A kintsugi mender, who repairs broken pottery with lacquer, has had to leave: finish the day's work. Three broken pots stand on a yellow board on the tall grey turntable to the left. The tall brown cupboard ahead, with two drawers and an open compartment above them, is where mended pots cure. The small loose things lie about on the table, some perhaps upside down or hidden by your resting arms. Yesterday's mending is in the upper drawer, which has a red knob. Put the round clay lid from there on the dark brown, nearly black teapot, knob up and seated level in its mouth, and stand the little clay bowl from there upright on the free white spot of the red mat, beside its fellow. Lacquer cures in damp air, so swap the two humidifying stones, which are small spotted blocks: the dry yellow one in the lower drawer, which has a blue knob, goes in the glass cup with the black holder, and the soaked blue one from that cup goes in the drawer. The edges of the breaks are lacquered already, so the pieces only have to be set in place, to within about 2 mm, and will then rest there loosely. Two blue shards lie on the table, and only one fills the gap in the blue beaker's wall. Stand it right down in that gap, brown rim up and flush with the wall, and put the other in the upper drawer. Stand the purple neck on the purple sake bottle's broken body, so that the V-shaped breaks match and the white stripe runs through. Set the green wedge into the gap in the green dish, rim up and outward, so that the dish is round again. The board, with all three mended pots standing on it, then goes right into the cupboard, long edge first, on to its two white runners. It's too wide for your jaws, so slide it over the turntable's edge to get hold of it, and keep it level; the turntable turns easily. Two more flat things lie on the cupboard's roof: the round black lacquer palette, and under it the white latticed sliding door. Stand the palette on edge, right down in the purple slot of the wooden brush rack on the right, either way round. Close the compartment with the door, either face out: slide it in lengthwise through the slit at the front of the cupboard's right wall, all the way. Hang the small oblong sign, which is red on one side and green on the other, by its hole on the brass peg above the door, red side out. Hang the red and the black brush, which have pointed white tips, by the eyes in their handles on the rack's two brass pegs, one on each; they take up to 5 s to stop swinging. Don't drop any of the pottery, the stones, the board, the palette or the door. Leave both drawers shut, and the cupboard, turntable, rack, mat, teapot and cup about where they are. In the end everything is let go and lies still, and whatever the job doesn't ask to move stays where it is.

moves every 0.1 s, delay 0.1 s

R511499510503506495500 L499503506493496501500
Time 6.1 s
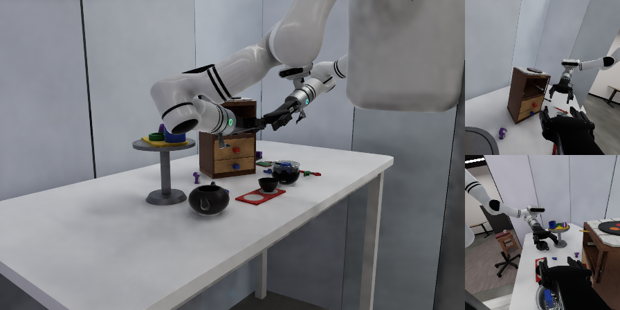C512 R522532493439537430431518570059e600480511 L511529479539522589591475466059e526485401

R522498519505512490500 L497506511487492502500
R529500518505513489500 L501507515486492504493
R528500518505513489500 L500508515485492504492
R527499520506514489500e531510484 L497506513486491504492
R528499521506514489500 L495507512485491504495
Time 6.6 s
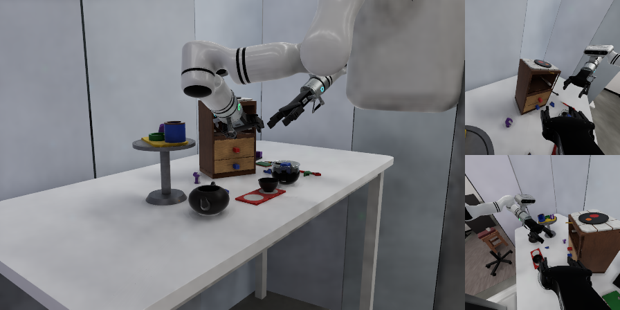C512 R533530503434554448451522584059e610486500 L510533485526545585595472485051e537490398

R518500514504508494500 L495507512485491504494
R506502502 L495507512485491504500
Re514500506 L496507513485492504494
Re517499509 L495506514485493505500
R502501504 L495504514485493505494e483495513
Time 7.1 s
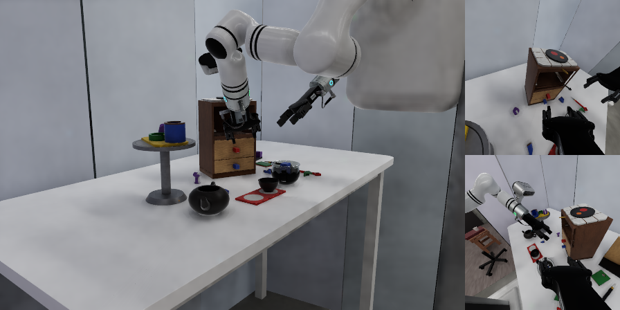C512 R538530507434561456460521589059e618488498 L509537491510569572596475510043e538490398

R501500503 L495504514485493505500
L494505513485493506494
Re517498510 L498505515485493505500e478486531
Re521497512 L499504514486494504494
R503501504 L495503511488495504500
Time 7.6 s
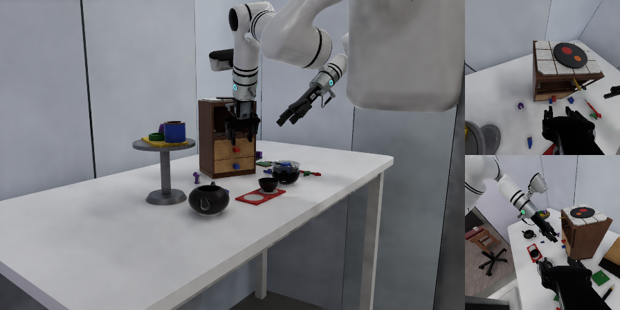C512 R538530507434561456460521589059e622488500 L507541498496586550594487531034e529485409

L498502509490496502500
R500500498 L500500506495499502500e484487513
R500500498e517496512 L500500505496499501500e484488509
Re519495513 L495502503495497502500
R502501503 L497501506494497502500
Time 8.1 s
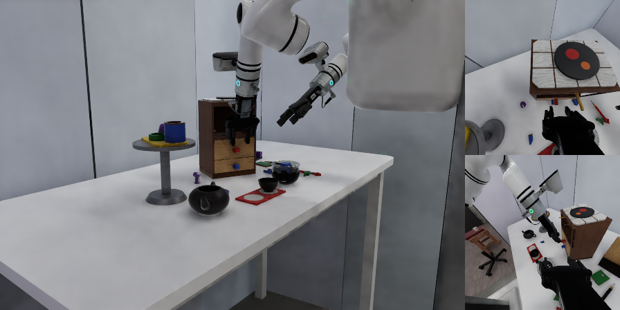C512 R538530507434561457460521589059e626487503 L506542501490592537592494539031e522478420

L500502505494498501500e490483518
R499500497 L500501506495498501500e488481517
R500500498e513495511 L496500504496498502500
Re513495511 L498499503
R502501503
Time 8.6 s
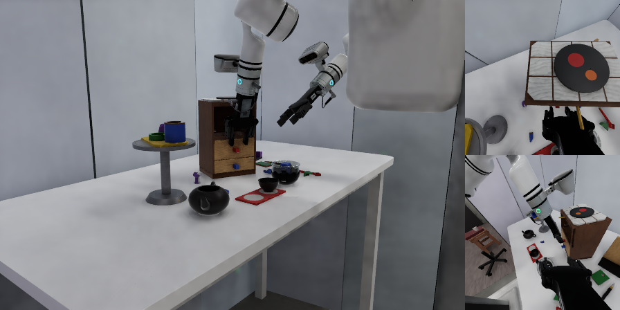C512 R538530508434561457460521589059e629486505 L505543503487595528590500543031e519472428

R500500498
R500500498
R500500498
hold
hold
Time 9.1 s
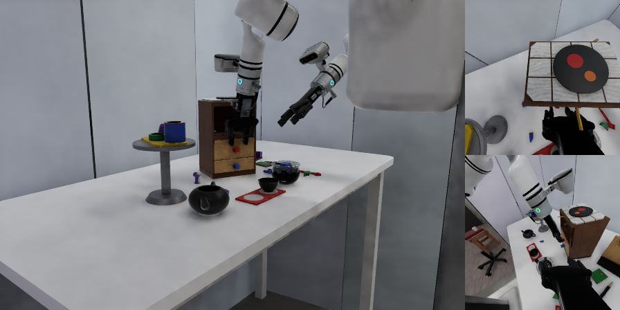C512 R539530508434561457461521590059e630485506 L505543503486595528590500543031e520471428

hold
hold
hold
L499505502500500500493
L498510503500500500493
L499510503
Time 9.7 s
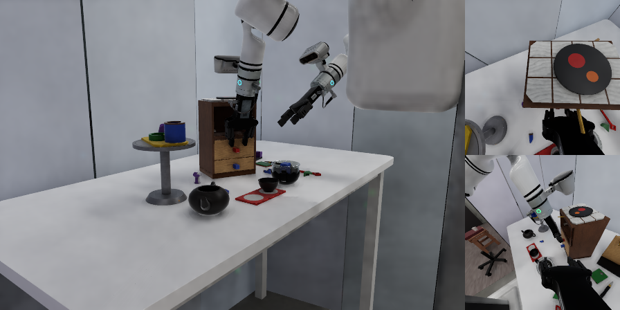C512 R539530508434561457461521590059e631485507 L505544504486595528590500543027e520471428

L500505502e490492501
L500504502e488491500
L494504502
L496505502
L498505502
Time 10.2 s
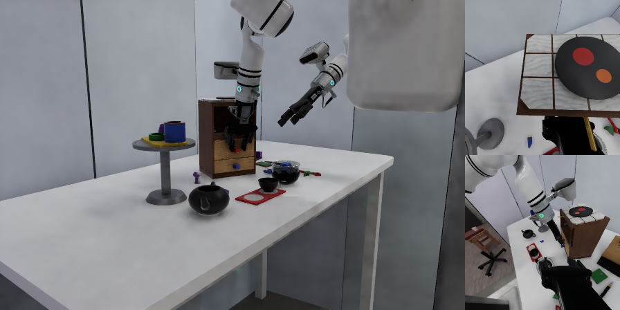C512 R539530508434561457461521590059e631485507 L504548505486595528590500543025e517469429

L500506502e494493502
L501505502e492492501
L496500501
L497499500
L498499500500500500475
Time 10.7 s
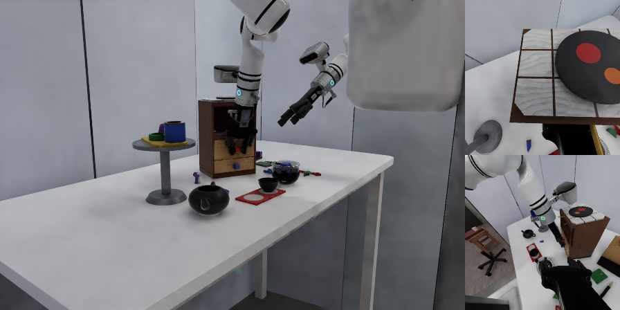C512 R539530508434561457461521590059e631485507 L505550506486595528590500543025e516467430

L499500500500500500475
L499499500500500500487
L499499501500500500488
L499499501500500500488
hold
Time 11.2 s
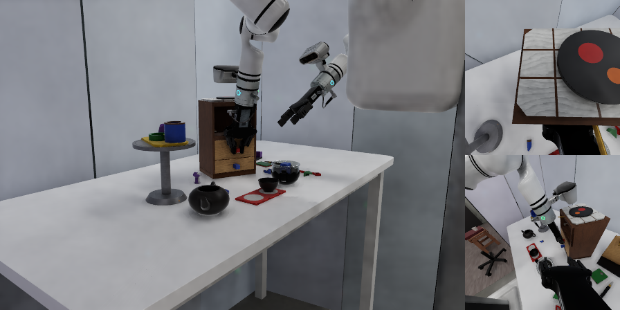C512 R539530508434561457461521590059e631485507 L504550505487595528590500543012e516467429

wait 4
L502500496
L505500491
L508500484
L510500480e489506479
L510500479e488504479
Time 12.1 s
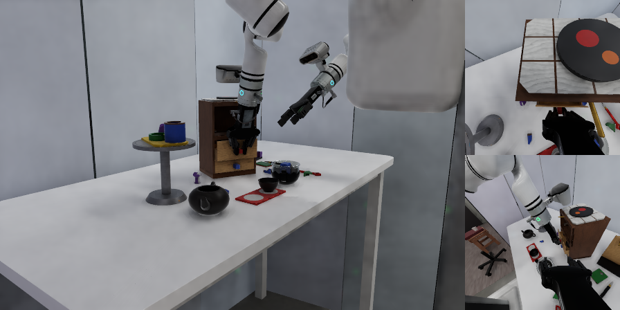C512 R539530508434561457461521590059e631485507 L507550501486595528590500543012e515470425

L508500481
L506500487
L505500490
L505500490
L505500491e492497491
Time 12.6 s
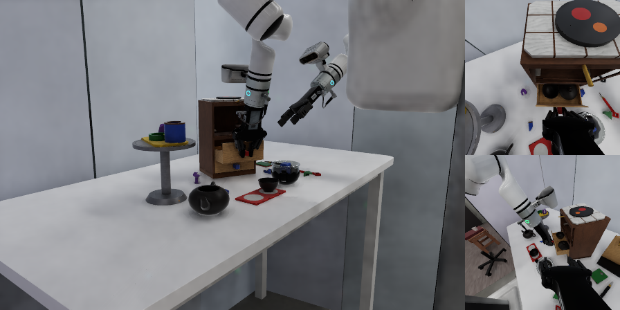C512 R539530508434561457461521590059e631485507 L510550493487595528590500543012e511471418

L504500492e491495493
L503500493
L502500496
L502500496
L503500495
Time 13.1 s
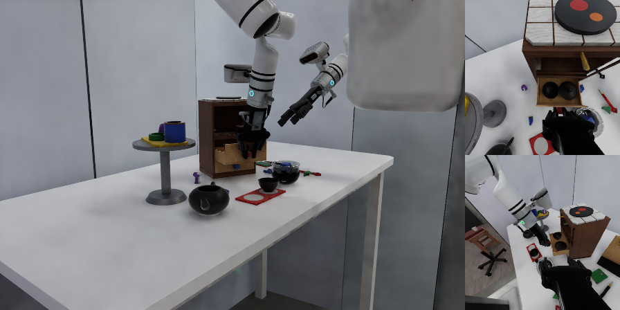C512 R539530508434561457461521590059e631485507 L512550490487595528590500543012e509471416

L503501494
L502501496e495497497
Le495496499
L500500499500500500514
L501500500500500500514
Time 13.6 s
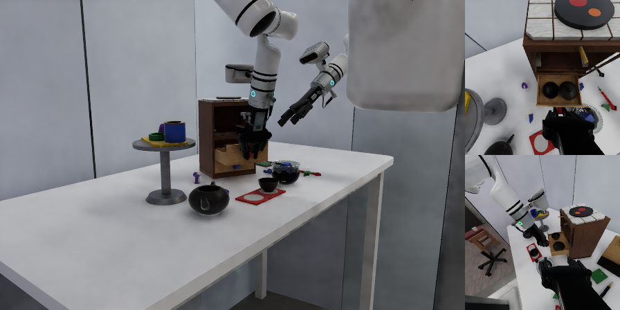C512 R539530508434561457461521590059e631485507 L513550488486595528590500543013e508470414

L501500499500500500512
L502501498
L501502498
L501502498
hold
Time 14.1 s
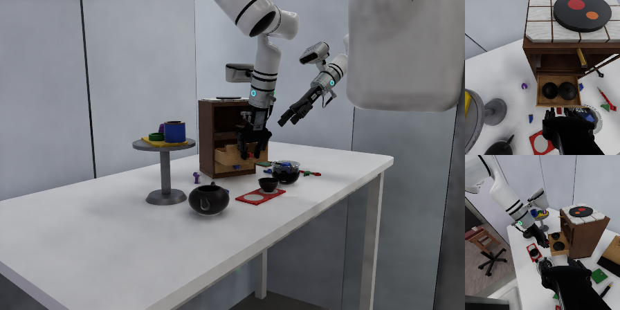C512 R539530508434561457461521590059e631485507 L513550488486595529590500543025e508470414

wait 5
L501487498
L501474495
L499462497498502499500
L500458495495502498500
L499471513494503498500
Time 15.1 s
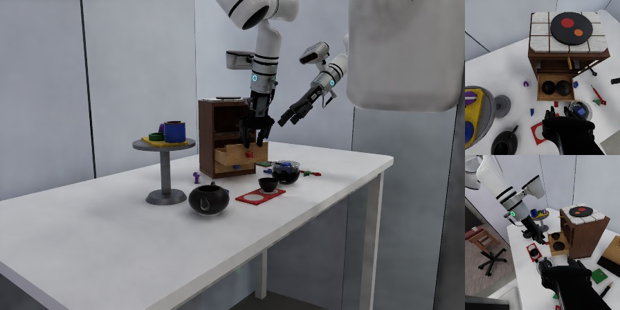C512 R539530508434561457461521590059e631485507 L514539485489596525591499542025e506466417

L498488527494504498500
L501495528495503498500
L503499523497502498500
L501503519498501499500
L500504516
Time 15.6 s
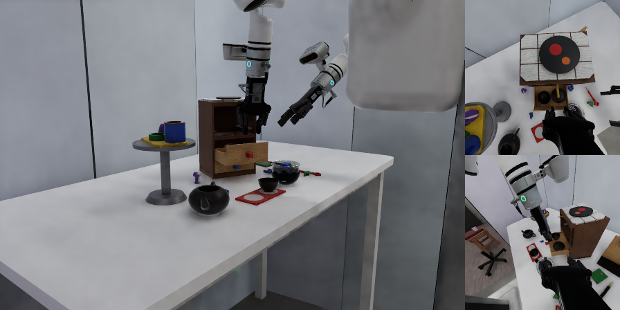C512 R539530508434561457461521590059e631485507 L513535495493598516592500538025e508457430

L501502513500501499500
L501501511
L500501510500501499500
L501501509
L501501508499500500500
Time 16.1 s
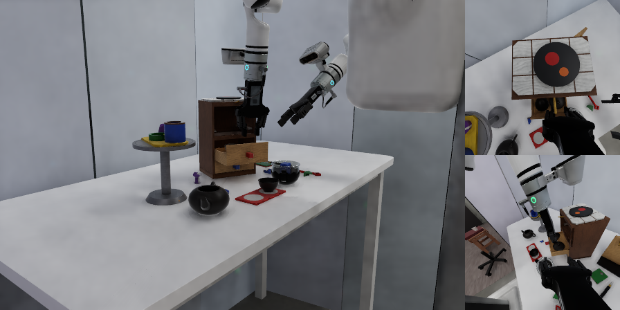C512 R539530508434561457461521590059e631485507 L513537500495599514593500537025e511455436

L501501508e504490510
L501500509e502490508
L498498506
L498498503
L498498502
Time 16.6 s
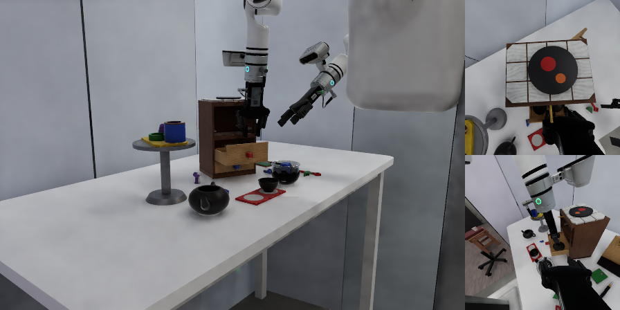C512 R539530508434561457461521590059e631485507 L514538502495599513593500537025e513452439

L498498502
L498498502
L498498502
L499499502
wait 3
L500507500
L499513501
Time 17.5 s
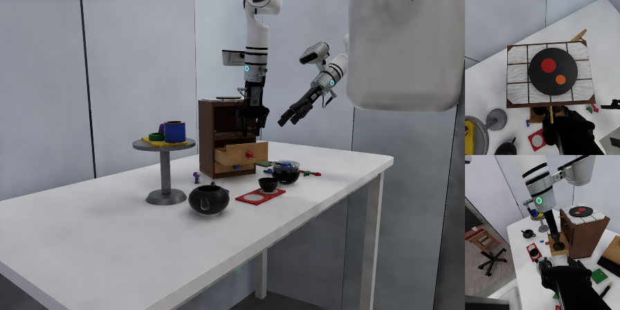C512 R539530508434561457461521590059e631485507 L513537503495599514593500537025e513452439

L501515499
L501512499
L502510499
L501508499
L501507499
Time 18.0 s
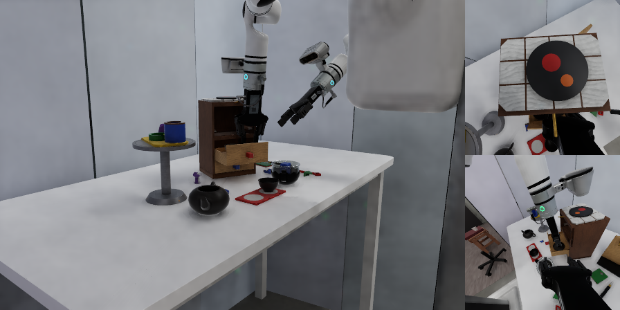C512 R539530508434561457461521590059e631485507 L513543503494599514593500537025e515454440

L501508499
L502508499e500497502
L502507499e500496502
L499502501
hold
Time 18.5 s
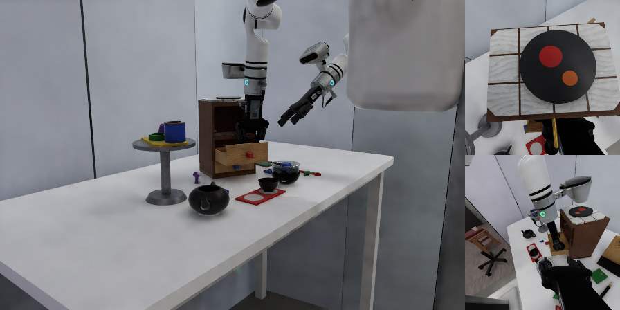C512 R539530508434561457461521590059e631485507 L513546503495599514593500537025e515453440

L500500500500501500474
L500500500500501500474
L500500500500500500487
L500500500500500500488
L500500500500500500488
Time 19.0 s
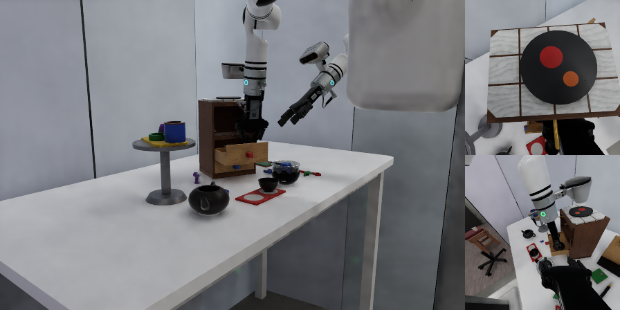C512 R539530508434561457461521590059e631485507 L513546503495599514593500536012e515453440

L500500500500500500488
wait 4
L500486500
L500473499
L496470491
L492474481
L487485471
L485493467
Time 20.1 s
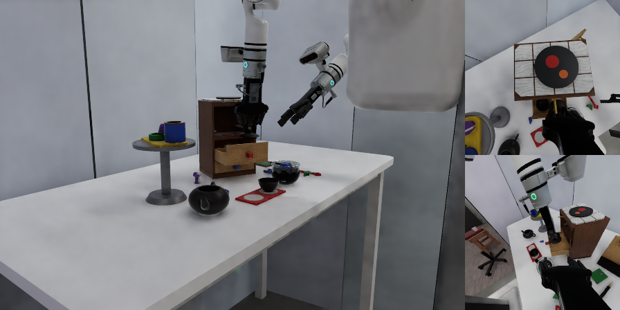C512 R539530508434561457461521590059e631485507 L512534498495599514593500536012e508450435

L484496463
L489498477
L490498478
L490497471
L485497463
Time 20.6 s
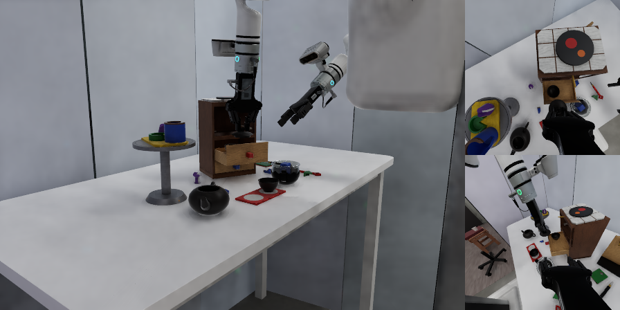C512 R539530508434561457461521590059e631485507 L507532485495599514593500536012e499451422

L490498477
L491501478
L490502472e495509471
L486504465e495510465
L486509465
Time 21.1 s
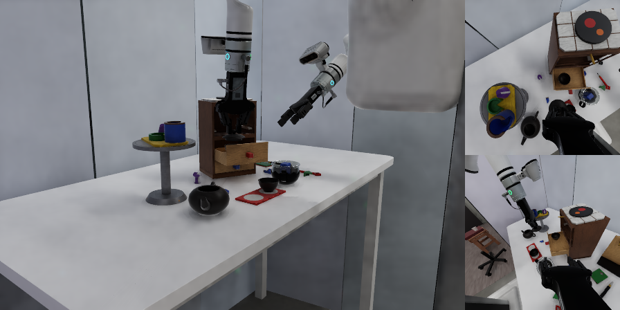C512 R539530508434561457461521590059e631485507 L501532470495599514593500536012e494453408

L487513466
L487515467
L492509480
L492509480
L491512475
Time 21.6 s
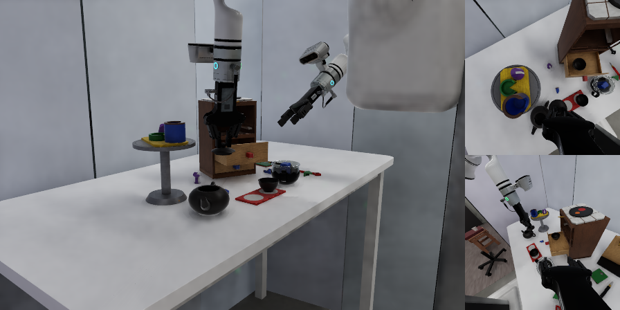C512 R539530508434561457461521590059e631485507 L496537456495599514593500536012e493455393

L488514468
L492509480
L494507484e506507485
L495507485e507507485
L496508484
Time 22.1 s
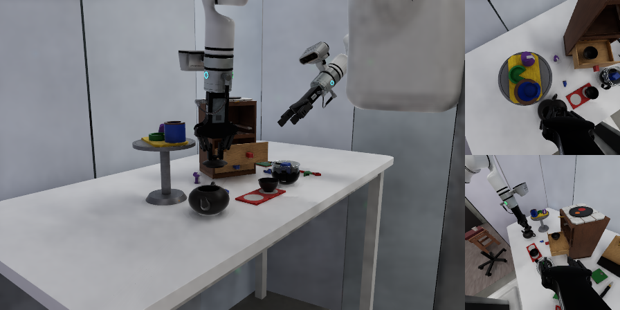C512 R539530508434561457461521590059e631485507 L492542445495599514593500536012e495457382

L496506489
L495504491
L496503492
L497503493
L498503494
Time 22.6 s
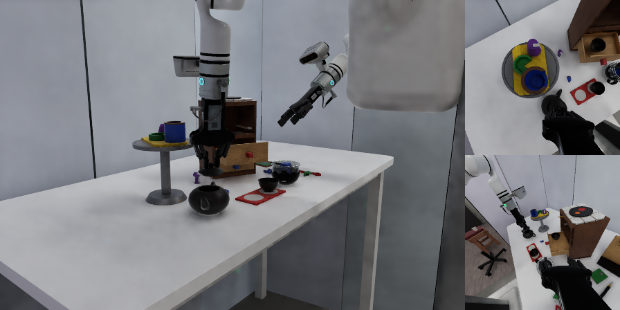C512 R539530508434561457461521590059e631485507 L490545440495599514593500536012e497457377

L497503494
L497503493
L497502494
L498501497
hold
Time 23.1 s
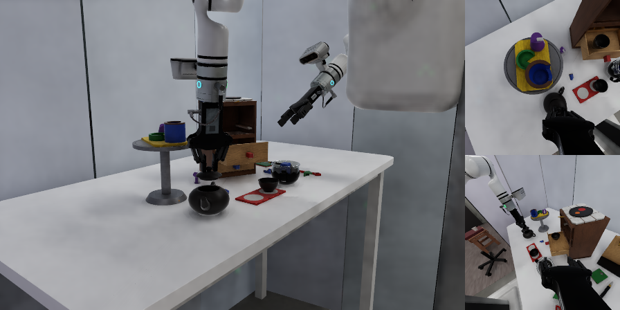C512 R539530508434561457461521590059e631485507 L489546438495599514593500536012e498458374

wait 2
L500506500
L500510500
L502511500
L502508501
L502507501
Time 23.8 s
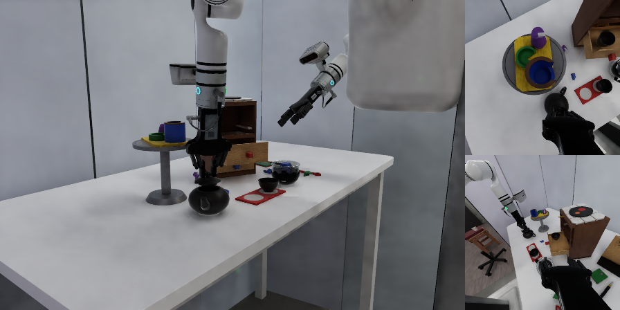C512 R539530508434561457461521590059e631485507 L489549438494599514593500536012e499459374

L502507501
L501506500
L501506500
L501507500
L502505500
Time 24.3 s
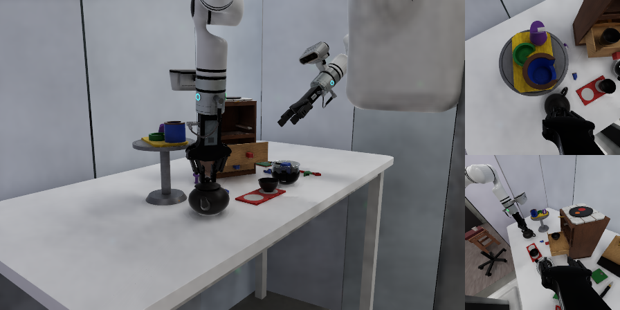C512 R539530508434561457461521590059e631485507 L488552438494599514593500536012e499460375

L502502500
L502501500
L502501501500500499514
L502501501500500499514
L501500501500500500512
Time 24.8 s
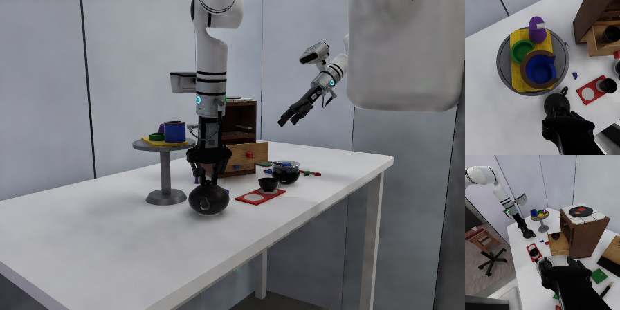C512 R539530508434561457461521590059e631485507 L489553437495599513593500537018e500461375

hold
hold
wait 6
L501486502
L502471504
L501467519500500501505
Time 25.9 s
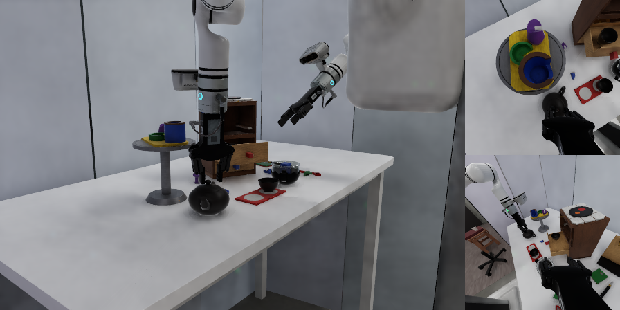C512 R539530508434561457461521590059e631485507 L490549438496599513593499537025e499460376

L503470530500500501505
L507476538501501500508
L507483536501501500506
L506486532e498503532
L507488533500501500506e501503533
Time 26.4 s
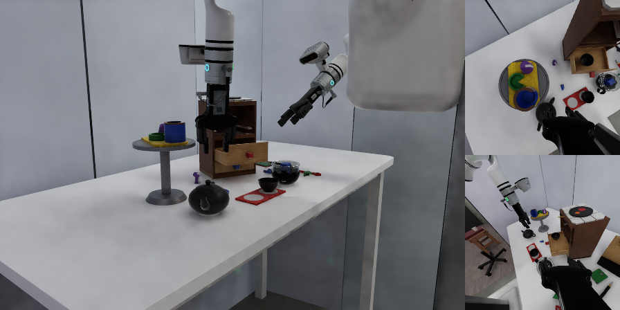C512 R539530508434561457461521590059e631485507 L492537453495599513593500537034e494456390

L508491535500500500506
L507491534
L506494534501501500506
L507498536500501500505
L508499535
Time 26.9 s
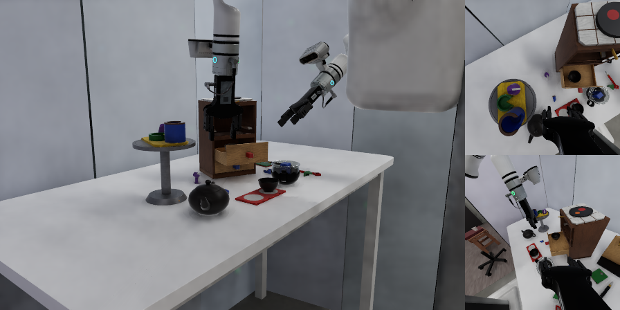C512 R539530508434561457461521590059e631485507 L496533469495599513593500537043e495456406

L508501535501501500506
L507504534501500500506
L507504532
L505502520
L504502516500501501506e510502515
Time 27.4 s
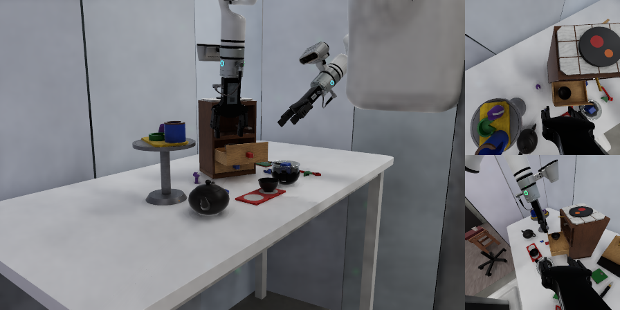C512 R539530508434561457461521590059e631485507 L499535485496599513593499537050e500454422

L503503516500500501506e511502516
L505503516
L503502514
L502501512
L502501510
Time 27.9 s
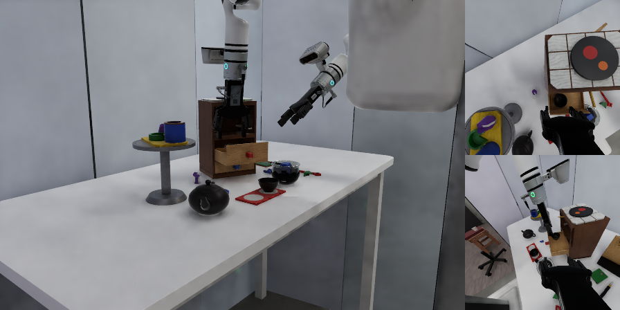C512 R539530508434561457461521590059e631485507 L501536492495599513593500537055e504454429

L501501509
L501501508
L501500508
L502500508
L502500506
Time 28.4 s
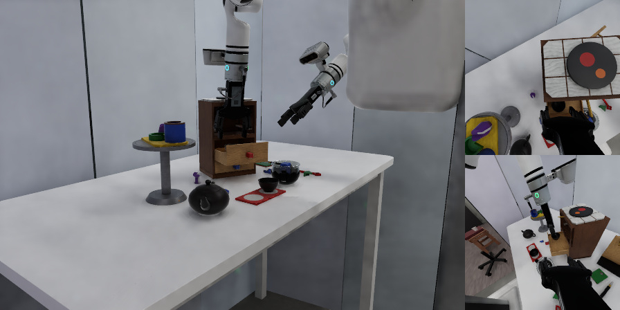C512 R539530508434561457461521590059e631485507 L501537495494599513593500537055e507453432

L501500503
L500500502
L500500502
L500499502
hold
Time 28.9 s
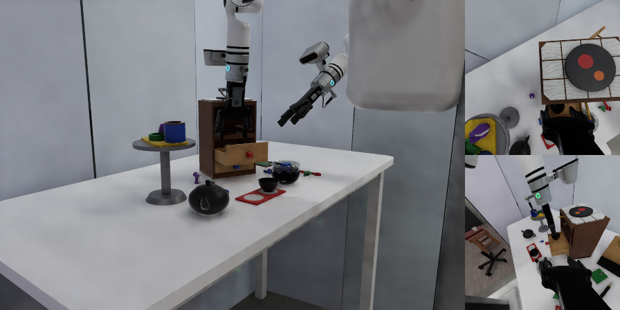C512 R539530508434561457461521590059e631485507 L502537496495599513593500537055e507453433

hold
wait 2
L499507501
L499512501
L501514500
L501512499
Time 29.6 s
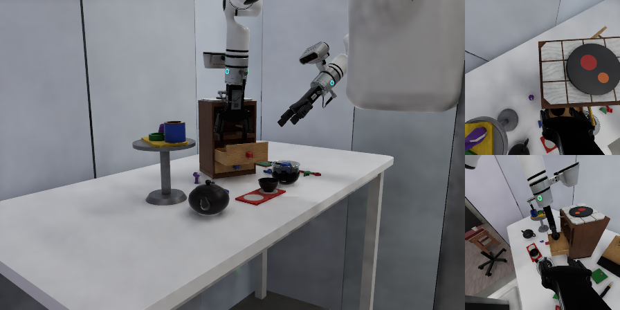C512 R539530508434561457461521590059e631485507 L501540497495599514593500537055e508454433

L501510499
L500508499
L500507499
L500507499
L500508499
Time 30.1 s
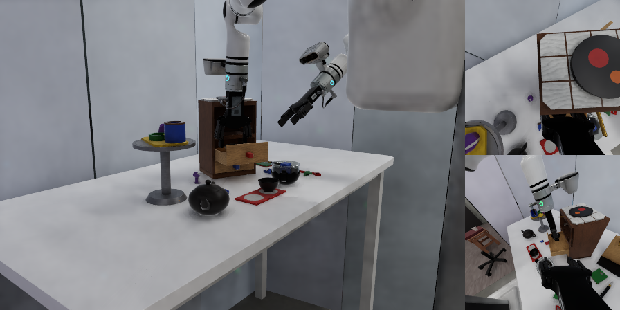C512 R539530508434561457461521590059e631485507 L501543498495599514593500537055e510455434

L500507498
L500505498
L500503498
L500502499500500500460
L500501499500500500460
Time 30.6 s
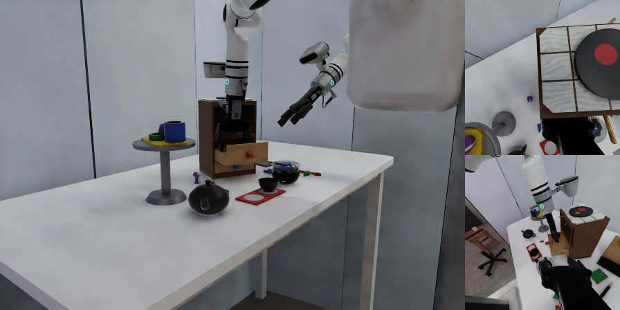C512 R539530508434561457461521590059e631485507 L501545497495599514593500537050e510456434

L500501499500500500460
L500501499500500500460
L500501499500500500460
hold
hold
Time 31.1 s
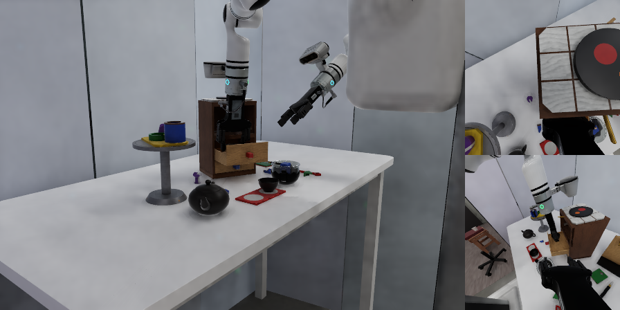C512 R539530508434561457461521590059e631485507 L501545498495599514593500537045e510456433

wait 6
L500487498
L500473497
L501465488500503500490
L504464479500505500490
L507484469499505500490
L508500466500505501490
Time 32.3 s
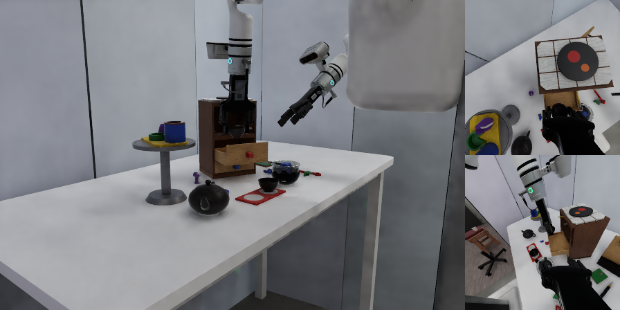C512 R539530508434561457461521590059e631485507 L504532492496599514595499532045e504454428

L509508465499505500490
L507513469499505500490
L507518470500505500490
L509519472500505500490
L507521473500504500490e504519473
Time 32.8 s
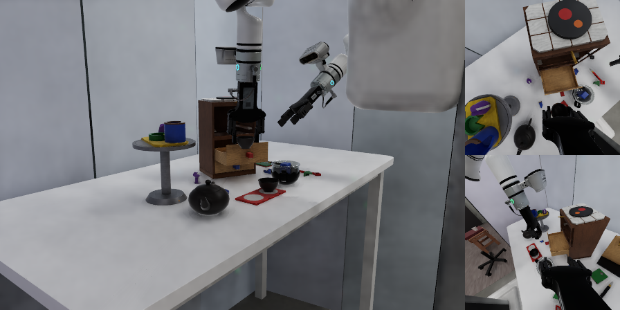C512 R539530508434561457461521590059e631485507 L510538476497599514598499522045e500461413

L506523475500504500490e506519473
L507523476500504500490
L505514486
L501511488500501500490
L500512489500502500490
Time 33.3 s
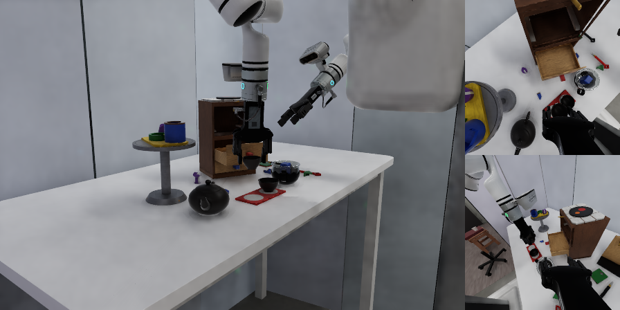C512 R539530508434561457461521590059e631485507 L513548465498599514599499515045e502468402

L501512488
L501509491500501500490
L501508493
L500506494
L499505494500501501490
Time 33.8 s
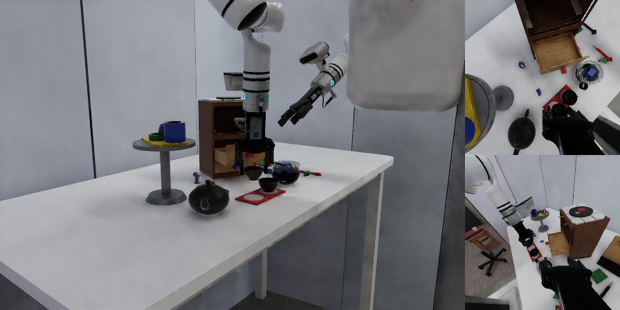C512 R539530508434561457461521590059e631485507 L513553461499599514599499513045e503470398

L499505495
L500505495
L500505495500501500490
L500503496
L499501498
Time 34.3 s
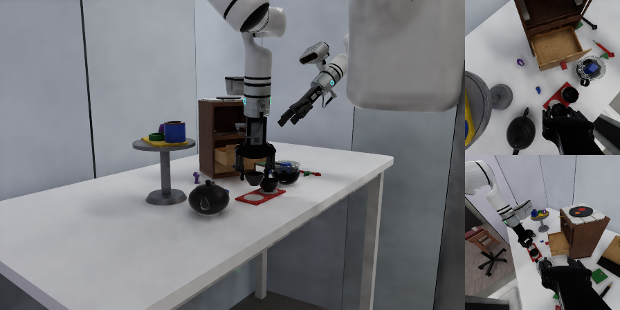C512 R539530508434561457461521590059e631485507 L514555459499599514599500511045e504470395

hold
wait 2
L499505499
L500510499
L500511499
L502508501
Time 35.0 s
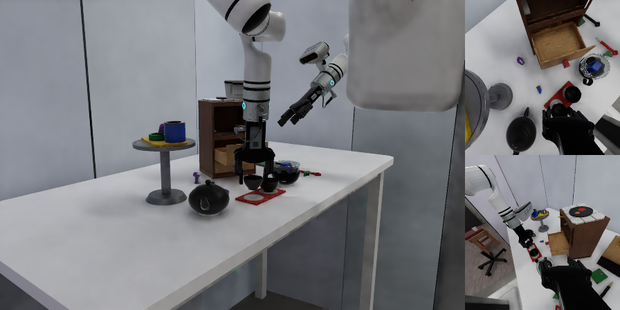C512 R539530508434561457461521590059e631485507 L513558458498599514599500511045e504471395

L501506501
L502506500
L501505500
L501506500
L501507500
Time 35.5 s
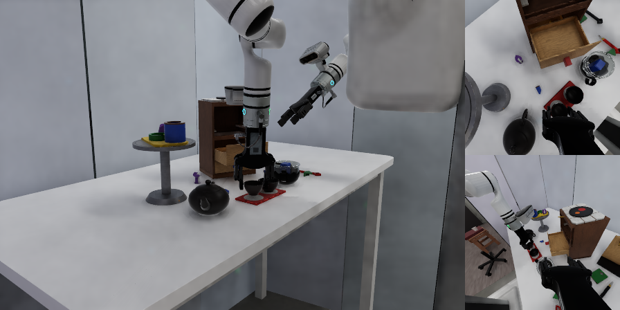C512 R539530508434561457461521590059e631485507 L513561458498599514599500511045e505472395

L502505500
L502501501
L501500501
L501500500500500500514
L501500500500500500512
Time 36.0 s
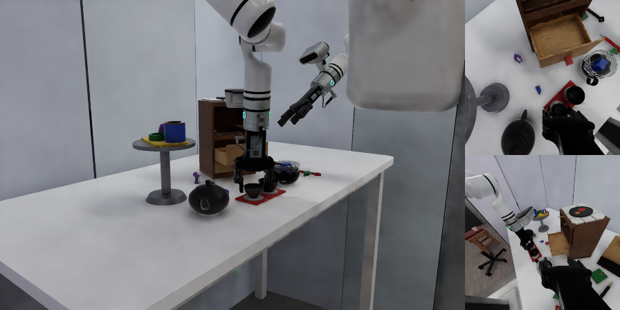C512 R539530508434561457461521590059e631485507 L513562458498599514599500511045e506473395

L501500500500500500510
hold
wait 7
L500487500
L499474499
L489474506501494501494
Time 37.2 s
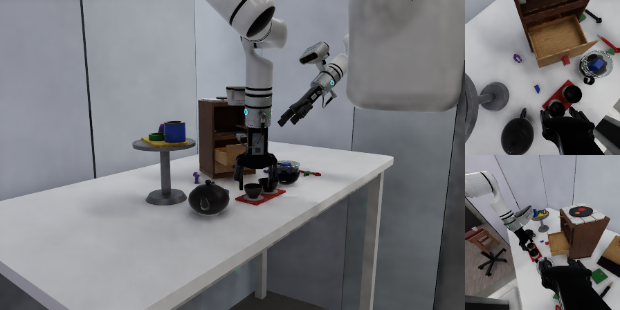C512 R539530508434561457461521590059e631485507 L514559458499599514599499511055e505472395

L481481510502487501494
L479490514503485501488
L478498514502484501491
L481504514502485501489
L485506514502488501493e509508508
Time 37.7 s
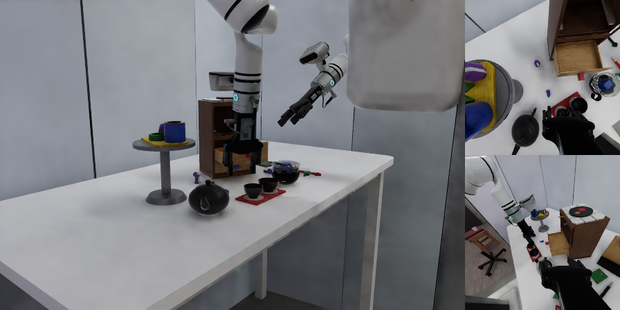C512 R539530508434561457461521590059e631485507 L505553463494598516594500535041e504471397

L488506511502490501500e508508507
L492506508501492500493
L492506506501494500493
L493504507502495500500
L495503506501496500500
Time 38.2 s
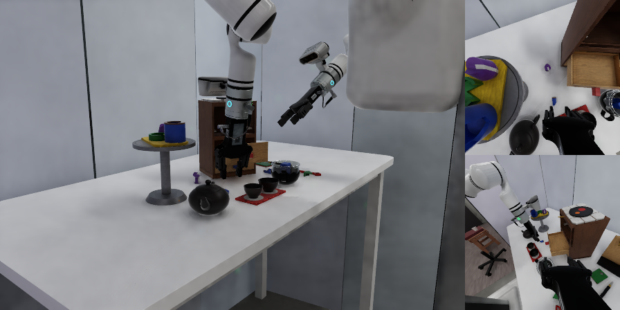C512 R539530508434561457461521590059e631485507 L500556467490598517587500549030e507473400

L495503505501496500500
L495503506501496501500
L494503505501496501500
L496502505
L497501503
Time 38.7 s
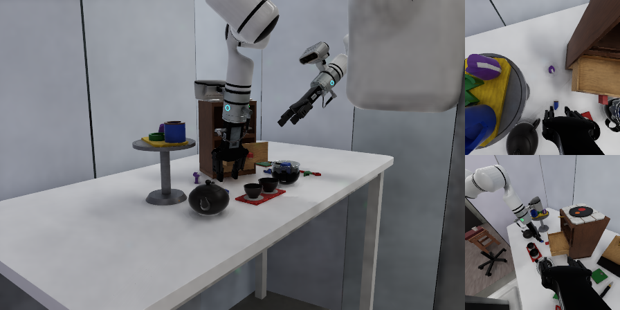C512 R539530508434561457461521590059e631485507 L498558469488598517583500555030e508474402

L498499503
L499499502
L499499502
L499499502
L499499502
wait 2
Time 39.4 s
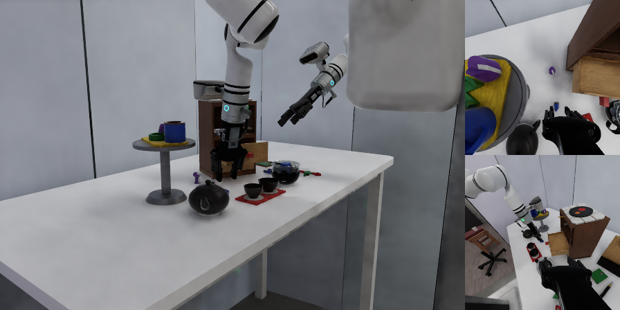C512 R539530508434561457461521590059e631485507 L497558469488598518583500555030e508474402

hold
L500507501500499499500
L500513501
L500513501
L500511500
L500509499
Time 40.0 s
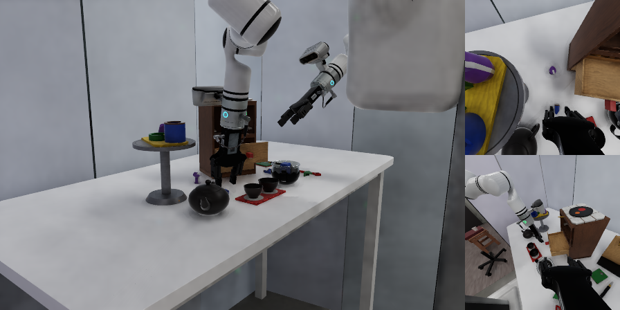C512 R539530508434561457461521590059e631485507 L497562470489598518583499556030e509475403

L500507499
L500507499500500499491
L500507499500500499491
L500507499500500500494
L501506500
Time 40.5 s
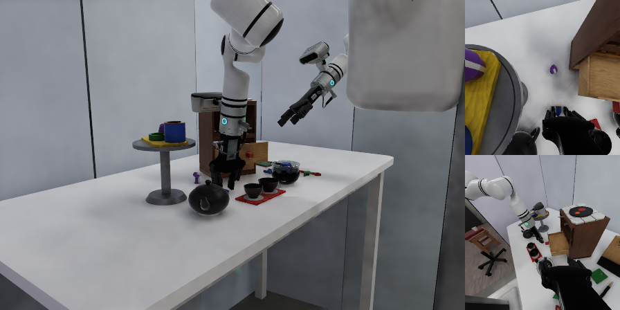C512 R539530508434561457461521590059e631485507 L497566470489598518583499556022e510475404

L501504498
L500502498
L500501498499500500479
L500501499500500500479
L501500499500500500487
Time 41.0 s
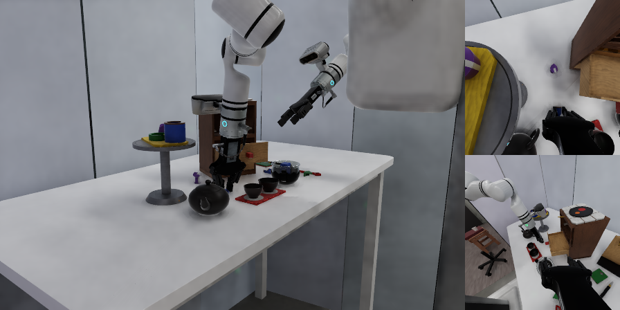C512 R539530508434561457461521590059e631485507 L497567470489598518583499556013e510476404

L500500499500500500487
L499501499499500500487
hold
hold
hold
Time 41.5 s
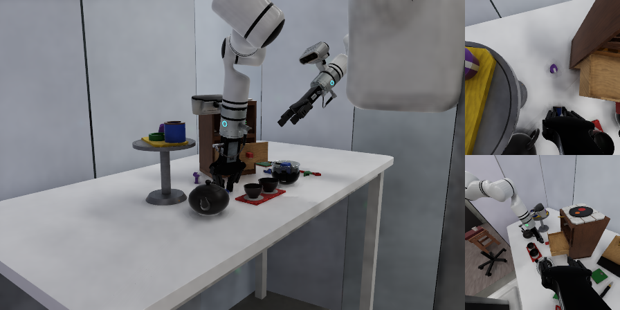C512 R539530508434561457461521590059e631485507 L497567470489598518583499556013e510475404

hold
L501486499
L502471498
L500460505
L499456508
L500453514
L500452518
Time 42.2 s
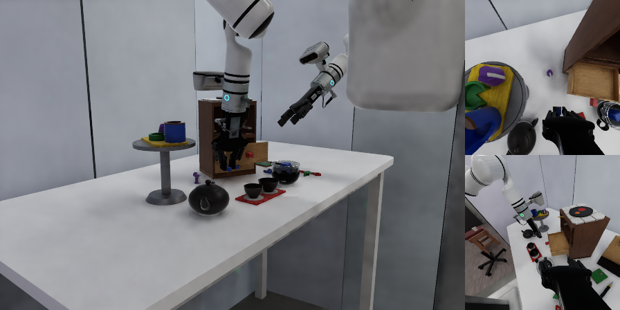C512 R539530508434561457461521590059e631485507 L498551472490598517583499556013e506471406

L501455525e496485527
L502458530e499484533
L506475535
L506489536
L506496531501500501490
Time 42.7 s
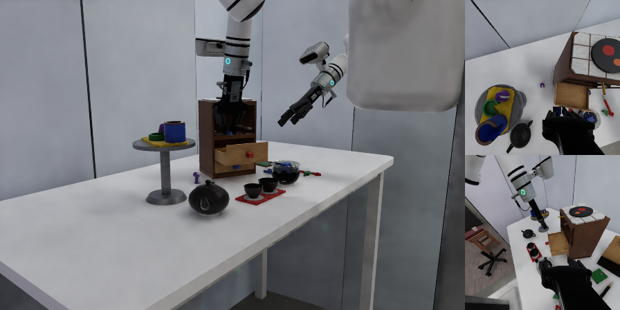C512 R539530508434561457461521590059e631485507 L499533485489598517582500557013e505463419

L505503523
L503510516
L502511511
L502509509
L502507508
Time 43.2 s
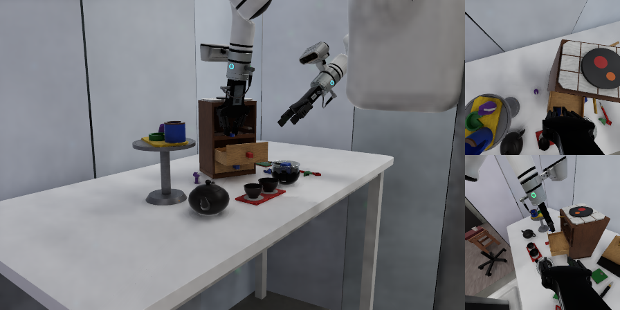C512 R539530508434561457461521590059e631485507 L500536494488598517582500557013e508461427

L502505507
L501504507e499494504
L501504506e498494504
L499503506
L499504505
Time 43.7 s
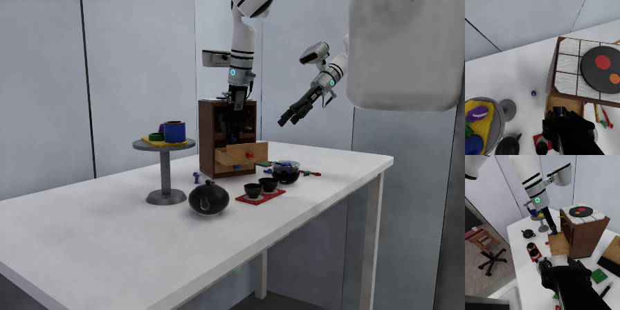C512 R539530508434561457461521590059e631485507 L501539496488598517582500557013e509460429

L501502504
L501500503
L501499503
L501499502
hold
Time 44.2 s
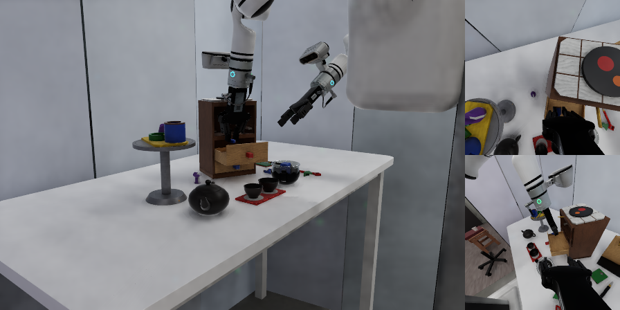C512 R539530508434561457461521590059e631485507 L501540497488598517582500557013e510460430

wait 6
L500507500
L500513500
L500515499
L500512499
L500509499
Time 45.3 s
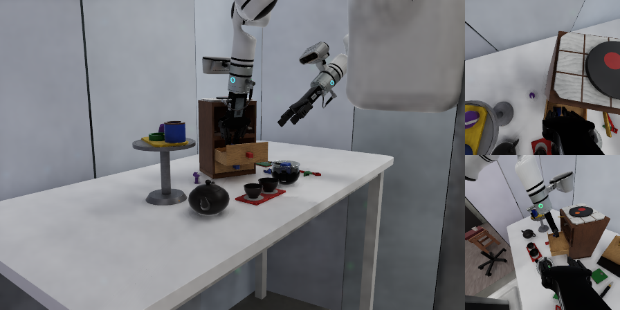C512 R539530508434561457461521590059e631485507 L501544498488598518583500556013e511461430

L500508498
L500507498
L500507498e497496500
L500508498e496495500
L497505500
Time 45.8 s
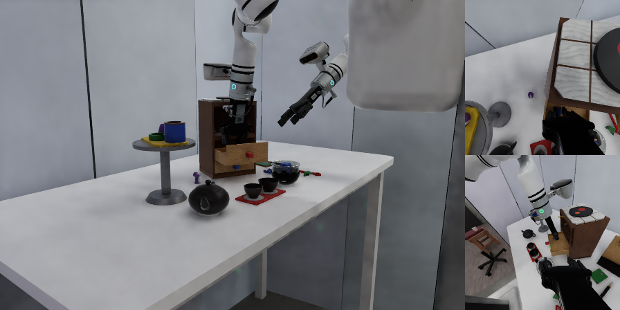C512 R539530508434561457461521590059e631485507 L501548498488598518583500556013e511462431

L498502500
hold
L501501499500501500514
L501501499500501500511
L499501499500500500508
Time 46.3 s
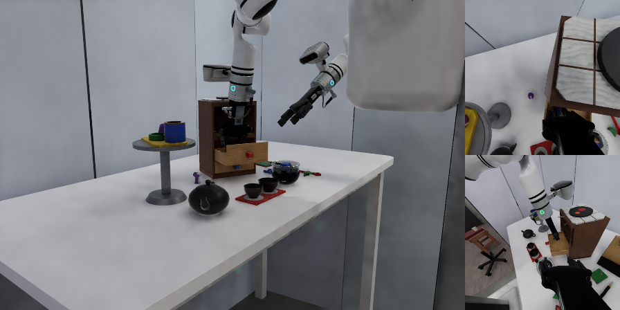C512 R539530508434561457461521590059e631485507 L501548498488598518583500556019e510461431

hold
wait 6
L500485499
L501470498
L506466485502501501500
L512469472504503502500
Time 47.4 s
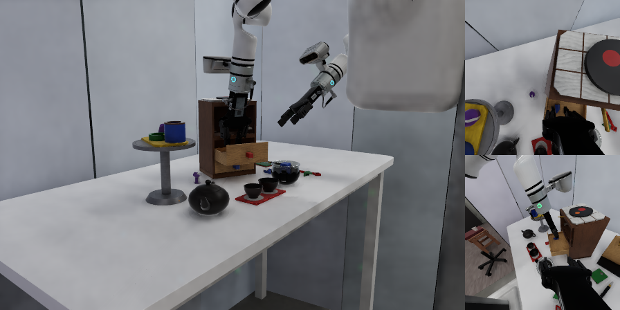C512 R539530508434561457461521590059e631485507 L502541497488597519583499556023e508460428

L513487463504504503489
L513499465505504504489
L515504465505504504494
L509503479503502503500
L509514488505503503494
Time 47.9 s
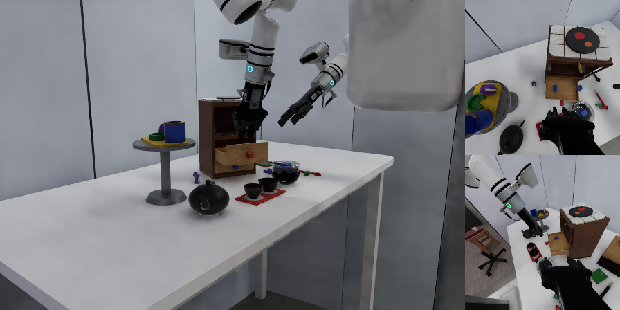C512 R539530508434561457461521590059e631485507 L509536481484594529587499550013e503466410

L514524492508506505494
L517525490507505503500
L511522507505503501494e516517490
L505524520502501501494e515513508
L504516516
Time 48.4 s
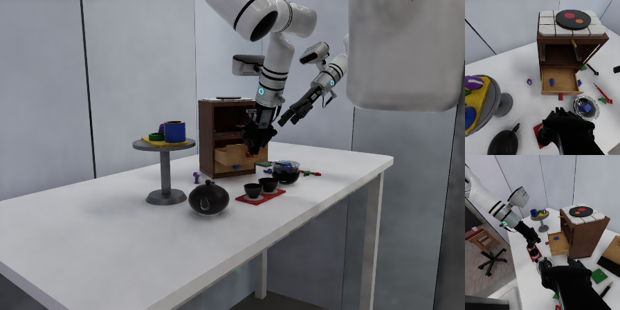C512 R539530508434561457461521590059e631485507 L514547480481590539590500543000e507474400

L501505516
L493501520
L491499524
L491499525
L492499524
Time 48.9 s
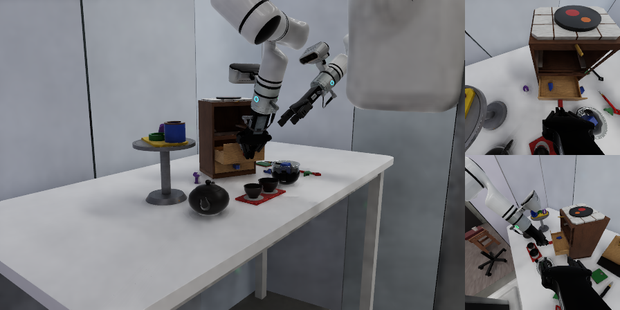C512 R539530508434561457461521590059e631485507 L511550490480590539590501544000e509474407

L494499521
L496498517
L498498514e496492511
L498499512e496491510
L497499510
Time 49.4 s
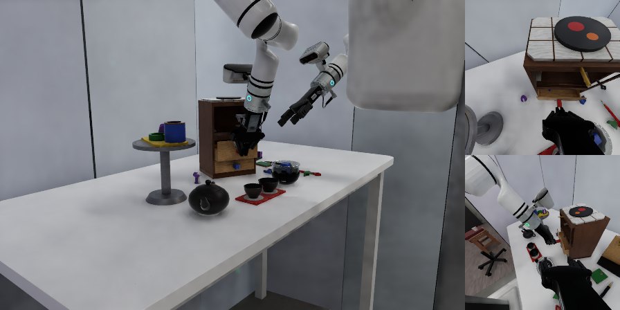C512 R539530508434561457461521590059e631485507 L508550498481590539590500544000e509471415

L496499507
L498499506
L499499507
L499499508
L500499508
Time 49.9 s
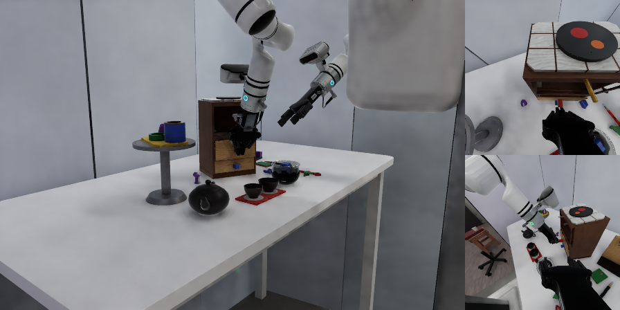C512 R539530508434561457461521590059e631485507 L506550501480590539590501543000e508469417

L501499505e497494504
L502499503e497495502
L500499501
L499499501
hold
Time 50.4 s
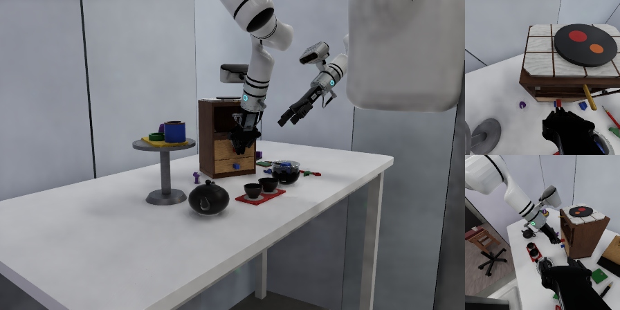C512 R539530508434561457461521590059e631485507 L506550502481590539590500543000e508468419

L509497490500503502514
L517496481499506504508
L513500482498504502505
L504509496500503503508
L502516503500504504510
L506513503500503502507
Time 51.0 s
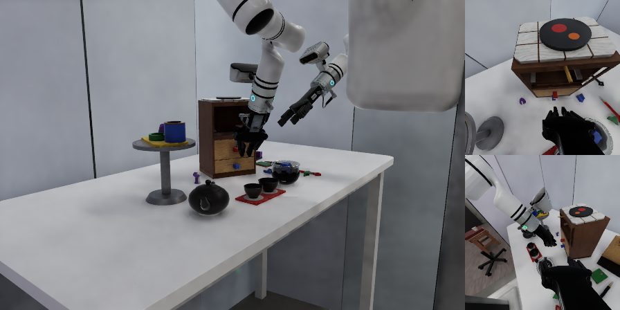C512 R539530508434561457461521590059e631485507 L510551498478589541593506536012e508469416

L500506505502499500512
L495504506503496498511
L493503505503496497507e497497500
L495502505502497498500e496496501
L494502504501498499500
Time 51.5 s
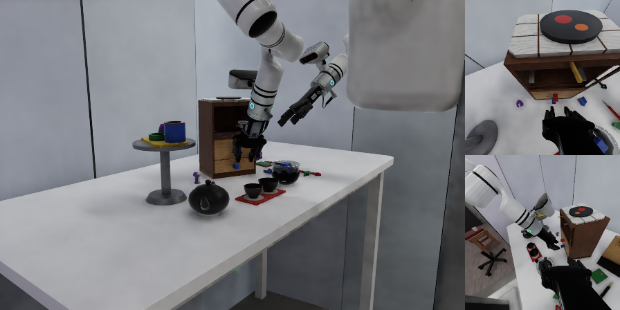C512 R539530508434561457461521590059e631485507 L508554501478587543592504539027e509470416

L496502504502498498500
L497501504502498498500
L495502503502497499500
L496502502
Le498497501
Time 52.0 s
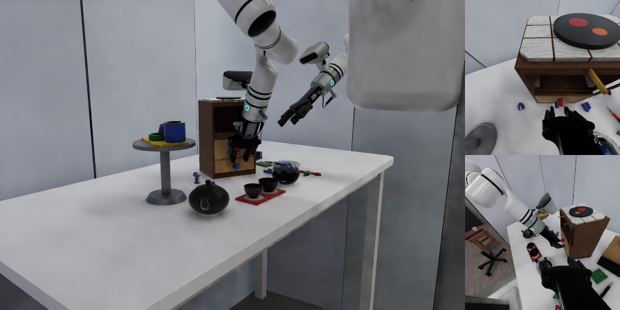C512 R539530508434561457461521590059e631485507 L505554503478586545590501543027e508470416

L502501501e498497502
hold
hold
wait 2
L499505503
L498509505
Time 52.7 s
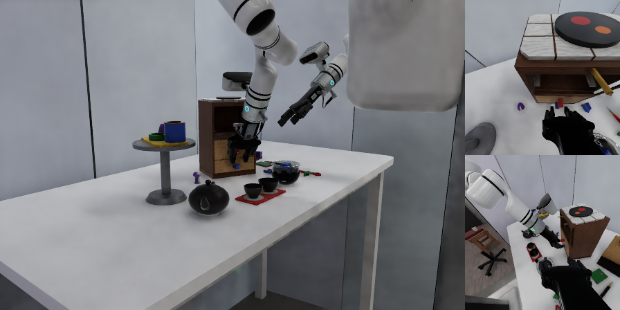C512 R539530508434561457461521590059e631485507 L505555503478586545590501543027e508469416

L500509505
L502505504
L502505503500500499494
L502505503500500499494
L501506504
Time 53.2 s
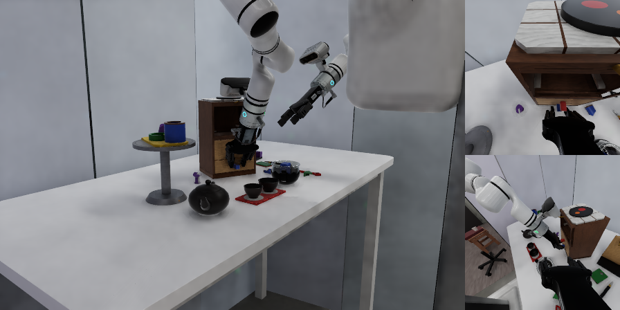C512 R539530508434561457461521590059e631485507 L504559505478586545590500544024e510470418

L501505505e500496507
L501505504e499495507
L499504503
L499502501
L502501501
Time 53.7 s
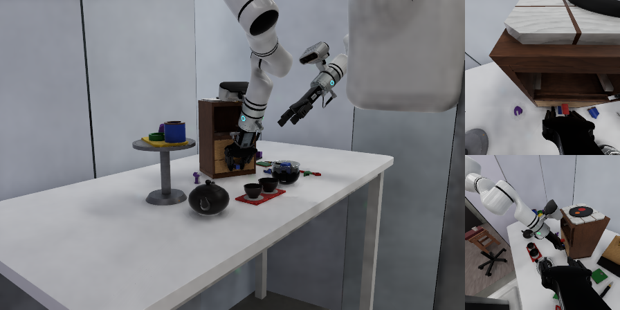C512 R539530508434561457461521590059e631485507 L503561506478586545590500544022e510469421

L502500501500501500478
L502500501500501500478
L501500500500500500489
L501500500500500500488
L501500500500500500488
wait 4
L503500495
L505500490
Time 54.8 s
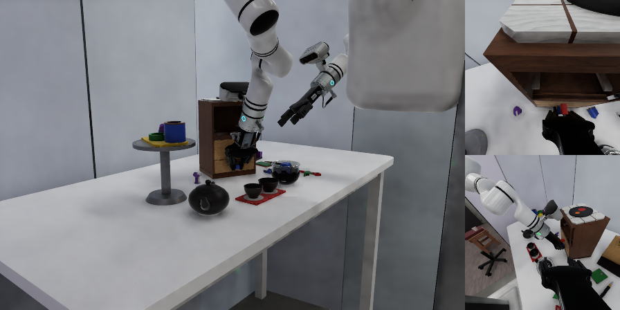C512 R539530508434561457461521590059e631485507 L504561506478586545590500544012e510469420

L507500484
L509500480
L510500479
L509500481
L506500487
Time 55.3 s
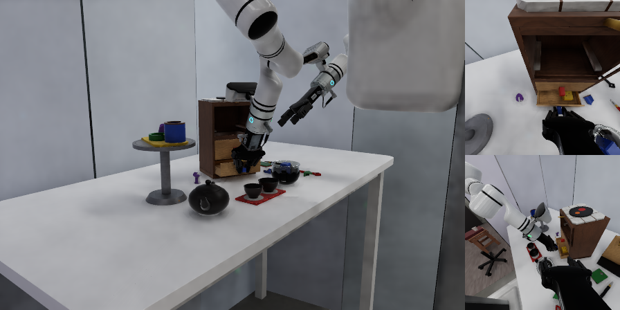C512 R539530508434561457461521590059e631485507 L508561497478587545590500544012e509471413

L505500490
L504500490e495497494
L504500491e494496496
L503500492
L503500493
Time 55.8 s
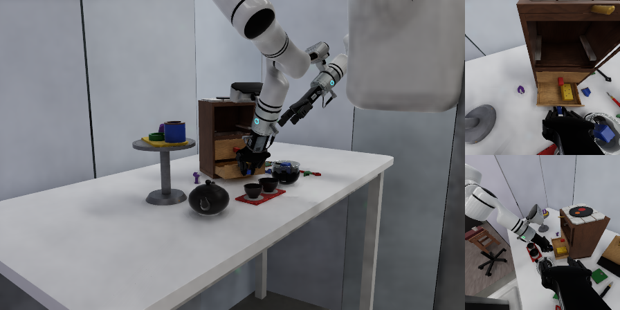C512 R539530508434561457461521590059e631485507 L511561492478586545590500544012e507472409

L502500496
L501500496
L502500494
L502500494
L501500497e497497500
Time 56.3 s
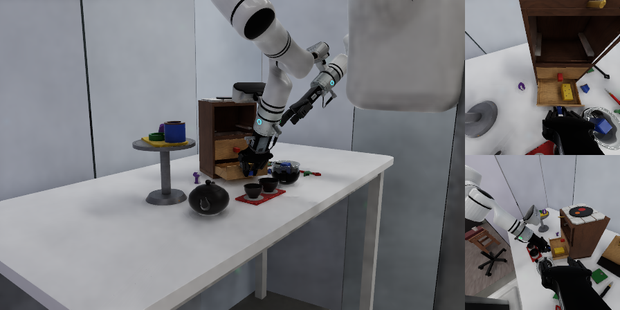C512 R539530508434561457461521590059e631485507 L512561489478586545590500544012e507472407

Le497496501
L500500499500501500514
L500500499500501500514
L499501500500500500512
L498501499
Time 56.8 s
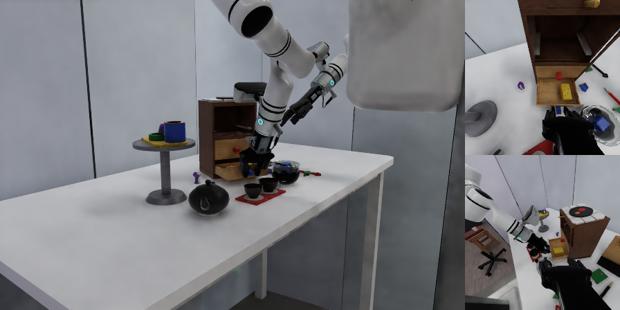C512 R539530508434561457461521590059e631485507 L513561489479586546590500543024e506471407

hold
hold
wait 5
L500483498498503499500
L500466496496505498500
L498468503496510498500
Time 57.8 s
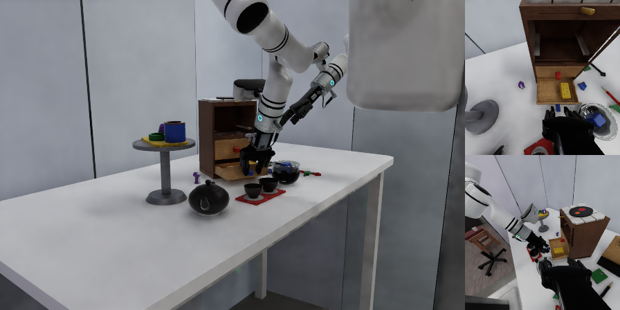C512 R539530508434561457461521590059e631485507 L513557487481588544591499541025e504469407

L500480505494515498500
L505488507497517498500
L510492507500518499500e493489498
L514497502501519500500e496496495
L516498503502518499500
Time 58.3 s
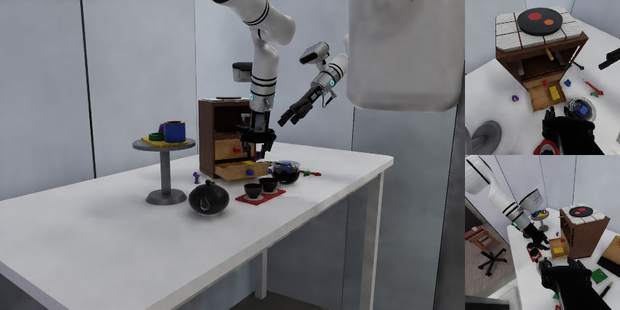C512 R539530508434561457461521590059e631485507 L517549489496590543599499511025e496457410

L517499502502518499500
L516499503503518500500
L517499502503518500500
L517499502502518499500
L515498503502516499500e499498502
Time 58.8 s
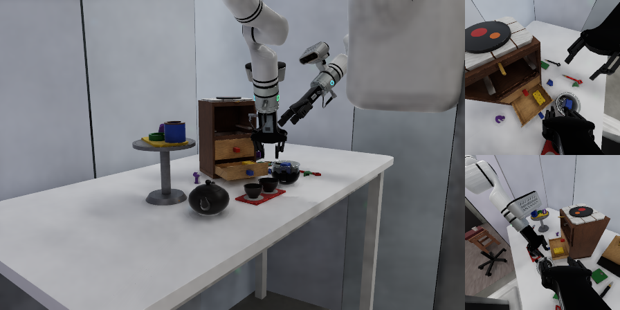C512 R539530508434561457461521590059e631485507 L527549490513589545597499475025e494454409

L511498504502513500500e501503500
L512501501502510499500
L508500502501505499500
L506500501500504499500
L507500501501507500500
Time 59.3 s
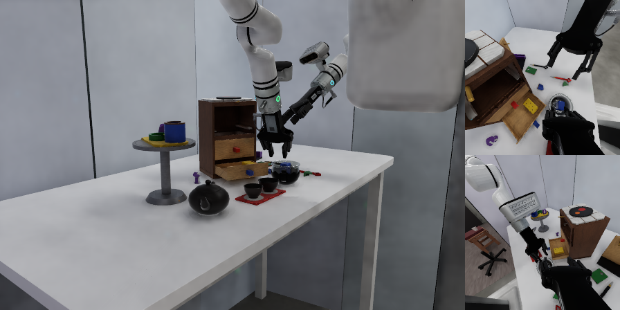C512 R539530508434561457461521590059e631485507 L532549491522587544590499457025e494453410

L508500501501507500500
L508499502501506500500
L508499503501506499500e503506500
L507500502501505499500e503508498
L504501500
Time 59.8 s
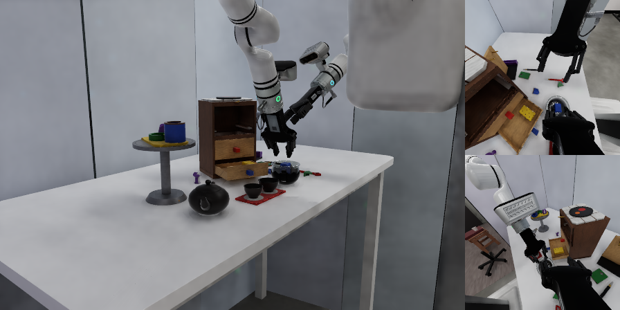C512 R539530508434561457461521590059e631485507 L535548491527586543584501446025e495453411

L502500500
hold
hold
L501506501
L502511502
L503511501
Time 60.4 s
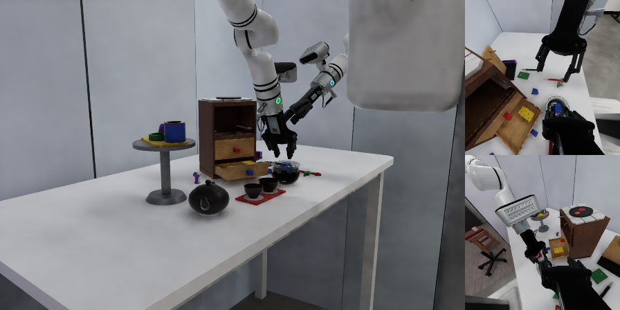C512 R539530508434561457461521590059e631485507 L535550491527586542584500445025e496455411

L503509501
L502508501
L502505501
L502505501
L502506501
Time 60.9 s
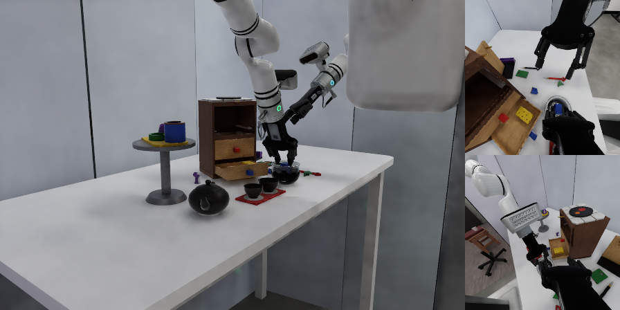C512 R539530508434561457461521590059e631485507 L536554492527586542584500445025e497457412

L502507501
L502505501e505509498
L502502500e503507497
hold
L501500500500500500474
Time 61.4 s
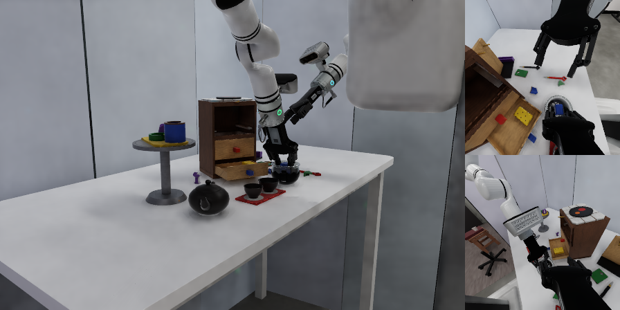C512 R539530508434561457461521590059e631485507 L536556492528586542584500445025e499460412

L501500500500500500474
L501500500500500500481
L501500500500500500481
L501500500500501500481
hold
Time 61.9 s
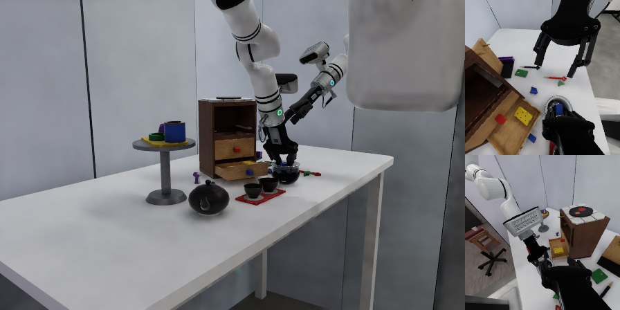C512 R539530508434561457461521590059e631485507 L536556492528586542584500445019e499460412

hold
hold
hold
L499485501
L499471500
L497462502500504504490
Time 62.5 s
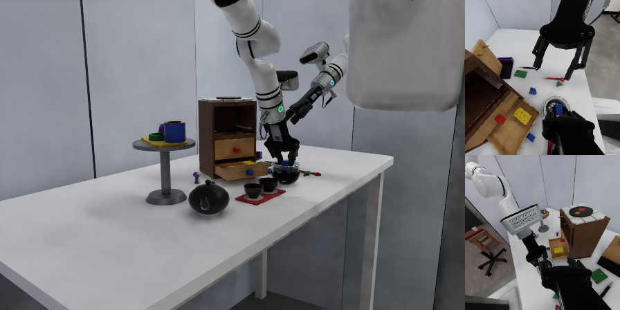C512 R539530508434561457461521590059e631485507 L537552492528586542584499445019e498458412

L495462500499507508490
L495469503500511511490
L494479502499514513490e499482515
L492487501499515513490e502487515
L493492501499515513490
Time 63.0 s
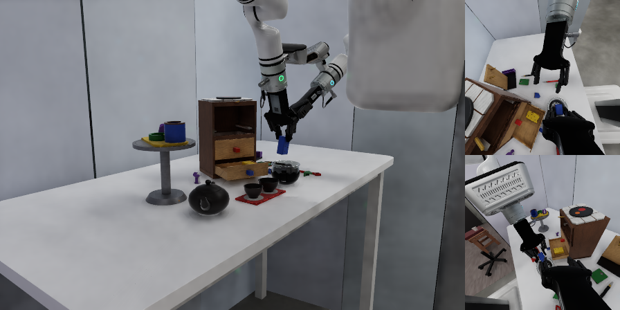C512 R539530508434561457461521590059e631485507 L535537492520591536572511432019e494446417

L490497500499514513490
L489499500499514513490
L488501499498514513490
L487501501498514513490
L486502500498514513490
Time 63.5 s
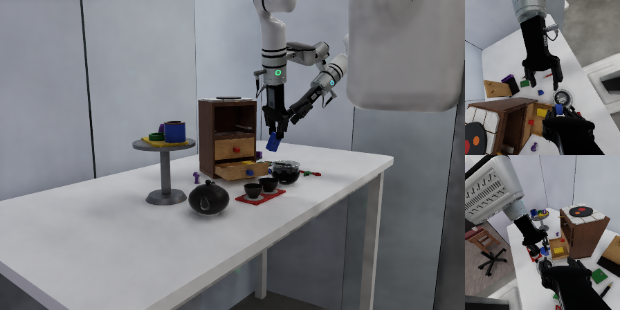C512 R539530508434561457461521590059e631485507 L529536493507595531548524415019e496440425

L486503500499514513490
L486504500499514513490e505500507
L486503500498514513490
L487503499498513512490
L486503500499514513490
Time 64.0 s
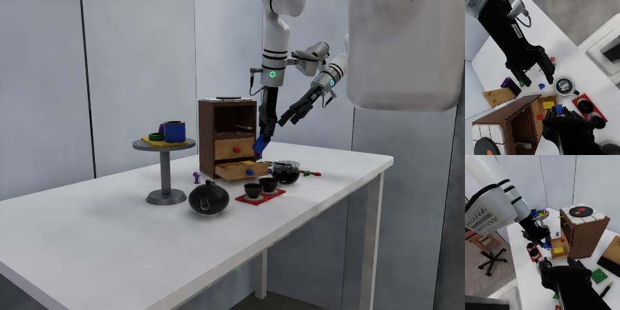C512 R539530508434561457461521590059e631485507 L522538493492596528519529406019e499438430

L486504500498514513490
L487503500498514512490e504509502
L486503500499514513490e502513499
L487505498498513512490
L489505499498514512490
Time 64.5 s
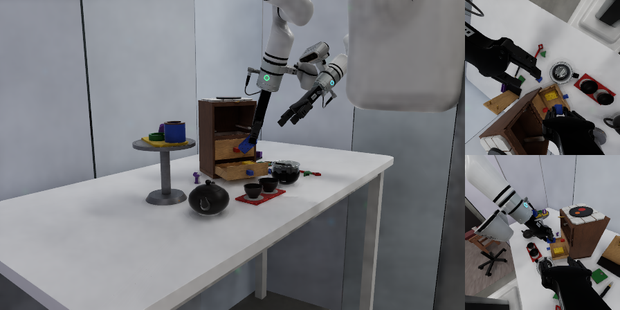C512 R539530508434561457461521590059e631485507 L514539493476592530488528405019e501440432

L487504501499514513490
L489505501498515513490e503517497
L490505501498515512490e502522494
L492509499498512511490
L492509500497513512490
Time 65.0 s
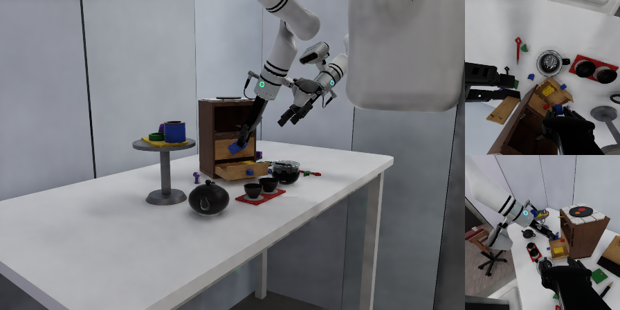C512 R539530508434561457461521590059e631485507 L507542494464586535458519411019e503446432

L494508503498513511490e504518495
L494506504499512509490e502522490
L496508499498508507490
L498505499499504504490
L499504501499504503490e502515492
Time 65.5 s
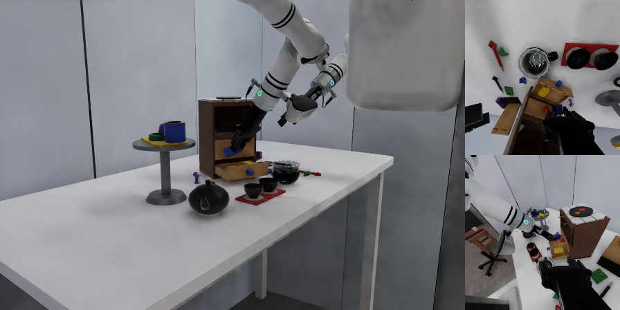C512 R539530508434561457461521590059e631485507 L504545495457581541439507421019e505452431

L497505501499506505490e502518489
L497508499499506505490
L498507500498507506490
L499504501499504503490
L501501501e501506496
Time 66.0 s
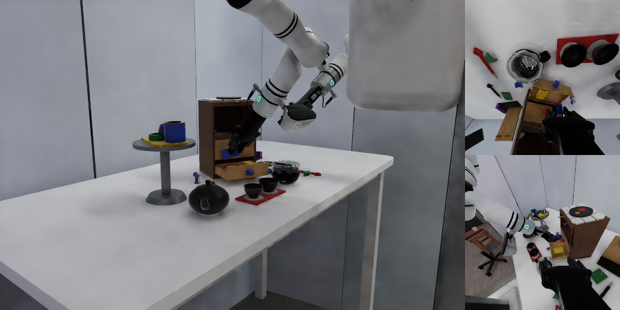C512 R539530508434561457461521590059e631485507 L503547496454578544431500428019e506457428

Le500506495
L500501498
hold
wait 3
L501506499
L500511500
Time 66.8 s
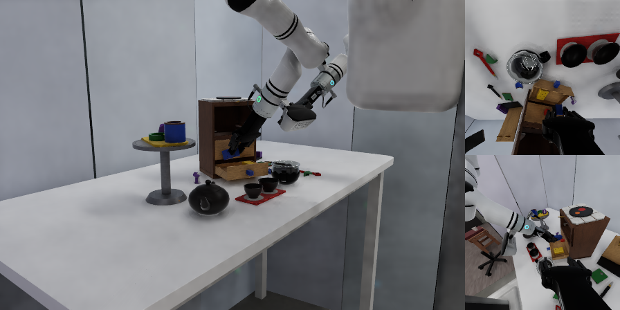C512 R539530508434561457461521590059e631485507 L503548496455577544430500428019e506459427

L501512500
L501509500
L501507500e504511494
L500507500e504511493
L500507499
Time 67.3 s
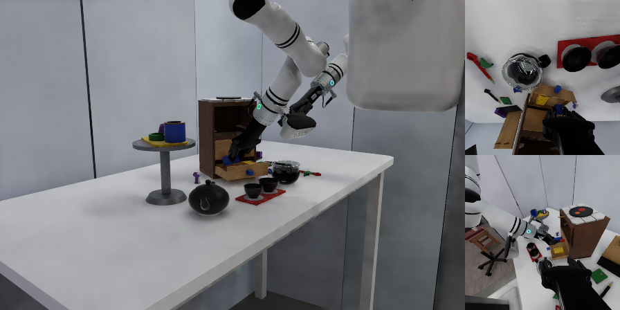C512 R539530508434561457461521590059e631485507 L503552496455578544430500428019e508462426

L501507500
L501506501
L500503500
hold
L500500500500500500514
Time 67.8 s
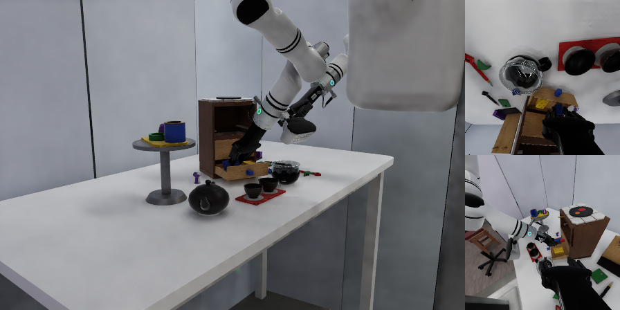C512 R539530508434561457461521590059e631485507 L503554496455578544430500428019e509464425

L500500500500500500510
L500500500500500500508
hold
hold
hold
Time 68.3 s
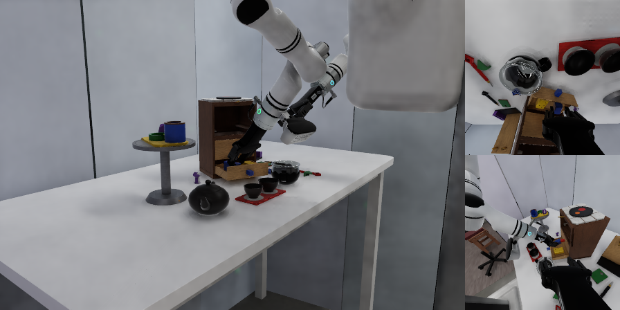C512 R539530508434561457461521590059e631485507 L503555496455578544430500428029e509464425

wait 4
L506487498498503499500
L512474496496505498500
L511480501494508496500
L511493504492512495500e490487498
L510500506492512494505e493493497
L509504504493509494505
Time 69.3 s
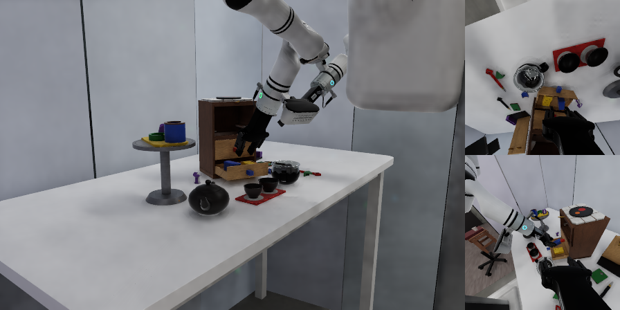C512 R539530508434561457461521590059e631485507 L510548496467585541419497441030e504457426

L506503504495506495500
L503500504498503497500
L502500503498503498500
L503501503497505498500e501501500
L504501505497505497500e501501501
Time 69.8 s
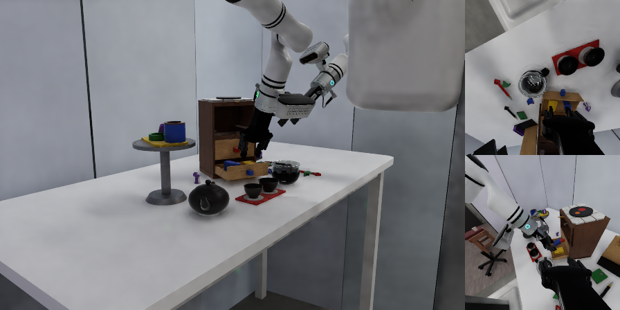C512 R539530508434561457461521590059e631485507 L513550497477590537413498450033e503454427

L506503502496504497500
L507502503496505497500
L505500504498503498500
L501500502
L501500501
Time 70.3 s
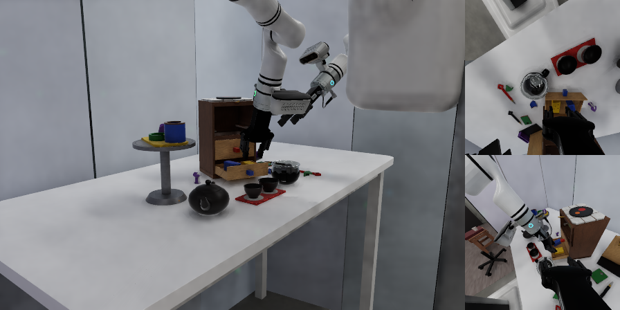C512 R539530508434561457461521590059e631485507 L515551498483593533410499457033e504454428

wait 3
L501506502
L500511502
L500512501
L500510500
L500509500
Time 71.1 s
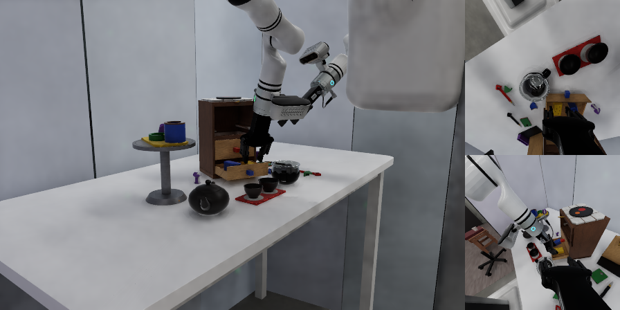C512 R539530508434561457461521590059e631485507 L515554499483593533410499456033e505456429

L500507500
L500506500
L500506500e502508496
L499507500e503508496
L500506499
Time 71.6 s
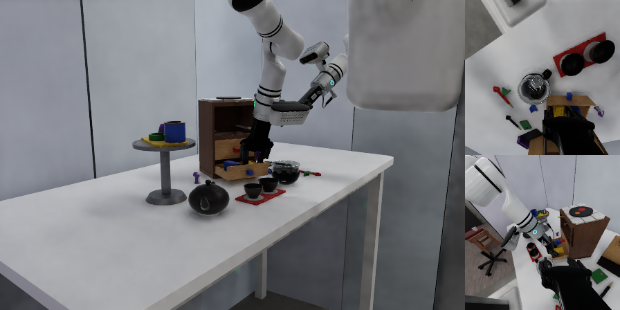C512 R539530508434561457461521590059e631485507 L515558499483593534410499457033e507458428

L500503500
hold
L500501499501500500466
L500500499501500500466
L499500498500500500475
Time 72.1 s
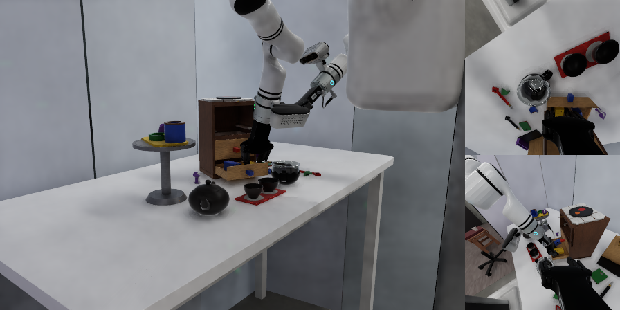C512 R539530508434561457461521590059e631485507 L515559500483592534410500457026e507459428

L499500499500500500475
L499500499500500500475
hold
hold
hold
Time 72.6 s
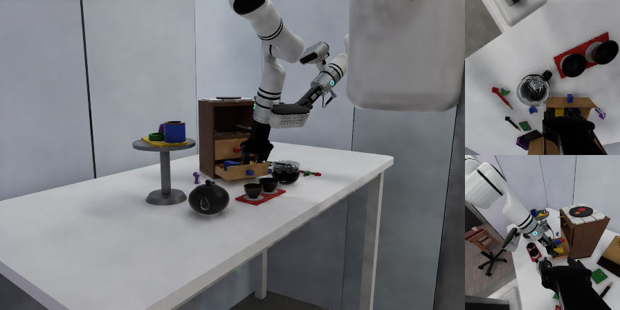C512 R539530508434561457461521590059e631485507 L515559499483593534410500457026e507459428

hold
L501484500500498499490
L502467500499496497490
L503469502500492493490
L504480499499487489490
L507489497498485488490
L507493498499485488490
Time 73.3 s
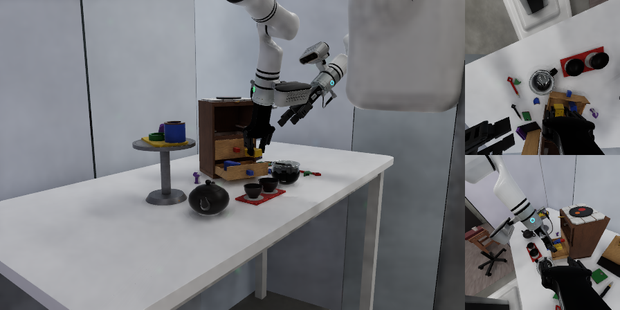C512 R539530508434561457461521590059e631485507 L517548498491595530418510444026e503454427

L508494499499485487490
L506495497499484487490
L507495498499484487490
L507495497498485488490
L507495498498485488490
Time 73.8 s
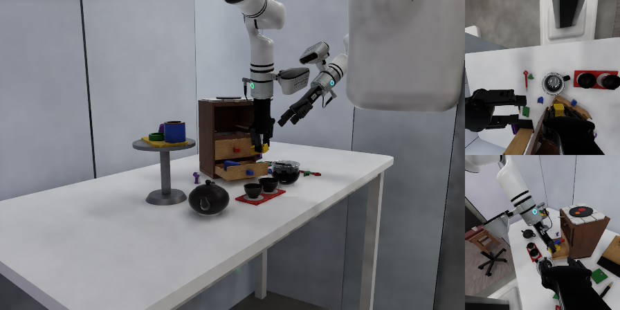C512 R539530508434561457461521590059e631485507 L522545497505596528441525423026e502455424

L508495498499485487490e500510491
L508495497499485487490e500511489
L510496496498485487490
L510495498499485487490
L509495499499485487490
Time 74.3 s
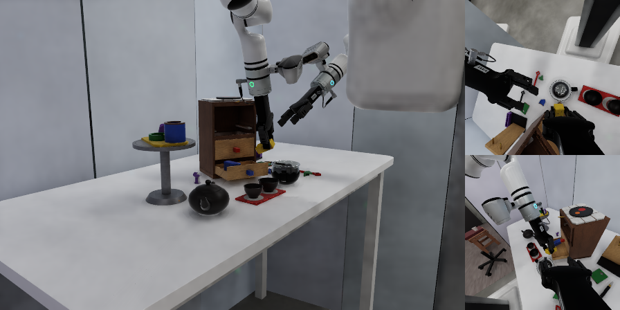C512 R539530508434561457461521590059e631485507 L526542496519594529472533410026e501459420

L508495498499485487490
L508495498499485487490
L507495498499485487490
L508494499499485487490
L508494499499485487490
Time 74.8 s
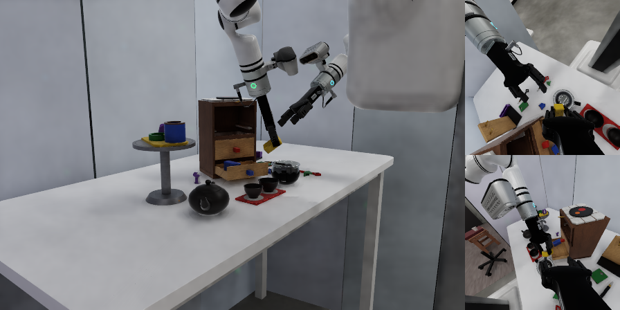C512 R539530508434561457461521590059e631485507 L530540494532589533506533406026e501463414

L508494499499485487490
L508494499499485487490
L508494499499485487490
L507496499500485487490
L505498500500485488490e511516483
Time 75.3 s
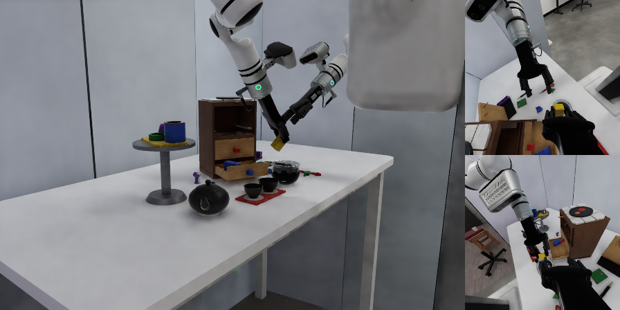C512 R539530508434561457461521590059e631485507 L535537493542581542539525411026e503468406

L505501500499485487490
L508503500499485487490
L505505500499484487490
L504505501500486488490
L502504502500491492490
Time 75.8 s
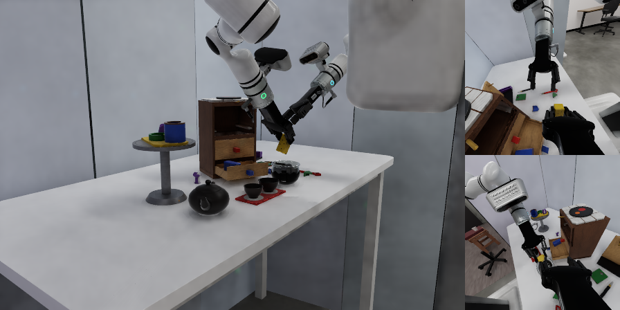C512 R539530508434561457461521590059e631485507 L537539493546572552566512426026e508475398

L501503502500494494490
L501503503500493494490
L501505502499493494490
L501505502500493494490
L501503502500494495490
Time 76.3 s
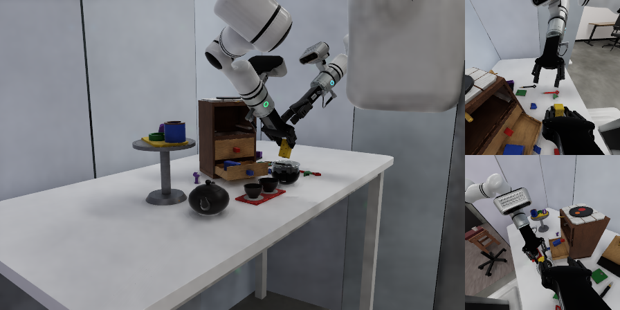C512 R539530508434561457461521590059e631485507 L537542493547567557576503435025e512478395

L501501501500497497490
L500499503
L500499502
L500499502
L500498502
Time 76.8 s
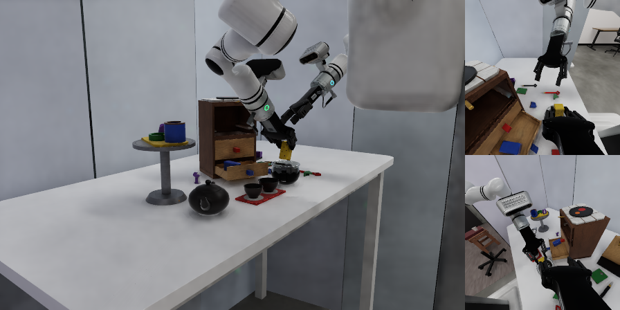C512 R539530508434561457461521590059e631485507 L537543493547566559578500438025e513479394

L500499502
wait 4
L500509500
L500516500
L501515500
L502512500
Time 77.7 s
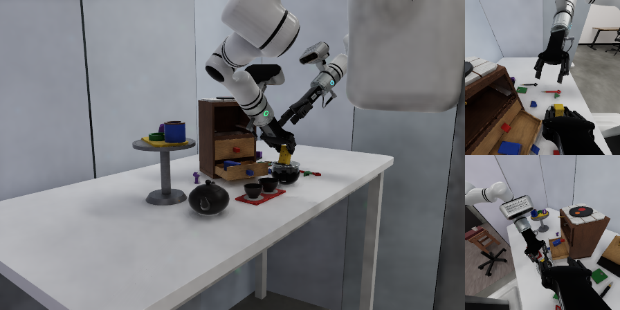C512 R539530508434561457461521590059e631485507 L537547493547566559578501438025e515480395

L501511500
L501509500
L500507500
L500505500
L500505500
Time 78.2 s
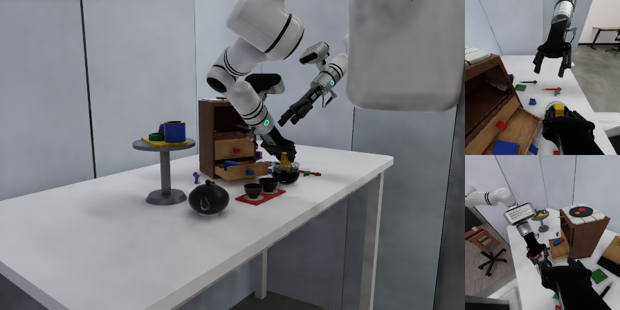C512 R539530508434561457461521590059e631485507 L537551493547566559578500438025e516481397

L501506501
L500507500e496497502
L500504500e495497500
L498502499
L499501499
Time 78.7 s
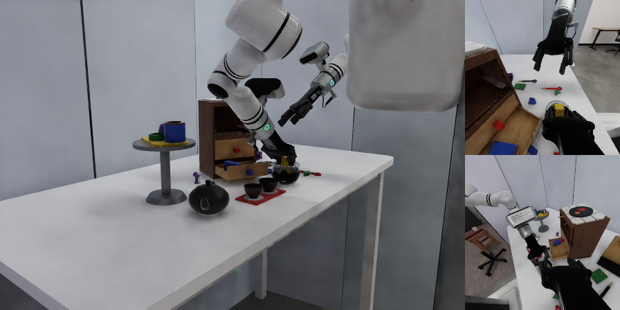C512 R539530508434561457461521590059e631485507 L538554494547565559578500438025e516481397

L499501498500500501514
L499501498500500501507
L499502498499500500505
hold
hold
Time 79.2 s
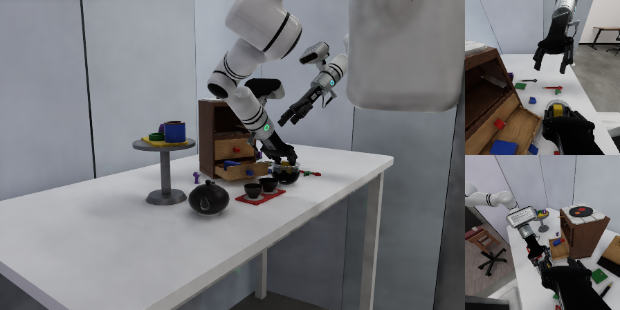C512 R539530508434561457461521590059e631485507 L537554493547566559578500438033e515480397

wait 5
L498485496
L496469493
L488469487498495502486
L482477481495490504486
L478497483493487505485
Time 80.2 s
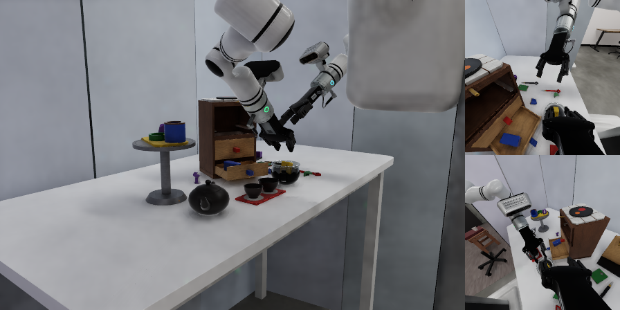C512 R539530508434561457461521590059e631485507 L535543490543567560582498443024e512478390

L477512488492485505492
L479521491492484505492
L479522493492484505500
L481523494492484504500
L483523495492485503500
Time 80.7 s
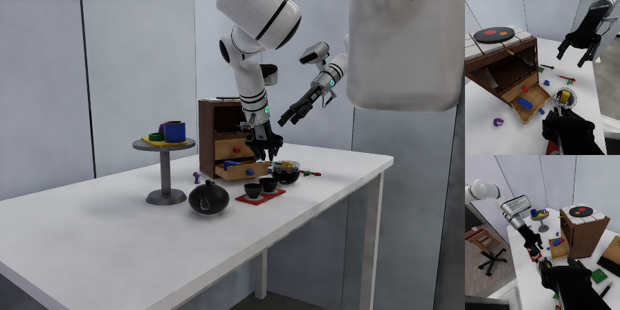C512 R539530508434561457461521590059e631485507 L523551484520579557595498470008e514478384

L484525496492485503500
L482525497492485503500e520514513
L487516507496492502492
L492508516499497500492
L491501524
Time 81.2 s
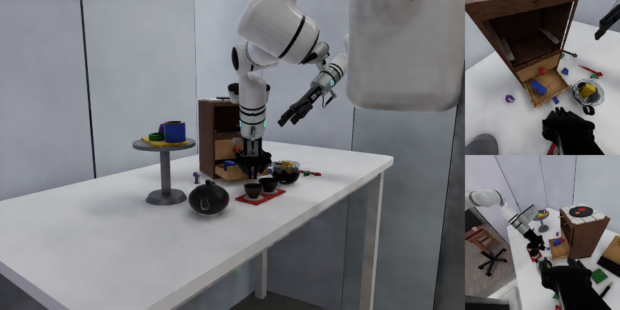C512 R539530508434561457461521590059e631485507 L514562483504587550600500493001e520483390

L490499526
L491497528e487491524
L493497525e487490522
L495496518
L495497514
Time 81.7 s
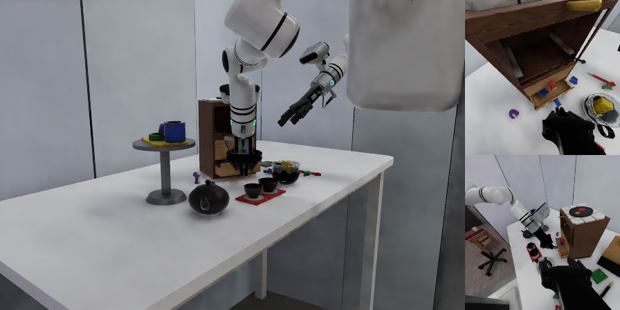C512 R539530508434561457461521590059e631485507 L509562494504587550600500493000e515480401

L495498514
L497498514
L499498512
L500498510e493493508
L500498509e492493506
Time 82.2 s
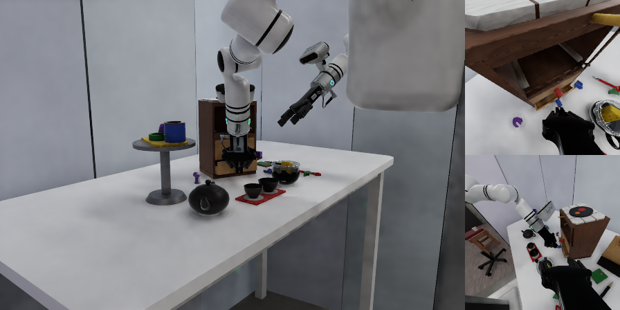C512 R539530508434561457461521590059e631485507 L506562498503587549600500493000e514478406

L497498508
L496499507
L497499508
L500498507
L502498505
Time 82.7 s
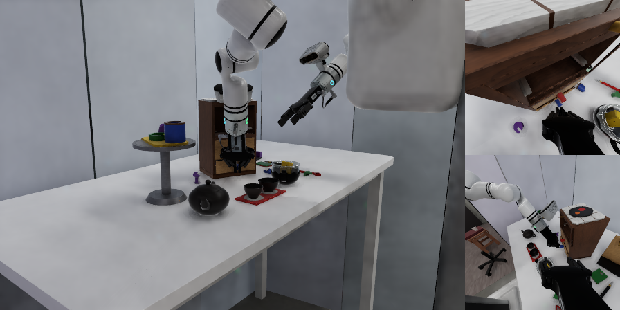C512 R539530508434561457461521590059e631485507 L505562501503587549600500493000e512476409

L502498503
L502498503
L502498504
L502498503
L502499502
hold
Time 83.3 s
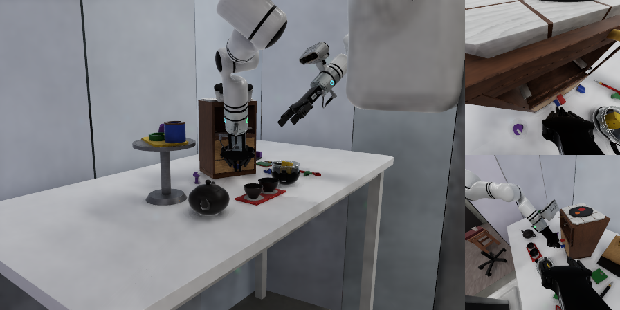C512 R539530508434561457461521590059e631485506 L505562502504587550600500493000e512476409

hold
R503506500500506494500 L505492490
R506512501500513488500 L510485480
R507514500500514488495 L503494480
R507514501500514488495e510500494 L497502489
R507514500500514487494e510498500 L497502495
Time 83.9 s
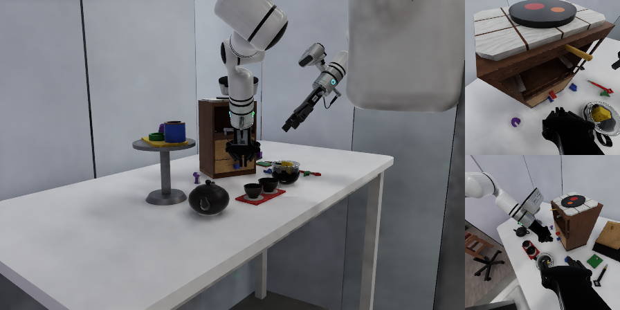C512 R541534508437571467481527594056e632486502 L509557498504586551600499493000e511477403

R509514504502513487500 L497502496
R509513503502513487495 L497503496
R508513500501514488500 L497503496
R506512500500514488495e496499505 L498502497e494495499
R506513499500514487500e494498512 L498501498e494495499
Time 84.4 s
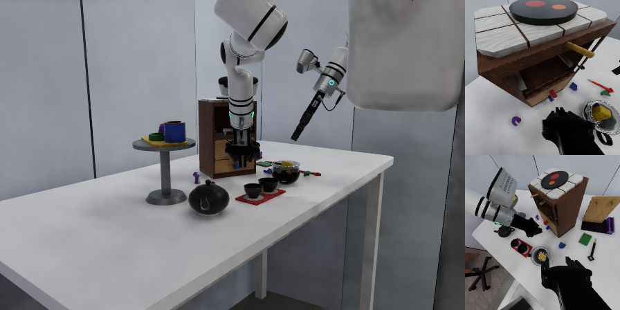C512 R545542508450585483514528595049e631487499 L508558497504586550600500493000e511477403

R507512504502512487500 L498499500
R507512502501512488500
R506512499501513488495
R506512499501513487495e481498510
R505512498500513487494e480496516
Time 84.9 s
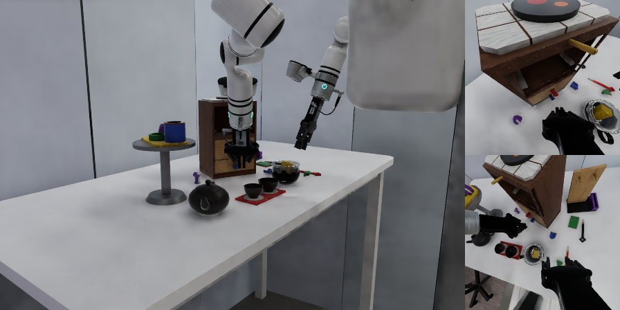C512 R549549509469595494545520587044e623487501 L508558497504586550600500493000e510476403

R507512504501512487500
R506510502501511489495
R503508499500510491500
R503507499500508492500e486494512
R501503499500504496500e494493518 Le495496500
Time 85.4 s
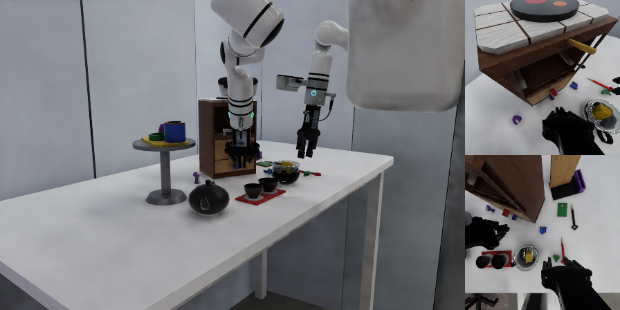C512 R553555509489599499566509575037e613486504 L508558497504586550600500493000e510475403

R501502503501502497500 Le495496500
R503504502501505496500
R502504500500505495500
R502504499500505495500e490492514
R501504499500505495500e490490518
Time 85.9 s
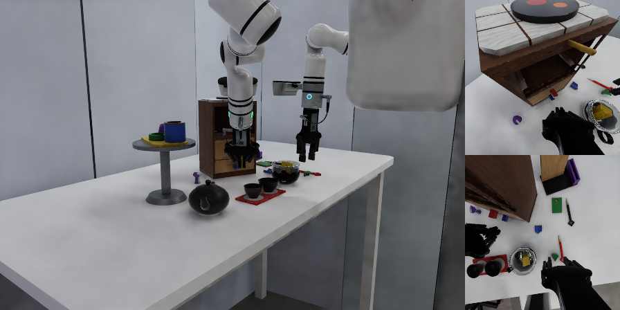C512 R554557509497600499573503568037e609484508 L508558497504586550600500493000e509475403

R501502504501503497500
R499500502
hold
Re500498504
Re500498505
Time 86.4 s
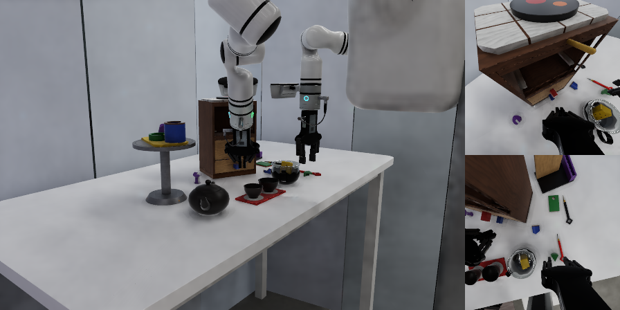C512 R555558509500600500576500565037e606482512 L508558497504586550600500493000e509475403

hold
hold
hold
R500507500
R500513500
R501513500
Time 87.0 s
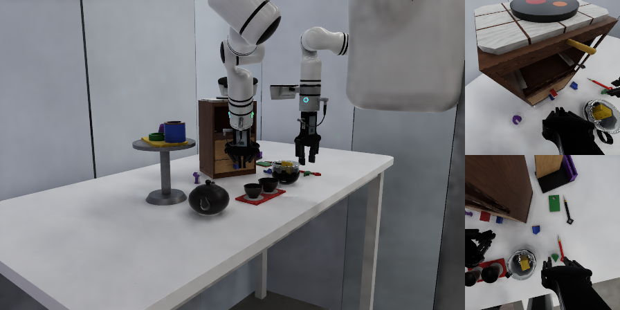C512 R555559509500600500576500565037e606481513 L508558497504586550600500493000e509474403

R501510499e501495510
R501509499e501494513
R500505503
R500505501500500500494
R500506500499499500494
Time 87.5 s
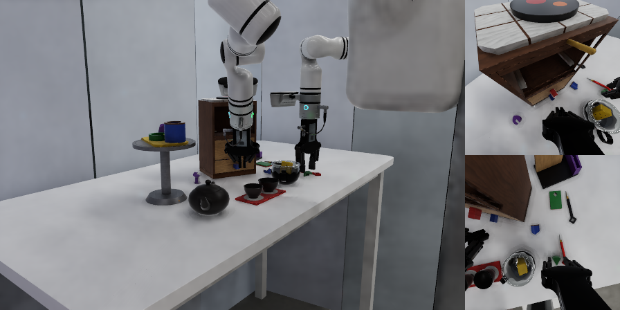C512 R555564509500600500576500565036e607480515 L508558497504586550600500493000e509474403

R501506499e500496507
R501505499e499495509
R500503502
R500501502
hold
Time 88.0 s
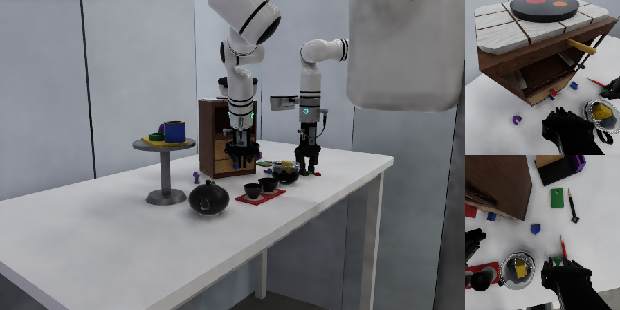C512 R555566509500600499575500566032e606479517 L508558497504586550600500493000e509474403

R501500500500500500468
R501501500500501500468
R501501500500501500477
R501500500500500500477
R501500500500500500477
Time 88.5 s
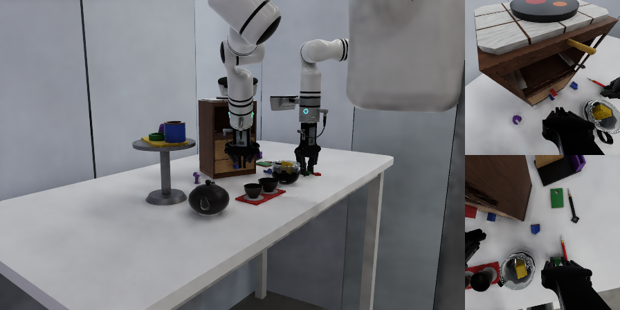C512 R555566509500600499575500566024e608479518 L508558497504586550600500493000e508474403

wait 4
R500483500499499502490 L503491497499498493514
R500466500498498505490 L507482494498495485506
R500467504495496510490 L505478493497494483500
R502476504492494513490 L506479492497494483500
R503482505491494515490 L506479492497493483500
R502484504491494516490 L506479492497494482500
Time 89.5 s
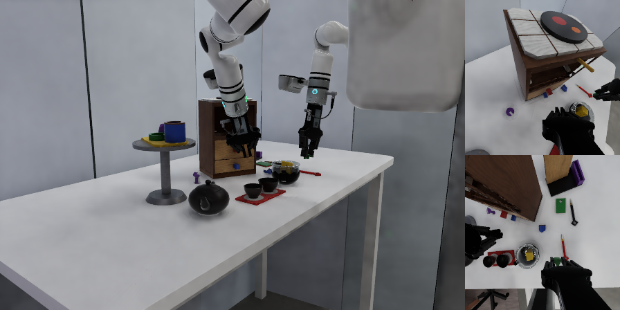C512 R554553508484598489567519572024e619477523 L512548494522585548596473502002e504470403

R502484503492495515490 L506479492497494482505
R500483501492494516490 L507478492497493482505
R497481497493494517490 L508479492497494482505
R496481496494496517490 L507479493497494482500
R494480493495495517490 L507478493497494483500
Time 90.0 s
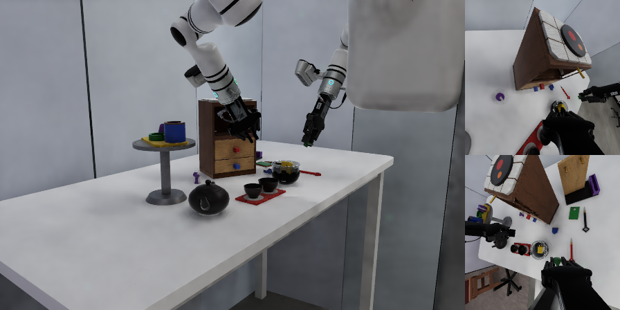C512 R553543507458586472546547575024e640474522 L516537490544576548581444515005e502467403

R494480493496495517490 L507478493497494483500
R492478490497495518490 L507478492497494482500
R491479490497496518490 L508478493497494482500
R489478488497496519490e511507478 L508478493498494482505
R489478487497496518490e507509477 L507477493498494482505
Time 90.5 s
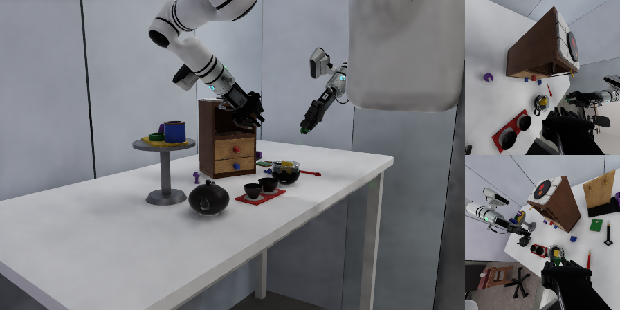C512 R549533502436566461518562576024e651474515 L520526486561562550557422526006e500465404

R489477486497495518490 L507478492497494482500
R489477486497495519490 L507478492497494482500
R488477487496496519490 L508478493497494482500
R488476486496495518490 L507478492497494482500
R488475486497495518490 L507478492498494482500
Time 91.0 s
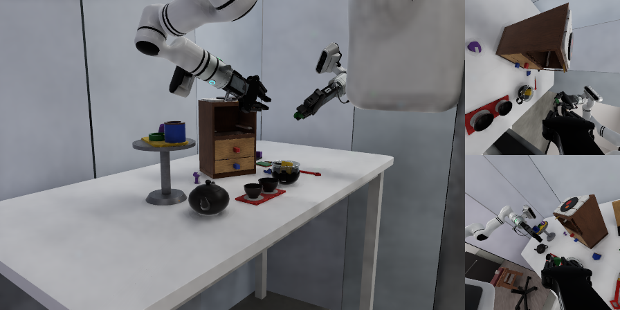C512 R544521494422540452488566574024e651478505 L524514483572542554526410536010e500466402

R488475486497495519490 L507479492498494482500
R488475486497494519490 L508479493498494482506
R488475486497494519490 L509478493498494482506
R488474486498494520490 L509478492498494482505
R488474485498494519490 L509478492498494482500e516517485
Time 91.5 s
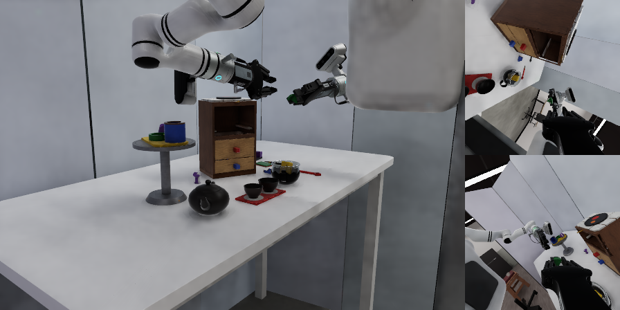C512 R539510487419511442459559569024e643483502 L527502479576521561491409542015e503469397

R490480489498495514490 L506487495499496489500e512512492
R493487493498497509490 L504498498500499497500
R495490496499498507490
R497492496499499506490e496499507
R497493497500499505490e497498508
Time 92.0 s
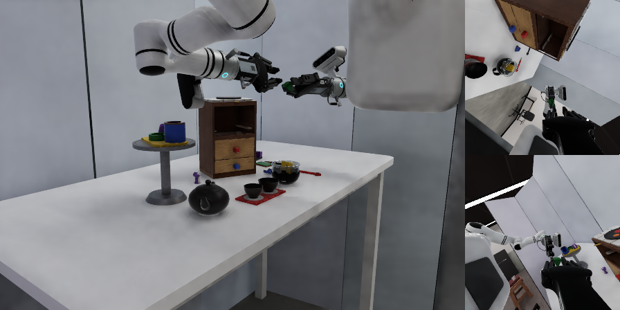C512 R535503483423493437443551564024e635485503 L529498478575513565478412542016e506473394

R497495499500499503490
R497494498500499504490
R497494497500499505490
R498495499500499503490
R498497500
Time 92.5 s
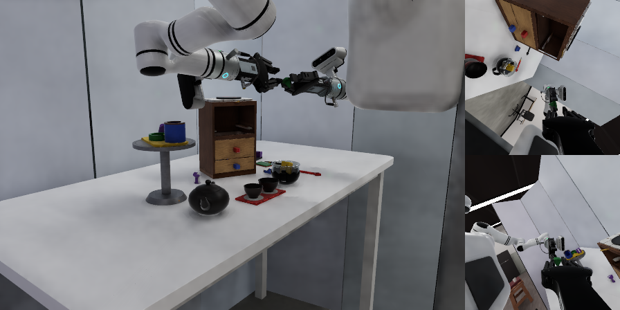C512 R534501481424488436439547563024e633485505 L529498478575512565478412542016e506473394

R499498501
Re501498504
hold
hold
hold
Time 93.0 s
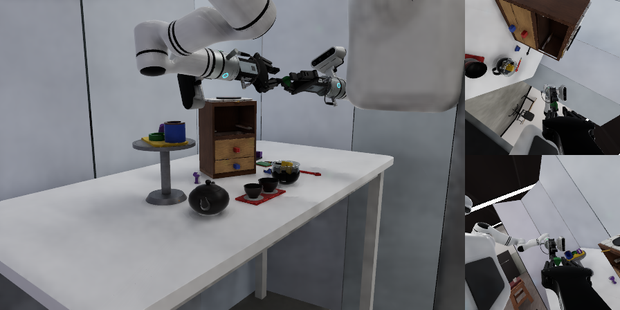C512 R534500481425488436439547563024e633485506 L529498478575512565478412542016e507473394

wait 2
L504501503
L507502506499499500500
L508502507498499501500
L507502504
L506501503
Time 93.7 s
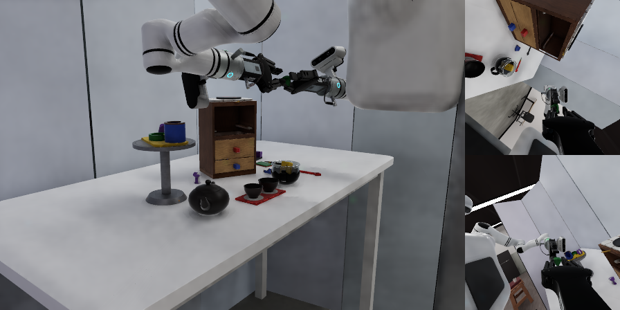C512 R534500481425488436438547563024e633485506 L531498480574514565478413543016e508475393

L506502504
L504501503
L504501503
L505502503
L505502502
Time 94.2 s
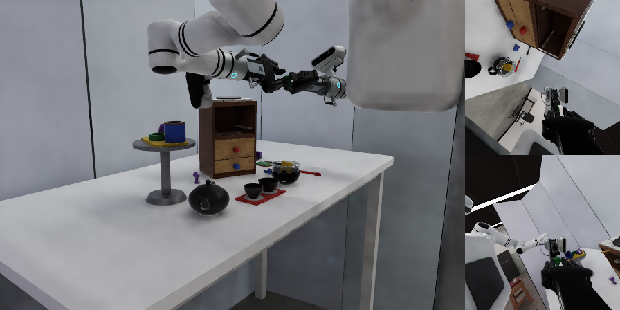C512 R534500481425488436438547563024e633485506 L533499482574514565478413543016e509476393

L503501501
hold
L501501500499500500483
L501501499499500500483
L500501499500500500493
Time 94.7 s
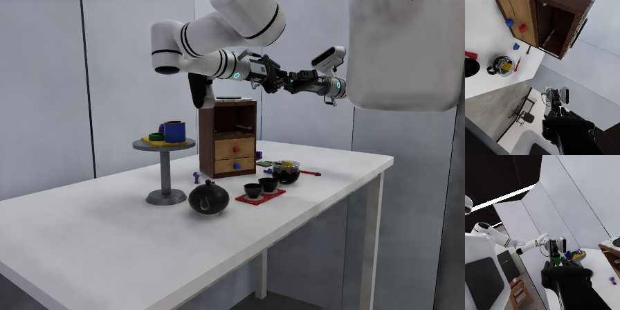C512 R534500481425488436438547563024e633485506 L534499483574514565478413544006e510476393

L500501499500500500495
L500500499500500500495
L500500500500500500495
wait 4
R500500500500500500514
R500500500500500500508
R500500500500500500506
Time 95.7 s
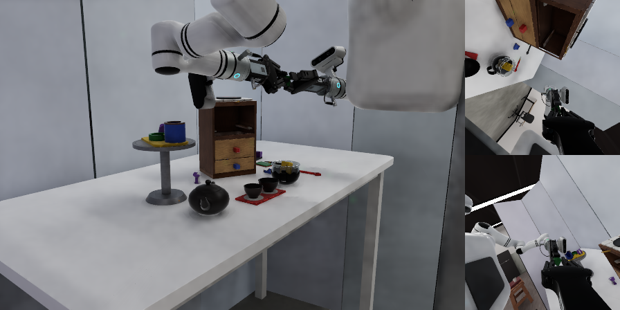C512 R534500481425488435438547563028e633485507 L534499482574514566478413544005e510476393

hold
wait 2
R505501504
R509502508
R509502509
R505501504
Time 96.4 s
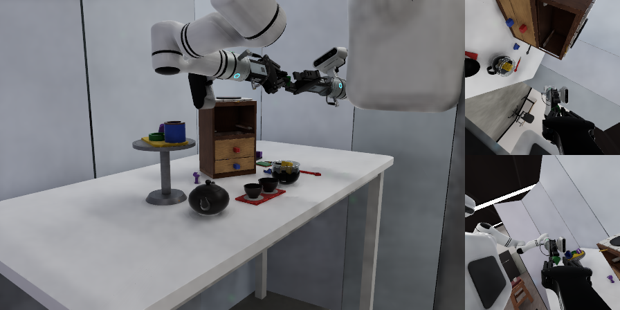C512 R536500483425488435438547563032e634484507 L534499482574514566478413544005e510476393

R504501503
R504501504
R504501505
R504500504
R504500503
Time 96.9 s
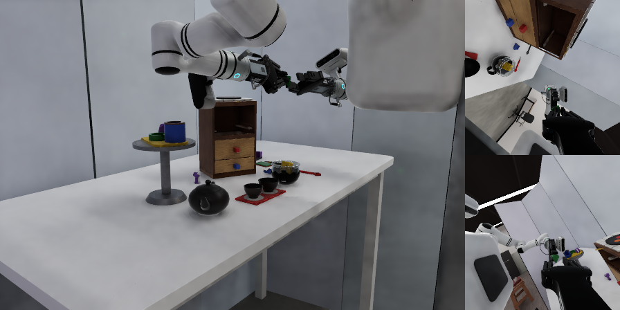C512 R539501485425488436438547563032e634484509 L534499482574514566478413544005e510476393

R504501503
R504501503e503497507
R502500502e503497506
hold
hold
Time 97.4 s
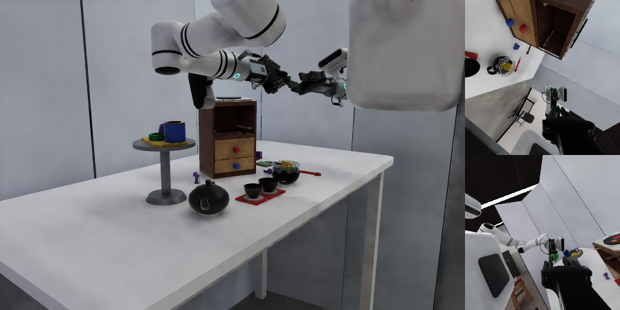C512 R540501487425487436438547563032e635482511 L534499482574514566478413544005e509476393

hold
R503501503507495501500 L491502500497503507495
R506502507514491503500 L481504499494506514495
R506502510517489503500 L476503500494508517495
R506503510517488503500 L477504499493508517495
R504505510517488503500 L477504500493508517495
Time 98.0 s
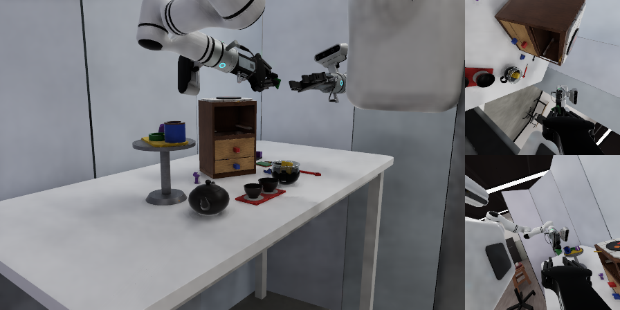C512 R542502489433498425429533562032e631479519 L527501482575533557498414551005e502468398

R502507509516489503500 L476504500494508517495
R501509508516489503500 L476504499494507517495
R501512507517488502500 L476504498493507516495
R499513507517488503504 L474505497493507516495
R497515507517489503500 L473505497493508517495
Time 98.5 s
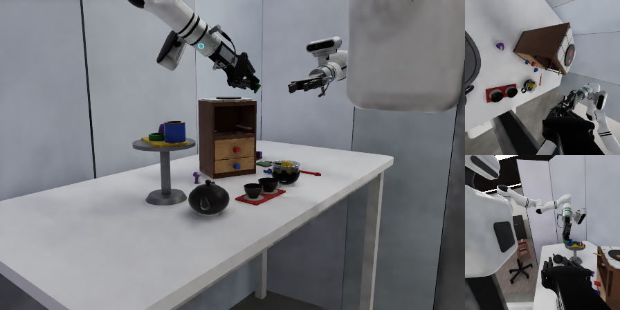C512 R543507494449519416416511553032e621471531 L515504482568561542530425559005e494453408

R496516506516489502500 L472507494493508517495
R495518507516489503500 L471508493494507517495
R495517506517488503500 L469511490494506517495
R495517506517488502500 L468512489494506517495
R496510504510493502500 L480507493496504510495
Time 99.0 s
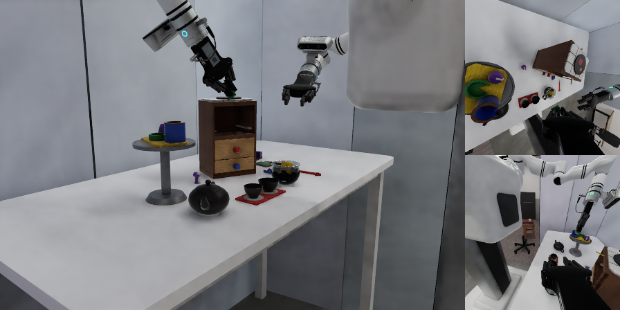C512 R541516497465542416407493536035e609464535 L500509478550583525559446561005e493441417

R497510504508494501500 L481508493497503509495
R498514506512492502500 L474513488495505512495
R496510504510493502500 L476510489496504510495
R497511504510493502500 L477510490497503510495
R497515505513492502500 L472513486496505513495
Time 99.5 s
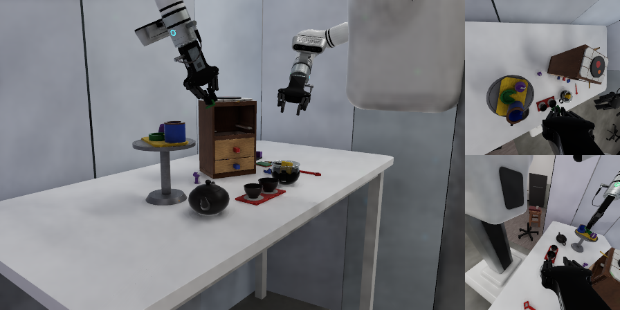C512 R540522500474556422404485522035e603460536 L488514473535592516572463559005e493438419

R496511504511493502500 L476512488496504511495
R496511505510493502500 L476511489496504511495
R496514506512492502500 L472514486495505513495
R497511504510493502500 L477512488496504510495
R497511504511493502500 L477512488497504510495
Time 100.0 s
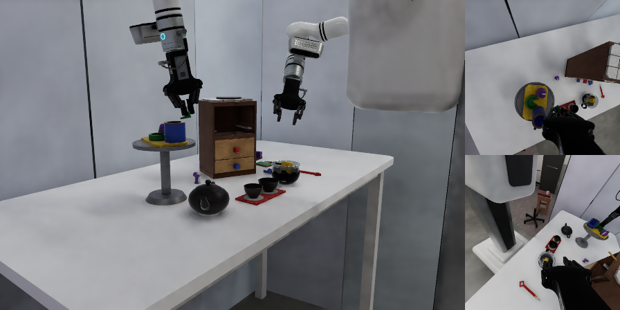C512 R538528503481570432402478505035e599457537 L475521466515599506583484554005e492438418

R497514505513491502500 L472514486496505513495
R496511505510493502500 L476512486496504511495
R496513505511492502500 L489505494498501504495e501507498
R496517506515490503500 L497501499e501505501
R494518506517489503500 L502502499
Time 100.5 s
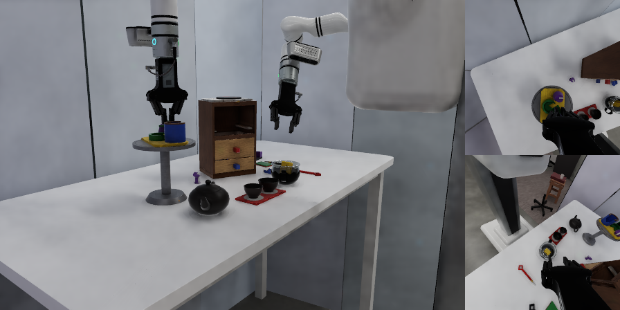C512 R536535505487583446404476486035e597456536 L465525462500600501587500550005e492440416

R494518507516489503500e492503493 L502501500
R493517507516488503500e492504493 L502501500
R494518506516489503500 L502501500
R493517505516489503500
R494517506516488503500
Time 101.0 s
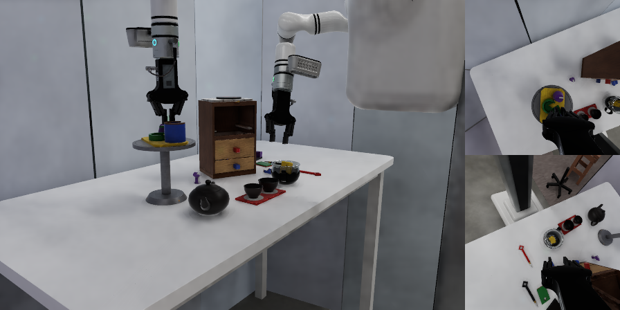C512 R534545510491595471410480460035e593457534 L465525462500600501587499550005e492441416

R493517506516488503500
R493517506516489503500
R495509502509493502500
R496508501508494502505
R496511505510493502505
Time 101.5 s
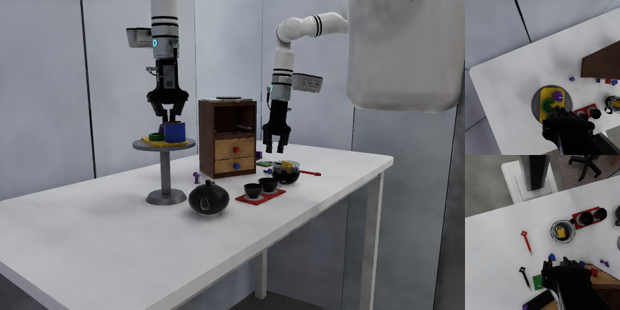C512 R531552513490599494419488442036e589458530 L465525462500600501587499550005e492441416

R496511502509492502500
R496505501506496502500
R497504500505497501500
R497505501505496501500
R498506500505496501500
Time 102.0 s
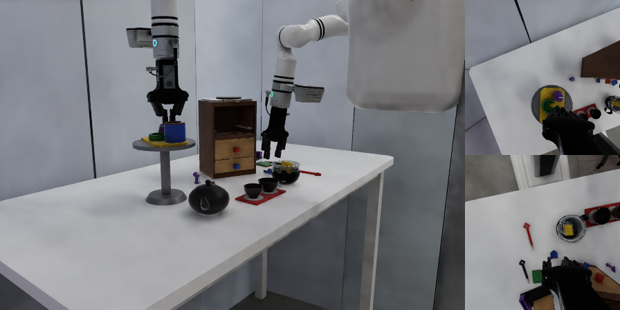C512 R530556515488599506425495434039e588459528 L465525462501600501587499550005e492441416

R498505501504496501500
R497505500504496501500
R497505501505497501500
R498504500504497501500
hold
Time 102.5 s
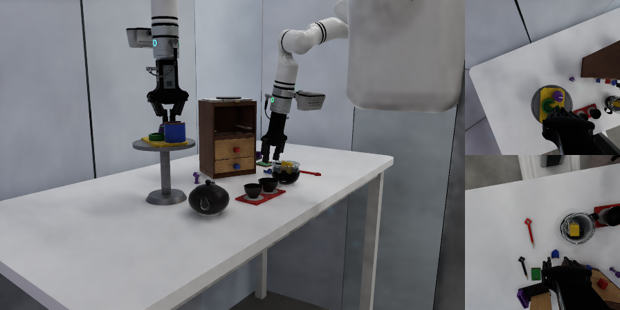C512 R529559516486598513429499429039e586461526 L466525462501600501587499550005e492441416

hold
hold
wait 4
L500506500
L500512500501500501495
L499512500
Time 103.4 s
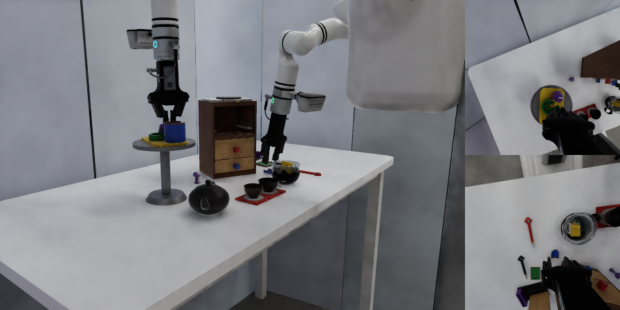C512 R529559516485598514430500428039e586461526 L466527462501600501587499550005e492442416

L498510499
L498508500
L498506499
L497504499
L496503498
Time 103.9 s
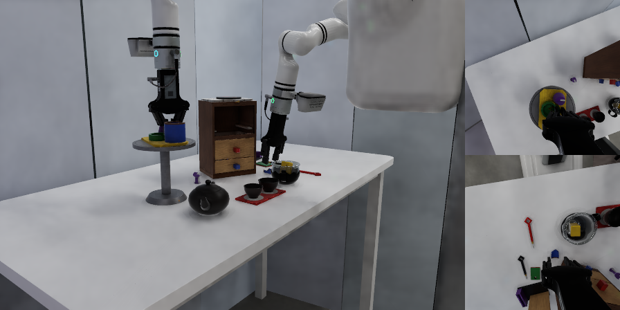C512 R529559516485598514430500428039e586461526 L466531462500600502587499550005e493444416

L495502498
L495501497
L496500499500500500514
L497499500500501500506
L498499501
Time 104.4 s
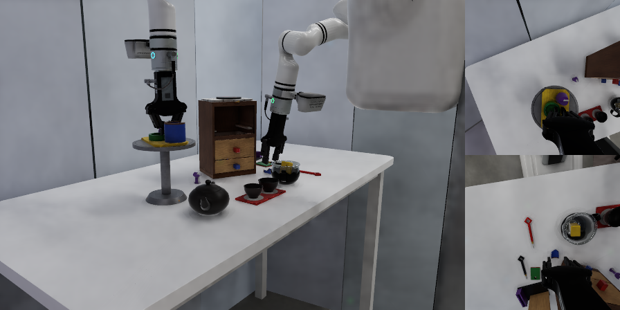C512 R529559516485598514430500428039e586461526 L464532461500600501587499550010e493444416

hold
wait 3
L499500500
L498500499
L497499498
L496499498
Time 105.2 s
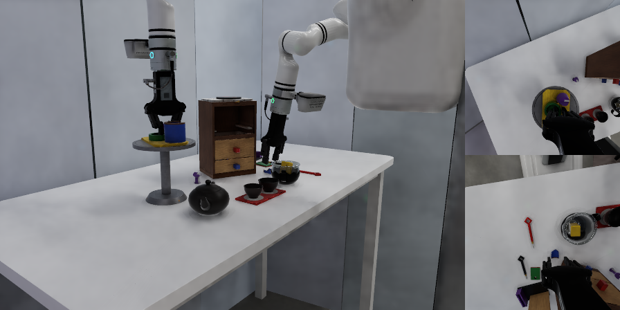C512 R529559516485598514430500428039e586461526 L464532461500600501587499549011e493444416

L497499499
L498499500
hold
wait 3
R500507500
R499512501
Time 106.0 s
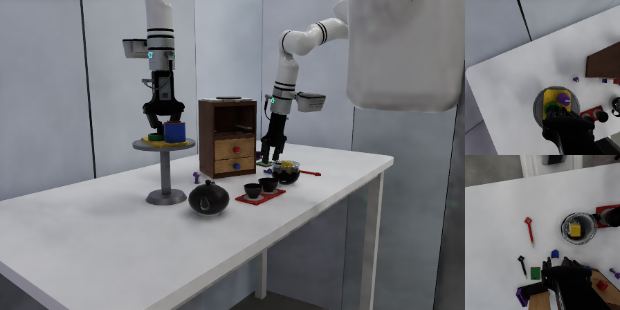C512 R529559516485598514430500428039e586461525 L463532460500600501587499549011e493444417

R500512501
R499510500
R500509500
R500506500499500500500
R500505500499501500493
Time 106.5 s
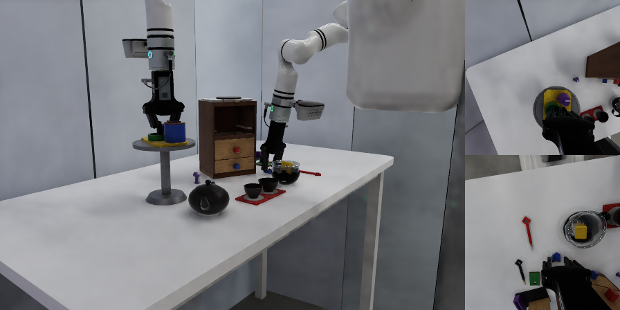C512 R528565516485598514430500428039e586463523 L463531460500600501587499549011e493443417

R500505501500501500493
R499505500500500500495
R499506501
R500504500
hold
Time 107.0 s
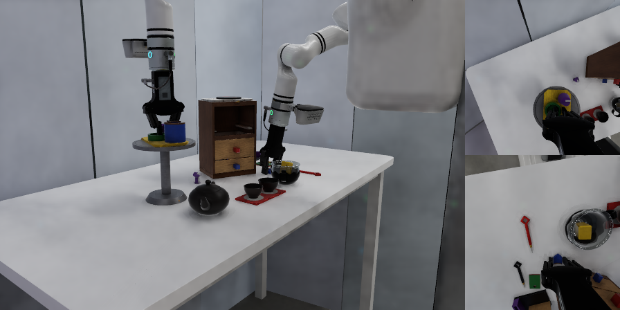C512 R528567516485598514430499429033e586464522 L463531460500600501587499549011e493443417

hold
R500500500500500500467
R500500500500500500467
R500500500500500500477
R500500500500500500477
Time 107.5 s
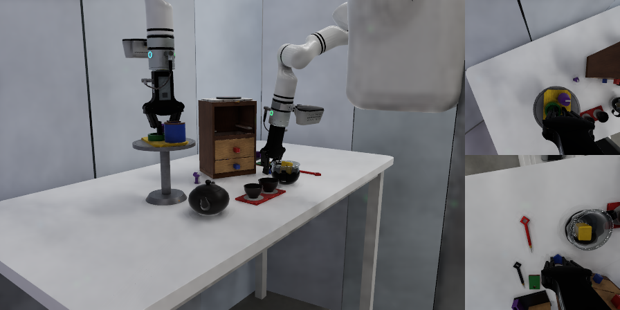C512 R528567516485598514430499429024e586464522 L463531460500600501587499549011e493443416

R500500500500500500477
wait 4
R501485499500498501490 L501496500
R502470498499497502490 L502491501
R502476504 L502493500
R501479505499493504490 L502483501500499499500
R500474499497486507490 L503471501
R499476497497485508490 L506466501503497492500
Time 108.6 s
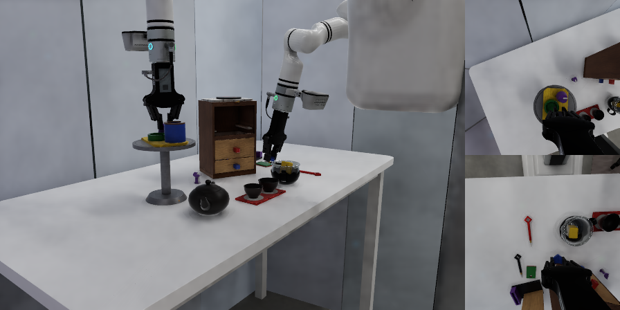C512 R528556513478597509439493421024e591460529 L464525461501600501586499551011e492441416

R497480491496485509490 L511469499505494485500
R495482482496485509490 L519480496506491483505
R495482481496485508490 L529489498506492483505
R494482476496484508490 L533496493505493482505
R494483476496485508490 L534497492506493482500
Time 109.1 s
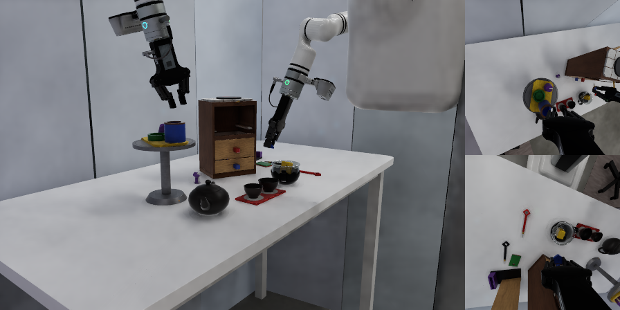C512 R526545504463593493468480408024e600456537 L473514460526596512576472558016e491436415

R494483474496484508490 L536499492506492482500
R494483474496485508490e509500503 L536500491506492483500
R493483473496485508490e507500502 L537500492506493483500
R493483472495485508490 L537500491506493482500
R496489484497491505490 L523500494503496489500
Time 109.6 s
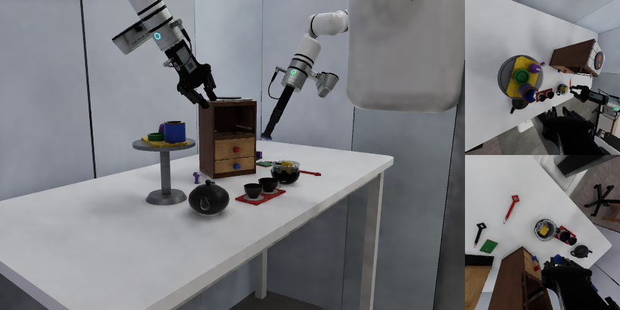C512 R522536489454585473501470404024e604455540 L491513457551581529554444563017e490445402

R496489485497491505490 L524501494503497489500
R494485476497486507490 L533498497506495485500
R495489485498492505490 L524501494503496489500
R495489484497491505490 L525501495503496489500
R495486477497486507490 L533498496506494485500
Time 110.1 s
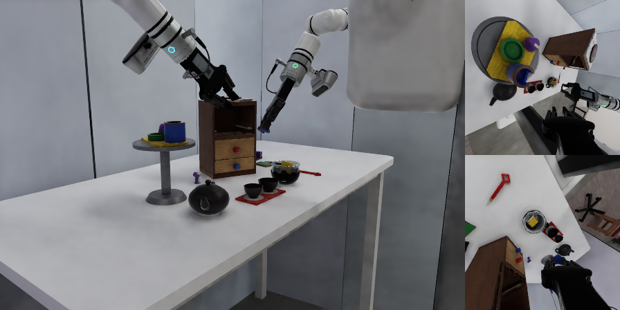C512 R520530479453578460522467408024e603453540 L503512455563567538536431562017e493454393

R495489485497492504490 L524501495503496489505
R495489483497492504490 L509501497501499496500
R493484475496486507490 L503499501
R492482472495486508490 L502500500
R495486477496489506490 L502500500
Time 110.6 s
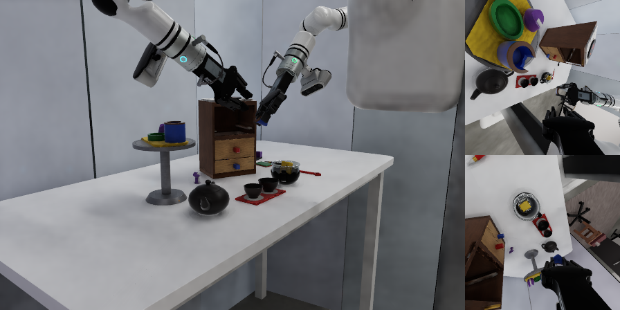C512 R518524468455570445547467418024e600453539 L510512454568558544525425561021e496459388

R497489481497491504490 L502500500
R497493489498495502490
R497494491498496502490
R497493491499495502490
R498493490498495502490
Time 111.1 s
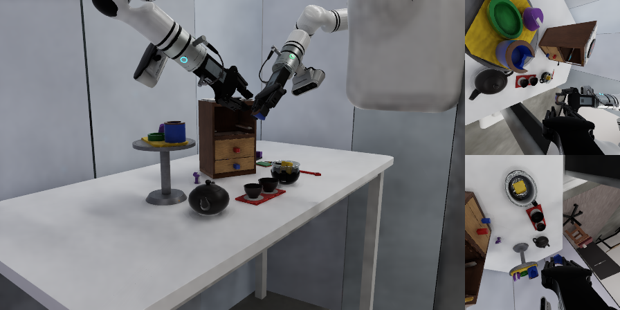C512 R516519461458565437559467427024e598456537 L510512454569558544525425561021e496459388

R498494492499495502490e497506495
R499496494499497501490
R499497494499497502490
R499497495
R498496495499498501490
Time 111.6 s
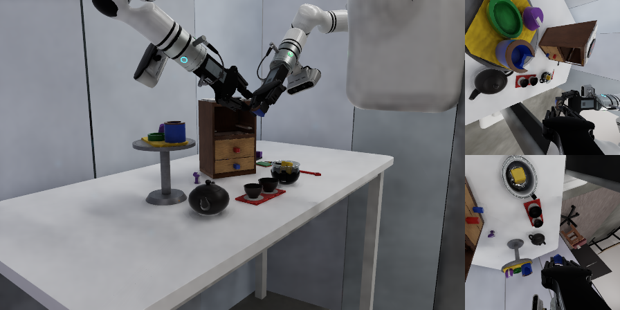C512 R516517458461563433566468432024e596458535 L510512454569558544525425561021e496459388

R498496495499497502490
R498497497
R499498499
hold
hold
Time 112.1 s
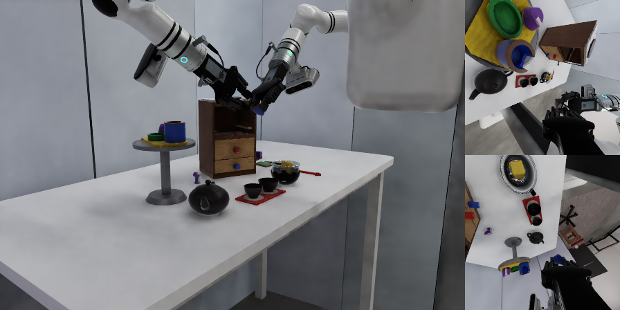C512 R515516456461562431568468434024e596458534 L510512454569558544525425561021e496460388

hold
L505503502
L508506504
L507507505500499501500
L505506503
L504505502
L504505502
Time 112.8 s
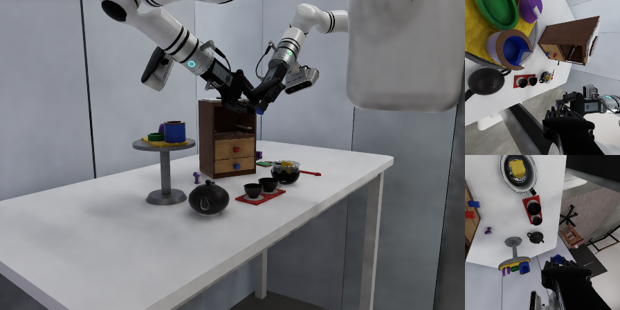C512 R515516456461562431568469434024e595458534 L513514456568558544525424561021e498462386

L503504502
L503504502
L503505503
L503504502
L501502501
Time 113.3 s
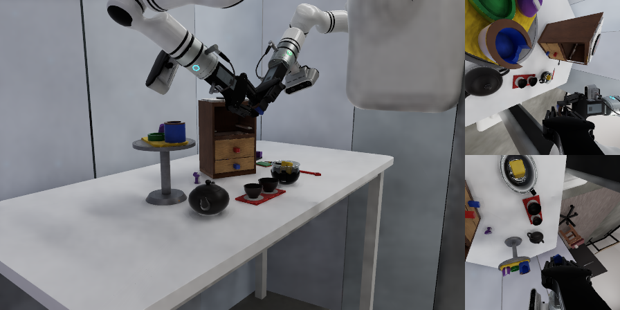C512 R515516456461562431568469434024e595458534 L515516457568558545525424561021e498463386

hold
L499501501499500500478
L499501501499500500478
L499501500500500501490
L499501499500500501492
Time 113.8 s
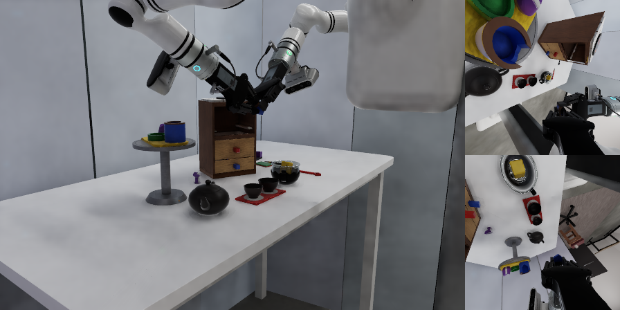C512 R515516456461562431568469434024e595458534 L516516457568558544525425561008e498463387

L499501499500500500492
L499501499499500500492
hold
hold
hold
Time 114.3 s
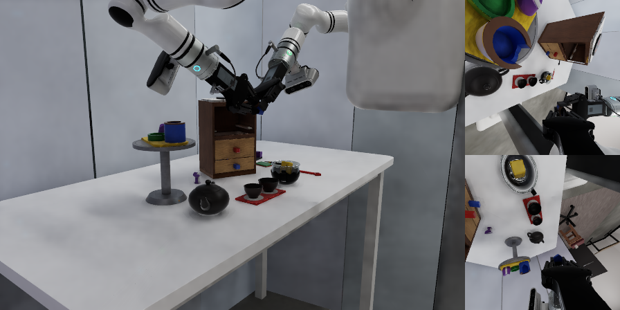C512 R515516456461562431568469434024e595458534 L516516457568558544525425561008e499463387

hold
R500500500500500500514
R500500500500500500509
R500500500500500500507
L501497503
L501497502
L501498502
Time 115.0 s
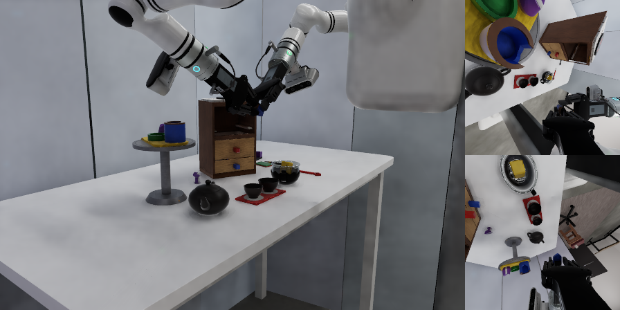C512 R515516456461562431568469434032e596458534 L515517457568559544525426562008e498463387

R503495505
R506491511
R507489515
R508489515
R505494509
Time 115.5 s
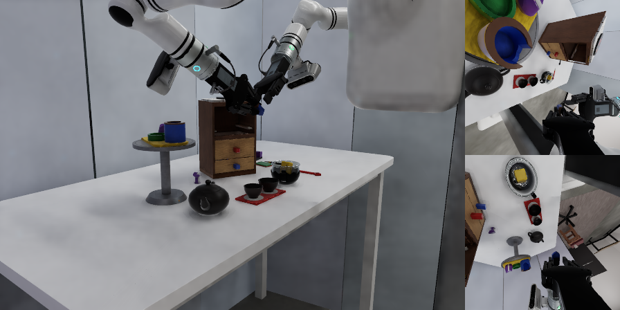C512 R517512460461561431568468434032e598456537 L516516457568559544525425562008e498463387

R502499503
hold
hold
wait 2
L495499500497493499493
L491499500493485497493
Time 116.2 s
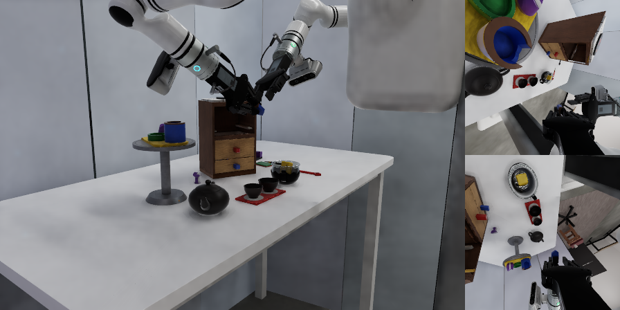C512 R518511461461561431568469434032e599455538 L515516457567559545523426563008e499464386

L488500497492483497493
L488500498492483498493
L488499498492483498493
L488500497492484498493
L487501497492484498493
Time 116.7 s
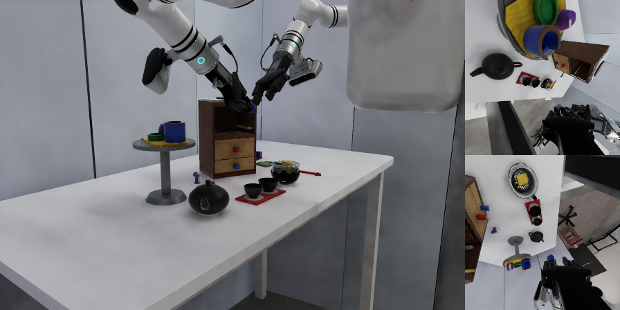C512 R518511461461562431568469434032e599455538 L510515458556562555497435576008e502465376

L488500498492483498493
L488500497491483498493
L488500497491484498493
L487500497492484498493
L487500497492484498493
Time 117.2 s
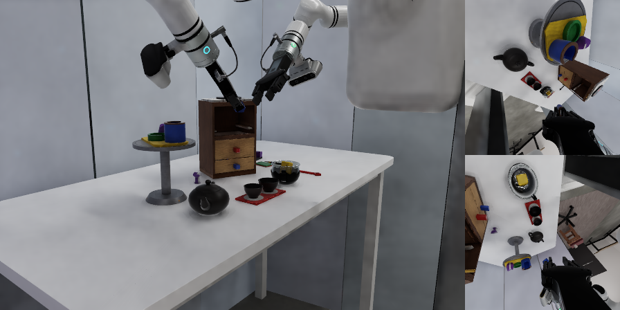C512 R518511461461562431568469434032e599455538 L505514458541569560469449580008e505464369

L487500497492483499493
L488500498492484499493e504500495
L488500497491484498493e501500498
L490500498491484498493
L489500498492484498493
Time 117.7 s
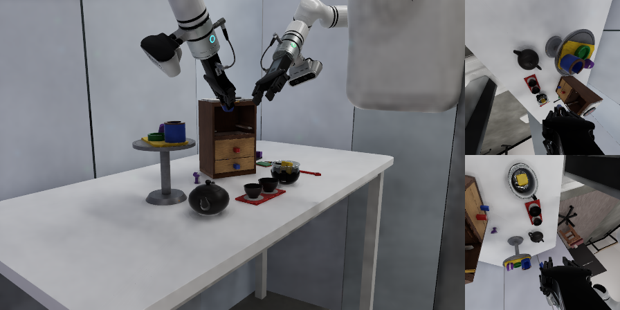C512 R518511461461562431568469434032e599455538 L499514457526576559441464572008e506463366

L488501498492484498493
L488501498491485498493
L488500499491485499493
L489501498491485499493
L489502497491485498493
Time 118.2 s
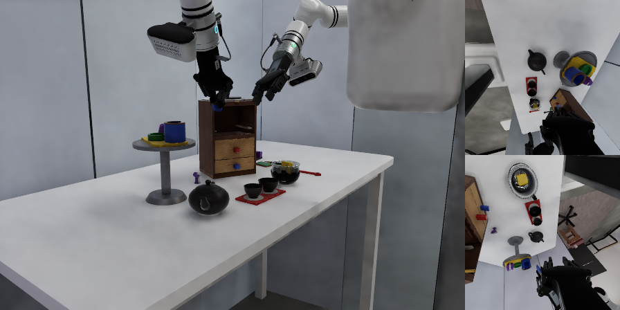C512 R518511461461562431568469434032e599455538 L493514457513584553419478554008e503461368

L489502497491485498493
L489502498491485499493
L489502498491485498493
L488502498491485498493
L488502498491484498493e492499521
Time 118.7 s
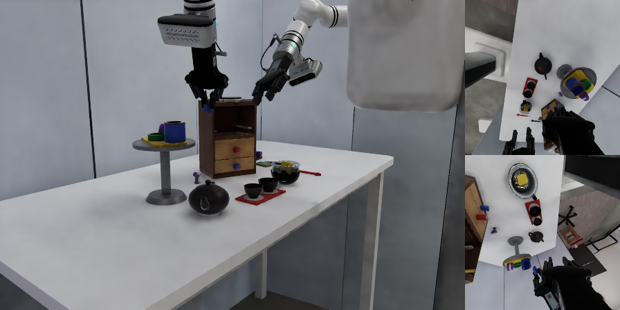C512 R518511461461562431568469434032e599455538 L488515457503591542405490529008e498458375

L489502498491484498493e494501523
L490502499492484498493
L490502499492485498493
L490503499491485497493
L490502499491484497493
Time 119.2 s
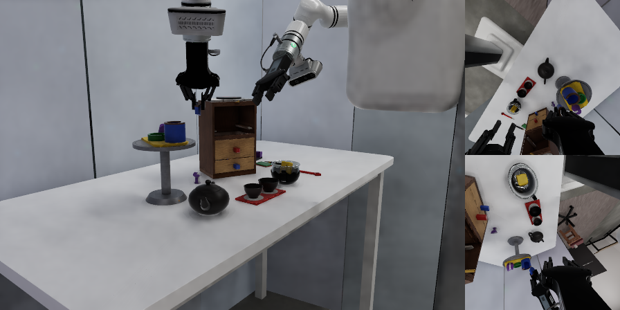C512 R518511461461562431568469434032e599455538 L482516456497596527400497499008e495457386

L490502499491484497493e501504533
L490502499491484497493e503507535
L497502500495491498493
L496501500496493499493
L494502498494489498493
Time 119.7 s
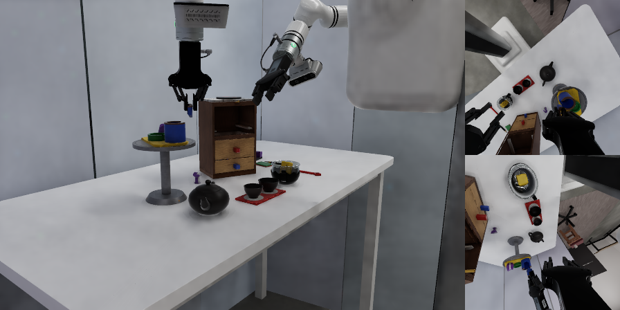C512 R518511461461562431568469434032e599455538 L478517456497599514403500474008e494457399

L494501499494490498493e506504526
L496501500494490498493
L495502499494490498493
L495502499494490498493
L497501499496493498493
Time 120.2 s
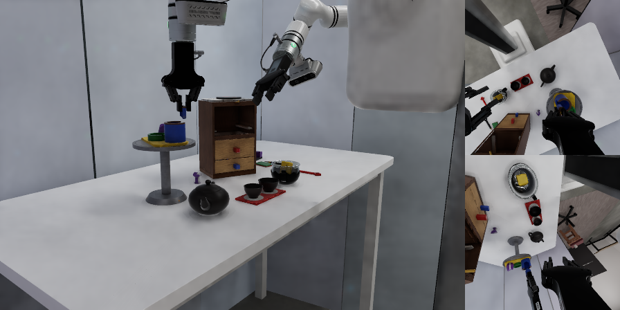C512 R518511461461562431568469434032e599455538 L475517455498600504410500456007e496457409

hold
Le503503504
Le503503503
hold
hold
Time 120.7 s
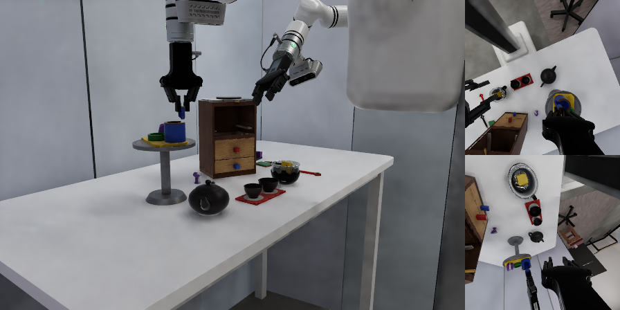C512 R518511461461562431568469434032e599455538 L474517455499600501412500452007e498457413

hold
hold
hold
hold
hold
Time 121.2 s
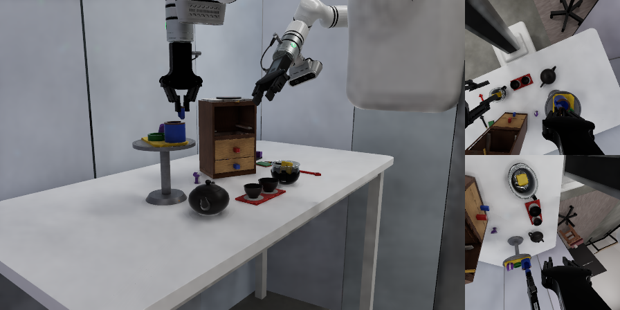C512 R518511461461562431568469434032e599455538 L474517455499600501412500452007e498457413

hold
L501505500
L500510500
L500513499
L500512499e509511506
L500507500e510510508
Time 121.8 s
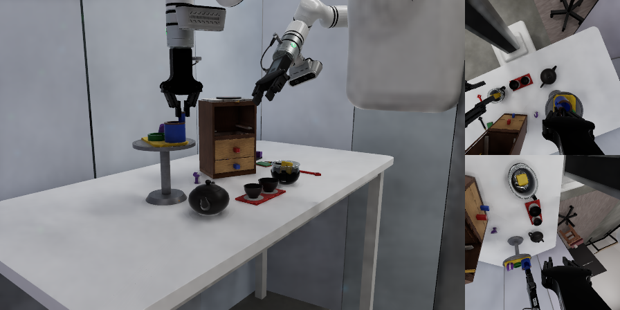C512 R518511461461562431568469434032e599455538 L474521455499600501412500453007e499459413

L503506500
L501506500
L500506500
L500506499e507506505
L500507499e508507507
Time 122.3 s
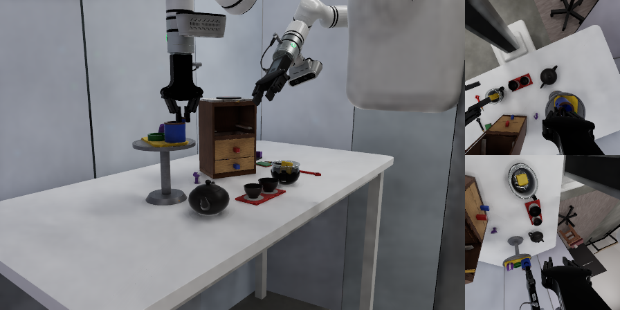C512 R518511461461562431568469434032e599455538 L474523455499600501412500452007e501462415

L502507500
L501505500
L499503500
hold
hold
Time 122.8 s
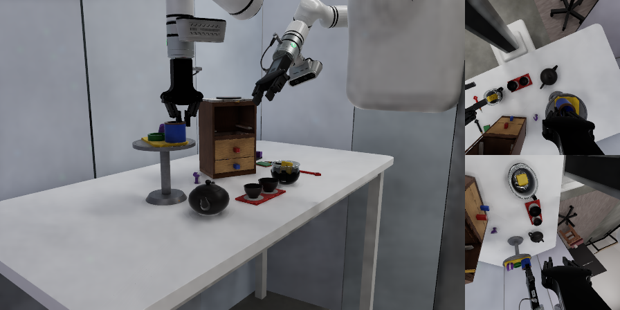C512 R518511461461562431568469434032e600455538 L474526455500600501412500452007e503464416

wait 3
R509500512499500500500 L500500500500499500514
R518500524497500500500 L500500499500499500507
R520502529497502499500
R520501529497502498500 L500496500
R521500529497501499500 L500492500
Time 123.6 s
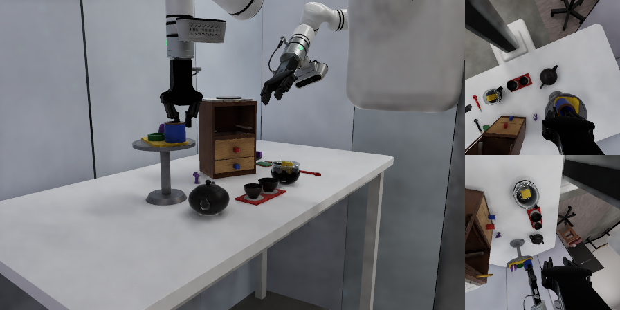C512 R525511470461559429568467435032e608456540 L474526455500600501412500452015e503464417

R520501528497502499500 L500489501e501498506
R521501527497502499500e525506500 L499485501499501501500e500495509
R521500529497501500500e523506498 L501481502498503501500
R521502527497501499500 L500480502
R521500527496502499500 L499487502497506501500
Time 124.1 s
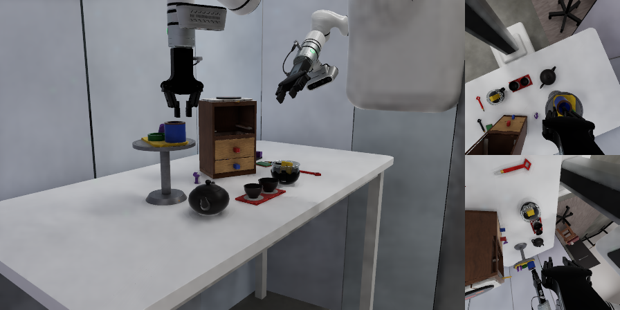C512 R535511484460556427567463435032e620458541 L474519455499600499411499454014e503461420

R521499528496502500500 L499494503494510502500
R520500527497501499500 L499496504494510503500
R520500526497501499500 L498498505494510503500
R520499528497501500500 L498500504494511503500
R520500527497501500500 L499501505494510503500
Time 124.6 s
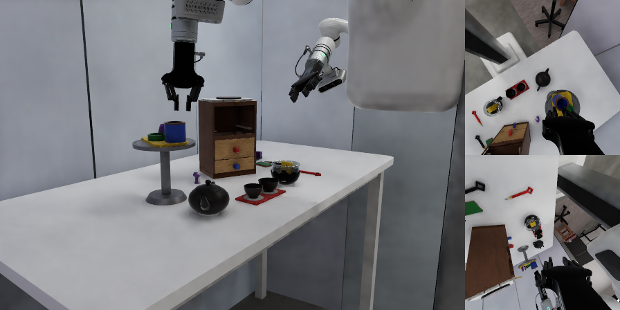C512 R546511498459552425566460437032e627456541 L474517456494599490405491470014e503456424

R511499514 L500501505493512503500
R503499503 L500501506491515503500
R499498500 L499501507491516504500
L499501508491516504500
L499502507491516504500e505489513
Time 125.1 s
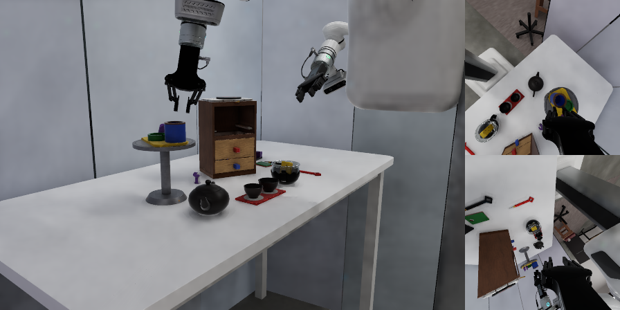C512 R550512504459551424565458437032e628456542 L473518459484596478401483498014e505453431

L499501507491516504500e505490512
L499501507491515503495
L500501507491516504495
L500501507491516504500
L500502507491516504500
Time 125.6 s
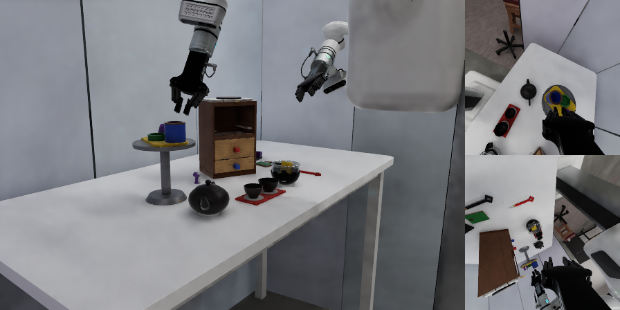C512 R550511504459550424565458437032e628456542 L472519461470590468407479530010e510450437

L499502508491516504500
L500502507490516504500
L500502506491516505500
L500503506491516505500e507502504
L500505503491515504500e505502502
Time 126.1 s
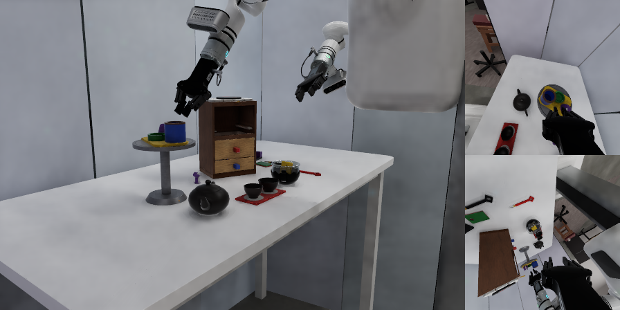C512 R550511504459550424565458437032e628456542 L472520464453581465422480559010e516452441

L500504504491515504500
L501506503491516505500
L501507502492516506500
L501508499491515506500
L501508498491515506500e499507495
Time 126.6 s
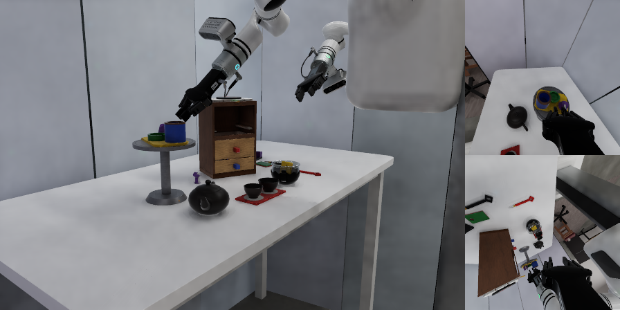C512 R550511504459550424565458437032e628456542 L471522466436570469444485582010e518456441

L502508498492516506500e497506494
L500508498492515506500
L499508496492514507495
L502509498492516507495
L502511497492514506494e500504497
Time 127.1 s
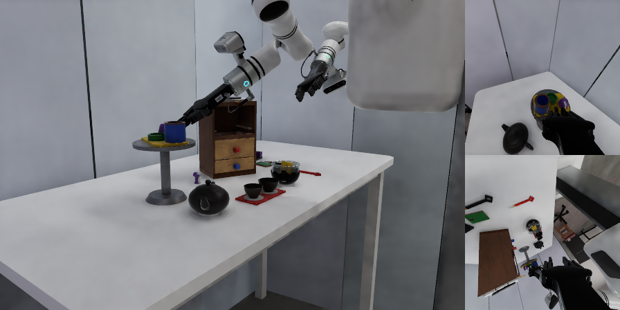C512 R550511504459550424565458437032e628456542 L471526465420556480471493596004e518461437

L501511497494510504500e501501500
L500507500496508503500
L500506500498504502500
L501507500
L500506500
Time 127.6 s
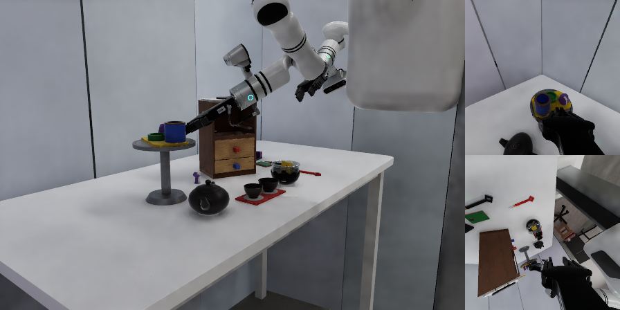C512 R550511504459550424565458437032e628456542 L471530464414550487486500599000e519463436

L501504500
L501504500
L500505500
L500504499
hold
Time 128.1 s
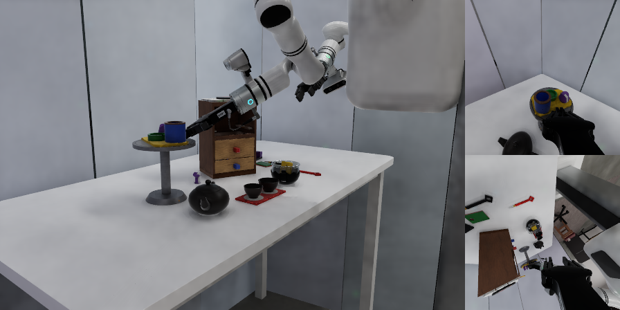C512 R550511504459550424565458437032e628456542 L471532464414550487486500599000e520464436

hold
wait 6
L498500499
L496500497
L494499496
L494499496
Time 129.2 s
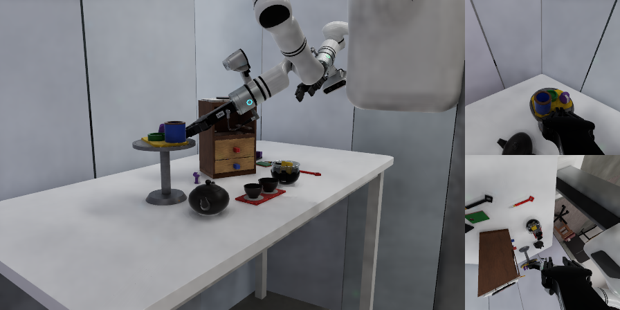C512 R550511504459550424565458437032e628456542 L470532464414550488486500599000e519464435

L493499496
L492499496
L492499496
L492499496
L493499496
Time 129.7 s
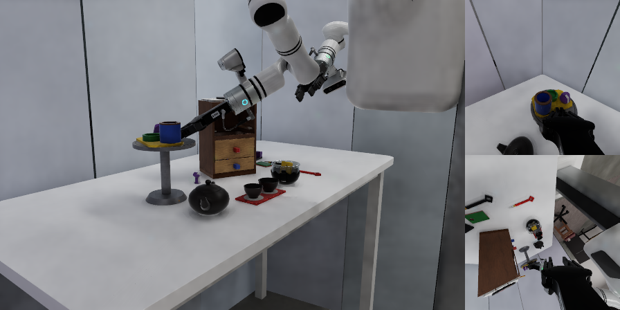C512 R550511504459550424565458437032e628456542 L467532462414550488486500599000e517464434

L493499496
L492499497
L492499496
L492499496
L492498496
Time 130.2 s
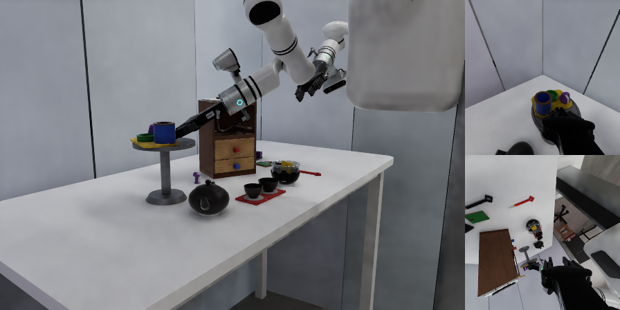C512 R550511504459550424565458437032e628456542 L464532461414550488486500599000e514463432

L493498496
L493498496
L492498496
L491498496
L492498497
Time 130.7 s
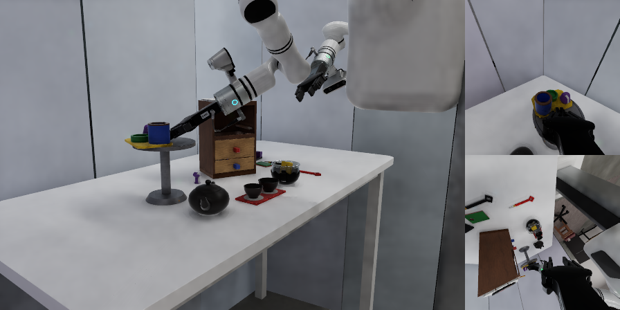C512 R550511504459550424565458437032e628456542 L462532459414550488486500599000e512463430

L492498497
L492498497
L492498496
L494498497
L496498499
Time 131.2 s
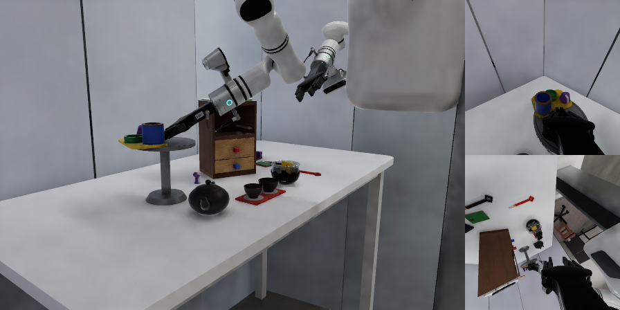C512 R550511504459550424565458437032e628456542 L459532458414550488486500599000e510462429

L499498500
L500497501
L500497501
L501496502
L501497502
L500497502
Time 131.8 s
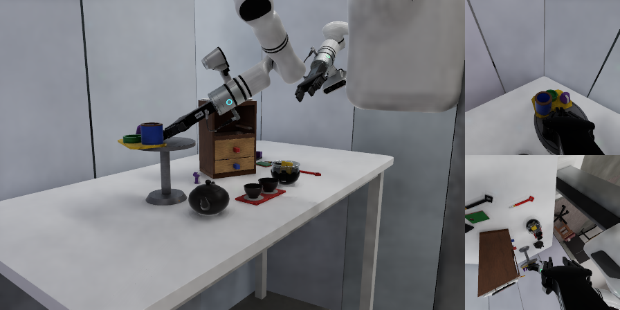C512 R550511504459550424565458437032e628456542 L459532458414550487485500599000e510462429

L499498501
L499497501
L499497501
L499497501
L499498501
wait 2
L500491501
L501484501
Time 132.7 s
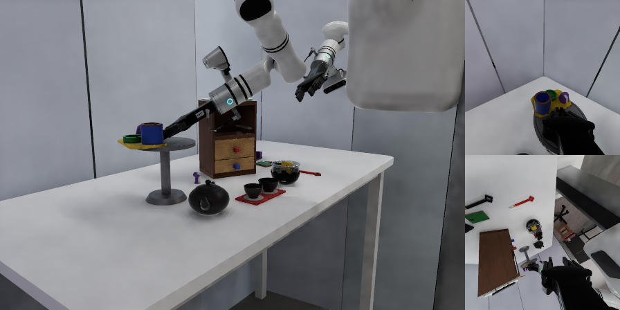C512 R550511504459550424565458437032e628456542 L459531458414550488486500599000e510462429

L505489505499505495500
L510496509497511490500
L511499509496512489500
L512502509496512489500
L512503510496513489500e486493484
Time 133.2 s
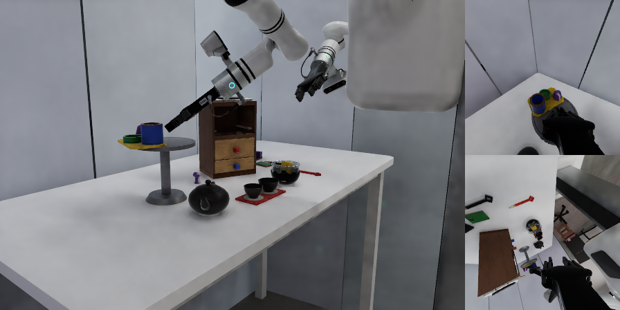C512 R550511504459550424565458437032e628456542 L464528462420560497501506600000e503456425

L512502510496513489500e487493483
L511504508497511489500
L510505507498510490500
L507504505498507493500
L504506502499503496500
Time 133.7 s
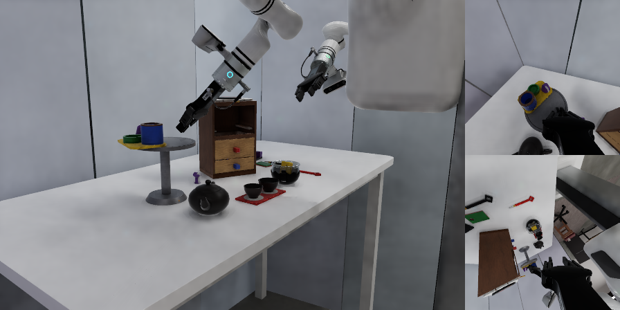C512 R550511504459550424565458437032e628456542 L470529467433574509524511596000e497451419

L503507502
L501508500499501499500
L502509500
L503506499
L503506499
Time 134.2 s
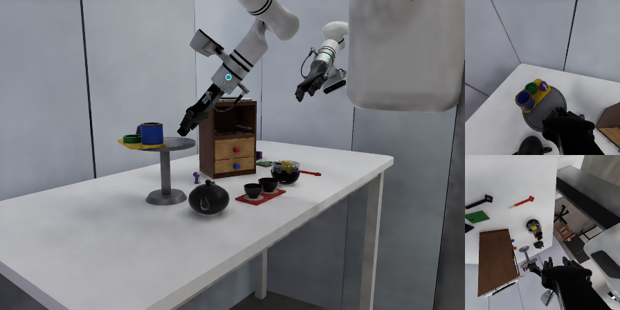C512 R550511504459550424565458437032e628456542 L470532468435576510527511596000e497451419

L502507500
L502506500
L502503500
L501502499
L501502499
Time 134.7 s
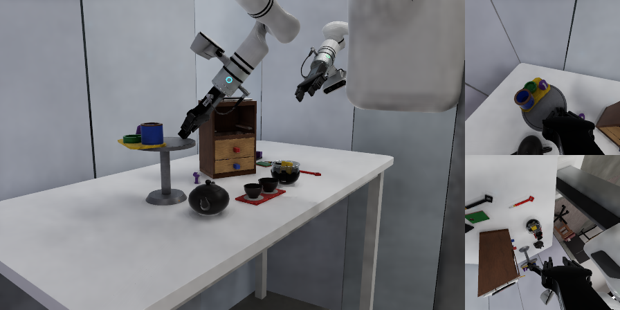C512 R550511504459550424565458437032e628456542 L471533468436576510527511596000e497452419

L501502499
L501502499
L501502499
L501502499
L499501501
L497501504
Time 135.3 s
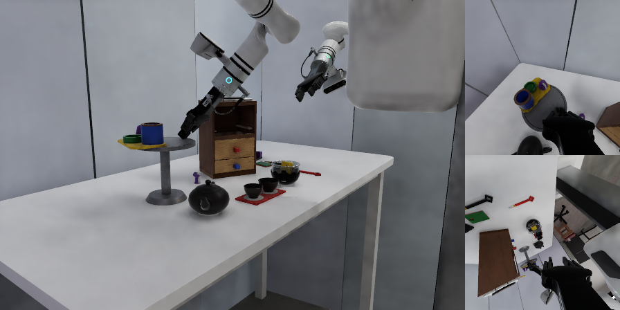C512 R550511504459550424565458437032e628456542 L470533468435576510527511596000e497452419

L493501506
L491501508
L486501509
L483501509
L481501505
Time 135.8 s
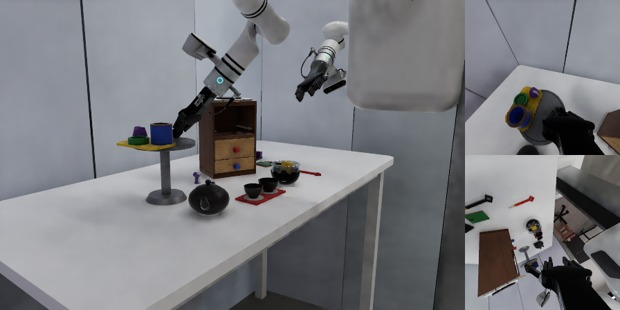C512 R550511504459550424565458437032e628456542 L465533471435575510527512595000e497451420

L480501503
L479501499e496501490
L479501495e495502487
L479501490
L480501487
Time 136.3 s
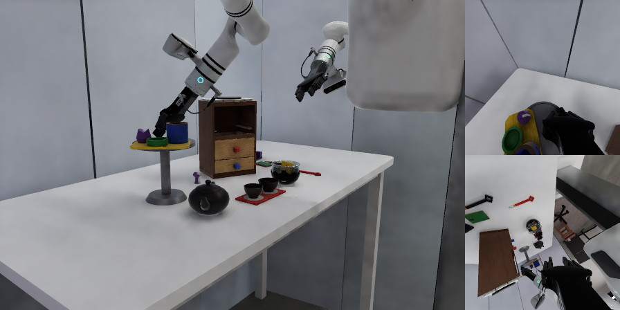C512 R550511504459550424565458437032e628456542 L454533472436576510528511595000e496450417

L483501485
L486501485
L491501489
L494501490
L496501490
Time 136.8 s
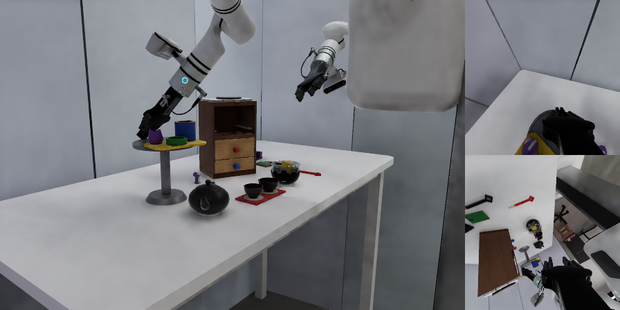C512 R550511504459550424565458437032e628456542 L447533467436576510527511596000e493449411

L496501489
L497501493
L498501494
L498501493
L497501491e499503490
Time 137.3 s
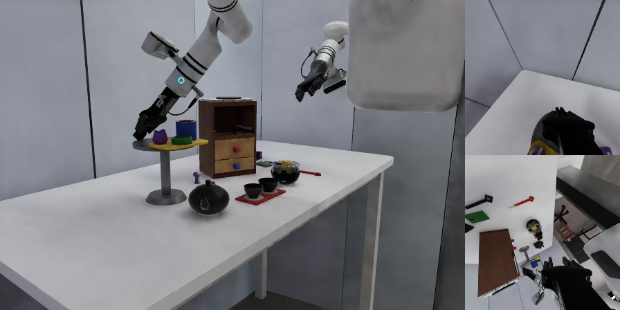C512 R550511504459550424565458437032e628456542 L445533464436576510527511596000e492449408

L498501492e499503490
L499502492
L499501495
L500501496
L500501497
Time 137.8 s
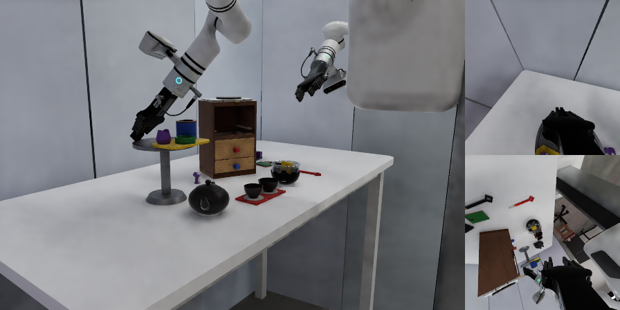C512 R550511504459550424565458437032e628456542 L445533462435576510528511595000e492449405

L500501497
L500501498
L500501498
L500501498
L500501498
L501495498
L501489498
L508476503501503499514
L516466508501505499508
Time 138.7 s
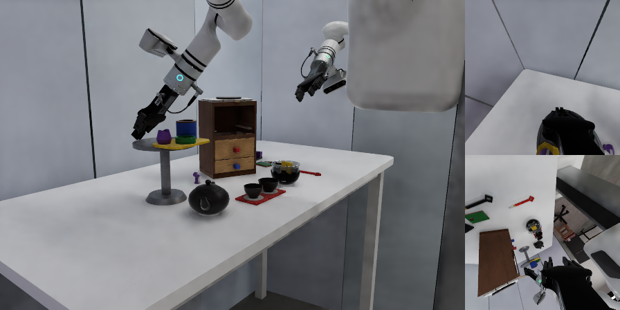C512 R550511504459550424565458437032e628456542 L447531461437577510528511595001e491448405

L522474513501506499510
L526485518501507499505
L529490519501506498500e503505506
L518492514501504499500e503507504
L519497514501504499505
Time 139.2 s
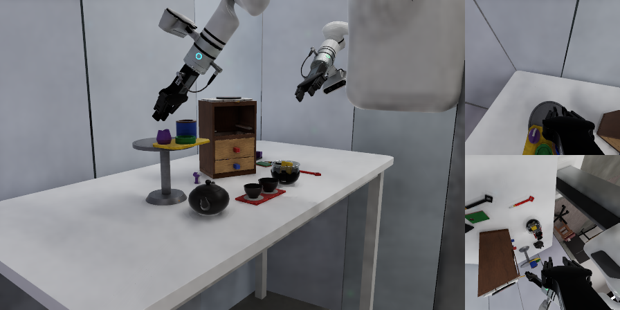C512 R550511504459550424565458437032e628456542 L459522468441579518539508592013e490444406

L524497517501505499505
L530496524502506499500
L519496515501504499500
L519500516500504499505
L523503520501505499505
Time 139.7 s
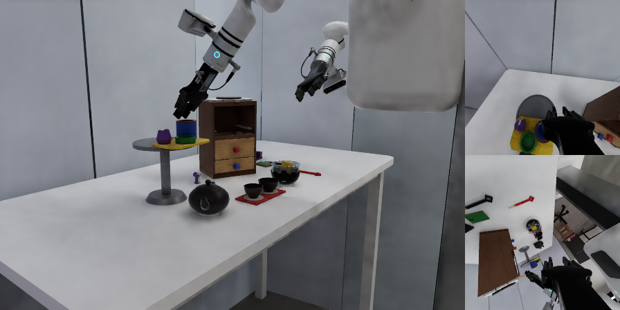C512 R550511504459550424565458437032e628456542 L470522476444580523545506589018e492446411

L529505525501507498500e511515515
L517503516501504499500e508512508
L511514511501503499506
L509525511501505499506
L514531514501506498500
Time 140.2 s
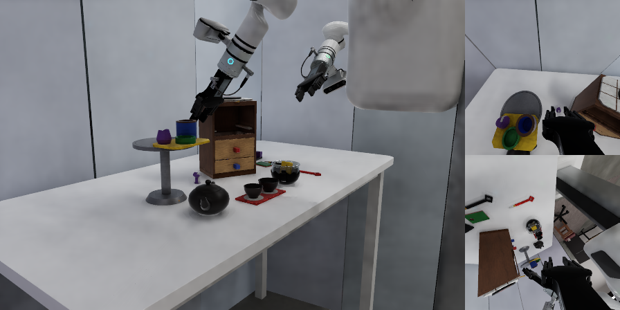C512 R550511504459550424565458437032e628456542 L480527484449581529553503585025e496452416

L508518509500503499500
L502519505500503499505
L497528505501503500505
L497534502501503499500e509520492
L499522502e507515494
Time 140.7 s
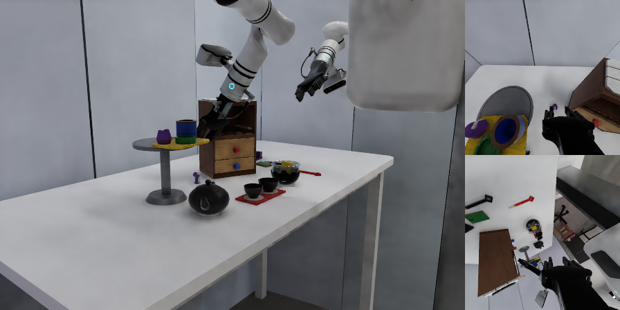C512 R550511504459550424565458437032e628456542 L482540488453582533559501581031e499458415

L498518501
L498517504500502500500
L499517501
L498513501500501500500
L499511501
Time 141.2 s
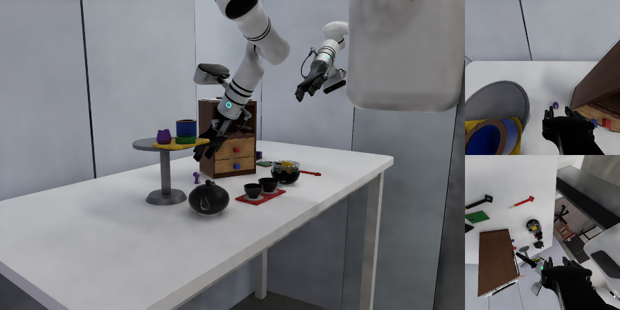C512 R550511504459550424565458437032e628456542 L481550489455582535561501579031e502463414

L499508502501501500500
L499506502
L498506500e498496503
L499506501500501500500e498495504
L497503502
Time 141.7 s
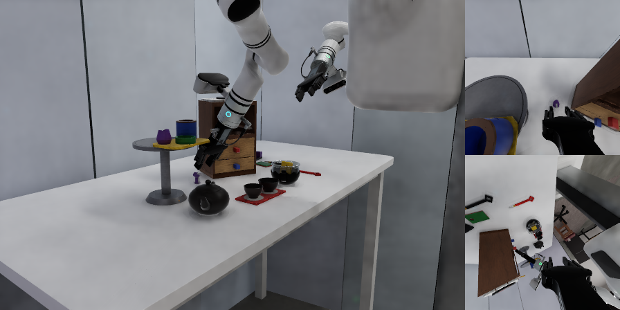C512 R550511504459550424565458437032e628456542 L482555489456582536562499578031e503464414

L495503501
L497501501
hold
hold
hold
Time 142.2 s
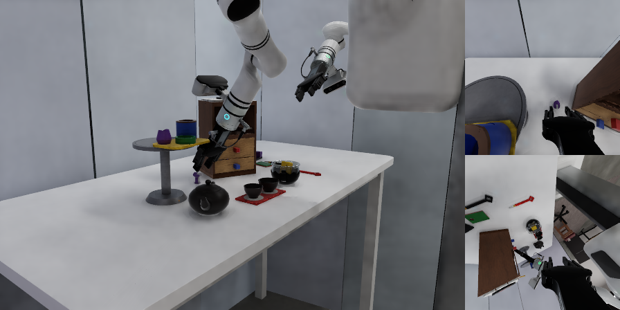C512 R550511504459550424565458437032e628456542 L481556489456582536562500578031e503464415

L496505503
L494509505
L494510505
L496508505
L497506504500501500500
L498504504
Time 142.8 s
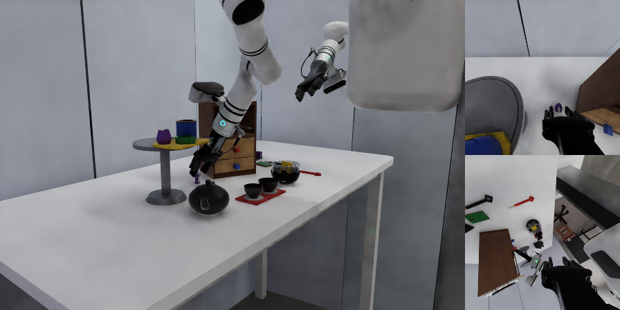C512 R550511504459550424565458437032e628456542 L478560491456582536563500578031e505466416

L498504503
L498504503
L497505503
L498504503
L499502502
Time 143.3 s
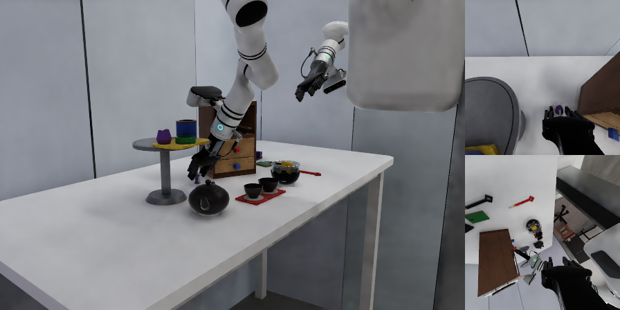C512 R550511504459550424565458437032e628456542 L477563492456582536563500578031e506466418

hold
L500499501500500500468
L500499501500500500468
L500499501500500500480
L499500500500500500480
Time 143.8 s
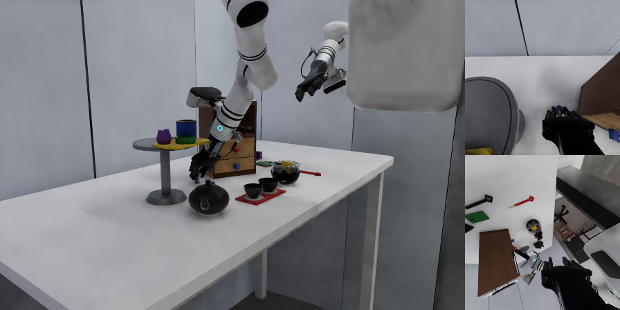C512 R550511504459550424565458437032e628456541 L477563492456582536563500578020e506466418

L499500500500500500480
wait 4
R490501489495505500500 L501485499
R479503479490509501500 L502471498500501499490
R482503481492507501500 L498474498
R484503483493506500500 L498474494501500498490
R481502481492508501500 L504469493502501495490
R481503479491508501500 L502466492502501495490
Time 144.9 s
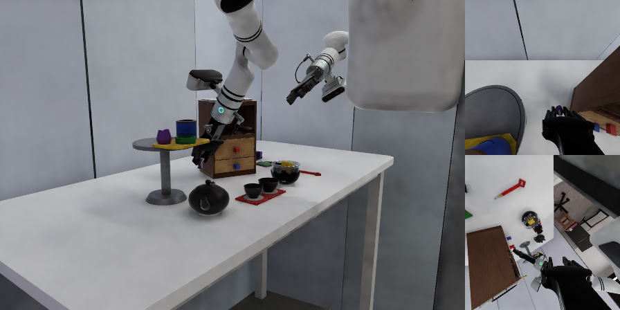C512 R541512496449540424558451435032e629463537 L480551492460583538565496576020e500460414

R481503480491508501500 L503467488502501494490e484484475
R480503480490508501500 L506466488502502492490e486484473
R481503479490508501500e499523477 L506468486502501491490
R489502487494505500500e500515484 L502481491501500495490
R485501484494506501500 L504485489500501492490
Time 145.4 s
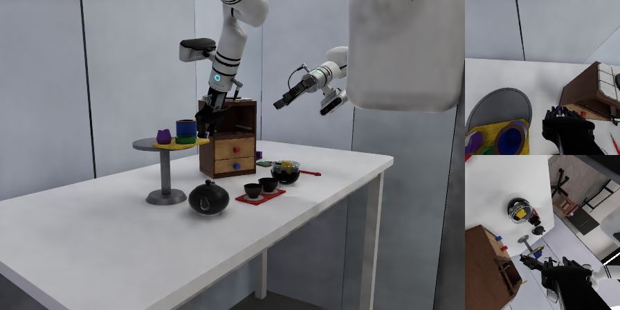C512 R532514486438528427550442436032e629473528 L483535488473586543566485573020e492450402

R477502480491509502500 L512481486500503486490
R482503480491507501500 L505482489501501490490
R482503480491508501500 L505488488501501490490
R476503478490510501500 L511490487500503486490
R482502480491507500500 L504492489500500489490
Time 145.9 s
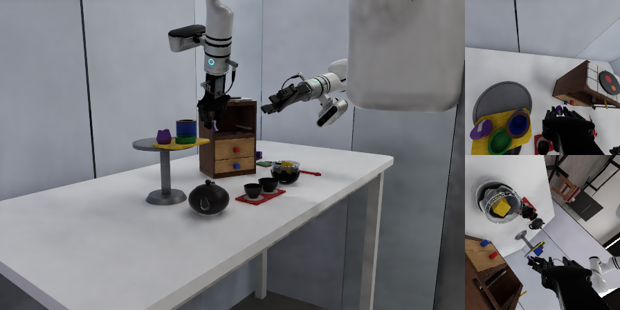C512 R522515477427517433542434438032e628480517 L489527482493589544567471569020e489442394

R481501481491507501500 L506493490501500488490e501502487
R477503479490510501500 L511493488501503485490e502506486
R481501480491508501500 L507497487499501488490
R492500490496503501500 L508495488500501487490
R498500499 L512492486502503484490
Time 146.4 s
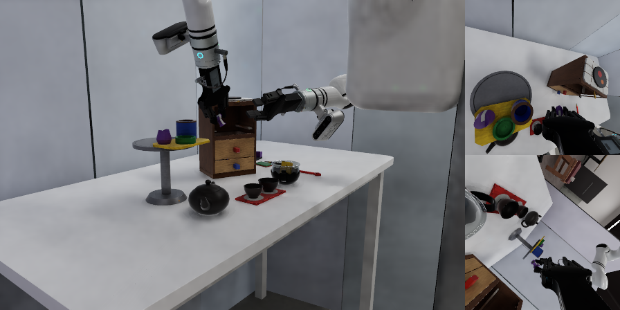C512 R512516468419506441536426443032e625486505 L493523477515588545562456565020e489442388

L513492484502503481490
Re501497508 L515493484502503481490
Re501497510 L510496492501501488490
R500501502 L509497492501501490490
L511494492502503489490
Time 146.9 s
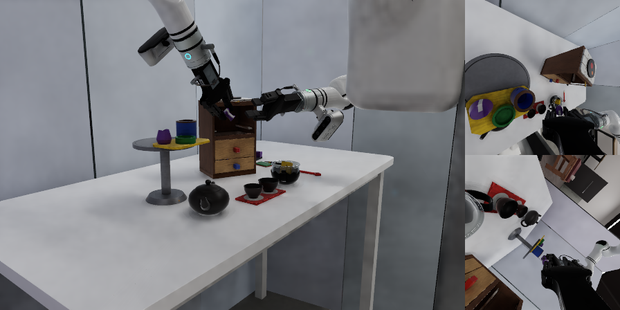C512 R512516468419506442535426443032e625486506 L499519471540579547552439560020e490446387

L510496491501502489490
L507498495501501493490
L506497497501501494490
Re500497509 L506497496501502494490
Re500497510 L506497496501502494490
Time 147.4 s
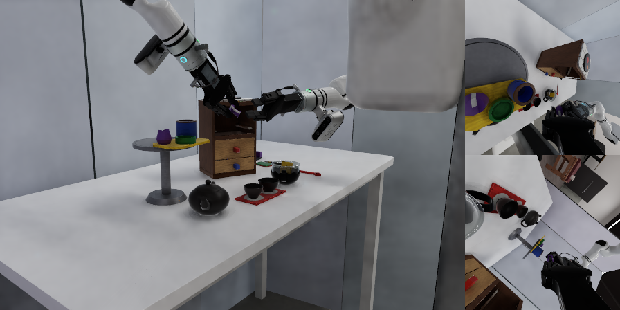C512 R512516468419506442536426443032e625486506 L502518468552571547544430556020e491448388

R499500502 L506497497501501494490
L505497497501501494490
L505497497501502495490
L505497497501502496490
L504498499
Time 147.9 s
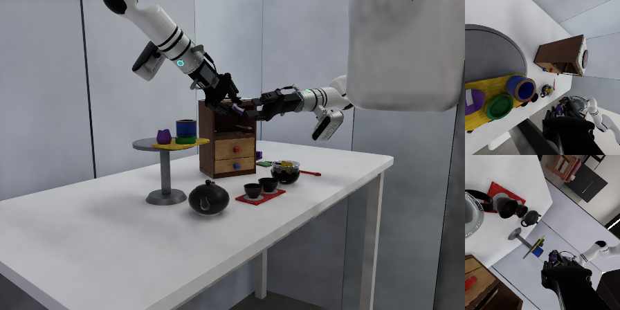C512 R512516468419506442536426443032e625485508 L504516466560565547540426554020e491450391

L502499500
hold
hold
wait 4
R496500497499501499500
R492500494499502498500
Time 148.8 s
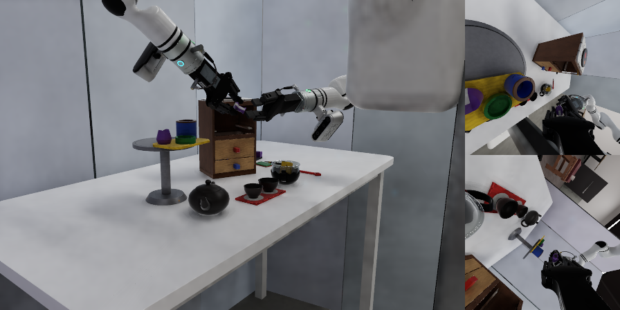C512 R512517468419506442535426443032e625485509 L504516466561564546539425553020e491450392

R491499493499502499500
R494500495500502499500
R495501496
R495500496
R496500497
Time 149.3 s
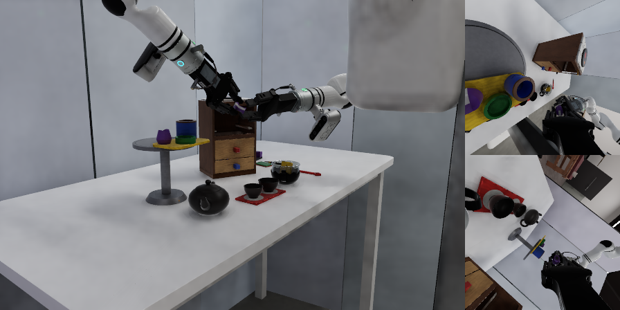C512 R508517466417508444532425442032e624486507 L505516466561564546539425553020e491450392

R496500497e495498505
R495501497e494498506
R495500498
R498500499
hold
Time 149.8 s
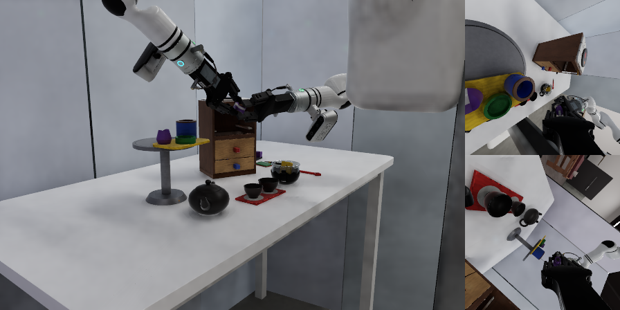C512 R506517464417508444532425442032e622485508 L505516466561564546539425553020e491450392

R500500499499500500468
R500500500499500500468
R500499500500500500481
R500500500500500500485
R500500500500500500485
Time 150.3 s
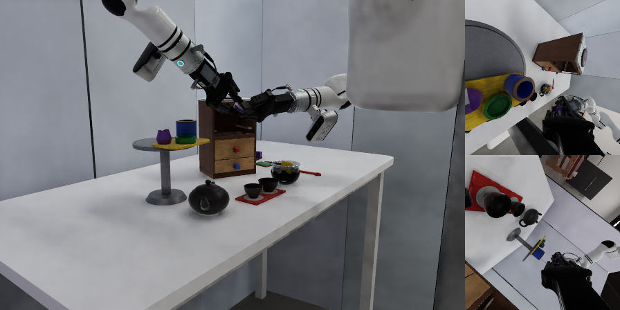C512 R506517464417508444532425443016e622485508 L504516466561564547539425553020e491450392

R500500500500500500485
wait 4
L500501500500500500514
L500501500500500500511
L500501500500500500509
L500500500
hold
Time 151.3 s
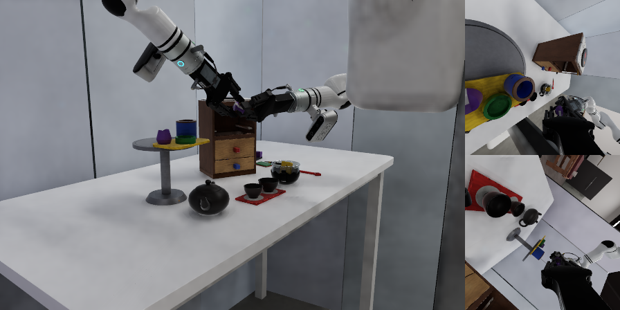C512 R506517464417507444532425443016e622485508 L505516466561564547539425553030e491450392

hold
L494495496
L490490492
L487487491
L487486491
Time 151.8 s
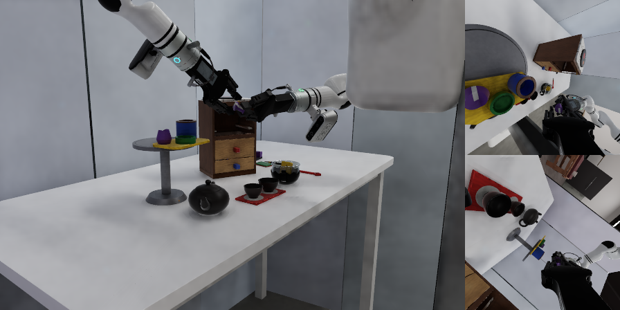C512 R506517464417507444532425443016e622485508 L502514464561564546539425553030e491449392

L492491495
L497496499
hold
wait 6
R497499499496502497490 L493501487500500502500
R494498498492504494490 L487502473501500505500
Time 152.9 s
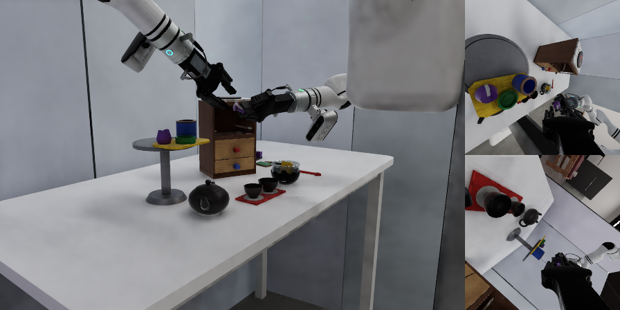C512 R506517464417508445531424443016e622485508 L500511461561564547539425553030e490447391

R494496496490504493490 L483504465500499506500
R496497498494502496490 L489504479499499504500
R496497498495502497490 L489505480500499504496
R494497498492503494490 L487507473501500505500
R494496496490503493490e498498506 L483510465500499506500
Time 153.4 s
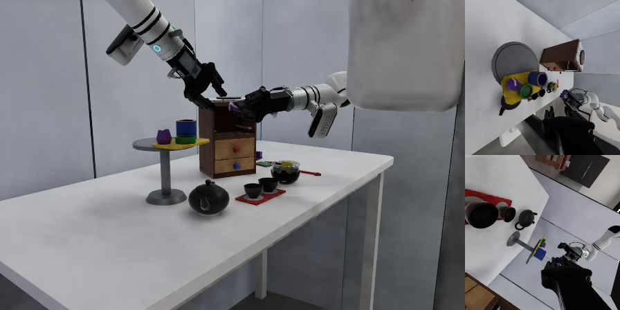C512 R503516463415509449519414453016e622485508 L493512449555569547546428551028e490445381

R496497498495502496490 L490506479499499503500
R496497499495502496490 L491508479499499503500
R495497498492503494490 L488510473501500505500
R494496496491503493490 L484514466500499506500
R496497498495502496490 L490509480499499503500
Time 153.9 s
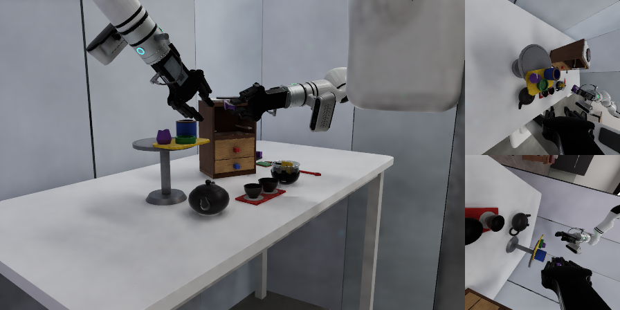C512 R501515462413512452506406466016e621485510 L487516436549573548553431550027e492444374

R496497498495502497490 L491510481499499503495
R495498497492503494490 L489514475500500505495
R494496495491503493490 L485518467500498506500
R496497497495502496490 L491511480500499503500
R494497498493503495490 L497505492e501505500
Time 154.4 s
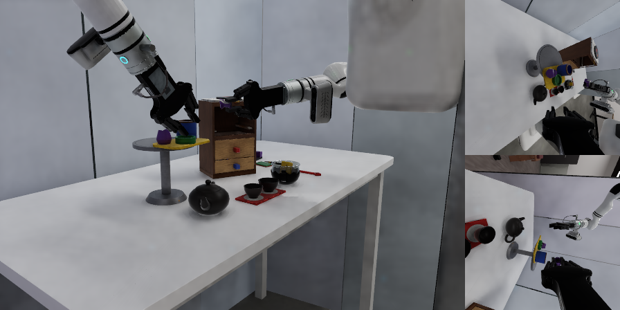C512 R498514462412514455496403478016e620484511 L481522424543576549558436550023e494445369

R492496496487504491490
R491493494486505490490 L502502500
R490495496487505489490 L501502500
R490496495486505489490
R491496495487505489490
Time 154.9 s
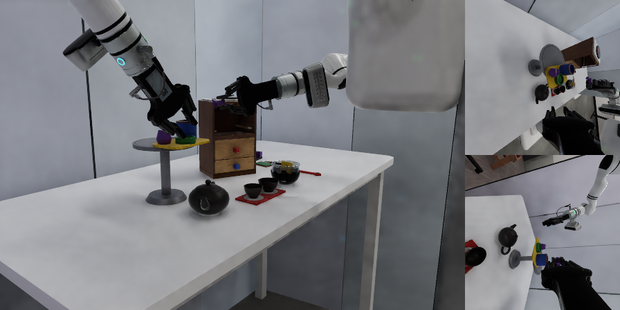C512 R494512460411520459477403503016e616482514 L481522423543576549558436550022e494445369

R491496494487505489490
R491496495487506489490
R491498494488506488490
R492497492488506488490
R492498492488506488490
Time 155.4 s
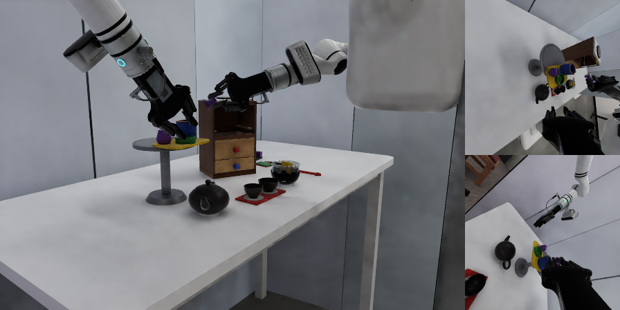C512 R489512459412530463458414529016e608480516 L481523423543576548558436550022e494446370

R491498493487506488490
R491498493488506488490
R492498493489506488490
R493499492489507487490e474487502
R492500492488507487490e473484503
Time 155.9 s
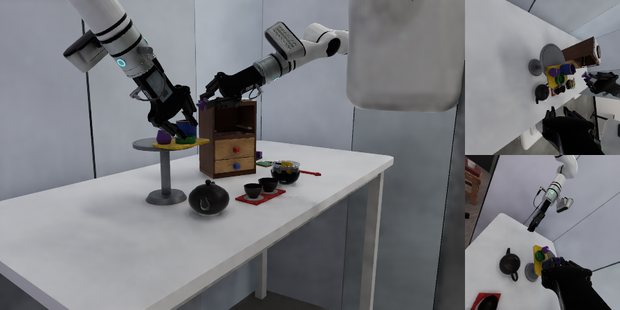C512 R485512457416543467446436554016e598476516 L481523423543576548558436550022e494446370

R492499492490505488490
R492500495490506487490
R492500493489506487490
R492500492489506487490
R493500492489506487490e476478500
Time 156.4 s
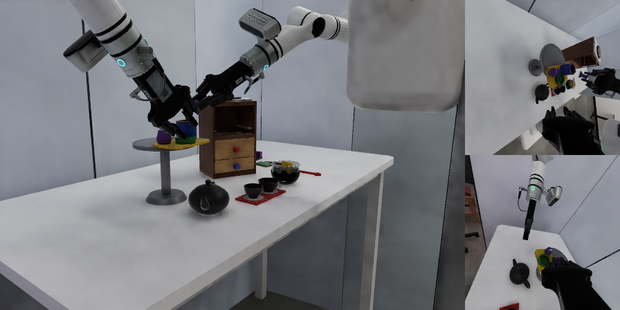C512 R481514455424556467441463572016e586469516 L481523423543576548558436550022e494446370

R493500491488506487490e476476500
R495498496495503494490
R495497496495503495490
R496500495493504492490
R495499495493504492490e485482498
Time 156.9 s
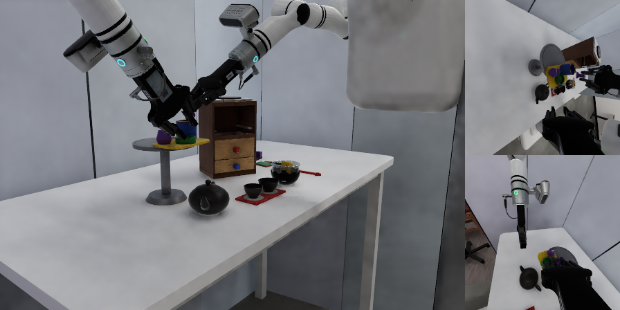C512 R478514453431564465444486582016e577461515 L481523423543576548558436550022e494446370

R496500493493503492490e485481499
R494498496494504493490
R495498496493504493490
R497499495495502494490
R499500496498501497490
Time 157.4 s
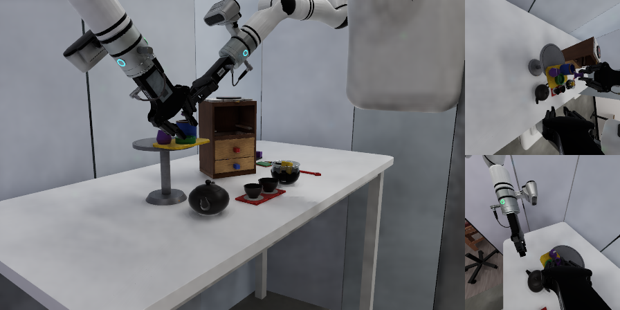C512 R476515451438568461450504587016e572455513 L481523423543576548558436550022e494446370

R500499496
R501499498e499496502
R500499498
R499498499
hold
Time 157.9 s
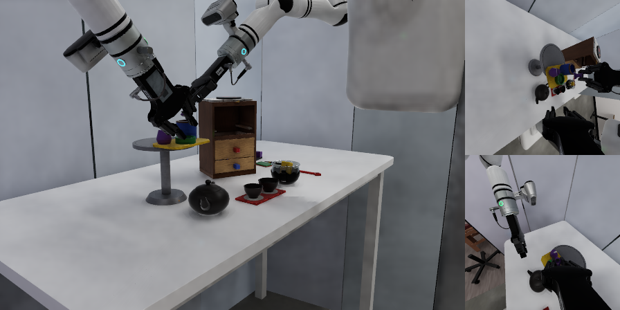C512 R476514451439569461451505587016e571454512 L481523423543576548558436550022e494446370

hold
hold
R491503494500500501490
R481506488499499502490
R488503487
R490502488
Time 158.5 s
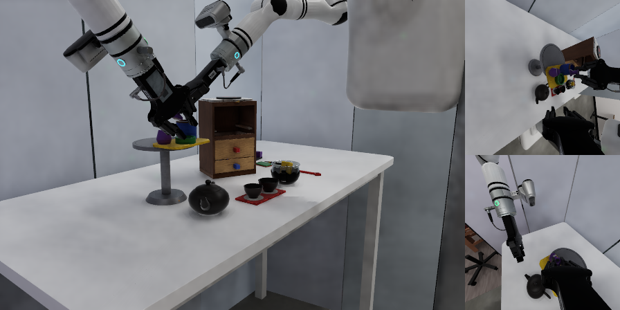C512 R471516449438568461450505586016e569453508 L481523423543576548558436550022e494446370

R486504490500500501490
R489503489
R493503489e493493489
R493503493e494492490
R495500496
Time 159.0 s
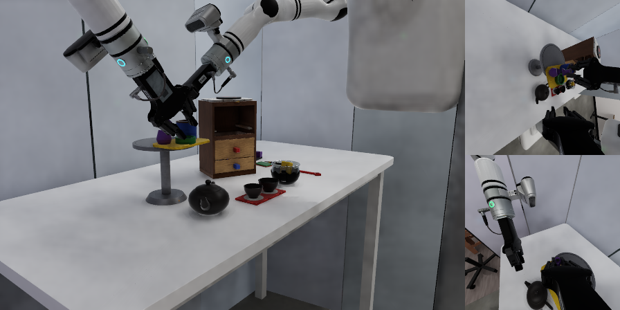C512 R466518445438567460450505586016e565452501 L481523423543576548558436550022e494446370

R498503496
R498505498
R499504498
R500503498
R500504498
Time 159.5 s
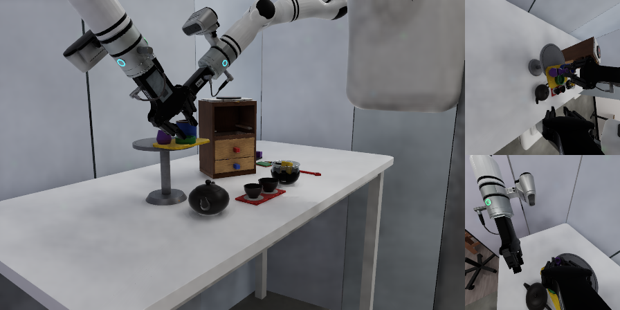C512 R465520444438567460450505586016e564452498 L481523423543576548558436550022e494446370

R500504499
R500504499e498496501
R500504500e498496501
R498500501
hold
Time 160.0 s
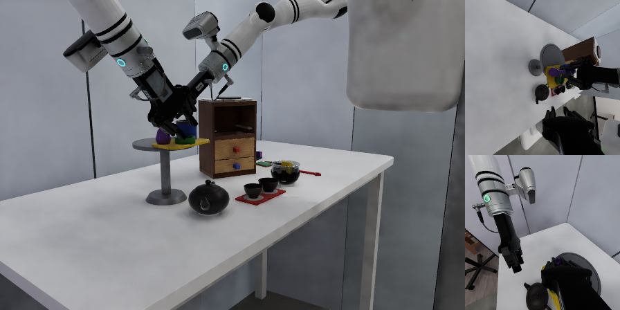C512 R465522444438567460450505586016e564451497 L481523423543576548558436550022e494446370

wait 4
R500500500
R499500501
hold
hold
hold
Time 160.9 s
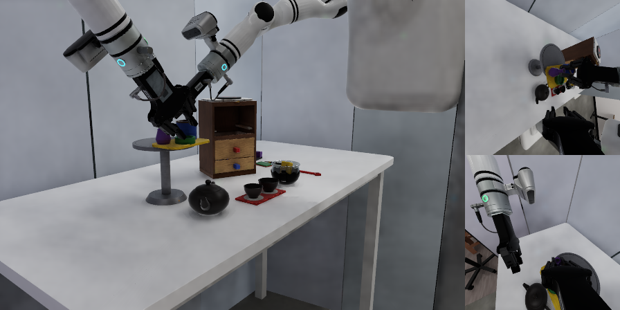C512 R464522444437567460450505586016e564451496 L481523423543576548558436550022e494446370

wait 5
R500500500500500501514
R500500500500500501513
R500501502500500500510
hold
hold
hold
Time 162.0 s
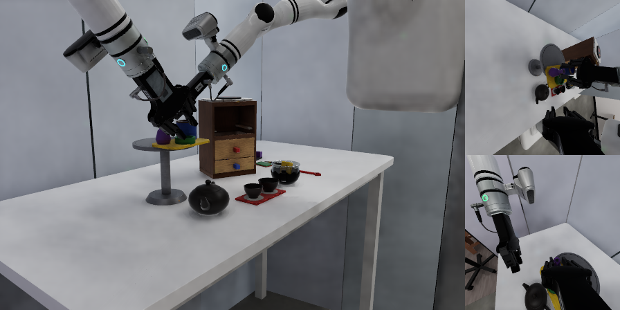C512 R465522444437567460450505586027e564451497 L481523423543576548558436550022e494446370

hold
R503497502
R506494504
R505493508
R505493509
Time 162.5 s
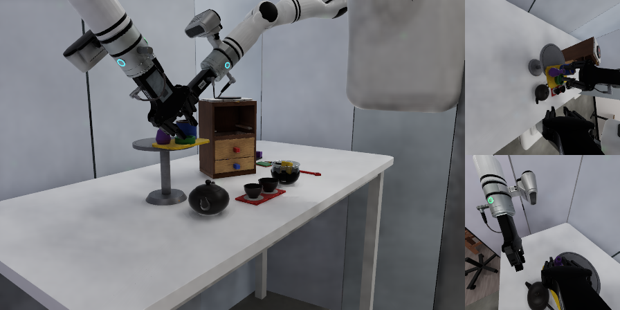C512 R467521444438567459450505586027e565450501 L481523423543576548558436550022e494446370

R509488510
R513484513
R507490512e502487519
R500498509e500492507
R499498501
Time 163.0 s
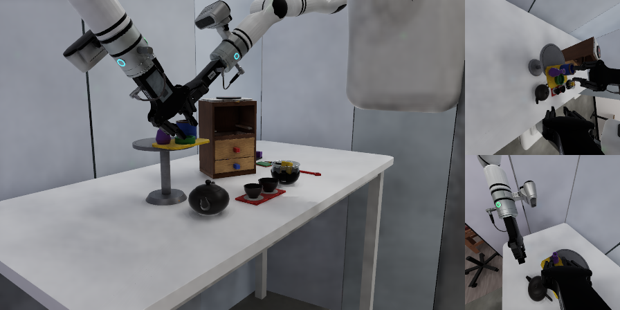C512 R471516448437567460450505586027e566447510 L481523423543576548558436550022e494446370

hold
hold
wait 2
R495505497
R491509494
R493509490
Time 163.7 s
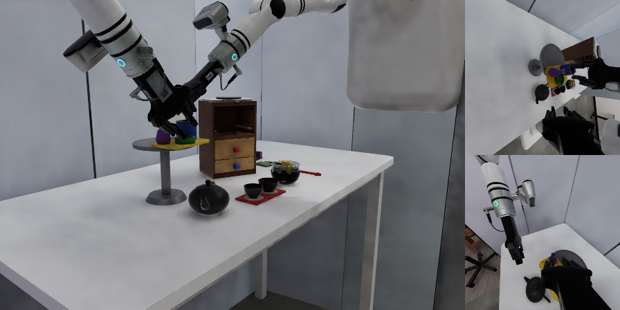C512 R469517449437567461450504586027e565446508 L481523423543576548558436550022e494446370

R495508490
R496507492500499499500
R497505493
R498504493
R499503495
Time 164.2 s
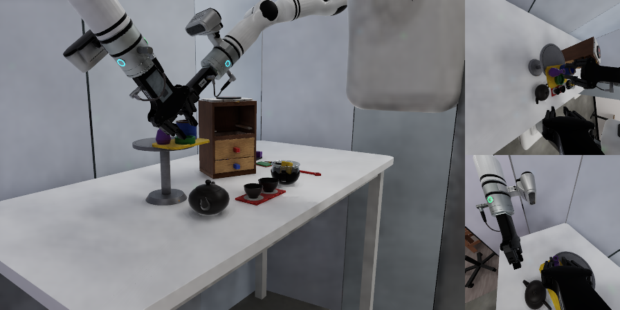C512 R466520446438567460449503586027e564449501 L481523423543576548558436550022e494446370

R499503496
R498504496
R498504495
R499503495e497497493
R500502497
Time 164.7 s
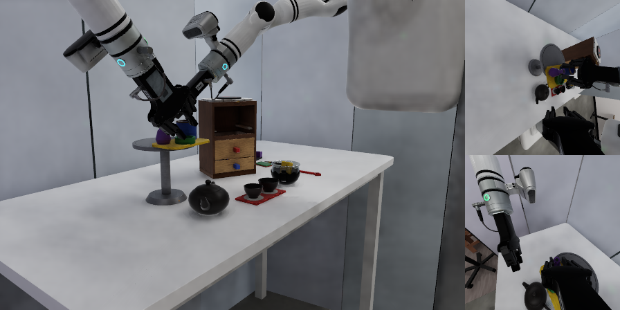C512 R465522445438567460449504586027e564450497 L481523423543576548558436550022e494446370

hold
R499499501500500500485
R500500500500500500485
R500500500499501500490
hold
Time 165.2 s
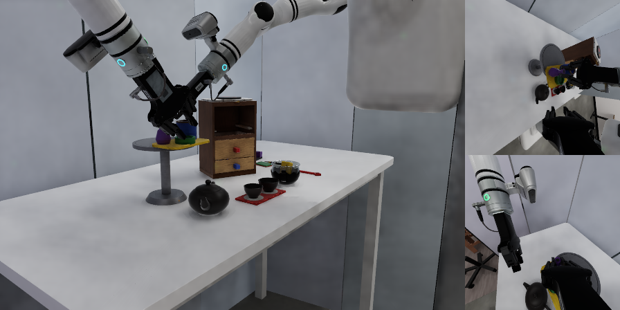C512 R465522444438567460449504586016e563449497 L481523423543576548558436550022e494446370

hold
hold
R500500500500500500506
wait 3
R500499500
R500498500
R499499501
hold
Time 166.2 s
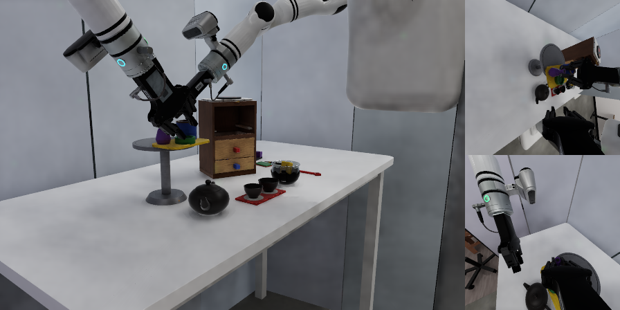C512 R465522444438567460449504586016e563449497 L481523423543576548558436550022e494446370

hold
R500501498
hold
hold
hold
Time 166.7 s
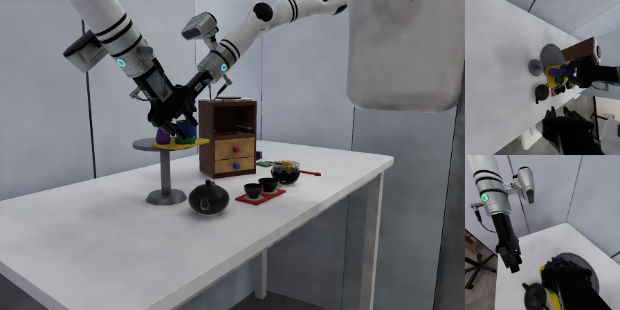C512 R464522445438567460449504586016e563449496 L481523423543576548558436550022e494446370

hold
R500500499500500500514
R500500499500500500510
R500500500500500500506
hold
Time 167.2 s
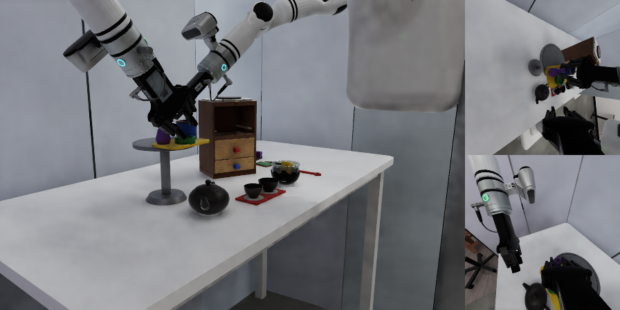C512 R464522444438567460449504586026e563449497 L481523423543576548558436550022e495446368

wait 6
R504496502 L501501502501502508500
R507492505 L502503504503505515500
R509488511 L502503501504506518500
R510485513 L502504501503505518500
R517486519498501501500 L502503501503505516500
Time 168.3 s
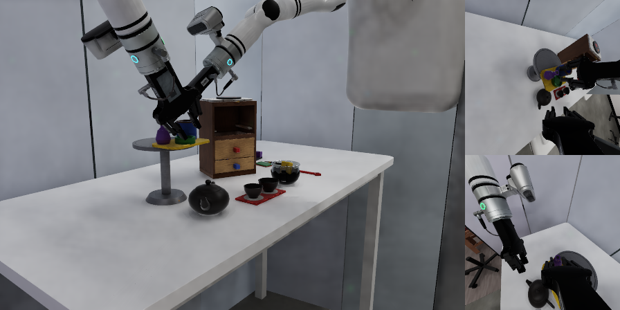C512 R468519445438567459450506586026e564446505 L482524426530581550574447542022e501444358

R522488524494504501500 L501503500503504514500
R519493526494504501500 L500503500502503512500
R519494525493504501500 L501503501502504511500
R525497525490506500500 L501502502502504512500
R525498526490506500500 L501502501502503512500
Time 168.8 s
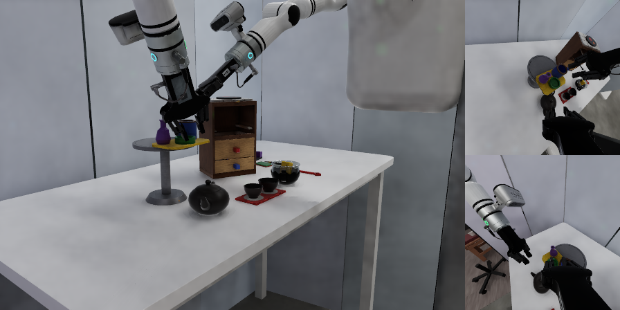C512 R480514454435561455455517588026e573444522 L483525427514584552587465533022e509443348

R524498526489506500500 L501502501502504512500
R525497526489506500500 L501502501502504512500
R525498525490506499500 L501502502502504511500
R526498525489506499500 L502502503502504512500e518509491
R527498525488506499500 L502502504503504512500e521510491
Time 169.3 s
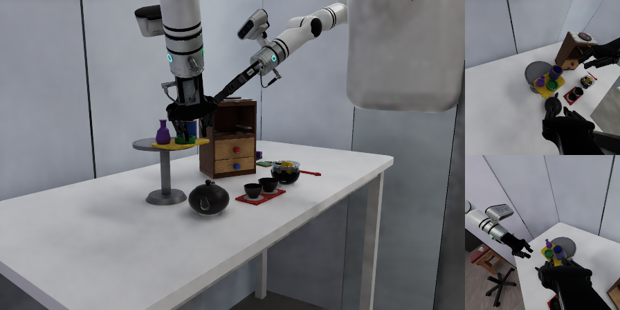C512 R493512465431552450464535586026e590449536 L483526429500583555595484526022e516444343

R525498526489507499500 L504503503503503511500
R524495525490507500500e526489515 L502502503503503511500
R526496524489506500500 L504503503503504512500
R525497523490505500500 L503503503503504511500
R524494523490505501500e530498509 L504503503502504511500
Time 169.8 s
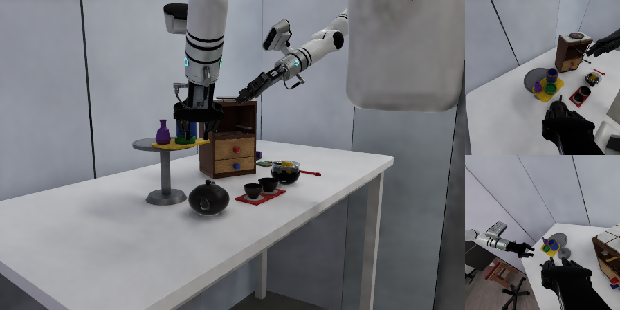C512 R507511477426542448474554580026e603443544 L484527431486579560598504518022e526448339

R526495523489506500500e536504508 L503502504503503512500
R528500523491505500500 L504502504503504511500
R527498523490506500500 L503503503503503511500
R525497525488507500500 L503502504503504513500
R521499522490505499500e529506500 L504502504502503510500
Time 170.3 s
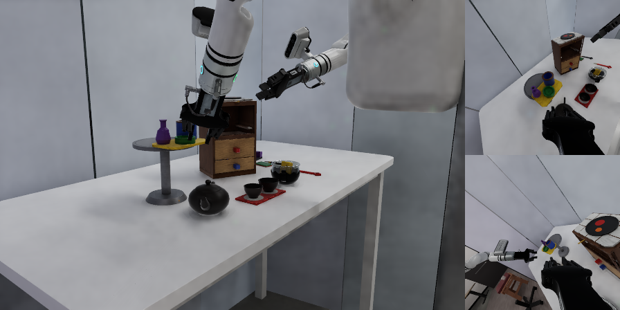C512 R520508488420531448482569570026e616442547 L485528433474571565596526511022e536453337

R519500523489505499500e529511497 L503502504503503512500
R521502528486507500500 L503502506503504516500
R514503519491505500500 L502503501502501509500e517507501
R510501516490505500500 L502502503503502510500
R511501523485507500500e517517492 L502503504503503515500
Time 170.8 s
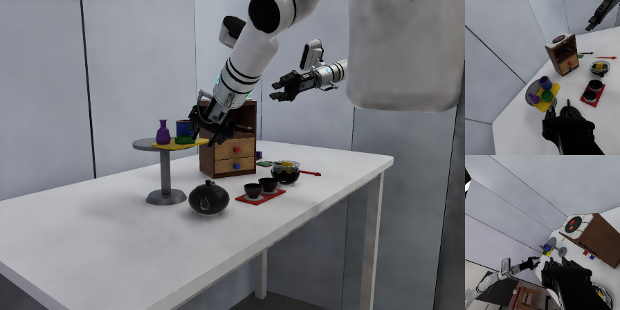C512 R528508500415521452489583555026e627446546 L486529435463561570588547506022e545456337

R511507530484508499500e519523488 L503504503502502517500e500500500
R509506527484508499500 L502502503502502518500
R505505526484508500495 L502502505502502518500
R503505527483508500495 L502501506502502519500
R502506526483508500500e503527483 L502502508502502519500
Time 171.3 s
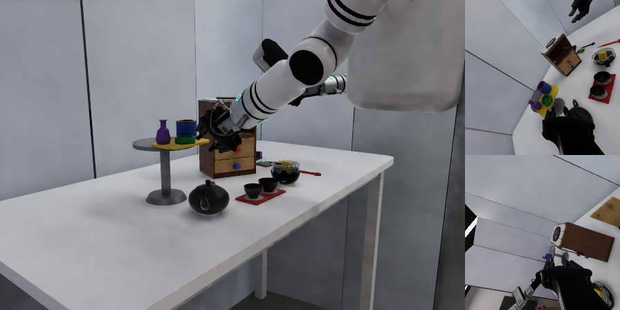C512 R532510517408509461497595530023e631456541 L488530437450544574569572504022e545459339

R501506526483508500500e503528481 L502502509501502519500
R503508525484507500500 L501501511501502518500e512525517
R502506521486506500500 L501501511501501516500
R499502513490505501500 L500500508501501511500
R498499504496502501500 L500501510501501512500
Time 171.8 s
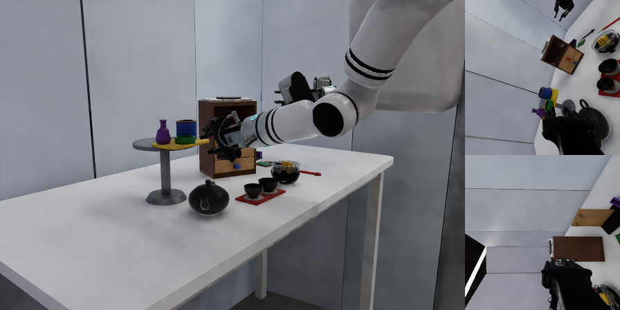C512 R533513531404501472500600502022e630466534 L488532441441526577543590503022e549470346

L499502512500501517500
L500502515500502517500
Re504503497 L499500514500502515500
Re504503497 L499500511500501512500
R502503497 L498500509500501509500
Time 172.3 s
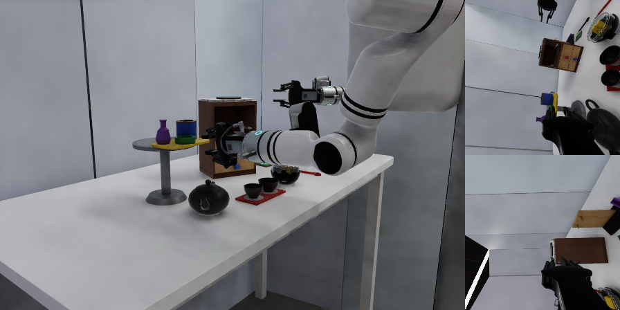C512 R533513532404499474499600500022e630468533 L488533446438510578517599501022e549479356

L498500508500501508500
L498500507500500507500
L499500507499500507500
L499499507499501507500
L498499506500501505500
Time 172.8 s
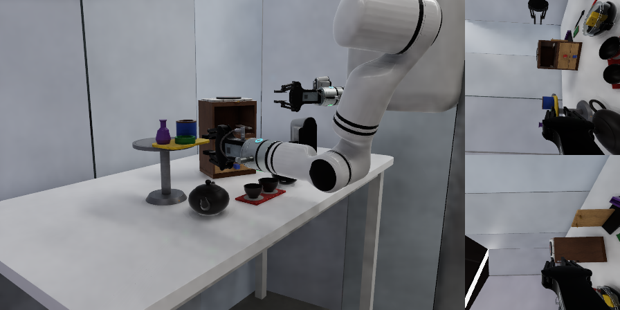C512 R533513531404500473500600500022e630468533 L487533449438502578503600500022e548483364

L499499504
hold
hold
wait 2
L500490485497499498500
L501479469494499496500
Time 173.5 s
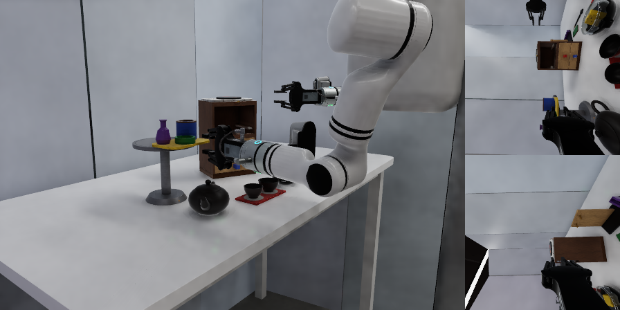C512 R533513531404500473500600500022e630468532 L487532450438501579501600500022e547483364

L489474464492498494500
L478470472492498494500
L468469480493499494500
L465475484491499493500
L475493495493499495505
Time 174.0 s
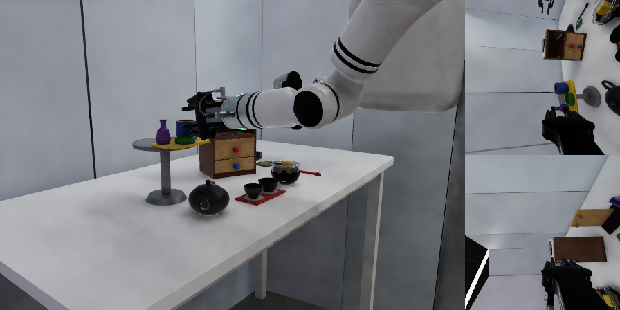C512 R533513531404500473500600500022e630468532 L476517438437516576510599488022e548467344

L489509504496500497505
L493515508497500497500
L493509507
L495508506498499499500
L496507504
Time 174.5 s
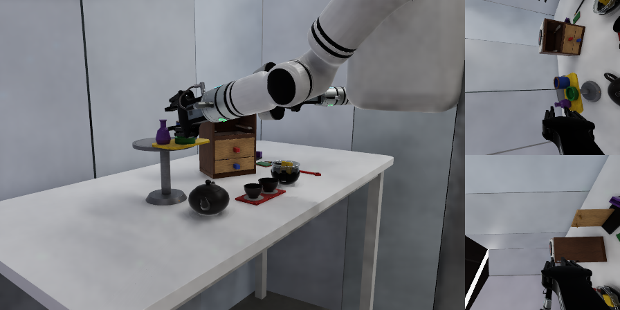C512 R533513531404500473500600500022e630468532 L470519440437524574515597482027e545466343

L497504504500500498500
L496503504
L496501504
L496501504
L497502504
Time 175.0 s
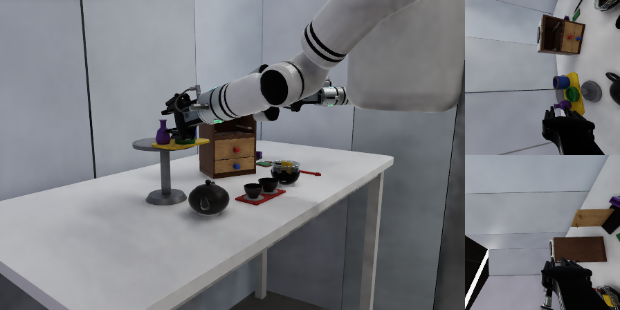C512 R533513531404500473500600500022e630468532 L468521442437525574516597481027e544468345

L499501502
hold
hold
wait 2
L499501501
L498501502
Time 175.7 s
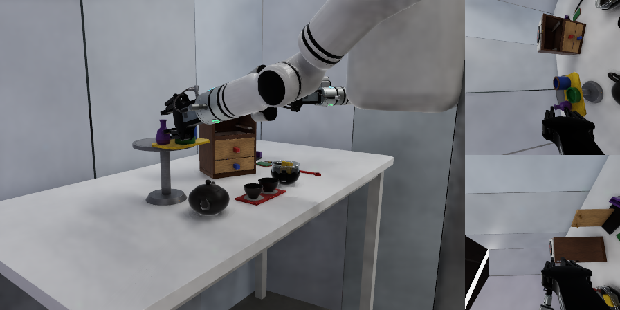C512 R533513531404500473500600500022e630468532 L467521443437525574516597481027e544469346

L498501502
L498501502
L498501502
L498500502
hold
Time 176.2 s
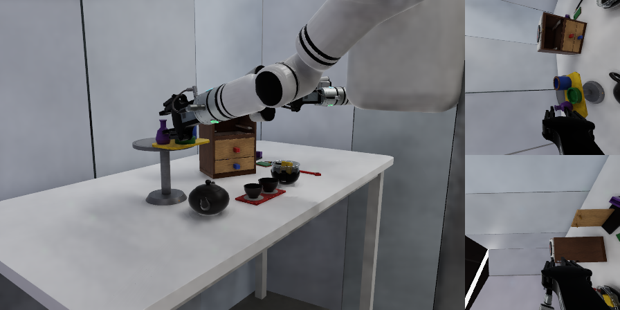C512 R533513531404500473500600500022e630468532 L466521444437525574516597481027e543469346

L499500501
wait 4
L501500499
L502500498
L503500496
L504500496
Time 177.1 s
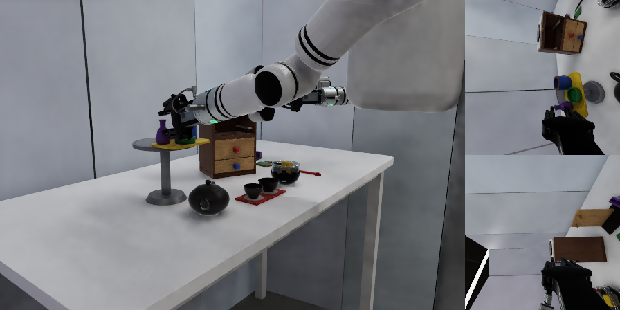C512 R533513531404500473500600500022e630468532 L466521443437525574516597481027e543469346

L503500497
L502500499
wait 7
L505500494
L510500488
L520501483501500501500
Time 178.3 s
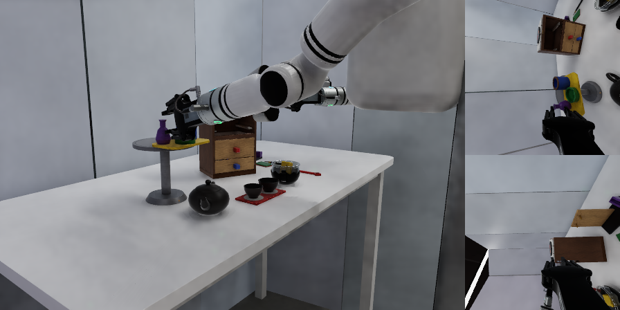C512 R533513531404500473500600500022e630468532 L469521441437525574516597481027e545468345

L527500481502500502500
L524502482502500502500
L523508492504501504500
L527515501506502506500
L523513506505501504500
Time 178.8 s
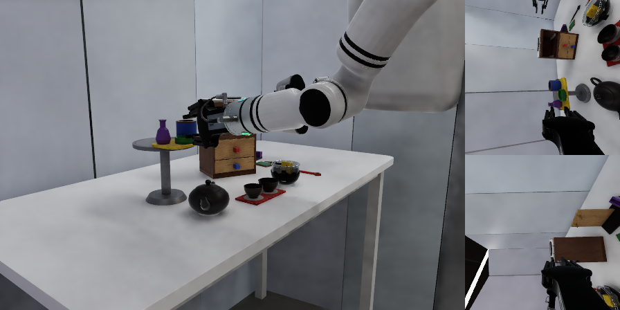C512 R533513531404500473500600500022e630468532 L481523434437518576511598486027e549466344

L517512515506501504500
L514515519506501505500
L514515522506501504500
L507506514504500502500
L500503513502501501495
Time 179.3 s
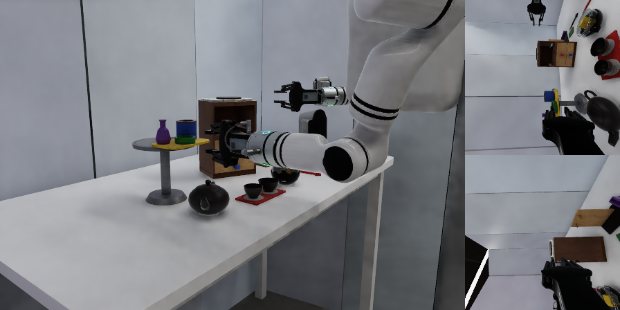C512 R533513531404500473500600500022e630468532 L490531441438506578504600495027e551478355

L495503513502501502495
L494502515502500502500
L495502513502500502500
L496502510
L497501509
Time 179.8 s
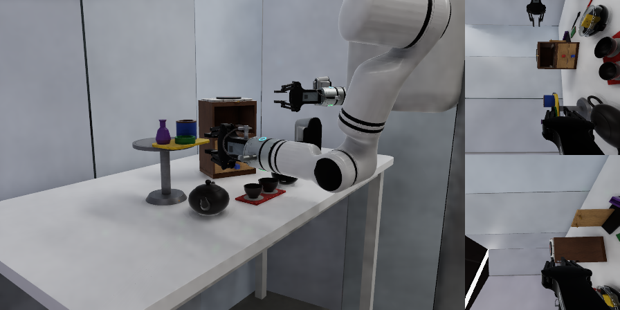C512 R533513531404500473500600500022e630468532 L488532446438503579501600498022e549482361

L497500508502500501500
L496502506
L497501507
L497501507
L498501504
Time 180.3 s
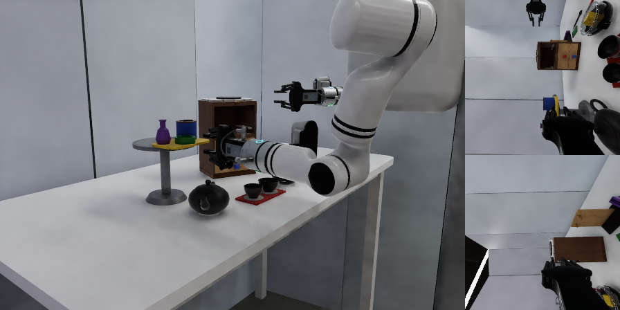C512 R533513531404500473500600500022e630468532 L487533450439501579500600499022e548484365

L498500501
hold
hold
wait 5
L497500505501500501494
L494500508501500501494
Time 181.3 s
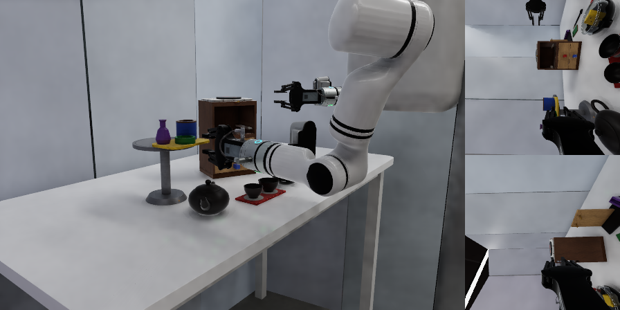C512 R533513531404500473500600500022e630468532 L487533450438500579500600500021e547484366

L495499509
L496500506
L496501505
L497501504
L497501504
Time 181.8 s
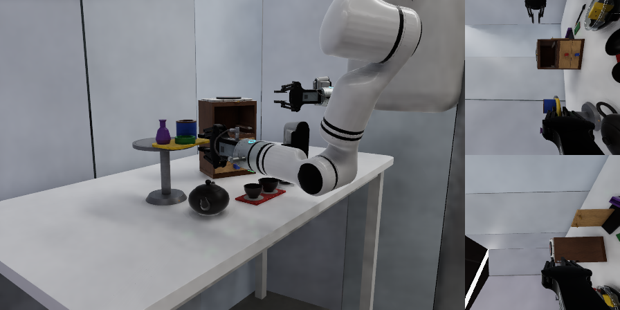C512 R533513531404500473500600500022e630468532 L484533454438499579499600500017e545486369

L497501505
L497500504
L499500502
hold
L500500500500500500490
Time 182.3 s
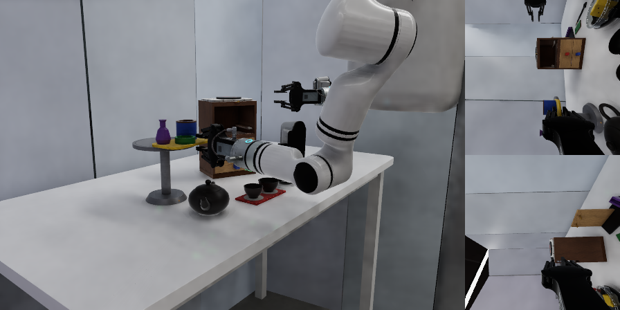C512 R533513531404500473500600500022e630468532 L483533455438499579499600500017e545486369

L500500500500500500490
L500500500500500500495
hold
hold
hold
L500500500500500500494
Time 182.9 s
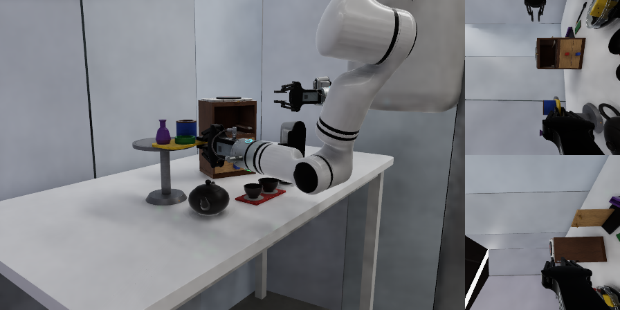C512 R533513531404500473500600500022e630468532 L483533455438499579499600500005e545486369

L500500500500500500494
hold
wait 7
L500499500
L500498500
L500497500
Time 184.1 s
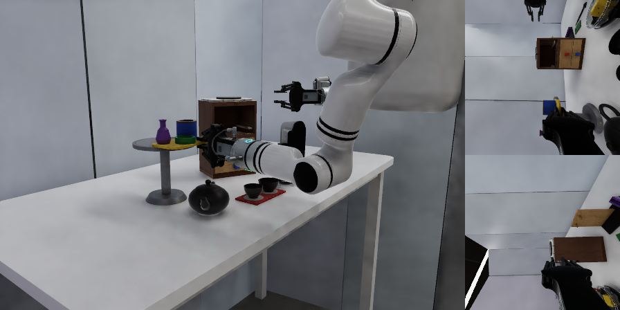C512 R533513531404500473500600500022e630468532 L483533455438500579500600500005e545486369

L500496499
L500494499
L504494504500502500496
L509495509499504499496
L515497516499506499496
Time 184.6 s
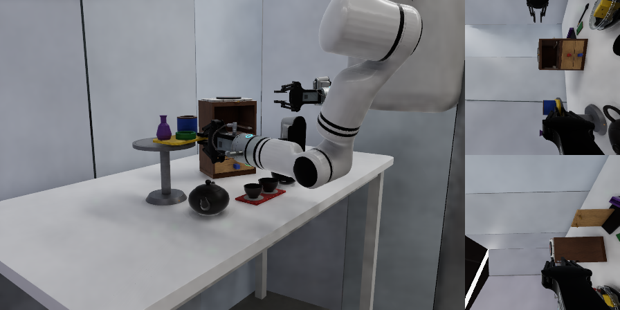C512 R533513531404500473500600500022e630468532 L484531457440500580500600500005e545485367

L518498519500507500496
L520498522499507500496
L521498524499507500496
L521498523500508500496
L520499523500508499496
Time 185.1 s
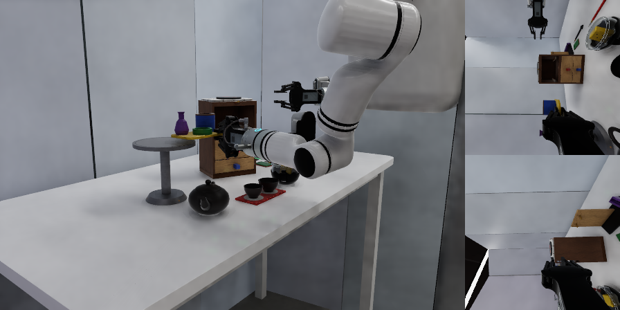C512 R533513531404500473500600500022e630468532 L493530466449502586501600498005e544485367

L520498523500508499496
L520497523500508500496
L520498522500508500496
L520498522501508499496
L519498522500508499496
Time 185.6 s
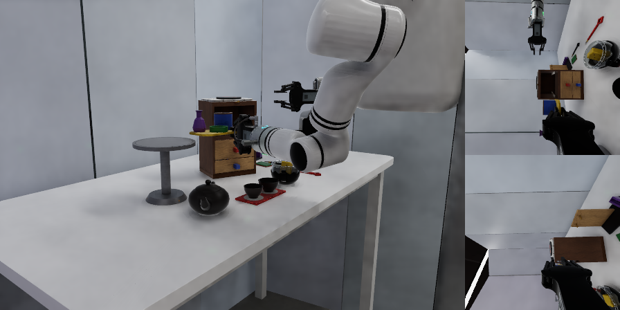C512 R533513531404500473500600500022e630468532 L503530477462503592501600497005e541485369

L519499522500508500496
L519498521500509500496
L519499521500508500496
L511498512500505500496
L511499511500504500496e491500506
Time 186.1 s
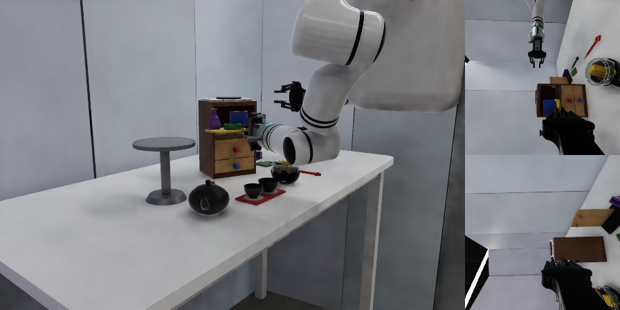C512 R533513531404500473500600500022e630468532 L511531487474504596502600496005e537486373

L511499512500505500496
L510498512500505500496
L505499506
L506499506500503500496
L507499507501503500496
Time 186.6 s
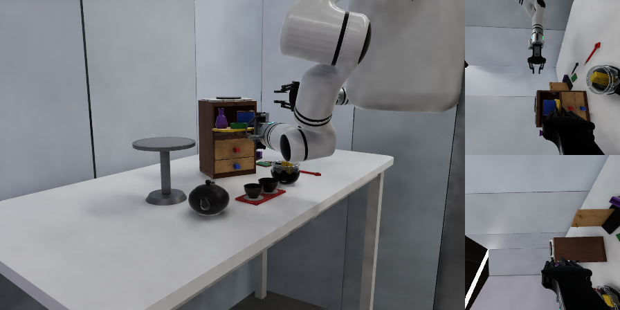C512 R533513531404500473500600500022e630468532 L515531491480505598502600495005e534486376

L507500506500503500496
L507498506
L505497505501502500496
L505499505501502500496
L506498506500503500496
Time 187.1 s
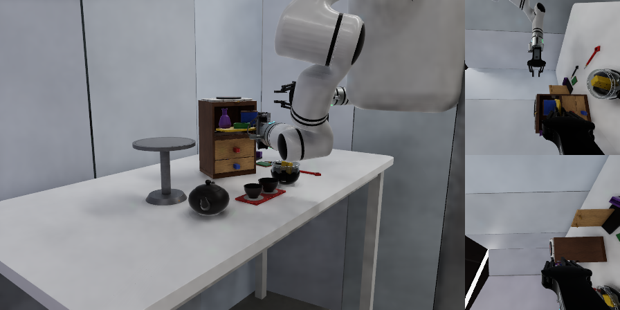C512 R533513531404500473500600500022e630468532 L517531494483505598502600495005e532486377

L506497506
L504498503
L502500500
L502499500
L502499501
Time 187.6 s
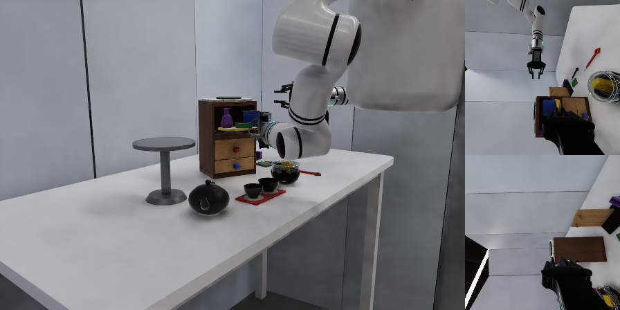C512 R533513531404500473500600500022e630468532 L518531495485506599502600495005e532486378

L502498501
L501498501
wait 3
L500500502
L499500503
L497501506
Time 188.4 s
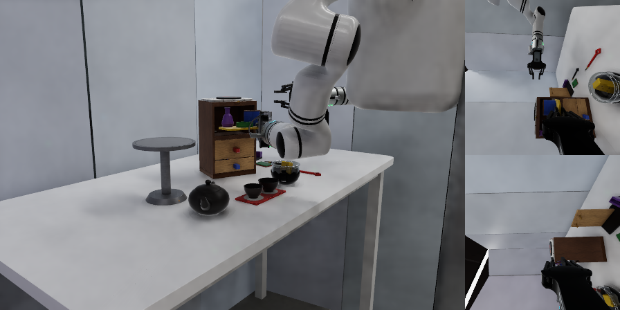C512 R533513531404500473500600500022e630468532 L519531496486505599502600495005e531486379

L495502508
L493501510
L493500512500500499496
L493500513
L493501513
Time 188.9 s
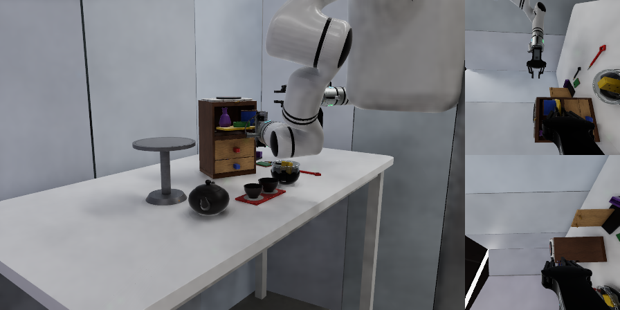C512 R533513531404500473500600500022e630468532 L517531500486505599502600495005e530487383

L492501512
L492500513500501500496
L493501513
L492499513
L493499513
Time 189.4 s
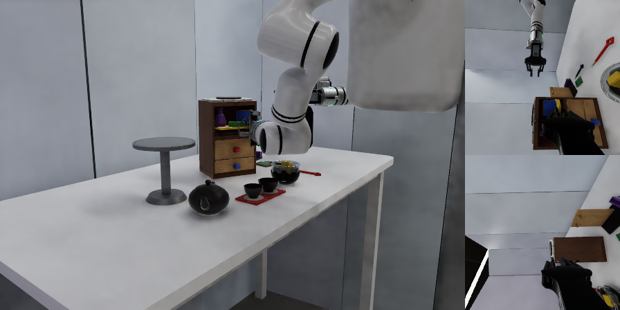C512 R533513531404500473500600500022e630468532 L513531507488506599502600495005e527487390

L493499513
L493499513
L494499511e493497515
L495499508500501500496e493497512
L496500506
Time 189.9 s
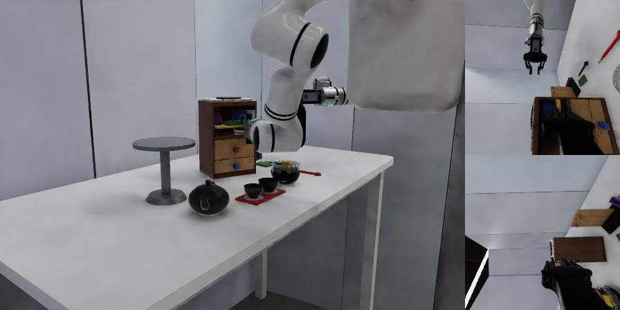C512 R533513531404500473500600500022e630468532 L511531512488505599503600495005e525486397

L496500505
L497500505
L497501504
L498502503
L498502502
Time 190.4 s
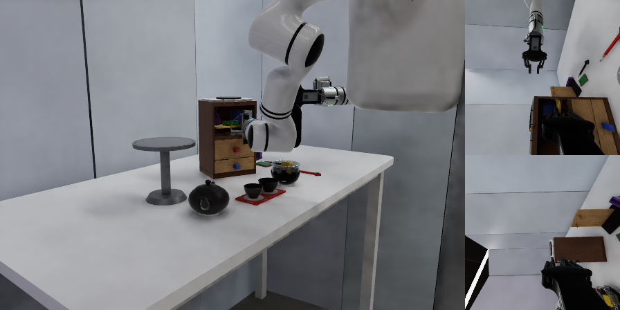C512 R533513531404500473500600500022e630468532 L509532515489506599502600494005e525485400

L499501501
hold
hold
L499501500500499500514
L499501500500499500509
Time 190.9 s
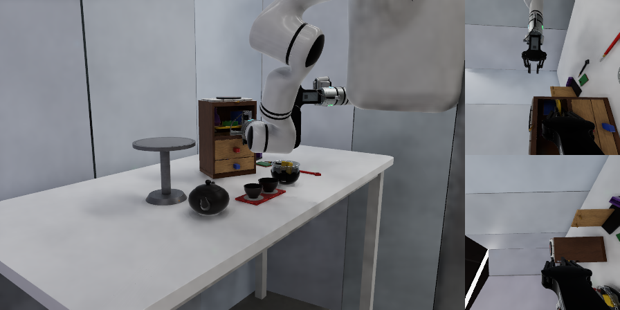C512 R533513531404500473500600500022e630468532 L509532515489505599502600495006e525485401

L499501500500500499506
L498502499
hold
hold
L500502500
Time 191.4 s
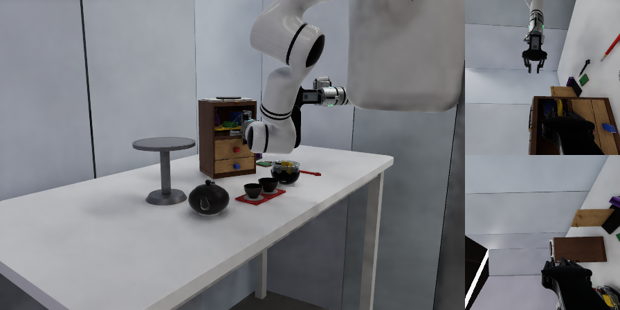C512 R533513531404500473500600500022e630468532 L509532515489505599503600495014e525485402

L500503500
hold
hold
hold
hold
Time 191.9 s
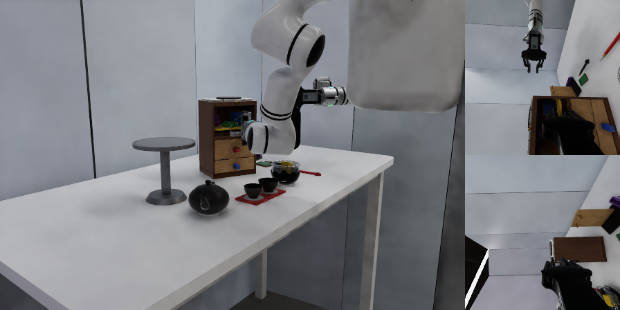C512 R533513531404500473500600500022e630468532 L509533515489505599503600495014e526485402

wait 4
L500499499
L501498497
L502500492
L504501488
L506501485
L506501482
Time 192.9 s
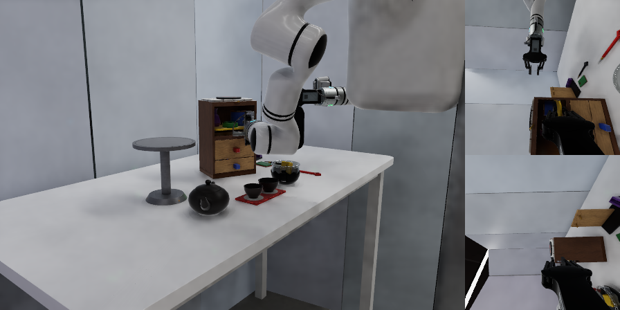C512 R533513531404500473500600500022e630468532 L511532512489505599503600495014e526486397

L498501488491497500493
L490501496483495499493
L488498498486495498490
L491502499489496498494
L494502502494498499500
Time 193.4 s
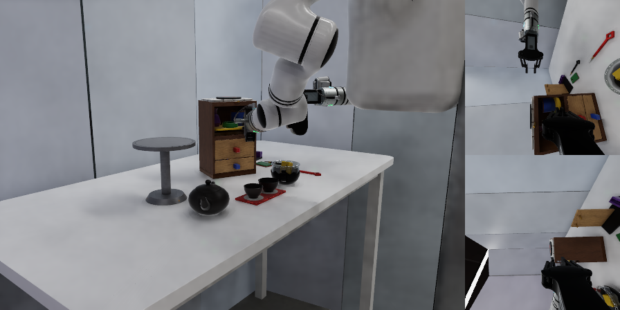C512 R533513531404500473500600500022e630468532 L509532510484523596503597477000e526485385

L497499505e496499504
L497500505
L496499505
L496500505
L496499506
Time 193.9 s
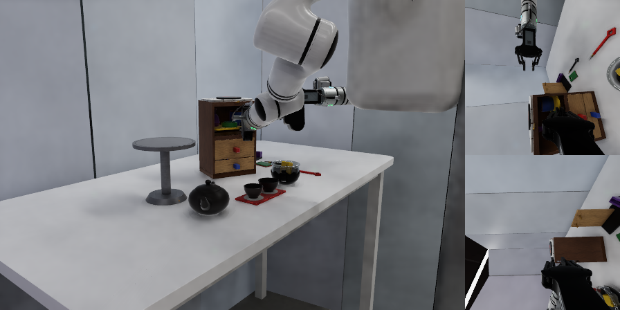C512 R533513531404500473500600500022e630468532 L508532512483526595504597474000e526486386

L496498506
L496498506
L496499506
L496499506
L497498504
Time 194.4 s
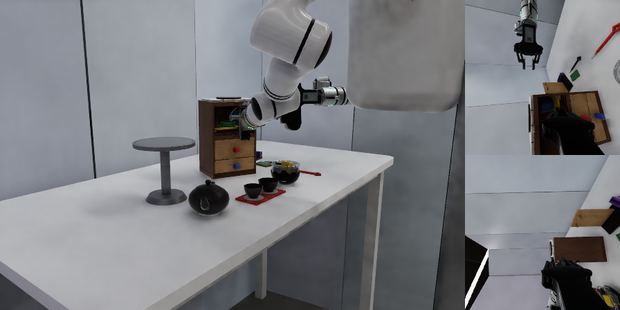C512 R533513531404500473500600500022e630468532 L507533515483526595504597474000e525485388

L498498501
hold
hold
R488500494 L503499491
R477500487 L508499483
R474498484 L508494473500503498500
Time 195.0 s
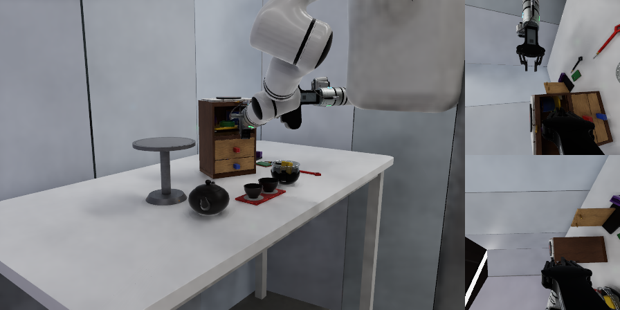C512 R530514530404500473500600500022e630468532 L507532513483525595504597475000e524485387

R476499486 L505486469500506497500
R483500492 L498488476500504500500
R492499497 L495484482499506499500
R498500500 L494474483499510497500
L487468482499512499500
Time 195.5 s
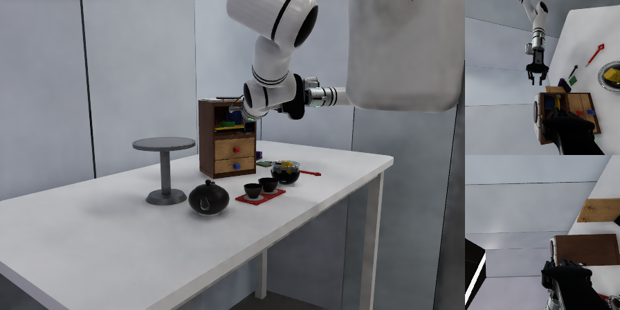C512 R522513525404500473500600500022e627469532 L510524502495526596508596475000e515476376

L490479487499508500500
L486478492493507502500
L486475493487509499500
L484478495491506501500
L481487505488501504500
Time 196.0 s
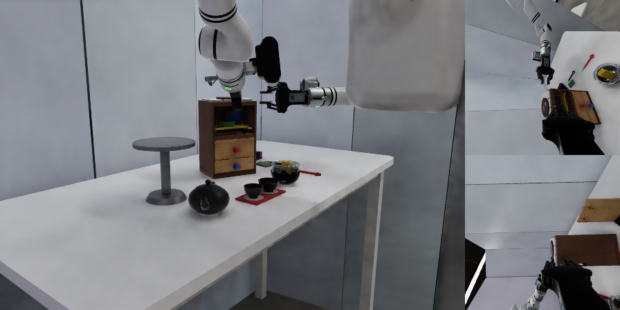C512 R522513525404500473500600500022e627469532 L504512497510536593507593464000e493450378

L483493513482497502500
L479487524483495503500
L481493525482494502500
L483496528482492502500
L484494530484492503500
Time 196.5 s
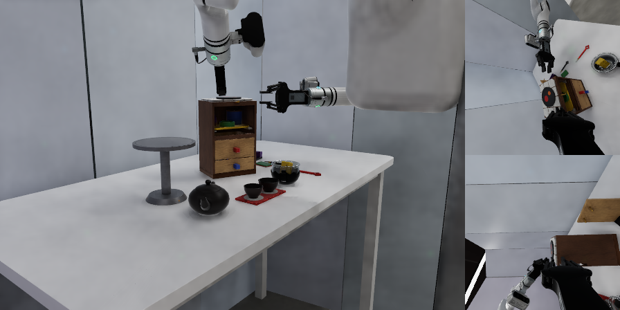C512 R522513525404500473500600500022e627469532 L493509506501563578509577437000e488435392

L493497519491496502500
L495498516492497502500
L491502514490495501500
L494497518492496501500
L496499513493497501500
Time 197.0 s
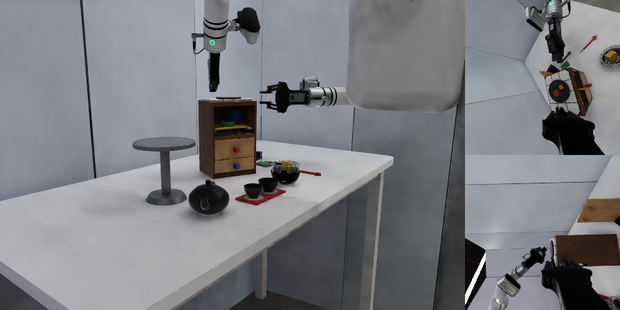C512 R522513525404500473500600500022e627469532 L487507516491576564514565425000e489429411

L499504508495499501500
L501508504
L501509501498499500500
L500508501
L500506502
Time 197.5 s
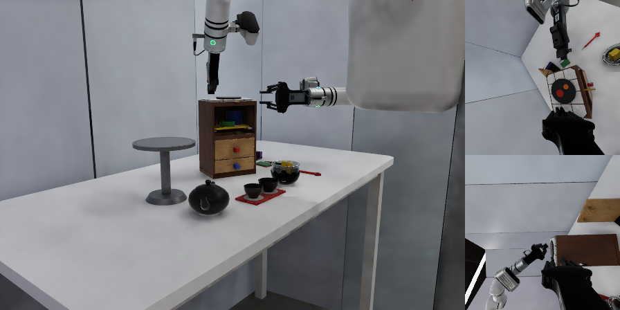C512 R522513525404500473500600500022e627469532 L486510519489580559516560422000e492429419

L500506501
L500506500
L500507499
L500505499
L501503499
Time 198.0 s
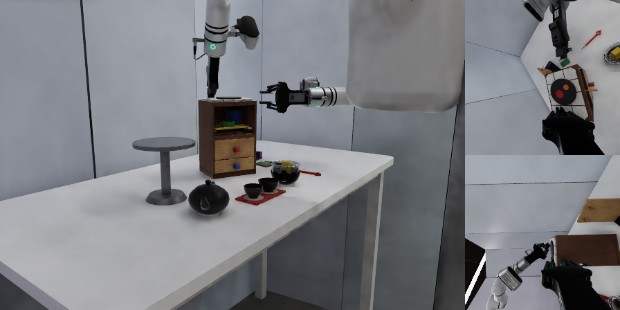C512 R522513525404500473500600500022e627469532 L486512520489580559515560421000e492430420

hold
hold
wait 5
L502500501
L505500502499500500500
L508500502
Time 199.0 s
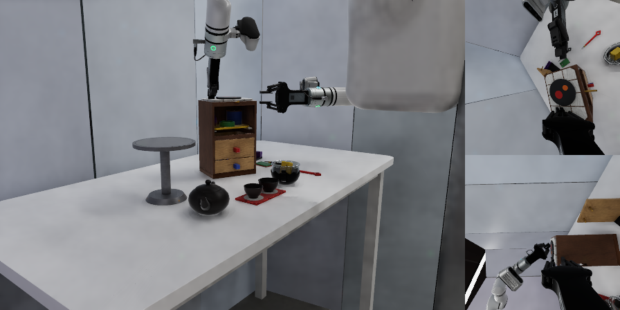C512 R522513525404500473500600500022e627469532 L486513520489580558516560421000e492430420

L508499503
L509500502
L511499503
L512500502
L512500502
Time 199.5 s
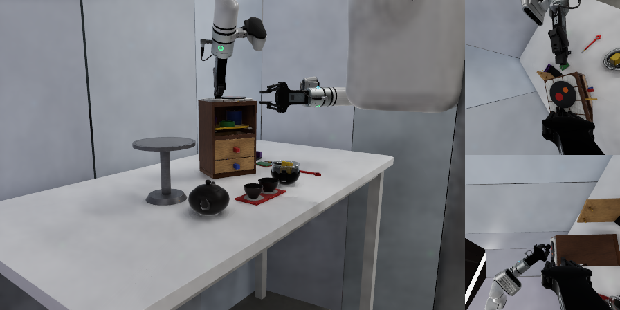C512 R522513525404500473500600500022e627469532 L491513521489581558516559421000e493430422

L512500502
L512499503
L511499503
L511499503
L510500502
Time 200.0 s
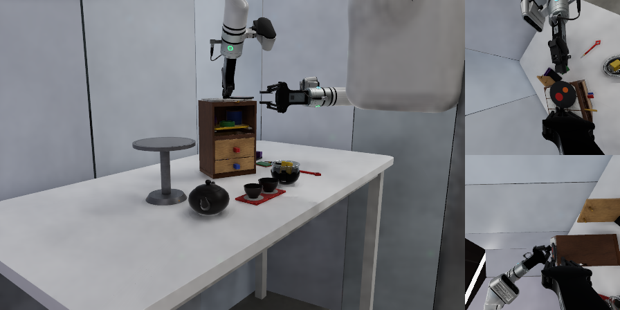C512 R522513525404500473500600500022e627469532 L497513522489581558516559421000e494430424

L508500501
L504500500
L501499501
L497495500
L495492499
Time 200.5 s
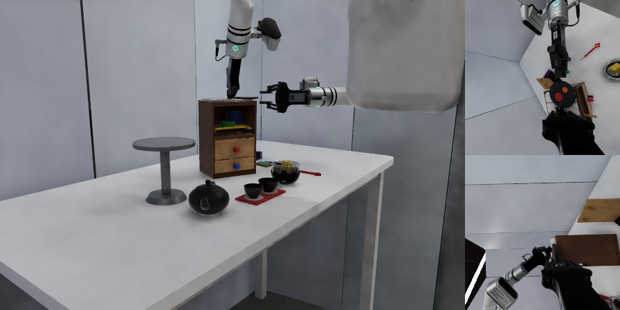C512 R522513525404500473500600500022e627469532 L500513522489581558515559421000e495429425

L494482500
L496475500
L497482501
L497493501
L499498500
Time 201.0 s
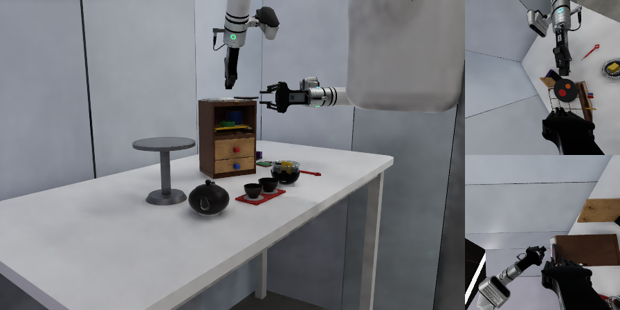C512 R522513525404500473500600500022e627469532 L498506522489581558515559421000e494425424

L499498500
L498498500
L498498501
L499498501
hold
hold
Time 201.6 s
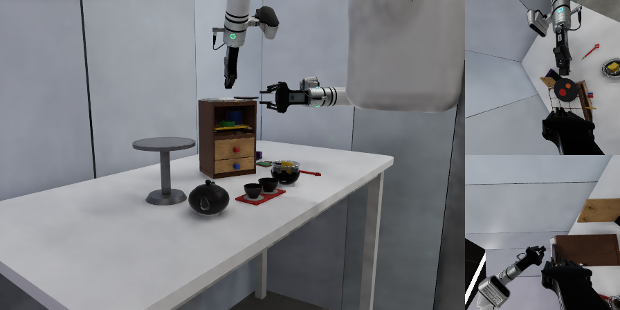C512 R522513525404500473500600500022e626469532 L498506522489581558515559421000e494425424

hold
R495500499
R491499499
R490499498
R492499499
R493500499
R496499500
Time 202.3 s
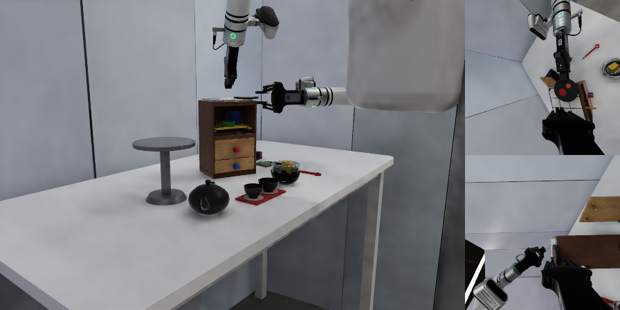C512 R519513524404500473500600500022e624470532 L498506522489581558515559421000e494425424

R496499499500500500494
R495499499500500500494
R494499499
R495500499
R497500500
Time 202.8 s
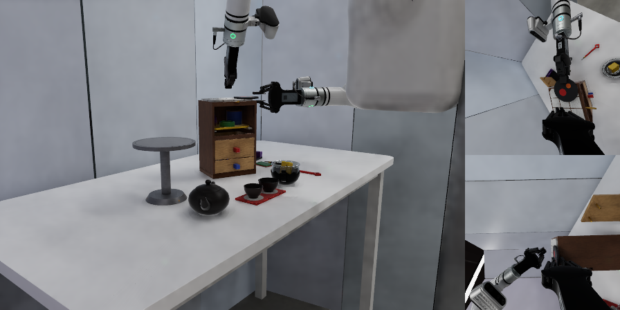C512 R516513524404500473500600500016e623470532 L498506522489581558515559421000e494425424

hold
R499499500500500500484
R500499500500500500484
R500499501500500500494
hold
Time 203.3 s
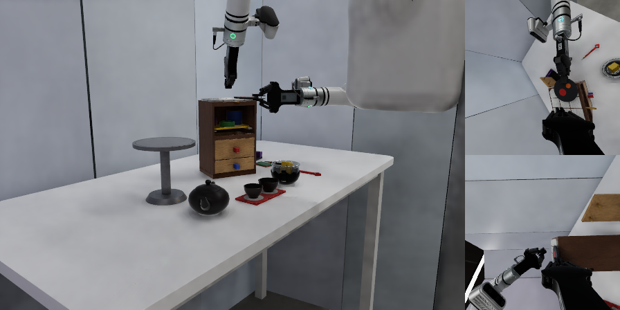C512 R516513523404500473500600500005e623470532 L498506522489581558515559421000e494425424

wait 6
R513493503502500500496 L487502493496495499500
R525487507504501500496 L475505487492490497500
R521493510504502499496 L480503492495493498500
R522496512508503500496 L485503493496494498500
R528492511513504501496 L481505489494492498500
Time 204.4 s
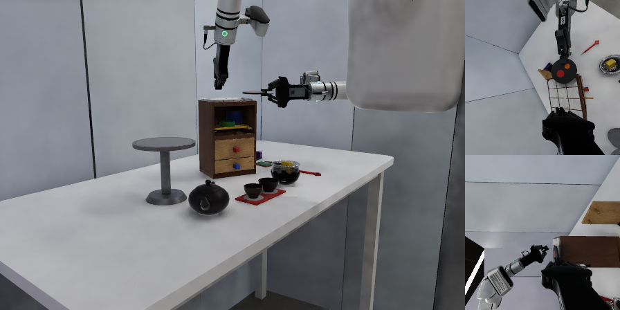C512 R523509525403501474499600506005e632465535 L490507519486585550525552419000e495424425

R527495511511504500496 L481504490494492498500
R525499513513504498496 L481504490494492497500
R525499515517505497496 L475505487492490497500
R522505518518506495496 L484504491495493498500
R517511518518506493496e526490492 L499502499
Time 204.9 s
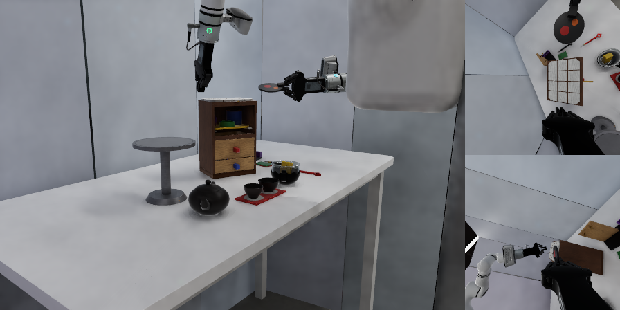C512 R535507531402508483502595532005e646458535 L478508512482591538539542418000e497424429

R510514517517505492496e520494492 L503502501
R507517516517505491496 L501502500
R504519516517505490496
R502520516516505490496
R501521516516505490496
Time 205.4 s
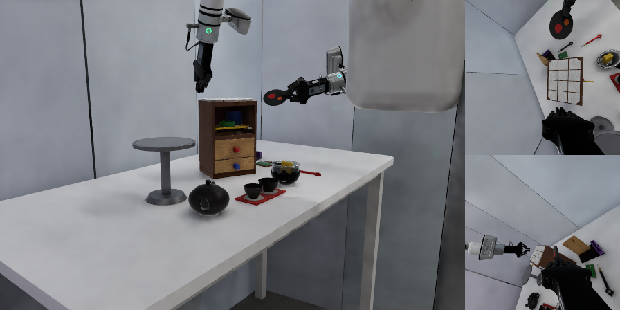C512 R539514540404526498520578560005e655455531 L479509512482591537540541418000e497424429

R499521515515504490496
R498521515515504490496
R497520516516504490496
R495522516515504490496
R492524516514504489496
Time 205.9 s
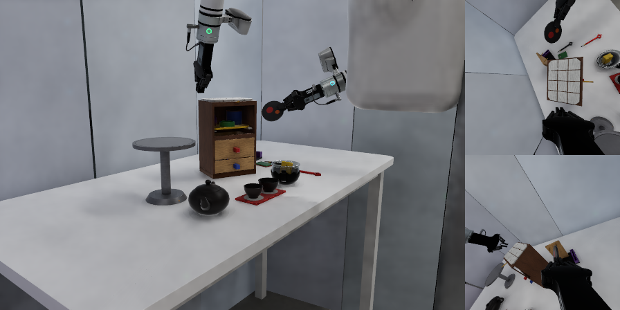C512 R538525550411542515537551578005e655461527 L479509512483591537540541418000e497425429

R488525516514502488496
R483524517514501488496
R488513511508500493496
R486513507506499494496
R484520514508499491496
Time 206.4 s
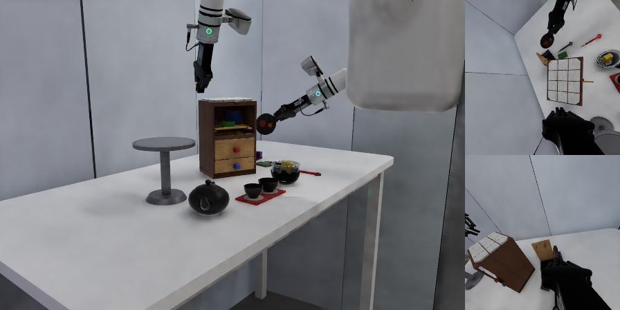C512 R533536558420554528547525585005e646470524 L479509512483591537540541418000e497425429

R481518513508499491496
R483512509506499493496
R486510507504499495496
R488508506504498496496
R491507504503498496496e484497507
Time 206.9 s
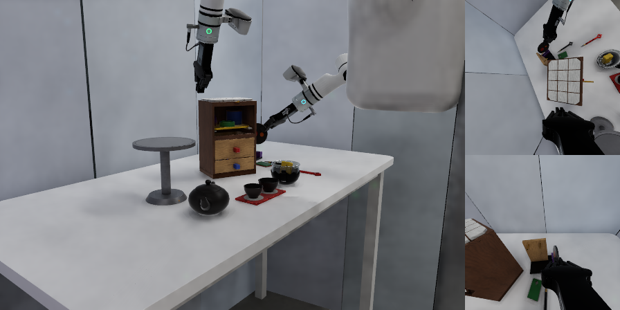C512 R526544565428561534548509587005e634473526 L479509512483591537540541418000e497425429

R493506503502499497496
R494504504503499497496
R495504502
R495503501501499498496
R496504501
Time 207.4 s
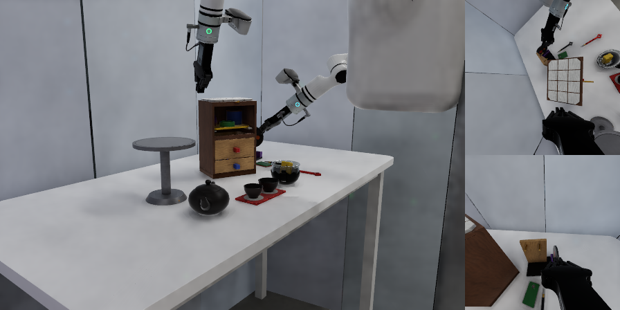C512 R523547567431563535548503588005e628473528 L479509512483591537540541418000e497425429

R496504502502499498496
R497504501
R497502499
R498501499
R499501498
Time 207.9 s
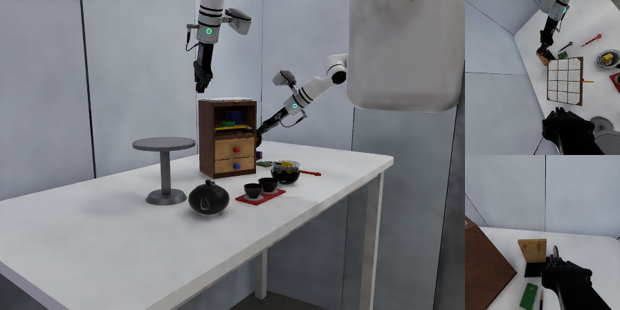C512 R522548568432564536547501588005e626473529 L479509512483591537540541418000e497425429

R499500498
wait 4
R501503499
R501505499500500499496
R501505500
R500505500
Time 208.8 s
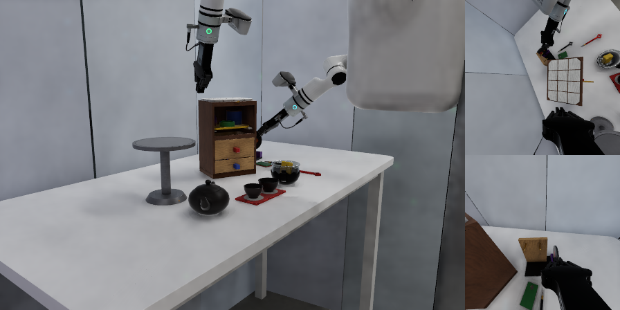C512 R522549568432564536547500588005e625473528 L479509512483591537540541418000e497425429

R500505500
R500505500
R500505500
R499504500
R499505501
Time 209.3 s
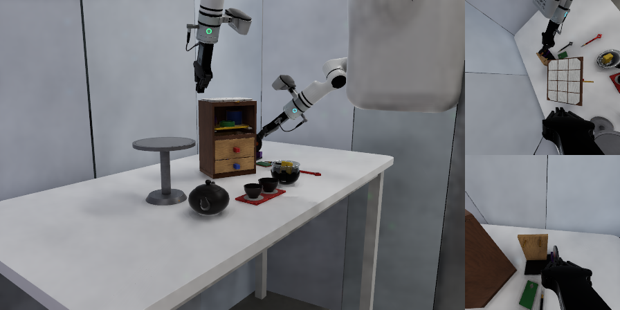C512 R522552567433565536547500588005e624474527 L479509512483591537540541418000e497425429

R499503501
R499503500
R499504501
R500503501
hold
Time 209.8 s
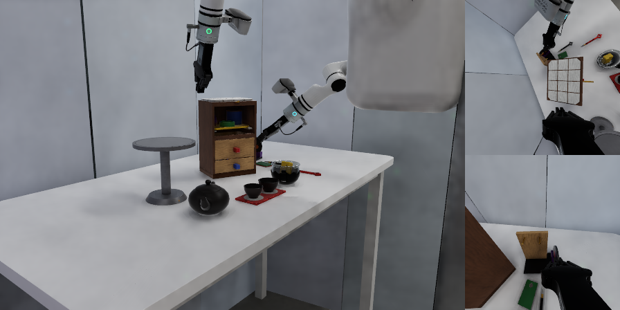C512 R522555567433565536547500588005e623475526 L479509512482591537540541418000e497425429

hold
hold
R500499501500500500522 L501508501
R500500501500500500522 L501517501
R504496498500500500516 L501516500
R508492496 L501509500
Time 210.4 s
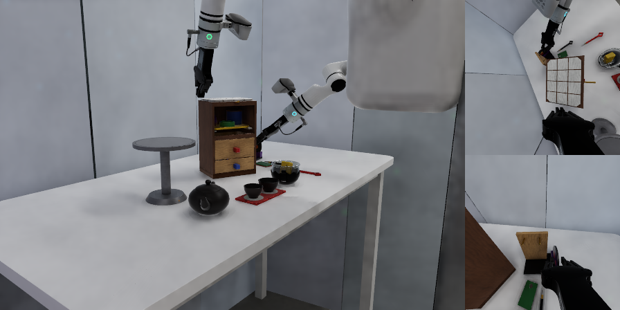C512 R522554567432564535547500588024e624475526 L479513513482591537540541418000e498427430

R515488494502500499500 L501503500
R519485491503499499500
R513485489509495501500
R508488489515492501500
R503490484516491502500
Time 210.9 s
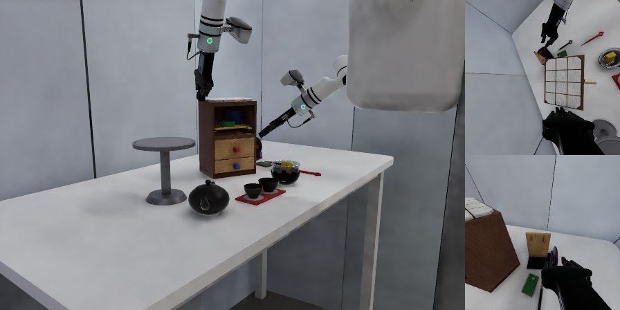C512 R527546563429560538541491591025e634476522 L479514513483591537540541418000e498428430

R500489483516490503500
R501490484515491503500
R500490484515491503500
R499490483515491502500
R500491483515491502500
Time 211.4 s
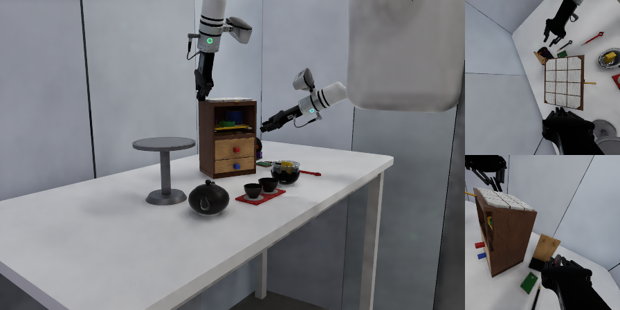C512 R526539555420544540525464590025e640483505 L479514513483591537540541418000e498428430

R500489484516490503500
R500491483515490503500
R498490482514491503500
R498489482515491503500
R498488482515490503500
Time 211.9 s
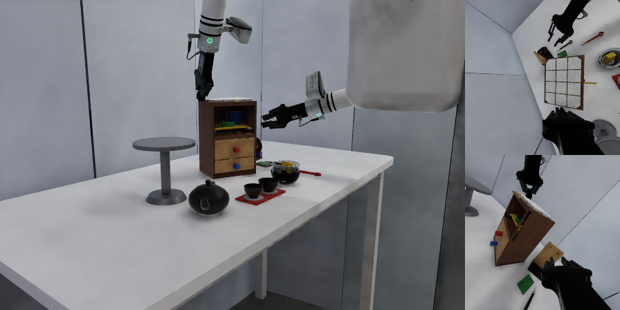C512 R526533547411529536511438578025e638487489 L479514513483591537540541418000e498428430

R498488483514490503500
R498488484515491503500
R499489485516491503500
R499488484515490503500e505499509
R498487485515490503500e507498514
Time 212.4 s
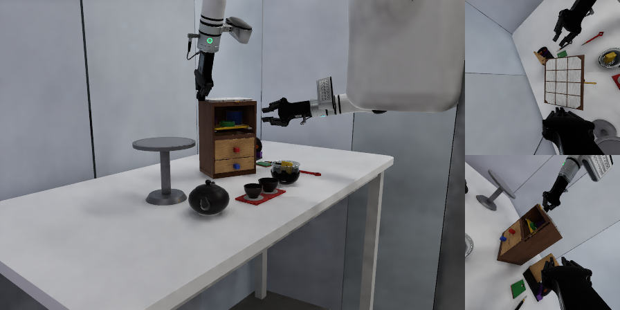C512 R525527539404515525502418556025e636488485 L479514513483591537540541418000e498428430

R499487486515490503500
R499488485515490503500
R499487486516490503496
R499488485516490502500
R498488486515491502500e506497517
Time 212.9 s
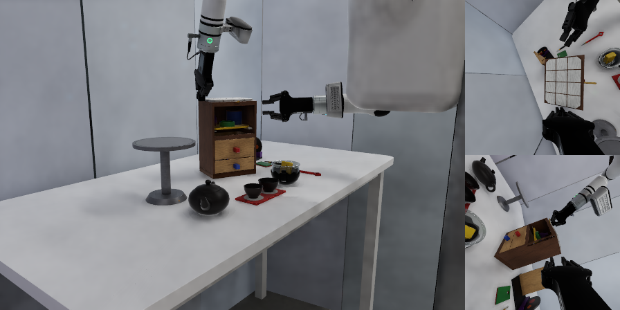C512 R524520531401505510498405530023e637487490 L479514513483591537540541418000e498428430

R499491489512492502500e506496518
R500493493509494501500
R500496496505497501500
R500496495505497501500
R500496496505497501500
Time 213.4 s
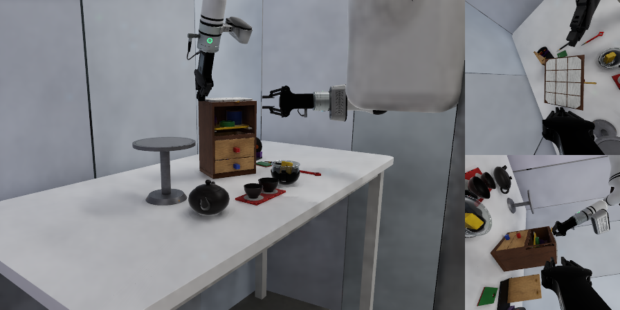C512 R524517526400501500499401512022e639486496 L479514513483591537540541418000e498428430

R499495496505496501500e504497511
R499497496505497500500e504496512
R500497497505497500500
R501496496505497501500
R500497496504498501500
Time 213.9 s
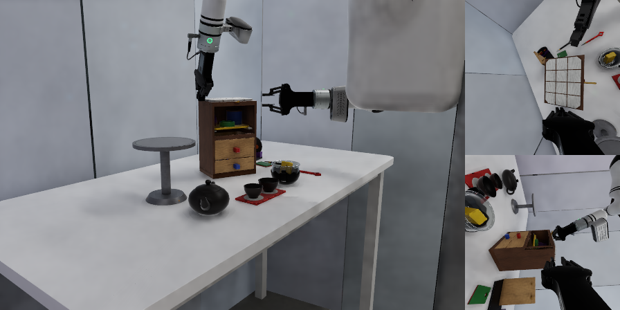C512 R523515524400500494500400502022e640485499 L479514513483591537540541418000e498428430

hold
hold
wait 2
L502500502499500501500
L505500503
L510500505
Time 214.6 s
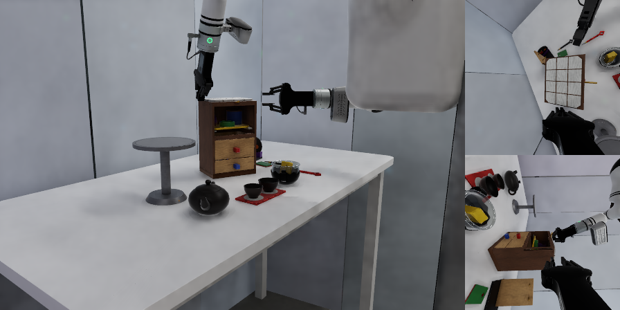C512 R523514523400500493500400500022e640485499 L479514513482591537541541418000e498428430

L511501504
L513501505
L514501506
L512501505
L510501504
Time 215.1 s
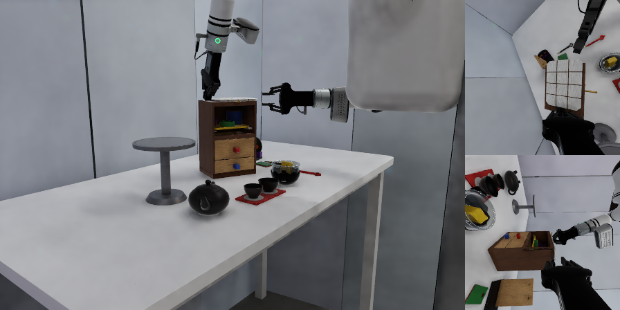C512 R523514523400500493500400500022e640485499 L484514515481591537541541418000e500427433

L506501502
L504500501
L500497499
L498493498
L497483499
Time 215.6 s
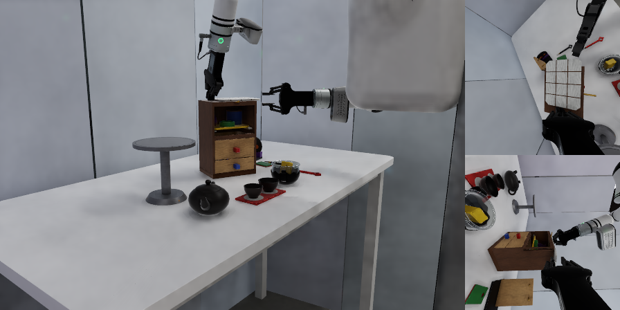C512 R523514523400500493500400500022e640485499 L485514516482591536540541418000e500427433

L499476500
L501483501
L501494501
hold
hold
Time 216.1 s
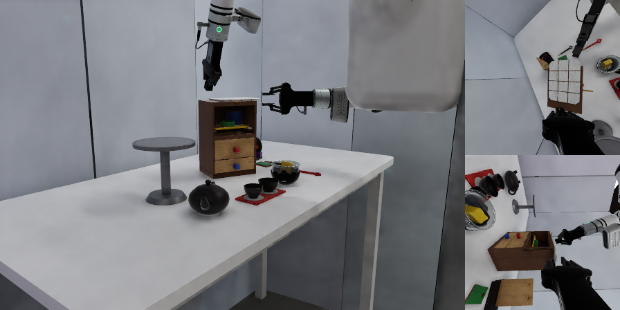C512 R523514523400500493500400500022e639485499 L484508515481591536540541418000e500423433

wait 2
R495500500
R490500499
R489501498
R491501498
R493501498
R495500499
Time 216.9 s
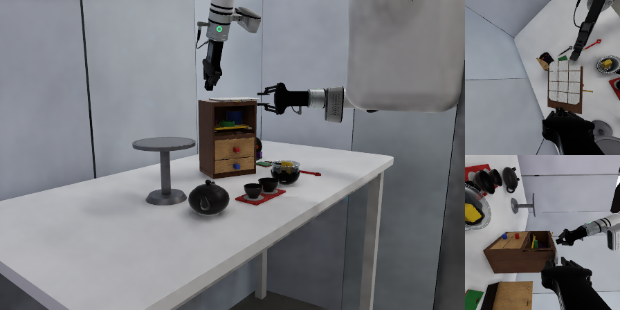C512 R519514523400500493500400500022e637486500 L484507515482591536540541418000e500423433

R496501499499500499494e501498507
R495501499499500500494e500498508
R495500500
R495501499
R497501498
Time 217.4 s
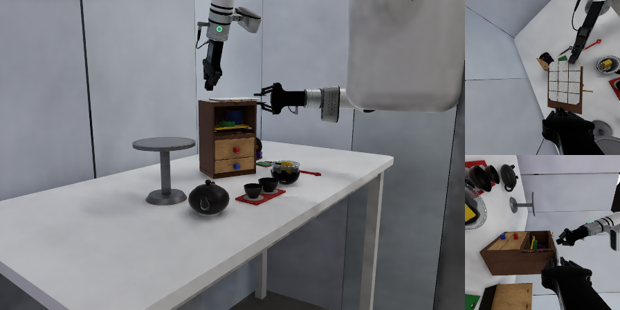C512 R517514523400500494500400500017e636485502 L485507515482591536540541418000e500423433

hold
R500501499500500499483
R500500499500500499483
R501501498500500500494
hold
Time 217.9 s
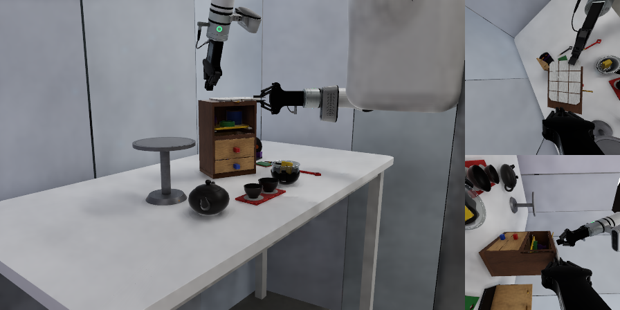C512 R516514522400500493500400500005e636485502 L485507515482591536540541418000e500423433

hold
hold
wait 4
R512493501499499500496
R524487501
R533490502496499499496
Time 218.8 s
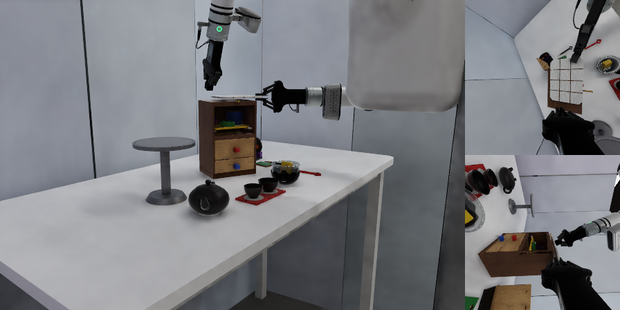C512 R519512522400499493501400501005e639485502 L485507515482591536540541418000e500423433

R536493501492499499496
R536493501492498500496
R536494501491498499496
R536494501488498498496
R530495501490498498496
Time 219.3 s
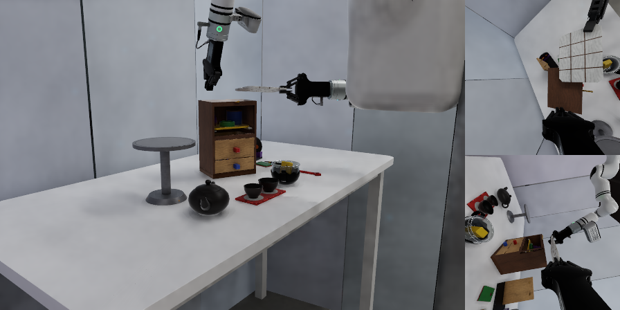C512 R537507522401499490499401517005e652479502 L485507515482591536540541418000e500423433

R525499502488498497496
R524501502484498496496
R520505504483498495496
R516507505483498495496
R511507505484498494496
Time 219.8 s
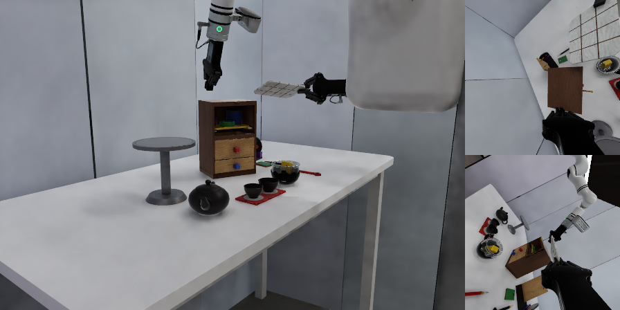C512 R549508523401502486492410544005e660473505 L485507515482591536540541418000e500423433

R508507504484498494496
R507508505484498494496e498497509
R507508505484498494496e497498509
R505508504485498494496
R504509504484498494496
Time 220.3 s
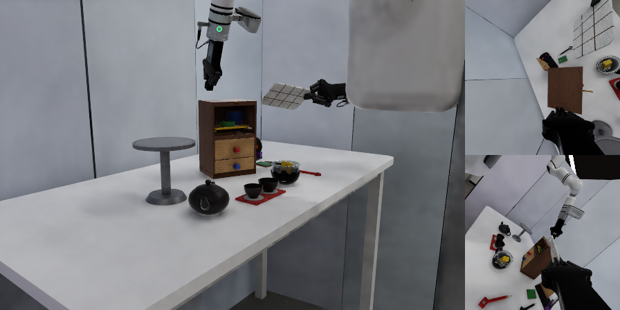C512 R553512526402508482481430569005e660470511 L485507515482591536540541418000e500423433

R502508505484498493496
R501508505484497493496
R499508505485497492496
R497508505485497492496
R494509506486497492496
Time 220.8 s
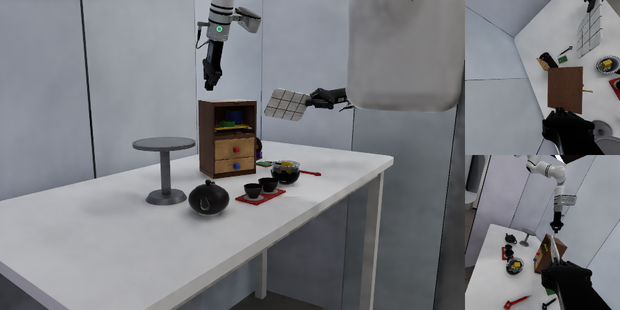C512 R554518528405515474470458586005e656468519 L485507515482591536540541418000e500423433

R492509505486496491496
R491507504487496492496
R491505504490497493496
R491504502492497494496
R493503503494497496496
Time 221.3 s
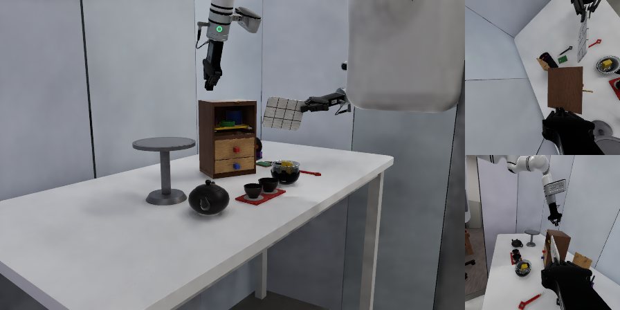C512 R551523530409522465461485591005e647467528 L485507515482591536540541418000e500423433

R494502502495498497496
R494501500495498497496
R495502501496498497496
R494502501496498497496
R494502500495498497496
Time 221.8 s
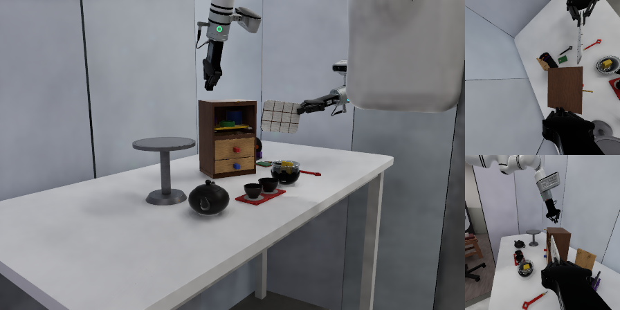C512 R549524531412525460458497590005e640466531 L485507515482591536540541418000e500423433

R496501499498499498496
R498499498
hold
R501501501e497503498
Re496503498
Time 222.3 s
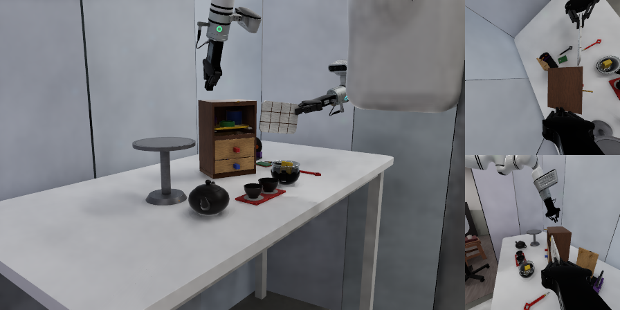C512 R548525531413526458457500590005e637466532 L485507515482591536540541418000e500423433

hold
hold
hold
hold
hold
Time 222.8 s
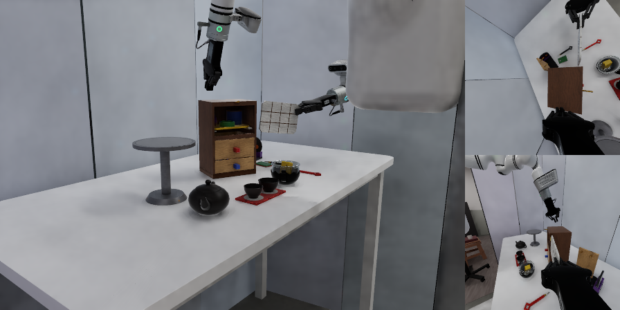C512 R547525531413526458456500590005e637467532 L485507515482591536540541418000e500423433

hold
R498500499499500500496
R496501498
R495500497
R495500498
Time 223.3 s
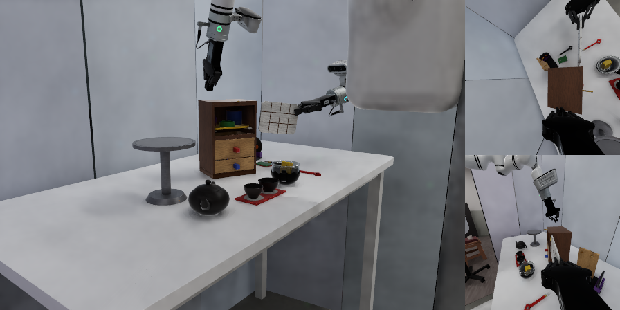C512 R547525530413526458456501590005e637467532 L485507515482591536540541418000e500423433

R495500497e494502500
R496500498
R496500498e494502500
R495501498e494502500
R496500498e494502500
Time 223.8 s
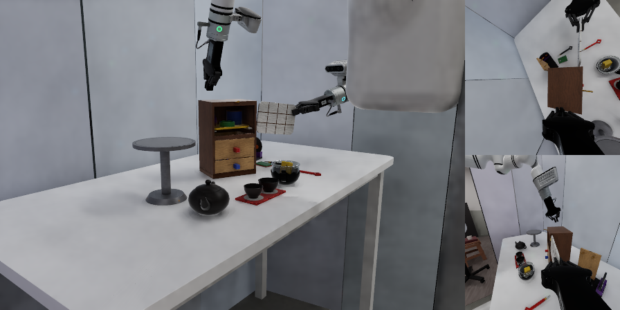C512 R545525529413526458456501590005e637467532 L485507515482591536540541418000e500423433

R496500498
R495500497
R496500498
R496500498e494502500
R495501498
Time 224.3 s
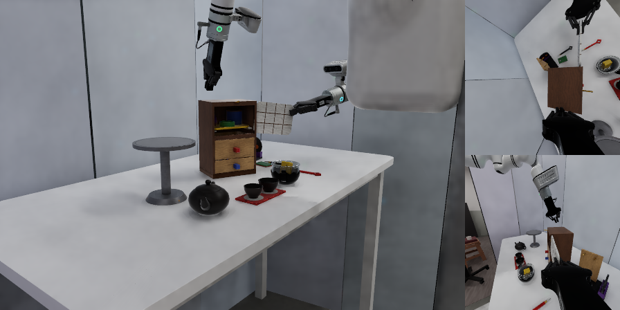C512 R543525528413526458456501590005e636468531 L485507515482591536540541418000e500423433

R496500498
R496500499
R495499498
R495499498501499498496
R496498498501499497496
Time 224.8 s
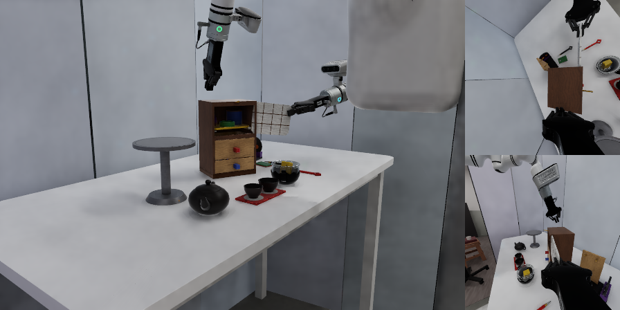C512 R541525528413527458456501590005e636468531 L485507515482591536540541418000e500423433

R497497499502500498496
R497497499501500498496
R497496499501500498496
R496496498502500498496
R497497499
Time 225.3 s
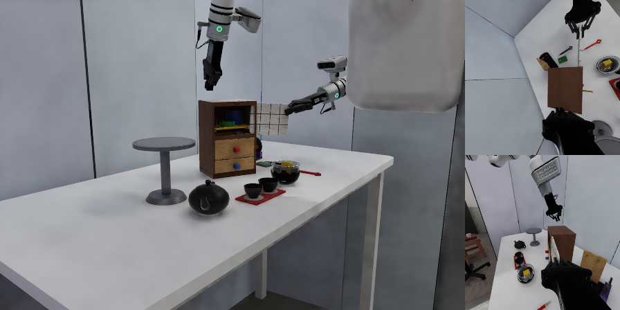C512 R539524527415532458456501590005e639465533 L485507515482591536540541418000e500423433

R497497499501500499496
R496497498501500498496
R496497498
R496497499501499499496
R496497498501500498496
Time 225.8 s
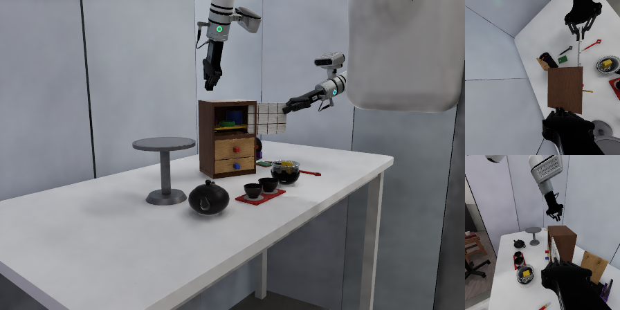C512 R538524526416535459456501590005e641463534 L485507515482591536540541418000e500423433

R496497498
R498498499
hold
hold
hold
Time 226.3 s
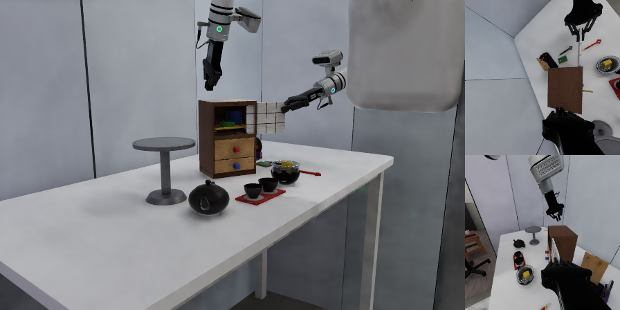C512 R537523525416537459456501590005e641462535 L485507515482591536540541418000e500423433

R495498497500499499496
R490498495
R483499492
R479499489
R478499488
R480499490
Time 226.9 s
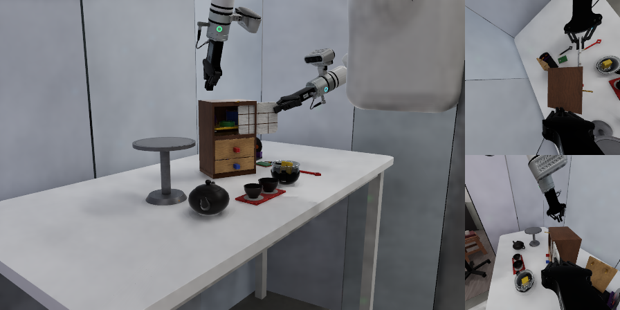C512 R530523522417538459456501590005e638462536 L485507515482591536540541418000e500423433

R486499493
R488499494
R488499494
R489499494
R491499495
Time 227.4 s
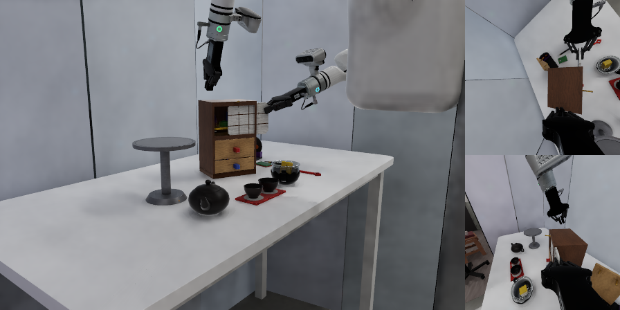C512 R523523519417538459456501590005e634463536 L485507515482591536540541418000e500423433

R493499496
R495499497
R495499497
R494499497
R493499496
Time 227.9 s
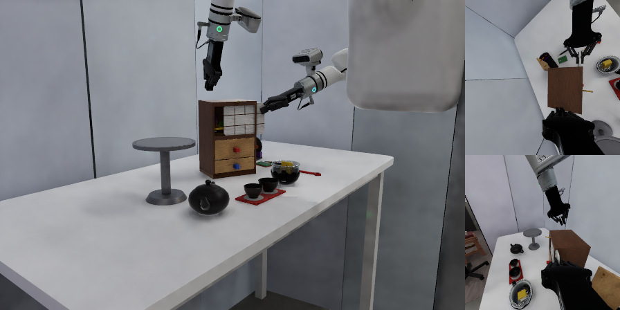C512 R521523518417538459456501590005e632464536 L485507515482591536540541418000e500423433

R495499497
R497499498
R498499499
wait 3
R500499499500500500514
R500499499500500500513
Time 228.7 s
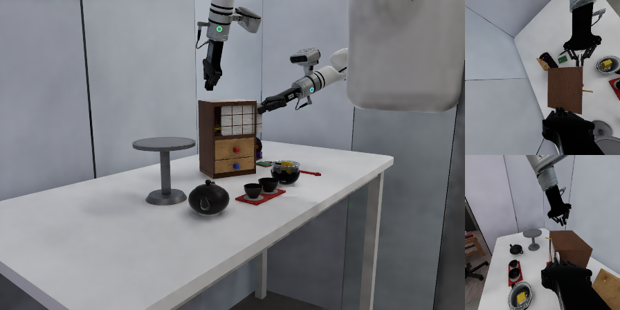C512 R519523517417537459456501590006e631464536 L485507515482591536540541418000e500423433

R500501500500500500509
R501503503
hold
hold
R508497504
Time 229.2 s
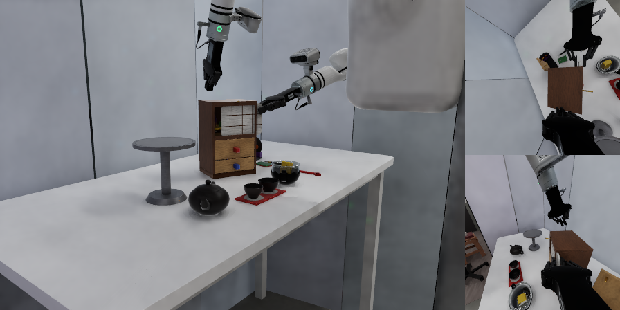C512 R519523517417537458456501590016e631464536 L485507515482591536540541418000e500423433

R516493508
R515498510501505499500
R511503508501510498500
R507509505500515498500
R505514505500518497500
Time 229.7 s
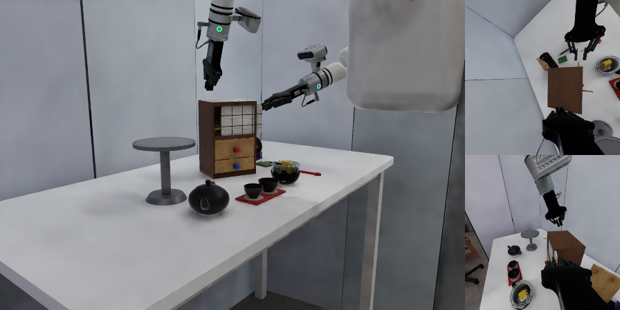C512 R523521519414538467464500593016e639463534 L485507515482591536540541418000e500423433

R504515502500519497500
R503514502500519497500
R503514501500518497500
R502513502500518498500
R502513501500519498500
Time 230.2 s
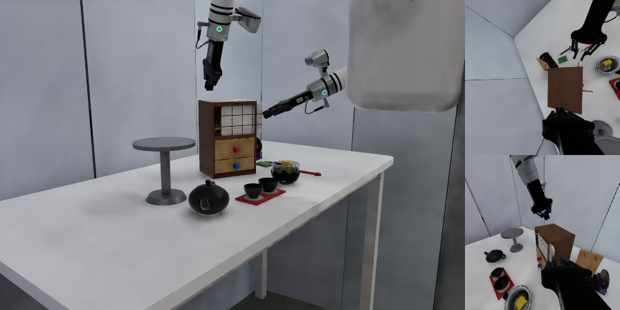C512 R524527521409542497497500600016e648469524 L485507515482591536540541418000e500423433

R502513499499519498500
R501508498499511499484
R500503498499503500484
R500501500500500500494
hold
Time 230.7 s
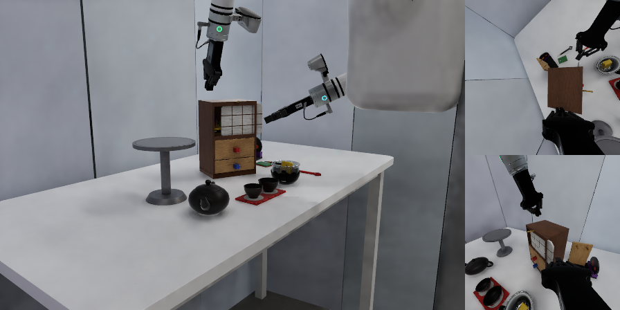C512 R525530521411543515517500599000e649477512 L485507515482591536540541418000e500423433

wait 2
R497501498
R494501497
R491500495e490502506
R490500494e490502506
R493499496
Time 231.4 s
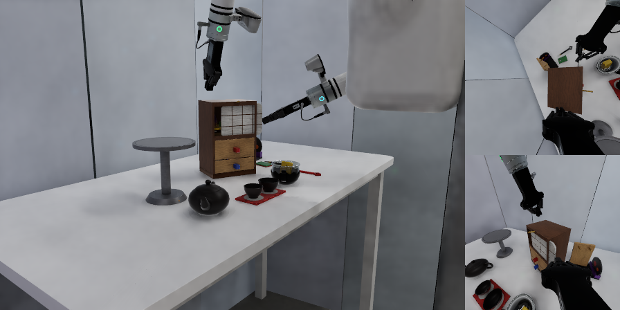C512 R522531520411544515517500599000e646478513 L485507515482591536540541418000e500423433

R495500496
R495501496
R494501496
R495501496
R496500496
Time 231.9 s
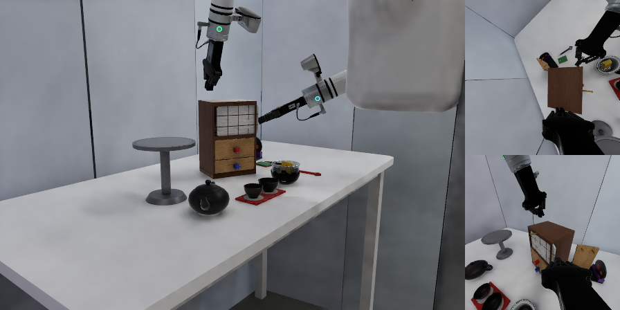C512 R519530519411543515517500599000e644479513 L485507515482591536540541418000e500423433

R497501497
R497501497
R497501497
R498500497
hold
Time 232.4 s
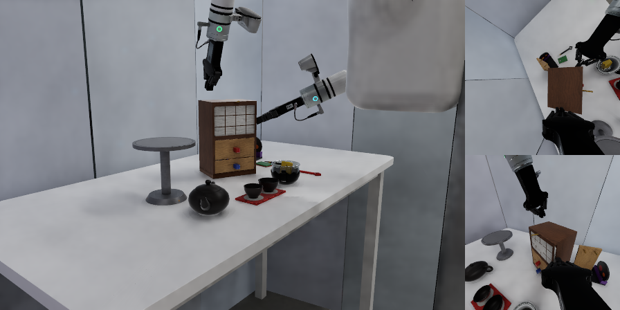C512 R518531518411543515517500599000e642479513 L485507515482591536540541418000e500423433

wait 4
R499500498
R499500498
hold
hold
hold
R506500503
R513500507
R522504515499503498514
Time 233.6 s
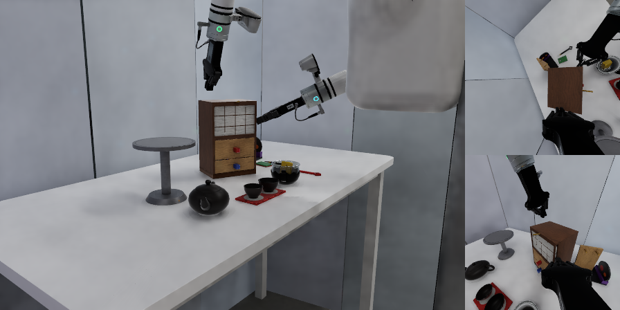C512 R519530518411543514516500599000e643479514 L485507515482591536540541418000e500423433

R528509521498505495508
R521516521496510491508
R512521519495513489500
R504519514494513489511
R503520513494513489509
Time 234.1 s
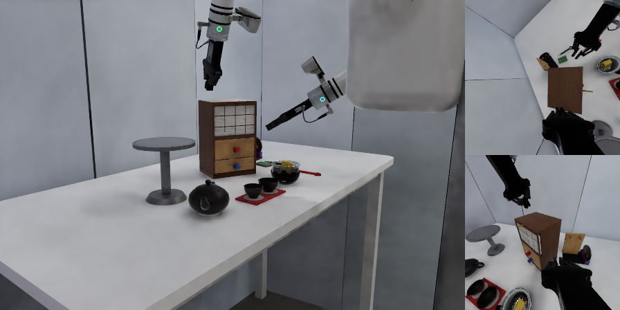C512 R528537526420555524531504595012e643476518 L485507515482591536540541418000e500423433

R501519512494513489514
R502520513494513488510
R501519513495513489514
R501520512495513489509
R501512506496508493505
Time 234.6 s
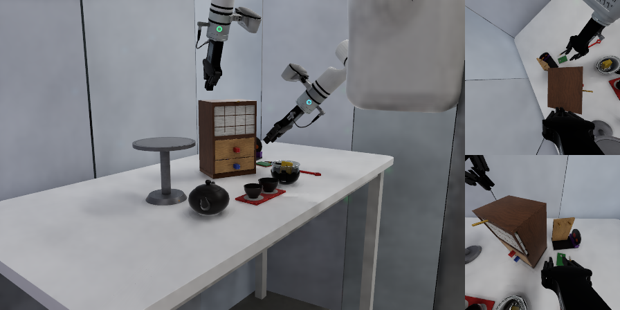C512 R529548533441573534553504585032e629478521 L485507515482591536540541418000e500423433

R500509504497506494510
R503513508496508493509
R501512508496508494506
R501506505498505496500
R501505503499504497509
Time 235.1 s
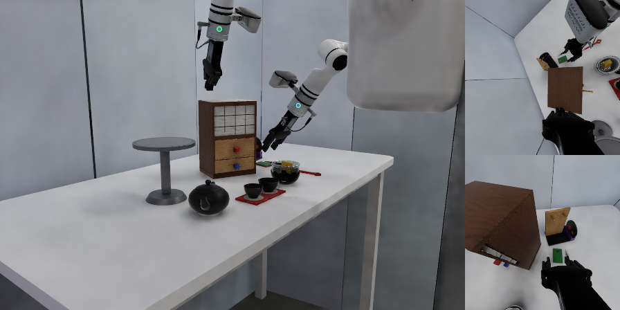C512 R529554536454581535564503577043e619479520 L485507515482591536540541418000e500423433

R502507505498505496509
R502506505498505496505
R501504504499504497500
R502505503498503497500
R502506504498504497500e490495504
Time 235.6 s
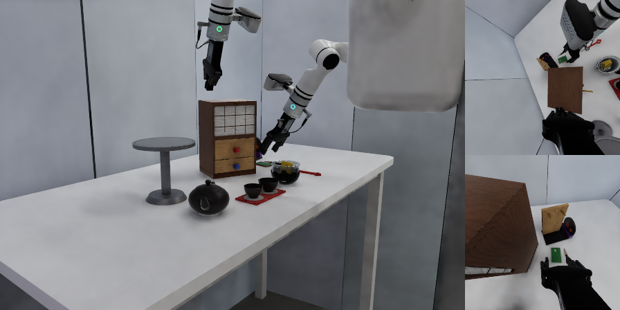C512 R530556537461585536569501573051e613479520 L485507515482591536540541418000e500423433

R502505505499504497500
R502503505500502498500
R502501503
R502501501
R501501501
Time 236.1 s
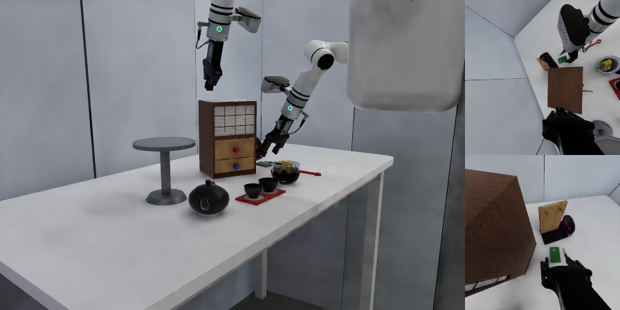C512 R530558538464586536571500570051e610478521 L485507515482591536540541418000e500423433

R502500502
R502500502
R502500502
R501501501
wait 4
R499507501
R498512503
R497512502
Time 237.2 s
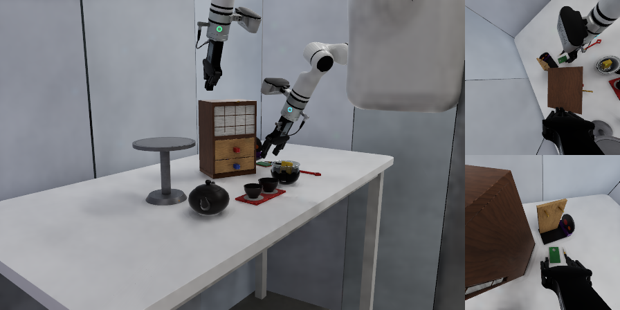C512 R530560539465587536572500569051e610478520 L485507515482591536540541418000e500423433

R497509500
R497508500
R498506500e494496503
R498504499500500500493e494496504
R498504502500499499493
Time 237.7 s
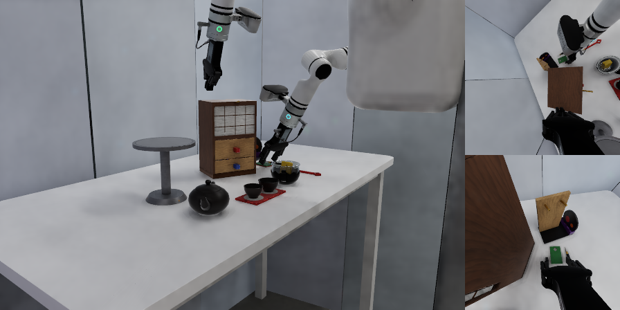C512 R529564539465587536572501569050e608478520 L485507515482591536540541418000e500423433

R499505502500499499495
R498505501
R499504499
R499502499
hold
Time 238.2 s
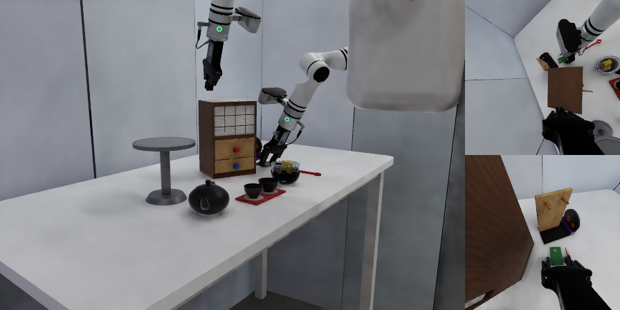C512 R529566540466587535572500569045e607477520 L485507515482591536540541418000e500423433

R500500500500500500460
R499500499500500500460
R499500499500500500468
R500500500500500500468
R501500500500500500468
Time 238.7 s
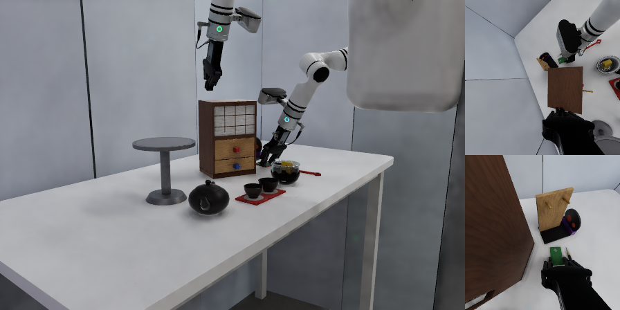C512 R528566540465587535572500569033e607477520 L485507515482591536540541418000e500423433

hold
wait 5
R501485500499499502490
R502470500499498503490
R503477503499499502490
R507483501496495506490
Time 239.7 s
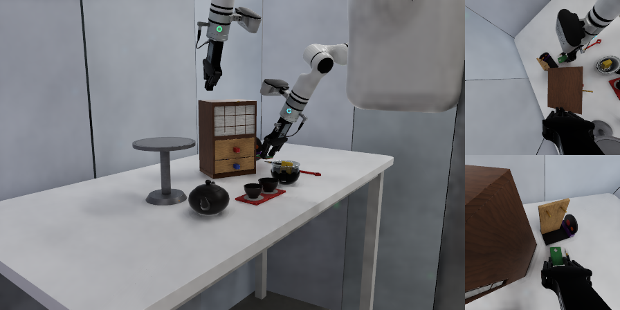C512 R529559539462586534570503571033e612476523 L485507515482591536540541418000e500423433

R509480496493491511490
R513480495492491512490
R511482490492491512490
R508482484492491513490
R507481482492491513490
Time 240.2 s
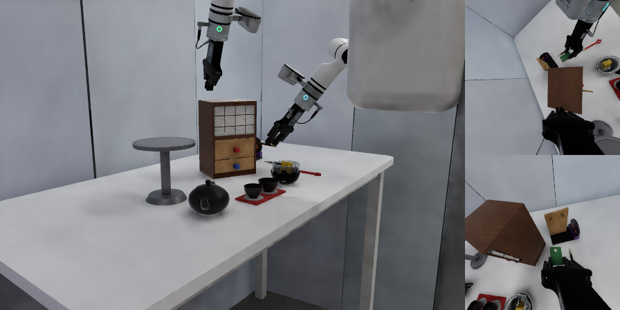C512 R531549533441579515555526580033e631470530 L485507515482591536540541418000e500423433

R506480480491491513490
R505479479492491513490
R504478478492491513490
R503478477492490513490
R502477479492490513490
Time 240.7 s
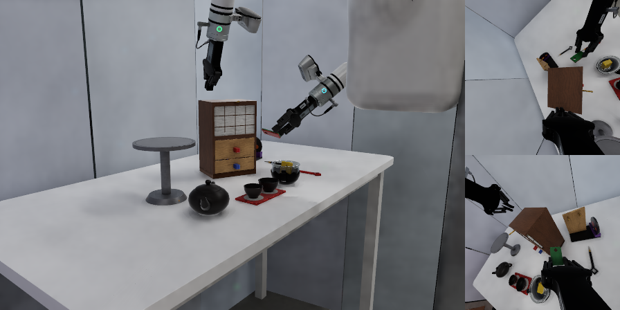C512 R533538520423563490531550581033e643460535 L485507515482591536540541418000e500423433

R500475479492490514490
R499475479493490514490
R499475477493490514490
R500475475492490514490
R500476474492490514490
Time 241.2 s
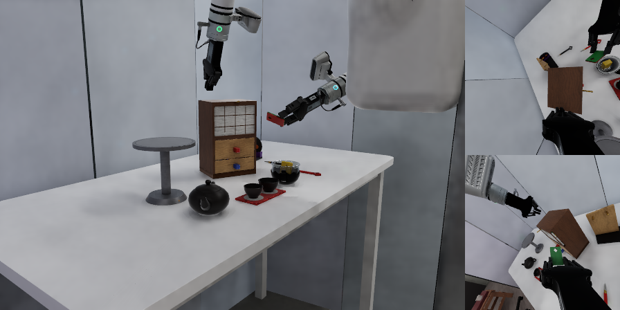C512 R535527508414540468502566575033e639453541 L485507515482591536540541418000e500423433

R500475472492489514490
R500475471491489514490e495520490
R501475472491490515490e495524487
R503478471492490514490
R502477471491489514490
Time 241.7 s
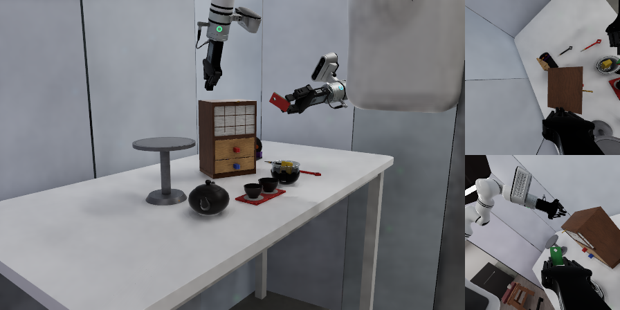C512 R536515495415512448472573562033e635461537 L485507515482591536540541418000e500423433

R501475471491489514490
R501475470491489514490e482526480
R501475470491489514490e480527477
R502486480494494509490
R500493491498498503490
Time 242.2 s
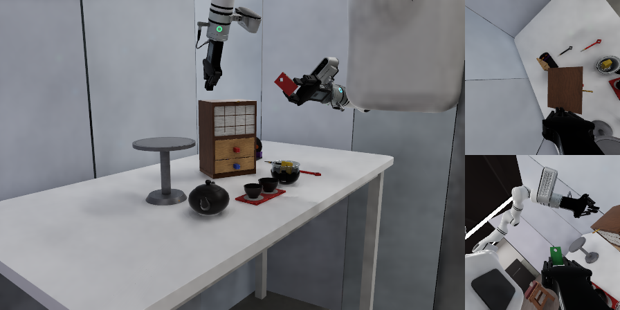C512 R537504481427485434446571544033e626471530 L485507515482591536540541418000e499424432

R498498500 L506501494502498492514
R499499502 L513501488504496485506
R499499502 L511501484505494483500
L512501485505494483500
L512501485505494482500
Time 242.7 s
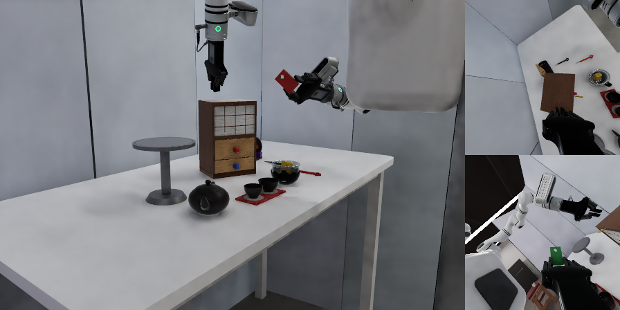C512 R537503480427484433445571543033e625472529 L490508511498591541552536422003e495426424

L513501485505494482505
L512502484505493483506
L513502485505494483505
L513501485505494482500
L513501485505494482500
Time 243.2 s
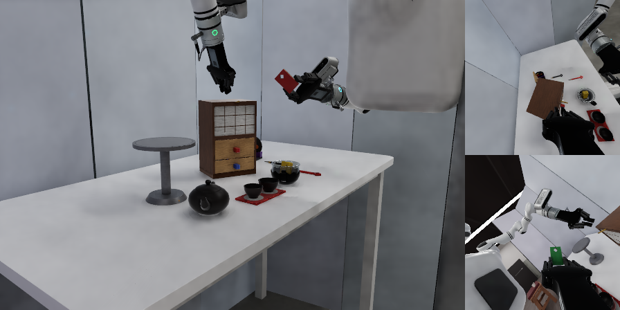C512 R537503480427484433444571543033e625472529 L498508504522584550569523431006e489434410

L513502484505494482500
L514502483504494482500
L514502483504494482506
L515502485505494482506
L516503485505494482506
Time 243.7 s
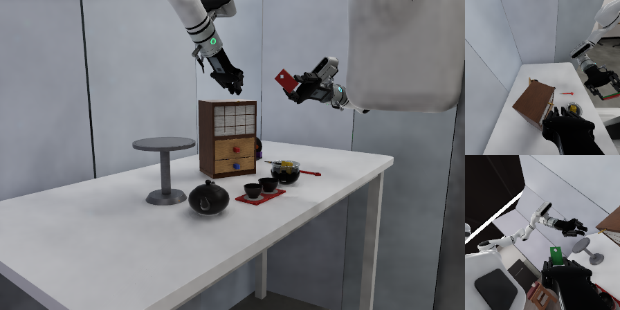C512 R537503481427484433444571543033e625472529 L505508496541568560580505440009e490445397

L517502485505495481500
L517501484505495481505
L515502484504494482500
L516501484504494482510
L516501485504494482508e520529483
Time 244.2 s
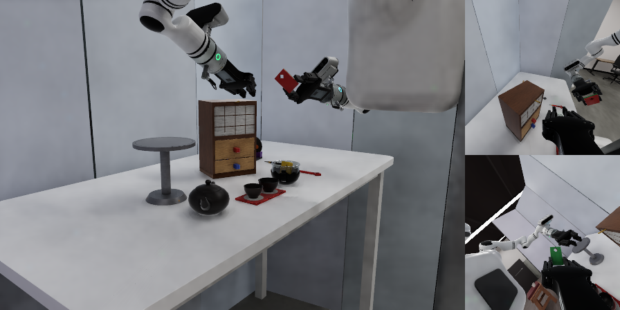C512 R537503481427484433444571543033e625472529 L513509489554547570583483448018e495457386

L515499487504495483515e520526486
L514498489504496485511
L513494492505495484511
L512493493505494482506
L512494492505494482507
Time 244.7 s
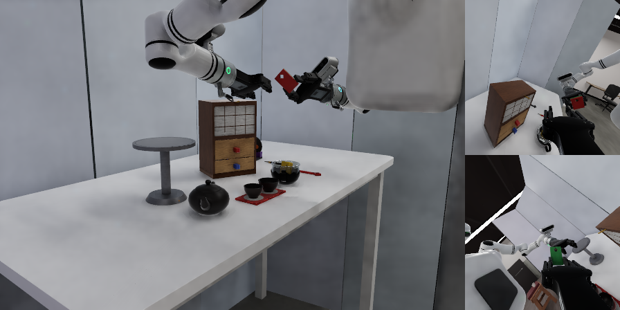C512 R537503481427484433444571543033e625472529 L520507483558524578580463453037e504469380

L512493492505494482500
L512493493505494482506
L511493493505495482500
L507496496503497489500
L506497497503497491500
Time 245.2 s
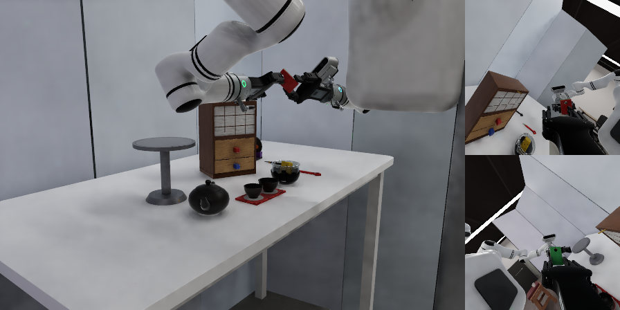C512 R537503481427484433444571543033e625472529 L526504479554501584570443456045e514477377

L507495496504496489500
L507496495503496488500
L504497497502498493500
L503498498501499495506
L504497498502498494506
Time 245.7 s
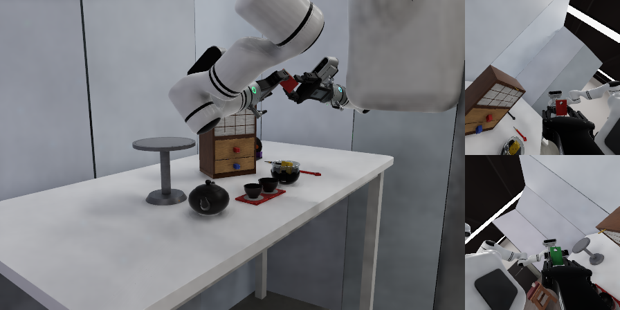C512 R537503481427484433444571543033e625472529 L528502477549489587563435457046e520480377

L505498497502498493500
L505498497502498493500
L505498497502498493500
L504499498501499495500
L502499499
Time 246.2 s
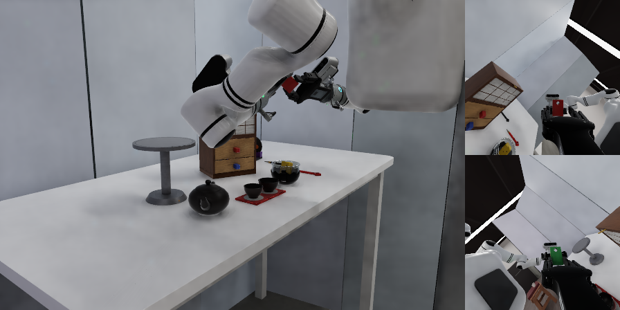C512 R537503481427484433444571543033e625472529 L530501476544481588557430456051e524482377

hold
hold
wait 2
L503499504501500500500
L505498508502500500500
L505497510502501501500
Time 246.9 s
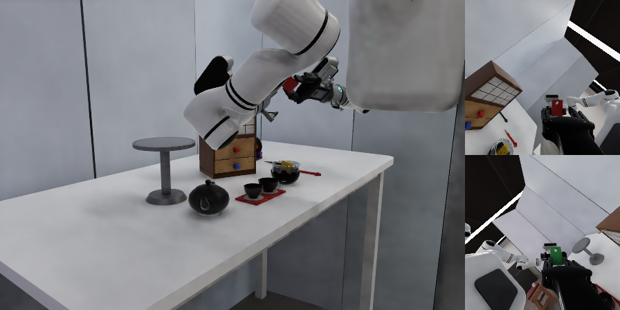C512 R537503481427484433444571543033e625472529 L531500477544480588556430456051e524483377

L504498509
L503499507501501501500
L504499506
L504499506
L504499506
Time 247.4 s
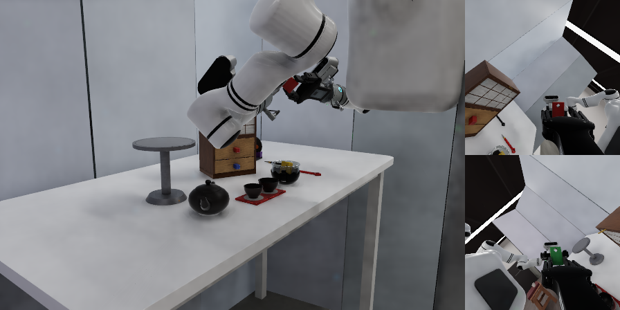C512 R537503481427484433444571543033e625472529 L533500480545478587556431454051e524484380

L503499505
L502499503
hold
L501500500500500500460
L500501500500500500460
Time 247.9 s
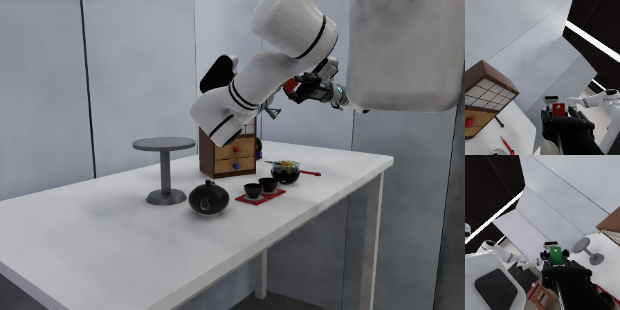C512 R537503481427484433444571543033e625472529 L534499482545478587556431454044e525484380

L500501500500500500462
L500500500500500500467
L501500500500500500467
L501500500500500500467
hold
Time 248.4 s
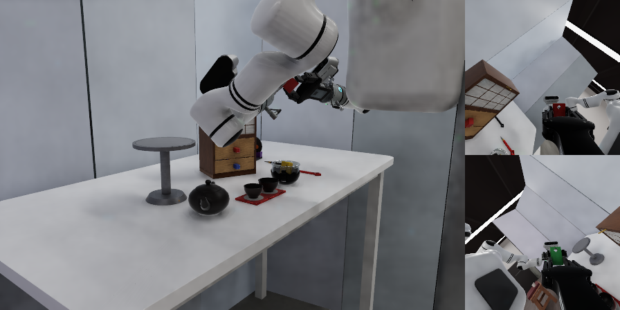C512 R537503480427484433444571543033e625472529 L534499482545478587556431454033e525484380

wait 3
R500500500500500500514
R500500500500500500512
R500500500500500500510
L498499500
L498499500
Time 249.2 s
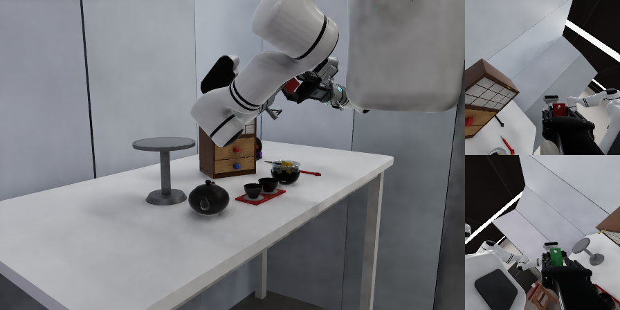C512 R537503481427484433444571543043e625472529 L534499482545478587556431454033e525484380

hold
hold
R506502505
R512503510
R514503512
R515504512
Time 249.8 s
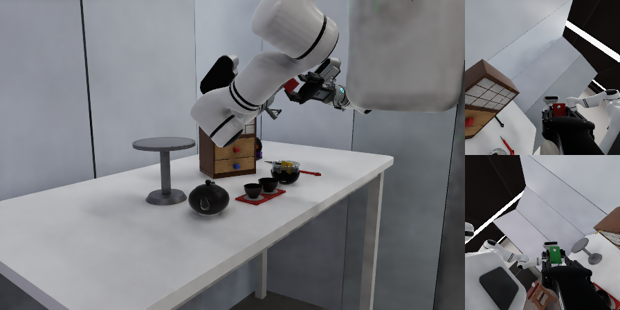C512 R540504483427484433444571544044e625472529 L534499482545478587556431454033e525484380

R509502507
R504501501
L493504505497496506490
L487509510494491512490
L484512510492489515490
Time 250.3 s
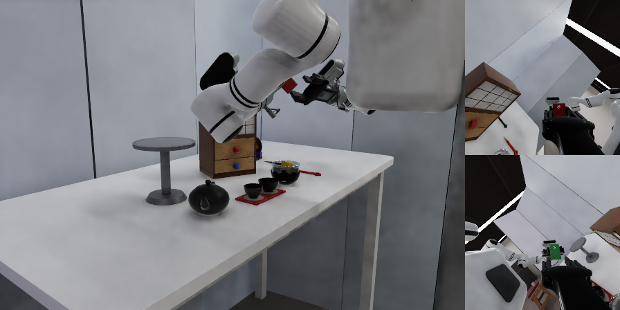C512 R543504486427484433444571544044e626472529 L532500484543483589562434458033e525484378

L483512509491489515490
L484512509491489514490
L484513509492489514490
L484512509492489515490
L484511509492489515490
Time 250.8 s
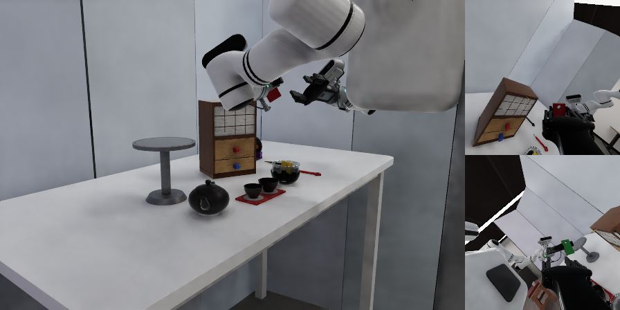C512 R543504486427484433444571543044e626472529 L524505490526506597584449481033e529481368

L484511509492490514490
L483511509492490514490
L483510509492489515490
L483509510492489515490
L489504506496494510490
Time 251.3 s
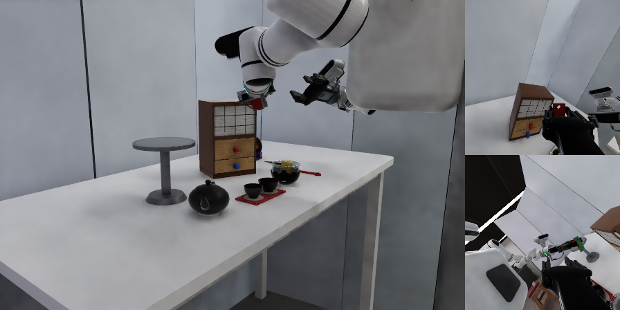C512 R543504486427484433444571543044e626472529 L516512495503524597596471504033e526478365

L489502505497496510490
L489506506495493509490
L488502506495494511490e451474524
L490500503498497507490
L494501503498497504490
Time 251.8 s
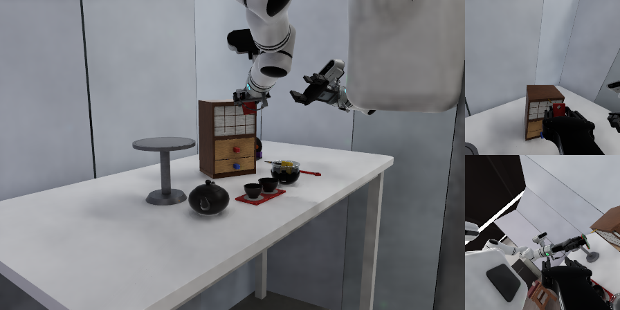C512 R543504486427484433444571543044e626472529 L511514498489531595598488516033e509470371

L495503503497496504490e491497513
L496500505498497504490
L496501504499497504490
L497502504499497503490
L497502503498497503490
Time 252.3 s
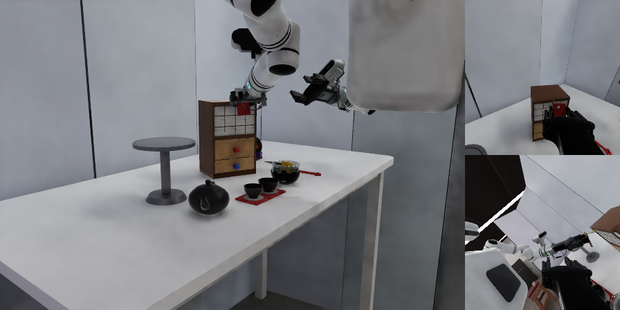C512 R543504486427484433444571543044e626472529 L508515499481533592598497521033e506469376

L497502503498497503490
L500500502
L502500501
hold
hold
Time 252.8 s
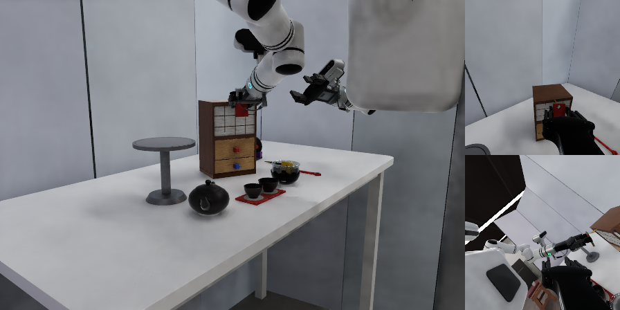C512 R543504486427484433444571543044e626472529 L507516500477534591597500525033e505470379

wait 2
L499499502500501500490
L498499504500502499490
L497499503
L497500501
L497500502
L496501504
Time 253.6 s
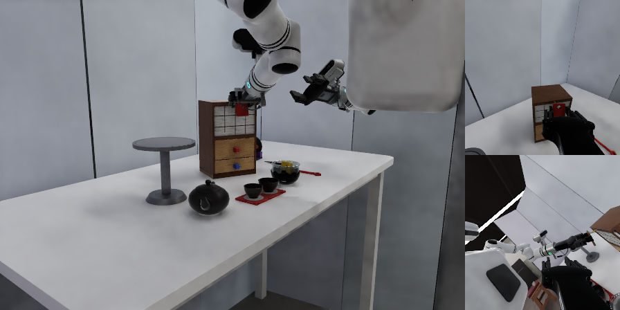C512 R543504486427484433444571543044e626472529 L507516501479535591597499523033e504469380

L496501506
L497501507
L498500504e503504501
L498500504e504504500
L498502504
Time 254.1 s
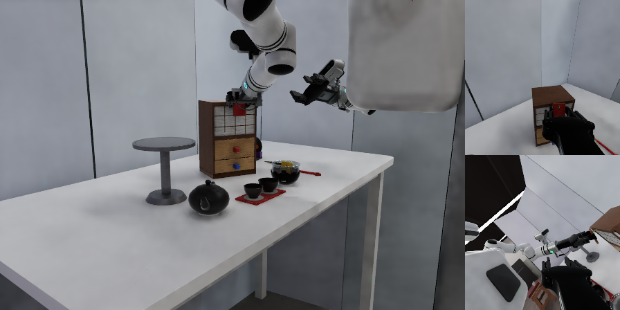C512 R543504486427484433444571543044e626472529 L505516504479535591597500523033e504469381

L497501504
L499501503
L499503502
L500502501
hold
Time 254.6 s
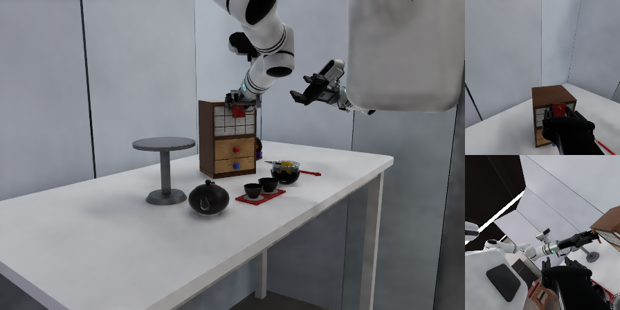C512 R543504486427484433444571543044e626472529 L505517505479535591597500523033e505470382

L500500500500500500514
L500500500500500500511
L500500500500500500509
hold
hold
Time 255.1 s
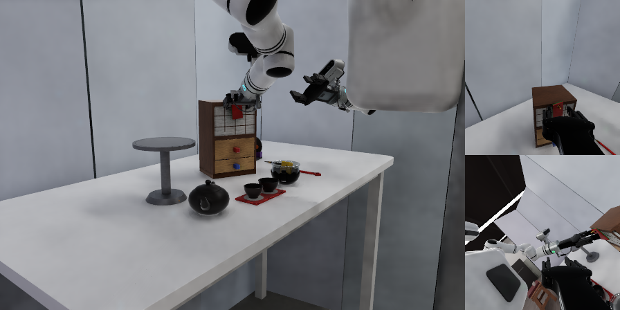C512 R543504486427484433444571543044e626472529 L505517505479535591597500523043e505470382

hold
hold
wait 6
R501509505503503493500 L501498494
R503518509507506487500 L502497489
R506525516510507483500 L503494478
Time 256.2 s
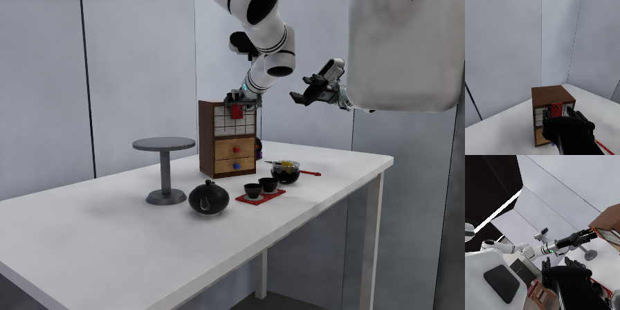C512 R543506486425490435450573546044e629470531 L505517504479534592597499523043e505470381

R507525517511507483500 L505491470
R507524517510507483495 L502495480
R507524516510507483495e524476507 L498500493
R506524516510507483495e520478505
R507524516510506484500
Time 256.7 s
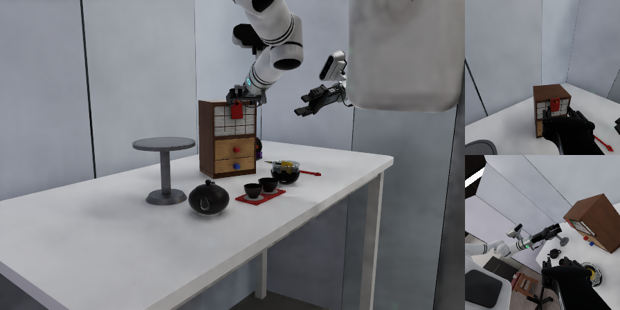C512 R545518492420524445479575563039e643456538 L507514496479534591597499523043e506468373

R507524516510506484500 Le503502497
R507523515510507484500 Le503502497
R506522514510507484500
R506522514510506483500
R505521515510506484494
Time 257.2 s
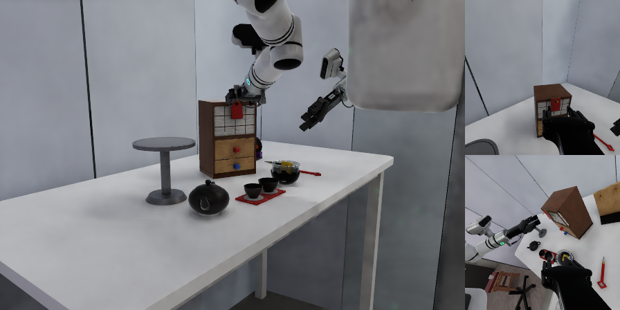C512 R549530498426555461509565575038e645447541 L507514496479535591597500523043e507468373

R505521515510506484494
R506521513509506484495
R504520513510505484500
R504520512509505484500
R502518511509505485500
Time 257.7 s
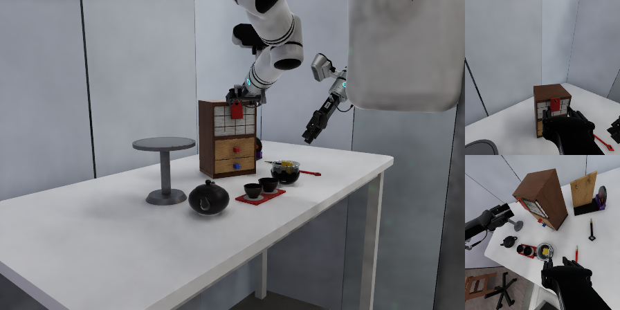C512 R553542506444581480535545582032e633443546 L507514496479535591597500523043e507468373

R503519510509505485500
R503519508509505485500
R503518508508505486494e466516493
R502515506507504488494e476518491
R503512503505504490500
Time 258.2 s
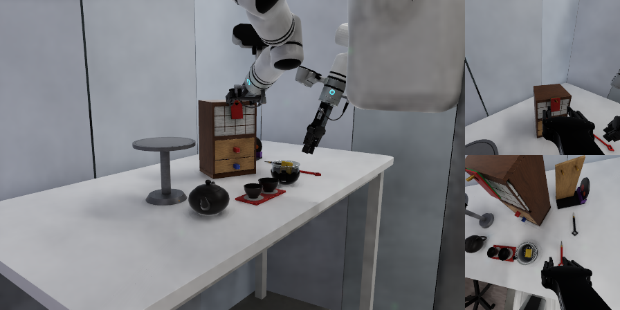C512 R555552512467594499553519583028e615446546 L507514496479535591597500523043e507469373

R500506500502501495500
R499504501502501496500
R501506504503502495500e495514493
R501506502503501495500e498517492
R504507500502502495500
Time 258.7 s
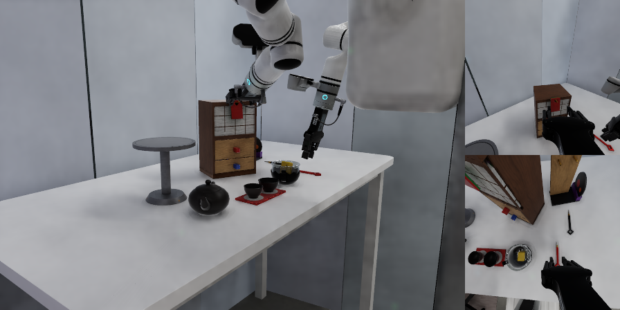C512 R556556514478597506557508582027e608451543 L507514496479535591597500523043e507469373

R503505500501502496500
R500504502502501497500
R500504503502501496500
R500503500501501497500e497509494
Re502508496
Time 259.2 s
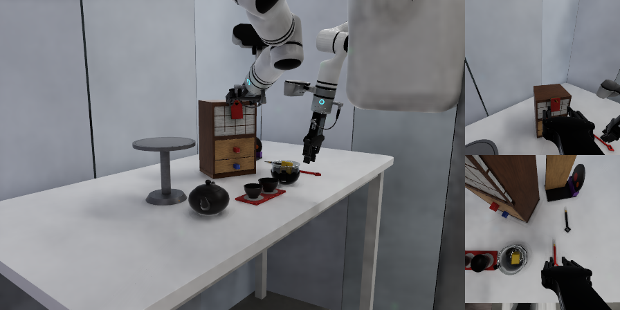C512 R557559515485598510560501580027e605454540 L507514496479535591597500523043e507469373

hold
hold
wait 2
R500507501500500500495
R499512502501500500495
R500513500
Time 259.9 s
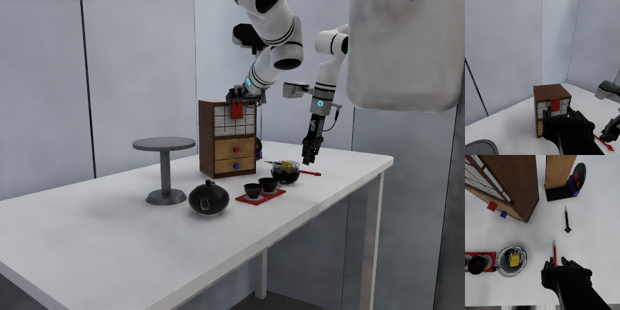C512 R557561516486598510560500580024e605457539 L507514496479535591597500523043e507469373

R499511498
R500509499
R500506498e505510495
R500505499499500500495e506510495
R501506499499501499495
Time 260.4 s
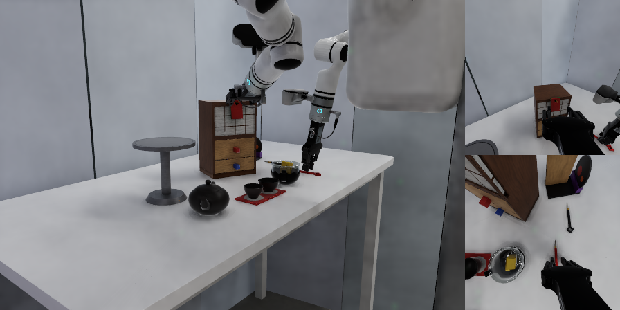C512 R557565516486598511560500580021e606460537 L507514496479535591597500523043e507469373

R500506499
R498505498
R498504498
R500502499
Re504504498
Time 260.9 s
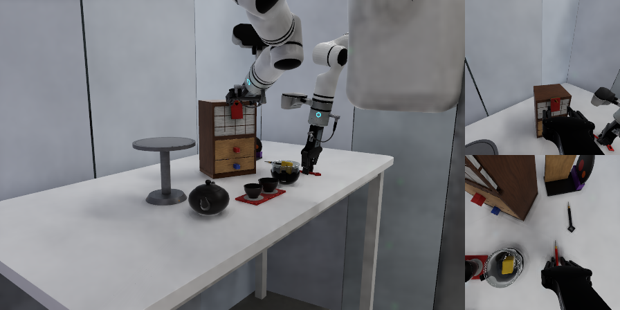C512 R556568516487599510561500579018e606462536 L507514496479535591597500523043e507469373

R500500499500499501482
R501500499500500500482
R500500499500500500493
R500500500500500500494
R500500500500500500494
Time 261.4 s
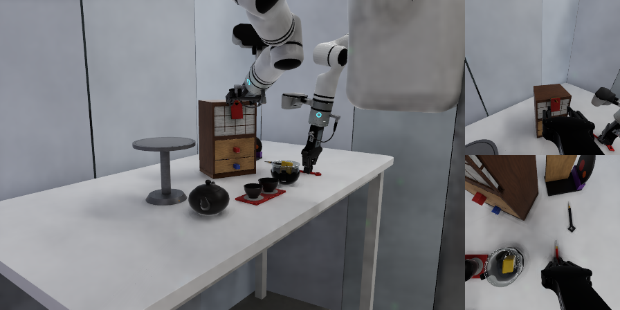C512 R557568516486599510560500580006e607463536 L507514496479535591597500523043e507469373

R500500499500500500494
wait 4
R499484501498503501494
R499468503497505502494
R498474511495511504494
R498486512493515505494
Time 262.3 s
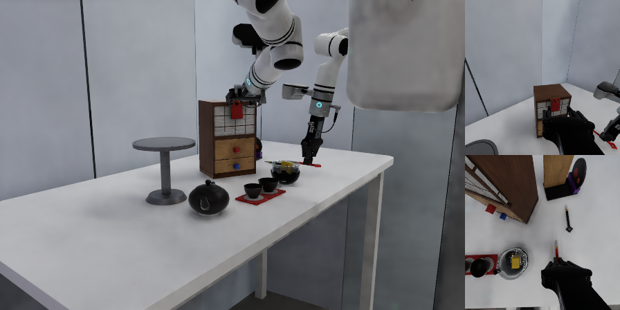C512 R555560515484598507565505576006e609460538 L507514496479535591597500523043e507469373

R499494511492517504494
R498496509491516505494
R498496510491516505494
R499496511491517505494
R497496510491517505494
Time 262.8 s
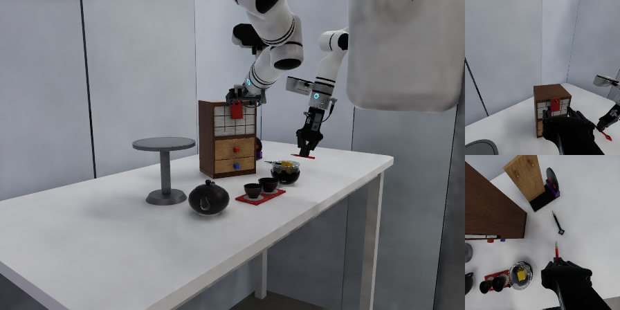C512 R553556520475597497582523552006e620458541 L507514496479535591597500523043e507469373

R498497509491517505494
R498497509491517505494
R499497509491517505494
R498496510491517505494
R498496509491516505494
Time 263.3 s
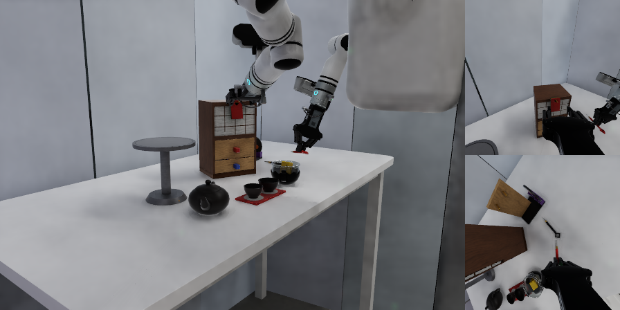C512 R551554524463593490590538521006e630458540 L507514496479535591597500523043e507469373

R497496509491516505494
R497497509491517505494
R498497510491517505494
R498496509491517505494
R497496508491517505494
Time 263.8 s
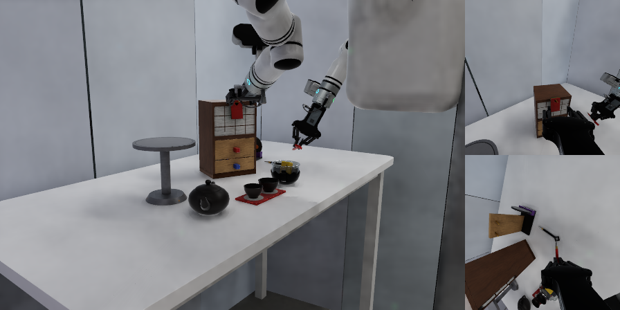C512 R549551528451587488587547487006e639460537 L507514496479535591597500523043e507469373

R497497507491516506494
R497497508490516506494
R497497508490516505494
R496496508491516505494e511510486
R496496507491516505494e511511484
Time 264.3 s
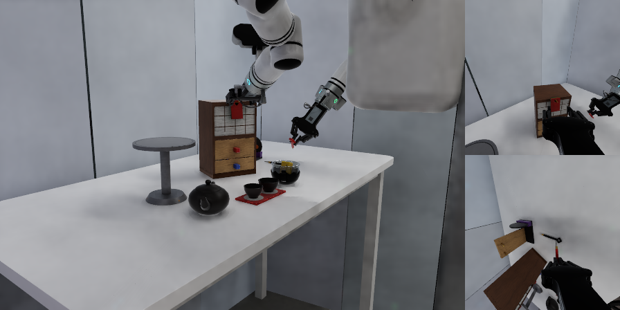C512 R547549533439579491573551455006e645462532 L507514496479535591597500523043e507469373

R497497507490517505494
R497497507491517505494
R497496508491516506494
R496496507491515506494
R495497508491516506494
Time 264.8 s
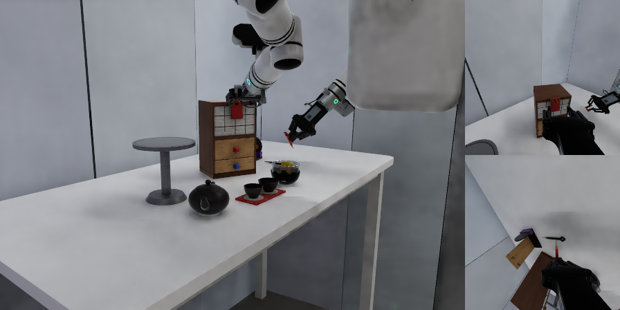C512 R545547537430571497551547428006e650468524 L507514496479535591597500523043e507469373

R494497507491516506494
R492497507491516506494
R490497507491516507494
R488498506492515508494
R486499506492515508494
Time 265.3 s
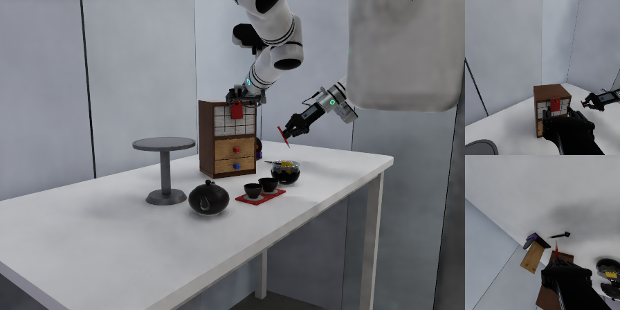C512 R540545541423563508522538410006e651474516 L507514496479535591597500523043e507469373

R483499505491515509494
R481499504492515510494
R479499504492515511494
R477499503492514511494
R475499503491514511494
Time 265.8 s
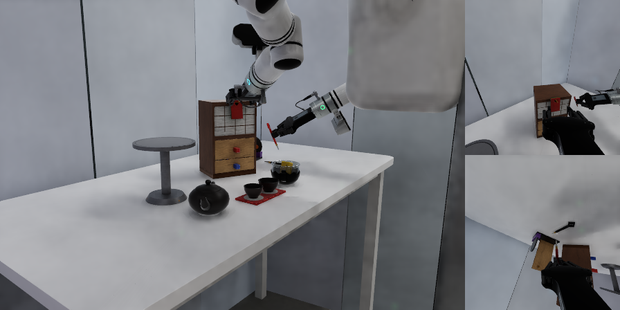C512 R532544545417551522490526404006e646481506 L507514496479535591597500523043e507469373

R474499503492514511494
R484499501496508507494
R486498501497507506494
R486499507497509506494
R483499501495507507494
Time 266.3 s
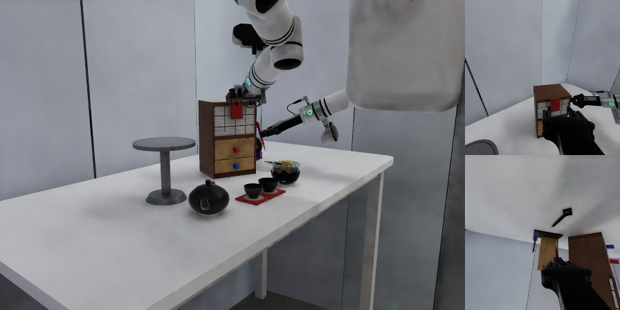C512 R523544547416541534468513406006e638484506 L507514496479535591597500523043e507469373

R489498499498503504494
R492497502500503503494
R492499502498505504494
R491499499498504503494
R492499499498503503494
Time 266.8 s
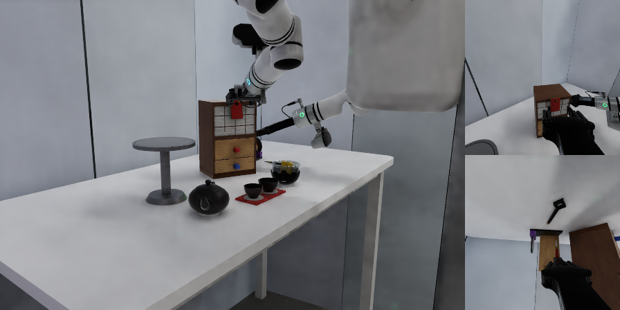C512 R518544547416537540459505409006e632485506 L507514496479535591597500523043e507469373

R493500500498503503494e491500504
R493499500499503502494
R493498501498503503494
R495500501499502502494
R497500500
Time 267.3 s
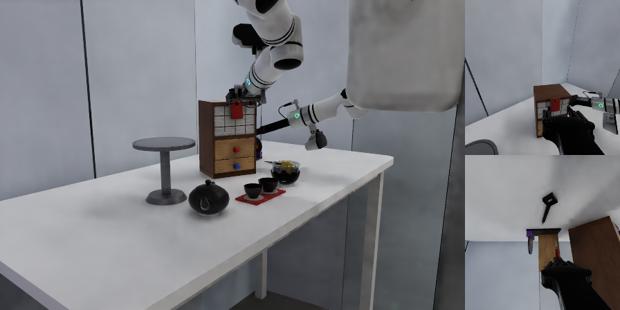C512 R515544548417534544453500412006e628486506 L507514496479535591597500523043e507469373

R498499499
hold
hold
hold
R497501501500499501494
R495503502
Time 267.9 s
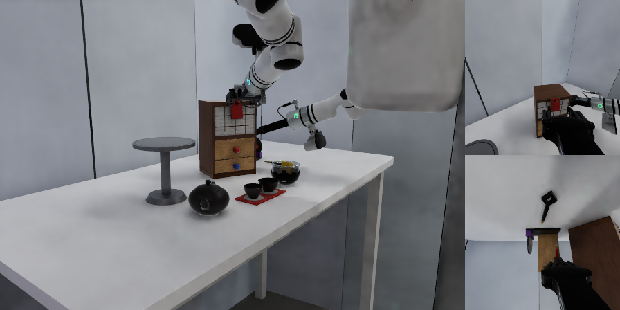C512 R514544548417534544453499412006e627486506 L507514496479535591597500523043e507469373

R496501502
R498499500
R497501501
R495502502
R493501503e490497509
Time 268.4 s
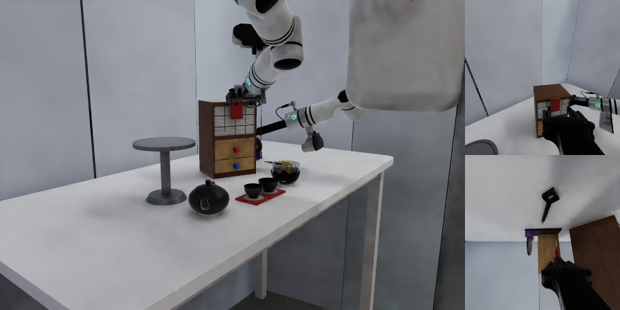C512 R513545549416533544454500411006e624485508 L507514496479535591597500523043e507469373

R492501502e489496510
R495500504
R496500502
R496501502
R496502502
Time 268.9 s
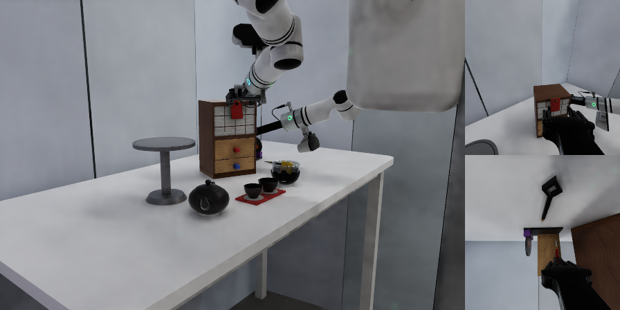C512 R510545550416533543454500411006e621484511 L507514496479535591597500523043e507469373

R496501501
R497502500
R498503500
R499502499
hold
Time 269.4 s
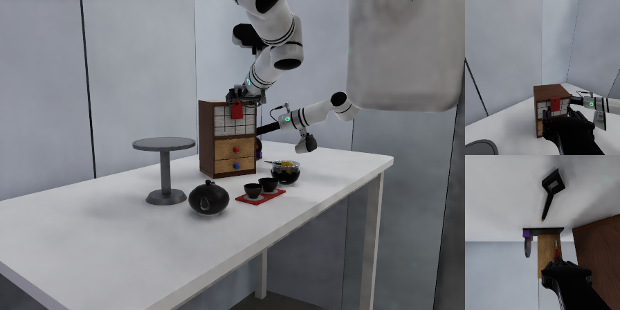C512 R508546551416533544454500411006e618484511 L507514496479535591597500523043e507469373

R500501500500499501514
R500501500500499501511
R500500501501500499508
hold
R501502499
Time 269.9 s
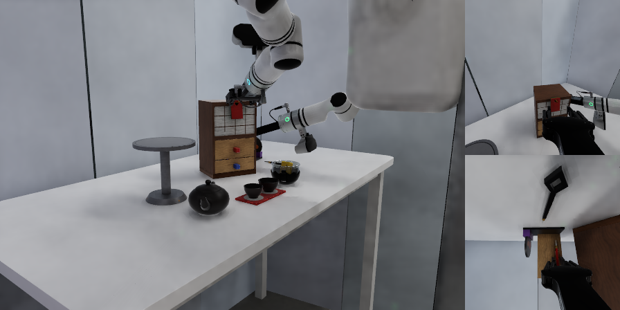C512 R508546551416533543454500411016e618484512 L507514496479535591597500523043e507469373

hold
hold
hold
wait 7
R505498497
R510496495
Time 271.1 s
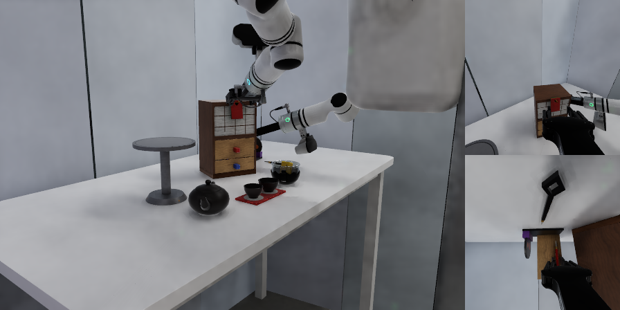C512 R508546550416533543454500411016e619484511 L507514496479535591597500523043e507469373

R520497489497498499500
R526497483495497499500
R518505481491493496500
R506512479488489494500
R502499487487487495500
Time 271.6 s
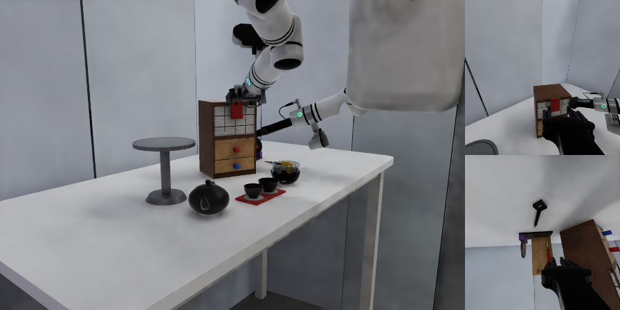C512 R515545541414539532462491408016e631482513 L507514496479535591597500523043e507469373

R504489491487487495500
R509485500489488492500
R513486502489489490500
R513494503491492487500
R513505498491493485505
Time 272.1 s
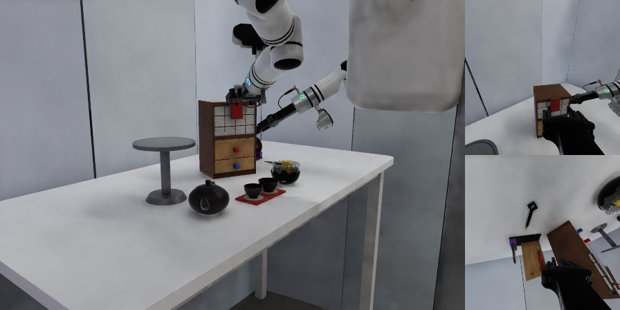C512 R518541537417555502479471407016e633469531 L507514496479535591597500523043e507469373

R511507499495493484505e482475522
R510509498493496483500
R510511499496497482500
R509511500497500481500
R509511504501501482500
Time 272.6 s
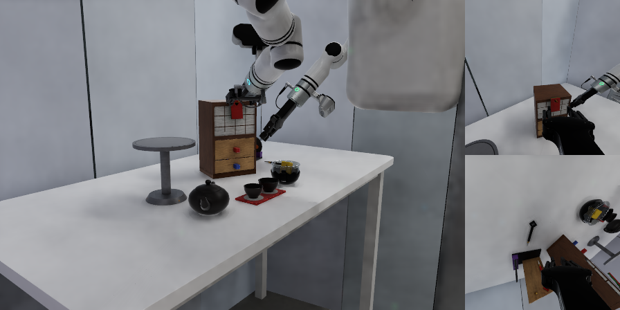C512 R525546535438577488474465410020e623455542 L507514496479535591597500523043e507469373

R510511506502504482500
R514512508504506483500
R514512509505506484500
R515513508506506485500
R512511507505506488500
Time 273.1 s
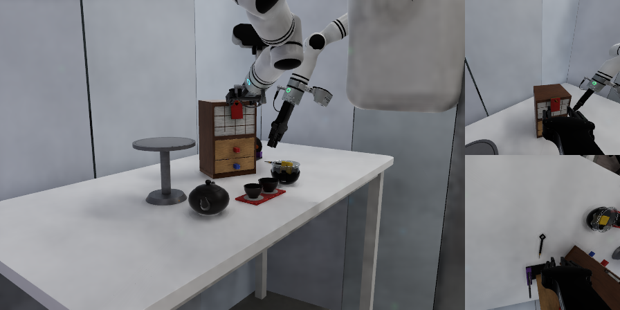C512 R532553539465594497455480413020e608448544 L507514496479535591597500523043e507469373

R510510506504504491500e486505494
R506506503502503495500e494505496
R505505501502502496500
R506505503503503496500
R507505503503503496500
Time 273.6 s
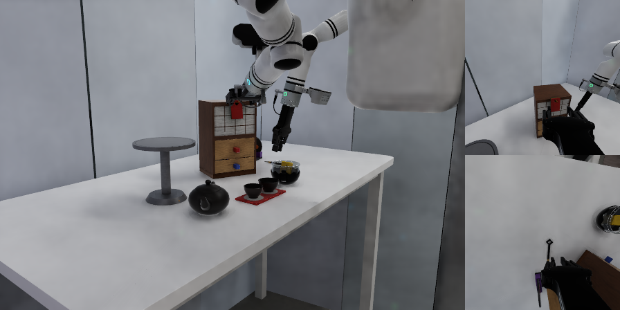C512 R537556542477597504446491416020e601448542 L507514496479535591597500523043e507469373

R506505502502502496500
R504504503501502496500
R504504502501502497500
R504504501502502497500
R506504502502502497500
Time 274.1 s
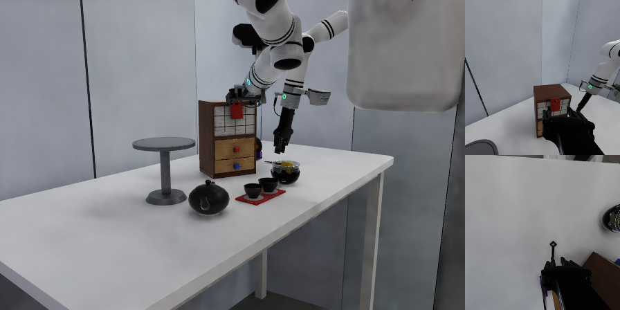C512 R539558543484598508442497418020e598449540 L507514496479535591597500523043e507469373

R503503501
R502502501
hold
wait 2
R500508501
R500513501
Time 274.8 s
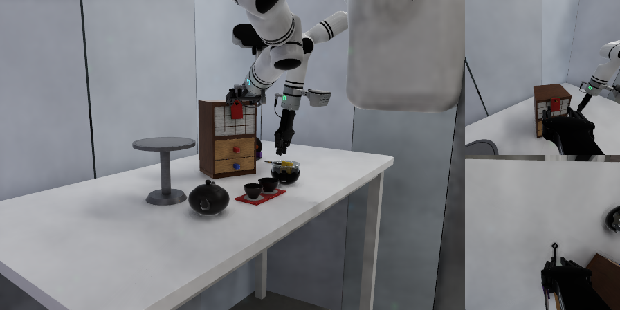C512 R540560544485598510441500419020e597449540 L507514496479535591597500523043e507469373

R500514498
R500511498
R500509499
R500507499500501499500
R500506499
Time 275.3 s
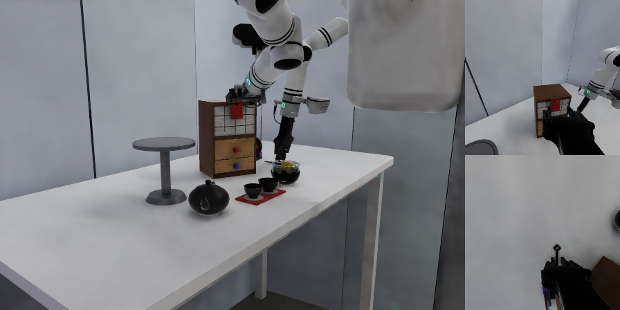C512 R540565544486598510441500419020e595453537 L507514496479535591597500523043e507469373

R499505498
R499506499
R499506499
R500505498
R501502498
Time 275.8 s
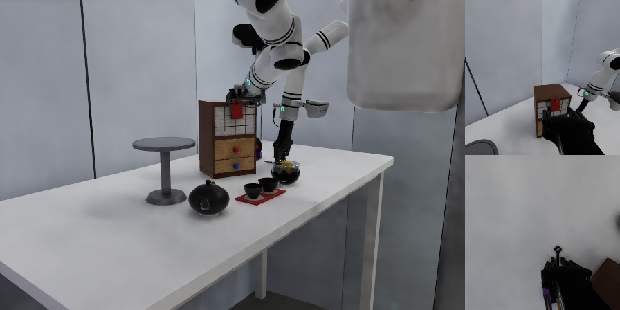C512 R539567544487599511441501420020e594455535 L507514496479535591597500523043e507469373

hold
R501501500499500500480
R501501501500500500480
R500500500500500500490
R499500499500499500494
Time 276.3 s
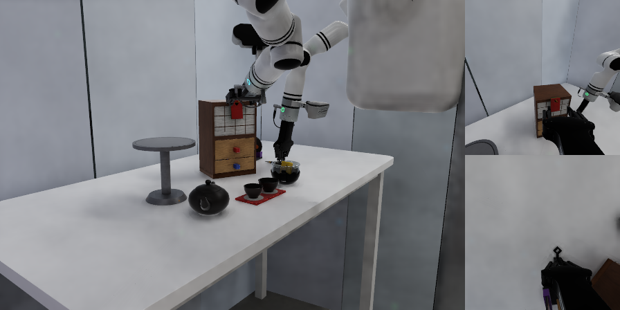C512 R540568544487599510441500420006e594455535 L507514496479535591597500523043e507469373

R500500500500500500494
R500500500500500500494
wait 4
R499484500498502502494
R497468501496505503494
R496472507495511504494
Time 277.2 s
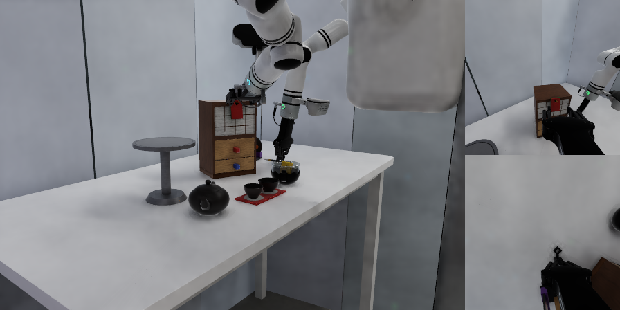C512 R539564542485599508440497420006e596453537 L507514496479535591597500523043e507469373

R495483507493515506494
R495491503491516507494
R495494504491516507494
R495495503490516507494
R495495503490516507494
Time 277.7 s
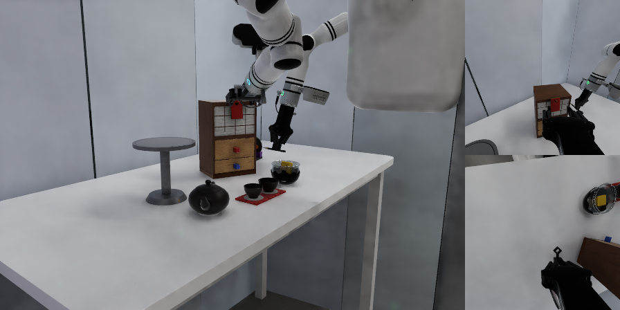C512 R536556544474597499423479440006e603450542 L507514496479535591597500523043e507469373

R495495503491516506494
R495495503491516506494
R495494503491515507494e518511499
R496495504491516507494e519513498
R497497501490516506494
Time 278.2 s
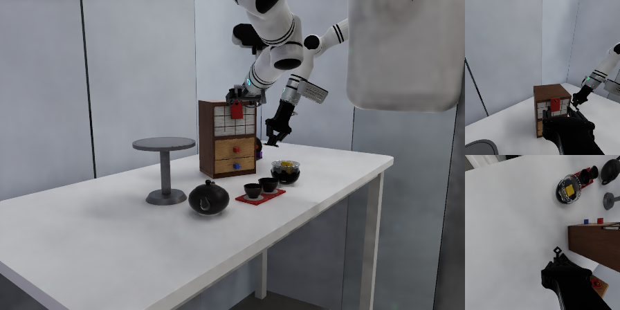C512 R532553546461592492414460469006e611454542 L507514496479535591597500523043e507469373

R495496500490515507494
R494495501490515507494
R495496501490516506494
R495495501491516507494
R495495501491515507494
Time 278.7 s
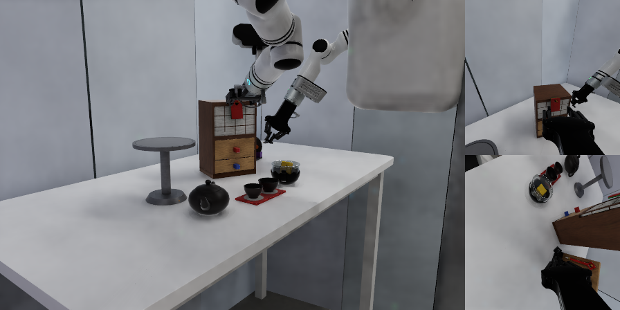C512 R529550546447584489415447502006e619458541 L507514496479535591597500523043e507469373

R496496502490516507494
R494495501490516507494
R495495500490515507494
R495495501490515507494
R496496501490515507494
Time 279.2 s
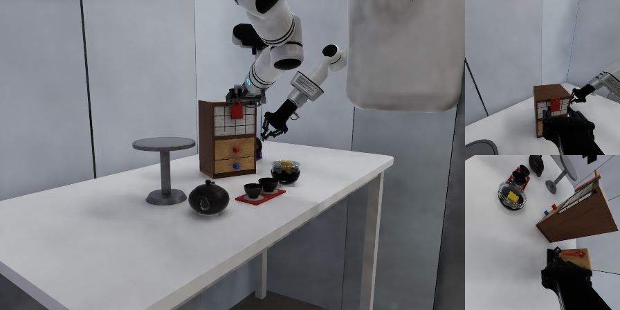C512 R526547547434575492428440534006e626463537 L507514496479535591597500523043e507469373

R495495501490515507494
R496495501490516507494
R495495501491516507494e512514486
R496496501491515507494e510515485
R496496500491514507494
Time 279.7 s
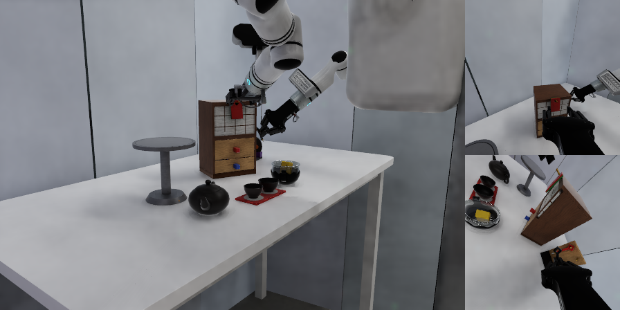C512 R523544548424565500450440562006e632468532 L507514496479535591597500523043e507469373

R496495501490515507494
R496495501490515507494
R497497501491514507494
R496498502491514507494
R497499502490514507494
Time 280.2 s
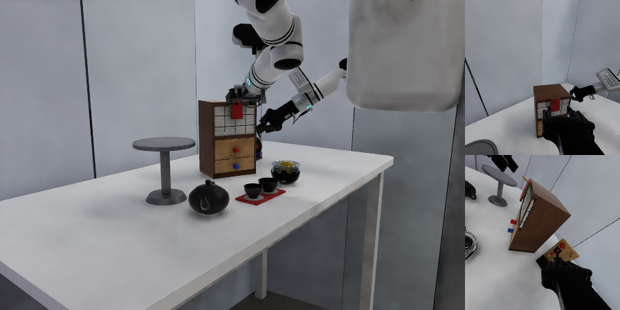C512 R521542549417555512477449583006e635473526 L507514496479535591597500523043e507469373

R497498503491514508494e502518474
R497500503490514508494e501517474
R498502501488514508494
R499502504489514509494
R499503506489514509494
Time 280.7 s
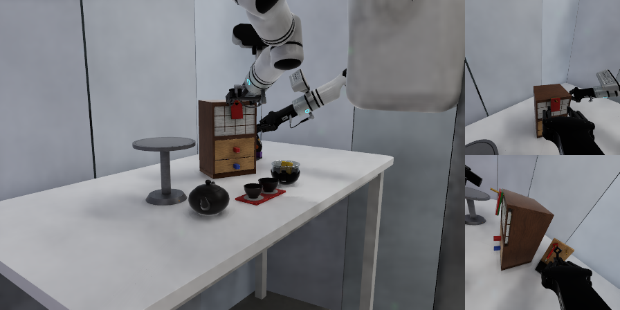C512 R519541551415546524506464593006e636480516 L507514496479535591597500523043e507469373

R499504504488514507494
R500502502493507507494
R500503503494507508494
R500502508495509509494e491493518
R498497511496509508494
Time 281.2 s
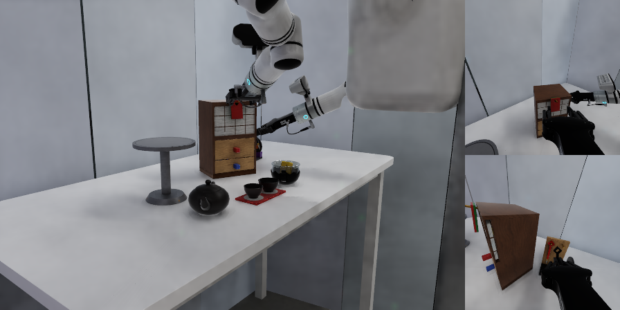C512 R519544553415541534530484594006e633480516 L507514496479535591597500523043e507469373

R498499504495507506494
R499502502494508506494
R498502503492510507494
R498501502493508506494
R498500501497504503494
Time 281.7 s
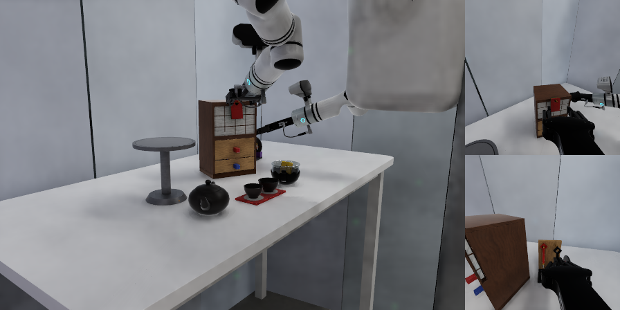C512 R519544556417535543545498589006e630482514 L507514496479535591597500523043e507469373

hold
hold
hold
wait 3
R499500501
R498500502501500501494
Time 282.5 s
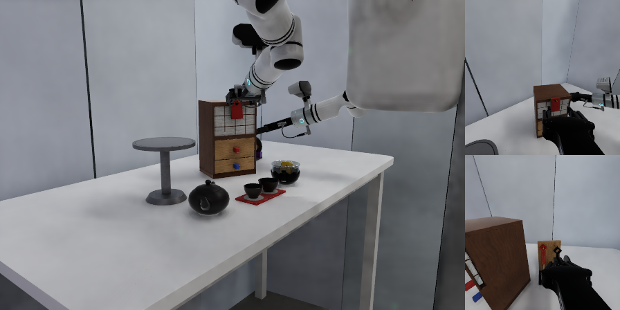C512 R519544556417534545547500588006e629483513 L507514496479535591597500523043e507469373

R496500502501500502494
R495500500501500502494
R496499499
R498500498
R497501500
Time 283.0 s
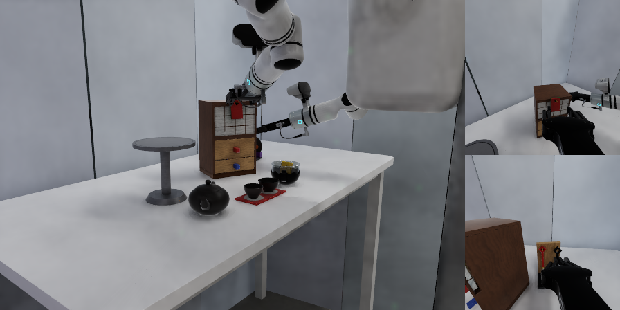C512 R517544557417531546548500587006e626483514 L507514496479535591597500523043e507469373

R495502501
R493502502
R492501502
R494501501
R495500501
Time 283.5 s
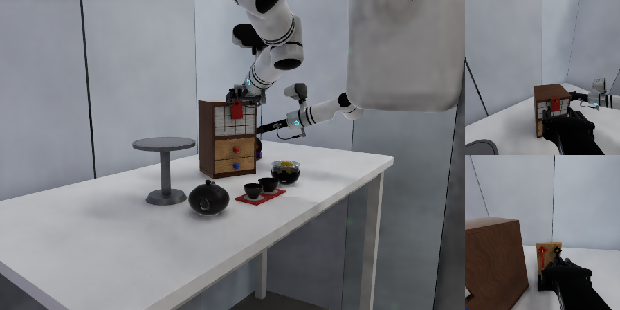C512 R515545559417532546548500588006e623482515 L507514496479535591597500523043e507469373

R495501501
R494501501
R495501500
R497502500
R498503500
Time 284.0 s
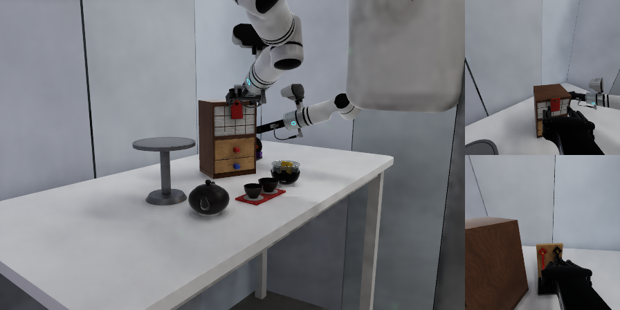C512 R513545560417531546548501588006e620482515 L507514496479535591597500523043e507469373

R499502500
hold
R500501499500500500514
R500501499500500500511
R500501500500500500508
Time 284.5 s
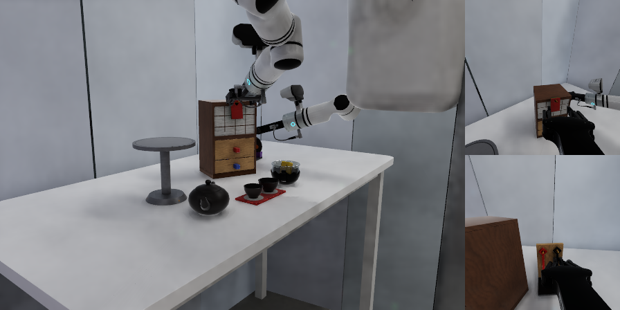C512 R513546560417531546548500588012e619482515 L507514496479535591597500523043e507469373

hold
hold
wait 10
R504498497
R508497495
R516497495
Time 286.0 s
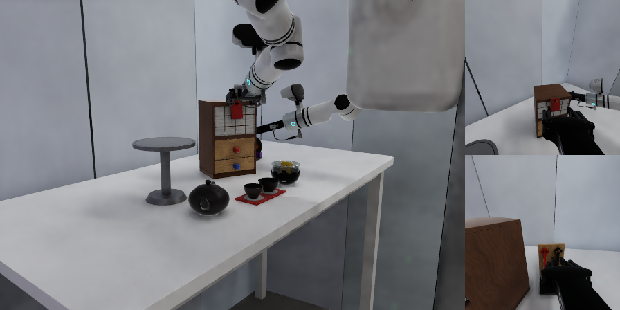C512 R513545558416531545547500588016e621482514 L507514496479535591597500523043e507469373

R521496494
R524492493
R525490494
R524487494
R523485494
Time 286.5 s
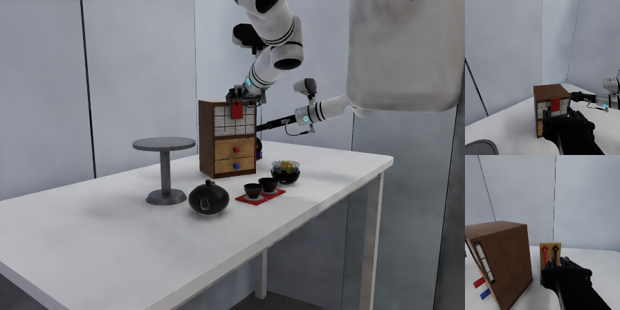C512 R522540553416530545547500588016e633483511 L507514496479535591597500523043e507469373

R515492498
R508501502
R502501502
hold
hold
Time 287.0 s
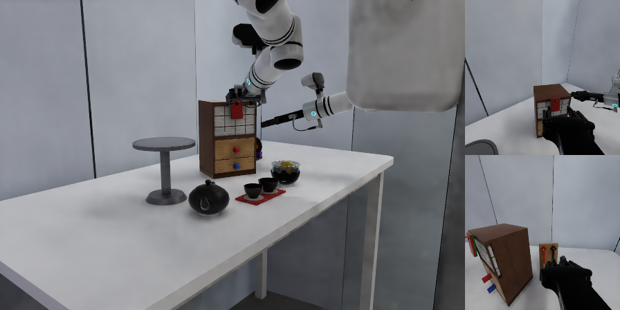C512 R526537552417531545548501588016e640482508 L507514496479535591597500523043e507469373

hold
hold
hold
hold
hold
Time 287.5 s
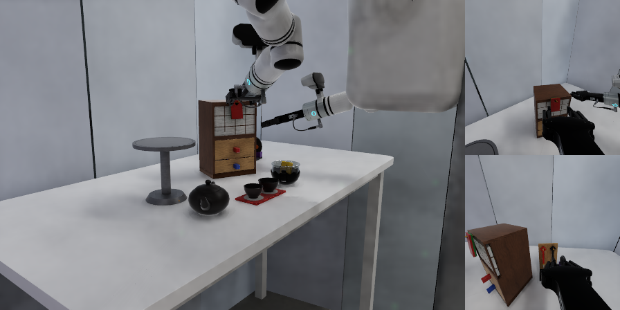C512 R526537552417531546548501588016e640482508 L507514496479535591597500523043e507469373

hold
hold
hold
hold
hold
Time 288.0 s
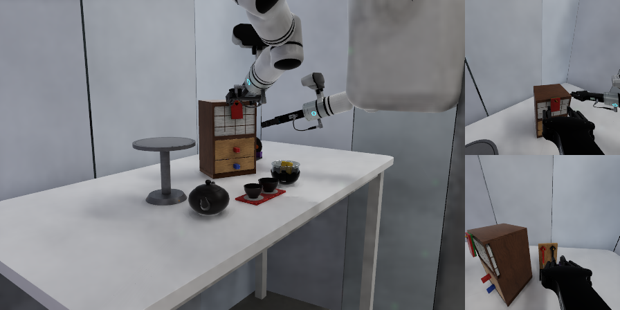C512 R526537552417531546548501588016e640482508 L507514496479535591597500523043e507469373

hold
hold
hold
hold
hold
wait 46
done
